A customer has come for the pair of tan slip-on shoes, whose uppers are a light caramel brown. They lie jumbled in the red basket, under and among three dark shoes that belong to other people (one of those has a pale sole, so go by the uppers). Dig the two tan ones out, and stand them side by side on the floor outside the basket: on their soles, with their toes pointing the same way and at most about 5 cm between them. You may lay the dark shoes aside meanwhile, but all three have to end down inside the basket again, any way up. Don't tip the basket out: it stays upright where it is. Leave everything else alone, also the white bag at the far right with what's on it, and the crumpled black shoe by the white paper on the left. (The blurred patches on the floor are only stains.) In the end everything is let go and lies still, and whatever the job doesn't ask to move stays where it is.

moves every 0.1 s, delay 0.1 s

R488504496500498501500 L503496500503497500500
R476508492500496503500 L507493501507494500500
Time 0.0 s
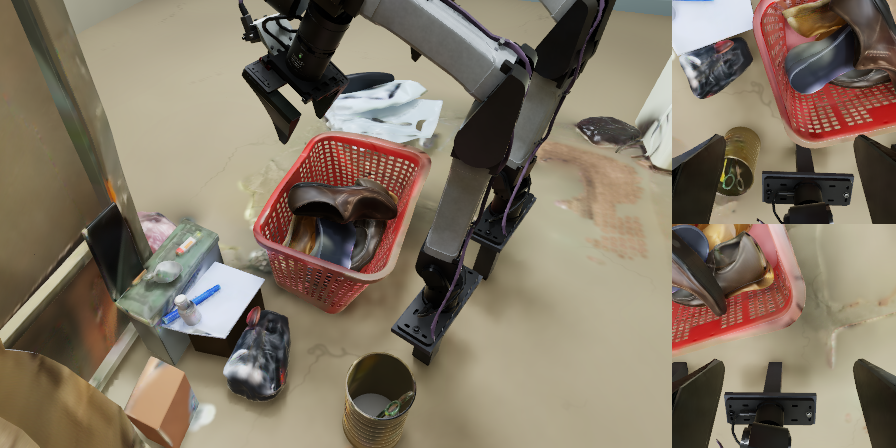C545 R544600484462588527562503578087 L482596406458586529559501581087

R465512487500494504500 L511489501510491500500
R460512485501494506500 L514485501514489500500
R458510485501495507500 L516480503516488501500
R469505491502497507500 L514483504514491502500
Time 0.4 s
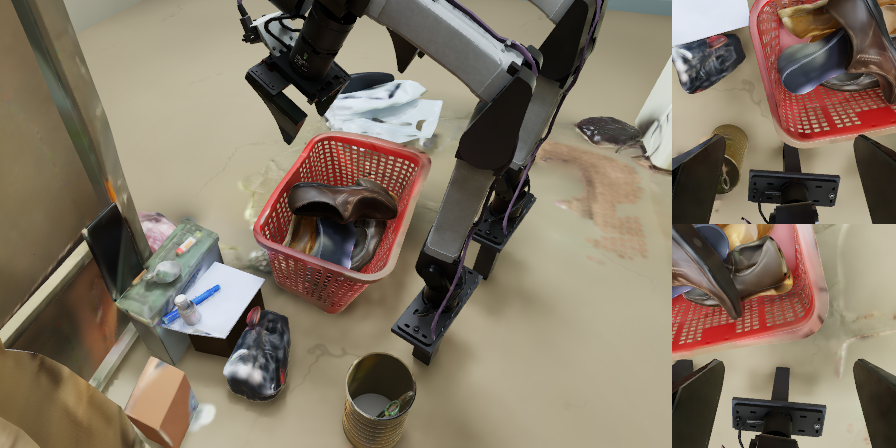C545 R534605479459588521555505583087 L484595405457585530552496585087

R469503489502498507500 L514484506515491501500
R468505486502497507500 L513484507516490500500
R465507480501496507500 L513483507517490500500
R472505485501498506500 L511484507515492501500
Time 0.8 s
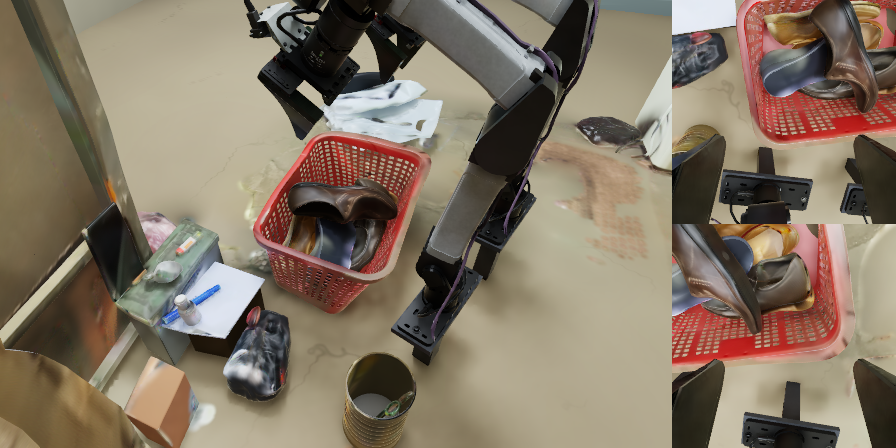C545 R523609472453587517548508587087 L488591405453581535542486590087

R476502488501499506500 L511485506514493501500
R479502490502500506500 L510485506513494501500
R481503489501499505500 L509486506513495501500
R484502490501499505500 L508487506512496501500
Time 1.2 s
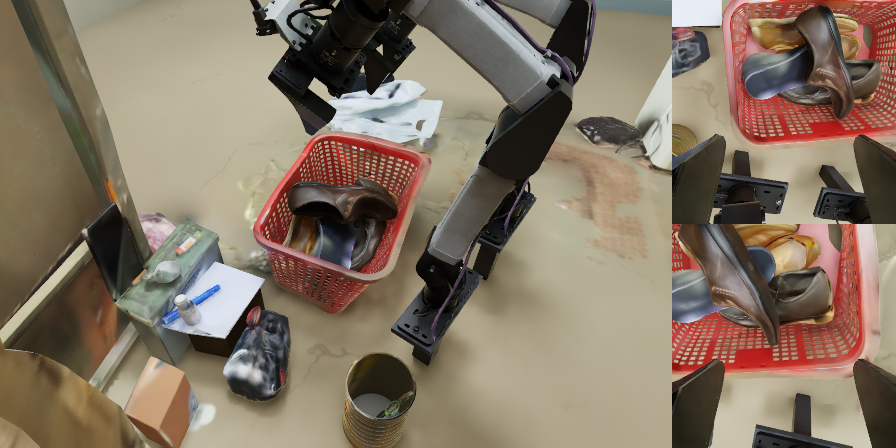C545 R517612467450585515544511589087 L490589405451578538535478591087

R487499493501500505500 L507488506510496502500
R488499494501500505500 L506489506509497502500
R490498494501500504500 L505489506509498502500
R490498494502500504500 L504490506508498502500
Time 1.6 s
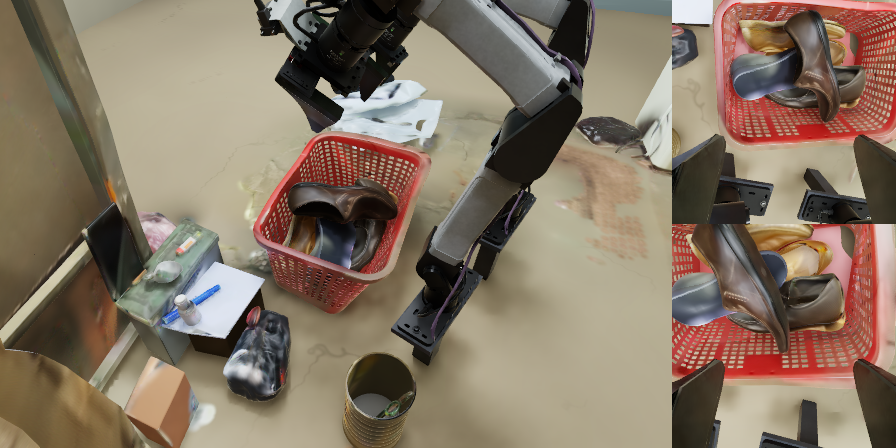C545 R514613465448584514543512590087 L492587406450577540531473591087

R491498494502500504500 L505489506508499502500
R491499495501500504500 L505489505508499502500
R494497497501501503500 L505490505507499502500
R495495499502501503500 L504491505507500503500
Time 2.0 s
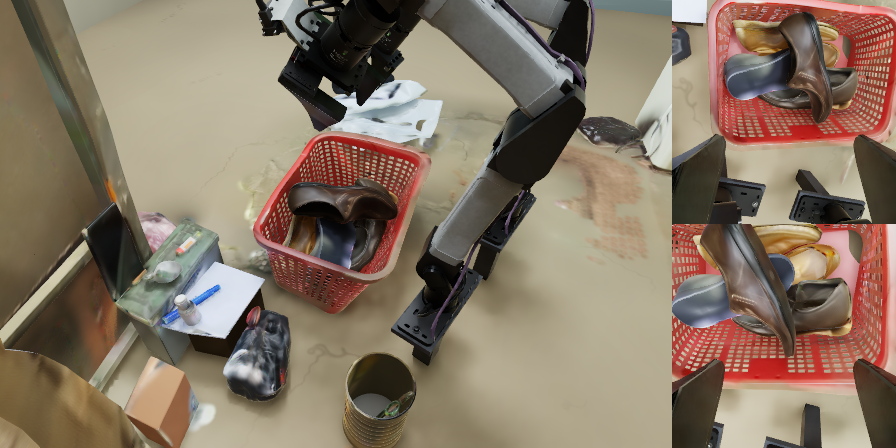C545 R512614463447584513541512590087 L492587406449576541529470591087

R496495499502501503500 L503491505506500503500
R497495500502501503500 L503492505505501503500
R497496501502501503500 L502491504505501503500
R498496501501501502500 L502492504504501503500
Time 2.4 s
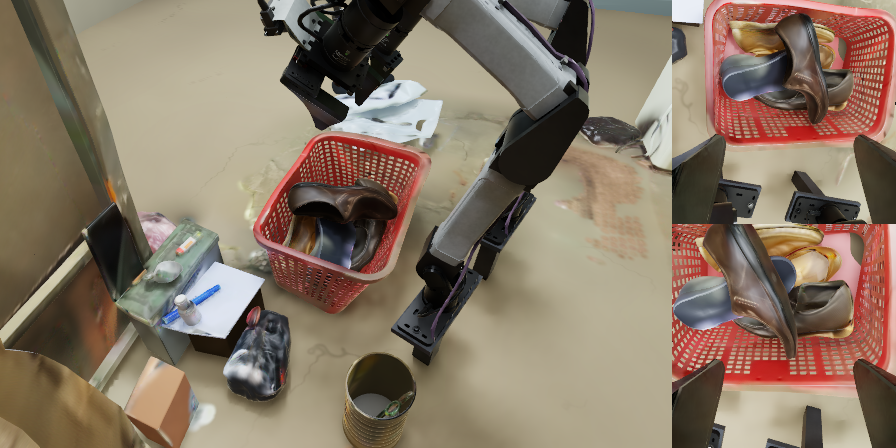C545 R511614462446583513541513590087 L493586406449575542529469590087

R499496501 L501495503503500502500
R500496500 L500497502
R500496500
R500496500
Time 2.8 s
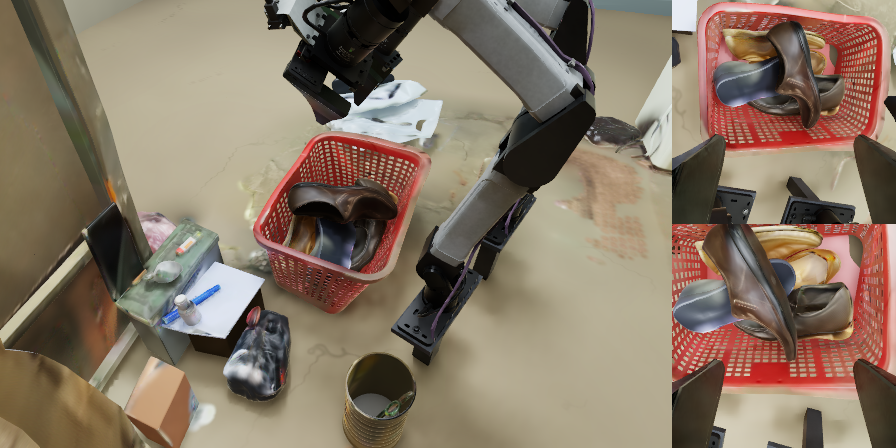C545 R511614463446583514542512590087 L493584407447572545530466589087

R500496500
R500497500
R500497500
R500497500
R500498500
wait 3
R496509495501499499500
R492520490502497497500
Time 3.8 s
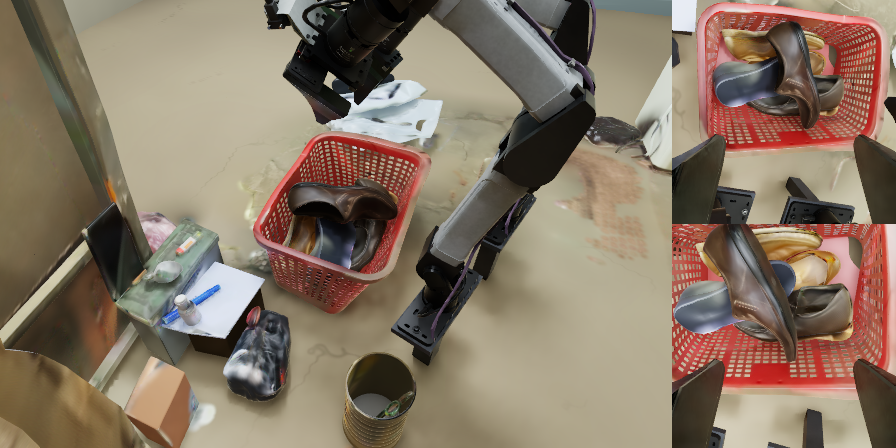C545 R511614463445583514542512590087 L493584407447572545530466589087

R489533485503495495500
R489544484503495493500
R488547486504496493500
R490535493503498495500
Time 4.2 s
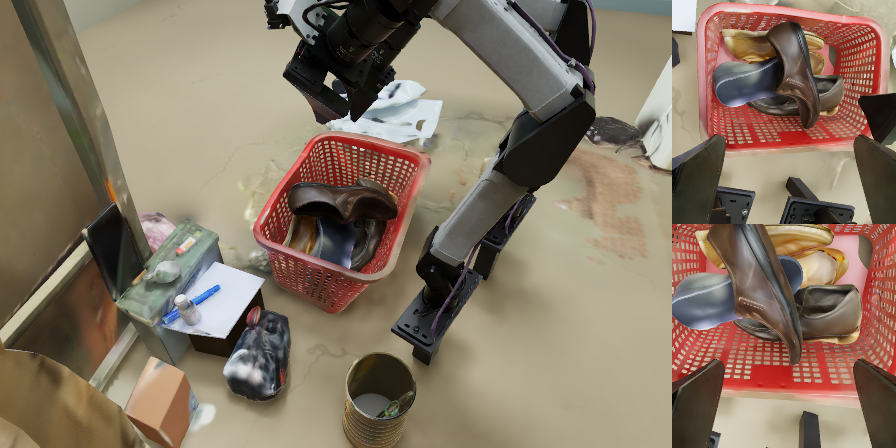C545 R508623456448585512535508593087 L493584407447572545530466589087

R489536494503498495500
R488542493503498495500
R488554488504497492500
R492545491503498492500
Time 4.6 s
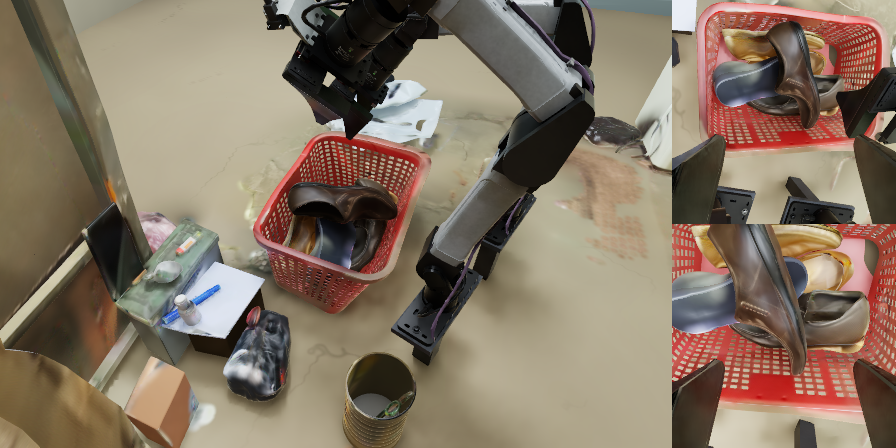C545 R505629453448585513532504595087 L493584407447572545529466589087

R491544493503498493500
R491544493503498494500
R491551490504497493500
R494546491503497492500
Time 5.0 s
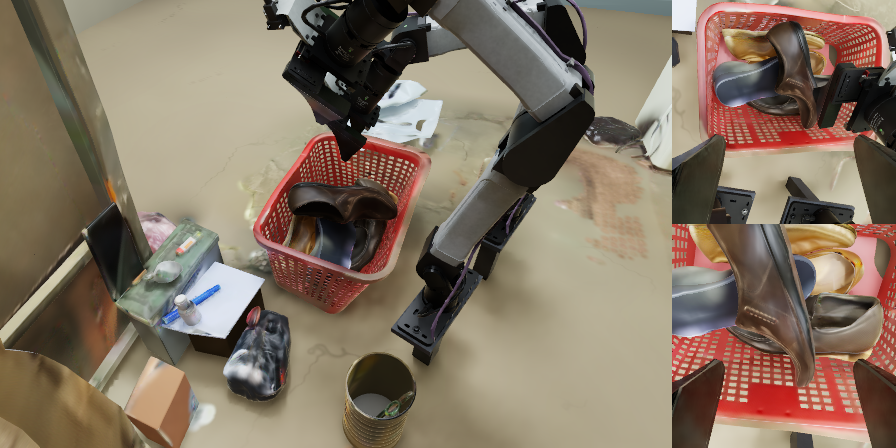C545 R502641448451586514527500596087 L493584407447572545529466589087

R495541495503498493500
R495536499503499494500
R497536499503499494500
R499536499502498493500
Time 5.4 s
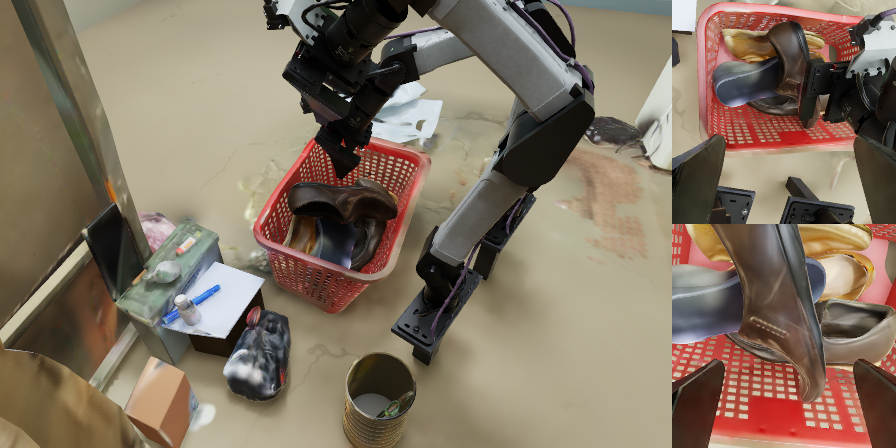C545 R499647446453587514525497597087 L493584407447572545529466589087

R501533499502498493500
R502530500502498493500
R503529500502498493500
R504529500502498492500
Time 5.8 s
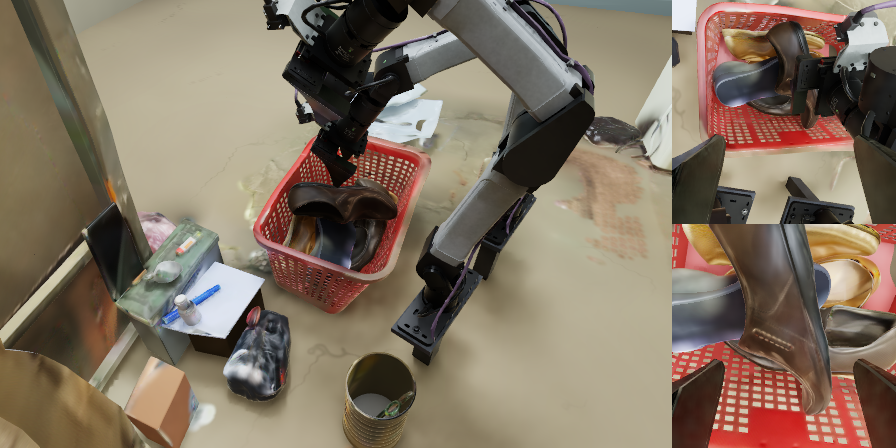C545 R497652445453587515524496597087 L493584407447572545529466589087

R505530500502498492500
R506530500502498492500
R507526500502498492500
R508524501502498492500
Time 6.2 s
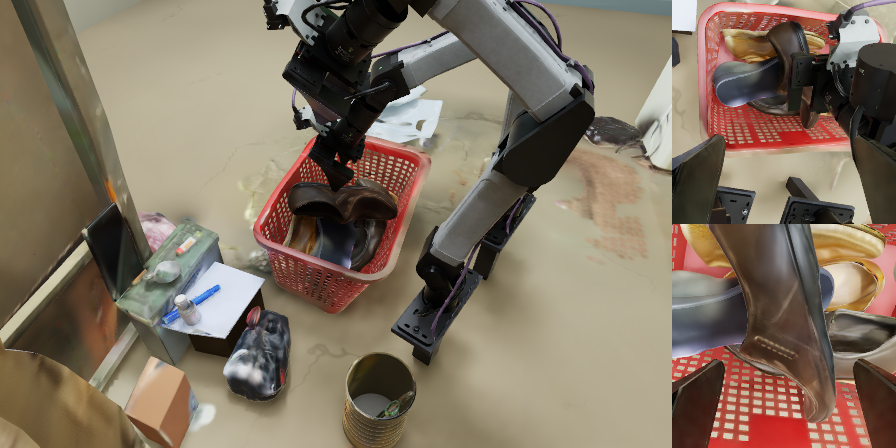C545 R496654445454587515523496597087 L493584407447572545529466589087

R508522501502498493500
R508521501502498493500
R509521501502498493500
R510521501502498492500
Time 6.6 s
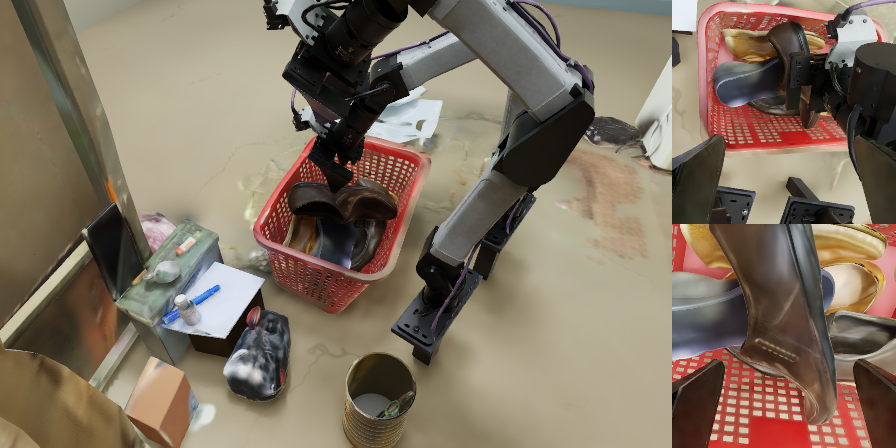C545 R496655445454588515523495597087 L493584407447572545529466589087

R509518501501498493500
R506511501501499495500
R504504501
R503501501
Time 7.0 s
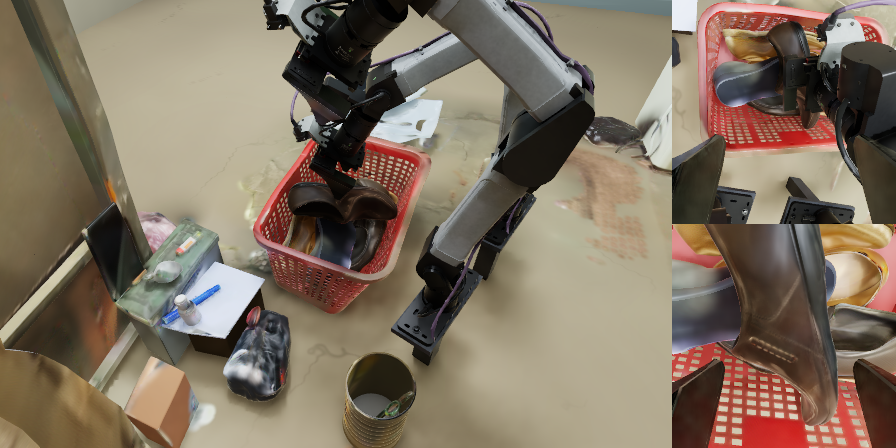C545 R498660445459590515521493597087 L493584407447572545529466589087

R502501500
R502501500
R502501500
R502501500
R502501500
R502500500
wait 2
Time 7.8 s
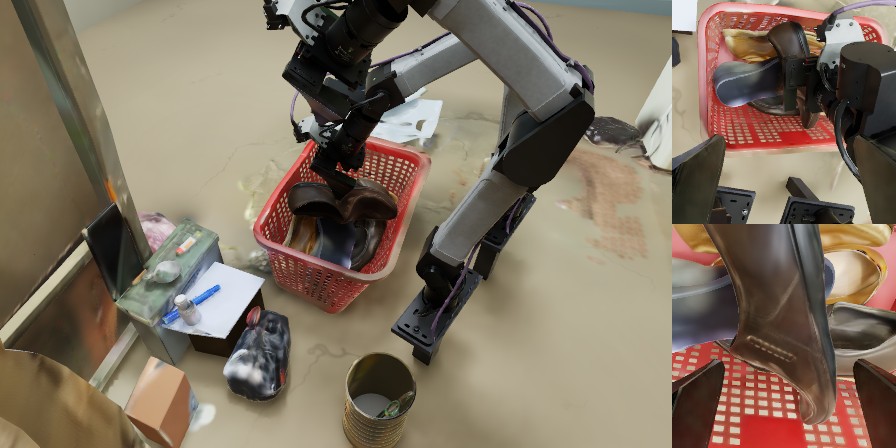C545 R498660445459590516521493597087 L493584407447572545529466589087

hold
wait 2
R495506501
R491514501
R484526503500499501500
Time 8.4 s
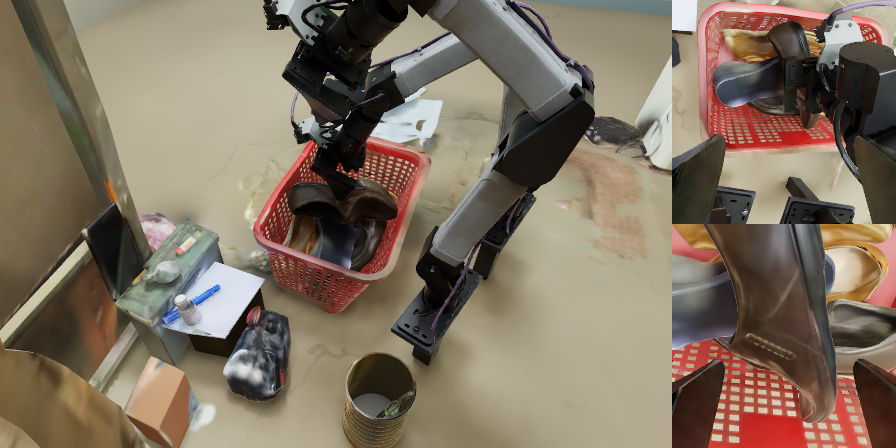C545 R499662445462591515521492597087 L493584407447572545529466589087

R476533504500499503500
R473532505500498505500
R474526505500498506500
R476520505500499507500
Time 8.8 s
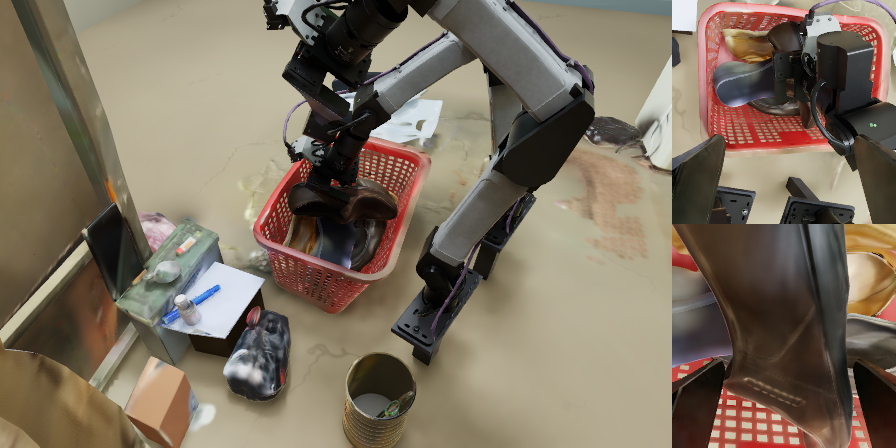C545 R496673445465592515520492598087 L493584407447572545529466589087

R478515504500499507500
R480513505500499506500
R483510504500500506500
R485506504499500505500
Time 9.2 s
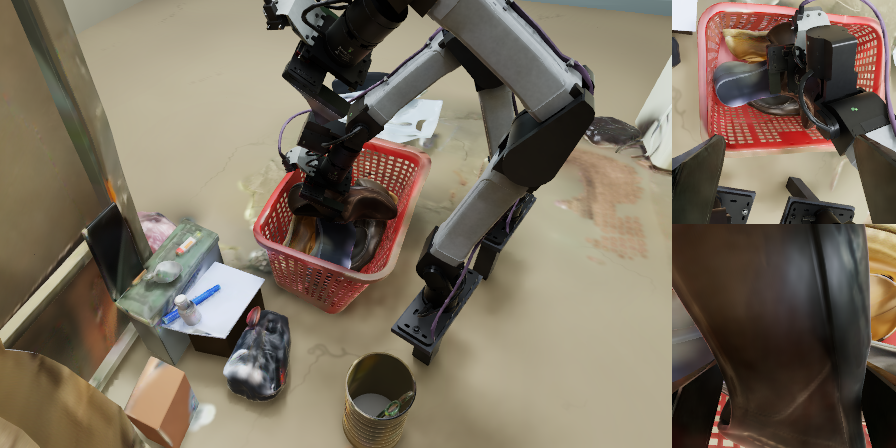C545 R492679446464592515518491598087 L493584407447572545529466589087

R486502504499500506500
R487501504499500505500
R488500504499500505500
R489499504499500505500
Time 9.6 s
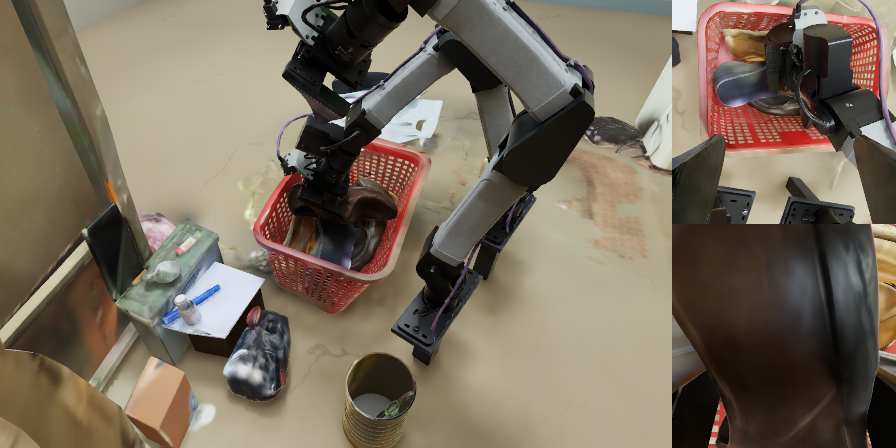C545 R491681446463591516518491598087 L493584407447572545529466589087

R489498504499500505500
R490498503499500505500
R490498503499500504460
R492498503499500503460
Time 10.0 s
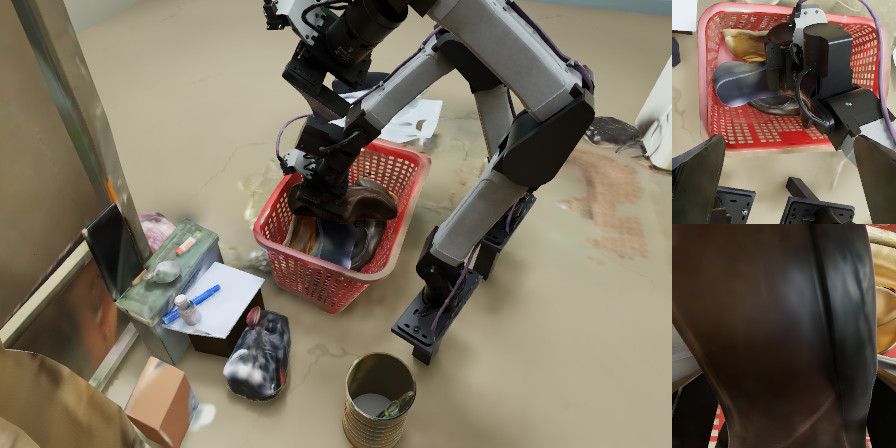C545 R490681447462591516519490598080 L493584407447572545529466589087

R494499499498500503460
R494499499498500502460
R494499499499500502460
R494499499499500502460
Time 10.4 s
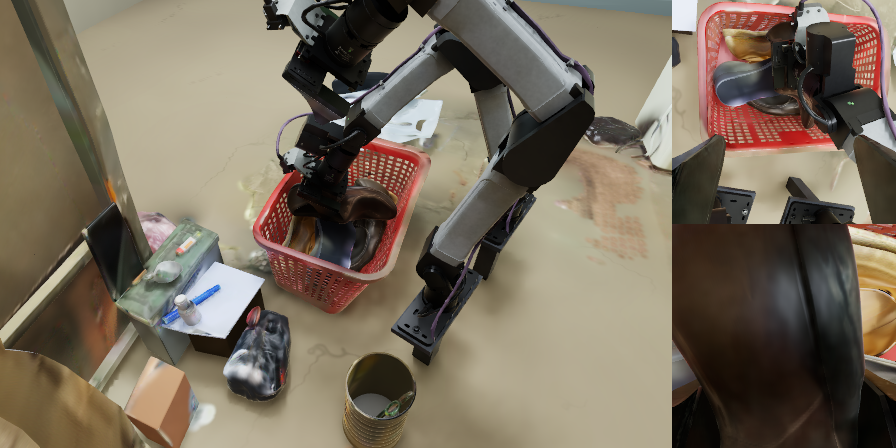C545 R490681447461591516519491598071 L493584407447572545529466589087

R496494498
R498488497
R501477497
R504465497
R509444501501500501490
R514424506502500500490
R514429507
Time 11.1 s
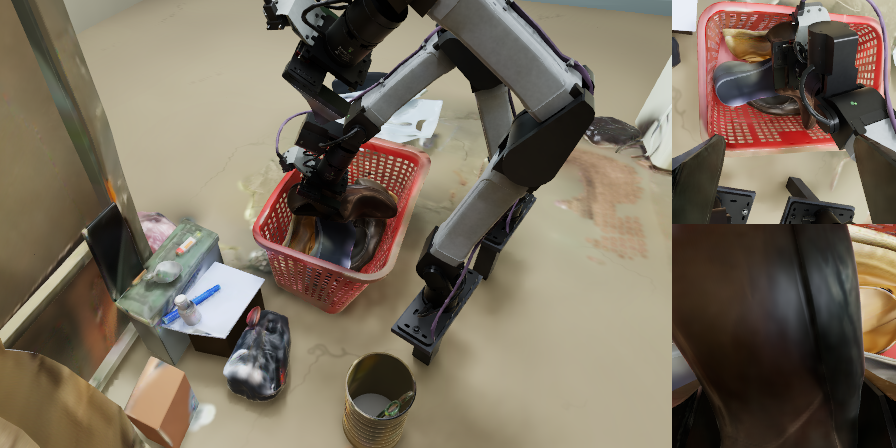C545 R490678447462591514518492598071 L493584407447572545529466589087

R517426518504501499490
R525431527504502494490
R527448522504501492490
R524460513504500494490
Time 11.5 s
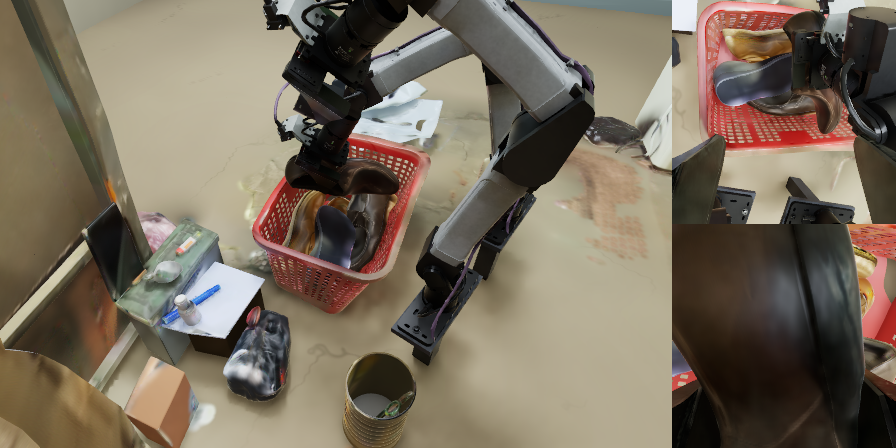C545 R490661453461591516521492597071 L493584407447572545529466589087

R522472502503498496490
R519476499503498497490
R514475499503498499490
R511474498503498500490
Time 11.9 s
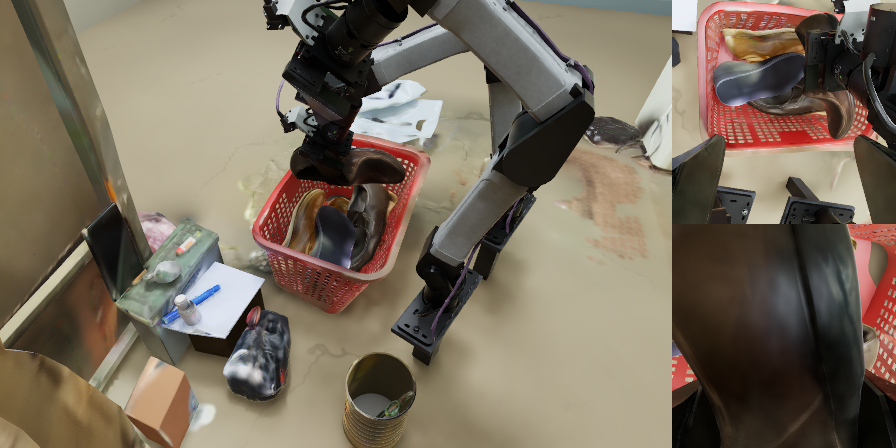C545 R493659455466593517521490597071 L493584407447572545529466589087

R509475500503499501490
R506479501503500502490
R503487501
R502497501
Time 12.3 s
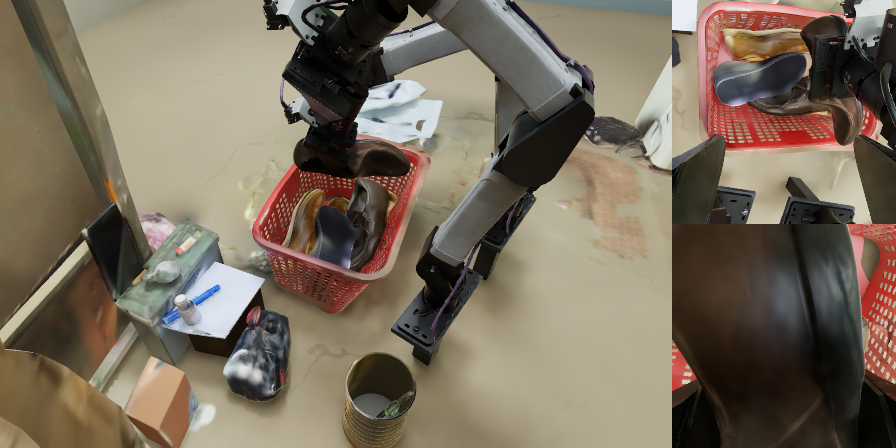C545 R495652455464592517520490597071 L493584407447572545529466589087

R501503500
R500504501
R500503501
R500503501
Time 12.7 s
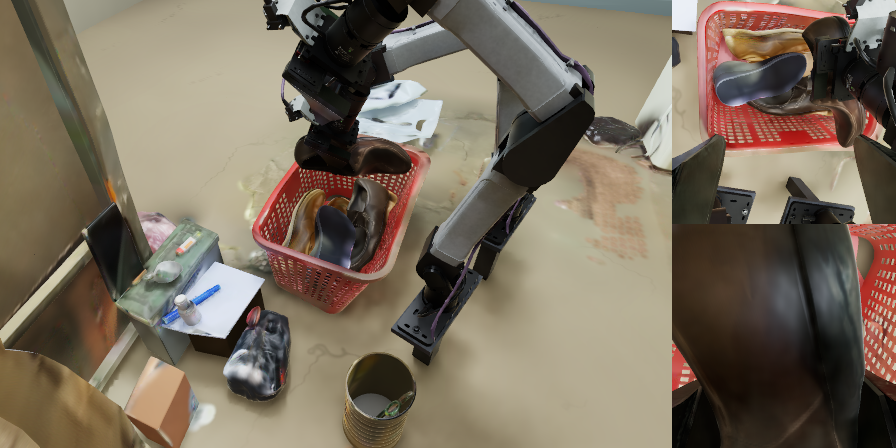C545 R496651455464592519520488597071 L493584407447572545529466589087

R499503500
R499503500
R499503500
R499503500
R499503500
R504500513500501498490
R509497526500503497490
R513494537500504496490
R516492546500504495490
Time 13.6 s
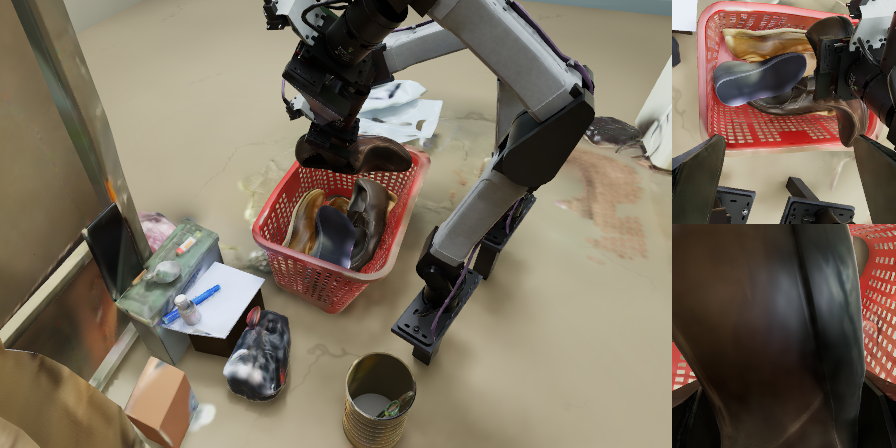C545 R497651458465592520522487597070 L493584407447572545529466589087

R518492545500503494490
R514497529499501494490
R513500527497500493490
R513502530496500493490
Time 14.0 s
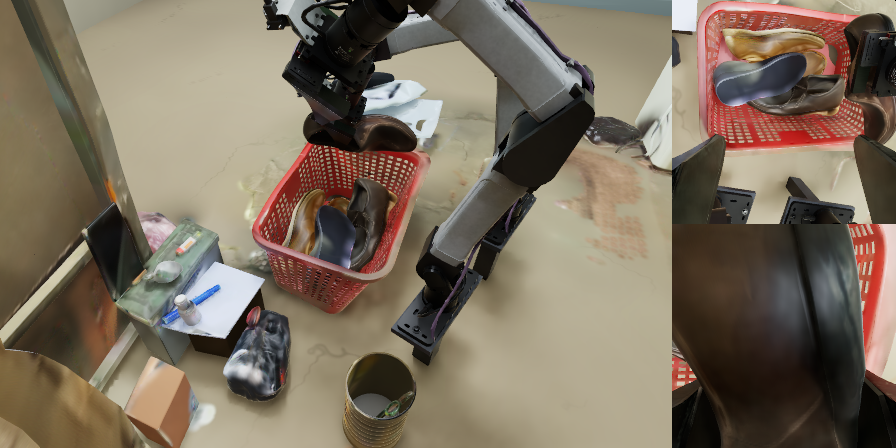C545 R501646472468592525527484595070 L493584407447572545529466589087

R515501539496501493490
R514502531496501494490
R512503529496500494490
R510505529495499494490
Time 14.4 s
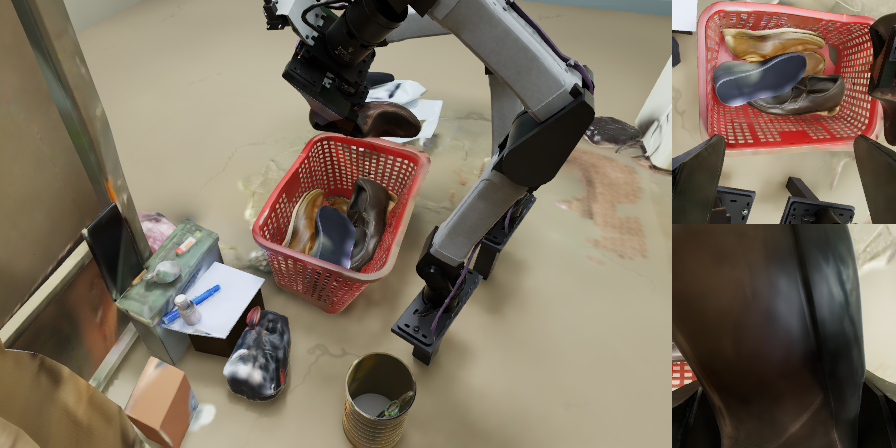C545 R505644485473593526531482593070 L493584407447572545529466589087

R510506535494499494490
R510507529495499495490
R512509530494499494490
R512512529494498494490
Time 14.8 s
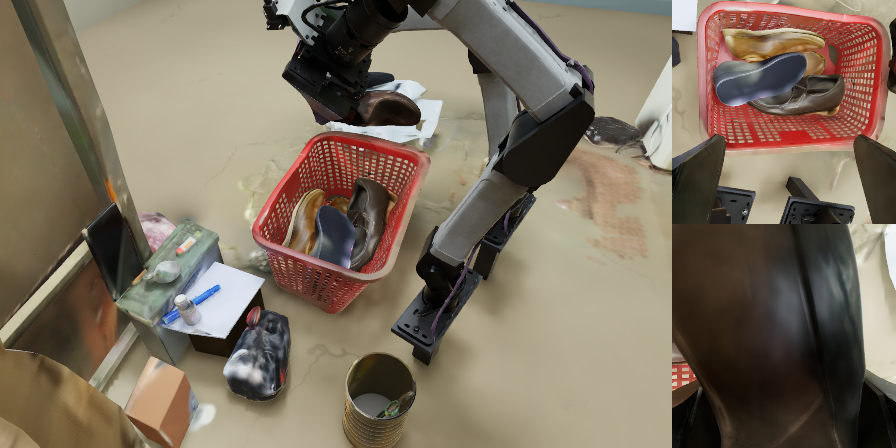C545 R506644496477594526532482593070 L493584407447572545529466589087

R510513535493499494490
R511513527494499495490
R512518526494499495490
R511523525493498495490
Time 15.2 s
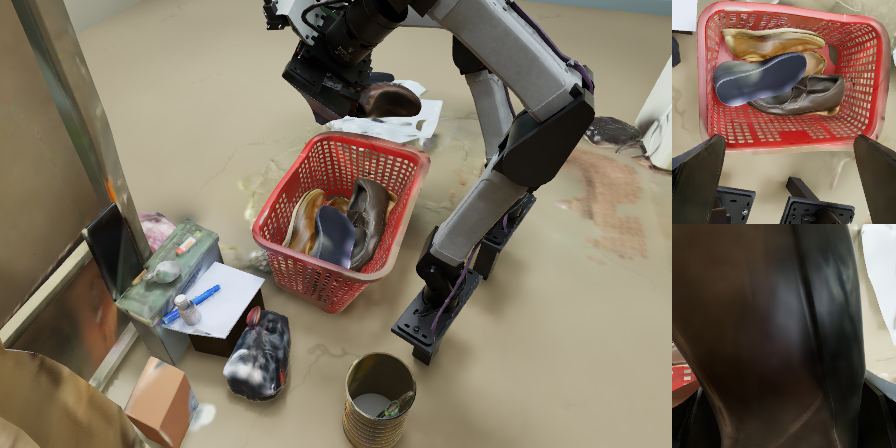C545 R509646508480595525533482593070 L493584407447572545529466589087

R510527530493498495490
R509524525494499496490
R511529521494499496490
R509532518495499497490
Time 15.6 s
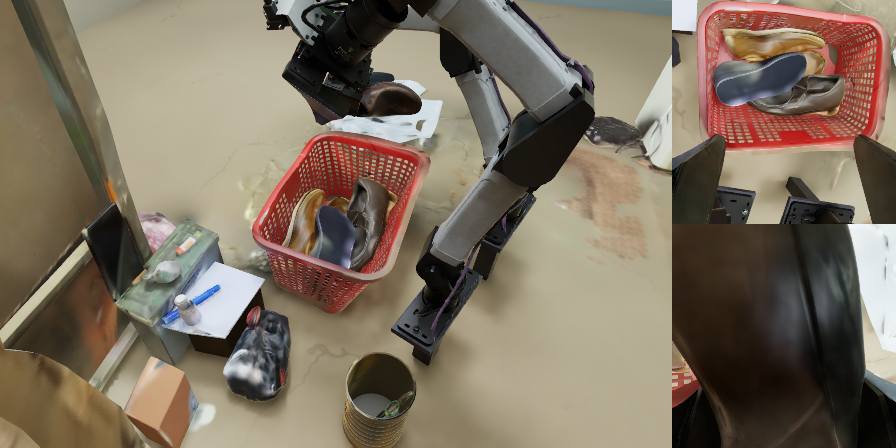C545 R511652517484596523532483593070 L493584407447572545529466589087

R507538522495498497490
R505533519496499499490
R504536518
R503538516499499501490
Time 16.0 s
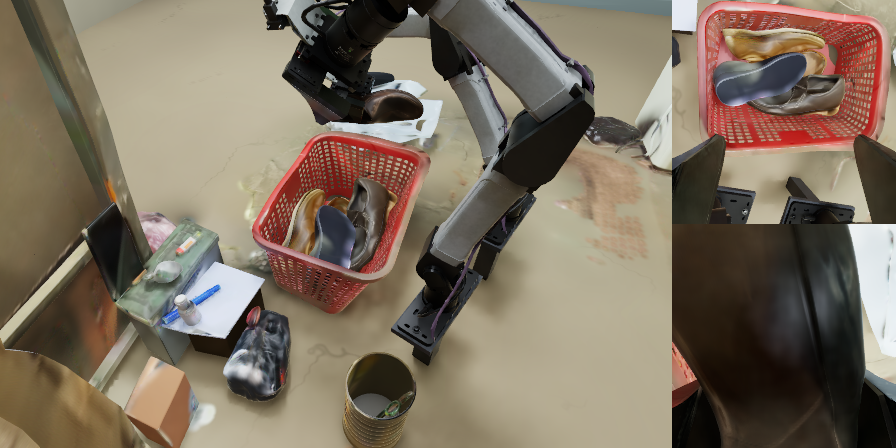C545 R514661522488597520531484594070 L493584407447572545529466589087

R503547515
R505546509497499500490
R509553505496499499490
R510554503497499499490
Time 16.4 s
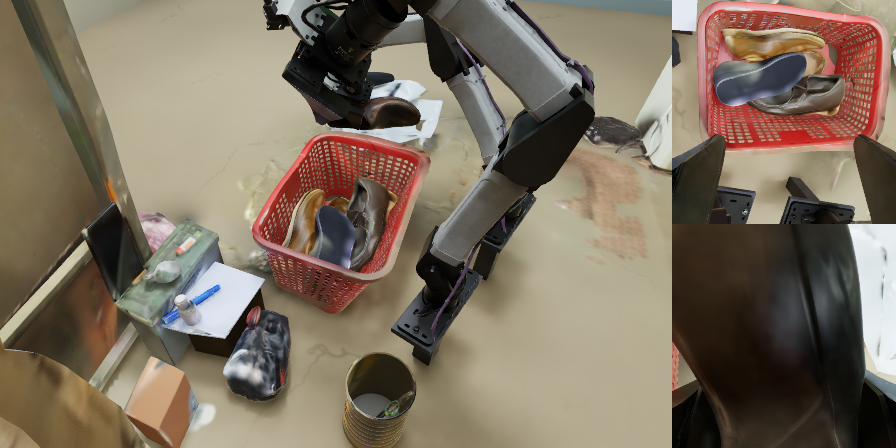C545 R514669526487597523531482594070 L493584407447572545529466589087

R510557503499499500490
R508548503
R509549503
R509550504500500501490
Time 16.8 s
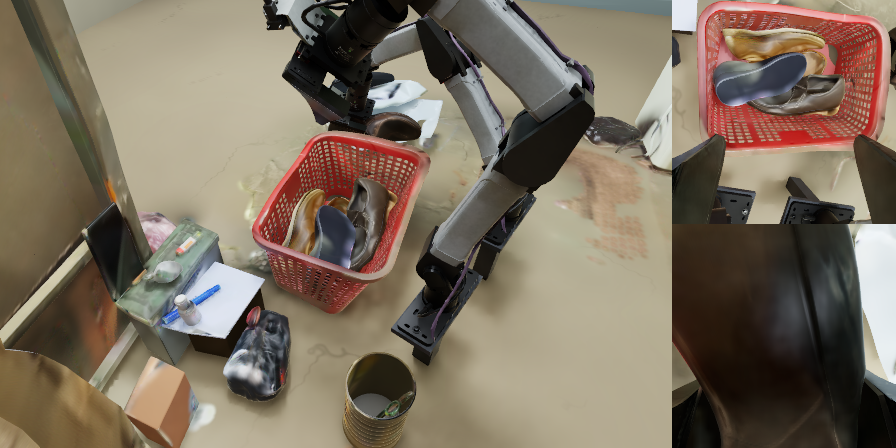C545 R515681526488597522530482594070 L493584407447572545529466589087

R511556502501500501490
R511549500
R511548500500500500490
R509542502
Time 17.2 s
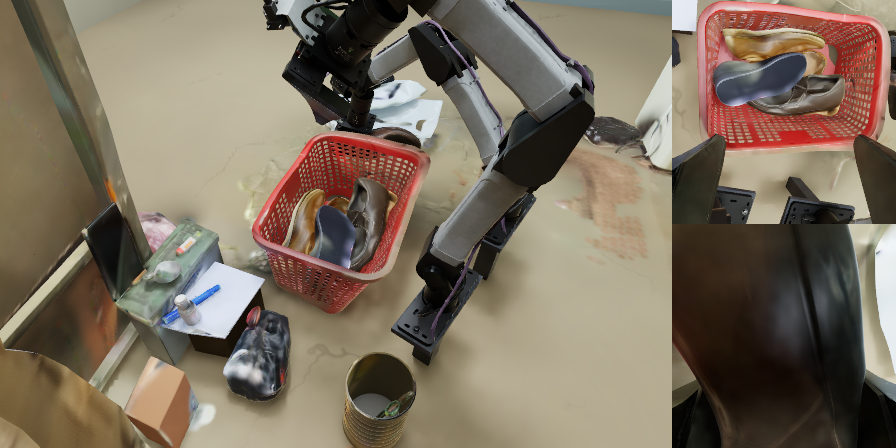C545 R517693526487596523529481594070 L493584407447572545529466589087

R509541503501500501490
R511533502
R511532500
R511529499
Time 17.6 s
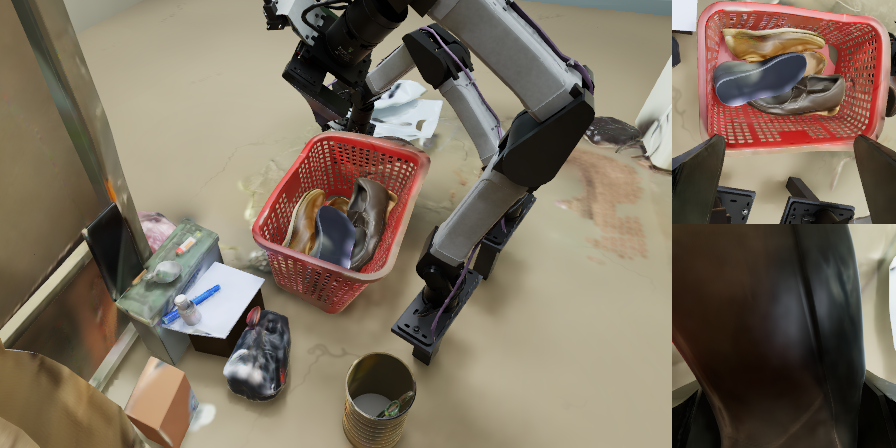C545 R517700527485596526529480593070 L493584407447572545529466589087

R511530499
R512530497
R513529495498500498490
R514527495497500498490
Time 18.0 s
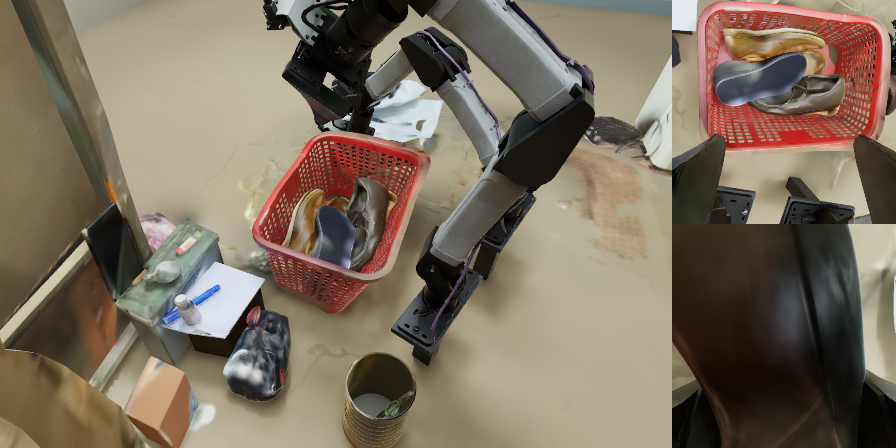C545 R516704528484595527529479593070 L493584407447572545529466589087

R513526496497500498490
R513524496497500498490
R512523496497501498490
R512521496
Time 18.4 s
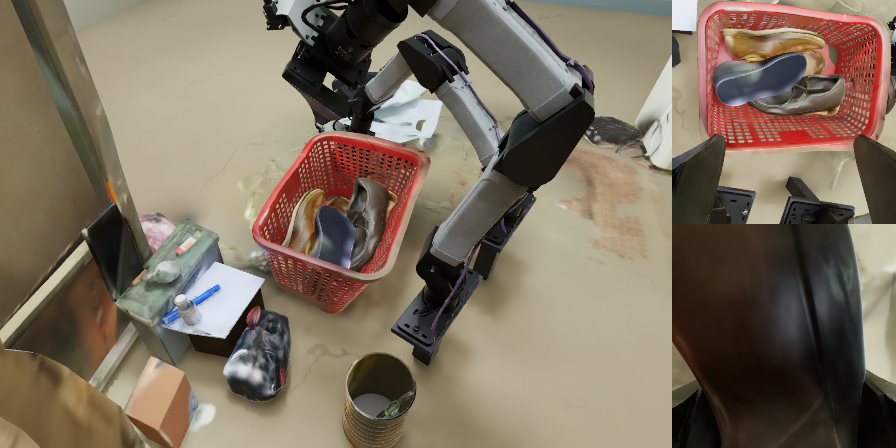C545 R516707528485595526529479593070 L493584407447572545529466589087

R512520497
R512519497
R512518497498501499518
R512517497498501499518
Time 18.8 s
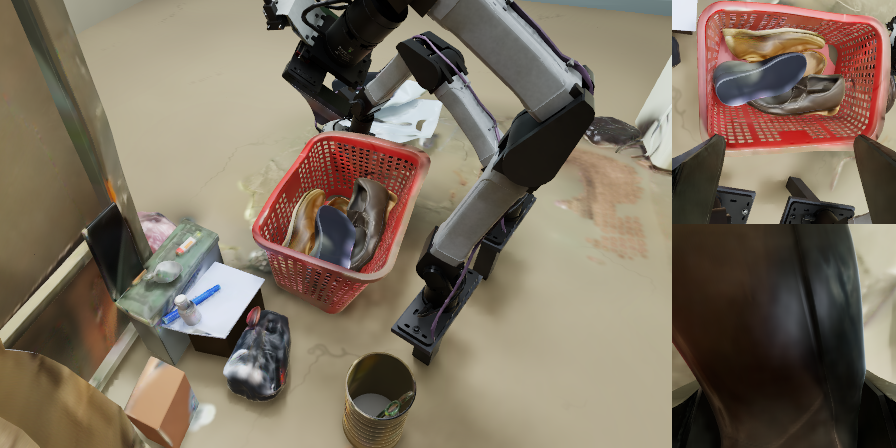C545 R516708528485595526529479593071 L493584407447572545529466589087

R512516496498501498516
R513517494496501498500
R513517493496501498500
R512516493496501498500
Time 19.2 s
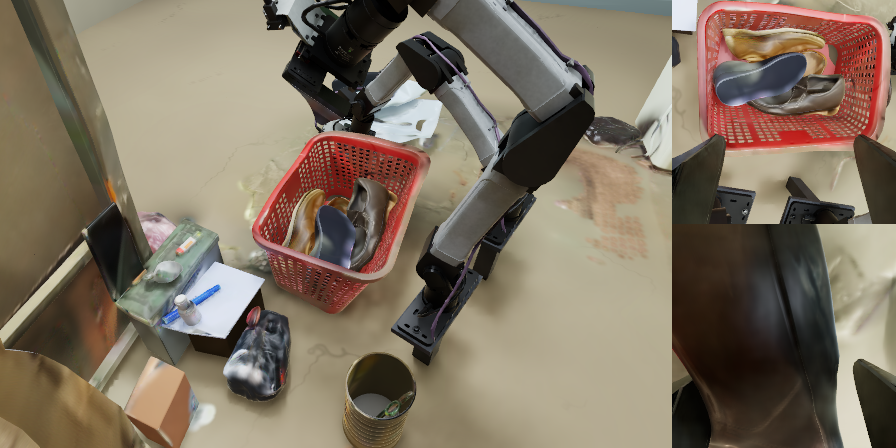C545 R516708528484595528529478593087 L493584407447572545529466589087

R511514493496500498500
R506509495497500498500
R502503497
hold
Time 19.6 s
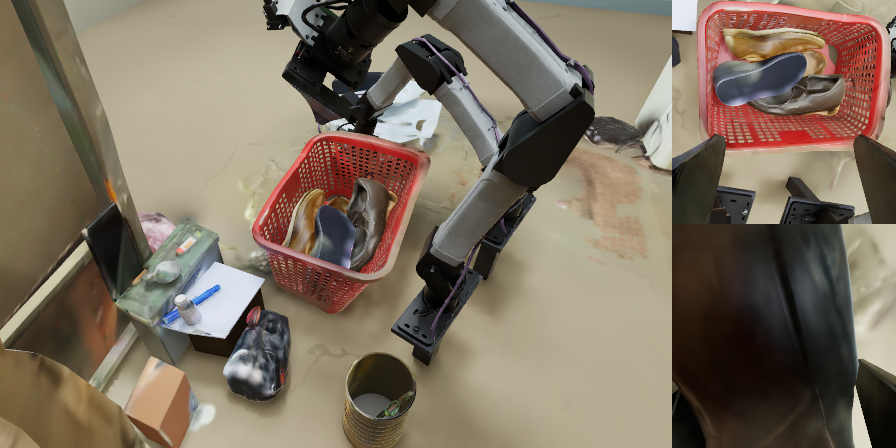C545 R519712527486596525529480594087 L493584407447572545529466589087

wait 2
R501491496
R503482494
R506465489
R507446487
R505422493502502502500
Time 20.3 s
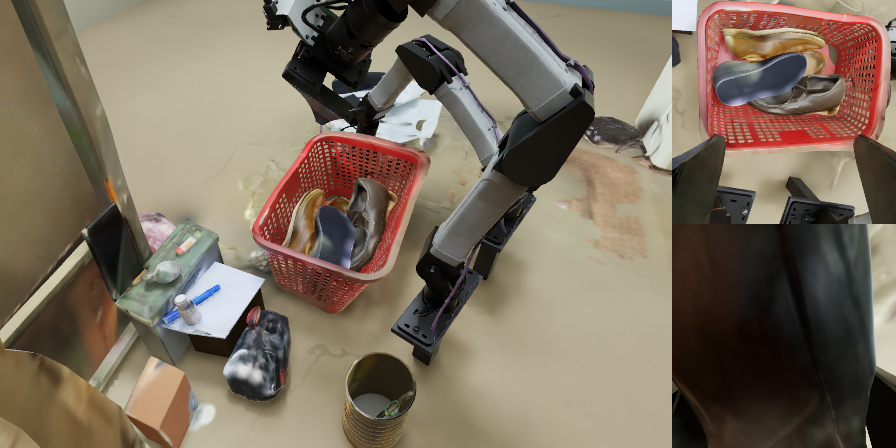C545 R522713524488597522529482594087 L493584407447572545529466589087

R498428500504502504500
R500426501503504504500
R508429503500510502500
R514422506497517501500
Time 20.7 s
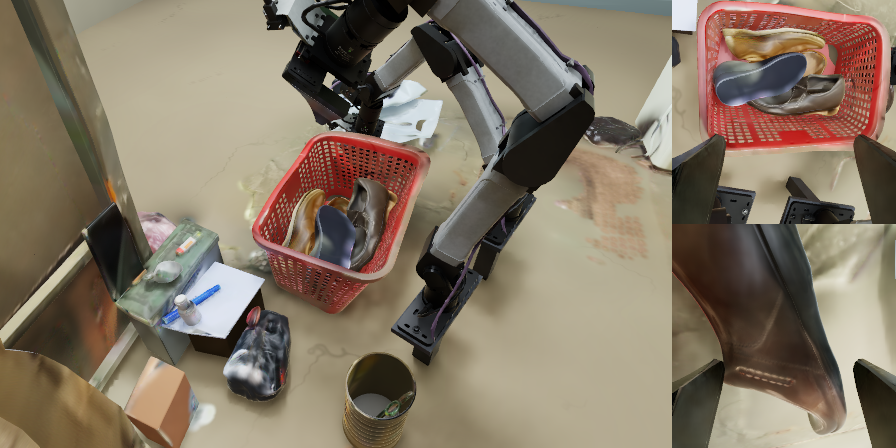C545 R523695524486596524530481594087 L493584407447572545529466589087

R509411503498521502500
R502425501501517503500
R500422490501517503500
R497426472500519503500
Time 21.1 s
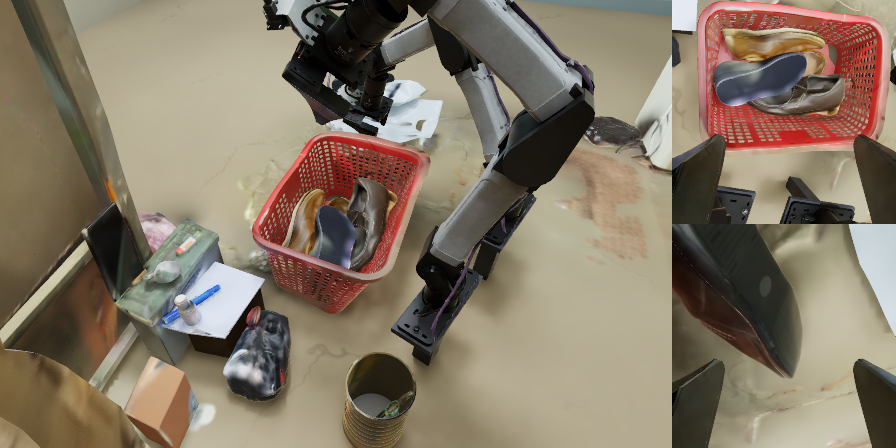C545 R527679526490597523544483588087 L493584407447572545529466589087

R492423460500522503500
R491435466502517503500
R485445464503515504500
R485456463504516504500
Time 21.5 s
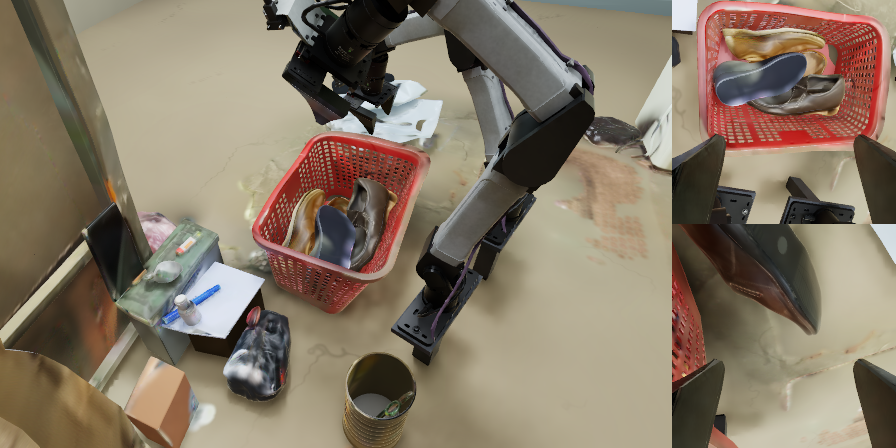C545 R526665518494597523557485581087 L493584407447572545529466589087

R486461457503517503500
R488465465504513503500
R489469462504513503500
R491476459504514503500
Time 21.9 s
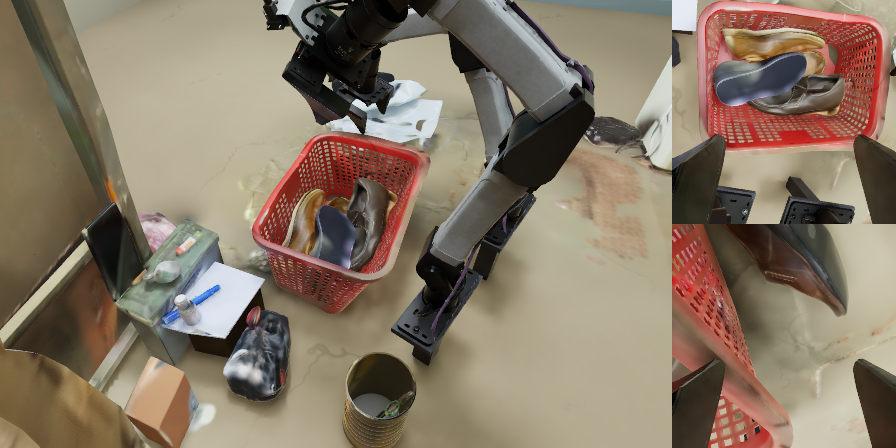C545 R521659509495597525565484574087 L493584407447572545529466589087

R489479453503516503500
R490479461503512503500
R489480463504513504500
R491482461505514504500
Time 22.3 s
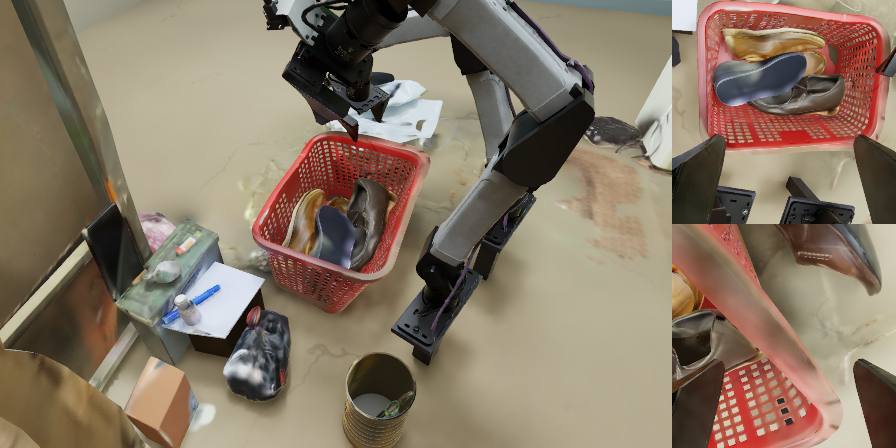C545 R517659497498597526572484568087 L493584407447572545529466589087

R489484455505515504500
R490483463505512504500
R490485464505512504500
R491487464505514504500
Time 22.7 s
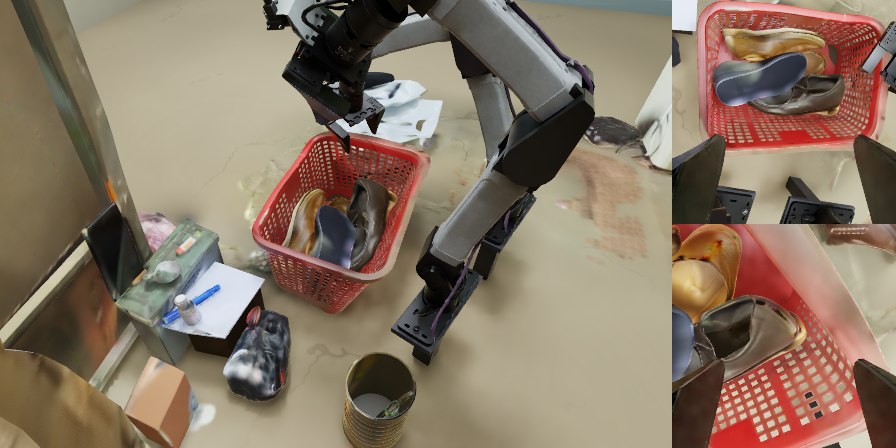C545 R512660486500596528577483561087 L493584407447572545529466589087

R491490459505515504500
R493488465504511504500
R493491464504511504500
R493493464504513504500
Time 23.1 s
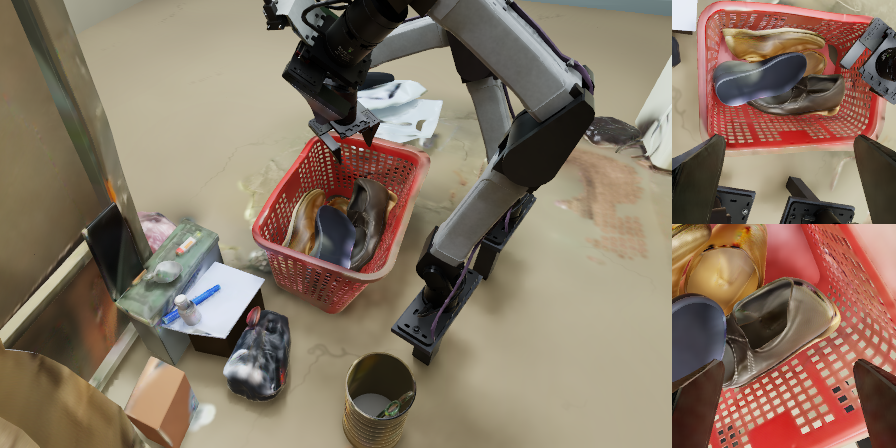C545 R508661475501595530582483554087 L493584407447572545529466589087

R491495459505514503500
R494495466504511502500
R495499465504512502500
R494503466504513501500
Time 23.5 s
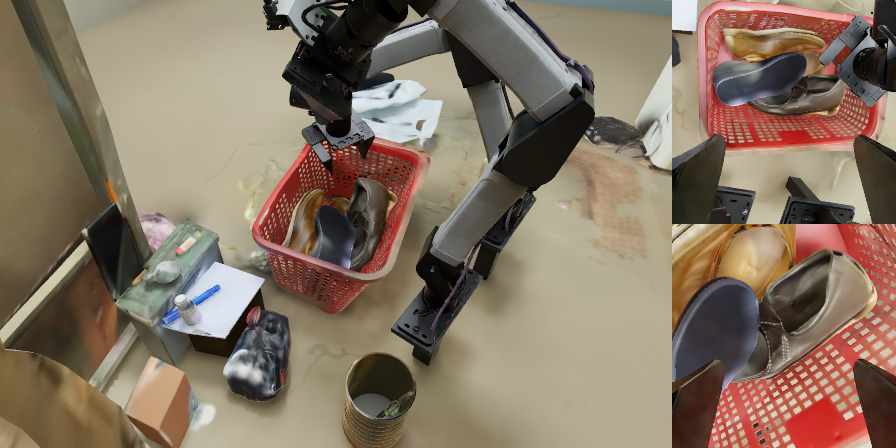C545 R504662464500595532587485547087 L493584407447572545529466589087

R493507461504514500500
R495506467503511499500
R492503467504512501500
R488499467505513503500
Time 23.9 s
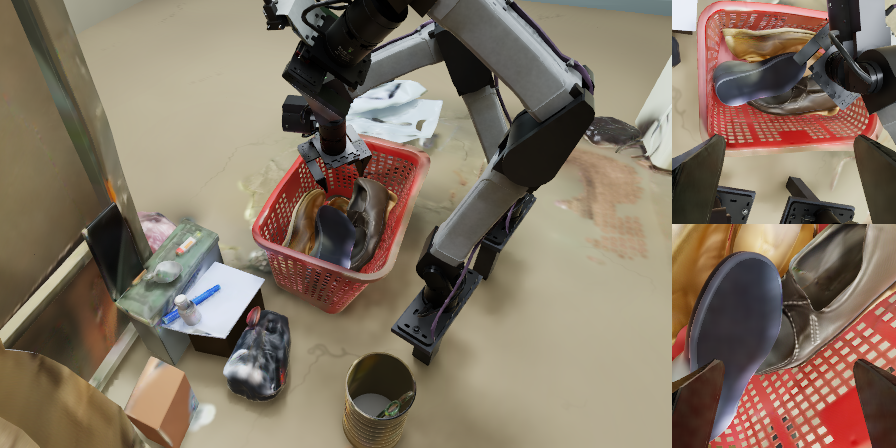C545 R502667454504594533590483539087 L493584407447572545529466589087

R485500462506514504500
R490499468505511503500
R493501469505512502500
R494500472505513502500
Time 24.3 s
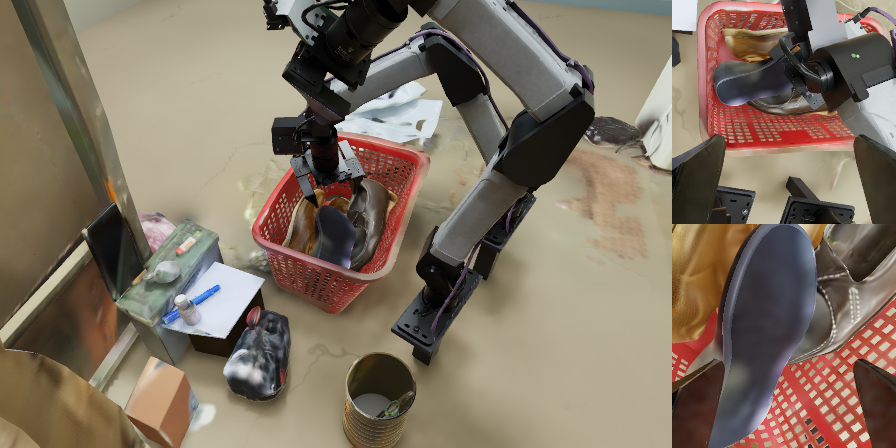C545 R497671442504593535594484530087 L493584407447572545529466589087

R492501472506513502500
R495501472506512502500
R498498477505510501500
R500497484505511501500
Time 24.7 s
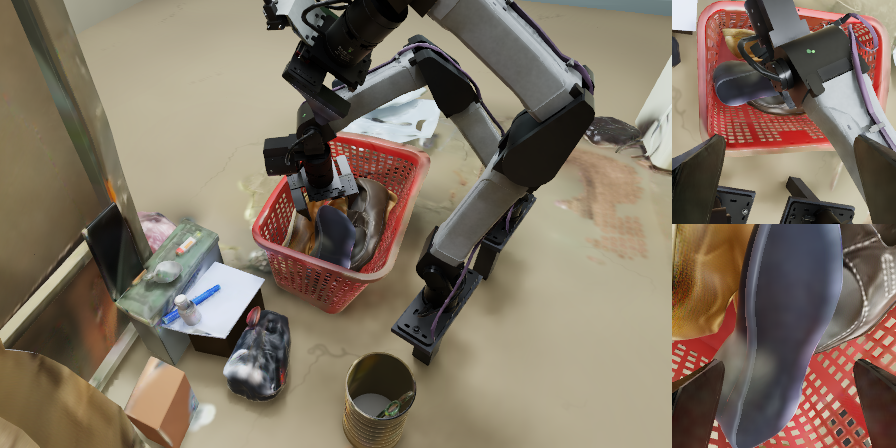C545 R494674435506593537597486521087 L493584407447572545529466589087

R500496489506511500500
R502497491506510500500
R503497490506509499500
R504497490505508499500
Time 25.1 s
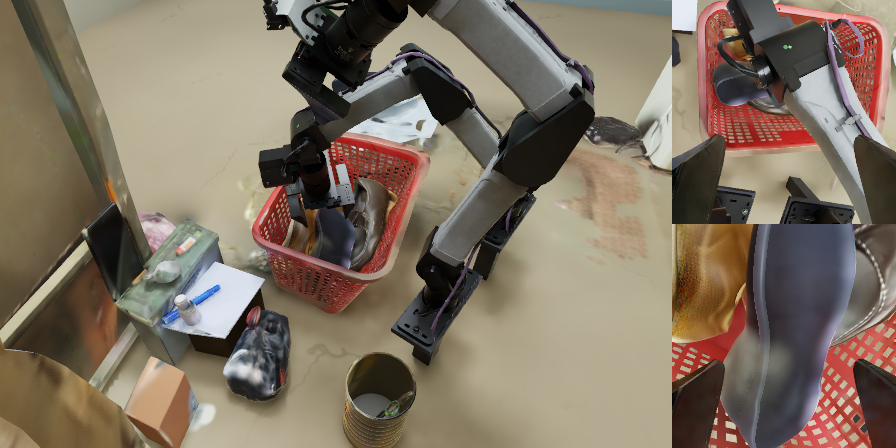C545 R493677432508592539598486512087 L493584407447572545529466589087

R503496490505508500500
R503496491505508499500
R504494492505506499500
R504493494505504499500
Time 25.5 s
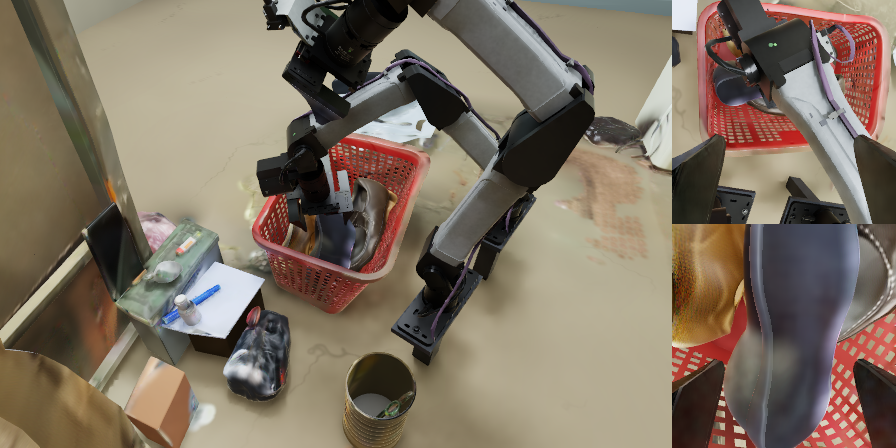C545 R492679430510591540599487505087 L493584407447572545529466589087

R506491495505502499500
R506490496504502498500
R506490496504501498500
R506490497504501498500
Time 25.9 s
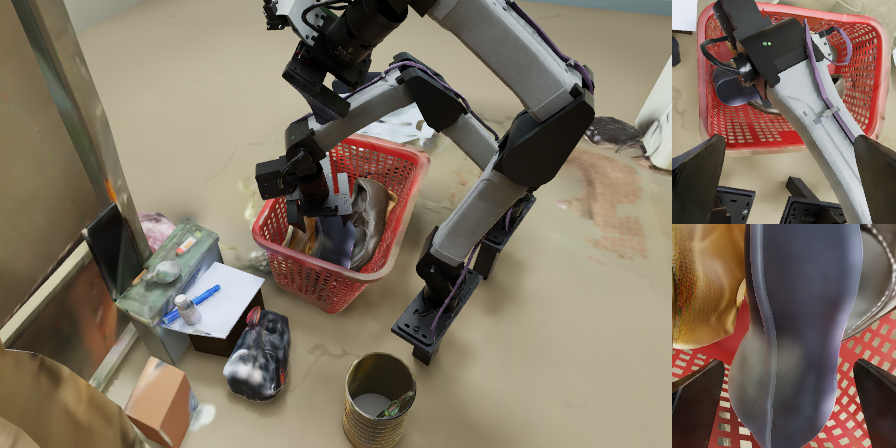C545 R492679429511591540599487502087 L493584407447572545529466589087

R506491497503500498500
R505492497503500498500
R504494498
R503496500
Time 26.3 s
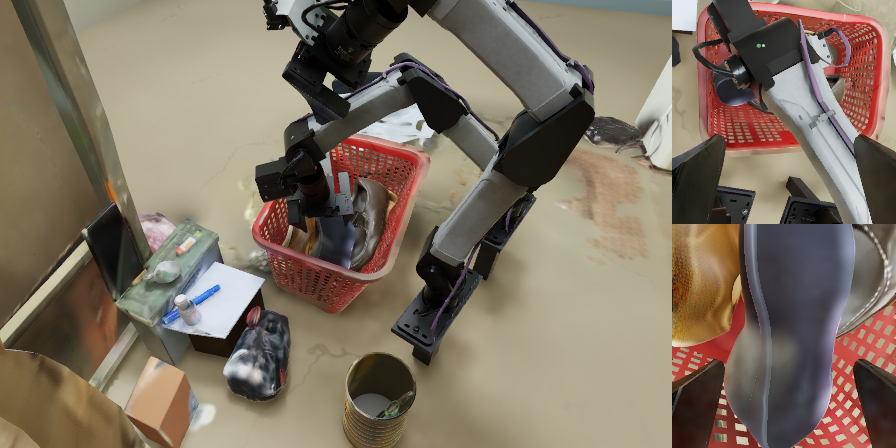C545 R493677428512590543599486502087 L493584407447572545529466589087

R502499501
hold
hold
hold
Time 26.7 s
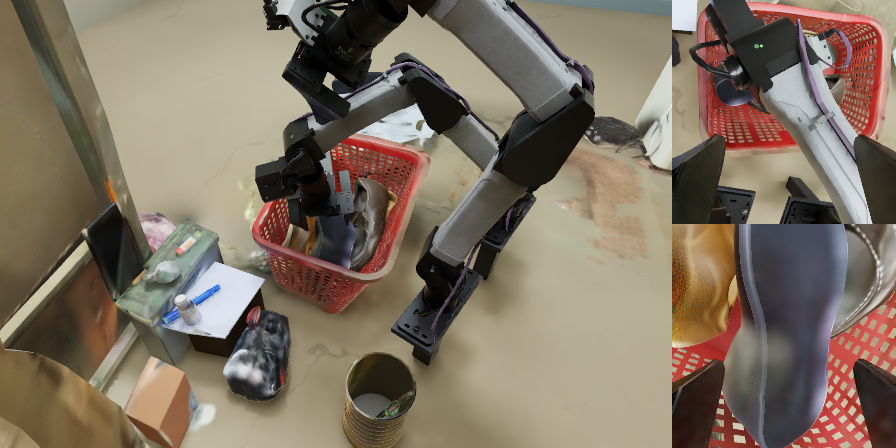C545 R494676428513589543599485501087 L493584407447572545529466589087

hold
R500507503
R501514506498499500500
R503526512
R504534514497499499500
R501535516497498500500
R497528513496498501500
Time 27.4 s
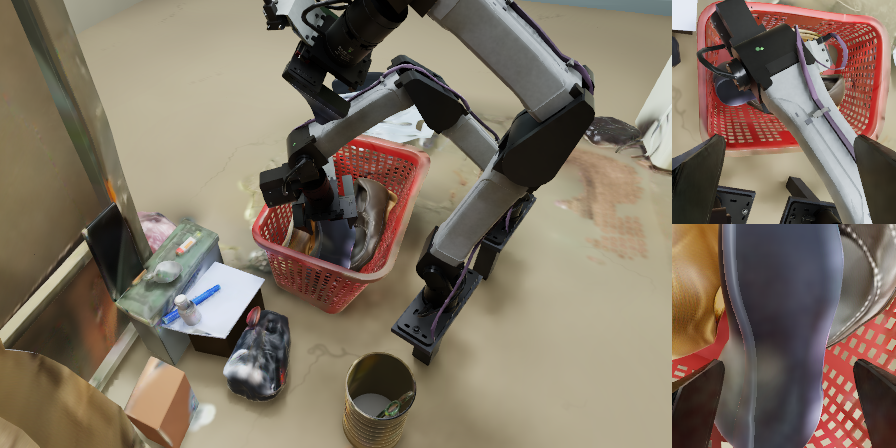C545 R496683431515589543598482501087 L493584407447572545529466589087

R497525510497498502500
R497522507497498502500
R499521507497498501500
R499518506497498501500
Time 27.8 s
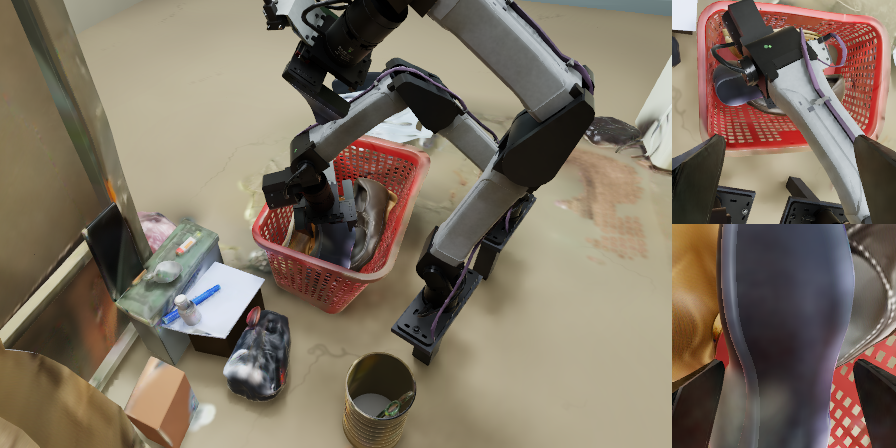C545 R496688433514589543599483502087 L493584407447572545529466589087

R500516506497499500500
R500516505497499500500
R501516505497499500500
R501514505497499500500
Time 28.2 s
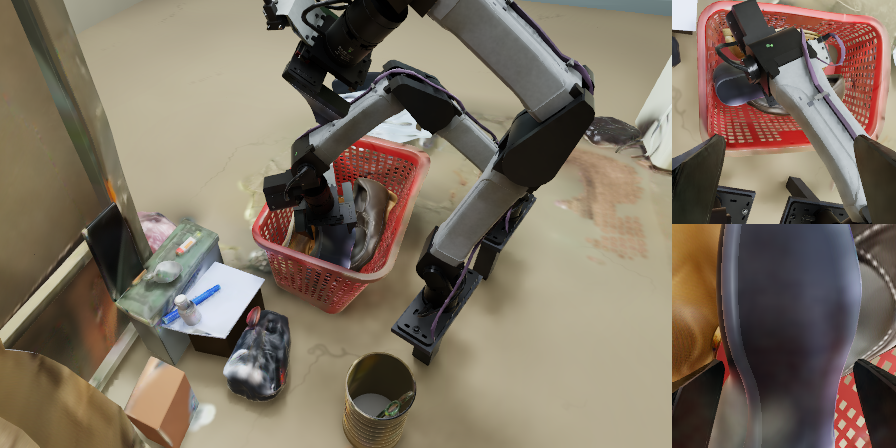C545 R496690435514589542599483502087 L493584407447572545529466589087

R502514505
R501514504
R502514504
R502513503
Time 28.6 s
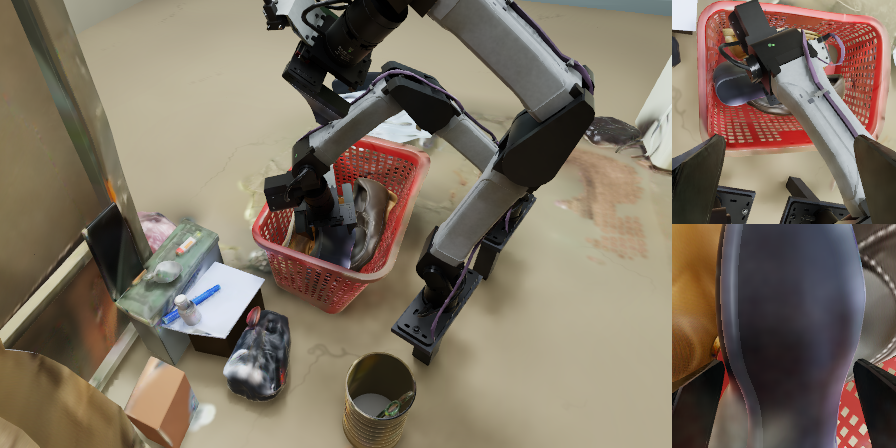C545 R496692435514590542599483502087 L493584407447572545529466589087

R502511503
R501510503
R502509503
R501507502
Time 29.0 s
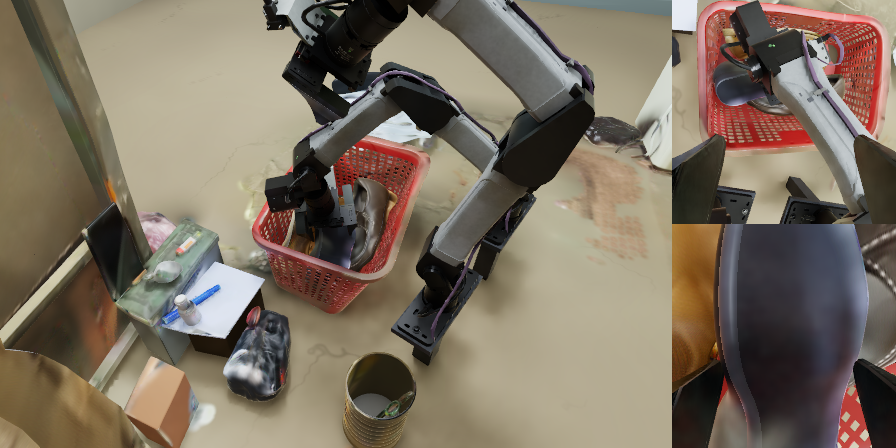C545 R496693436514590542599483503087 L493584407447572545529466589087

R500505499
R499502497
R500501497
R501501498
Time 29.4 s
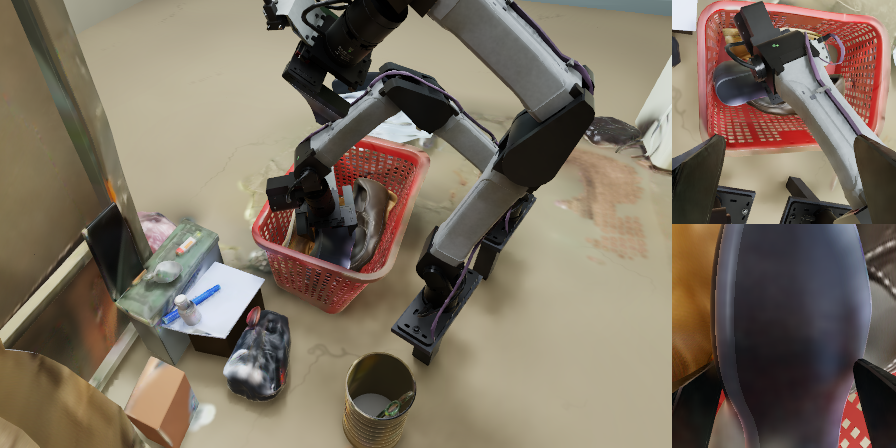C545 R496695437514590541599483503087 L493584407447572545529466589087

hold
hold
hold
hold
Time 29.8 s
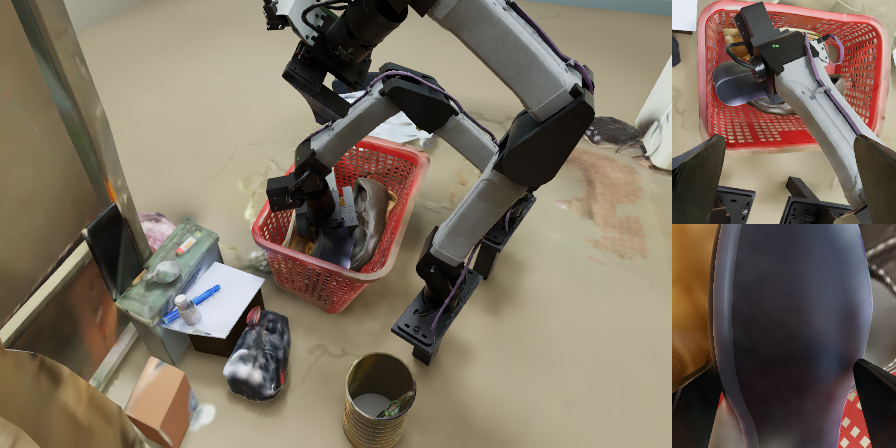C545 R496695436514591540599483503087 L493584407447572545529466589087

R500499500501500500460
R500499500501500500460
R500499500501500500460
R500499500501500500460
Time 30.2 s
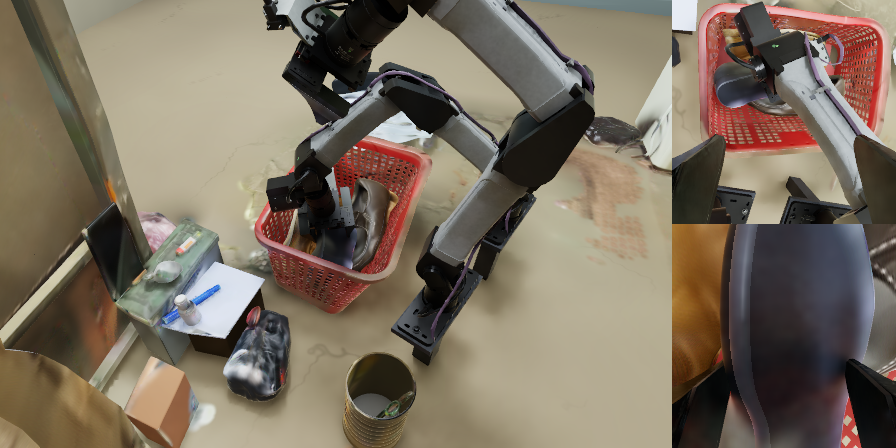C545 R496695436514591540599483503074 L493584407447572545529466589087

R500499500501500500460
R500499500501500500460
R500499501501500500460
hold
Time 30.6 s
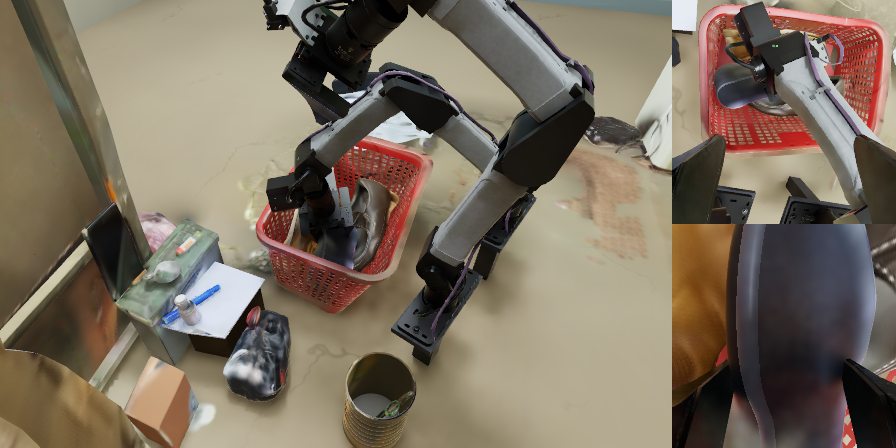C545 R496695436514591540599483504071 L493584407447572545529466589087

R502493501
R504488501
R505475502
R507463504
R507440508500500501490
R508421513500500501460
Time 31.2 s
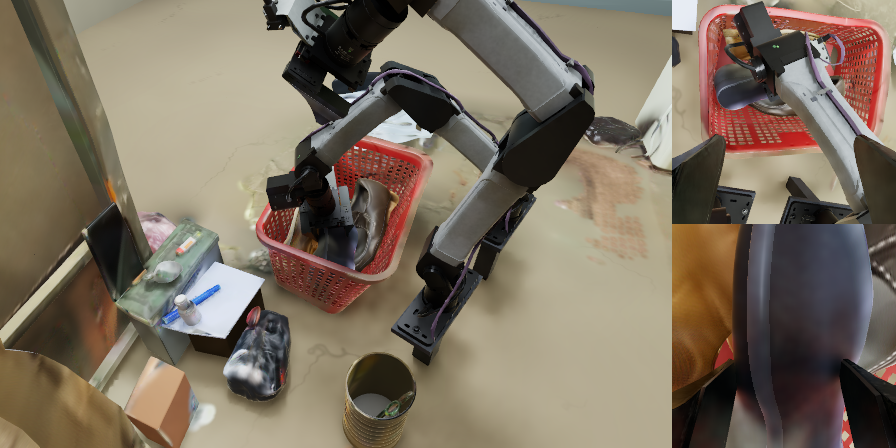C545 R496693436514591540599484504066 L493584407447572545529466589087

R507429513500501501460
R508421518500501502460
R509413520500500503460
R508424516500499503460
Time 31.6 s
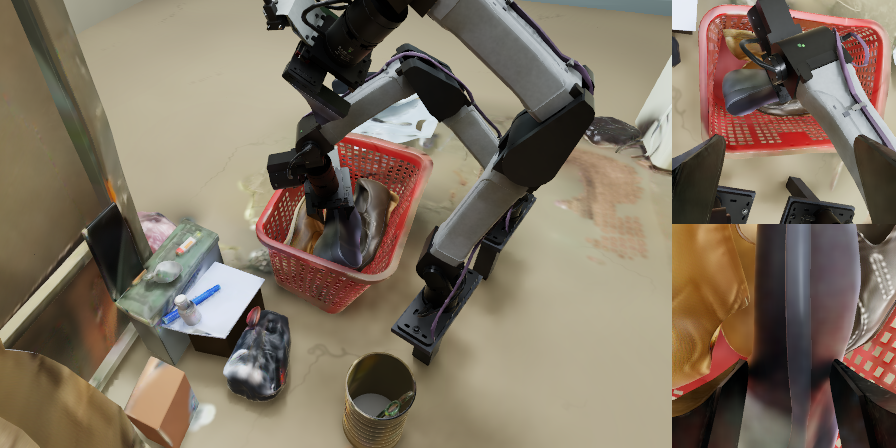C545 R499680439516591539598482501055 L493584407447572545529466589087

R505438511500498503460
R504457506500498503490
R504468503
R502470503
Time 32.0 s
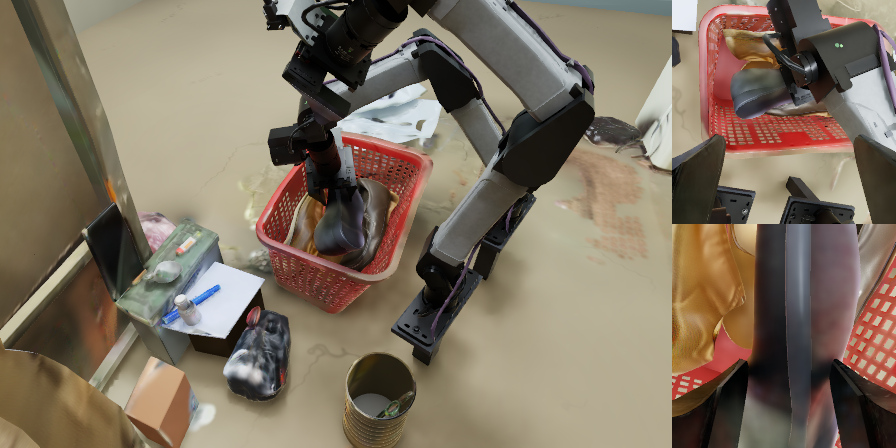C545 R500670442515591539599483501055 L493584407447572545529466589087

R502470503500498503490
R500471503500499503490
R498475503500499504490
R497484502500500503490
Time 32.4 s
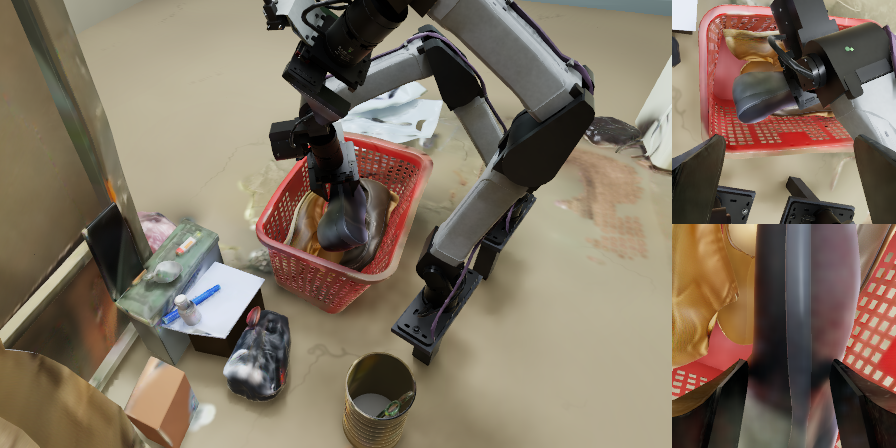C545 R501665442515591539599483503055 L493584407447572545529466589087

R499496501
R500503500
R499505500
R499505500
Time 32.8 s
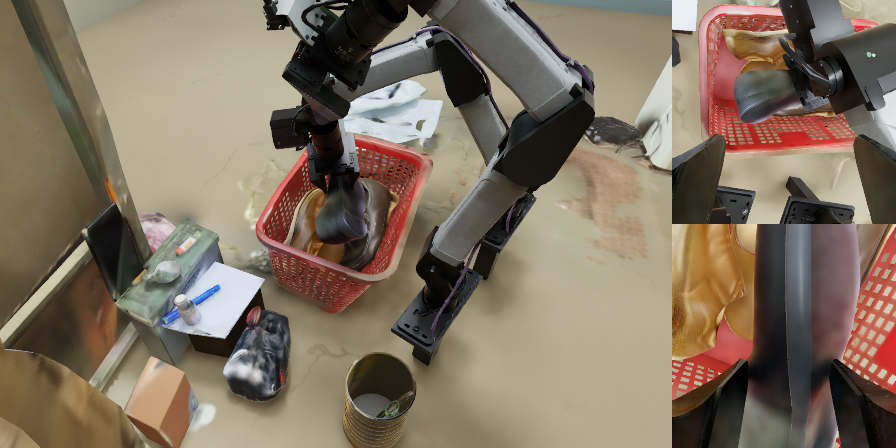C545 R501661443513591539599485503054 L493584407447572545529466589087

R499505500
R499505500
R499505500
R499505500
R499504500
R499504500
R508497508
R517490515499500501490
R528483522
R534474525499499503490
R532466523498498506490
R520473515499497506490
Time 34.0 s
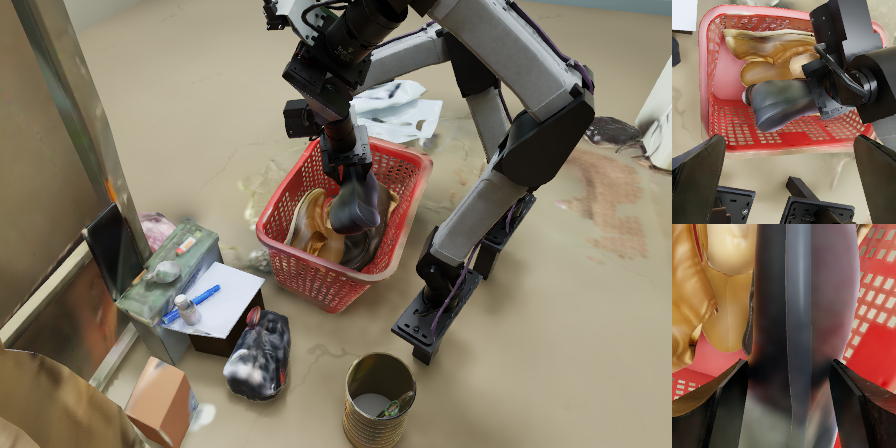C545 R510659450516591537598483501054 L493584407447572545529466589087

R521478514498497505490
R524483515498497504490
R533483519497497503490
R524483514498497504490
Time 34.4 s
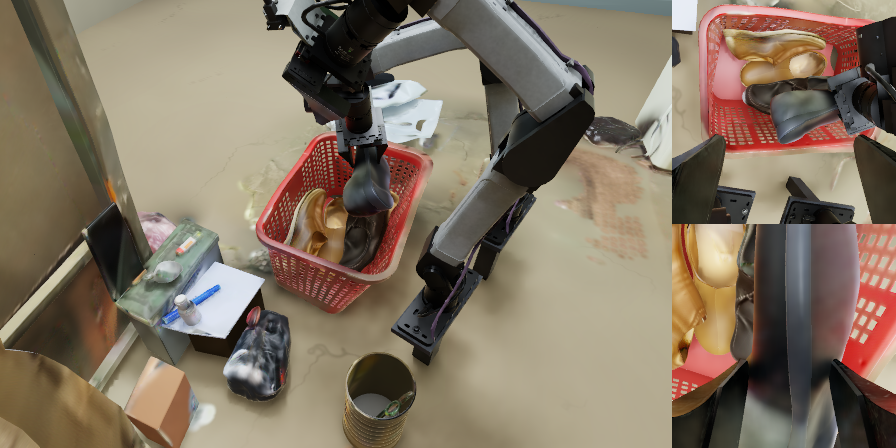C545 R517652456514592537599485501054 L493584407447572545529466589087

R522482514498496506490
R523485514497496507490
R530485517497496507490
R522487514498497506490
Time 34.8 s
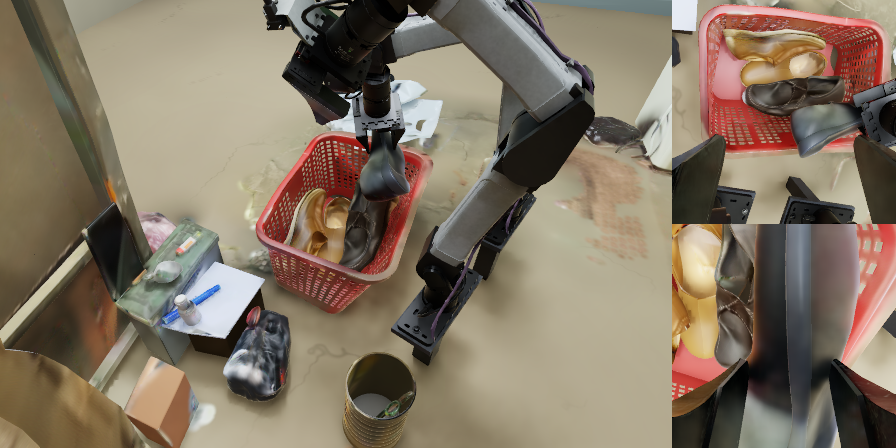C545 R529647464511593535599488501054 L493584407447572545529466589087

R520488513498495508490
R522491514498494508490
R529491517497494508490
R520491514499495508490
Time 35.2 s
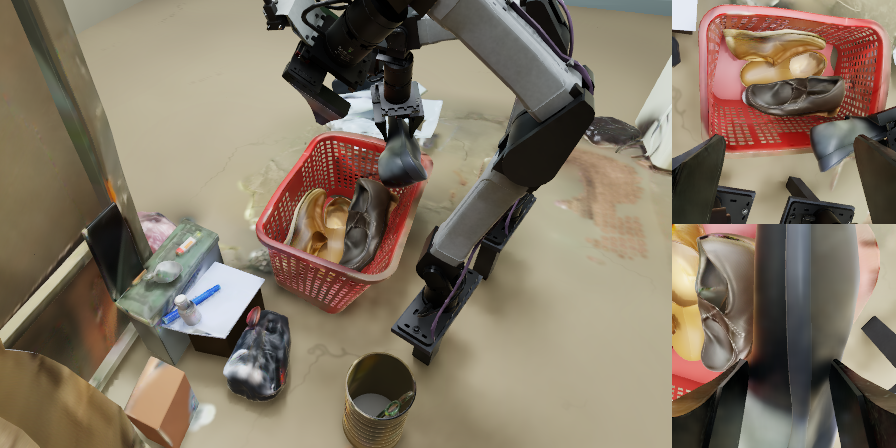C545 R537644468509594533600491501054 L493584407447572545529466589087

R517492514500494509490
R518496514500493510490
R524497518499493511490
R517496516501494510490
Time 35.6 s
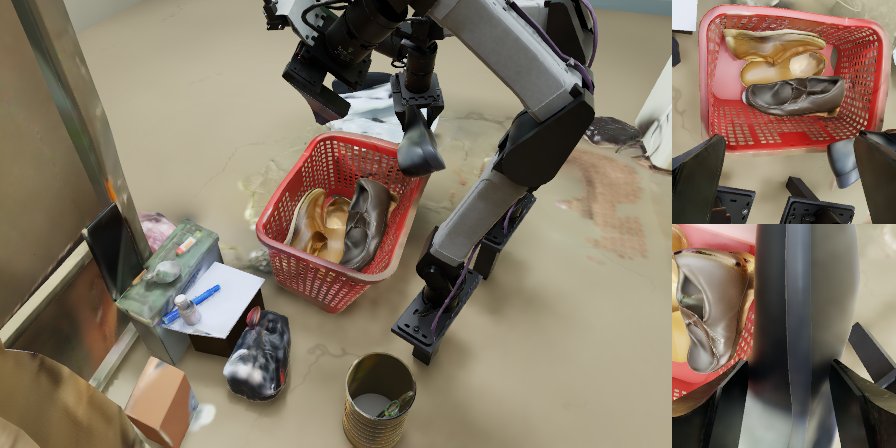C545 R550641475505595531600494501054 L493584407447572545529466589087

R515498516502492510490
R515501518502492511490
R520503521501492513490
R513500519503493511490
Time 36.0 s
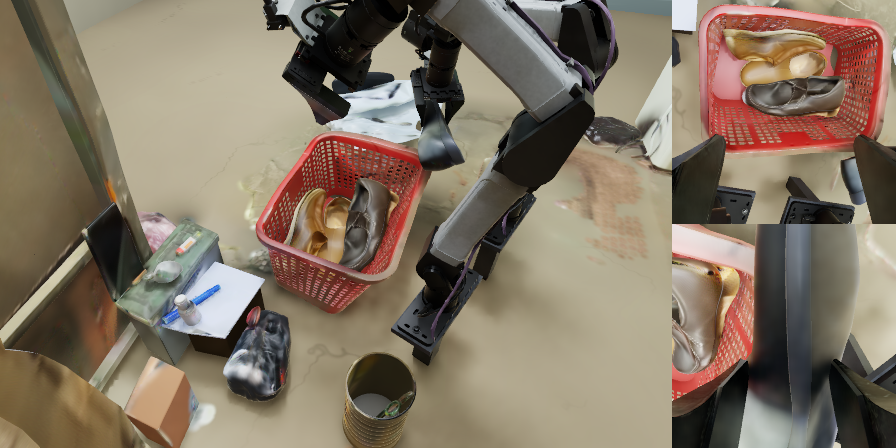C545 R559641478502596529600497502054 L493584407447572545529466589087

R510504520504491512490
R509508522505490513490
R516513527505491515490
R509508524507491513490
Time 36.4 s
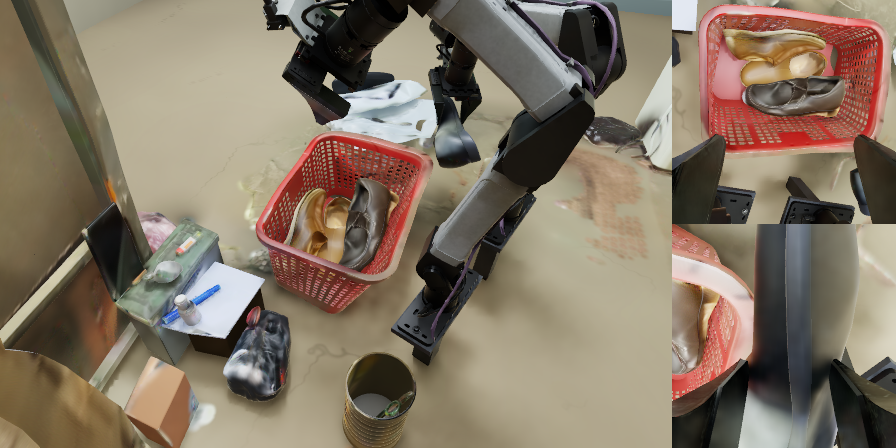C545 R569644483497596526600503502054 L493584407447572545529466589087

R503511525509490514490
R501516528511490515490
R505523531511491516490
R501516529512492513490
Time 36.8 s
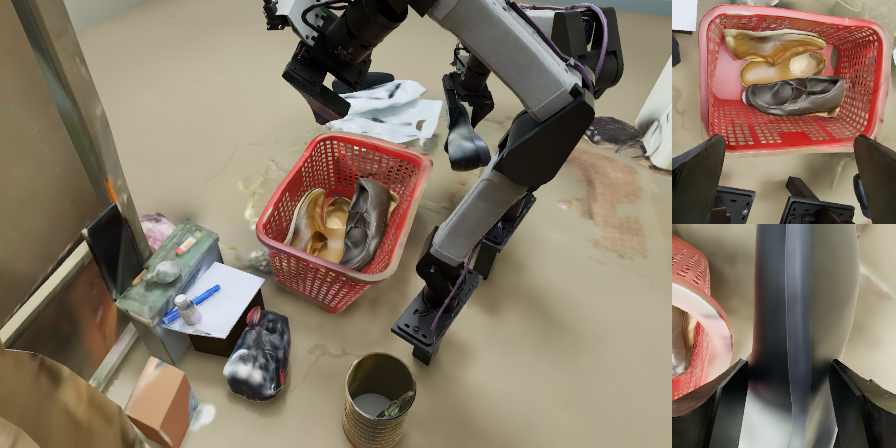C545 R577650486490596525599510504054 L493584407447572545529466589087

R495520529513491513490
R492527530513491514490
R494537529512493515490
R494527527512494513490
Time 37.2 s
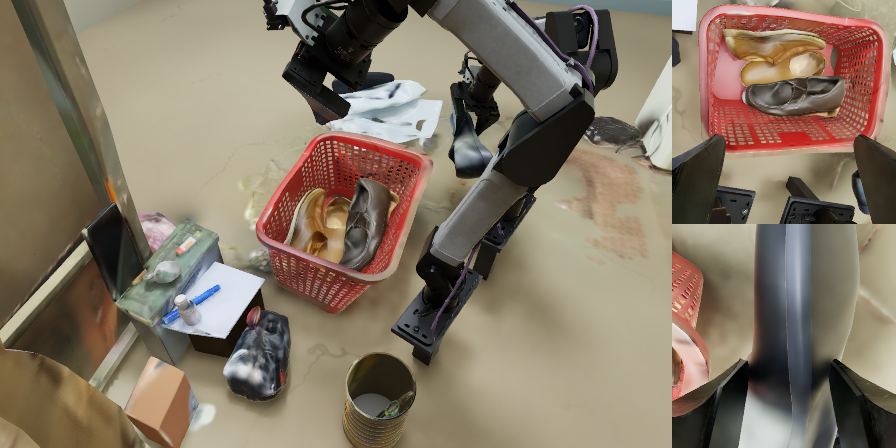C545 R582659490483594528598516506054 L493584407447572545529466589087

R490525528514494513490
R488526530516494514490
R489535529515495514490
R489527525513495512490
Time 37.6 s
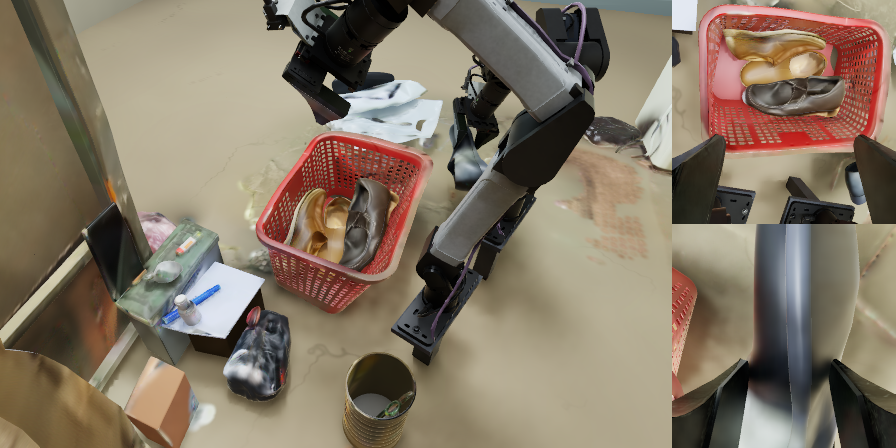C545 R583671492476592530597522507054 L493584407447572545529466589087

R488525526515495512490
R487525529517495513490
R488533527517496514490
R488525523515496512490
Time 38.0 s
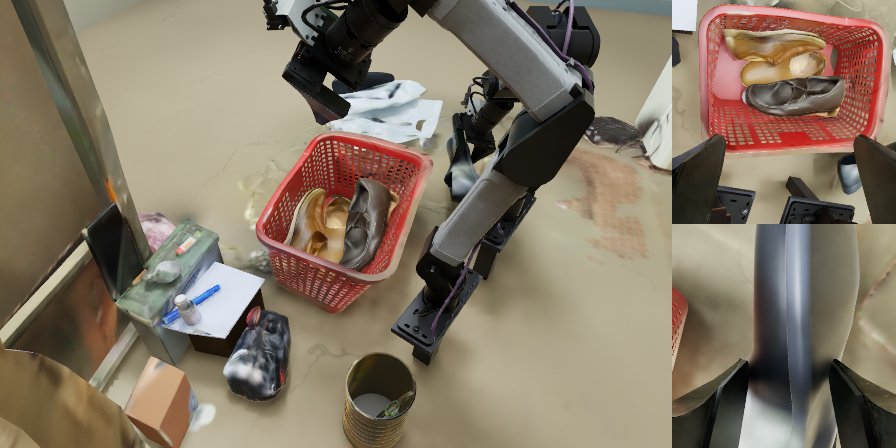C545 R584683493471590532596528508054 L493584407447572545529466589087

R487520524516495512490
R486515528518495512490
R487517527517496512490
R487509520515496510490
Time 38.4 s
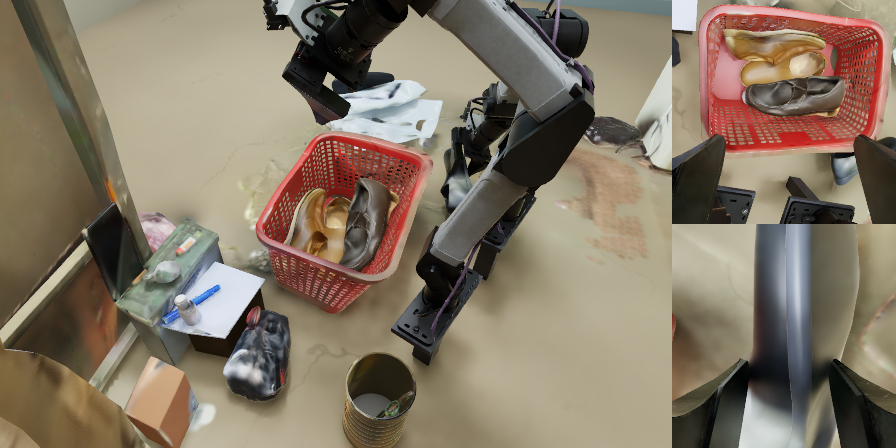C545 R584694495467588534594532509054 L493584407447572545529466589087

R487505518514496509490
R487502518514496509490
R487505516512496509490
R488504512510496508490
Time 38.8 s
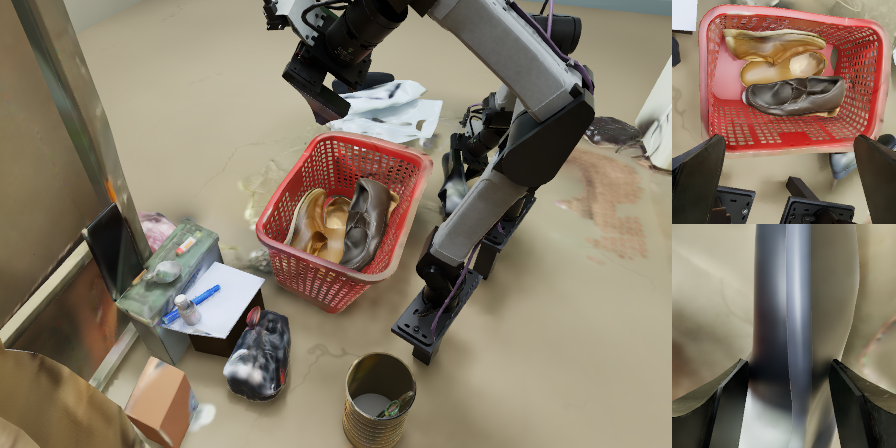C545 R584699497465586538594534510054 L493584407447572545529466589087

R487502510510496508490
R488501511510496508490
R488501510510496508490
R488499509509496507490
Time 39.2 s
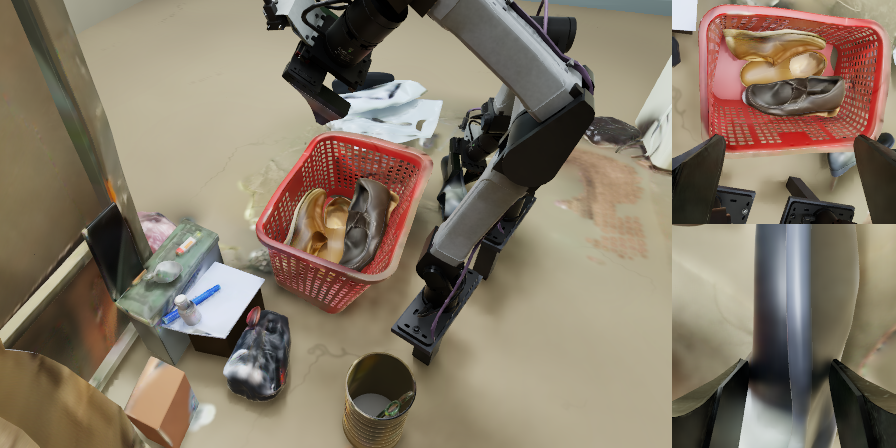C545 R584702497464585538593534511054 L493584407447572545529466589087

R487497509509496507490
R487497509509496507490
R487497508509496507490
R487496507508496507490
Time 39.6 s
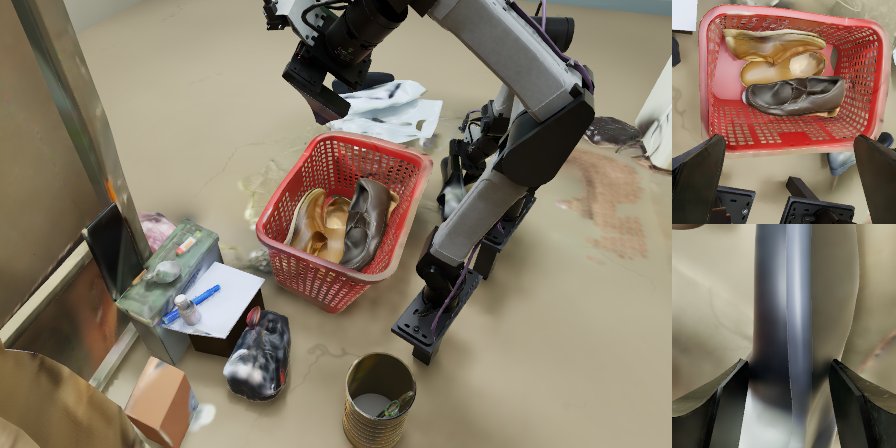C545 R584704498464585539593534511054 L493584407447572545529466589087

R487495507508496507527
R487494506508496507527
R487494506508496507523
R488496503506497507500
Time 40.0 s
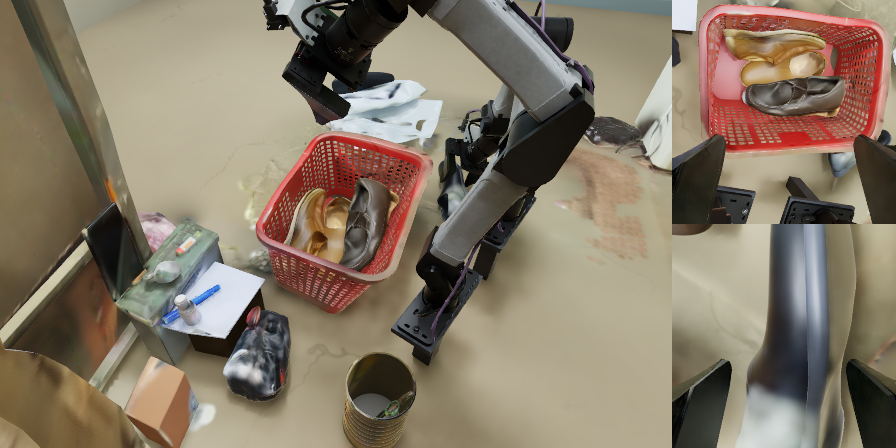C545 R583704499464584541593535512078 L493584407447572545529466589087

R489497502505497506500
R491498502504498505500
R493498502503498504500
R496498501
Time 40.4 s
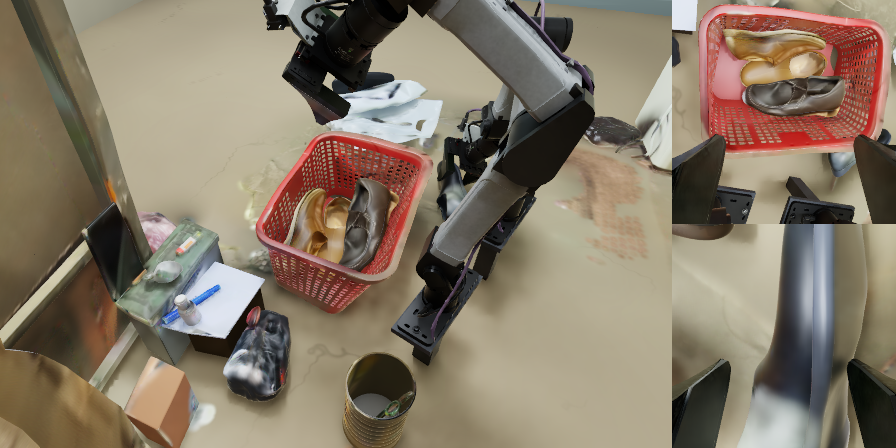C545 R581703500459580543591538516079 L493584407447572545529466589087

hold
hold
hold
R502501500
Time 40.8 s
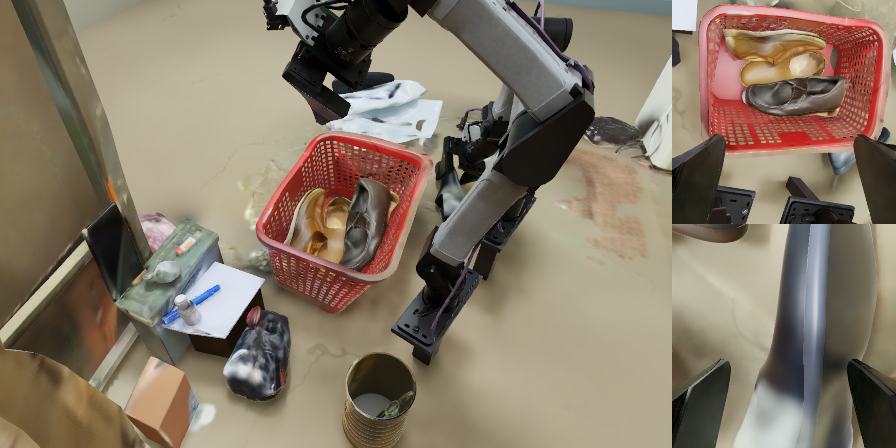C545 R580703500457579544590540518079 L493584407447572545529466589087

R502501500
R502501500
R502501500
R502501500
R502501500
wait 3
R506493495
R510486491
R517471482
R522457478
R512444472499498500500
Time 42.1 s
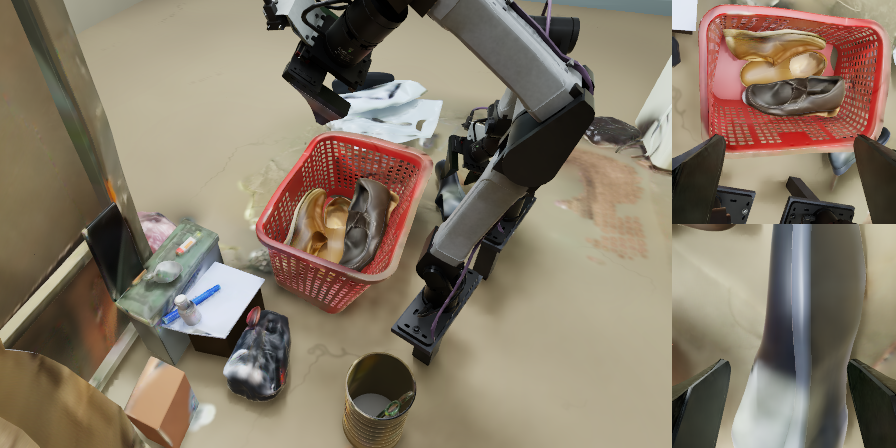C545 R584698498459579545591539515079 L493584407447572545529466589087

R497440463496497503500
R474443454491496505487
R460448449488497507487
R447456446486498508492
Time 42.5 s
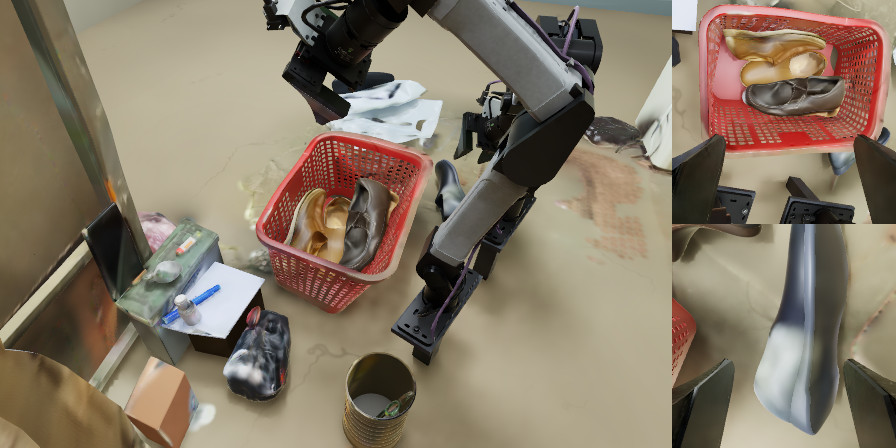C545 R585677493461577551592535517070 L493584407447572545529466589087

R446460448485502507500
R454469455487505505500
R463475464488508504500
R469478472491509503500
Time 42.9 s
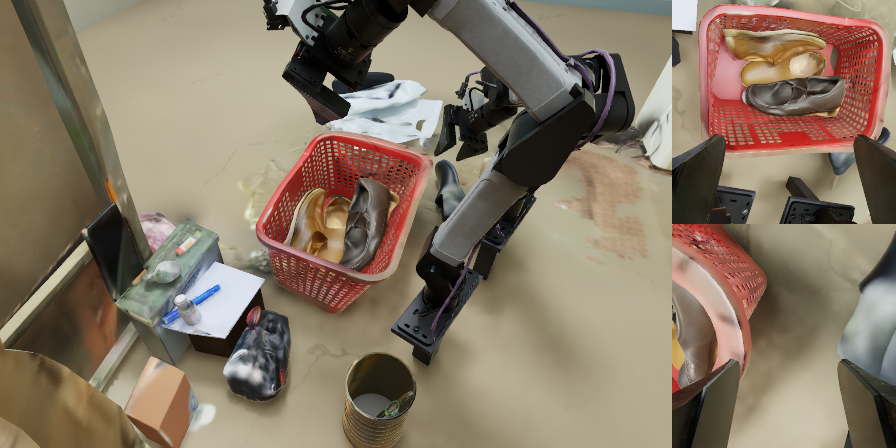C545 R567666479452578541588543521066 L493584407447572545529466589087

R479480484494509502500
R477480487497509503500
R473479488499510503500
R466478485500508505500
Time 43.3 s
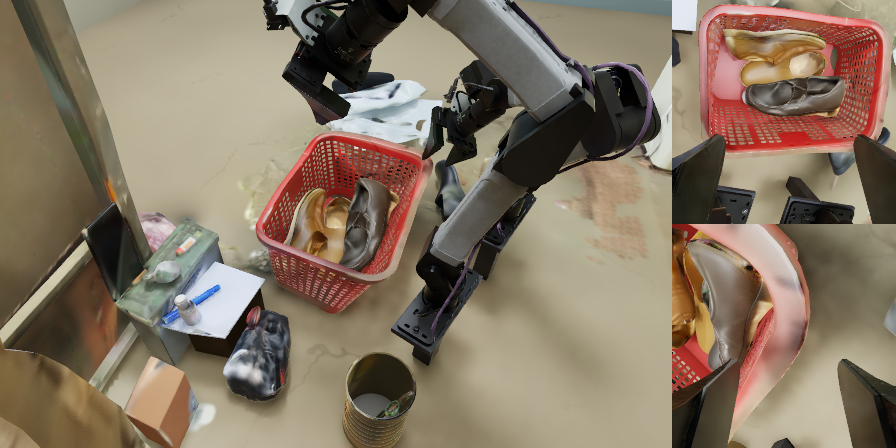C545 R558664470452580536588545516066 L493584407447572545529466589087

R473478491501509505500
R473481495502511506500
R468482495503511507500
R460482491504509509500
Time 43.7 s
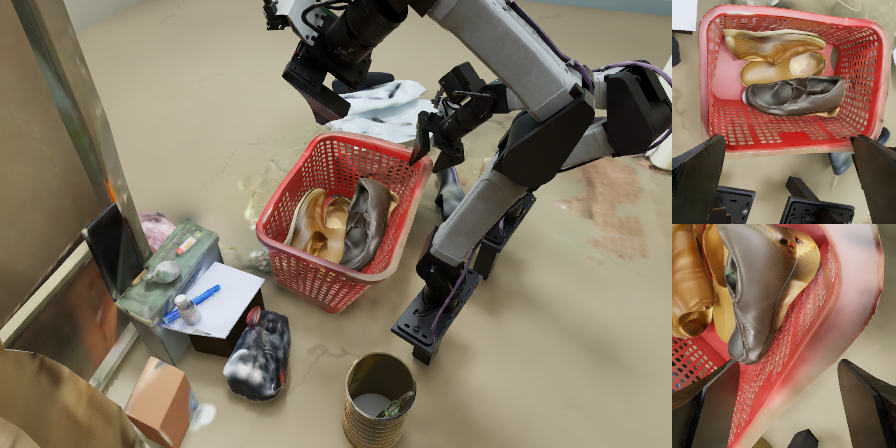C545 R547663461451581533587547515066 L493584407447572545529466589087

R466482499505510509500
R465485501505512510500
R462488498506512511500
R456490492506510512500
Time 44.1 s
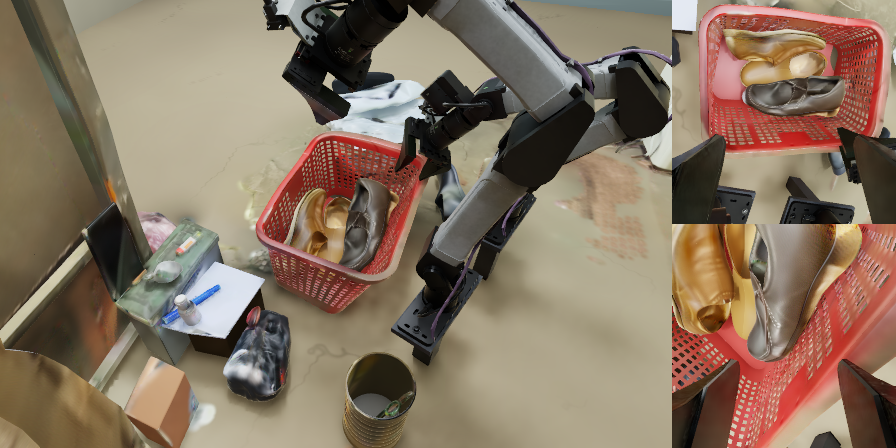C545 R538664456450579534586549513066 L493584407447572545529466589087

R464489497505510512500
R465492498505512512500
R463494494506511513500
R459497486506509513500
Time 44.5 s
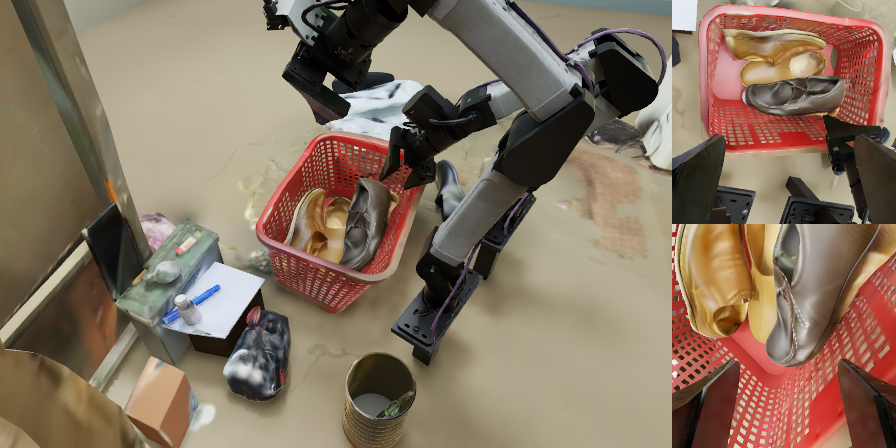C545 R530666451449578537585551511066 L493584407447572545529466589087

R466495492505509513500
R466494493505511514500
R463495490506511515500
R460499483506509515500
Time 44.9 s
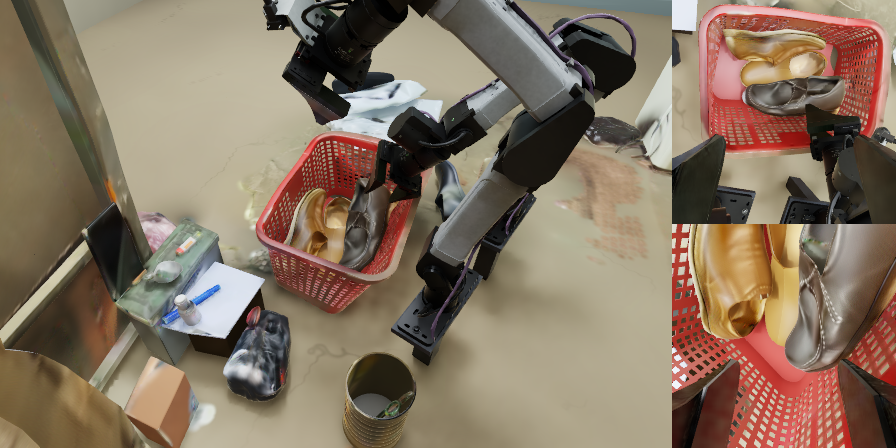C545 R521671444447574541584554511066 L493584407447572545529466589087

R464493489505509515500
R459488491504509518500
R456490487503509517500
R452495482504508517500
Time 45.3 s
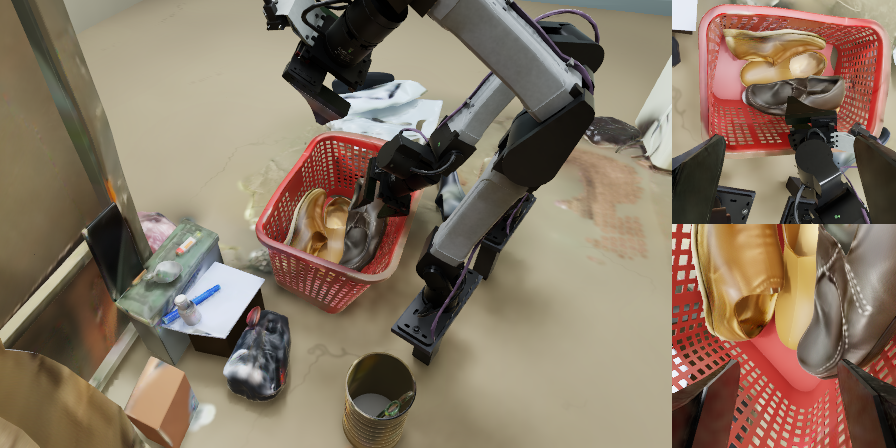C545 R515677438445570546582557511066 L493584407447572545529466589087

R457490486503508516500
R457491489503508517500
R456495489503508517500
R454502486504507516500
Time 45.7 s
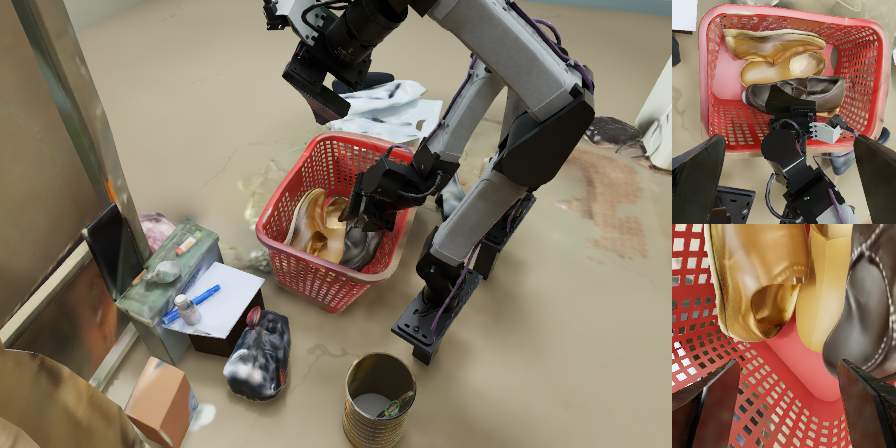C545 R505681433442565549578562510066 L493584407447572545529466589087

R461499488503506515500
R464495493503507515500
R467494497503507515500
R470497497503506513500
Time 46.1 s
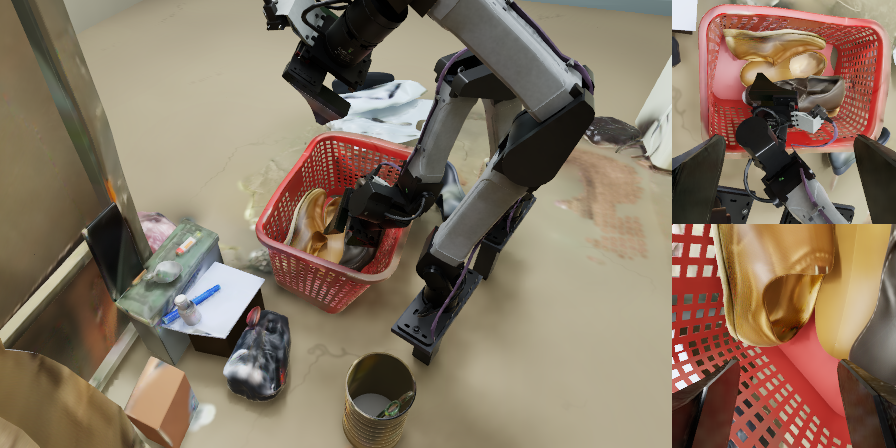C545 R497688429440560552574566510066 L493584407447572545529466589087

R475497498503505512500
R477494498503504511500
R478492498502504510500
R479491498502504509500
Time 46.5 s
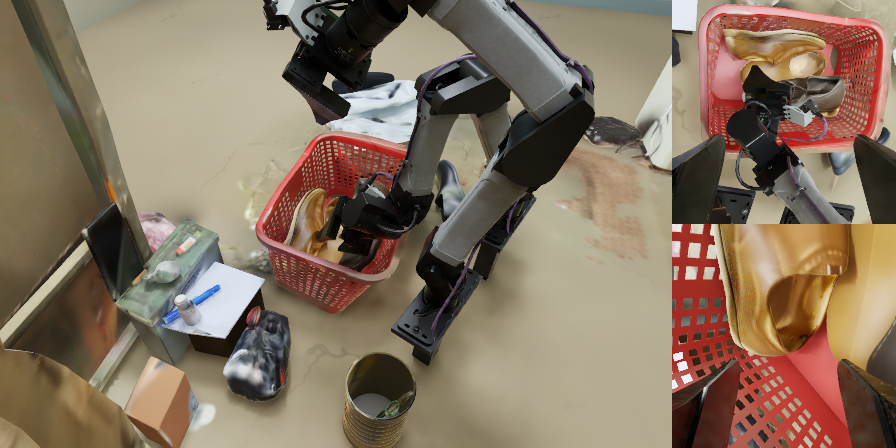C545 R492692428438556555571570509066 L493584407447572545529466589087

R481492498502504509500
R483494498502503508500
R485495498502503507500
R486493498502503507500
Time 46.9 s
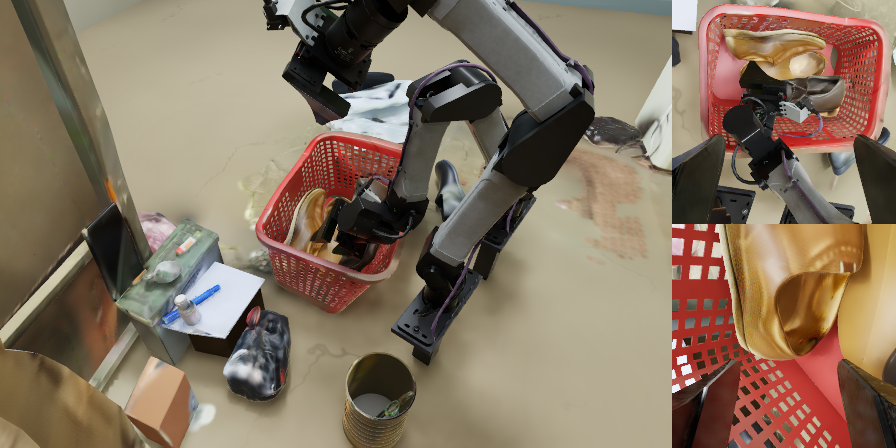C545 R490693428437554556569572509066 L493584407447572545529466589087

R487490498502503507500
R488489499502503506500
R489489499502503506500
R490490500502503505500
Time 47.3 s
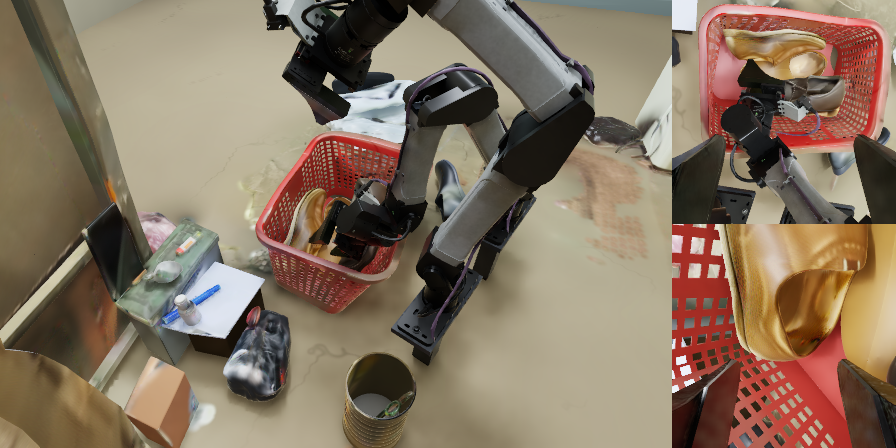C545 R489693428436553556568572509066 L493584407447572545529466589087

R491491500502503505500
R493492500501502504500
R496495500501502503500
R498498501
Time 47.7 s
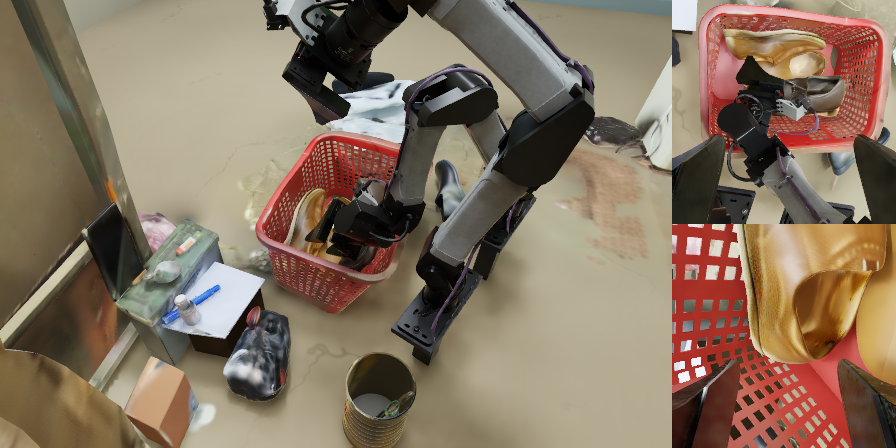C545 R487691427436550558566575509066 L493584407447572545529466589087

hold
hold
hold
hold
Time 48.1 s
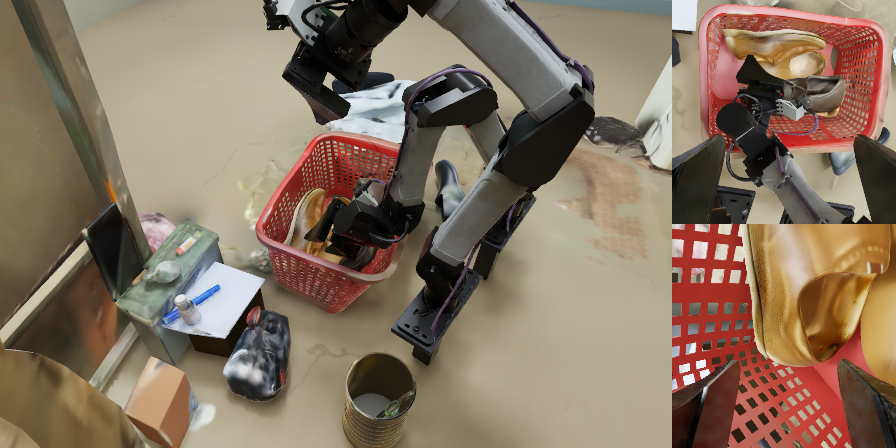C545 R486691428436549559565576508066 L493584407447572545529466589087

R493504505500499501500
R486508511500499502500
R480512516500498503500
R477512519500498503500
R478509516499496502500
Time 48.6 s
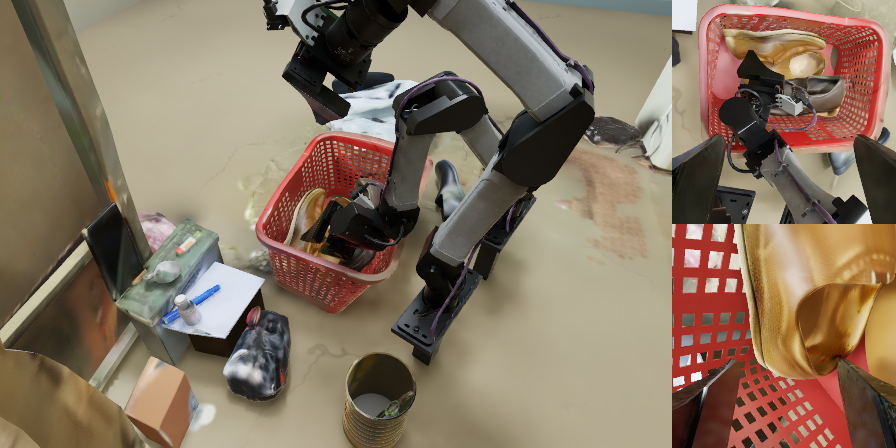C545 R483694431435547560563577508066 L493584407447572545529466589087

R479506510499495502500
R483503505499495501500
R487504503499495500500
R491504502499495499500
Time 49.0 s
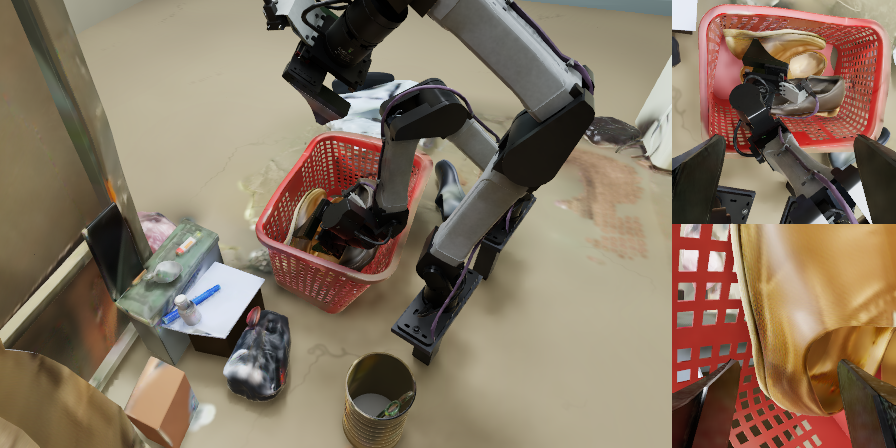C545 R478696435434545560561579507066 L493584407447572545529466589087

R494504502499496498500
R496504502500496498500
R497503501500496498500
R498503501500496498500
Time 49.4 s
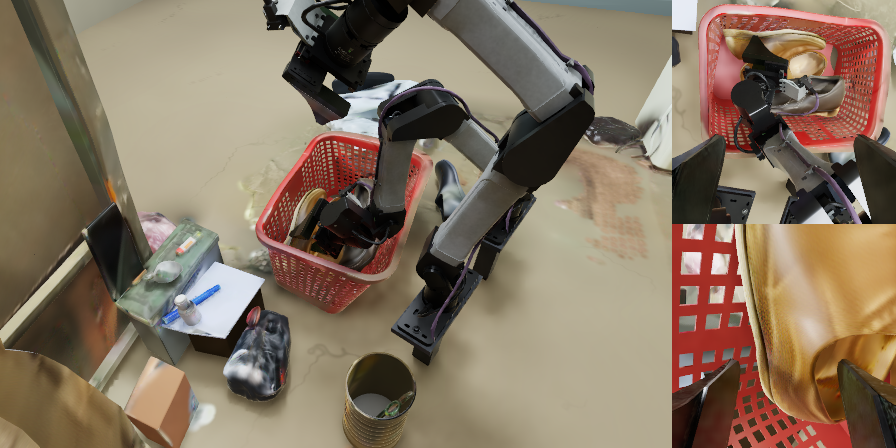C545 R476697435433545559560579508066 L493584407447572545529466589087

R498503501499497498500
R498503501499497498460
R499503501499497498460
R499502499500498499460
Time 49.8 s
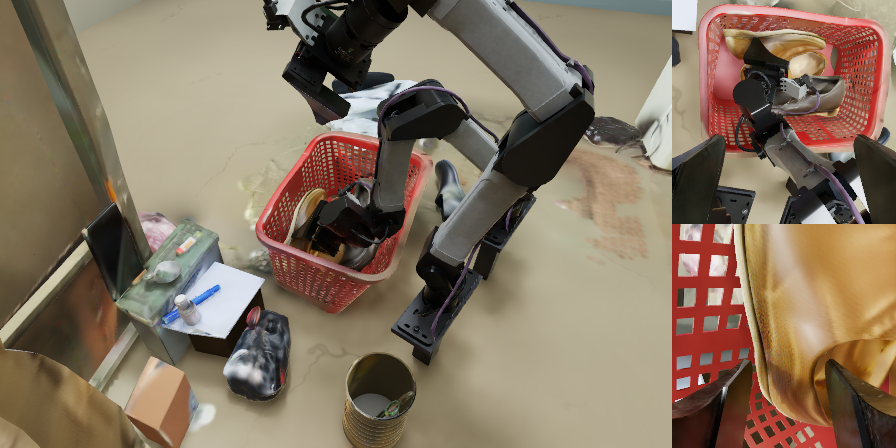C545 R476697436433546558561579509039 L493584407447572545529466589087

R499499499500499500471
R500499499499500500474
R500500499499501500476
R500500499499501500477
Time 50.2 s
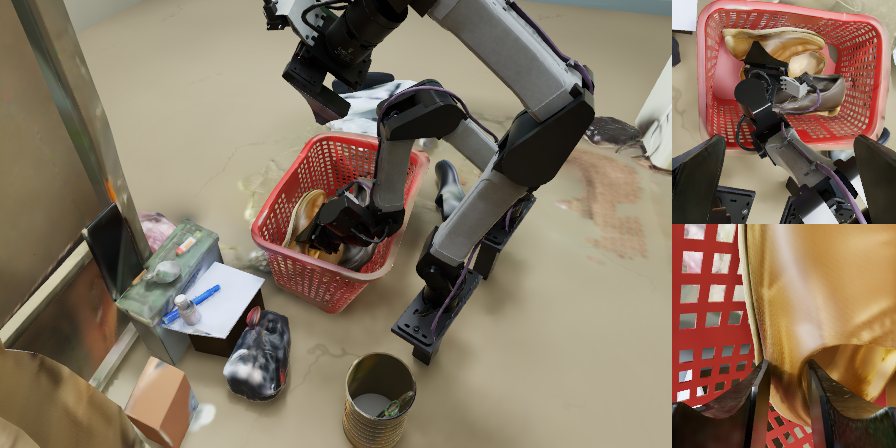C545 R476698436432546557562578510024 L493584407447572545529466589087

R500500500499500500477
R501496498
R502491497
R504482495
R506473494
R512458496499498496490
R517444498499496495490
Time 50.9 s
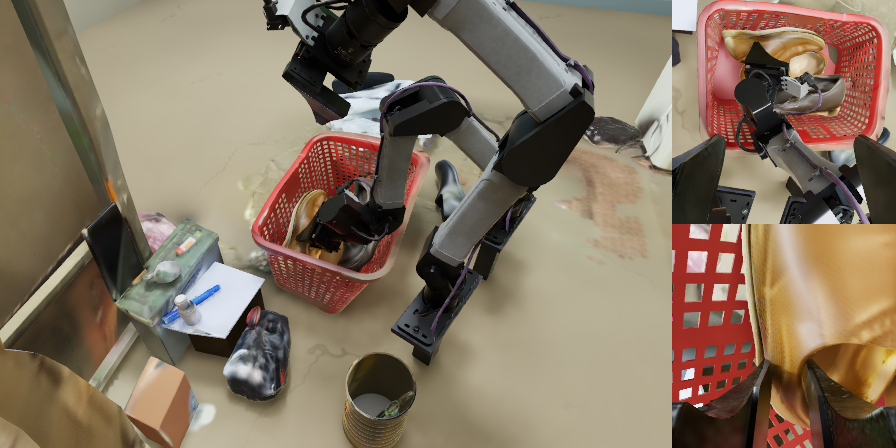C545 R477696435433548557564576511023 L493584407447572545529466589087

R522436500499495494490
R523434502499494494490
R525436506500493494480
R529440511502493492483
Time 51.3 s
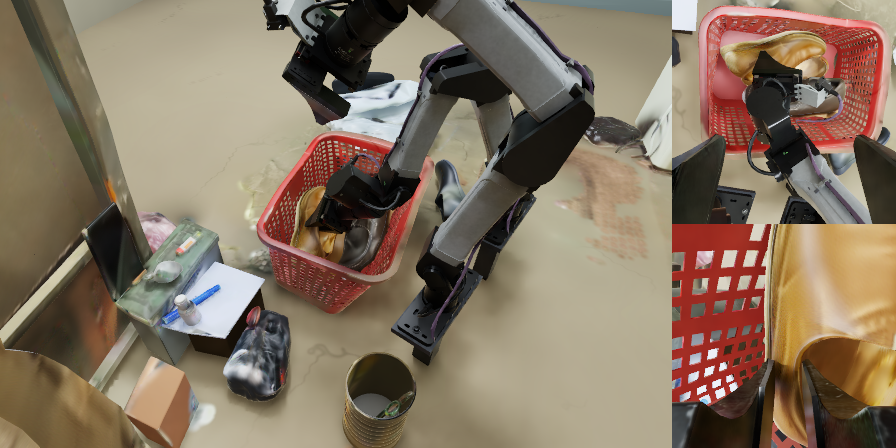C545 R482679434433555550569572511013 L493584407447572545529466589087

R527465512504495491493
R520486508504496492494
R514501503504497493494
R510501502504498496494
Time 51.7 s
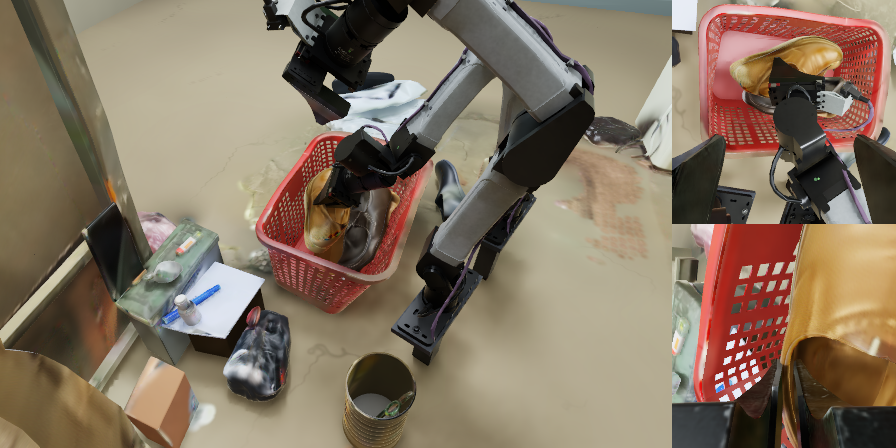C545 R487668436434559547571569513007 L493584407447572545529466589087

R506496504504499499494
R504494504504499501494
R502492504503500501494
R499489504502500503494
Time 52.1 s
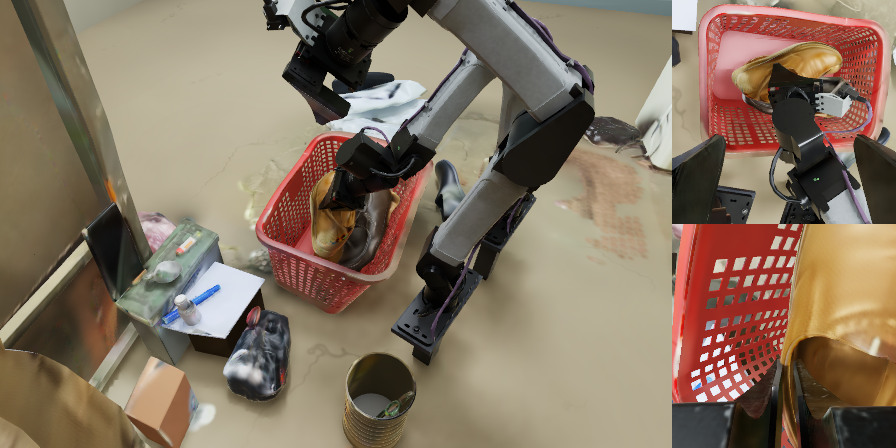C545 R490670436437562546575565516007 L493584407447572545529466589087

R497488503502501504494
R497491503501501503494
R498495503
R498498503
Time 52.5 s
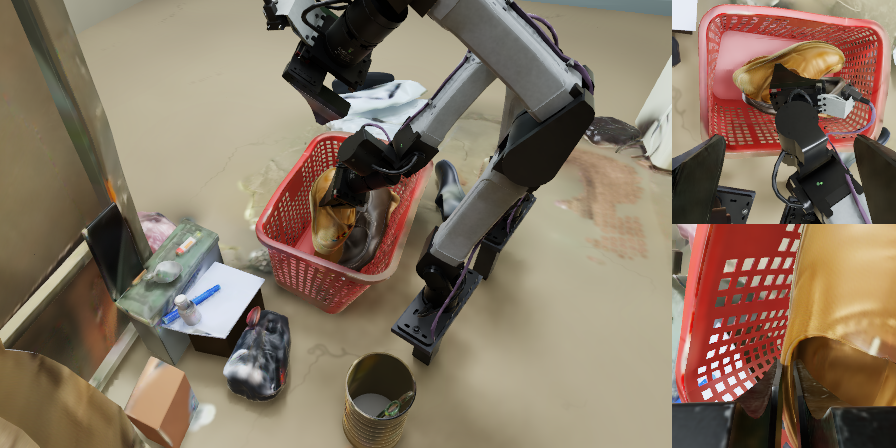C545 R490668436435560546573566517007 L493584407447572545529466589087

R498498503
R498498502
R498498501
R498498500
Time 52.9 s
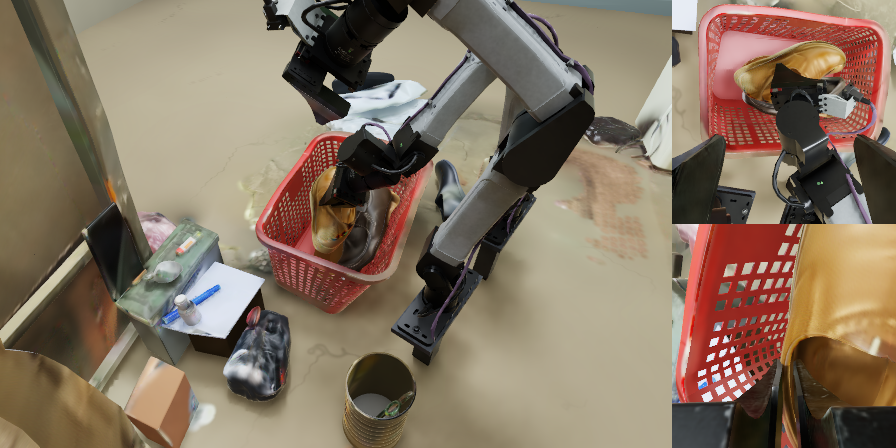C545 R490668437436560547574566517007 L493584407447572545529466589087

R498498500
R498499499
R499499499
hold
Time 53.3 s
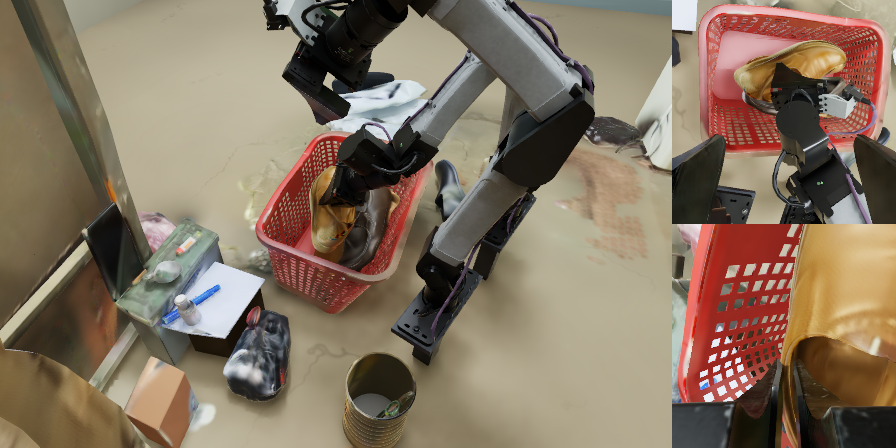C545 R490667437435559548573566517007 L493584407447572545529466589087

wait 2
R507488500501497498494
R515477501502494495494
R529461504503489491494
R542456506503485486494
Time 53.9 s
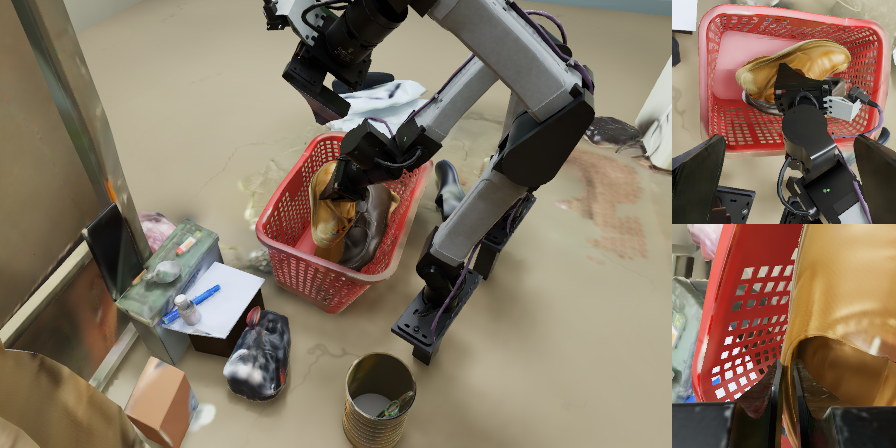C545 R491661437433558547572567519007 L493584407447572545529466589087

R552462510504482481494
R558472512504479476494
R554485512502479476494
R549492511501480477494
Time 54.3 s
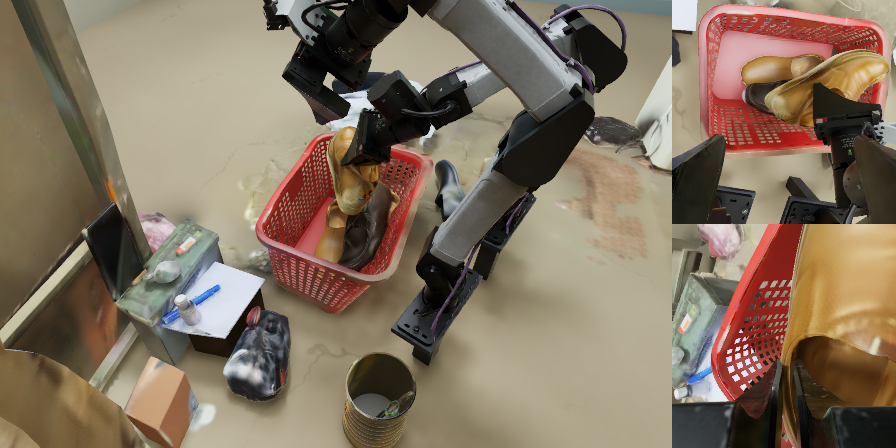C545 R504644445433560544574561529007 L493584407447572545529466589087

R545497508499480479494
R532501499498482484494
R530498500497483487494
R531496503496483489494
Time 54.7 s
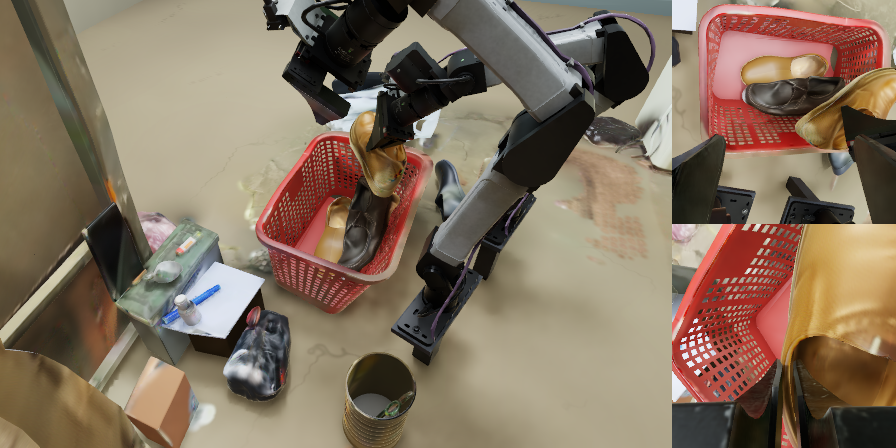C545 R517641453440569539580548537007 L493584407447572545529466589087

R535493510496483490494
R525492504497485493494
R524494500497483493494
R526495501496482494494
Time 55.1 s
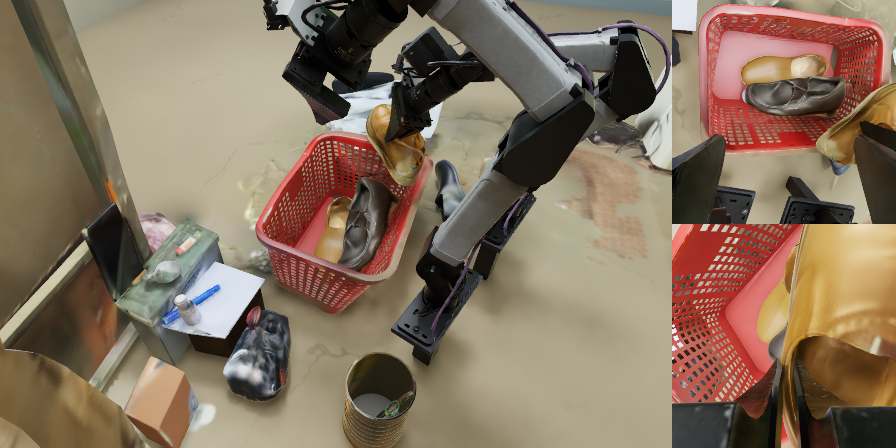C545 R527641460444574537581541541007 L493584407447572545529466589087

R532495507495482494494
R524493502496484496494
R522494498496482497494
R523495498496481498494
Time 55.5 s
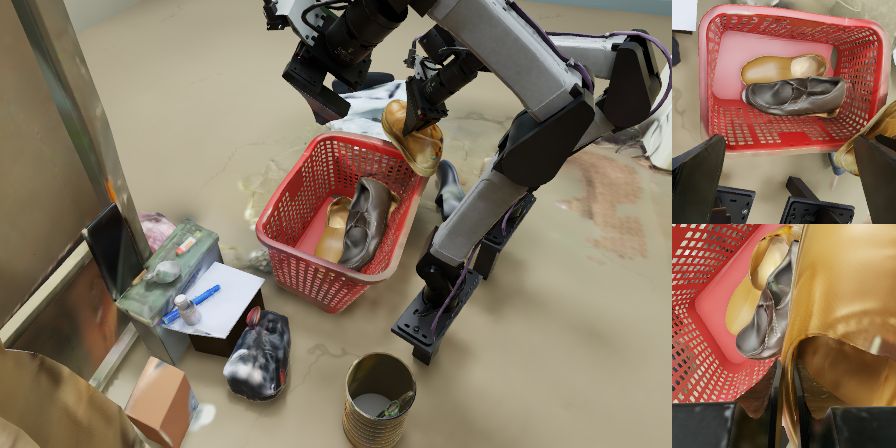C545 R538641467448578533582536545007 L493584407447572545529466589087

R530495504496482498494
R521494500497484499494
R519495497497482500494
R520497497496481501494
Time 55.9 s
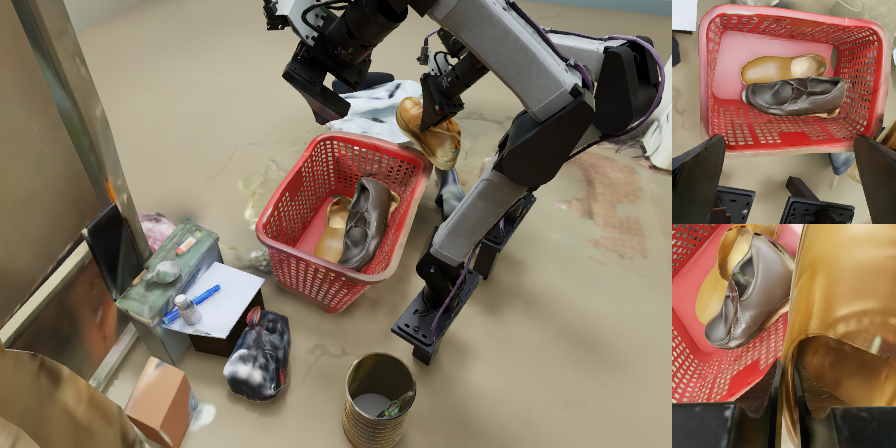C545 R549642473451581531582531549007 L493584407447572545529466589087

R527499502496482501494
R518498499496484502494
R515501497495482502494
R516502498495482503494
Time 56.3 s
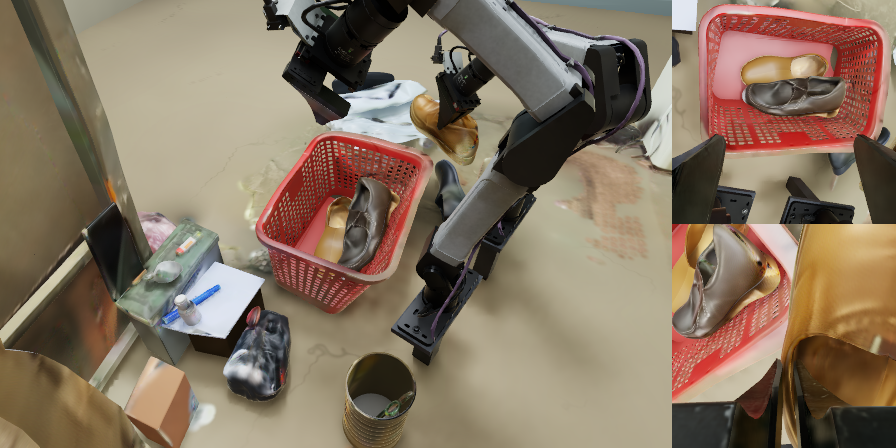C545 R560643478453583530580526554007 L493584407447572545529466589087

R523504502495483504494
R514501499495485504494
R512502497495483506494
R513503497496483507494
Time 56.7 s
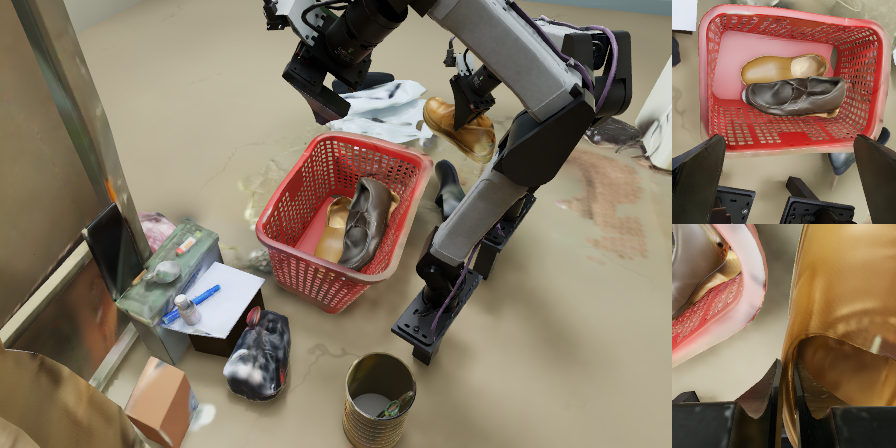C545 R571647482455586526578523558007 L493584407447572545529466589087

R520506500495485508494
R512504497495487508494
R509505496496486510494
R510506497497486512494
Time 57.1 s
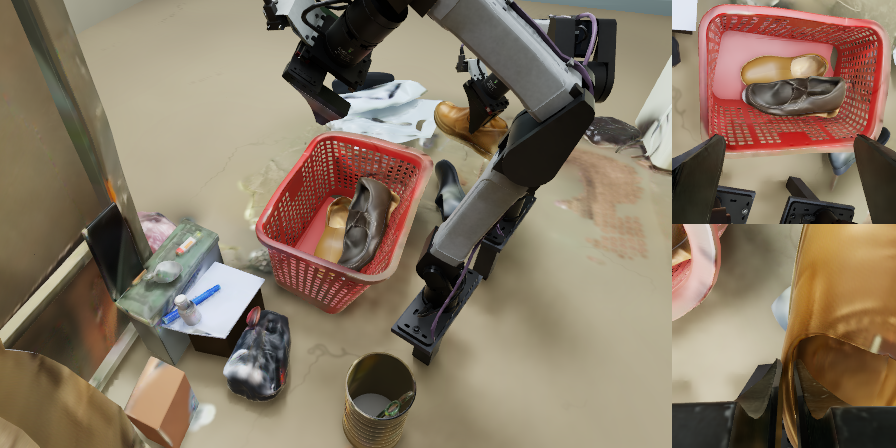C545 R582651485457587523575521563007 L493584407447572545529466589087

R516509499496487512494
R507505497496488512494
R504507497497488513494
R505509497498489514494
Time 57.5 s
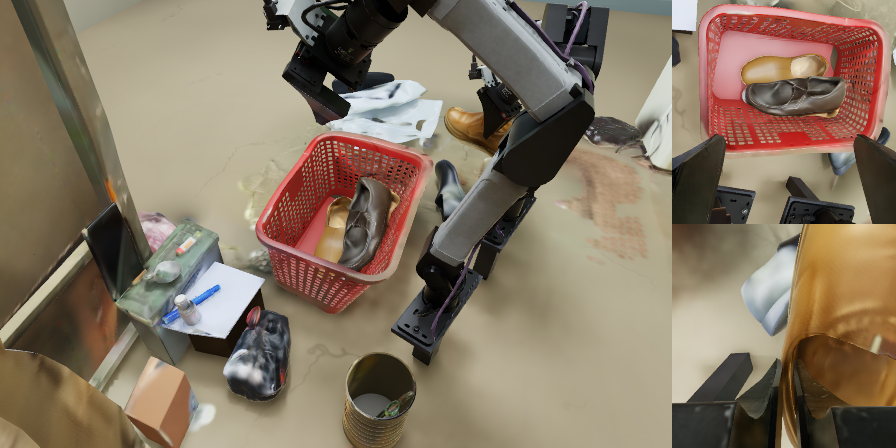C545 R592656487457588520571519568007 L493584407447572545529466589087

R512515498497490515494
R503510497497492515494
R500511498499492515494
R501514500501492514494
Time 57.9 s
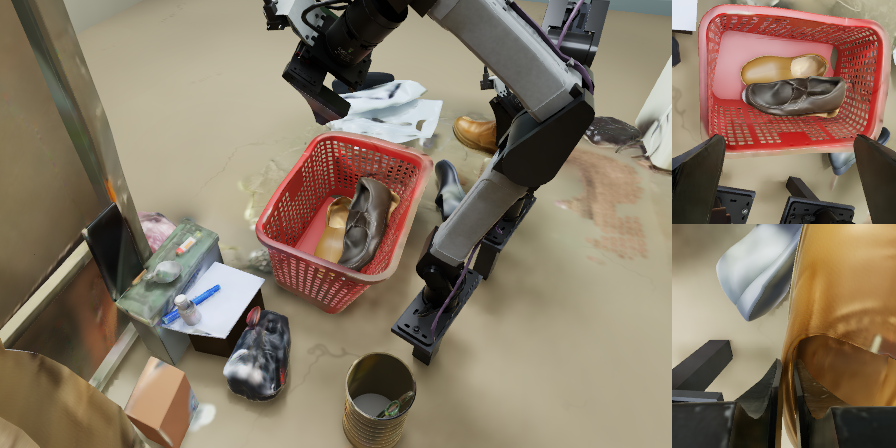C545 R601663487455588516567521572007 L493584407447572545529466589087

R507521502501493514494
R501515502500495514494
R499517502501495514494
R500520503501495513494
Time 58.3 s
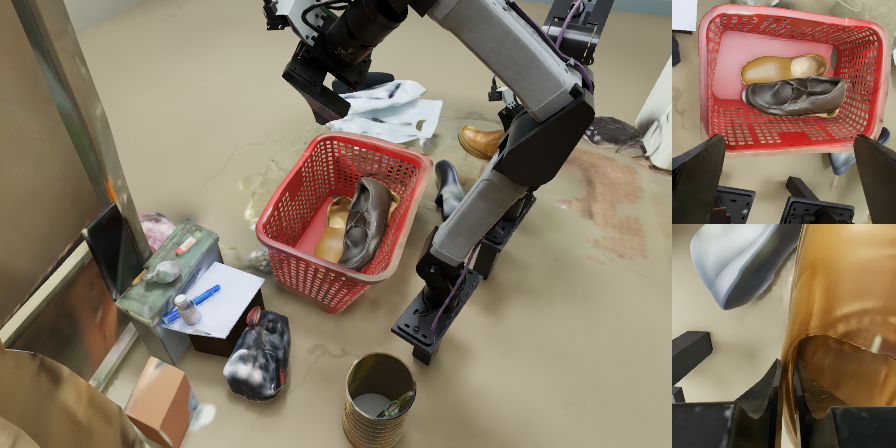C545 R608671487453587514563522575007 L493584407447572545529466589087

R504528502500495513494
R498521500500496513494
R497522499500496512494
R497525499500497511494
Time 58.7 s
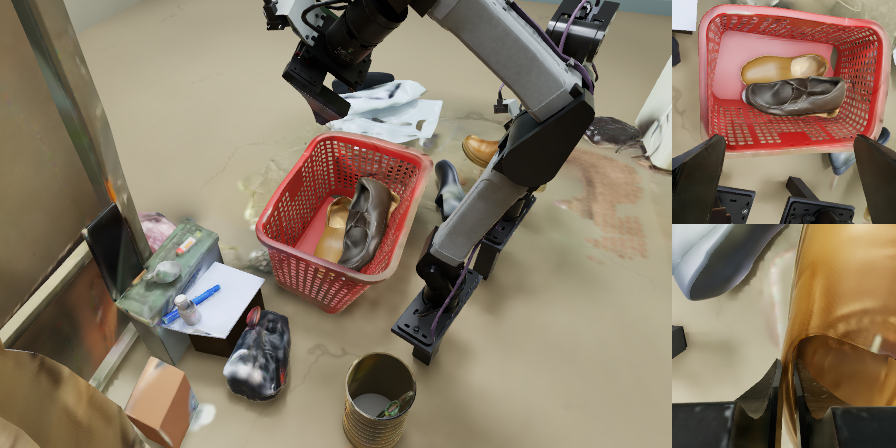C545 R615680488452587514560521577007 L493584407447572545529466589087

R499533498499497512494
R494526496498498512494
R493526497499498512494
R492529498499497512494
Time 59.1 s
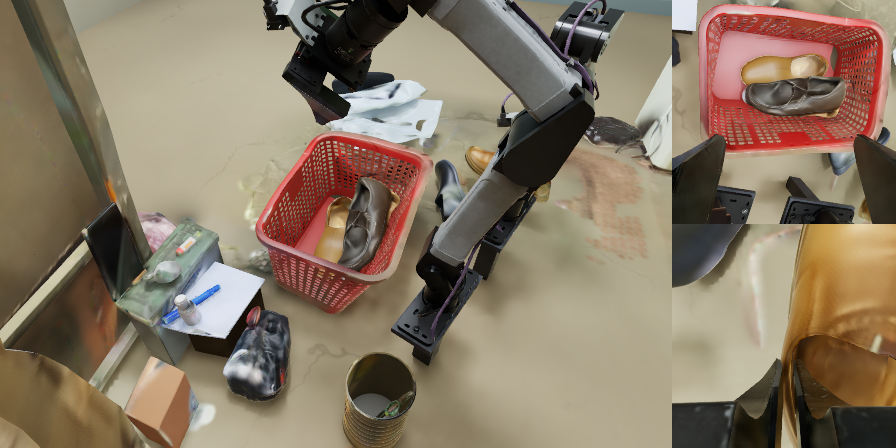C545 R620690489453587513558519579007 L493584407447572545529466589087

R493537497499497512494
R489529494498498512494
R486528493498498512494
R485526495499498513494
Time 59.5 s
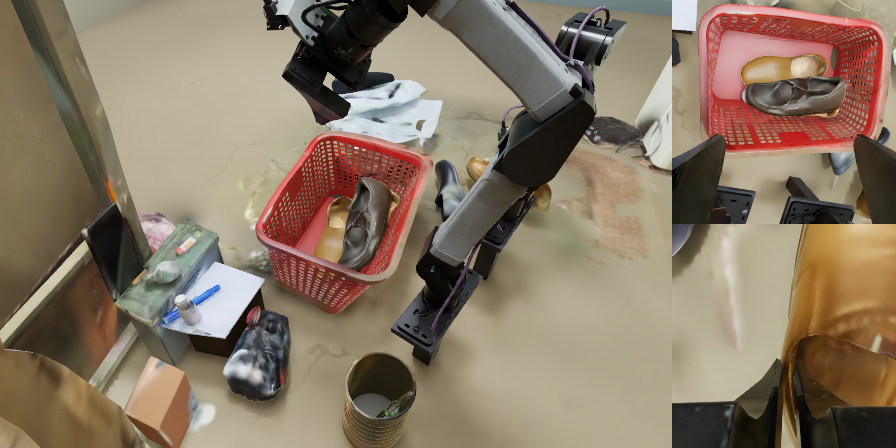C545 R624701489454588513556518581007 L493584407447572545529466589087

R483525495498499514494
R480524492497500514494
R478520491497500514494
R477516492497500514494
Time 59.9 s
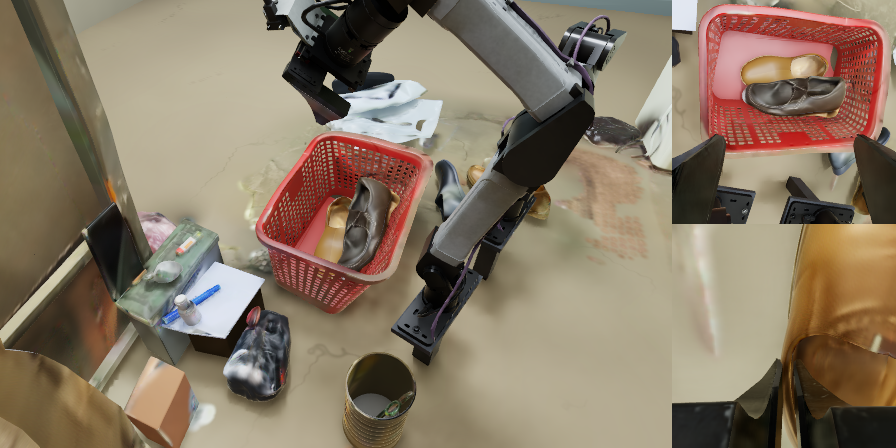C545 R626709490454588513554516582007 L493584407447572545529466589087

R476515490497501514494
R475512490497501515494
R473509489496501515494
R472508488496501516494
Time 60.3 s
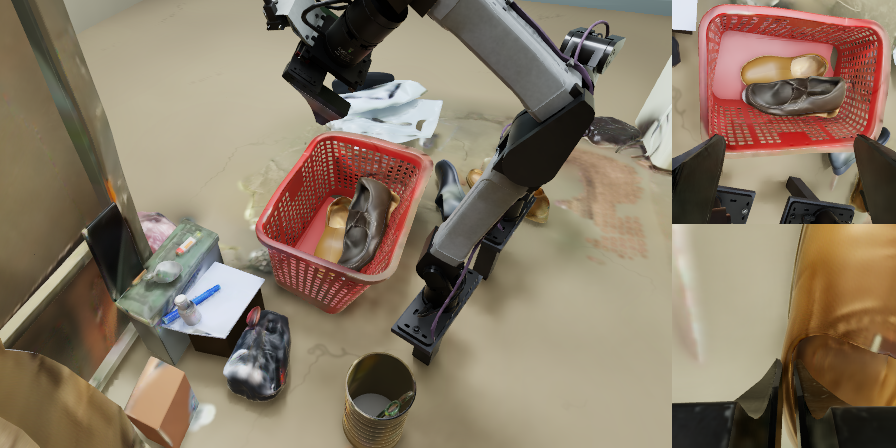C545 R627713491455588514554515583007 L493584407447572545529466589087

R472509488496501515494
R472509488496501515494
R472508488496501515494
R472507488496501515516
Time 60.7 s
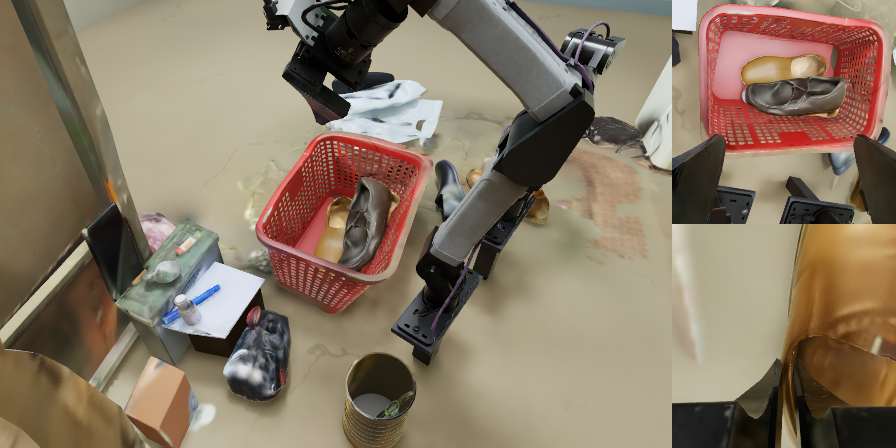C545 R627714491455588514554515583007 L493584407447572545529466589087

R471507489496501515516
R471506488495501515512
R468505484494501517500
R469502485494501516500
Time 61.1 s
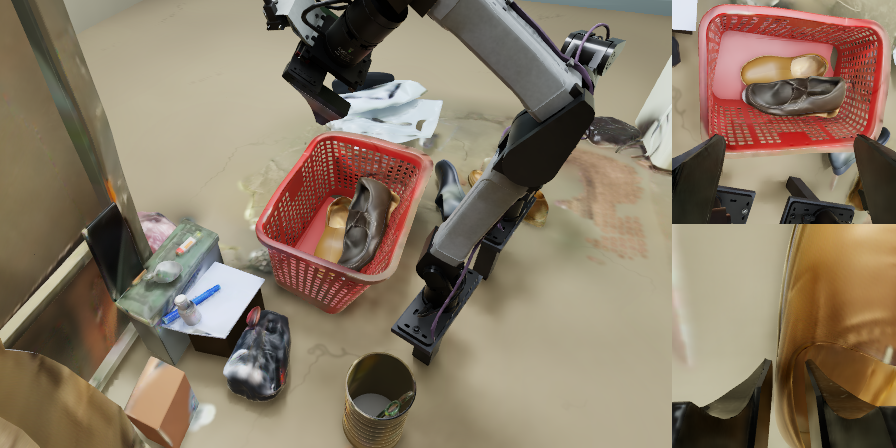C545 R628716491455588514554514583022 L493584407447572545529466589087

R473497487495501514500
R479490489495502512517
R483487487495502511517
R487489489496501509511
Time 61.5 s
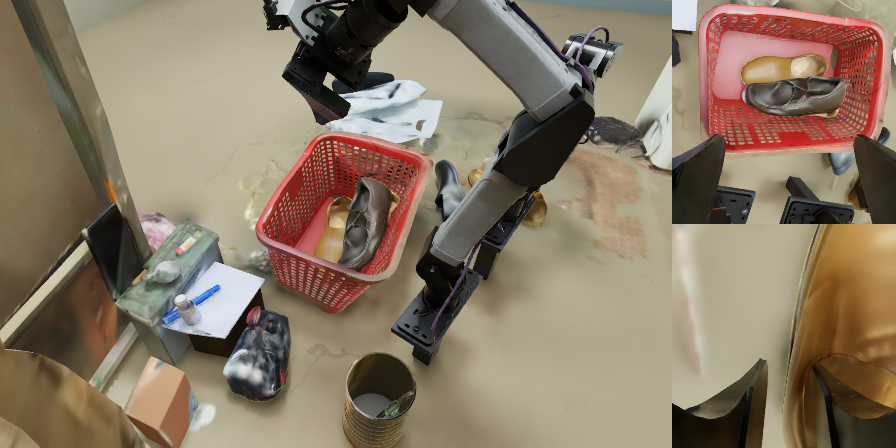C545 R624716489449585513553520582038 L493584407447572545529466589087

R491491493497501506500
R493492493497501505500
R494493493497501504500
R493493493497501504500
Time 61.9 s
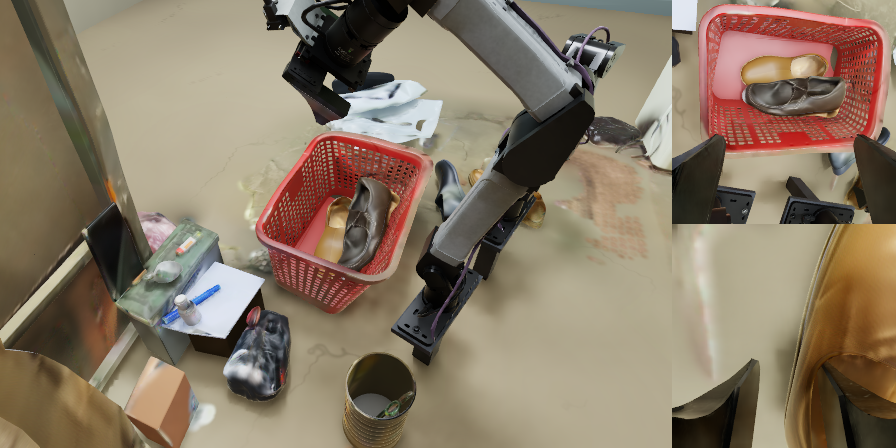C545 R623716489447584513553521582039 L493584407447572545529466589087

R494493494497501504500
R494494494497500504500
R496495495498500503500
R498496497
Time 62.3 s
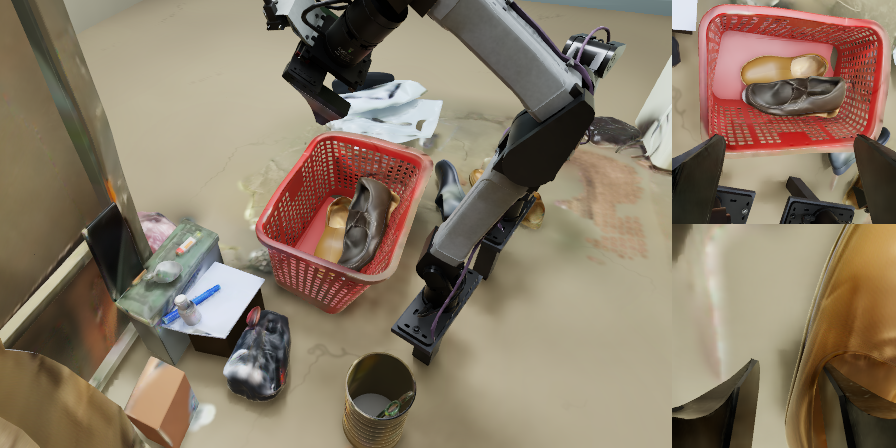C545 R622715488445582512552524582039 L493584407447572545529466589087

R500498497
R501498498
R502499499
hold
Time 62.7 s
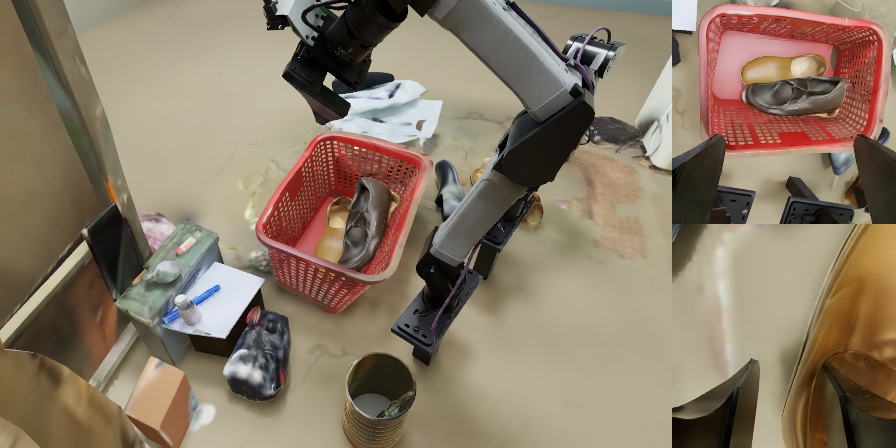C545 R621714488443581511552525582039 L493584407447572545529466589087

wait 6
R509493500
R516486500
R529474500
R539465500
R524452503502490496500
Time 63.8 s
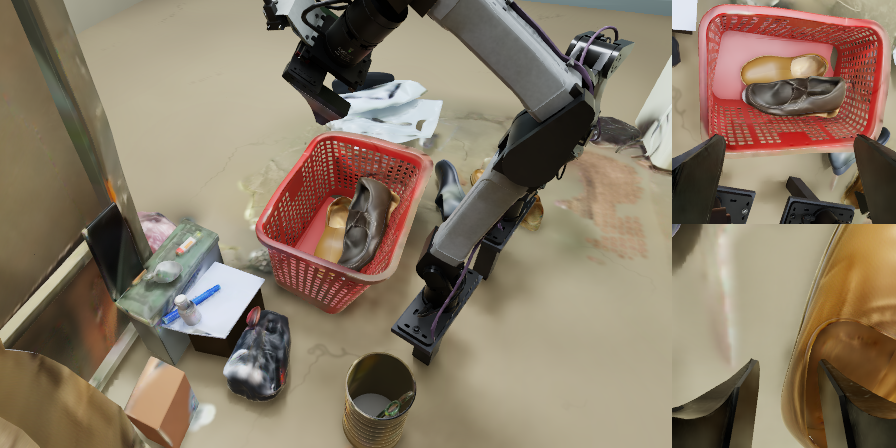C545 R626709487442581512553526581039 L493584407447572545529466589087

R502442504502481495500
R476437504502474496500
R463438508502471496500
R453445507502470497500
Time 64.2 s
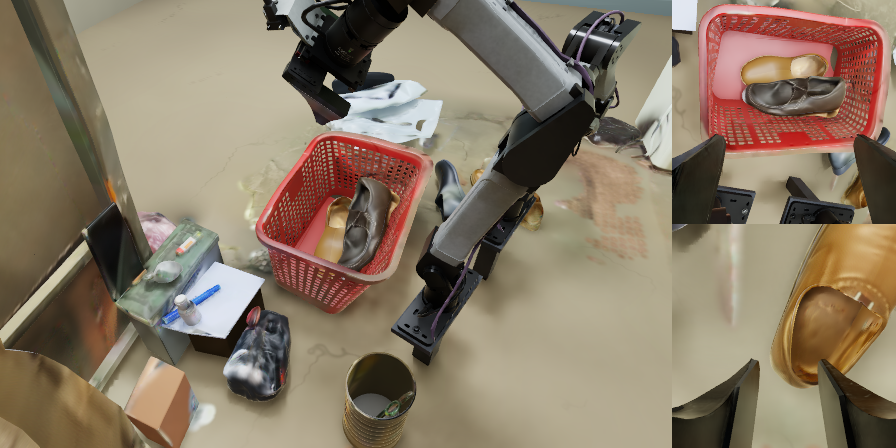C545 R628691490446584508542519589039 L493584407447572545529466589087

R448450505501471497500
R450462502501475497500
R455472500501480497500
R459480499500483496500
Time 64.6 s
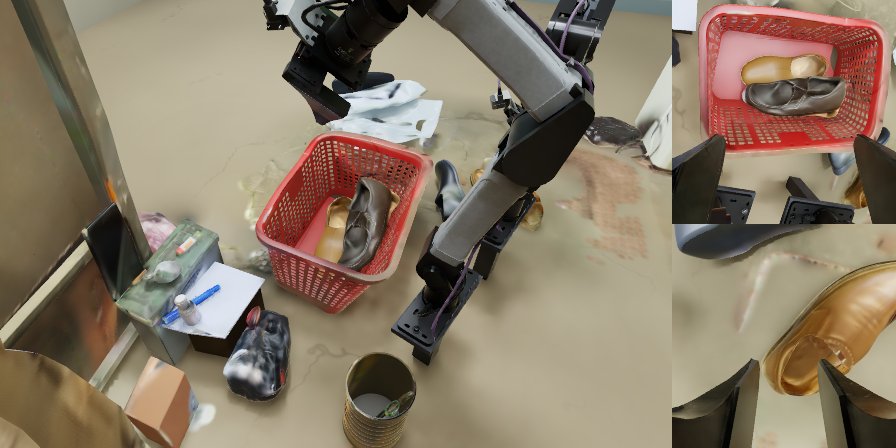C545 R610672494449586496512512598039 L493584407447572545529466589087

R471490497499488497500
R470492498500488496500
R468493499501488496500
R462490500502487494500
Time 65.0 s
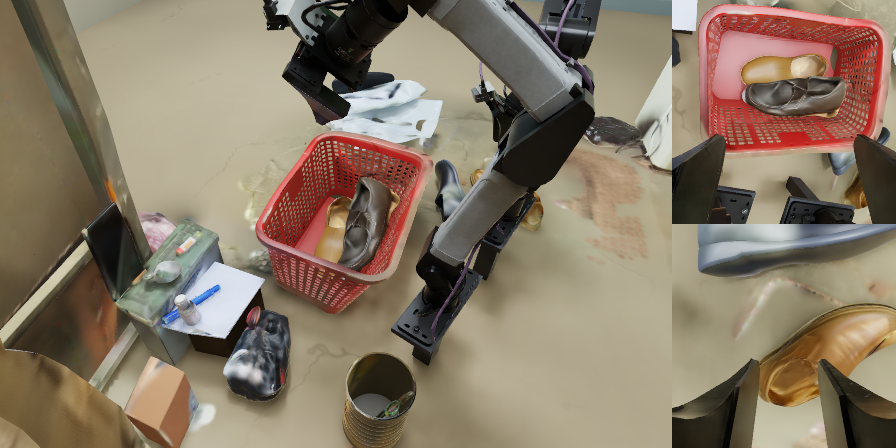C545 R601668494451587490499511599039 L493584407447572545529466589087

R470493501502490495500
R471495500502492495500
R469497499502491495500
R462496500504489494500
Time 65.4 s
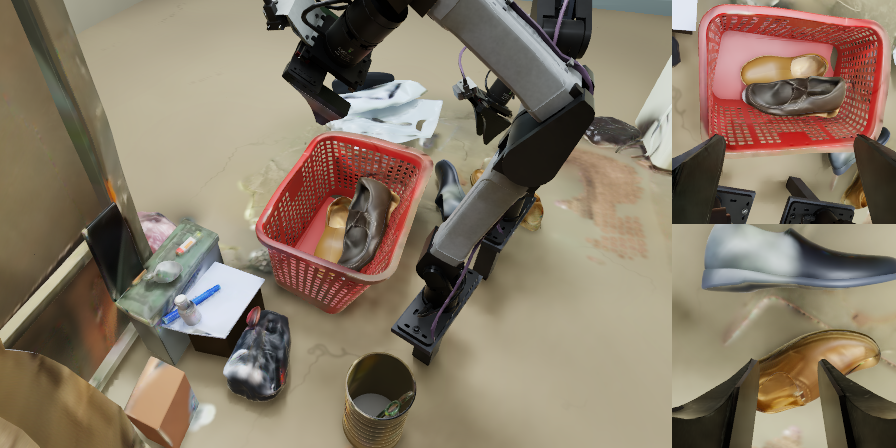C545 R590664494456589486484507598039 L493584407447572545529466589087

R470497502504491495500
R471498503506493495500
R469500503506492495500
R461499503508489495500
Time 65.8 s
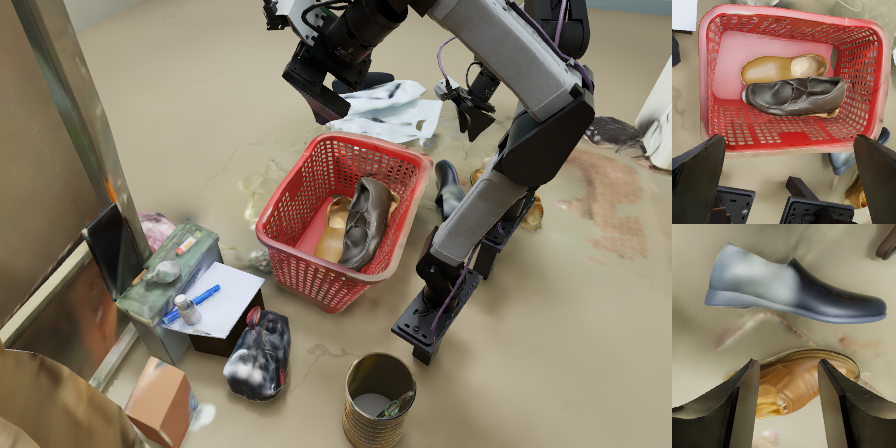C545 R578661492461590482471506596039 L493584407447572545529466589087

R468500507509492496500
R469501508510493496500
R466502508511493496500
R458501507513490496500
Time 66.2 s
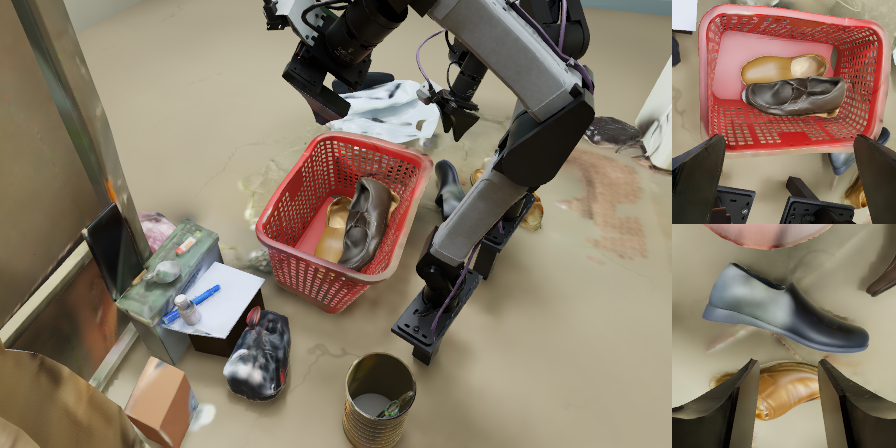C545 R567659490466592480459505591039 L493584407447572545529466589087

R466502508511493498500
R467502508512494498500
R464502507513493499500
R455502505515490499500
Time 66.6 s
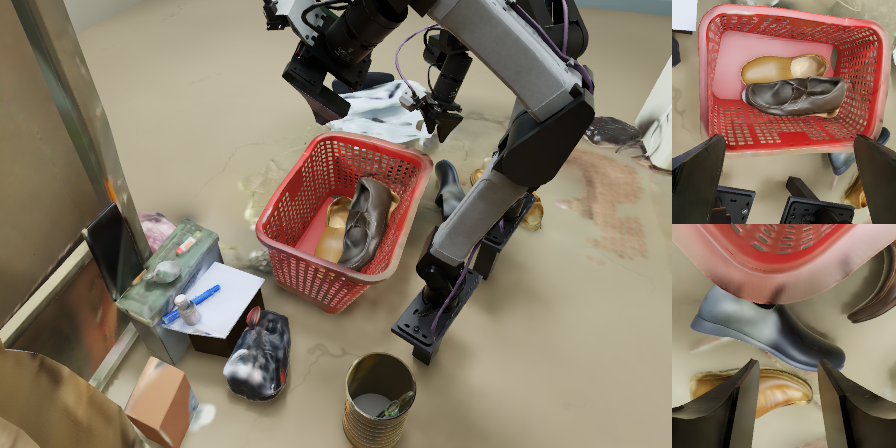C545 R557658487472594481448502585039 L493584407447572545529466589087

R463502507513493500500
R463503507514494501500
R460503506515493501500
R452504503516490502500
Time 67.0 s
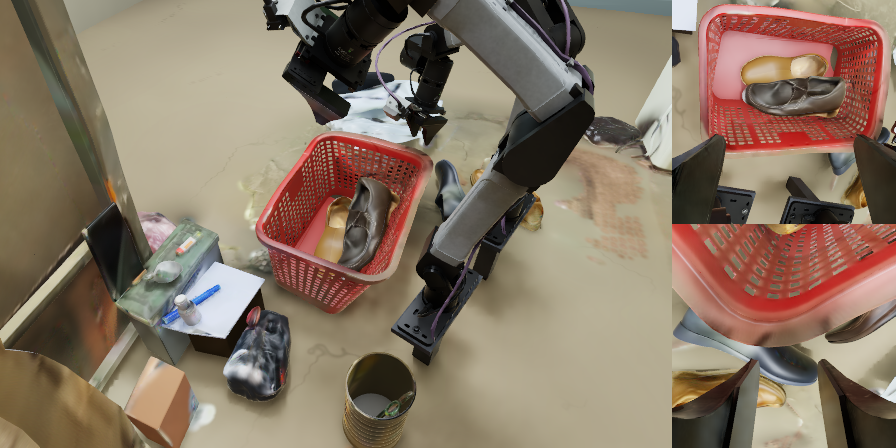C545 R547658483477596484437498578039 L493584407447572545529466589087

R459504505513493503500
R460506506514494503500
R456509504514493504500
R448512500515491504500
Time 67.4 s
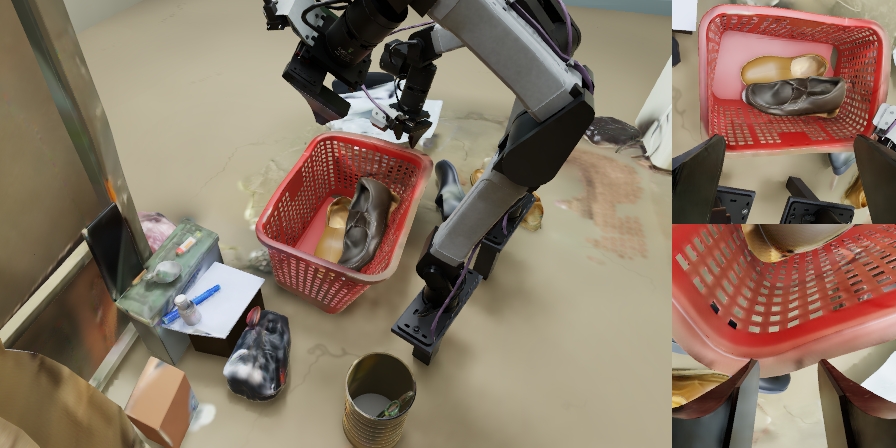C545 R537658479479597489428492569039 L493584407447572545529466589087

R456512502512493504500
R457517504512494504500
R454520503514493505500
R448523500515491506500
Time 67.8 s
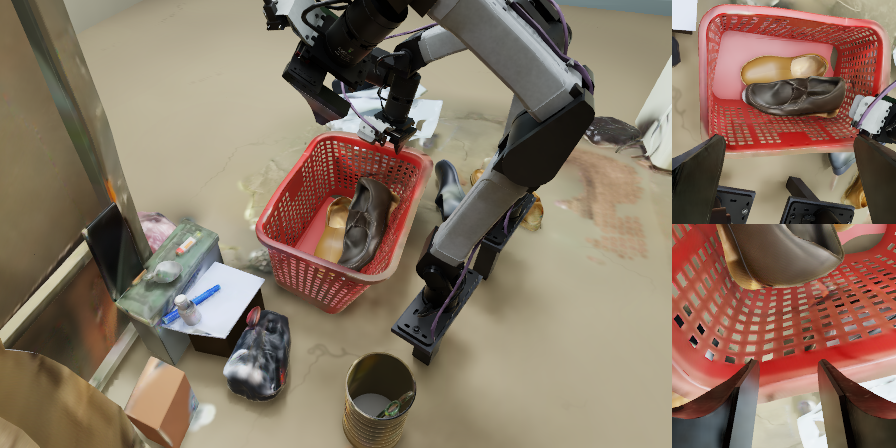C545 R527660475480598493420488558039 L493584407447572545529466589087

R455520501512493506500
R457524503512494506500
R455527503513493507500
R450533500514490507500
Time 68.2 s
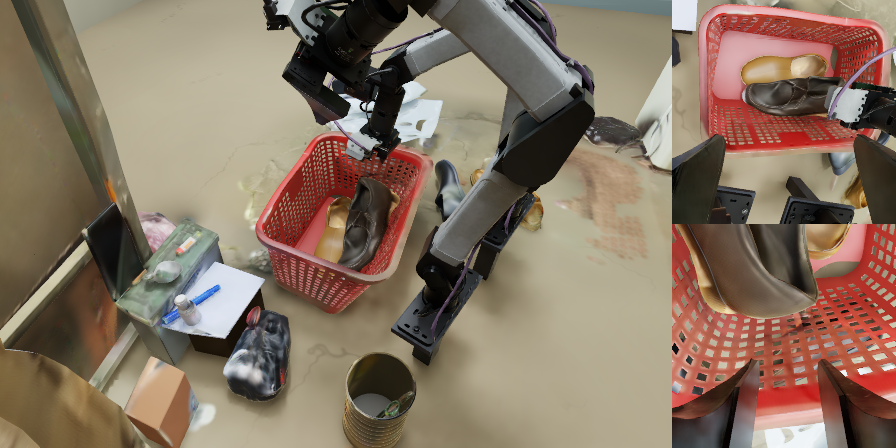C545 R517666471480598500413483547039 L493584407447572545529466589087

R456528500512492507500
R457529503513491508500
R457532504514490509500
R455538502514488509500
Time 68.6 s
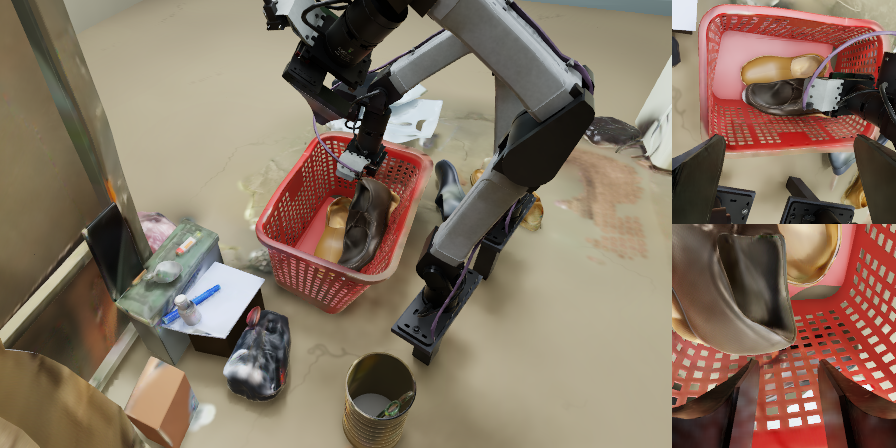C545 R509675469480598504409480536039 L493584407447572545529466589087

R459533501512489508500
R462528504512490509500
R464523506511491510500
R467523505511492509500
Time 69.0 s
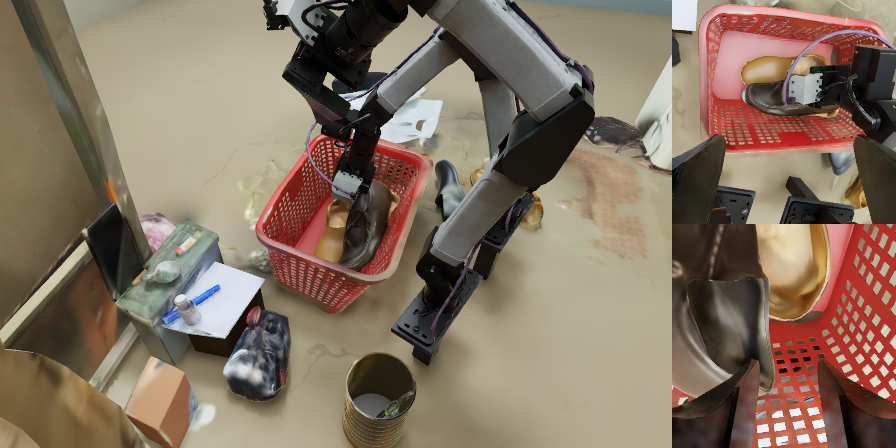C545 R503683467479597507406477527039 L493584407447572545529466589087

R471522503509493508500
R473519502509494508500
R475516503508495508500
R477515503508495507500
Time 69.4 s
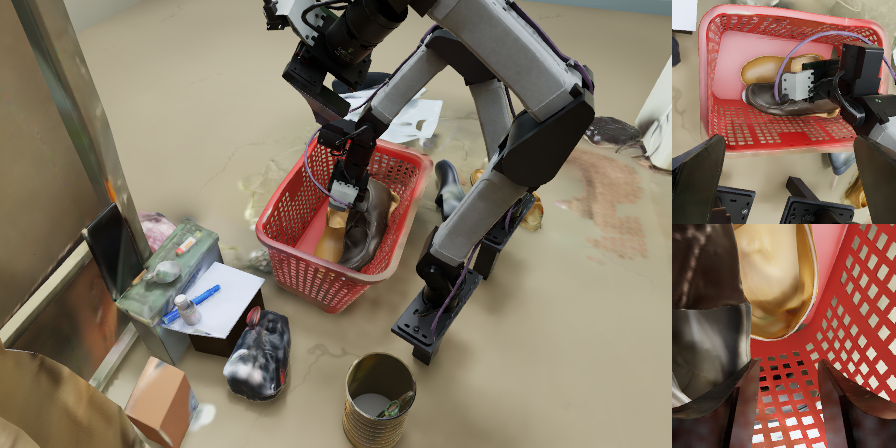C545 R500688467476597509405475520039 L493584407447572545529466589087

R479515503507496507500
R479516502507496506500
R480516501507496506500
R481514501506496506500
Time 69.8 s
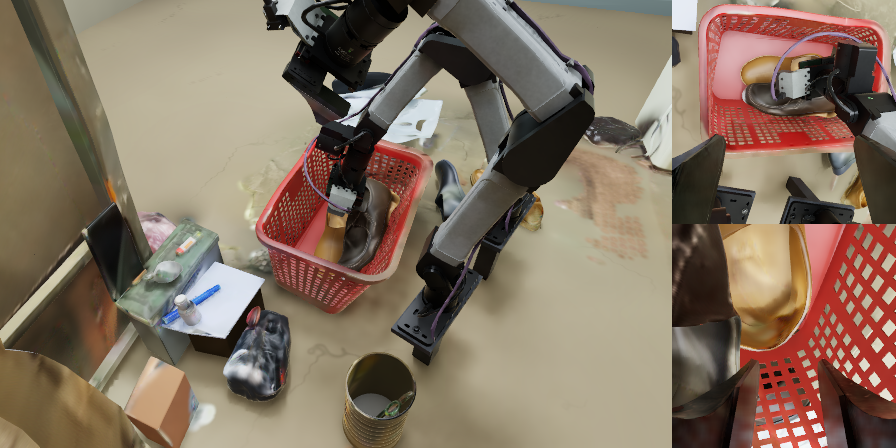C545 R498691467475596511405474516039 L493584407447572545529466589087

R482510502506497506500
R483507502505498507500
R484507502505499506500
R485508502505499506500
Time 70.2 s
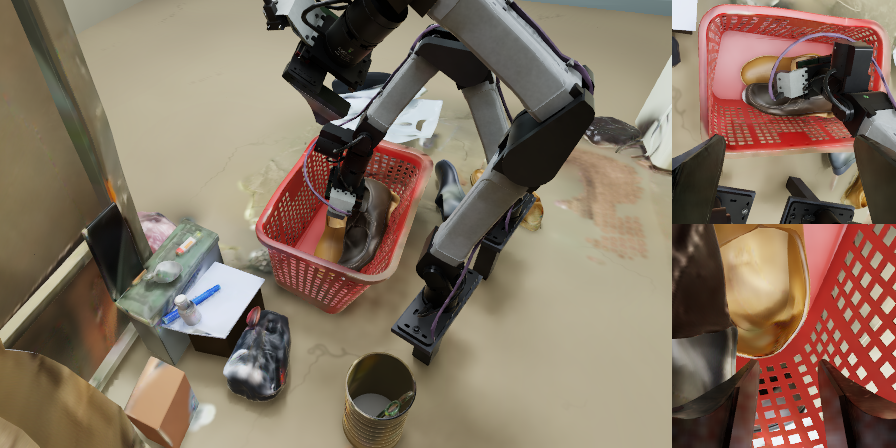C545 R497692467474596511405473514039 L493584407447572545529466589087

R485508502505499506500
R486506502504499505500
R487501503503499506500
R487496504503500506500
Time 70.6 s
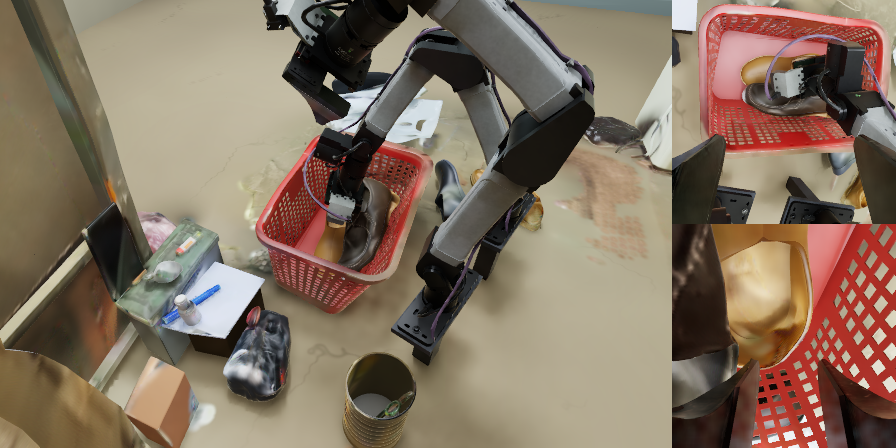C545 R496695467474596513405472512039 L493584407447572545529466589087

R489495503502500505500
R492497502501500504500
R496498500
R498499500
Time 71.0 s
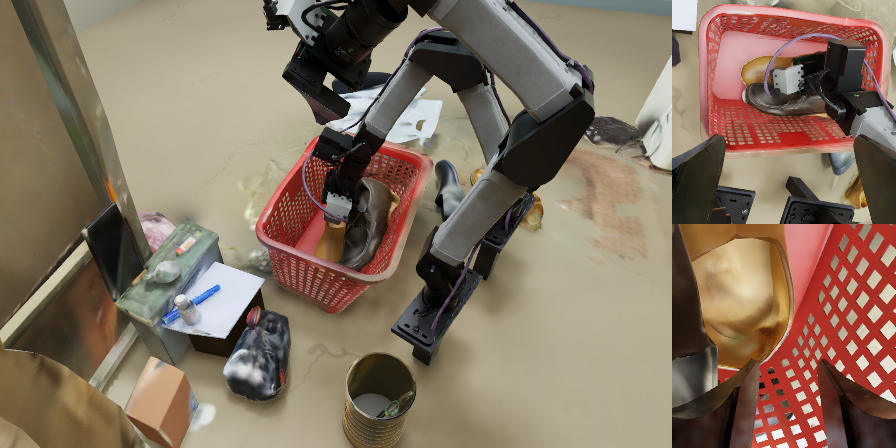C545 R493694467470594515406468512039 L493584407447572545529466589087

hold
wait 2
R499506500
R497511500
R492524501500500499500
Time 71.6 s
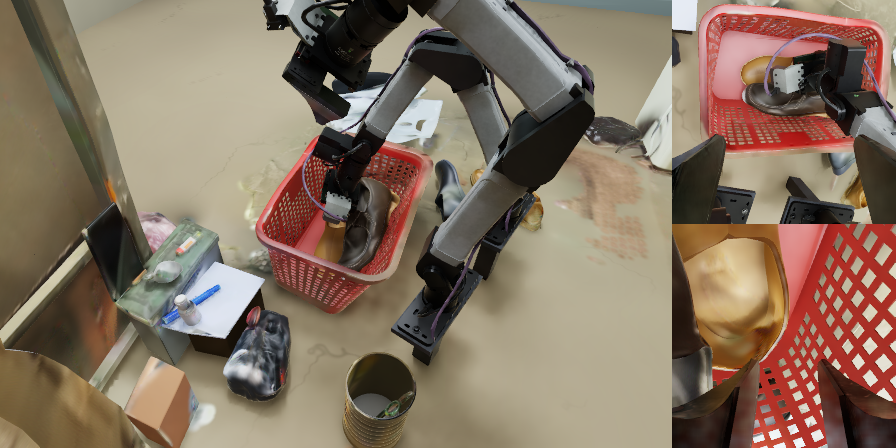C545 R493694468469594515406467512039 L493584407447572545529466589087

R487533503
R483528504
R478517506502500504500
R484511504501500503500
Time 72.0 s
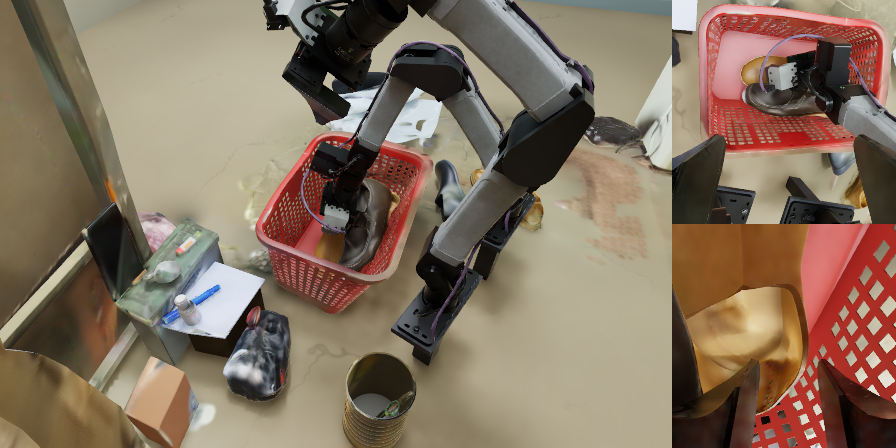C545 R492705468471595515405470512039 L493584407447572545529466589087

R488509504
R491508503
R493507503
R494505502
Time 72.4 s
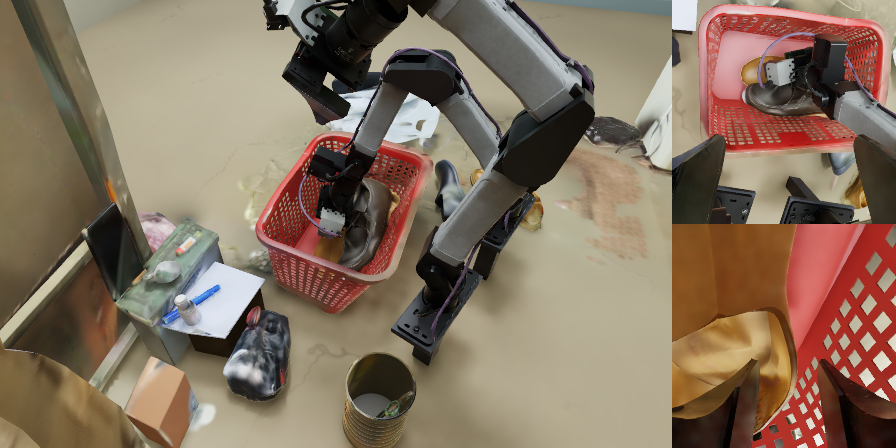C545 R489707468469594515406467511039 L493584407447572545529466589087

R496504502
R496504502
R496504502
R497503502
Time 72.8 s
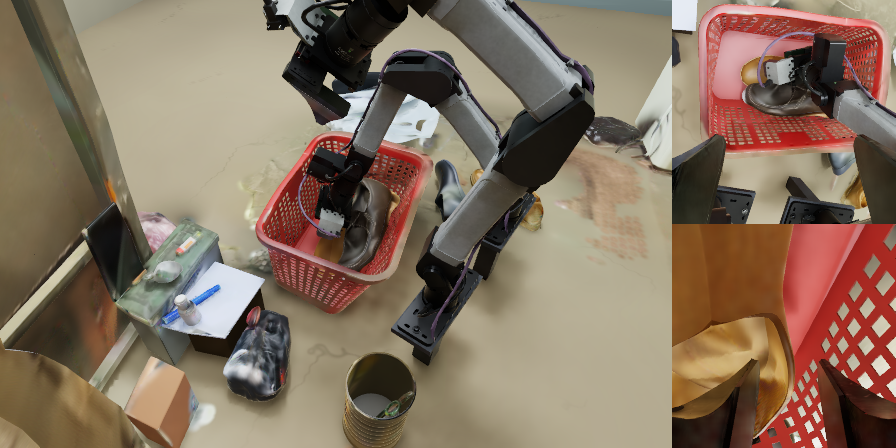C545 R489708469469594515406467511039 L493584407447572545529466589087

R497503502
R497503502500501499461
R497503502500501499461
R497501502500501500481
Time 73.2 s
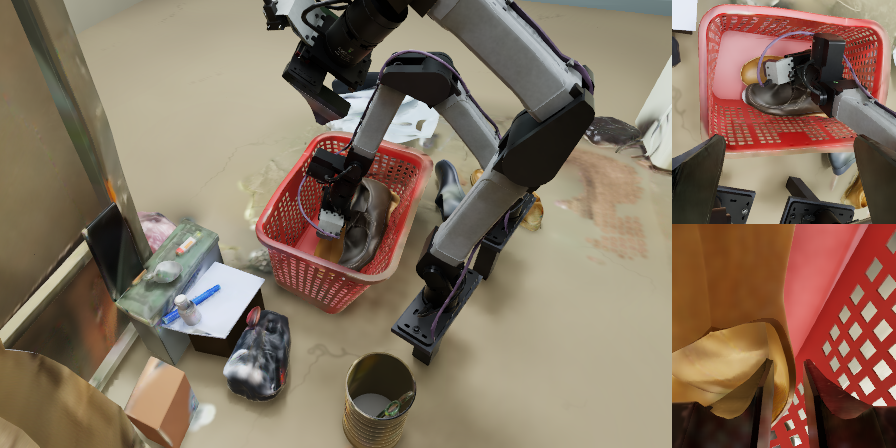C545 R489709469469594515406468511016 L493584407447572545529466589087

R497499502501500500490
R497499501501500501490
R497499501501500501490
R495494502
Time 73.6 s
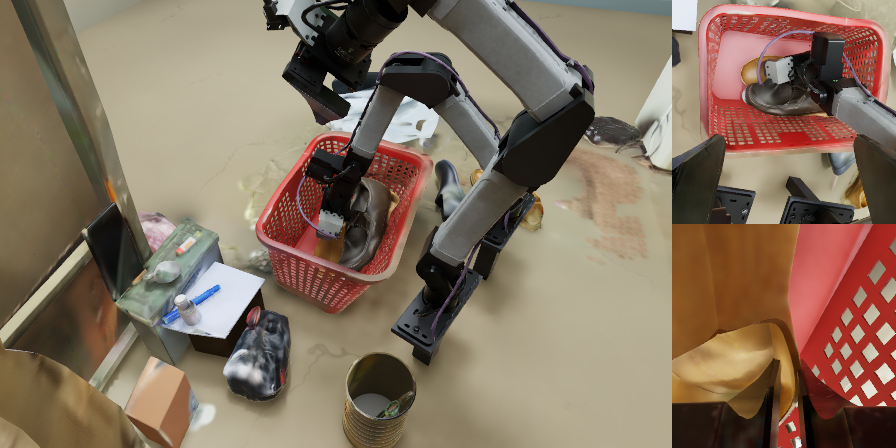C545 R489709469470594515406468511011 L493584407447572545529466589087

R492489503
R487478505
R481468507
R483448503501502504491
R486429500501504507491
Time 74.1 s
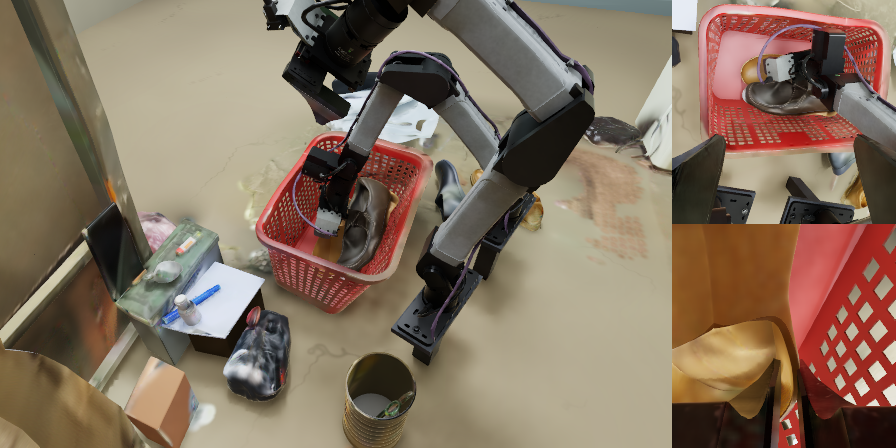C545 R487708469473595514405472512010 L493584407447572545529466589087

R491412496501506509492
R491423497501506509492
R496422494501507508492
R502448493499505504492
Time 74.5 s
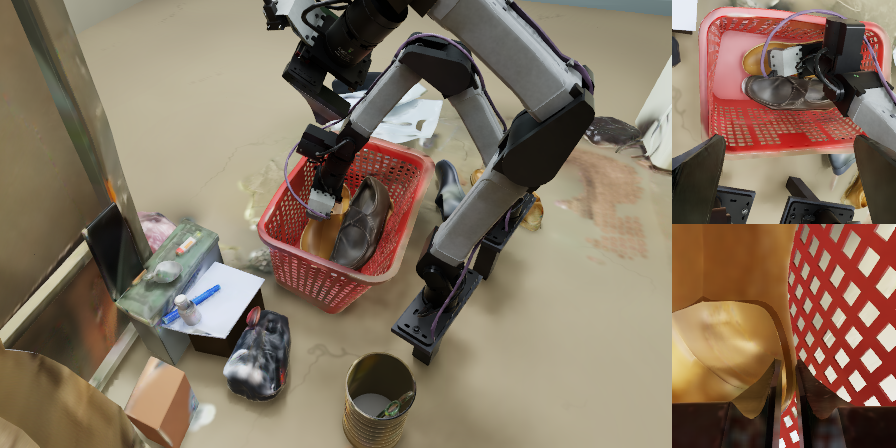C545 R483691469468593517407465514009 L493584407447572545529466589087

R504461495499504503492
R503471497499503502492
R500475499500503504493
R497474500500502505493
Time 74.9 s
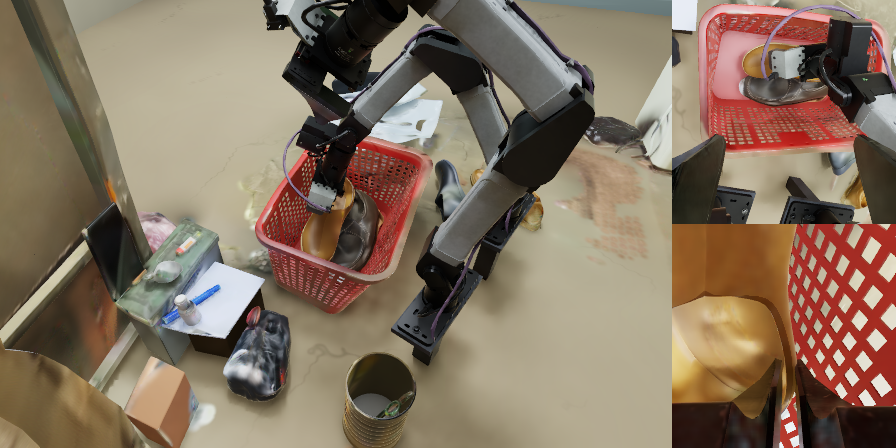C545 R486686468471594517406468516009 L493584407447572545529466589087

R495473500500502506493
R494474500500502506493
R494478500500501505493
R496487500500501504493
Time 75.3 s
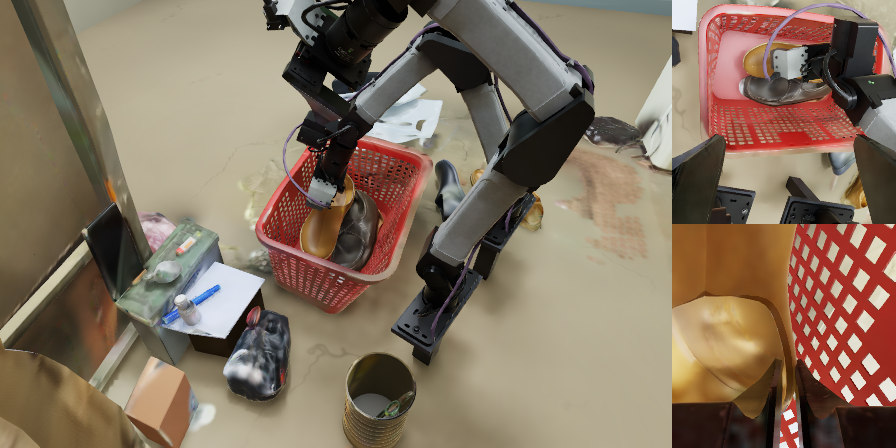C545 R485682468468593517408466517009 L493584407447572545529466589087

R498496499
hold
hold
hold
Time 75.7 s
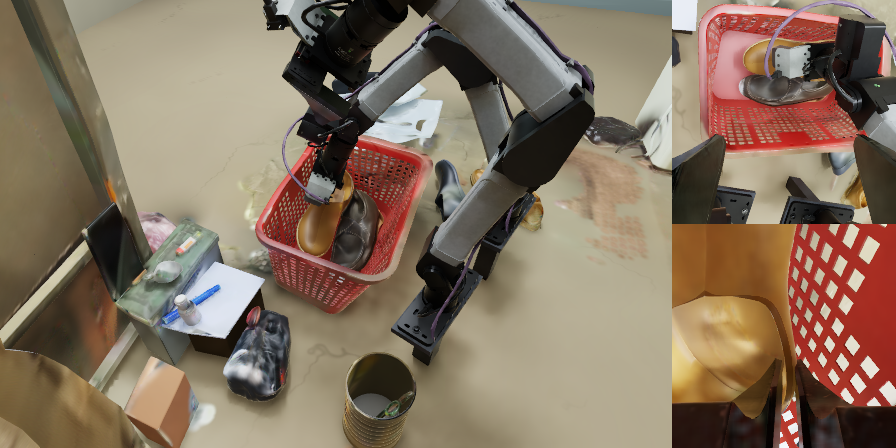C545 R485679468467593518409463518009 L493584407447572545529466589087

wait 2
R504491499498503499493
R510482497497508498493
R520465496494515497493
R527449496492520497493
R535442498491524497493
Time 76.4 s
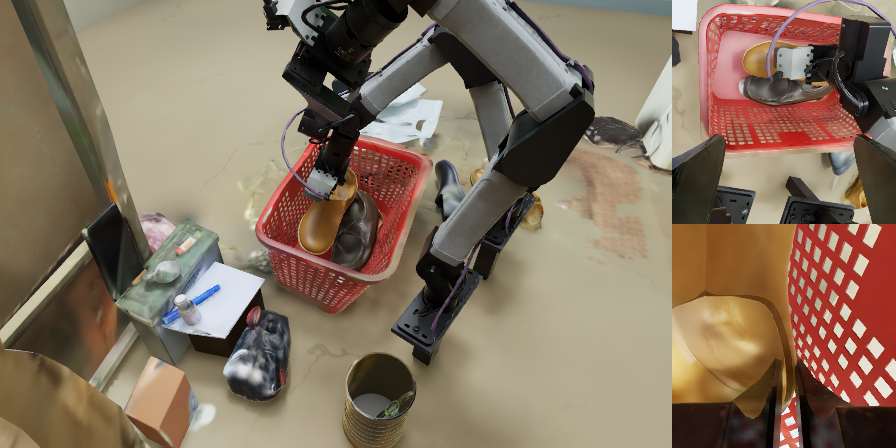C545 R488674467470594517410466527009 L493584407447572545529466589087

R544445499490525495493
R554455504488526492493
R561463507486527489493
R561472513487526489493
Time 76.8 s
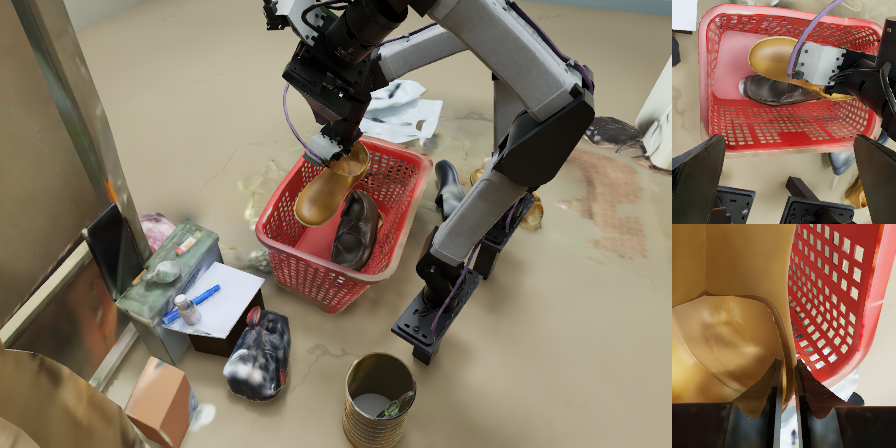C545 R497654467472595517419467548008 L493584407447572545529466589087

R557478513487523490493
R550482509488519492493
R547486510488517493493
R546488512488516494493
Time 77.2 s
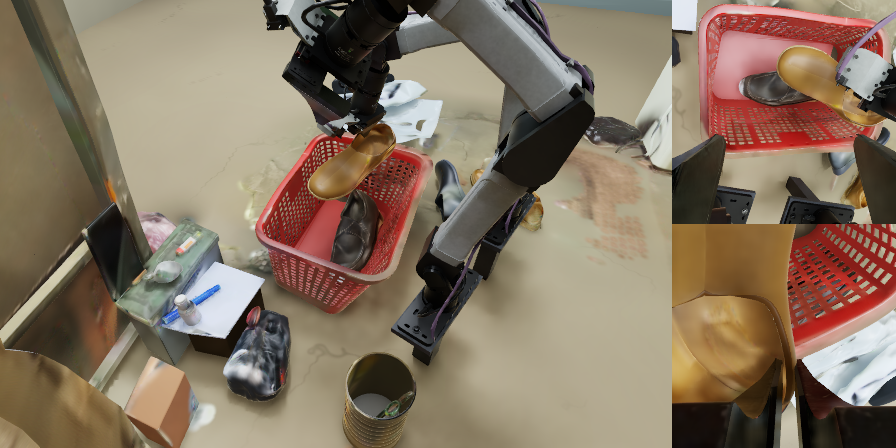C545 R512646473482597514431477569008 L493584407447572545529466589087

R545488515489516495493
R535492509490512496493
R533494509491511496493
R534496510490511497493
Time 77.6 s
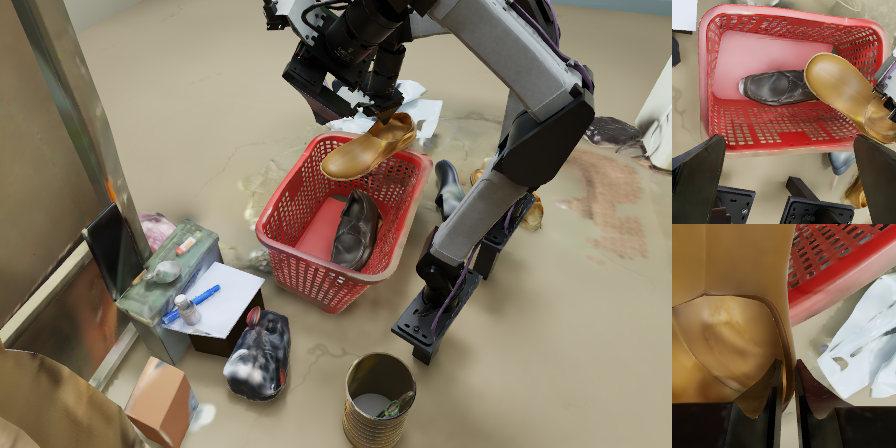C545 R524643480486598512443483580008 L493584407447572545529466589087

R540497515489513497493
R534496512491510497493
R533497510491508498493
R534499510491508498493
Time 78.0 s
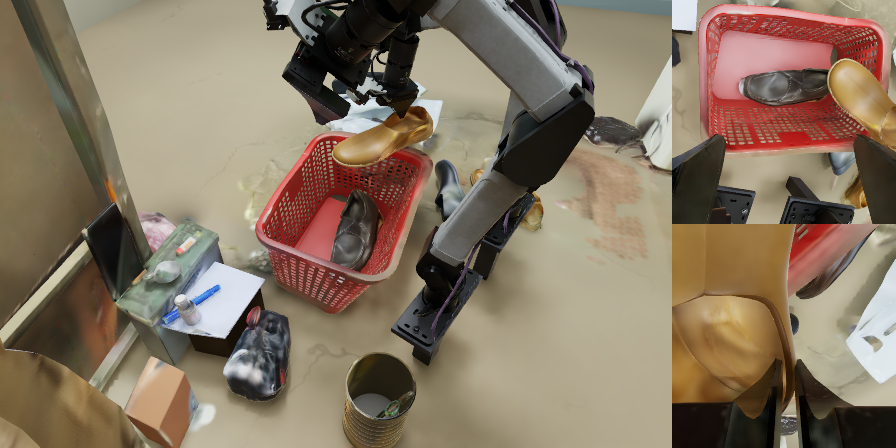C545 R535642487490599508455488589008 L493584407447572545529466589087

R539500512490509498493
R533500509491507498493
R532502508491506499493
R532503508490506500493
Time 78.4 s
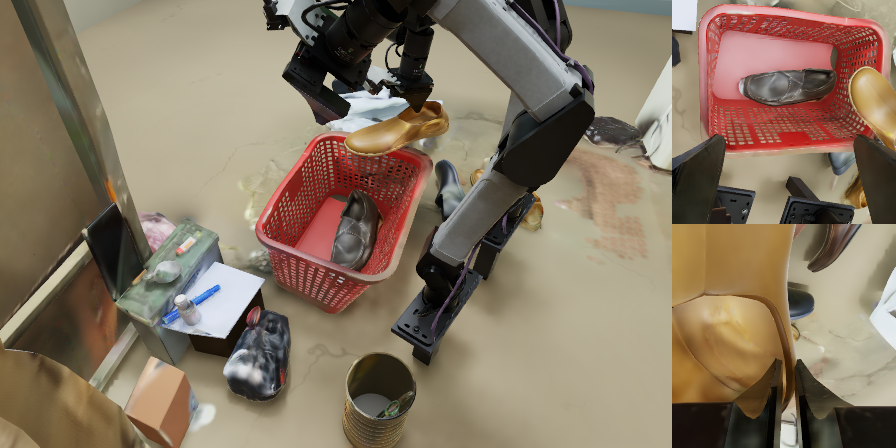C545 R545642494492600506467492594008 L493584407447572545529466589087

R538504511489507500493
R532504508490505500493
R530507506490505500493
R531510505489505500493
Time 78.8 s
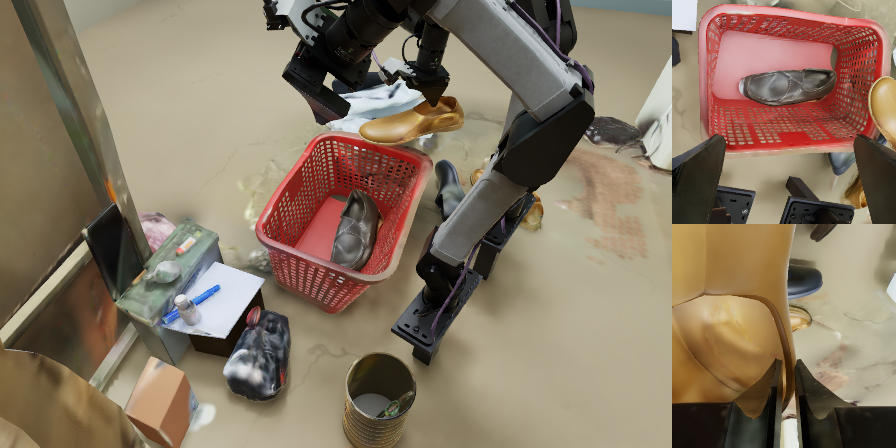C545 R557642500492600505478493597008 L493584407447572545529466589087

R536513507488507500493
R531513505488505500493
R529516505488505500493
R530517505487505501493
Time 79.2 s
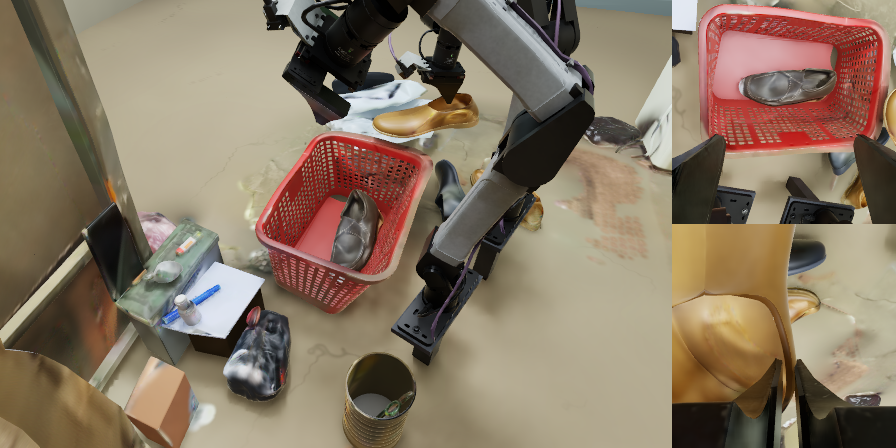C545 R568643505492600504489495599008 L493584407447572545529466589087

R536518507487507502493
R530517504488506502493
R528518502488505502493
R528519502488505503493
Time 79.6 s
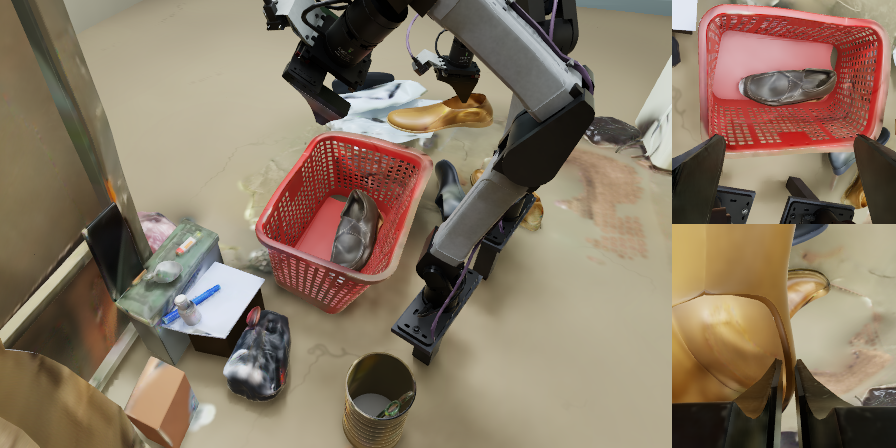C545 R579645510493600502500498600008 L493584407447572545529466589087

R533520506488507503493
R529518502489506503493
R528519501489506503493
R529521501489506504493
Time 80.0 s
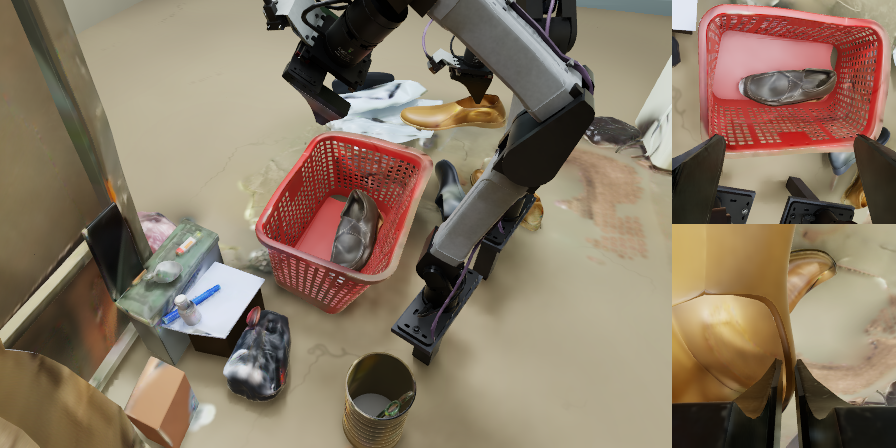C545 R591648514492600500510501599008 L493584407447572545529466589087

R535523505490507504493
R529522501490506504493
R527523500491505505493
R528524502492506505493
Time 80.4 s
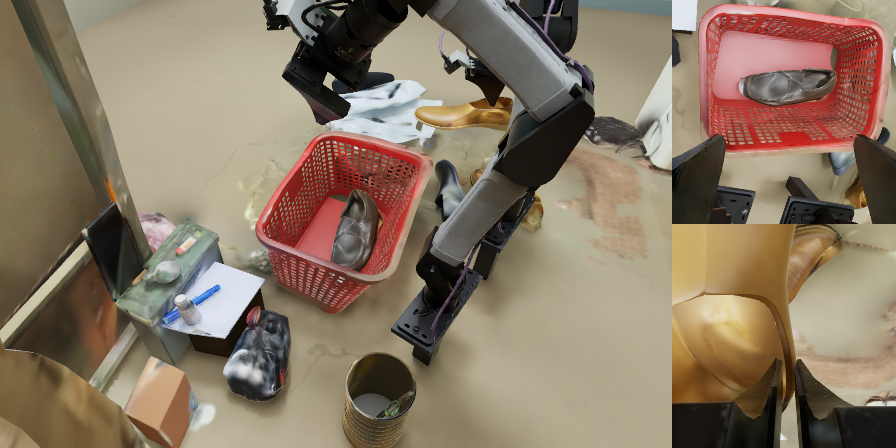C545 R601651516492600498520503598008 L493584407447572545529466589087

R533526505492507505493
R528525503493506505493
R527526502493506505493
R528527501494506505493
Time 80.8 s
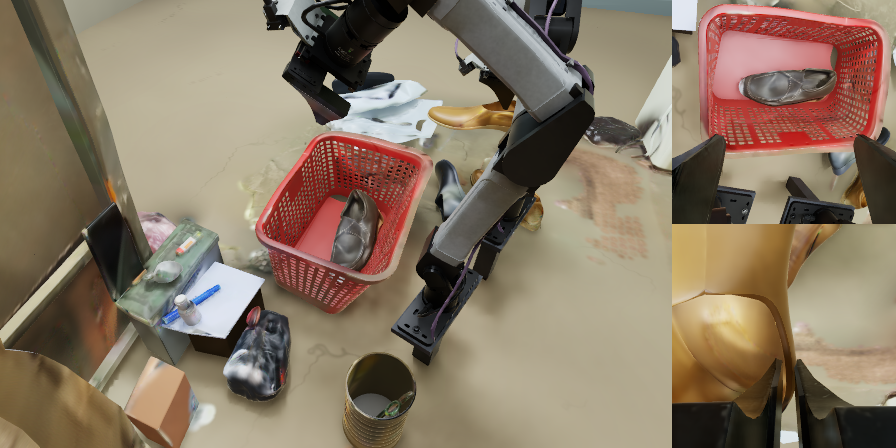C545 R613656519491600498530505595008 L493584407447572545529466589087

R533530503494508506493
R528528500494506506493
R527529500494506506493
R526530499495506506493
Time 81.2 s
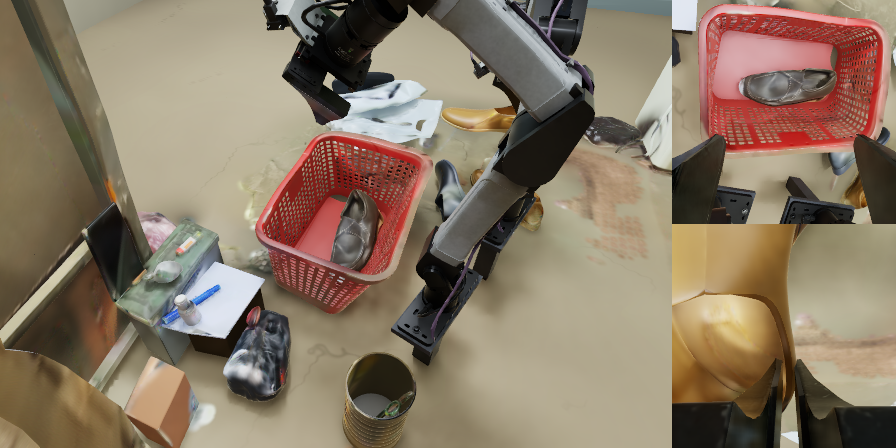C545 R623660521491600498539505592008 L493584407447572545529466589087

R532534500495508506493
R526531497495506506493
R526533496496507506493
R525534496496507506493
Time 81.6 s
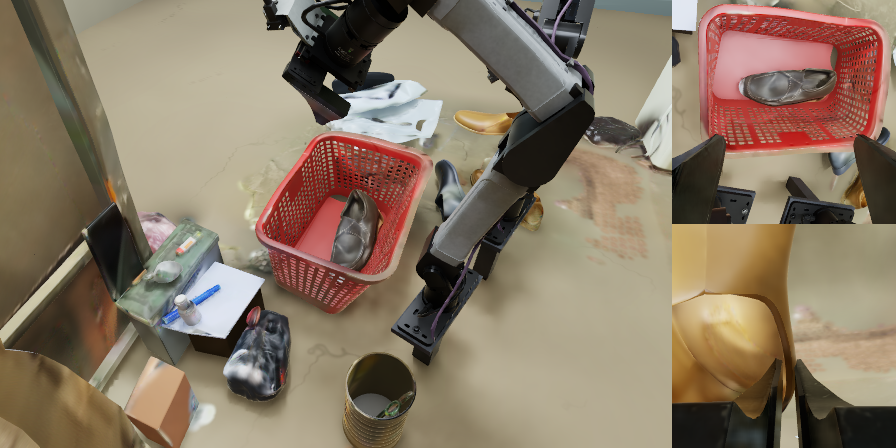C545 R634665522491600499548505588008 L493584407447572545529466589087

R530538497497508506493
R525535496497507506493
R524537493497508506493
R523538494497509507493
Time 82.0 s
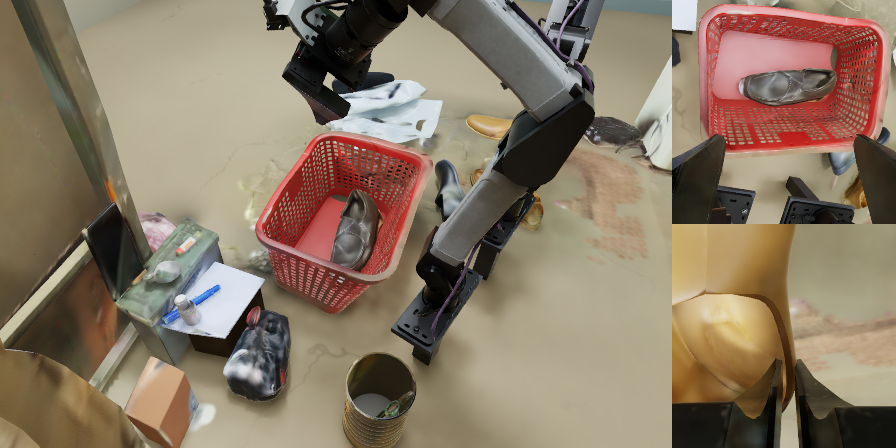C545 R644672522491600501555504583008 L493584407447572545529466589087

R527542495498510507493
R522538494498509507493
R520541490498510507493
R519543490499511507493
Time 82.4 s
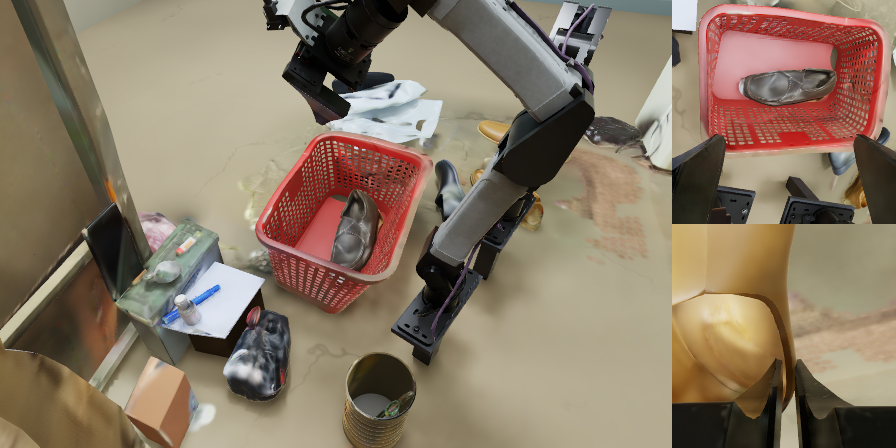C545 R655679522492600503563502577008 L493584407447572545529466589087

R520547491499512507493
R516543491499510507493
R512541490499509507493
R507537490499508507493
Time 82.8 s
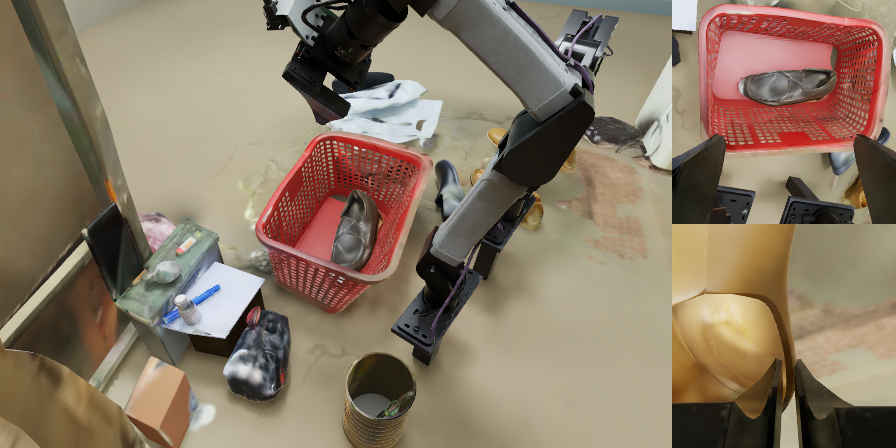C545 R662687520493600505570501572008 L493584407447572545529466589087

R504536491499508507493
R502537489499507508493
R500536488498506508493
R498533488498505508493
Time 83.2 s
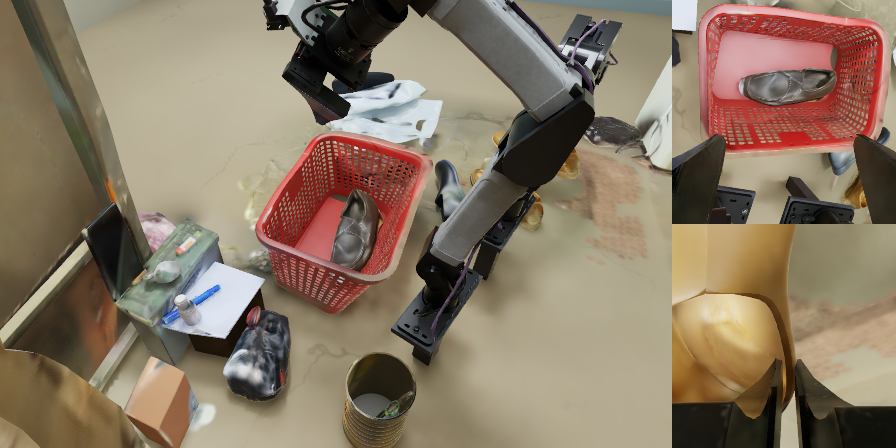C545 R666691520494600508574499567008 L493584407447572545529466589087

R496532487497505509493
R494532487497505509493
R494532487497505509493
R495531487498504509493
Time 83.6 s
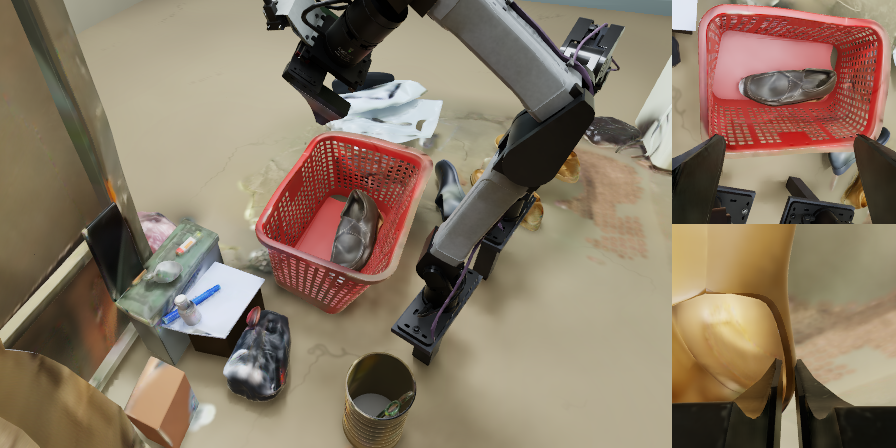C545 R668694520494599509576498565008 L493584407447572545529466589087

R494529488498504509493
R492527488497503509493
R490525488497502509493
R489524488497502509493
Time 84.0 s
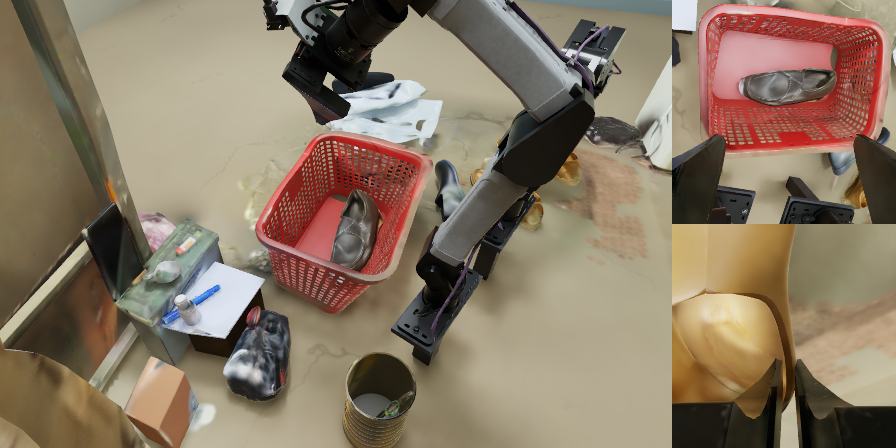C545 R669696519495599510578498563008 L493584407447572545529466589087

R490523488497502509493
R489523488497502509493
R490521488497501508493
R493513491497501505493
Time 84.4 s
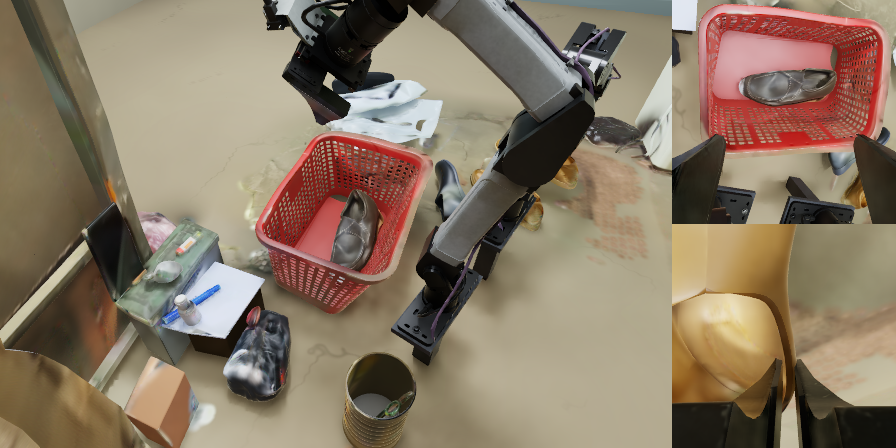C545 R668700518491599509578501562008 L493584407447572545529466589087

R495505495498500503493
R496500497
R496500497
R497500497
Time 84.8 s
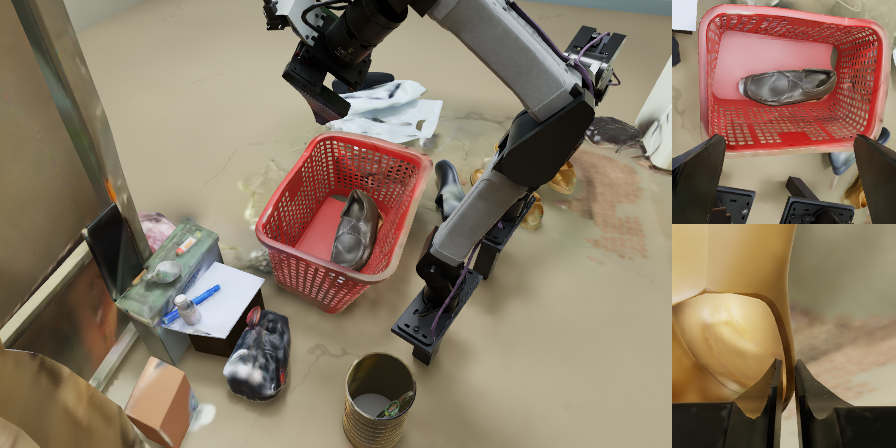C545 R667702517488599509579504562008 L493584407447572545529466589087

R497500497
R497499497
R498500498
hold
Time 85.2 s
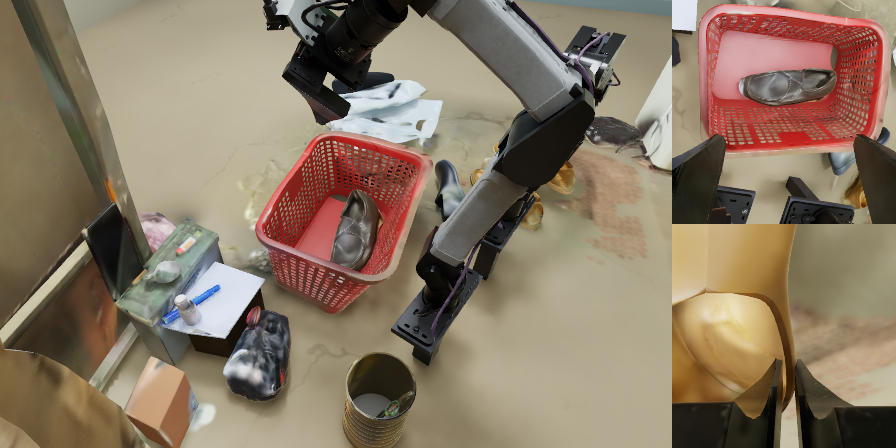C545 R667702516487599508579505562008 L493584407447572545529466589087

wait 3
R505512498501504502493
R510524495502508504493
R509535489504511504493
R508536486506512503493
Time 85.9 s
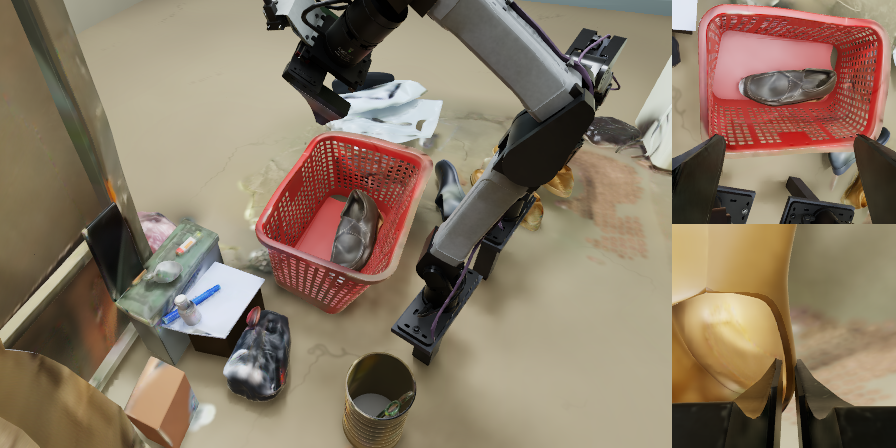C545 R666706514484599507580509559008 L493584407447572545529466589087

R506527491507510500493
R503524500506507500493
R503523507505504499493
R503521508505502500493
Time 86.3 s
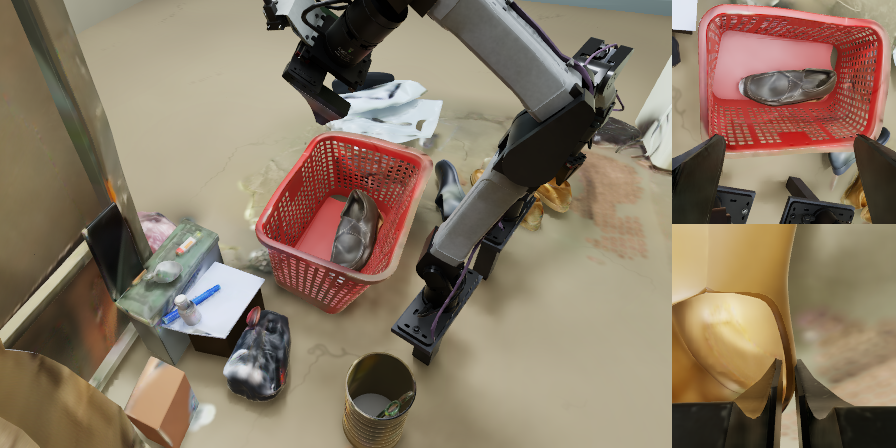C545 R667714509482598510585510552008 L493584407447572545529466589087

R503519507504502500493
R504515508504501499493
R507509510505501498493
R508506511505501497493
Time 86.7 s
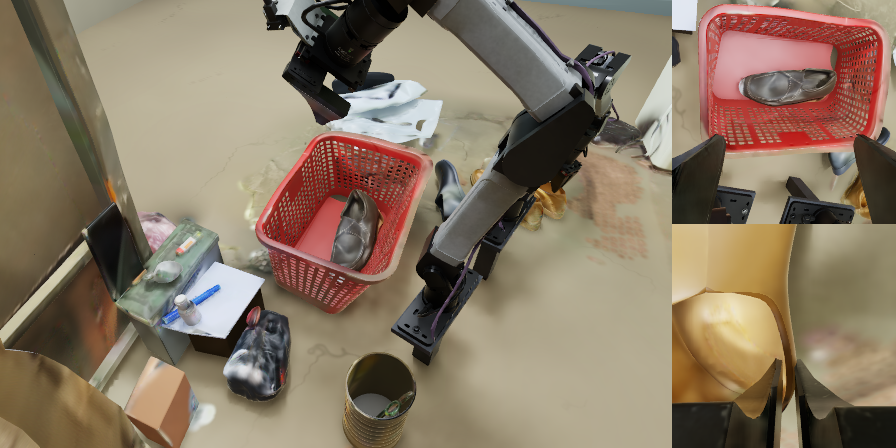C545 R666721508480598509585512551008 L493584407447572545529466589087

R508505511505501497493
R508504510505501498493
R507504509504501498493
R507504509504501498516
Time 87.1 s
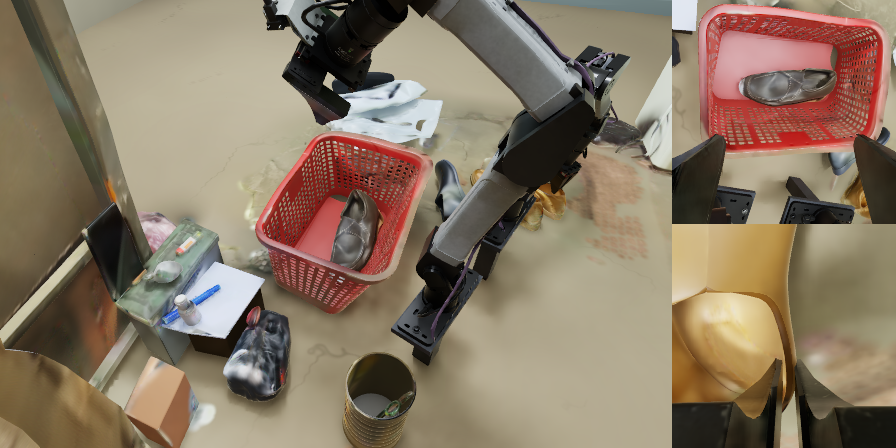C545 R666721509481598510585511551008 L493584407447572545529466589087

R507503509504501498516
R507503508504501498513
R506504506503501498500
R506504505502501498500
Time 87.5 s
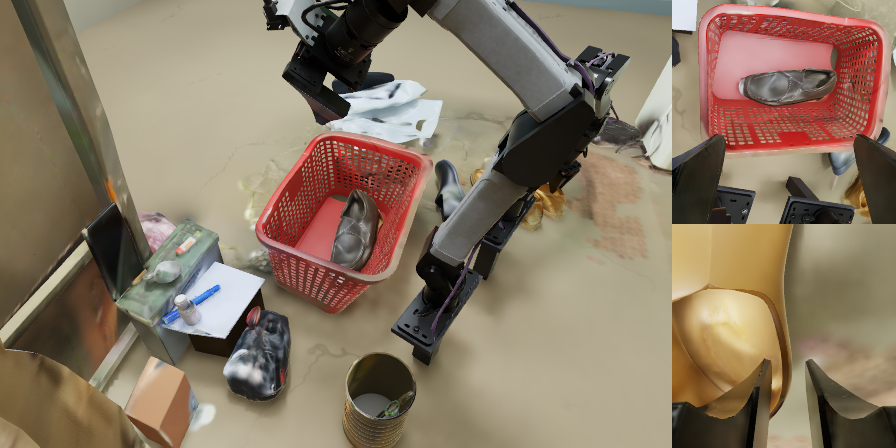C545 R667721510481597512585510551023 L493584407447572545529466589087

R505504503
R504499500501500499517
R505493500501500498517
R504492499501500499510
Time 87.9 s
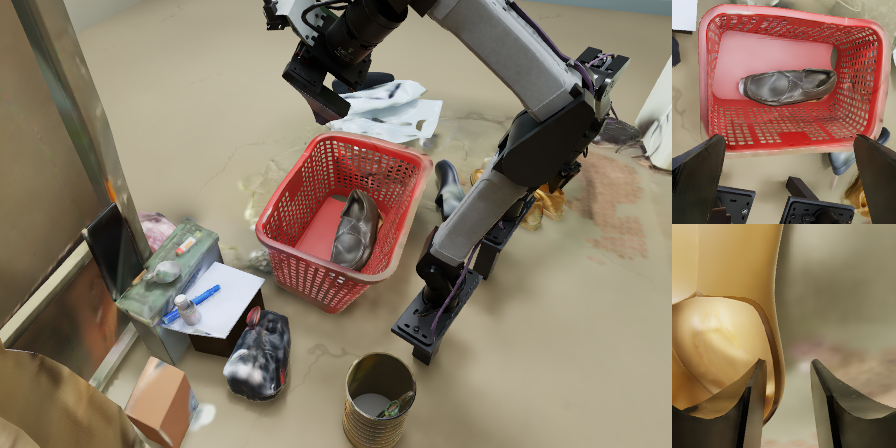C545 R667722511482597513586509550034 L493584407447572545529466589087

R503492498
R502492499
R501492499
R501492499
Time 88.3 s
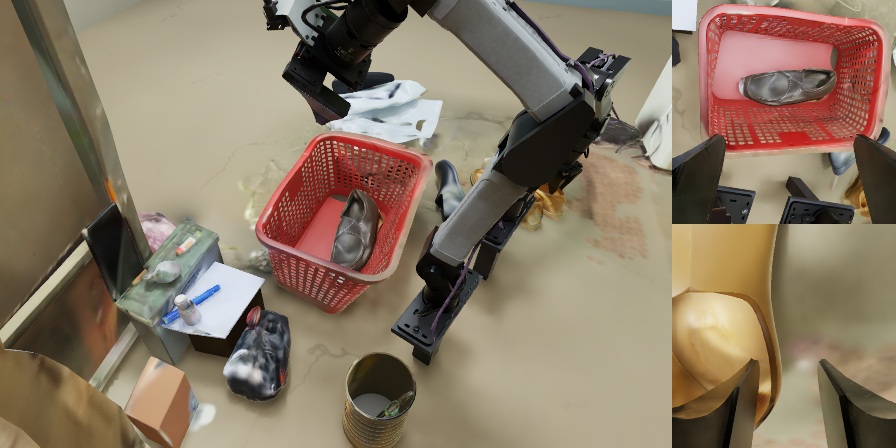C545 R668722511482597513586509550039 L493584407447572545529466589087

R501492500
R501493500
R501493500
R501493499
R501493500
R500493500
R501494501
R500496500
hold
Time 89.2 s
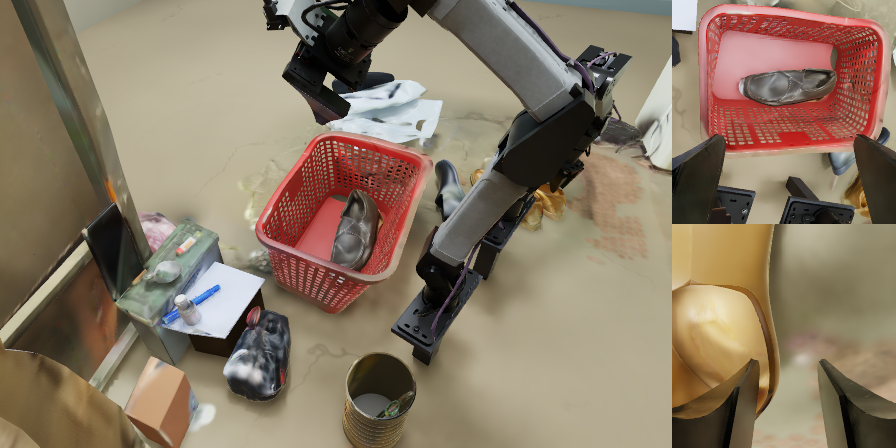C545 R669720511483598514586508550039 L493584407447572545529466589087

R498501498
R498501498
R498501498
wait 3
R500492498
R502482496
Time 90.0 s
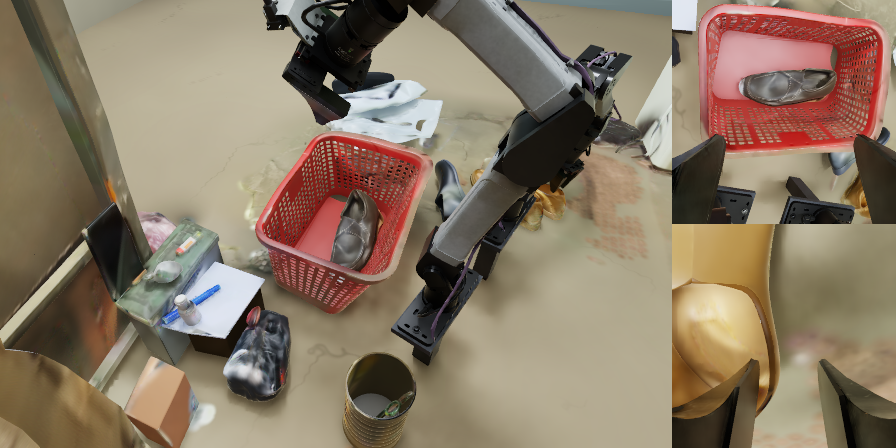C545 R668720511483598514586508550039 L493584407447572545529466589087

R506465494
R510451493
R492450491498505497500
R471455489496510496500
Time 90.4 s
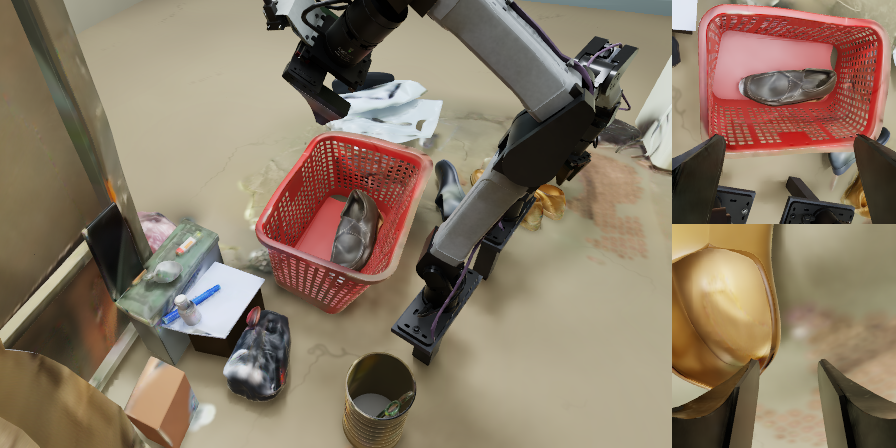C545 R671707509484598515587506550039 L493584407447572545529466589087

R455472487494511497540
R455485494495511495540
R460494499497510493531
R479498501498509493509
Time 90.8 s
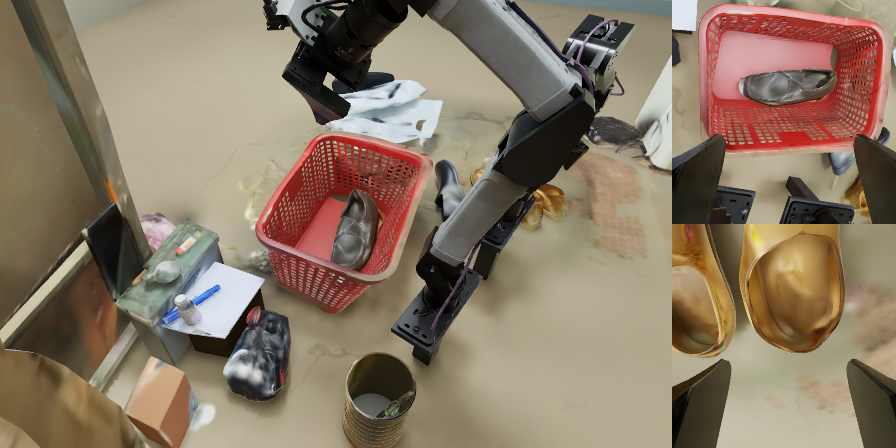C545 R655699503483598511589510544080 L493584407447572545529466589087

R483496503500510491505
R482495504502510490500
R471494499501510491500
R480495505502508492500
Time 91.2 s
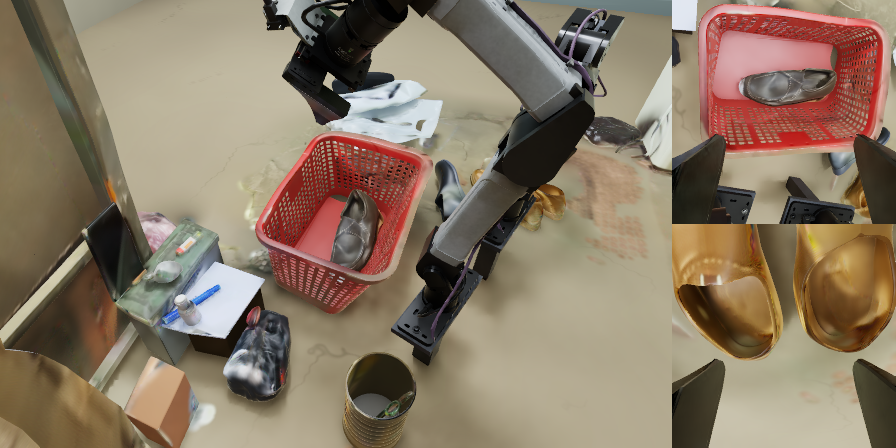C545 R645697500486599508592510538087 L493584407447572545529466589087

R481496506503508491500
R479497503503509491500
R470497499502509491500
R479497505503508492500
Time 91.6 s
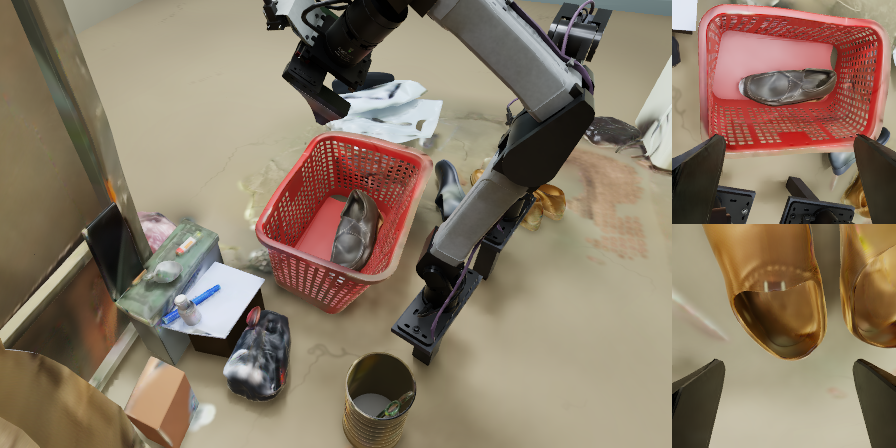C545 R634695497489599508593507535087 L493584407447572545529466589087

R480497506504509491500
R478498504504510491500
R470497499503510491500
R478498504504508492500
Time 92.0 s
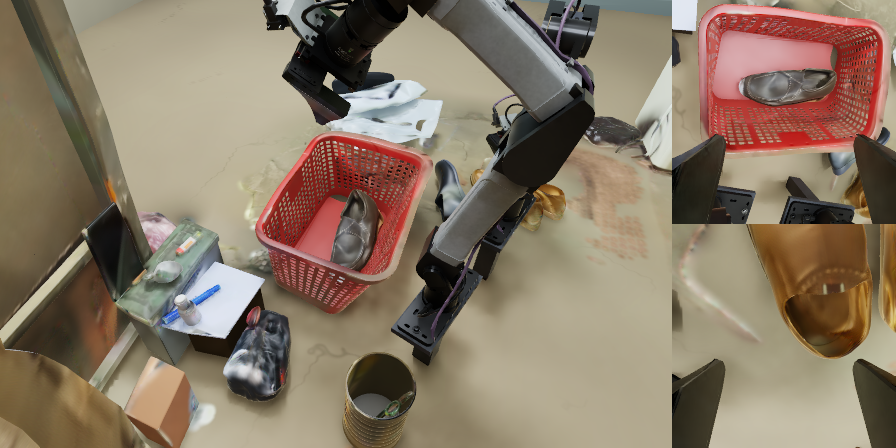C545 R623694495493599509595504531087 L493584407447572545529466589087

R479498505504510492500
R477499503504511491500
R469498500504511491500
R477498503504509492500
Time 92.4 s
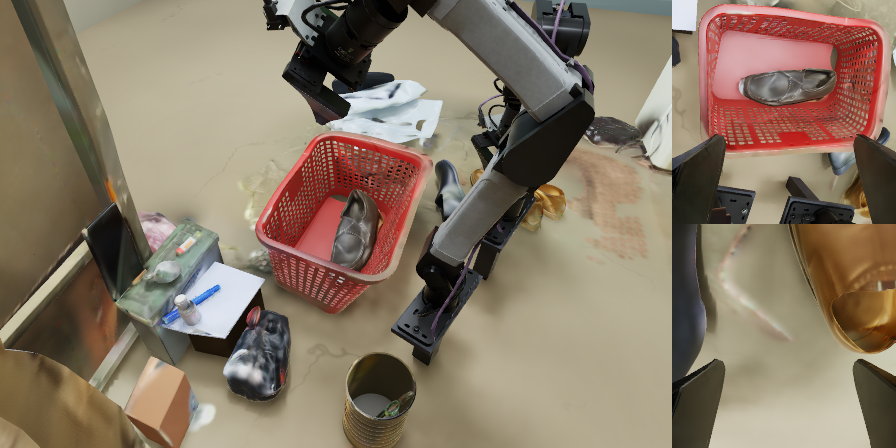C545 R610692491497600508596500528087 L493584407447572545529466589087

R478499504505511492500
R476500502506512492500
R468500498506511492500
R475499502506510493500
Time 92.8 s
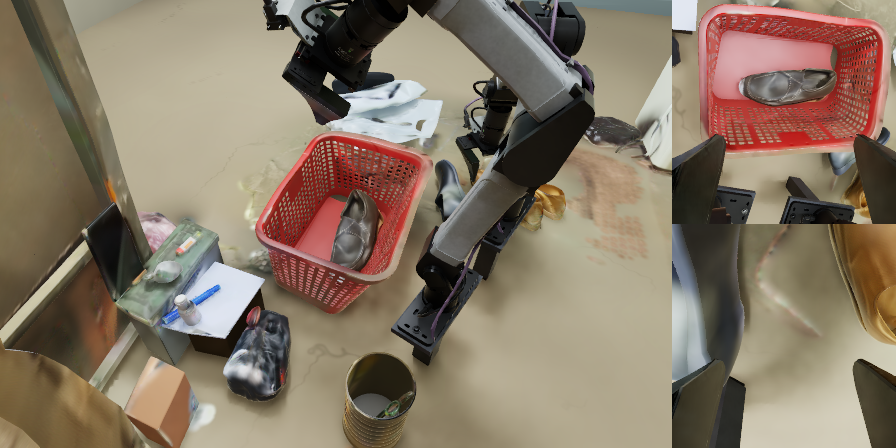C545 R602692489501600509597497525087 L493584407447572545529466589087

R476500503506511493500
R475502502507512493500
R471503499507512493500
R474502502507511494500
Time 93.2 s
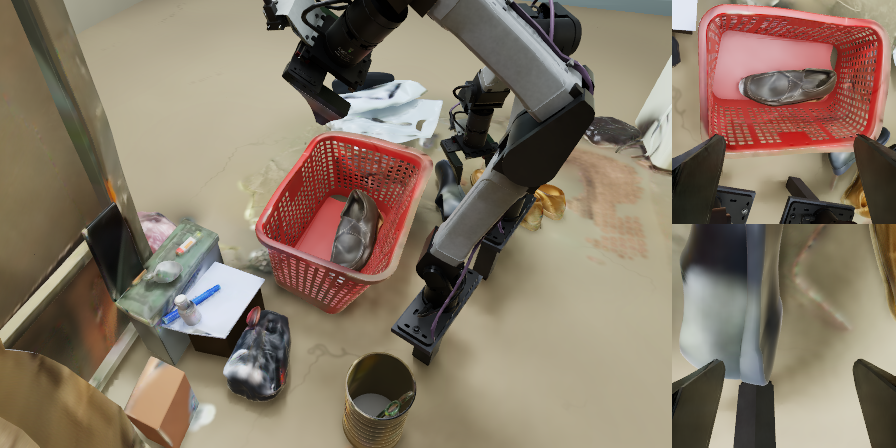C545 R591691485505599509597493521087 L493584407447572545529466589087

R480502506508513494500
R485503507509513493500
R487504507509511493500
R489504507509510494500
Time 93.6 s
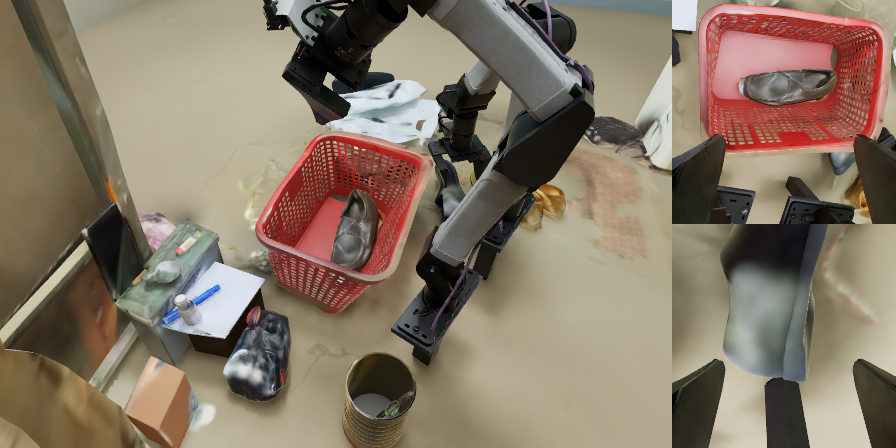C545 R583691483509599511598490516087 L493584407447572545529466589087

R492504508509509495500
R493504509508509495500
R494504509508508495500
R493504510508507495500
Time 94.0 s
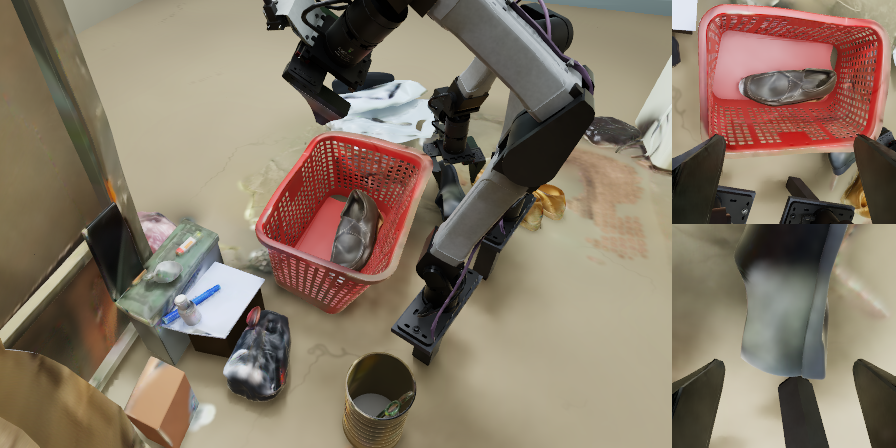C545 R580692482512598513599487511087 L493584407447572545529466589087

R493505509507506495500
R496505509507506496500
R498505510506505496500
R501505511506505496500
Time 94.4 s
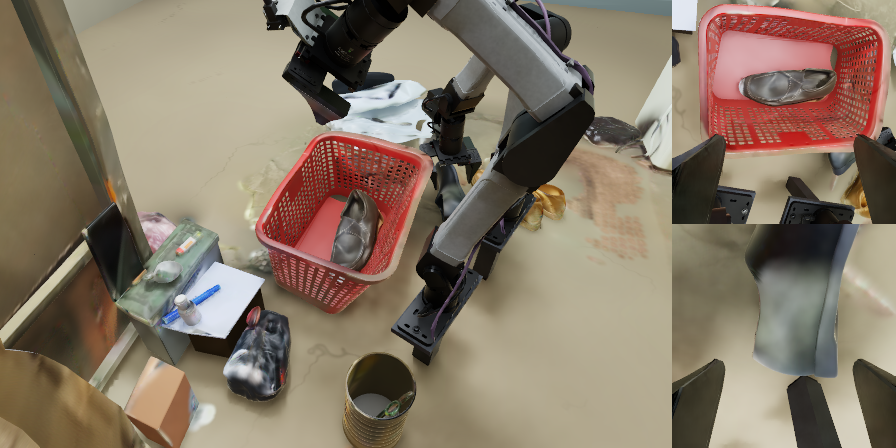C545 R578692482513598515599486508087 L493584407447572545529466589087

R501505510505504496500
R501505510505503496500
R501505510505502496500
R500505509504502497500
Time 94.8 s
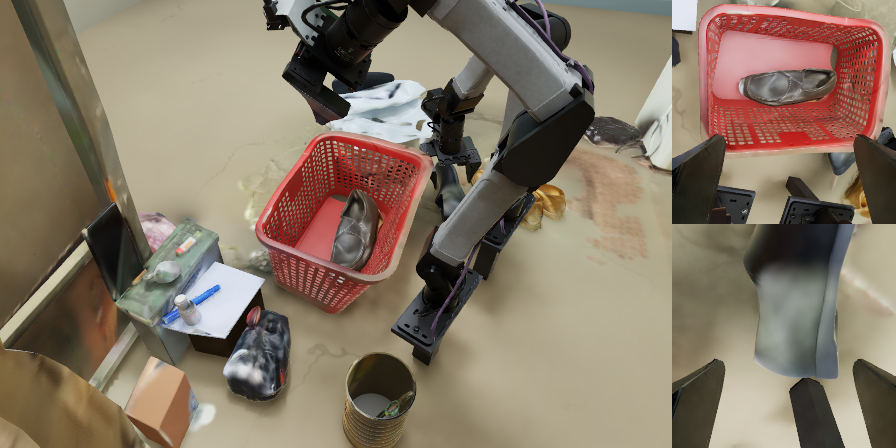C545 R578692482514598516599484506087 L493584407447572545529466589087

R500503506503502498500
R500501505
R499500504
R499500502
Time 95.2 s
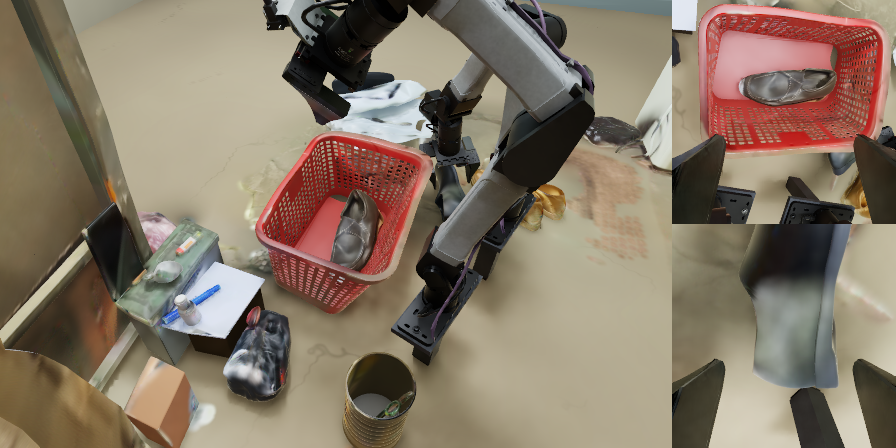C545 R578693484517597519598482503087 L493584407447572545529466589087

hold
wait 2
R500508503
R502516505499499501500
R504529508
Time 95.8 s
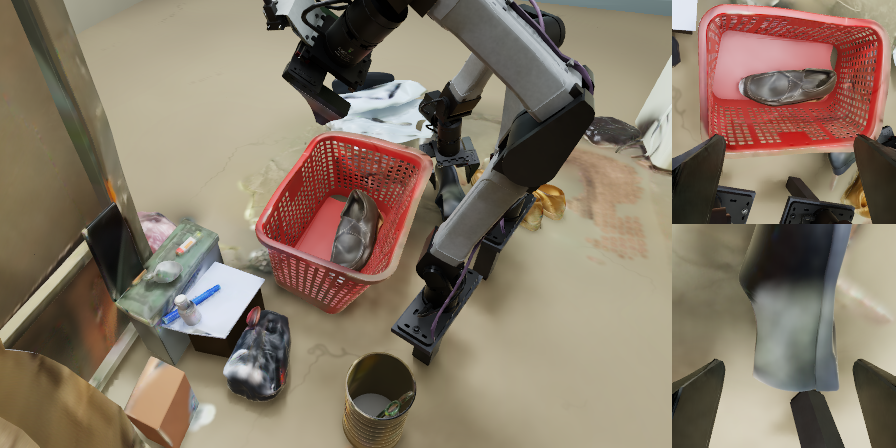C545 R578694484518597518598481503087 L493584407447572545529466589087

R504536512501498502500
R505537514501497502500
R504531514502497503500
R502526515503497503500
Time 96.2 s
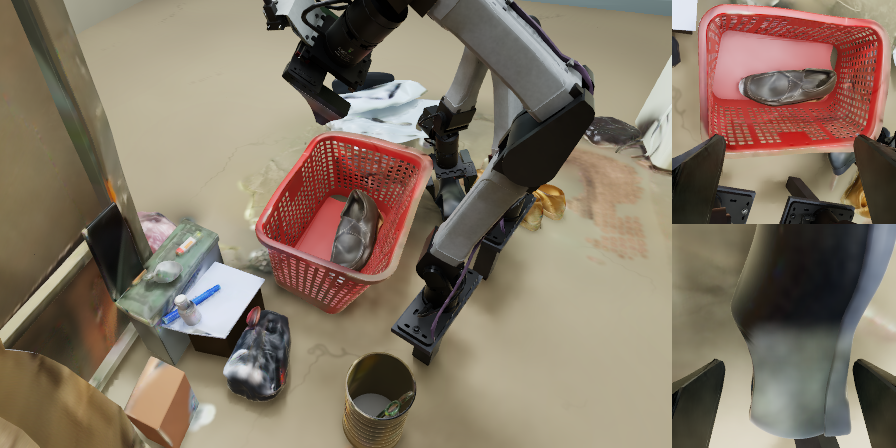C545 R580706485519597516598480503087 L493584407447572545529466589087

R500520515503497504500
R500517514503497504500
R499512512502498503500
R499510510502498503500
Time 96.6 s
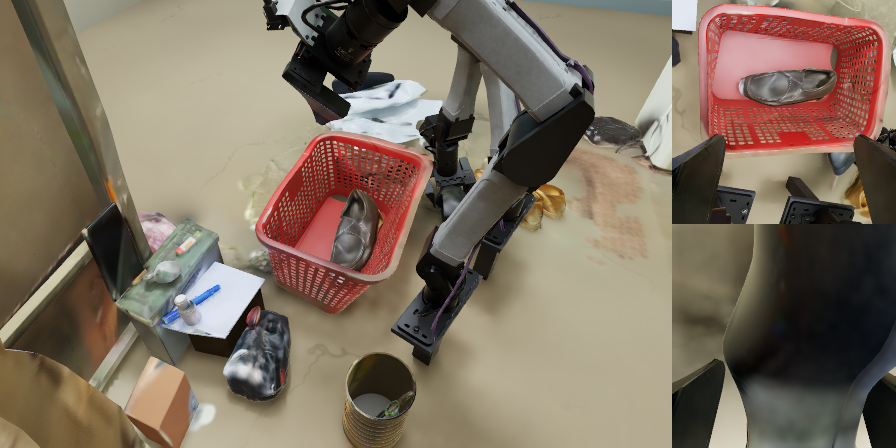C545 R582713487519597518598480504087 L493584407447572545529466589087

R498507507501498503500
R499505505500498503500
R499503505500498503500
R499502505500498503500
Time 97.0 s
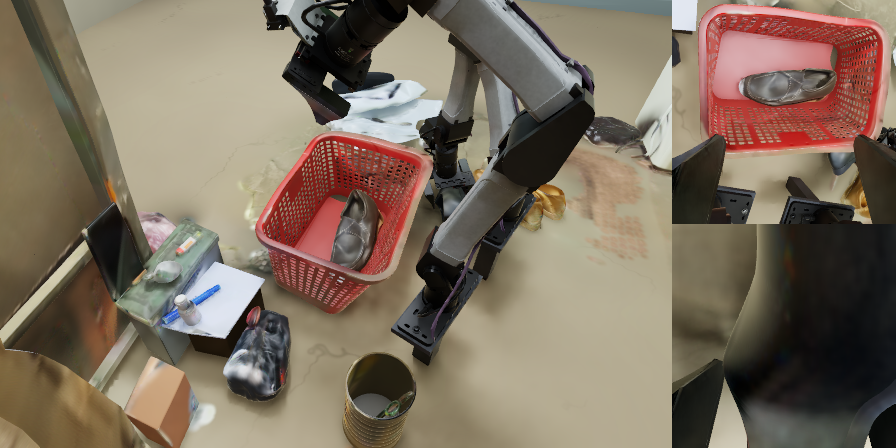C545 R582715488519597518598480504087 L493584407447572545529466589087

R498501504500498503500
R498501503500498503500
R499501503500498503460
R499501502499499503460
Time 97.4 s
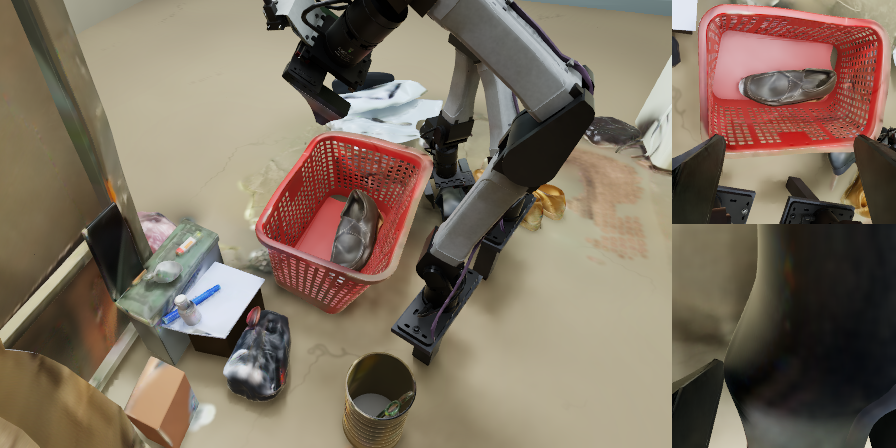C545 R582715489519596519598480505078 L493584407447572545529466589087

R497501501500499503460
R497501501500499502460
R498501502500499501460
R498501502500499501460
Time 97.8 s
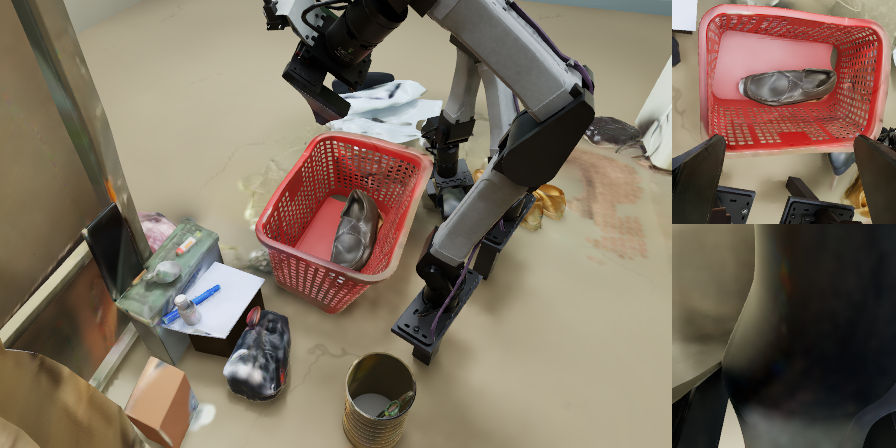C545 R582715489517597518598481505076 L493584407447572545529466589087

R498495502
R498489501
R499476502
R500463502
R502441504499501500490
R507426503498502497490
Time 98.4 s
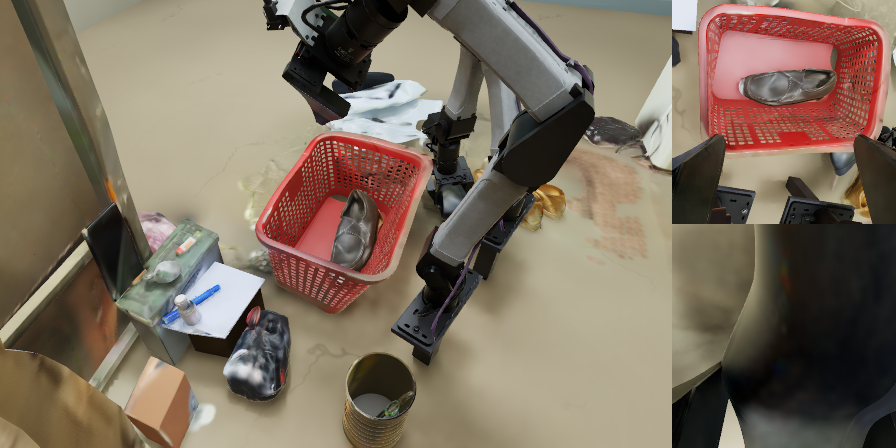C545 R580711490513597518599485506076 L493584407447572545529466589087

R509418497496503495490
R510417489494502494490
R507419478491502492490
R505420470490503491490
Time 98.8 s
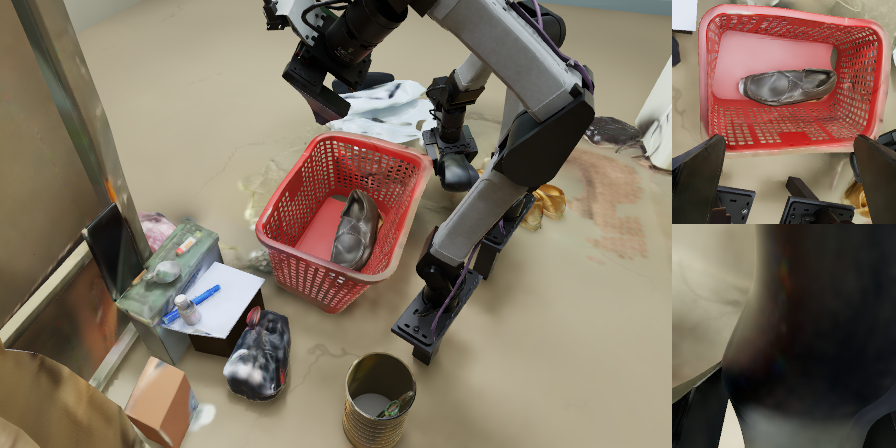C545 R579688495512597521599487505076 L493584407447572545529466589087

R497422464490503490490
R490422460492504490490
R481429455495505490490
R476435451497507489490
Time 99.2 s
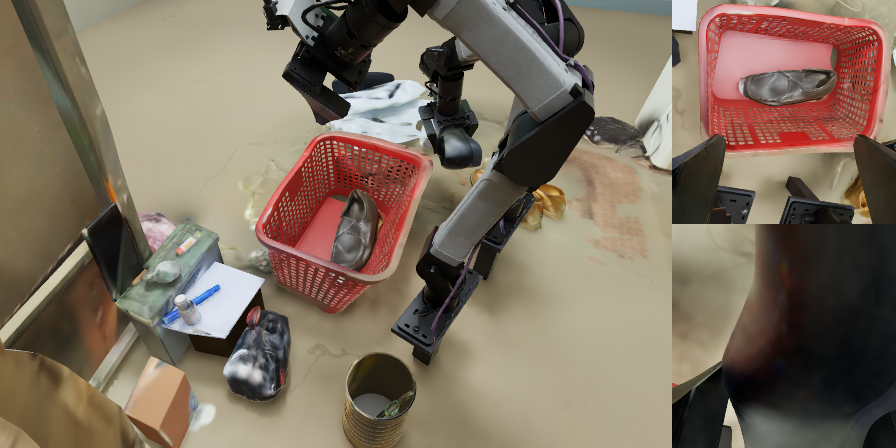C545 R571665490513598515599486509076 L493584407447572545529466589087

R478449452499508488490
R482460457501509488490
R487468463504510489490
R498475473504510489490
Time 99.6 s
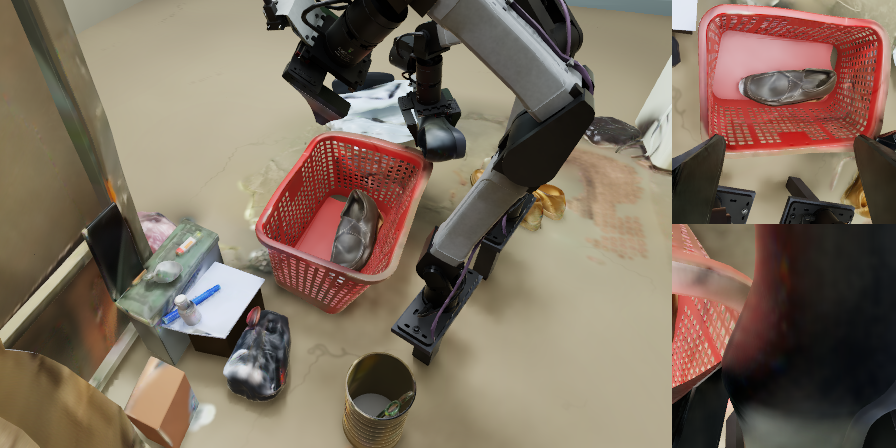C545 R556654478515598513598484510076 L493584407447572545529466589087

R495480476505509490490
R491484476506508489490
R485485474507507489490
R491486479506506490490
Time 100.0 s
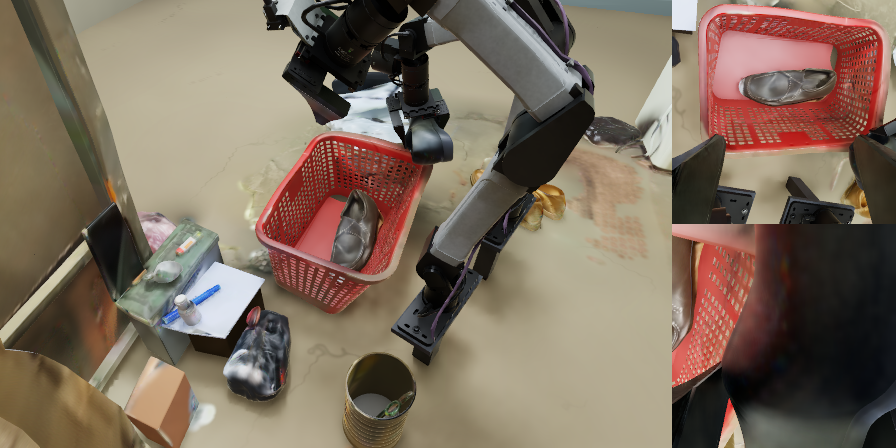C545 R549652472517598514598482507076 L493584407447572545529466589087

R493488481507507491490
R492491479508507491490
R487493476508507490490
R492492480507505491490
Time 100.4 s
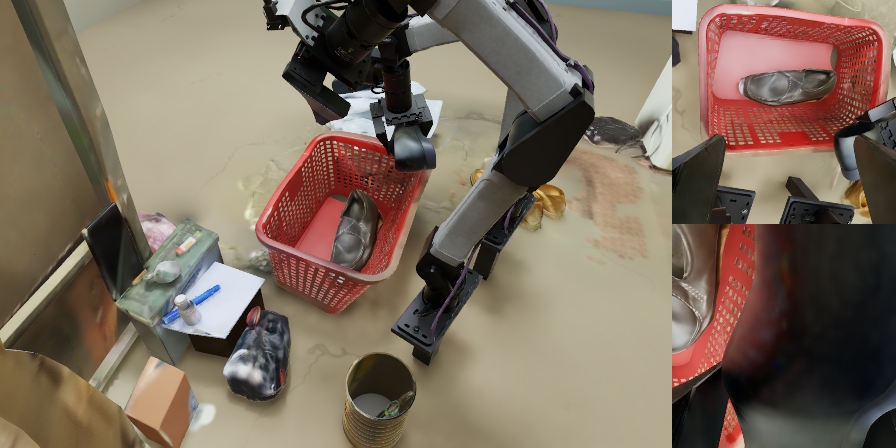C545 R539652465518597516598481505076 L493584407447572545529466589087

R494494482508506492490
R494496482509507492490
R491498480509506492490
R494497482509505492490
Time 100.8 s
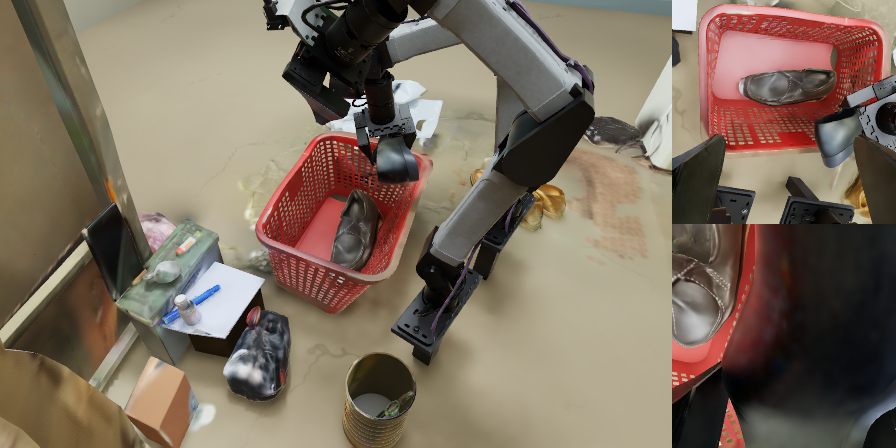C545 R529655458519597518598480504076 L493584407447572545529466589087

R499497487509505493490
R502496492509505494490
R503497494509504494490
R503497495509503494490
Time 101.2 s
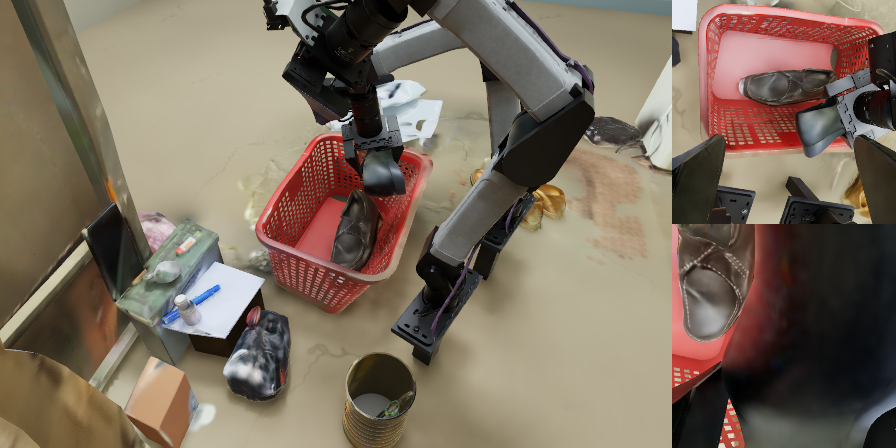C545 R523658452520596519598479502076 L493584407447572545529466589087

R504496497509503494490
R504494499509503495490
R504493501509502496490
R505492501509502496490
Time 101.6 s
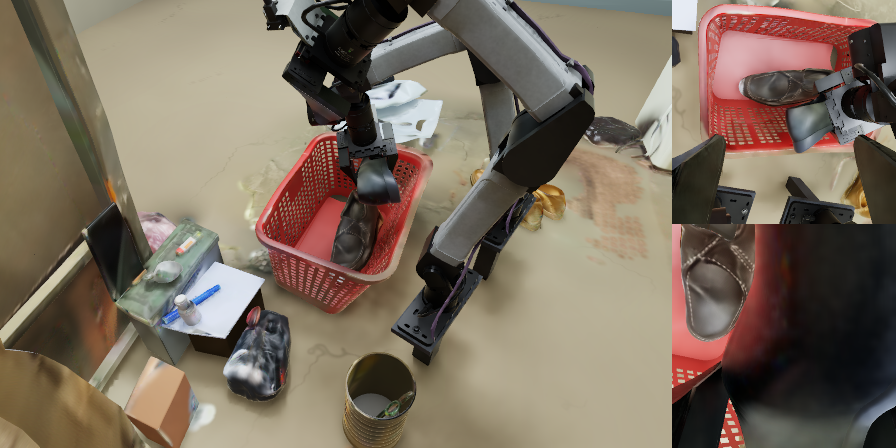C545 R520661449521596520598478500076 L493584407447572545529466589087

R505492501509502496490
R505493501509501495490
R507492502508501495490
R509491504508501495490
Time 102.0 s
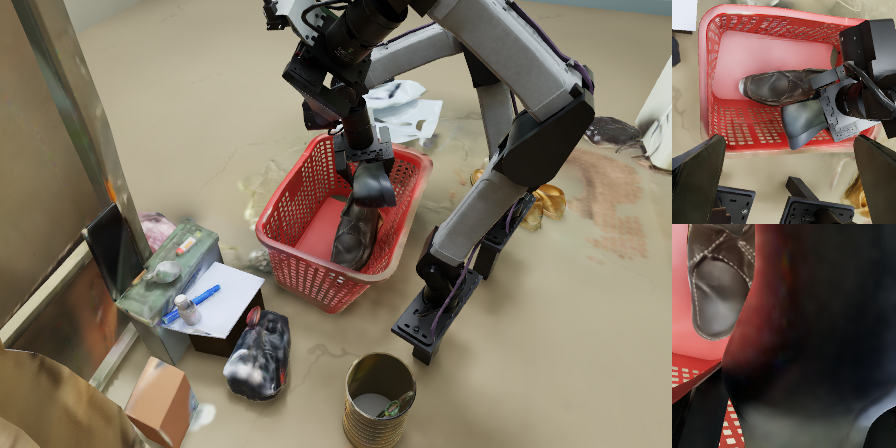C545 R518662447521596520598479500076 L493584407447572545529466589087

R511489506508501495490
R511488506508501495490
R511488506508501495490
R512489506508501495490
R513490505507501494490
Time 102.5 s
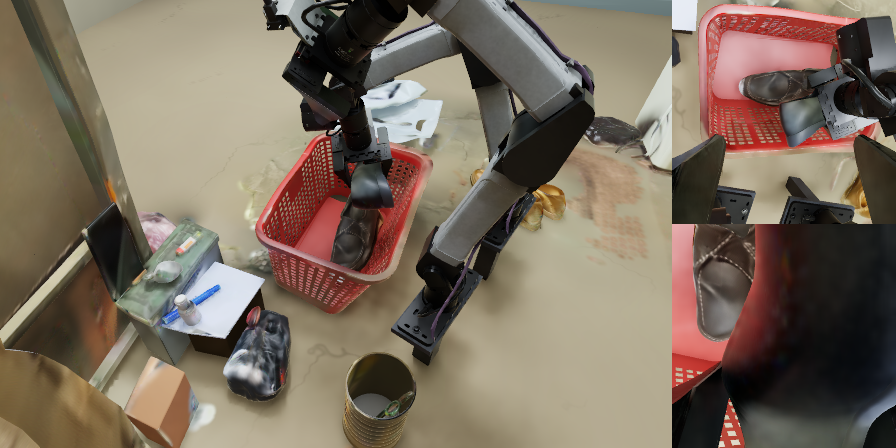C545 R517662448520595522598479499076 L493584407447572545529466589087

R515491504505501494490
R514492503503500494490
R513494501502500495490
R509495500501500497490
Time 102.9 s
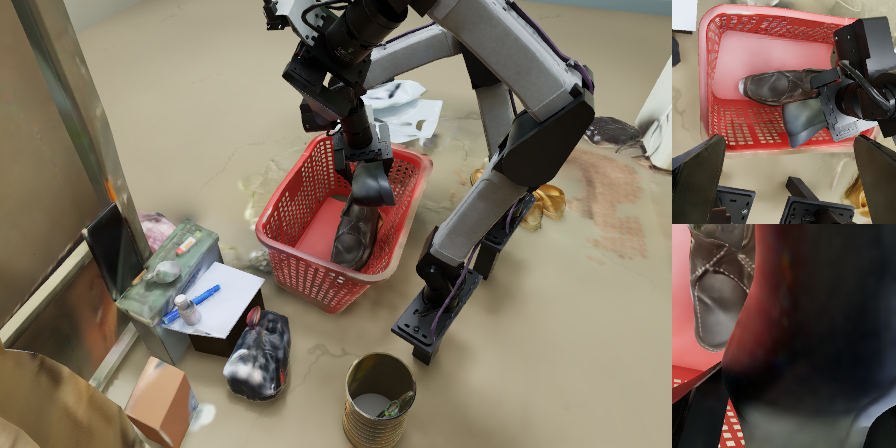C545 R519661449524593527597476497076 L493584407447572545529466589087

R505496499
R502497499
R501498499
R500498499
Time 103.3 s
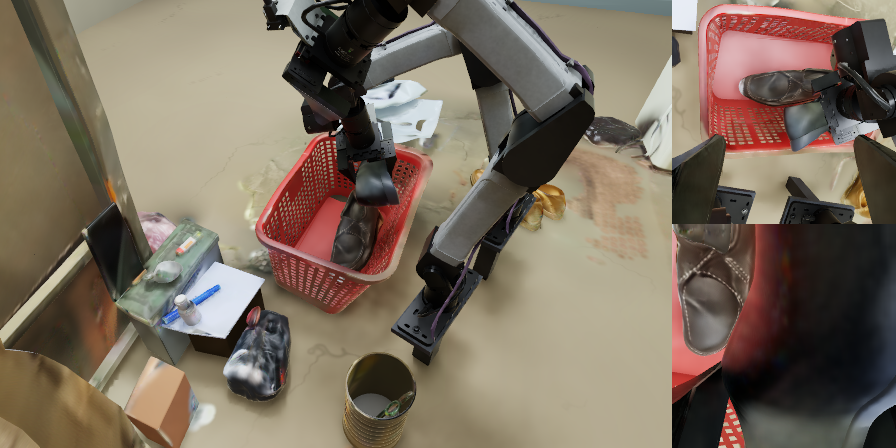C545 R521660449526593527596474496076 L493584407447572545529466589087

R500498499
R500498499
hold
hold
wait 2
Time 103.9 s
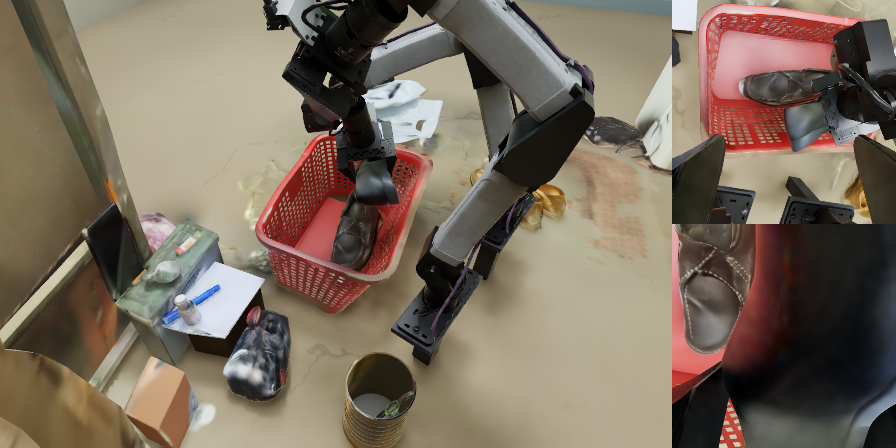C545 R521659449525593527597475496076 L493584407447572545529466589087

hold
R501502499
R501502499
R492510495499498501490
R484518490500496503490
R475528485500494506490
R467537483500493508490
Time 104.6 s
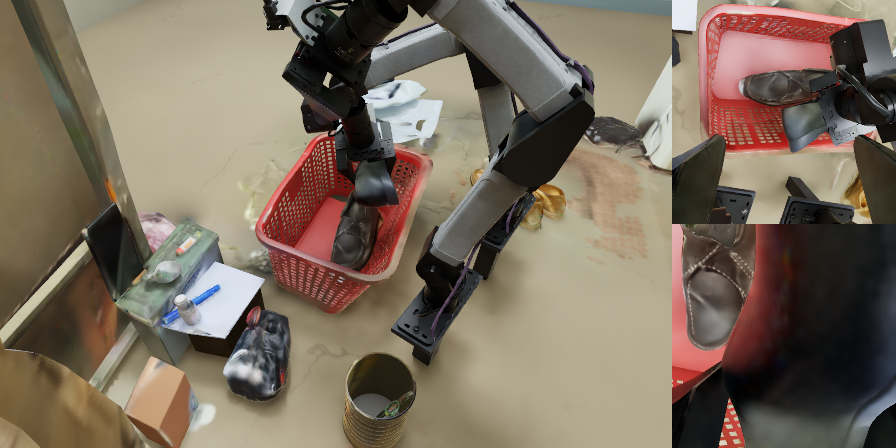C545 R519660447523593528597477499076 L493584407447572545529466589087

R466543485500494508490
R466549486500495508490
R466551486501494509490
R467549486501494510490
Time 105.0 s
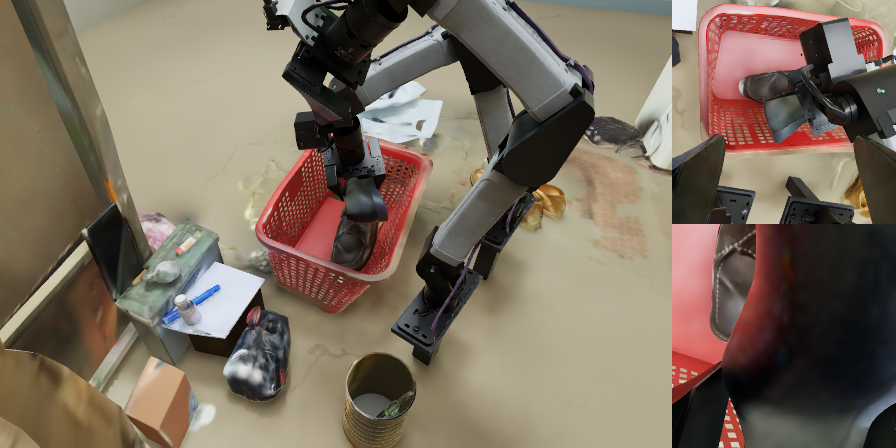C545 R512668442514594530598484506076 L493584407447572545529466589087

R465550485501494511490
R464551486501494513490
R465550488502494513490
R469549491502494513490
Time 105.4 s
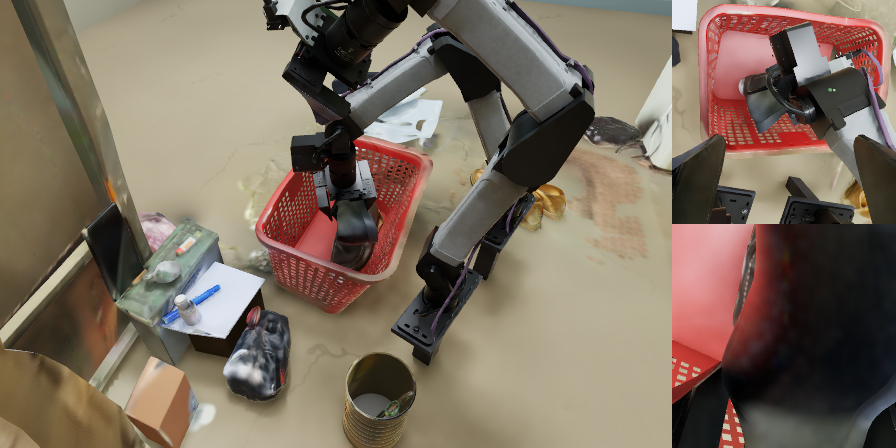C545 R505679436504595531599492513076 L493584407447572545529466589087

R472545494502494512490
R475541497502494512490
R479531500502496509490
R481528501502496507490
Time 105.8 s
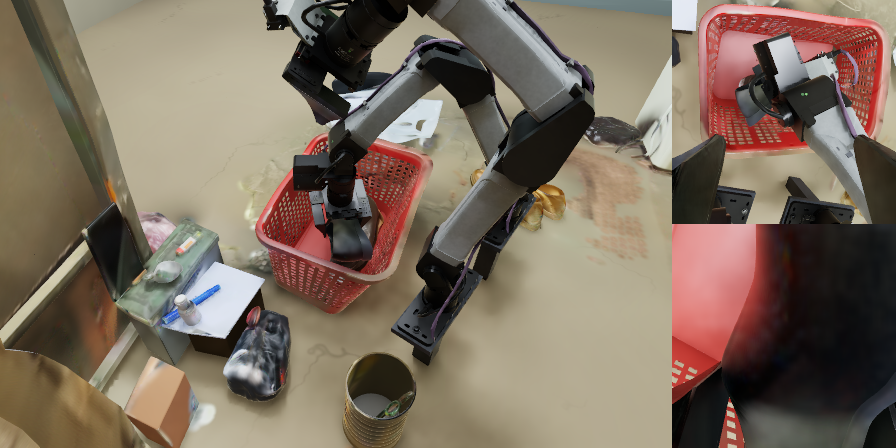C545 R501688433495595531599500517076 L493584407447572545529466589087

R483527502502497506490
R487529503502497504490
R491528503502497503490
R491527503502498502490
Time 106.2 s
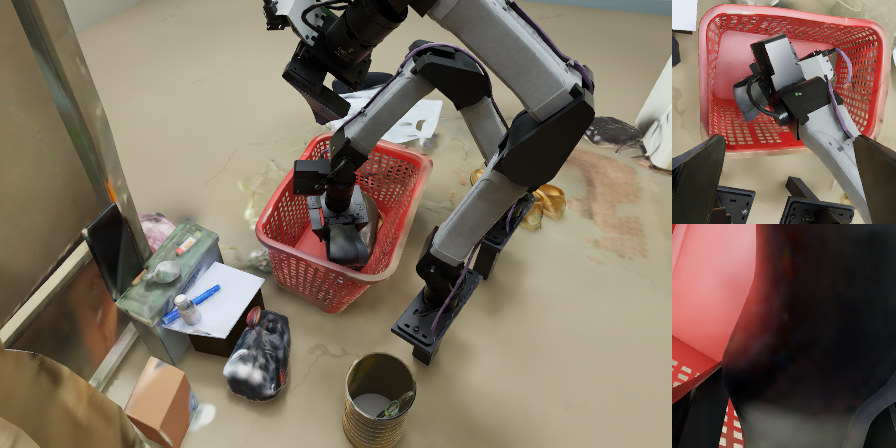C545 R499692433491595531598503518076 L493584407447572545529466589087

R491525503502498503490
R490525502502498503490
R491524502502498503490
R491523502502498502490
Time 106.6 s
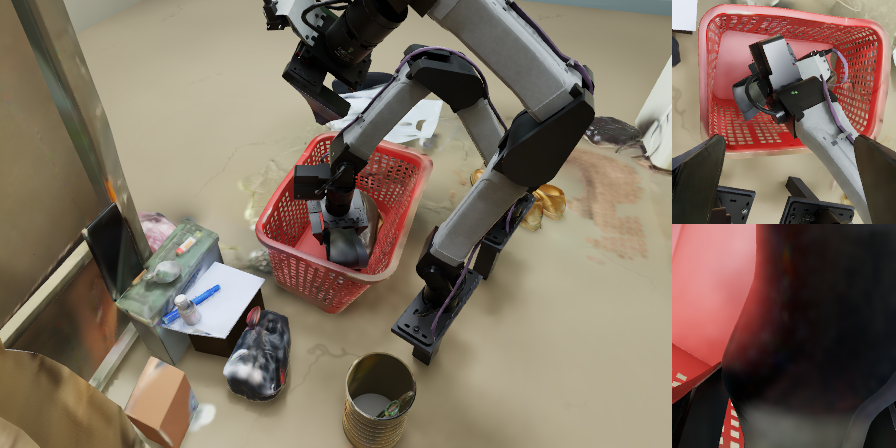C545 R499695433491594532598504518076 L493584407447572545529466589087

R492521503502498502490
R493520503502498502490
R492517503502498503514
R492517503502498503513
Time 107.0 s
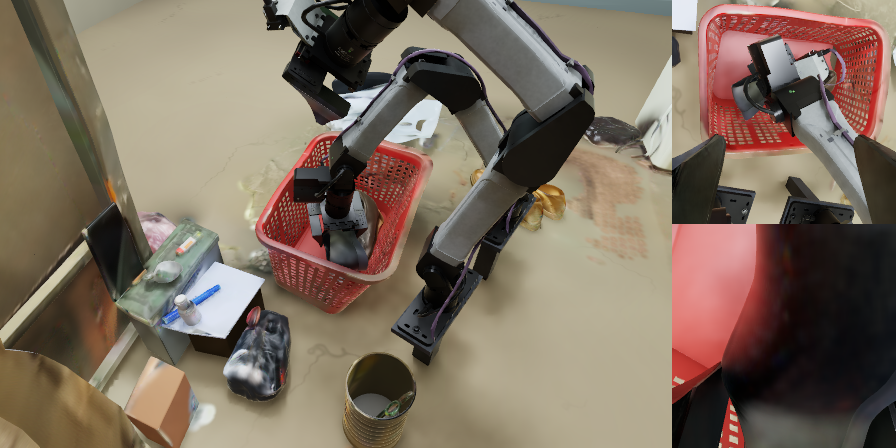C545 R499696433491594532598503518076 L493584407447572545529466589087

R493517503502498502511
R494517501
R496517500
R498514500
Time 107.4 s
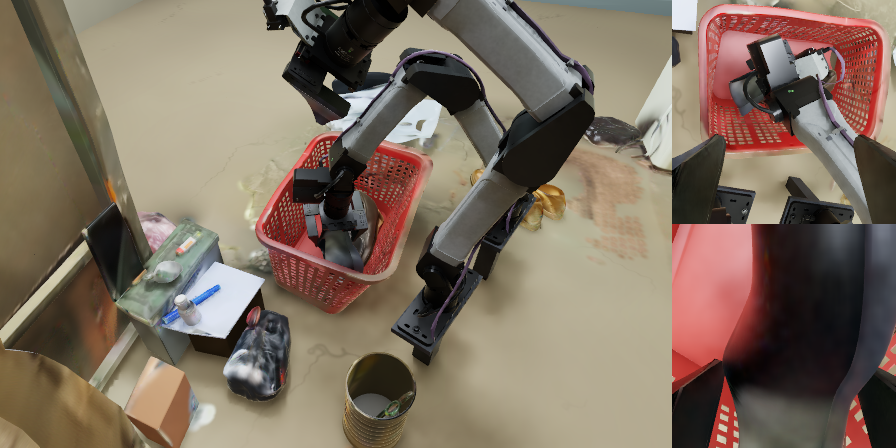C545 R497697434489594534598505519087 L493584407447572545529466589087

R498508499
R497503499
R498501499
hold
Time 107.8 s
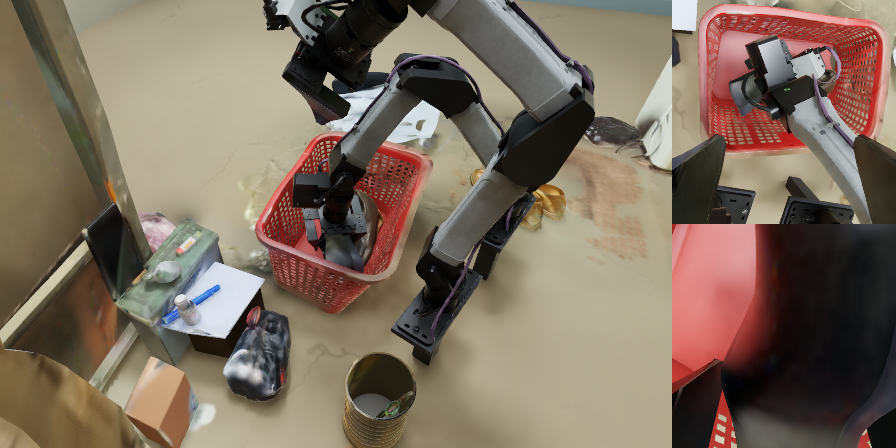C545 R497700434488593534598505520087 L493584407447572545529466589087

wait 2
R502493497502500498500
R504486494504500495500
R506471490509501492500
R506458488513502489500
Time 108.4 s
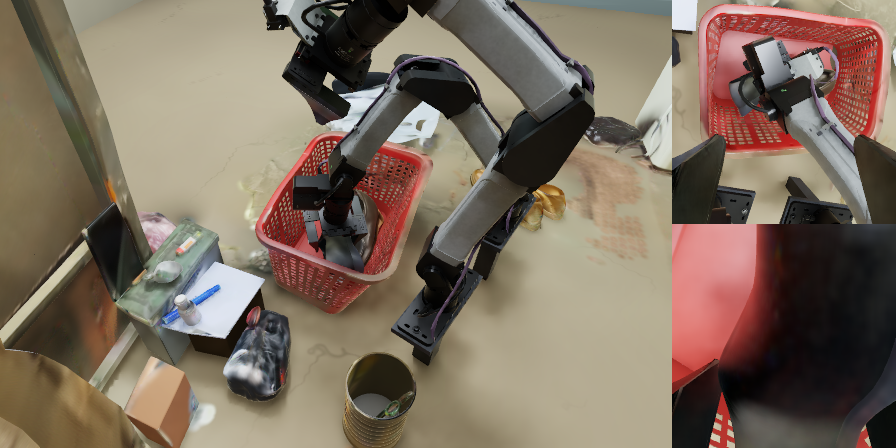C545 R497698432490593536597501523087 L493584407447572545529466589087

R509446487518503486500
R515440488521504483500
R525443500516510486500
R534447513511517490500
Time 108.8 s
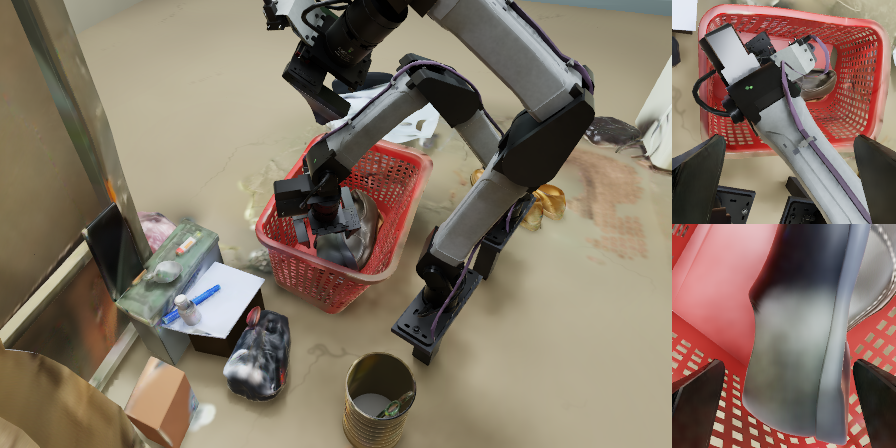C545 R493682424495588548597492524087 L493584407447572545529466589087

R540453534505523495500
R533448547501526502500
R528448553499525507500
R525454551497523508500
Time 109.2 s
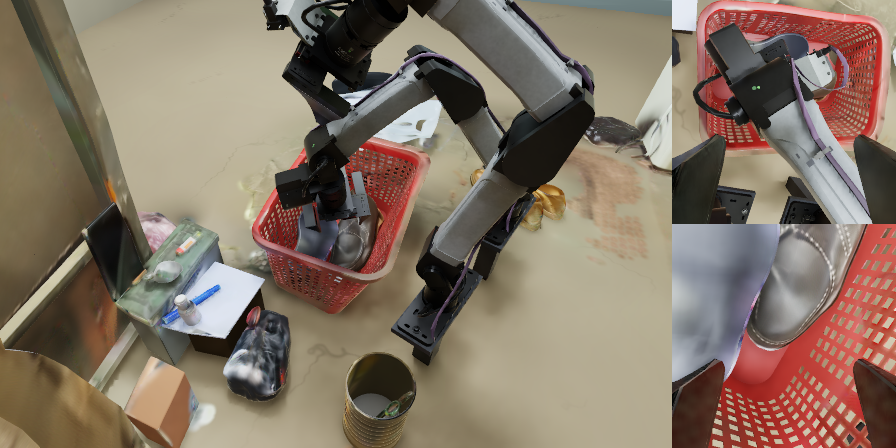C545 R501675432507586551599488507087 L493584407447572545529466589087

R524464544497520507500
R519476526497514504500
R518479525496513505500
R518477528495514507500
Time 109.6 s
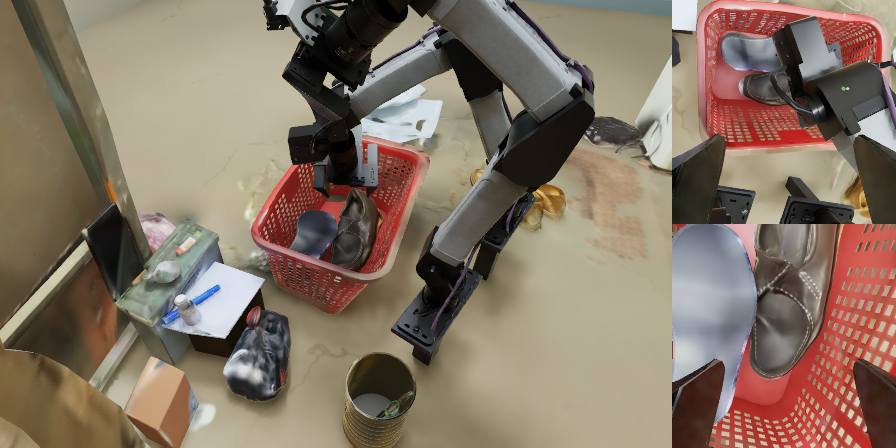C545 R507668446511587549599494489087 L493584407447572545529466589087

R520474535495516510500
R512474529496513510500
R510476527496511511500
R511478528496511511500
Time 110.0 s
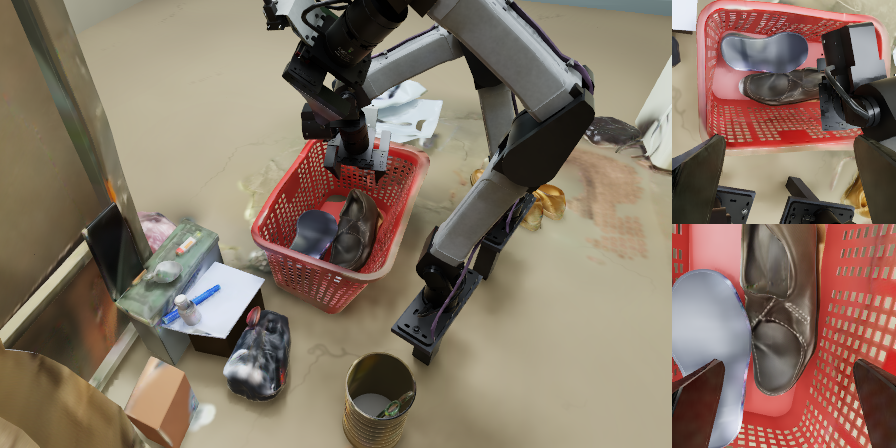C545 R513664456513588545597498475087 L493584407447572545529466589087

R515478532495512512500
R512478528496510511500
R511478527497509512500
R512480527497509512500
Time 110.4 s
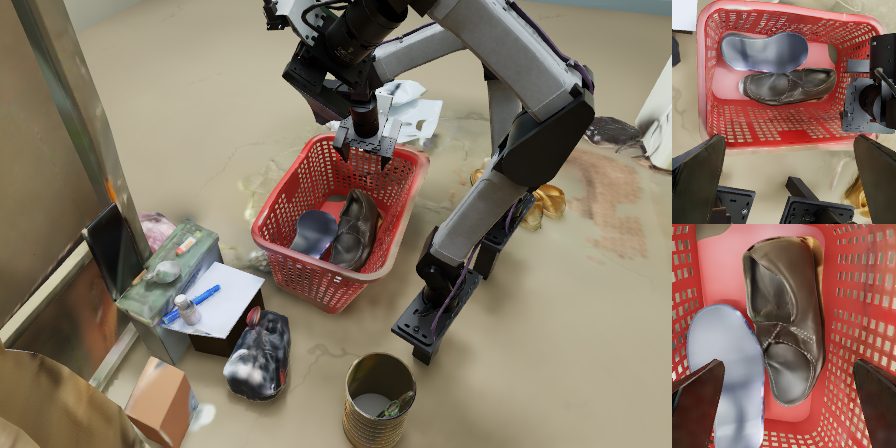C545 R517662466512590541593504463087 L493584407447572545529466589087

R515480532496510513500
R512481527497508511500
R511481527498508512500
R512482527498508513500
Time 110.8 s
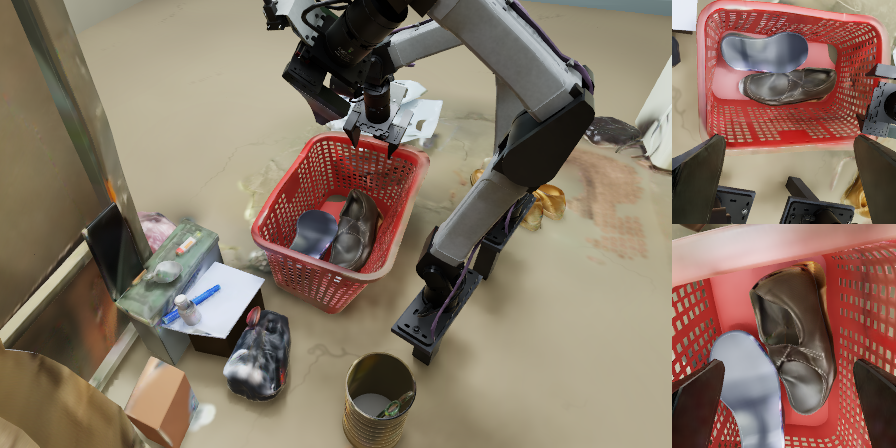C545 R523660476511592538588509453087 L493584407447572545529466589087

R516482531497509515500
R512482527498508513500
R511483526499507514500
R511485527499507515500
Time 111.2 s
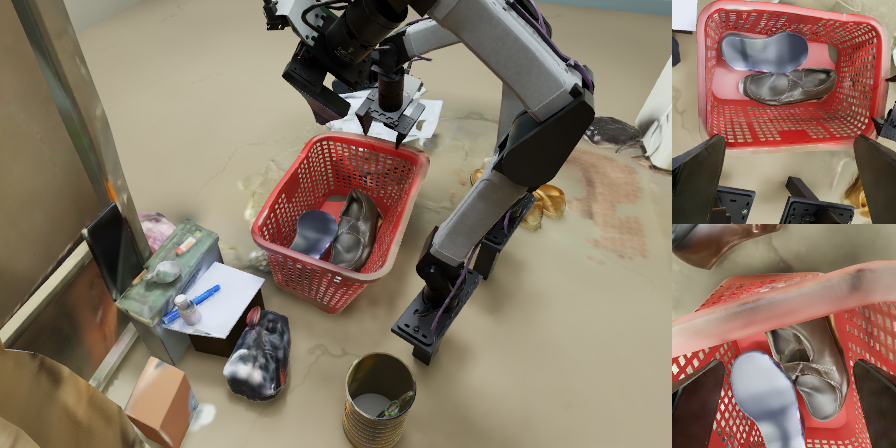C545 R529659485508593535581514443087 L493584407447572545529466589087

R515486532499509516500
R511484527500508514500
R509487526501507515500
R510490527501508517500
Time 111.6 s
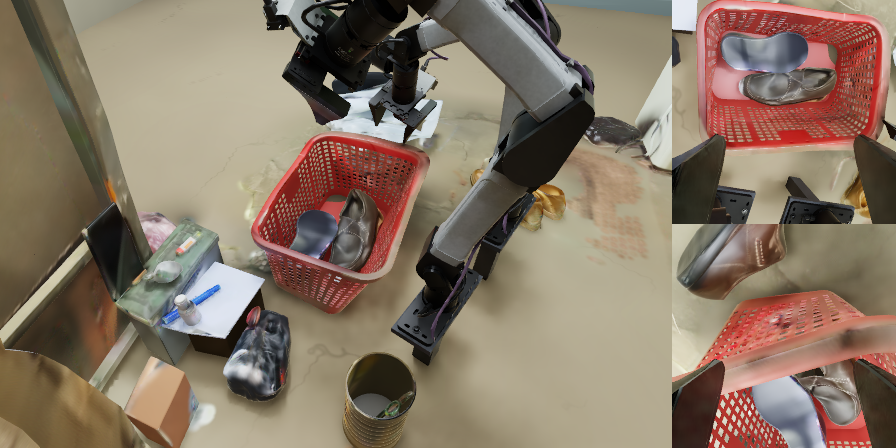C545 R536659494505595532573518434087 L493584407447572545529466589087

R514492531501509518500
R516496535502512519500
R512500534503511520500
R507501529503509519500
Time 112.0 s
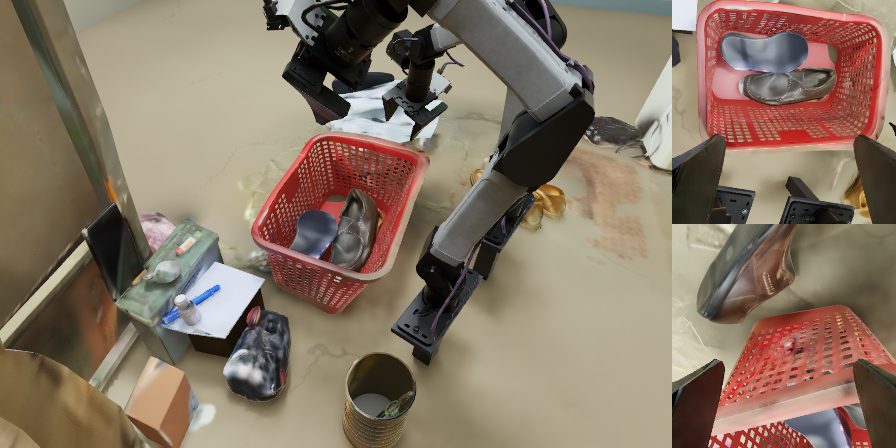C545 R544663502499596530562524425087 L493584407447572545529466589087

R504509527503510520500
R501517525503511520500
R500521521502511518500
R496526518502513519500
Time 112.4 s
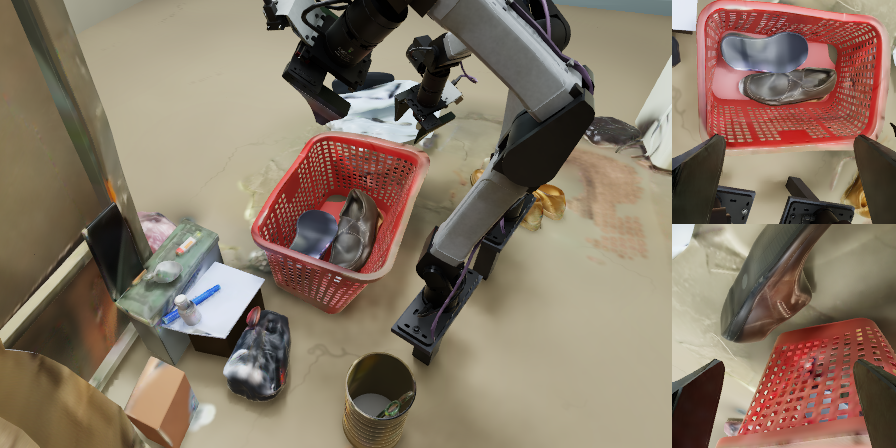C545 R549670508491595530549531419087 L493584407447572545529466589087

R492524517503514519500
R491522516503514519500
R490510516504511516500
R489505515505511515500
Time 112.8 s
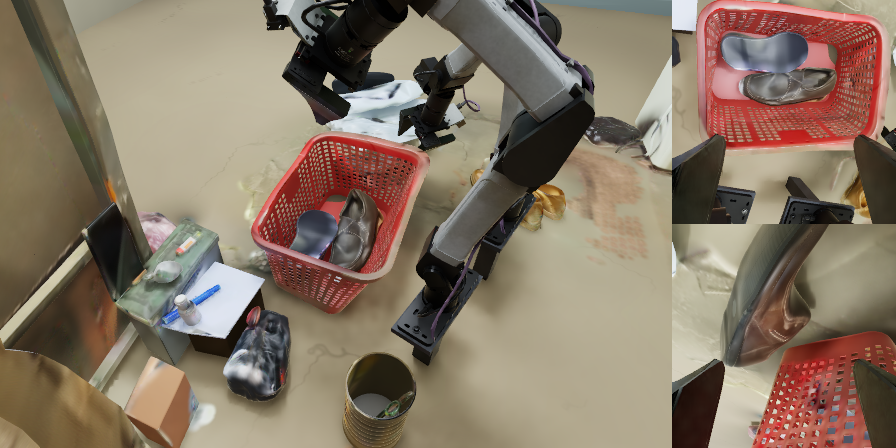C545 R550683508485595529537533413087 L493584407447572545529466589087

R488502513505510514500
R489505510503510513500
R490505508502509512500
R491502508503508511500
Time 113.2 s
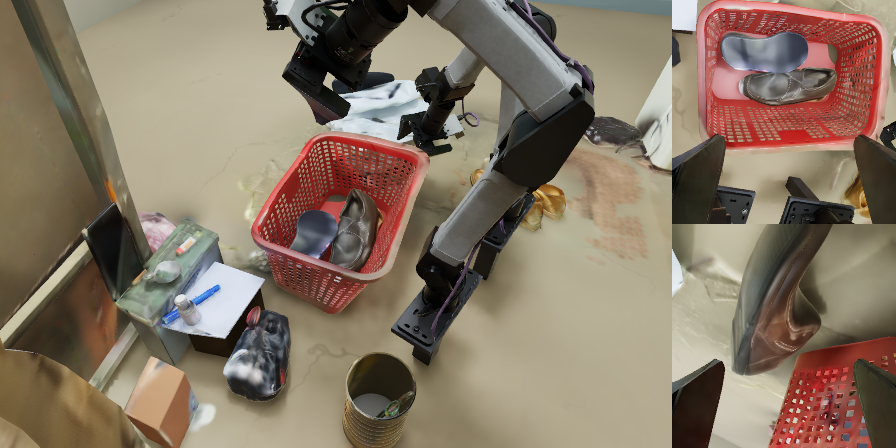C545 R549687509482593532528536411087 L493584407447572545529466589087

R491500508503507510500
R491499508503506510500
R490499508502506510500
R491500506502506510500
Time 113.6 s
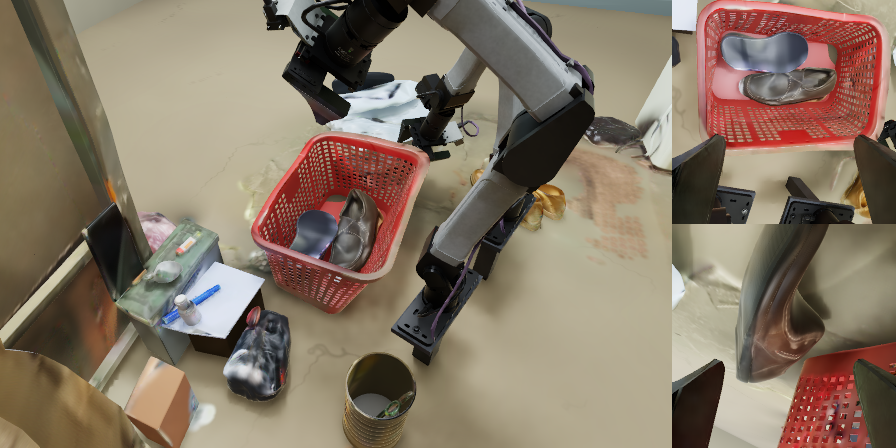C545 R549691509480592534522538410087 L493584407447572545529466589087

R491498506502505509500
R492495505502504508500
R492492507502503507500
R492491507502502507500
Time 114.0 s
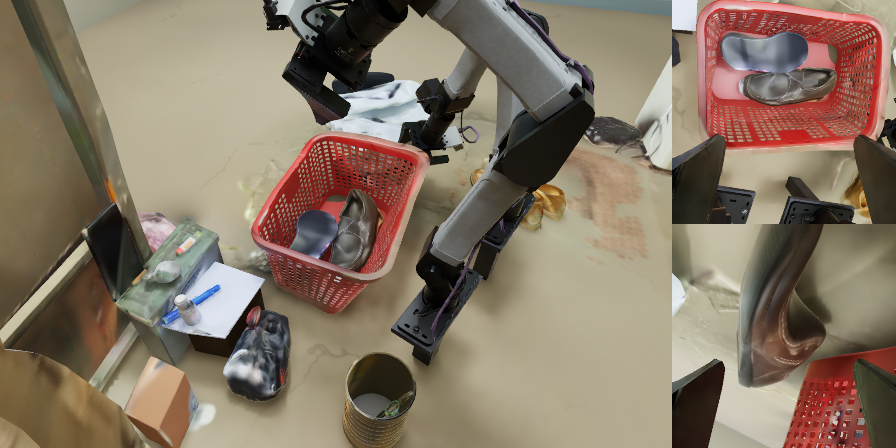C545 R548693509479591535518539410087 L493584407447572545529466589087

R493492506501502506500
R493492505501502506500
R494493504501501505500
R495493504501501504500
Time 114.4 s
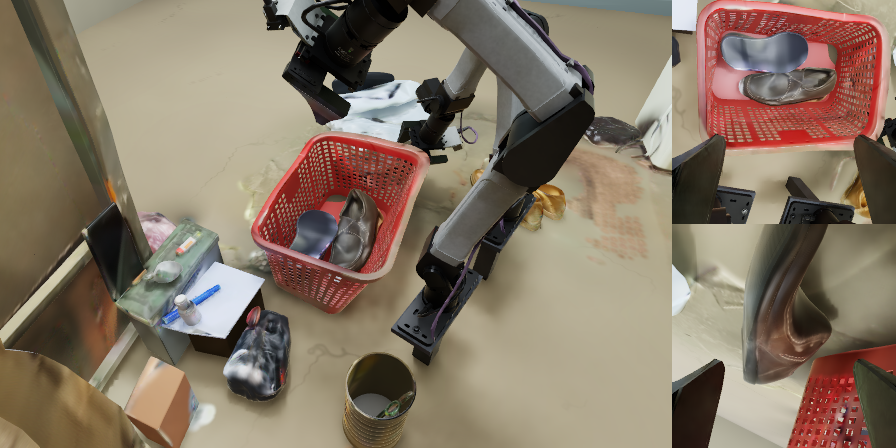C545 R547692510477591536516540410087 L493584407447572545529466589087

R497495503
R498496503
R499496503
R500497502
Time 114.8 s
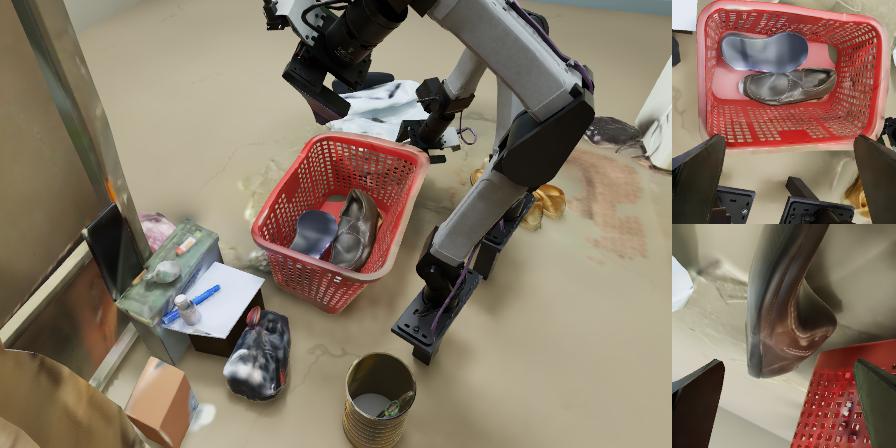C545 R546691510475590536514540409087 L493584407447572545529466589087

R500497502
R500497502
R500497502
R500497502
R500497502
R500497502
R500497502
R500497502
R500497502
R500498502
R500500501
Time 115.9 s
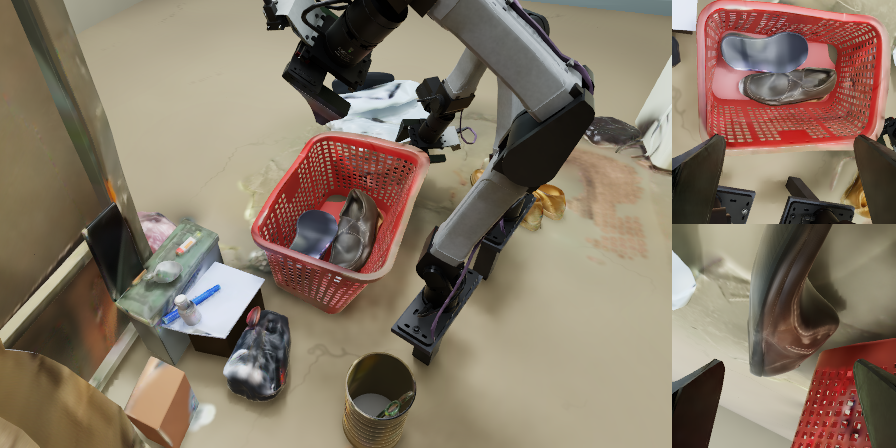C545 R546691510475590536514540410087 L493584407447572545529466589087

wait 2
R498507504
R496514508500499500500
R492527514500498500500
R490541517
R491545514498497500500
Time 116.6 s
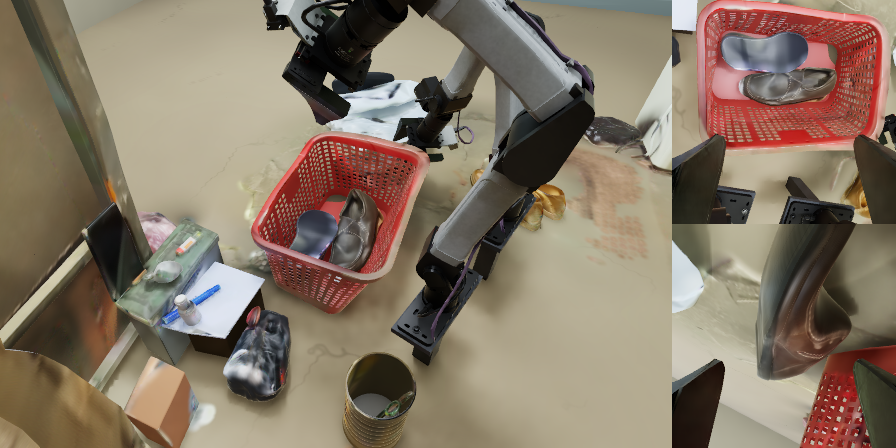C545 R545693514474589537514542410087 L493584407447572545529466589087

R492539511499497500500
R491531510500497501500
R491526509501497501500
R493525505500497500500
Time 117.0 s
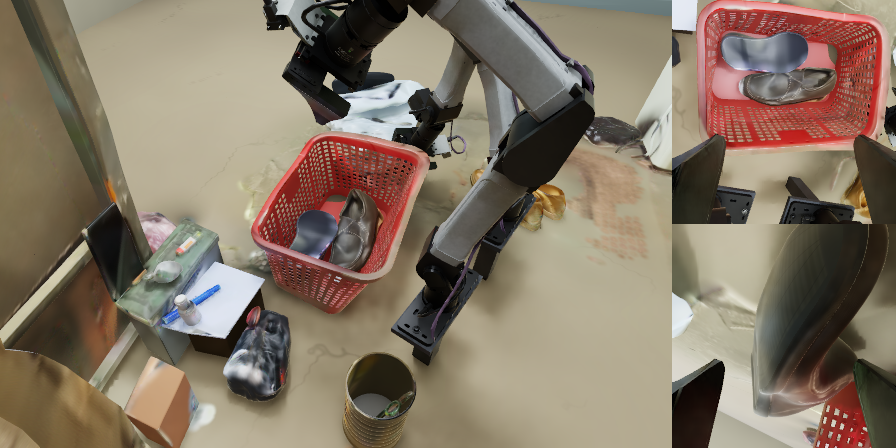C545 R543703518474589537514541410087 L493584407447572545529466589087

R494523501499497500500
R495521498499497499500
R497518497498497499500
R498517495498497499500
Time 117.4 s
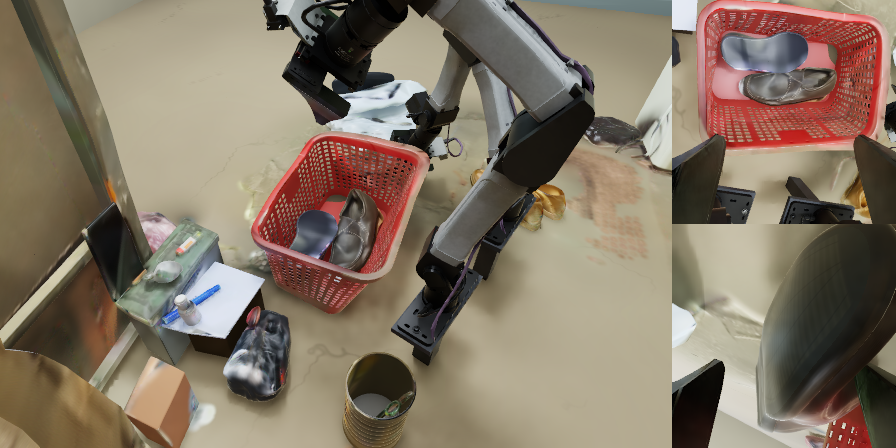C545 R541706521474589538514542410087 L493584407447572545529466589087

R499516496498498499500
R498516495498497499500
R498515495498497499500
R498515495498497499500
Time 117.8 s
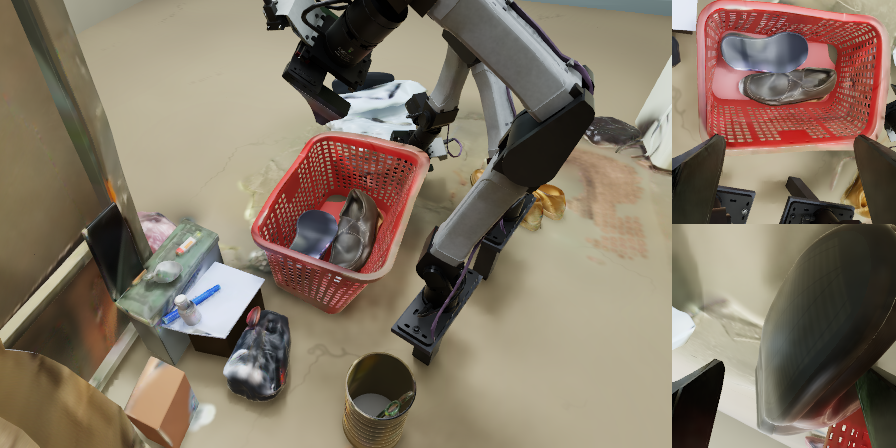C545 R541707521474589538514542410087 L493584407447572545529466589087

R498514494498497499460
R498515494498497499460
R499511497499498500460
R499508498500499500460
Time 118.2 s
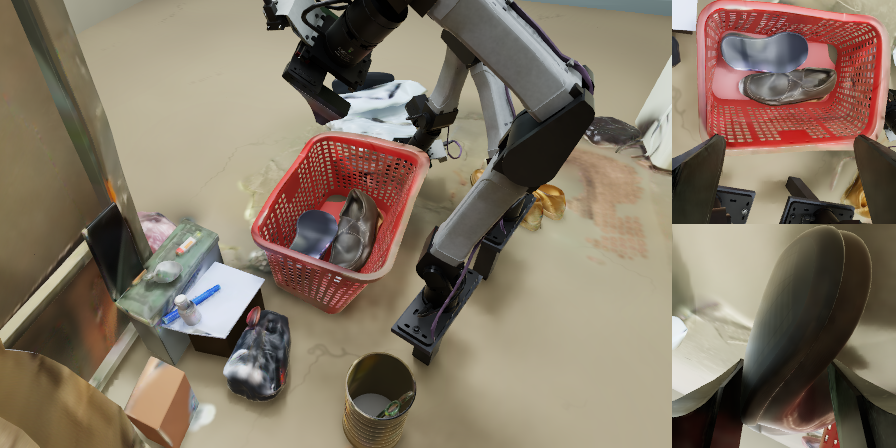C545 R541708520473589536515541410052 L493584407447572545529466589087

R499508498500499499460
R499508498500499499460
R499507498500499499460
R499507498500499499460
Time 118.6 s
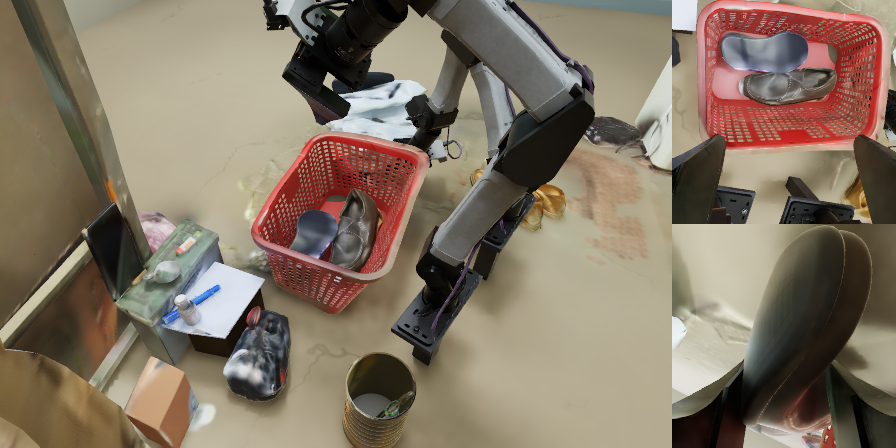C545 R541708520473589536515541410049 L493584407447572545529466589087

R499502498
R499497498
R499487499
R498477500
R496459505499497501490
R494441509499497502490
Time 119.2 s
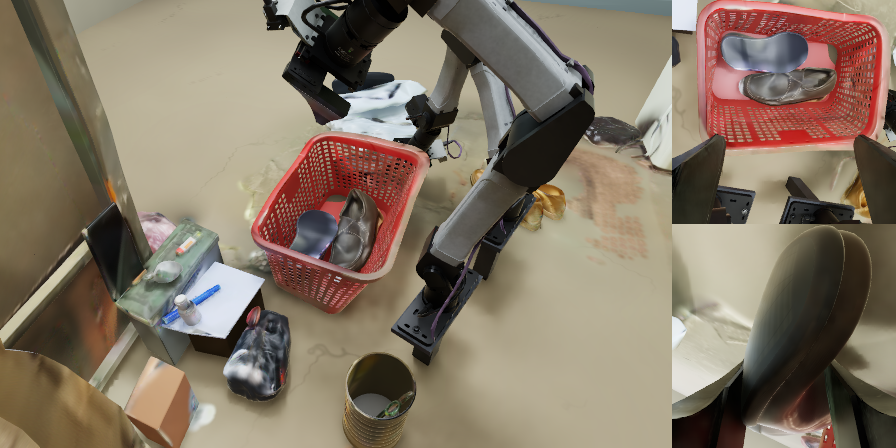C545 R542708519475591533516538409048 L493584407447572545529466589087

R490425517501496504490
R484415523503495506490
R487433517503496506490
R492456505500498505490
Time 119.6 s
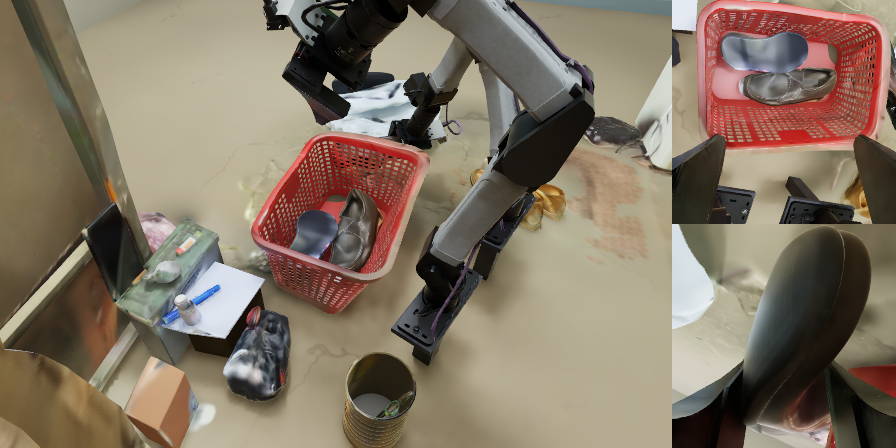C545 R539693525473590534520539410048 L493584407447572545529466589087

R498476495498499504490
R500483493497499503490
R497480498500499505490
R496478501502500505490
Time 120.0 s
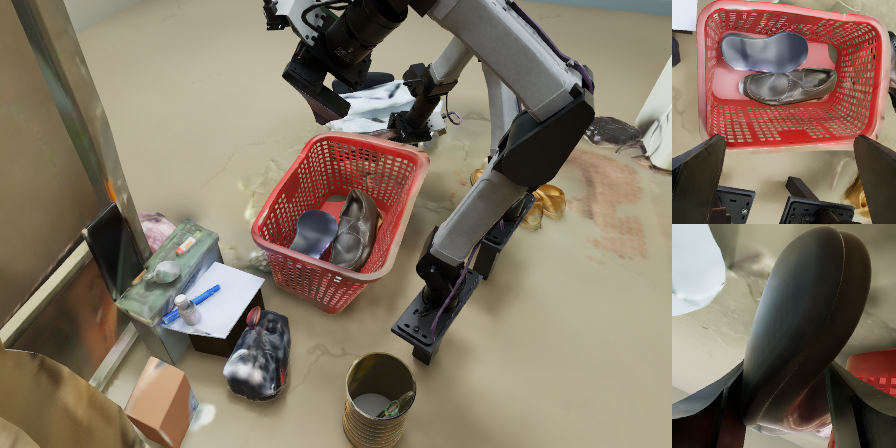C545 R539690524473592530521536409048 L493584407447572545529466589087

R496478504503500505490
R496481504503500504490
R497488503502500503490
R499498500
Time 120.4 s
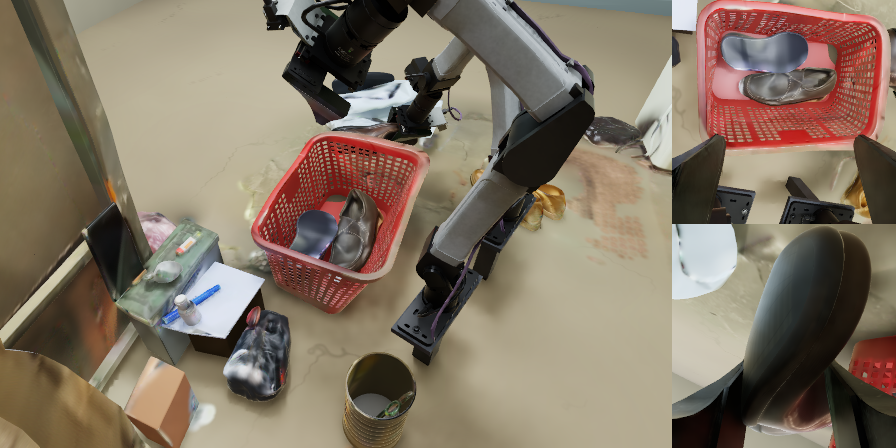C545 R538684525469589533520540411048 L493584407447572545529466589087

R500502499
R501503500
R501503499
R501503499
R501503500
R501503499
R501502500
R501502499
R501502499
R498489503
R495475507500500501490
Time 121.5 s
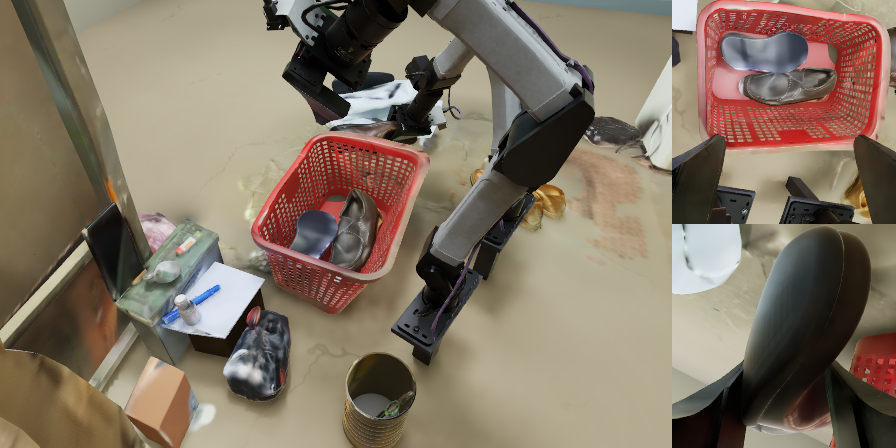C545 R538684525469589533520540410048 L493584407447572545529466589087

R490453510501498502490
R484430515503497504490
R478414510504494504490
R476411500504491503490
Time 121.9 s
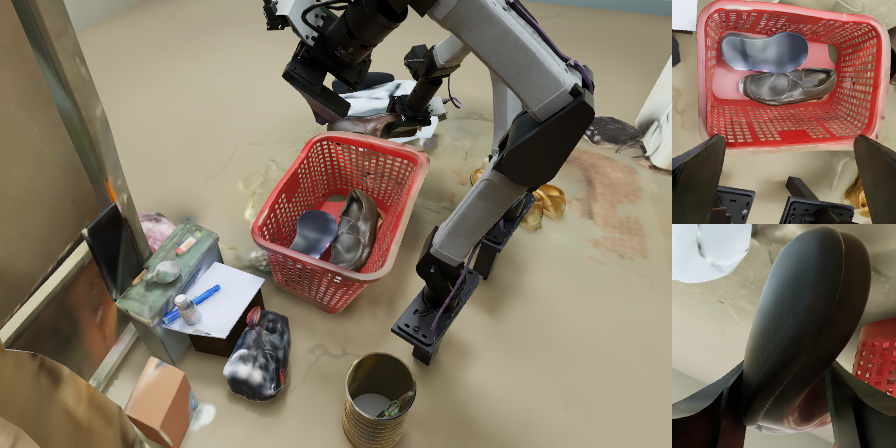C545 R536674528469590531520538410048 L493584407447572545529466589087

R473422479501486500490
R470436460497481497490
R469456448495478495490
R472469446495478494490
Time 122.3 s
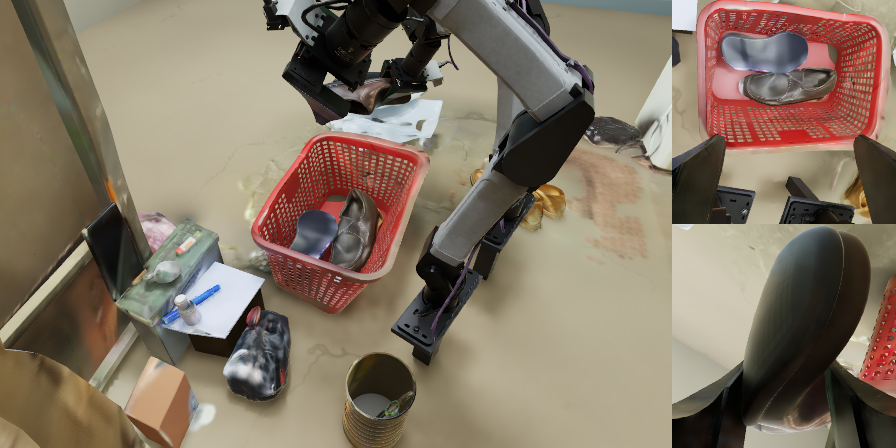C545 R529651527464588532529543414048 L493584407447572545529466589087

R478477451496480493490
R480480454497480493490
R480480455499479494490
R482482459500481495490
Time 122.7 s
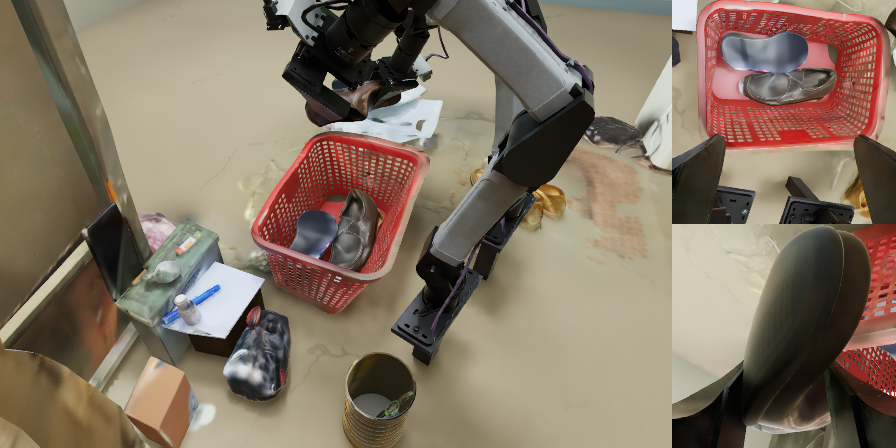C545 R521646513465592519547535419048 L493584407447572545529466589087

R483486457500480495490
R484487456500480494490
R485487461501481495490
R486489459501481495490
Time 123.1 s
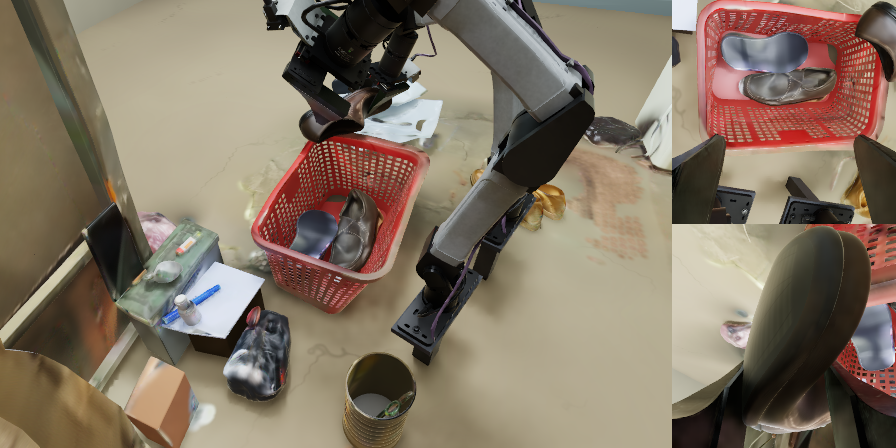C545 R515646499467594509565529430048 L493584407447572545529466589087

R487492458500480494490
R490493461500482494490
R490496459500481494490
R491501458500481493490
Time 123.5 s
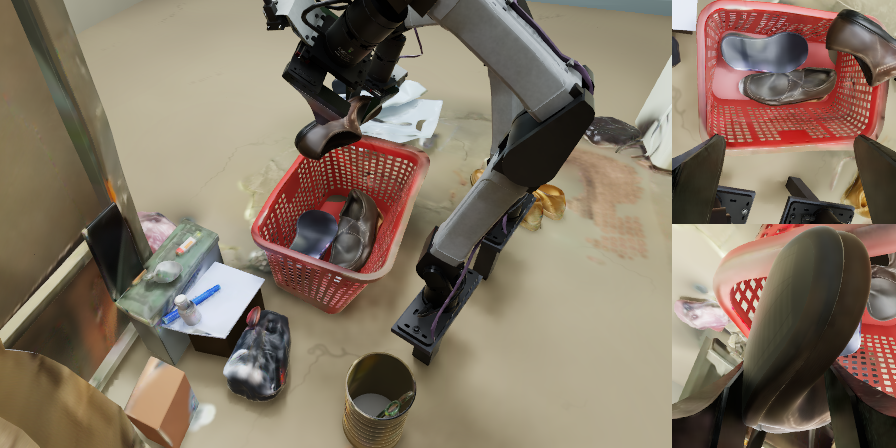C545 R510646489469595503576527441048 L493584407447572545529466589087

R492503460500482493490
R493508458500481492490
R495514458499481491490
R497519459499481491490
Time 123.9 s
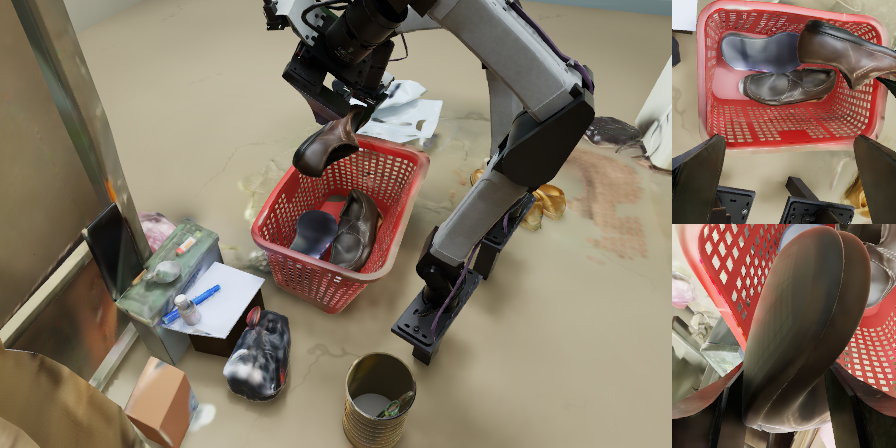C545 R504646476471596497587525457048 L493584407447572545529466589087

R500528459499481490490
R503537460498482490490
R505544459498482489490
R504538471499486491490
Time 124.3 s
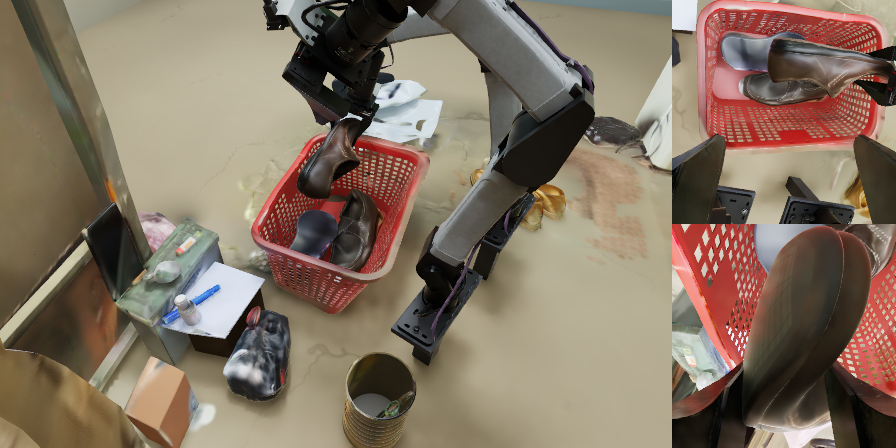C545 R503650465475596492593522470048 L493584407447572545529466589087

R502539475500486493490
R502542476501486494490
R503549472501485494490
R504543476500487494490
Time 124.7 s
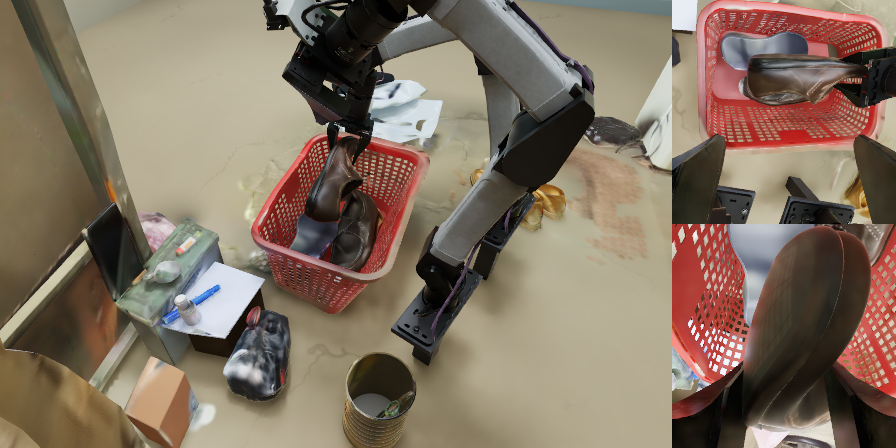C545 R502659457478597489597520483048 L493584407447572545529466589087

R505544479501487494490
R505546482501488496490
R505553480501486496490
R507546481501488495490
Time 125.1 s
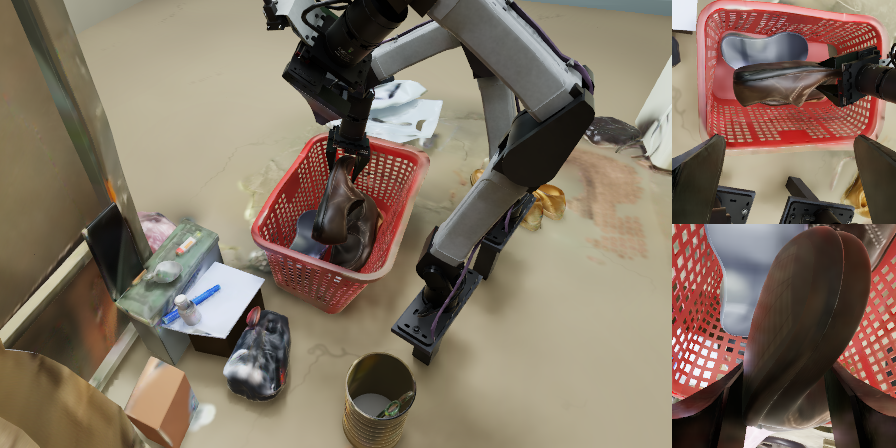C545 R502670451480597487598520493048 L493584407447572545529466589087

R506544485501489496490
R505540489501490497490
R505540490501490497490
R507534490500492496490
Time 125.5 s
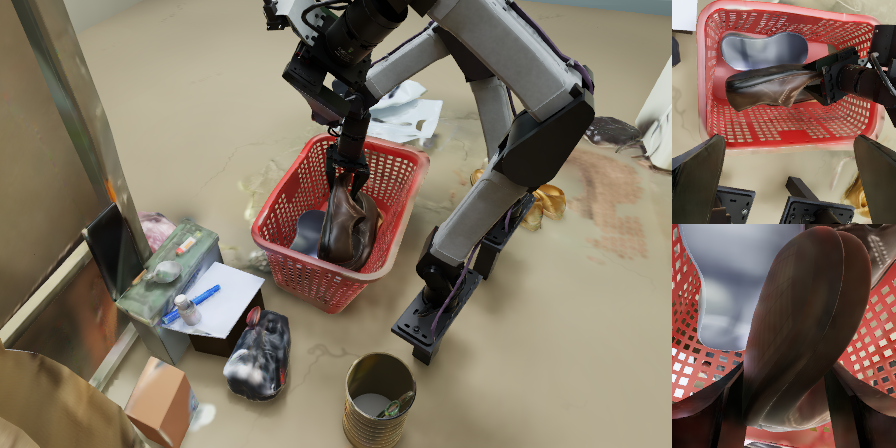C545 R501678449479597487598521499048 L493584407447572545529466589087

R509531490500493495490
R510529491500494495490
R510529491500495495490
R512529490499495494490
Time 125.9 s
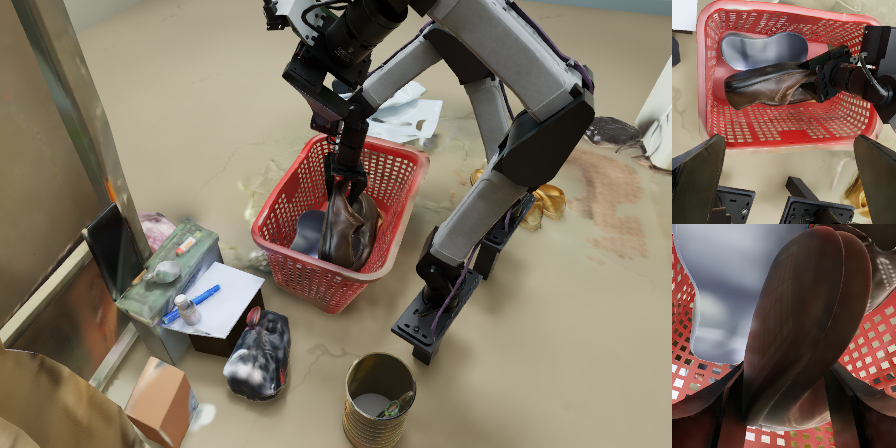C545 R500683449478597487597522503048 L493584407447572545529466589087

R513528490499495493490
R512526490499495493490
R512525490499496493490
R514523490499496493490
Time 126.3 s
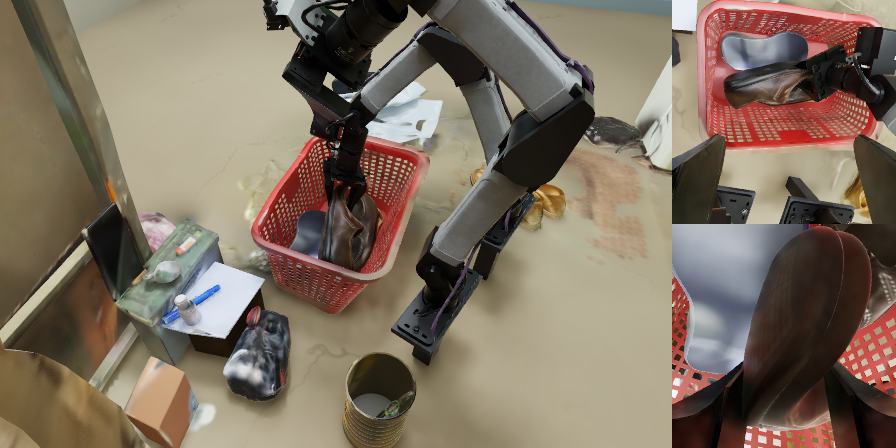C545 R500687449478597487597523504048 L493584407447572545529466589087

R514522490499496493490
R515523490499496493490
R515522490499496493490
R515522490499496492490
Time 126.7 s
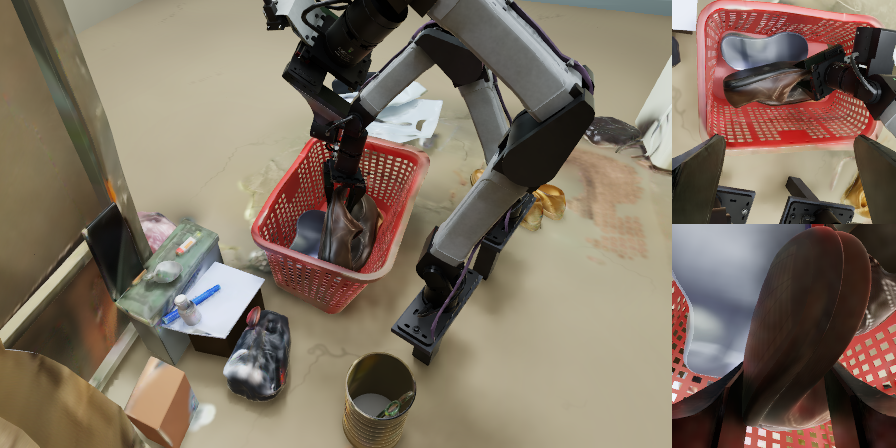C545 R500688449477597487597523504048 L493584407447572545529466589087

R515521490499496492527
R516521490499497492527
R516520490499497492523
R516520491499497492500
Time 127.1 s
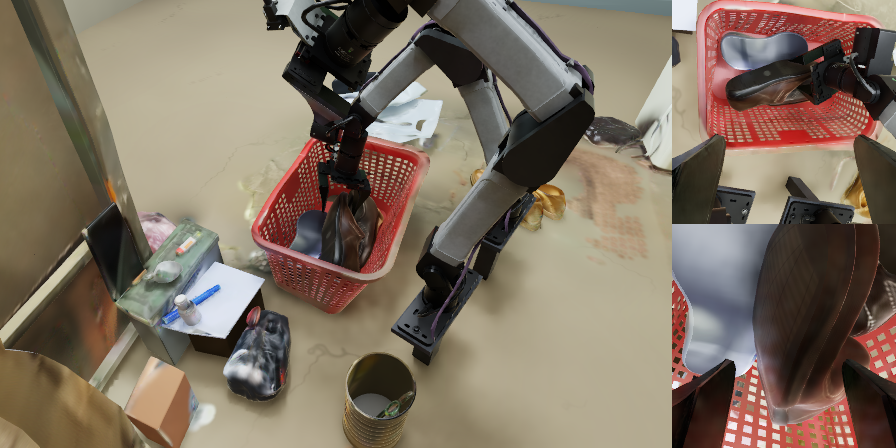C545 R500688449477596487597524504073 L493584407447572545529466589087

R515518492499497492500
R513514494500498494500
R508507497501499496500
R505503499
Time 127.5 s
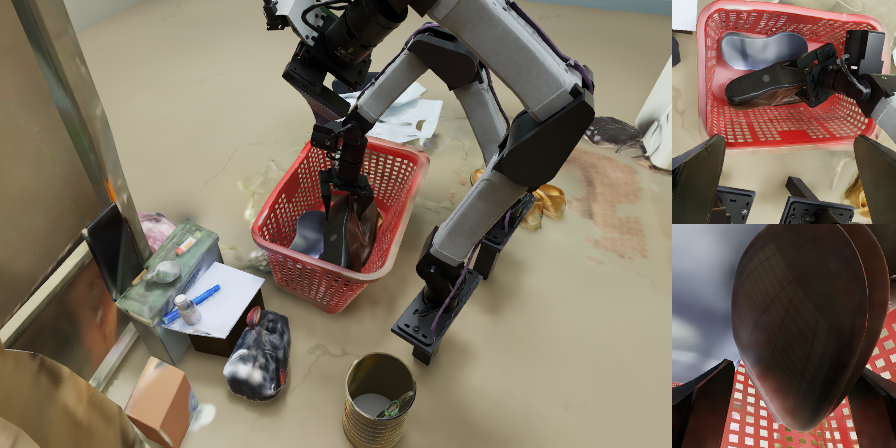C545 R502693447482597485598519506074 L493584407447572545529466589087

R503501501
R502501501
R502501501
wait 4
R502492501
R504484501
R507468501
R510452501
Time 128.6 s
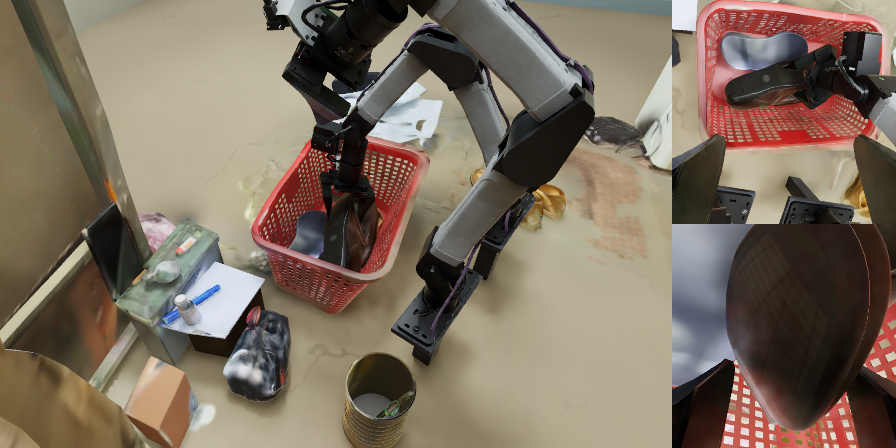C545 R504693446484598485598517507074 L493584407447572545529466589087

R510434501
R509424502
R507421504500500501514
R503420505500500500514
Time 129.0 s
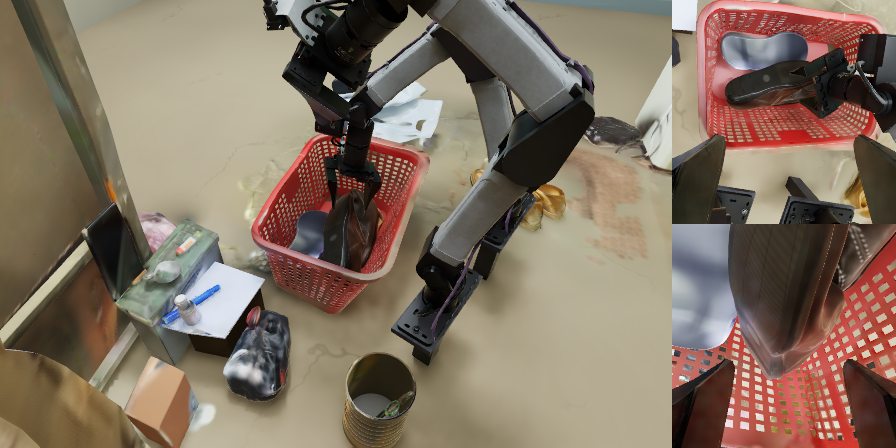C545 R506675445484598485598518507079 L493584407447572545529466589087

R504420503500499500508
R509420501
R512441500
R512460500
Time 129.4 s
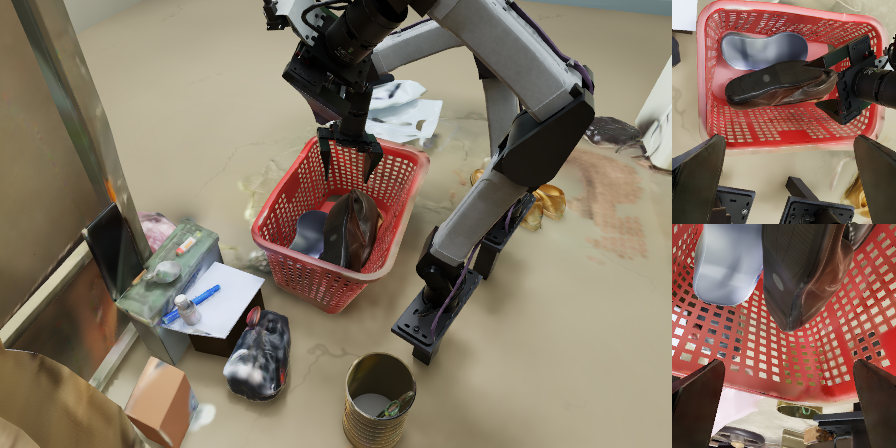C545 R504656446483597486598519508087 L493584407447572545529466589087

R512477500
R508482501
R503482503
R501482504501501503500
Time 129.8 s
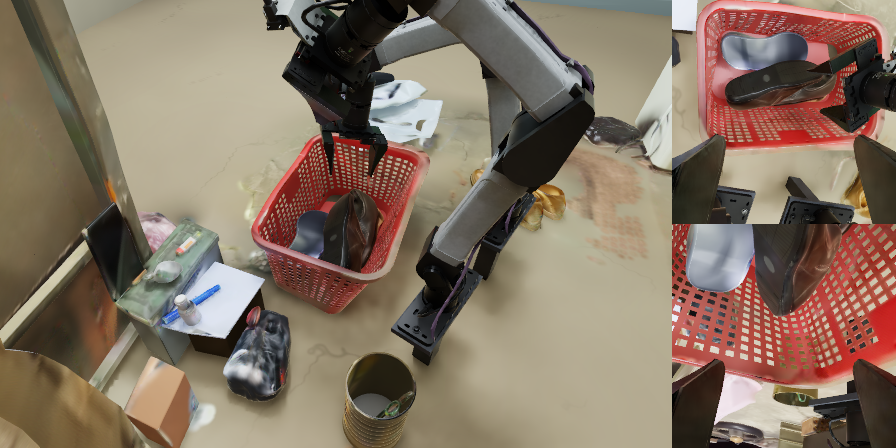C545 R507655445487598484599515508087 L493584407447572545529466589087

R500482504501501504500
R499485504501501504500
R499491503
R499498501
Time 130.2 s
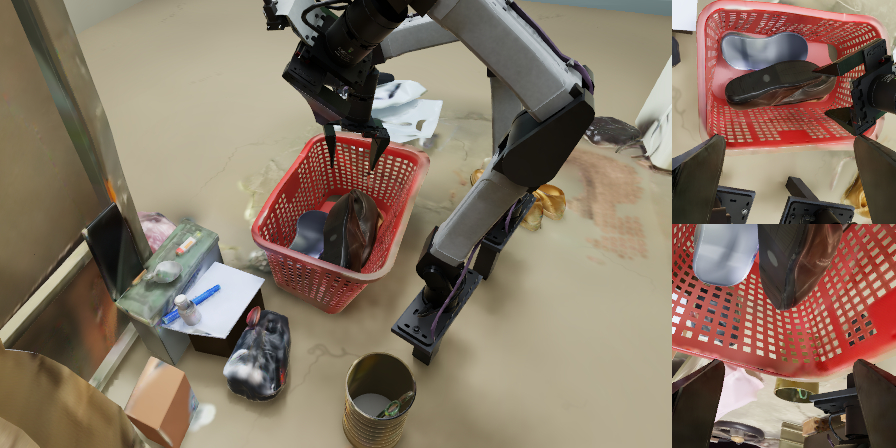C545 R507650446484598485598518507087 L493584407447572545529466589087

hold
R499502500
R499502500
R499502500
R499502500
R499502500
R499502500
R499502500
R499502500
R499502500
R499502500
R499502500
R499502500
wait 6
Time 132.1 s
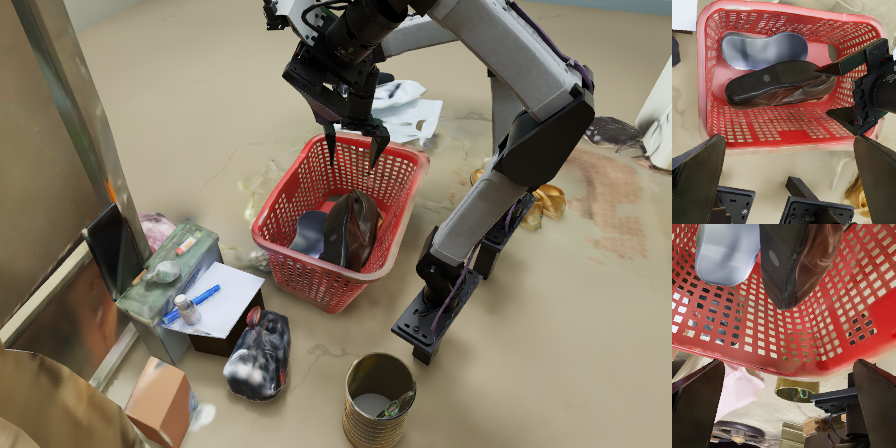C545 R507650446484598485598518507087 L493584407447572545529466589087

done
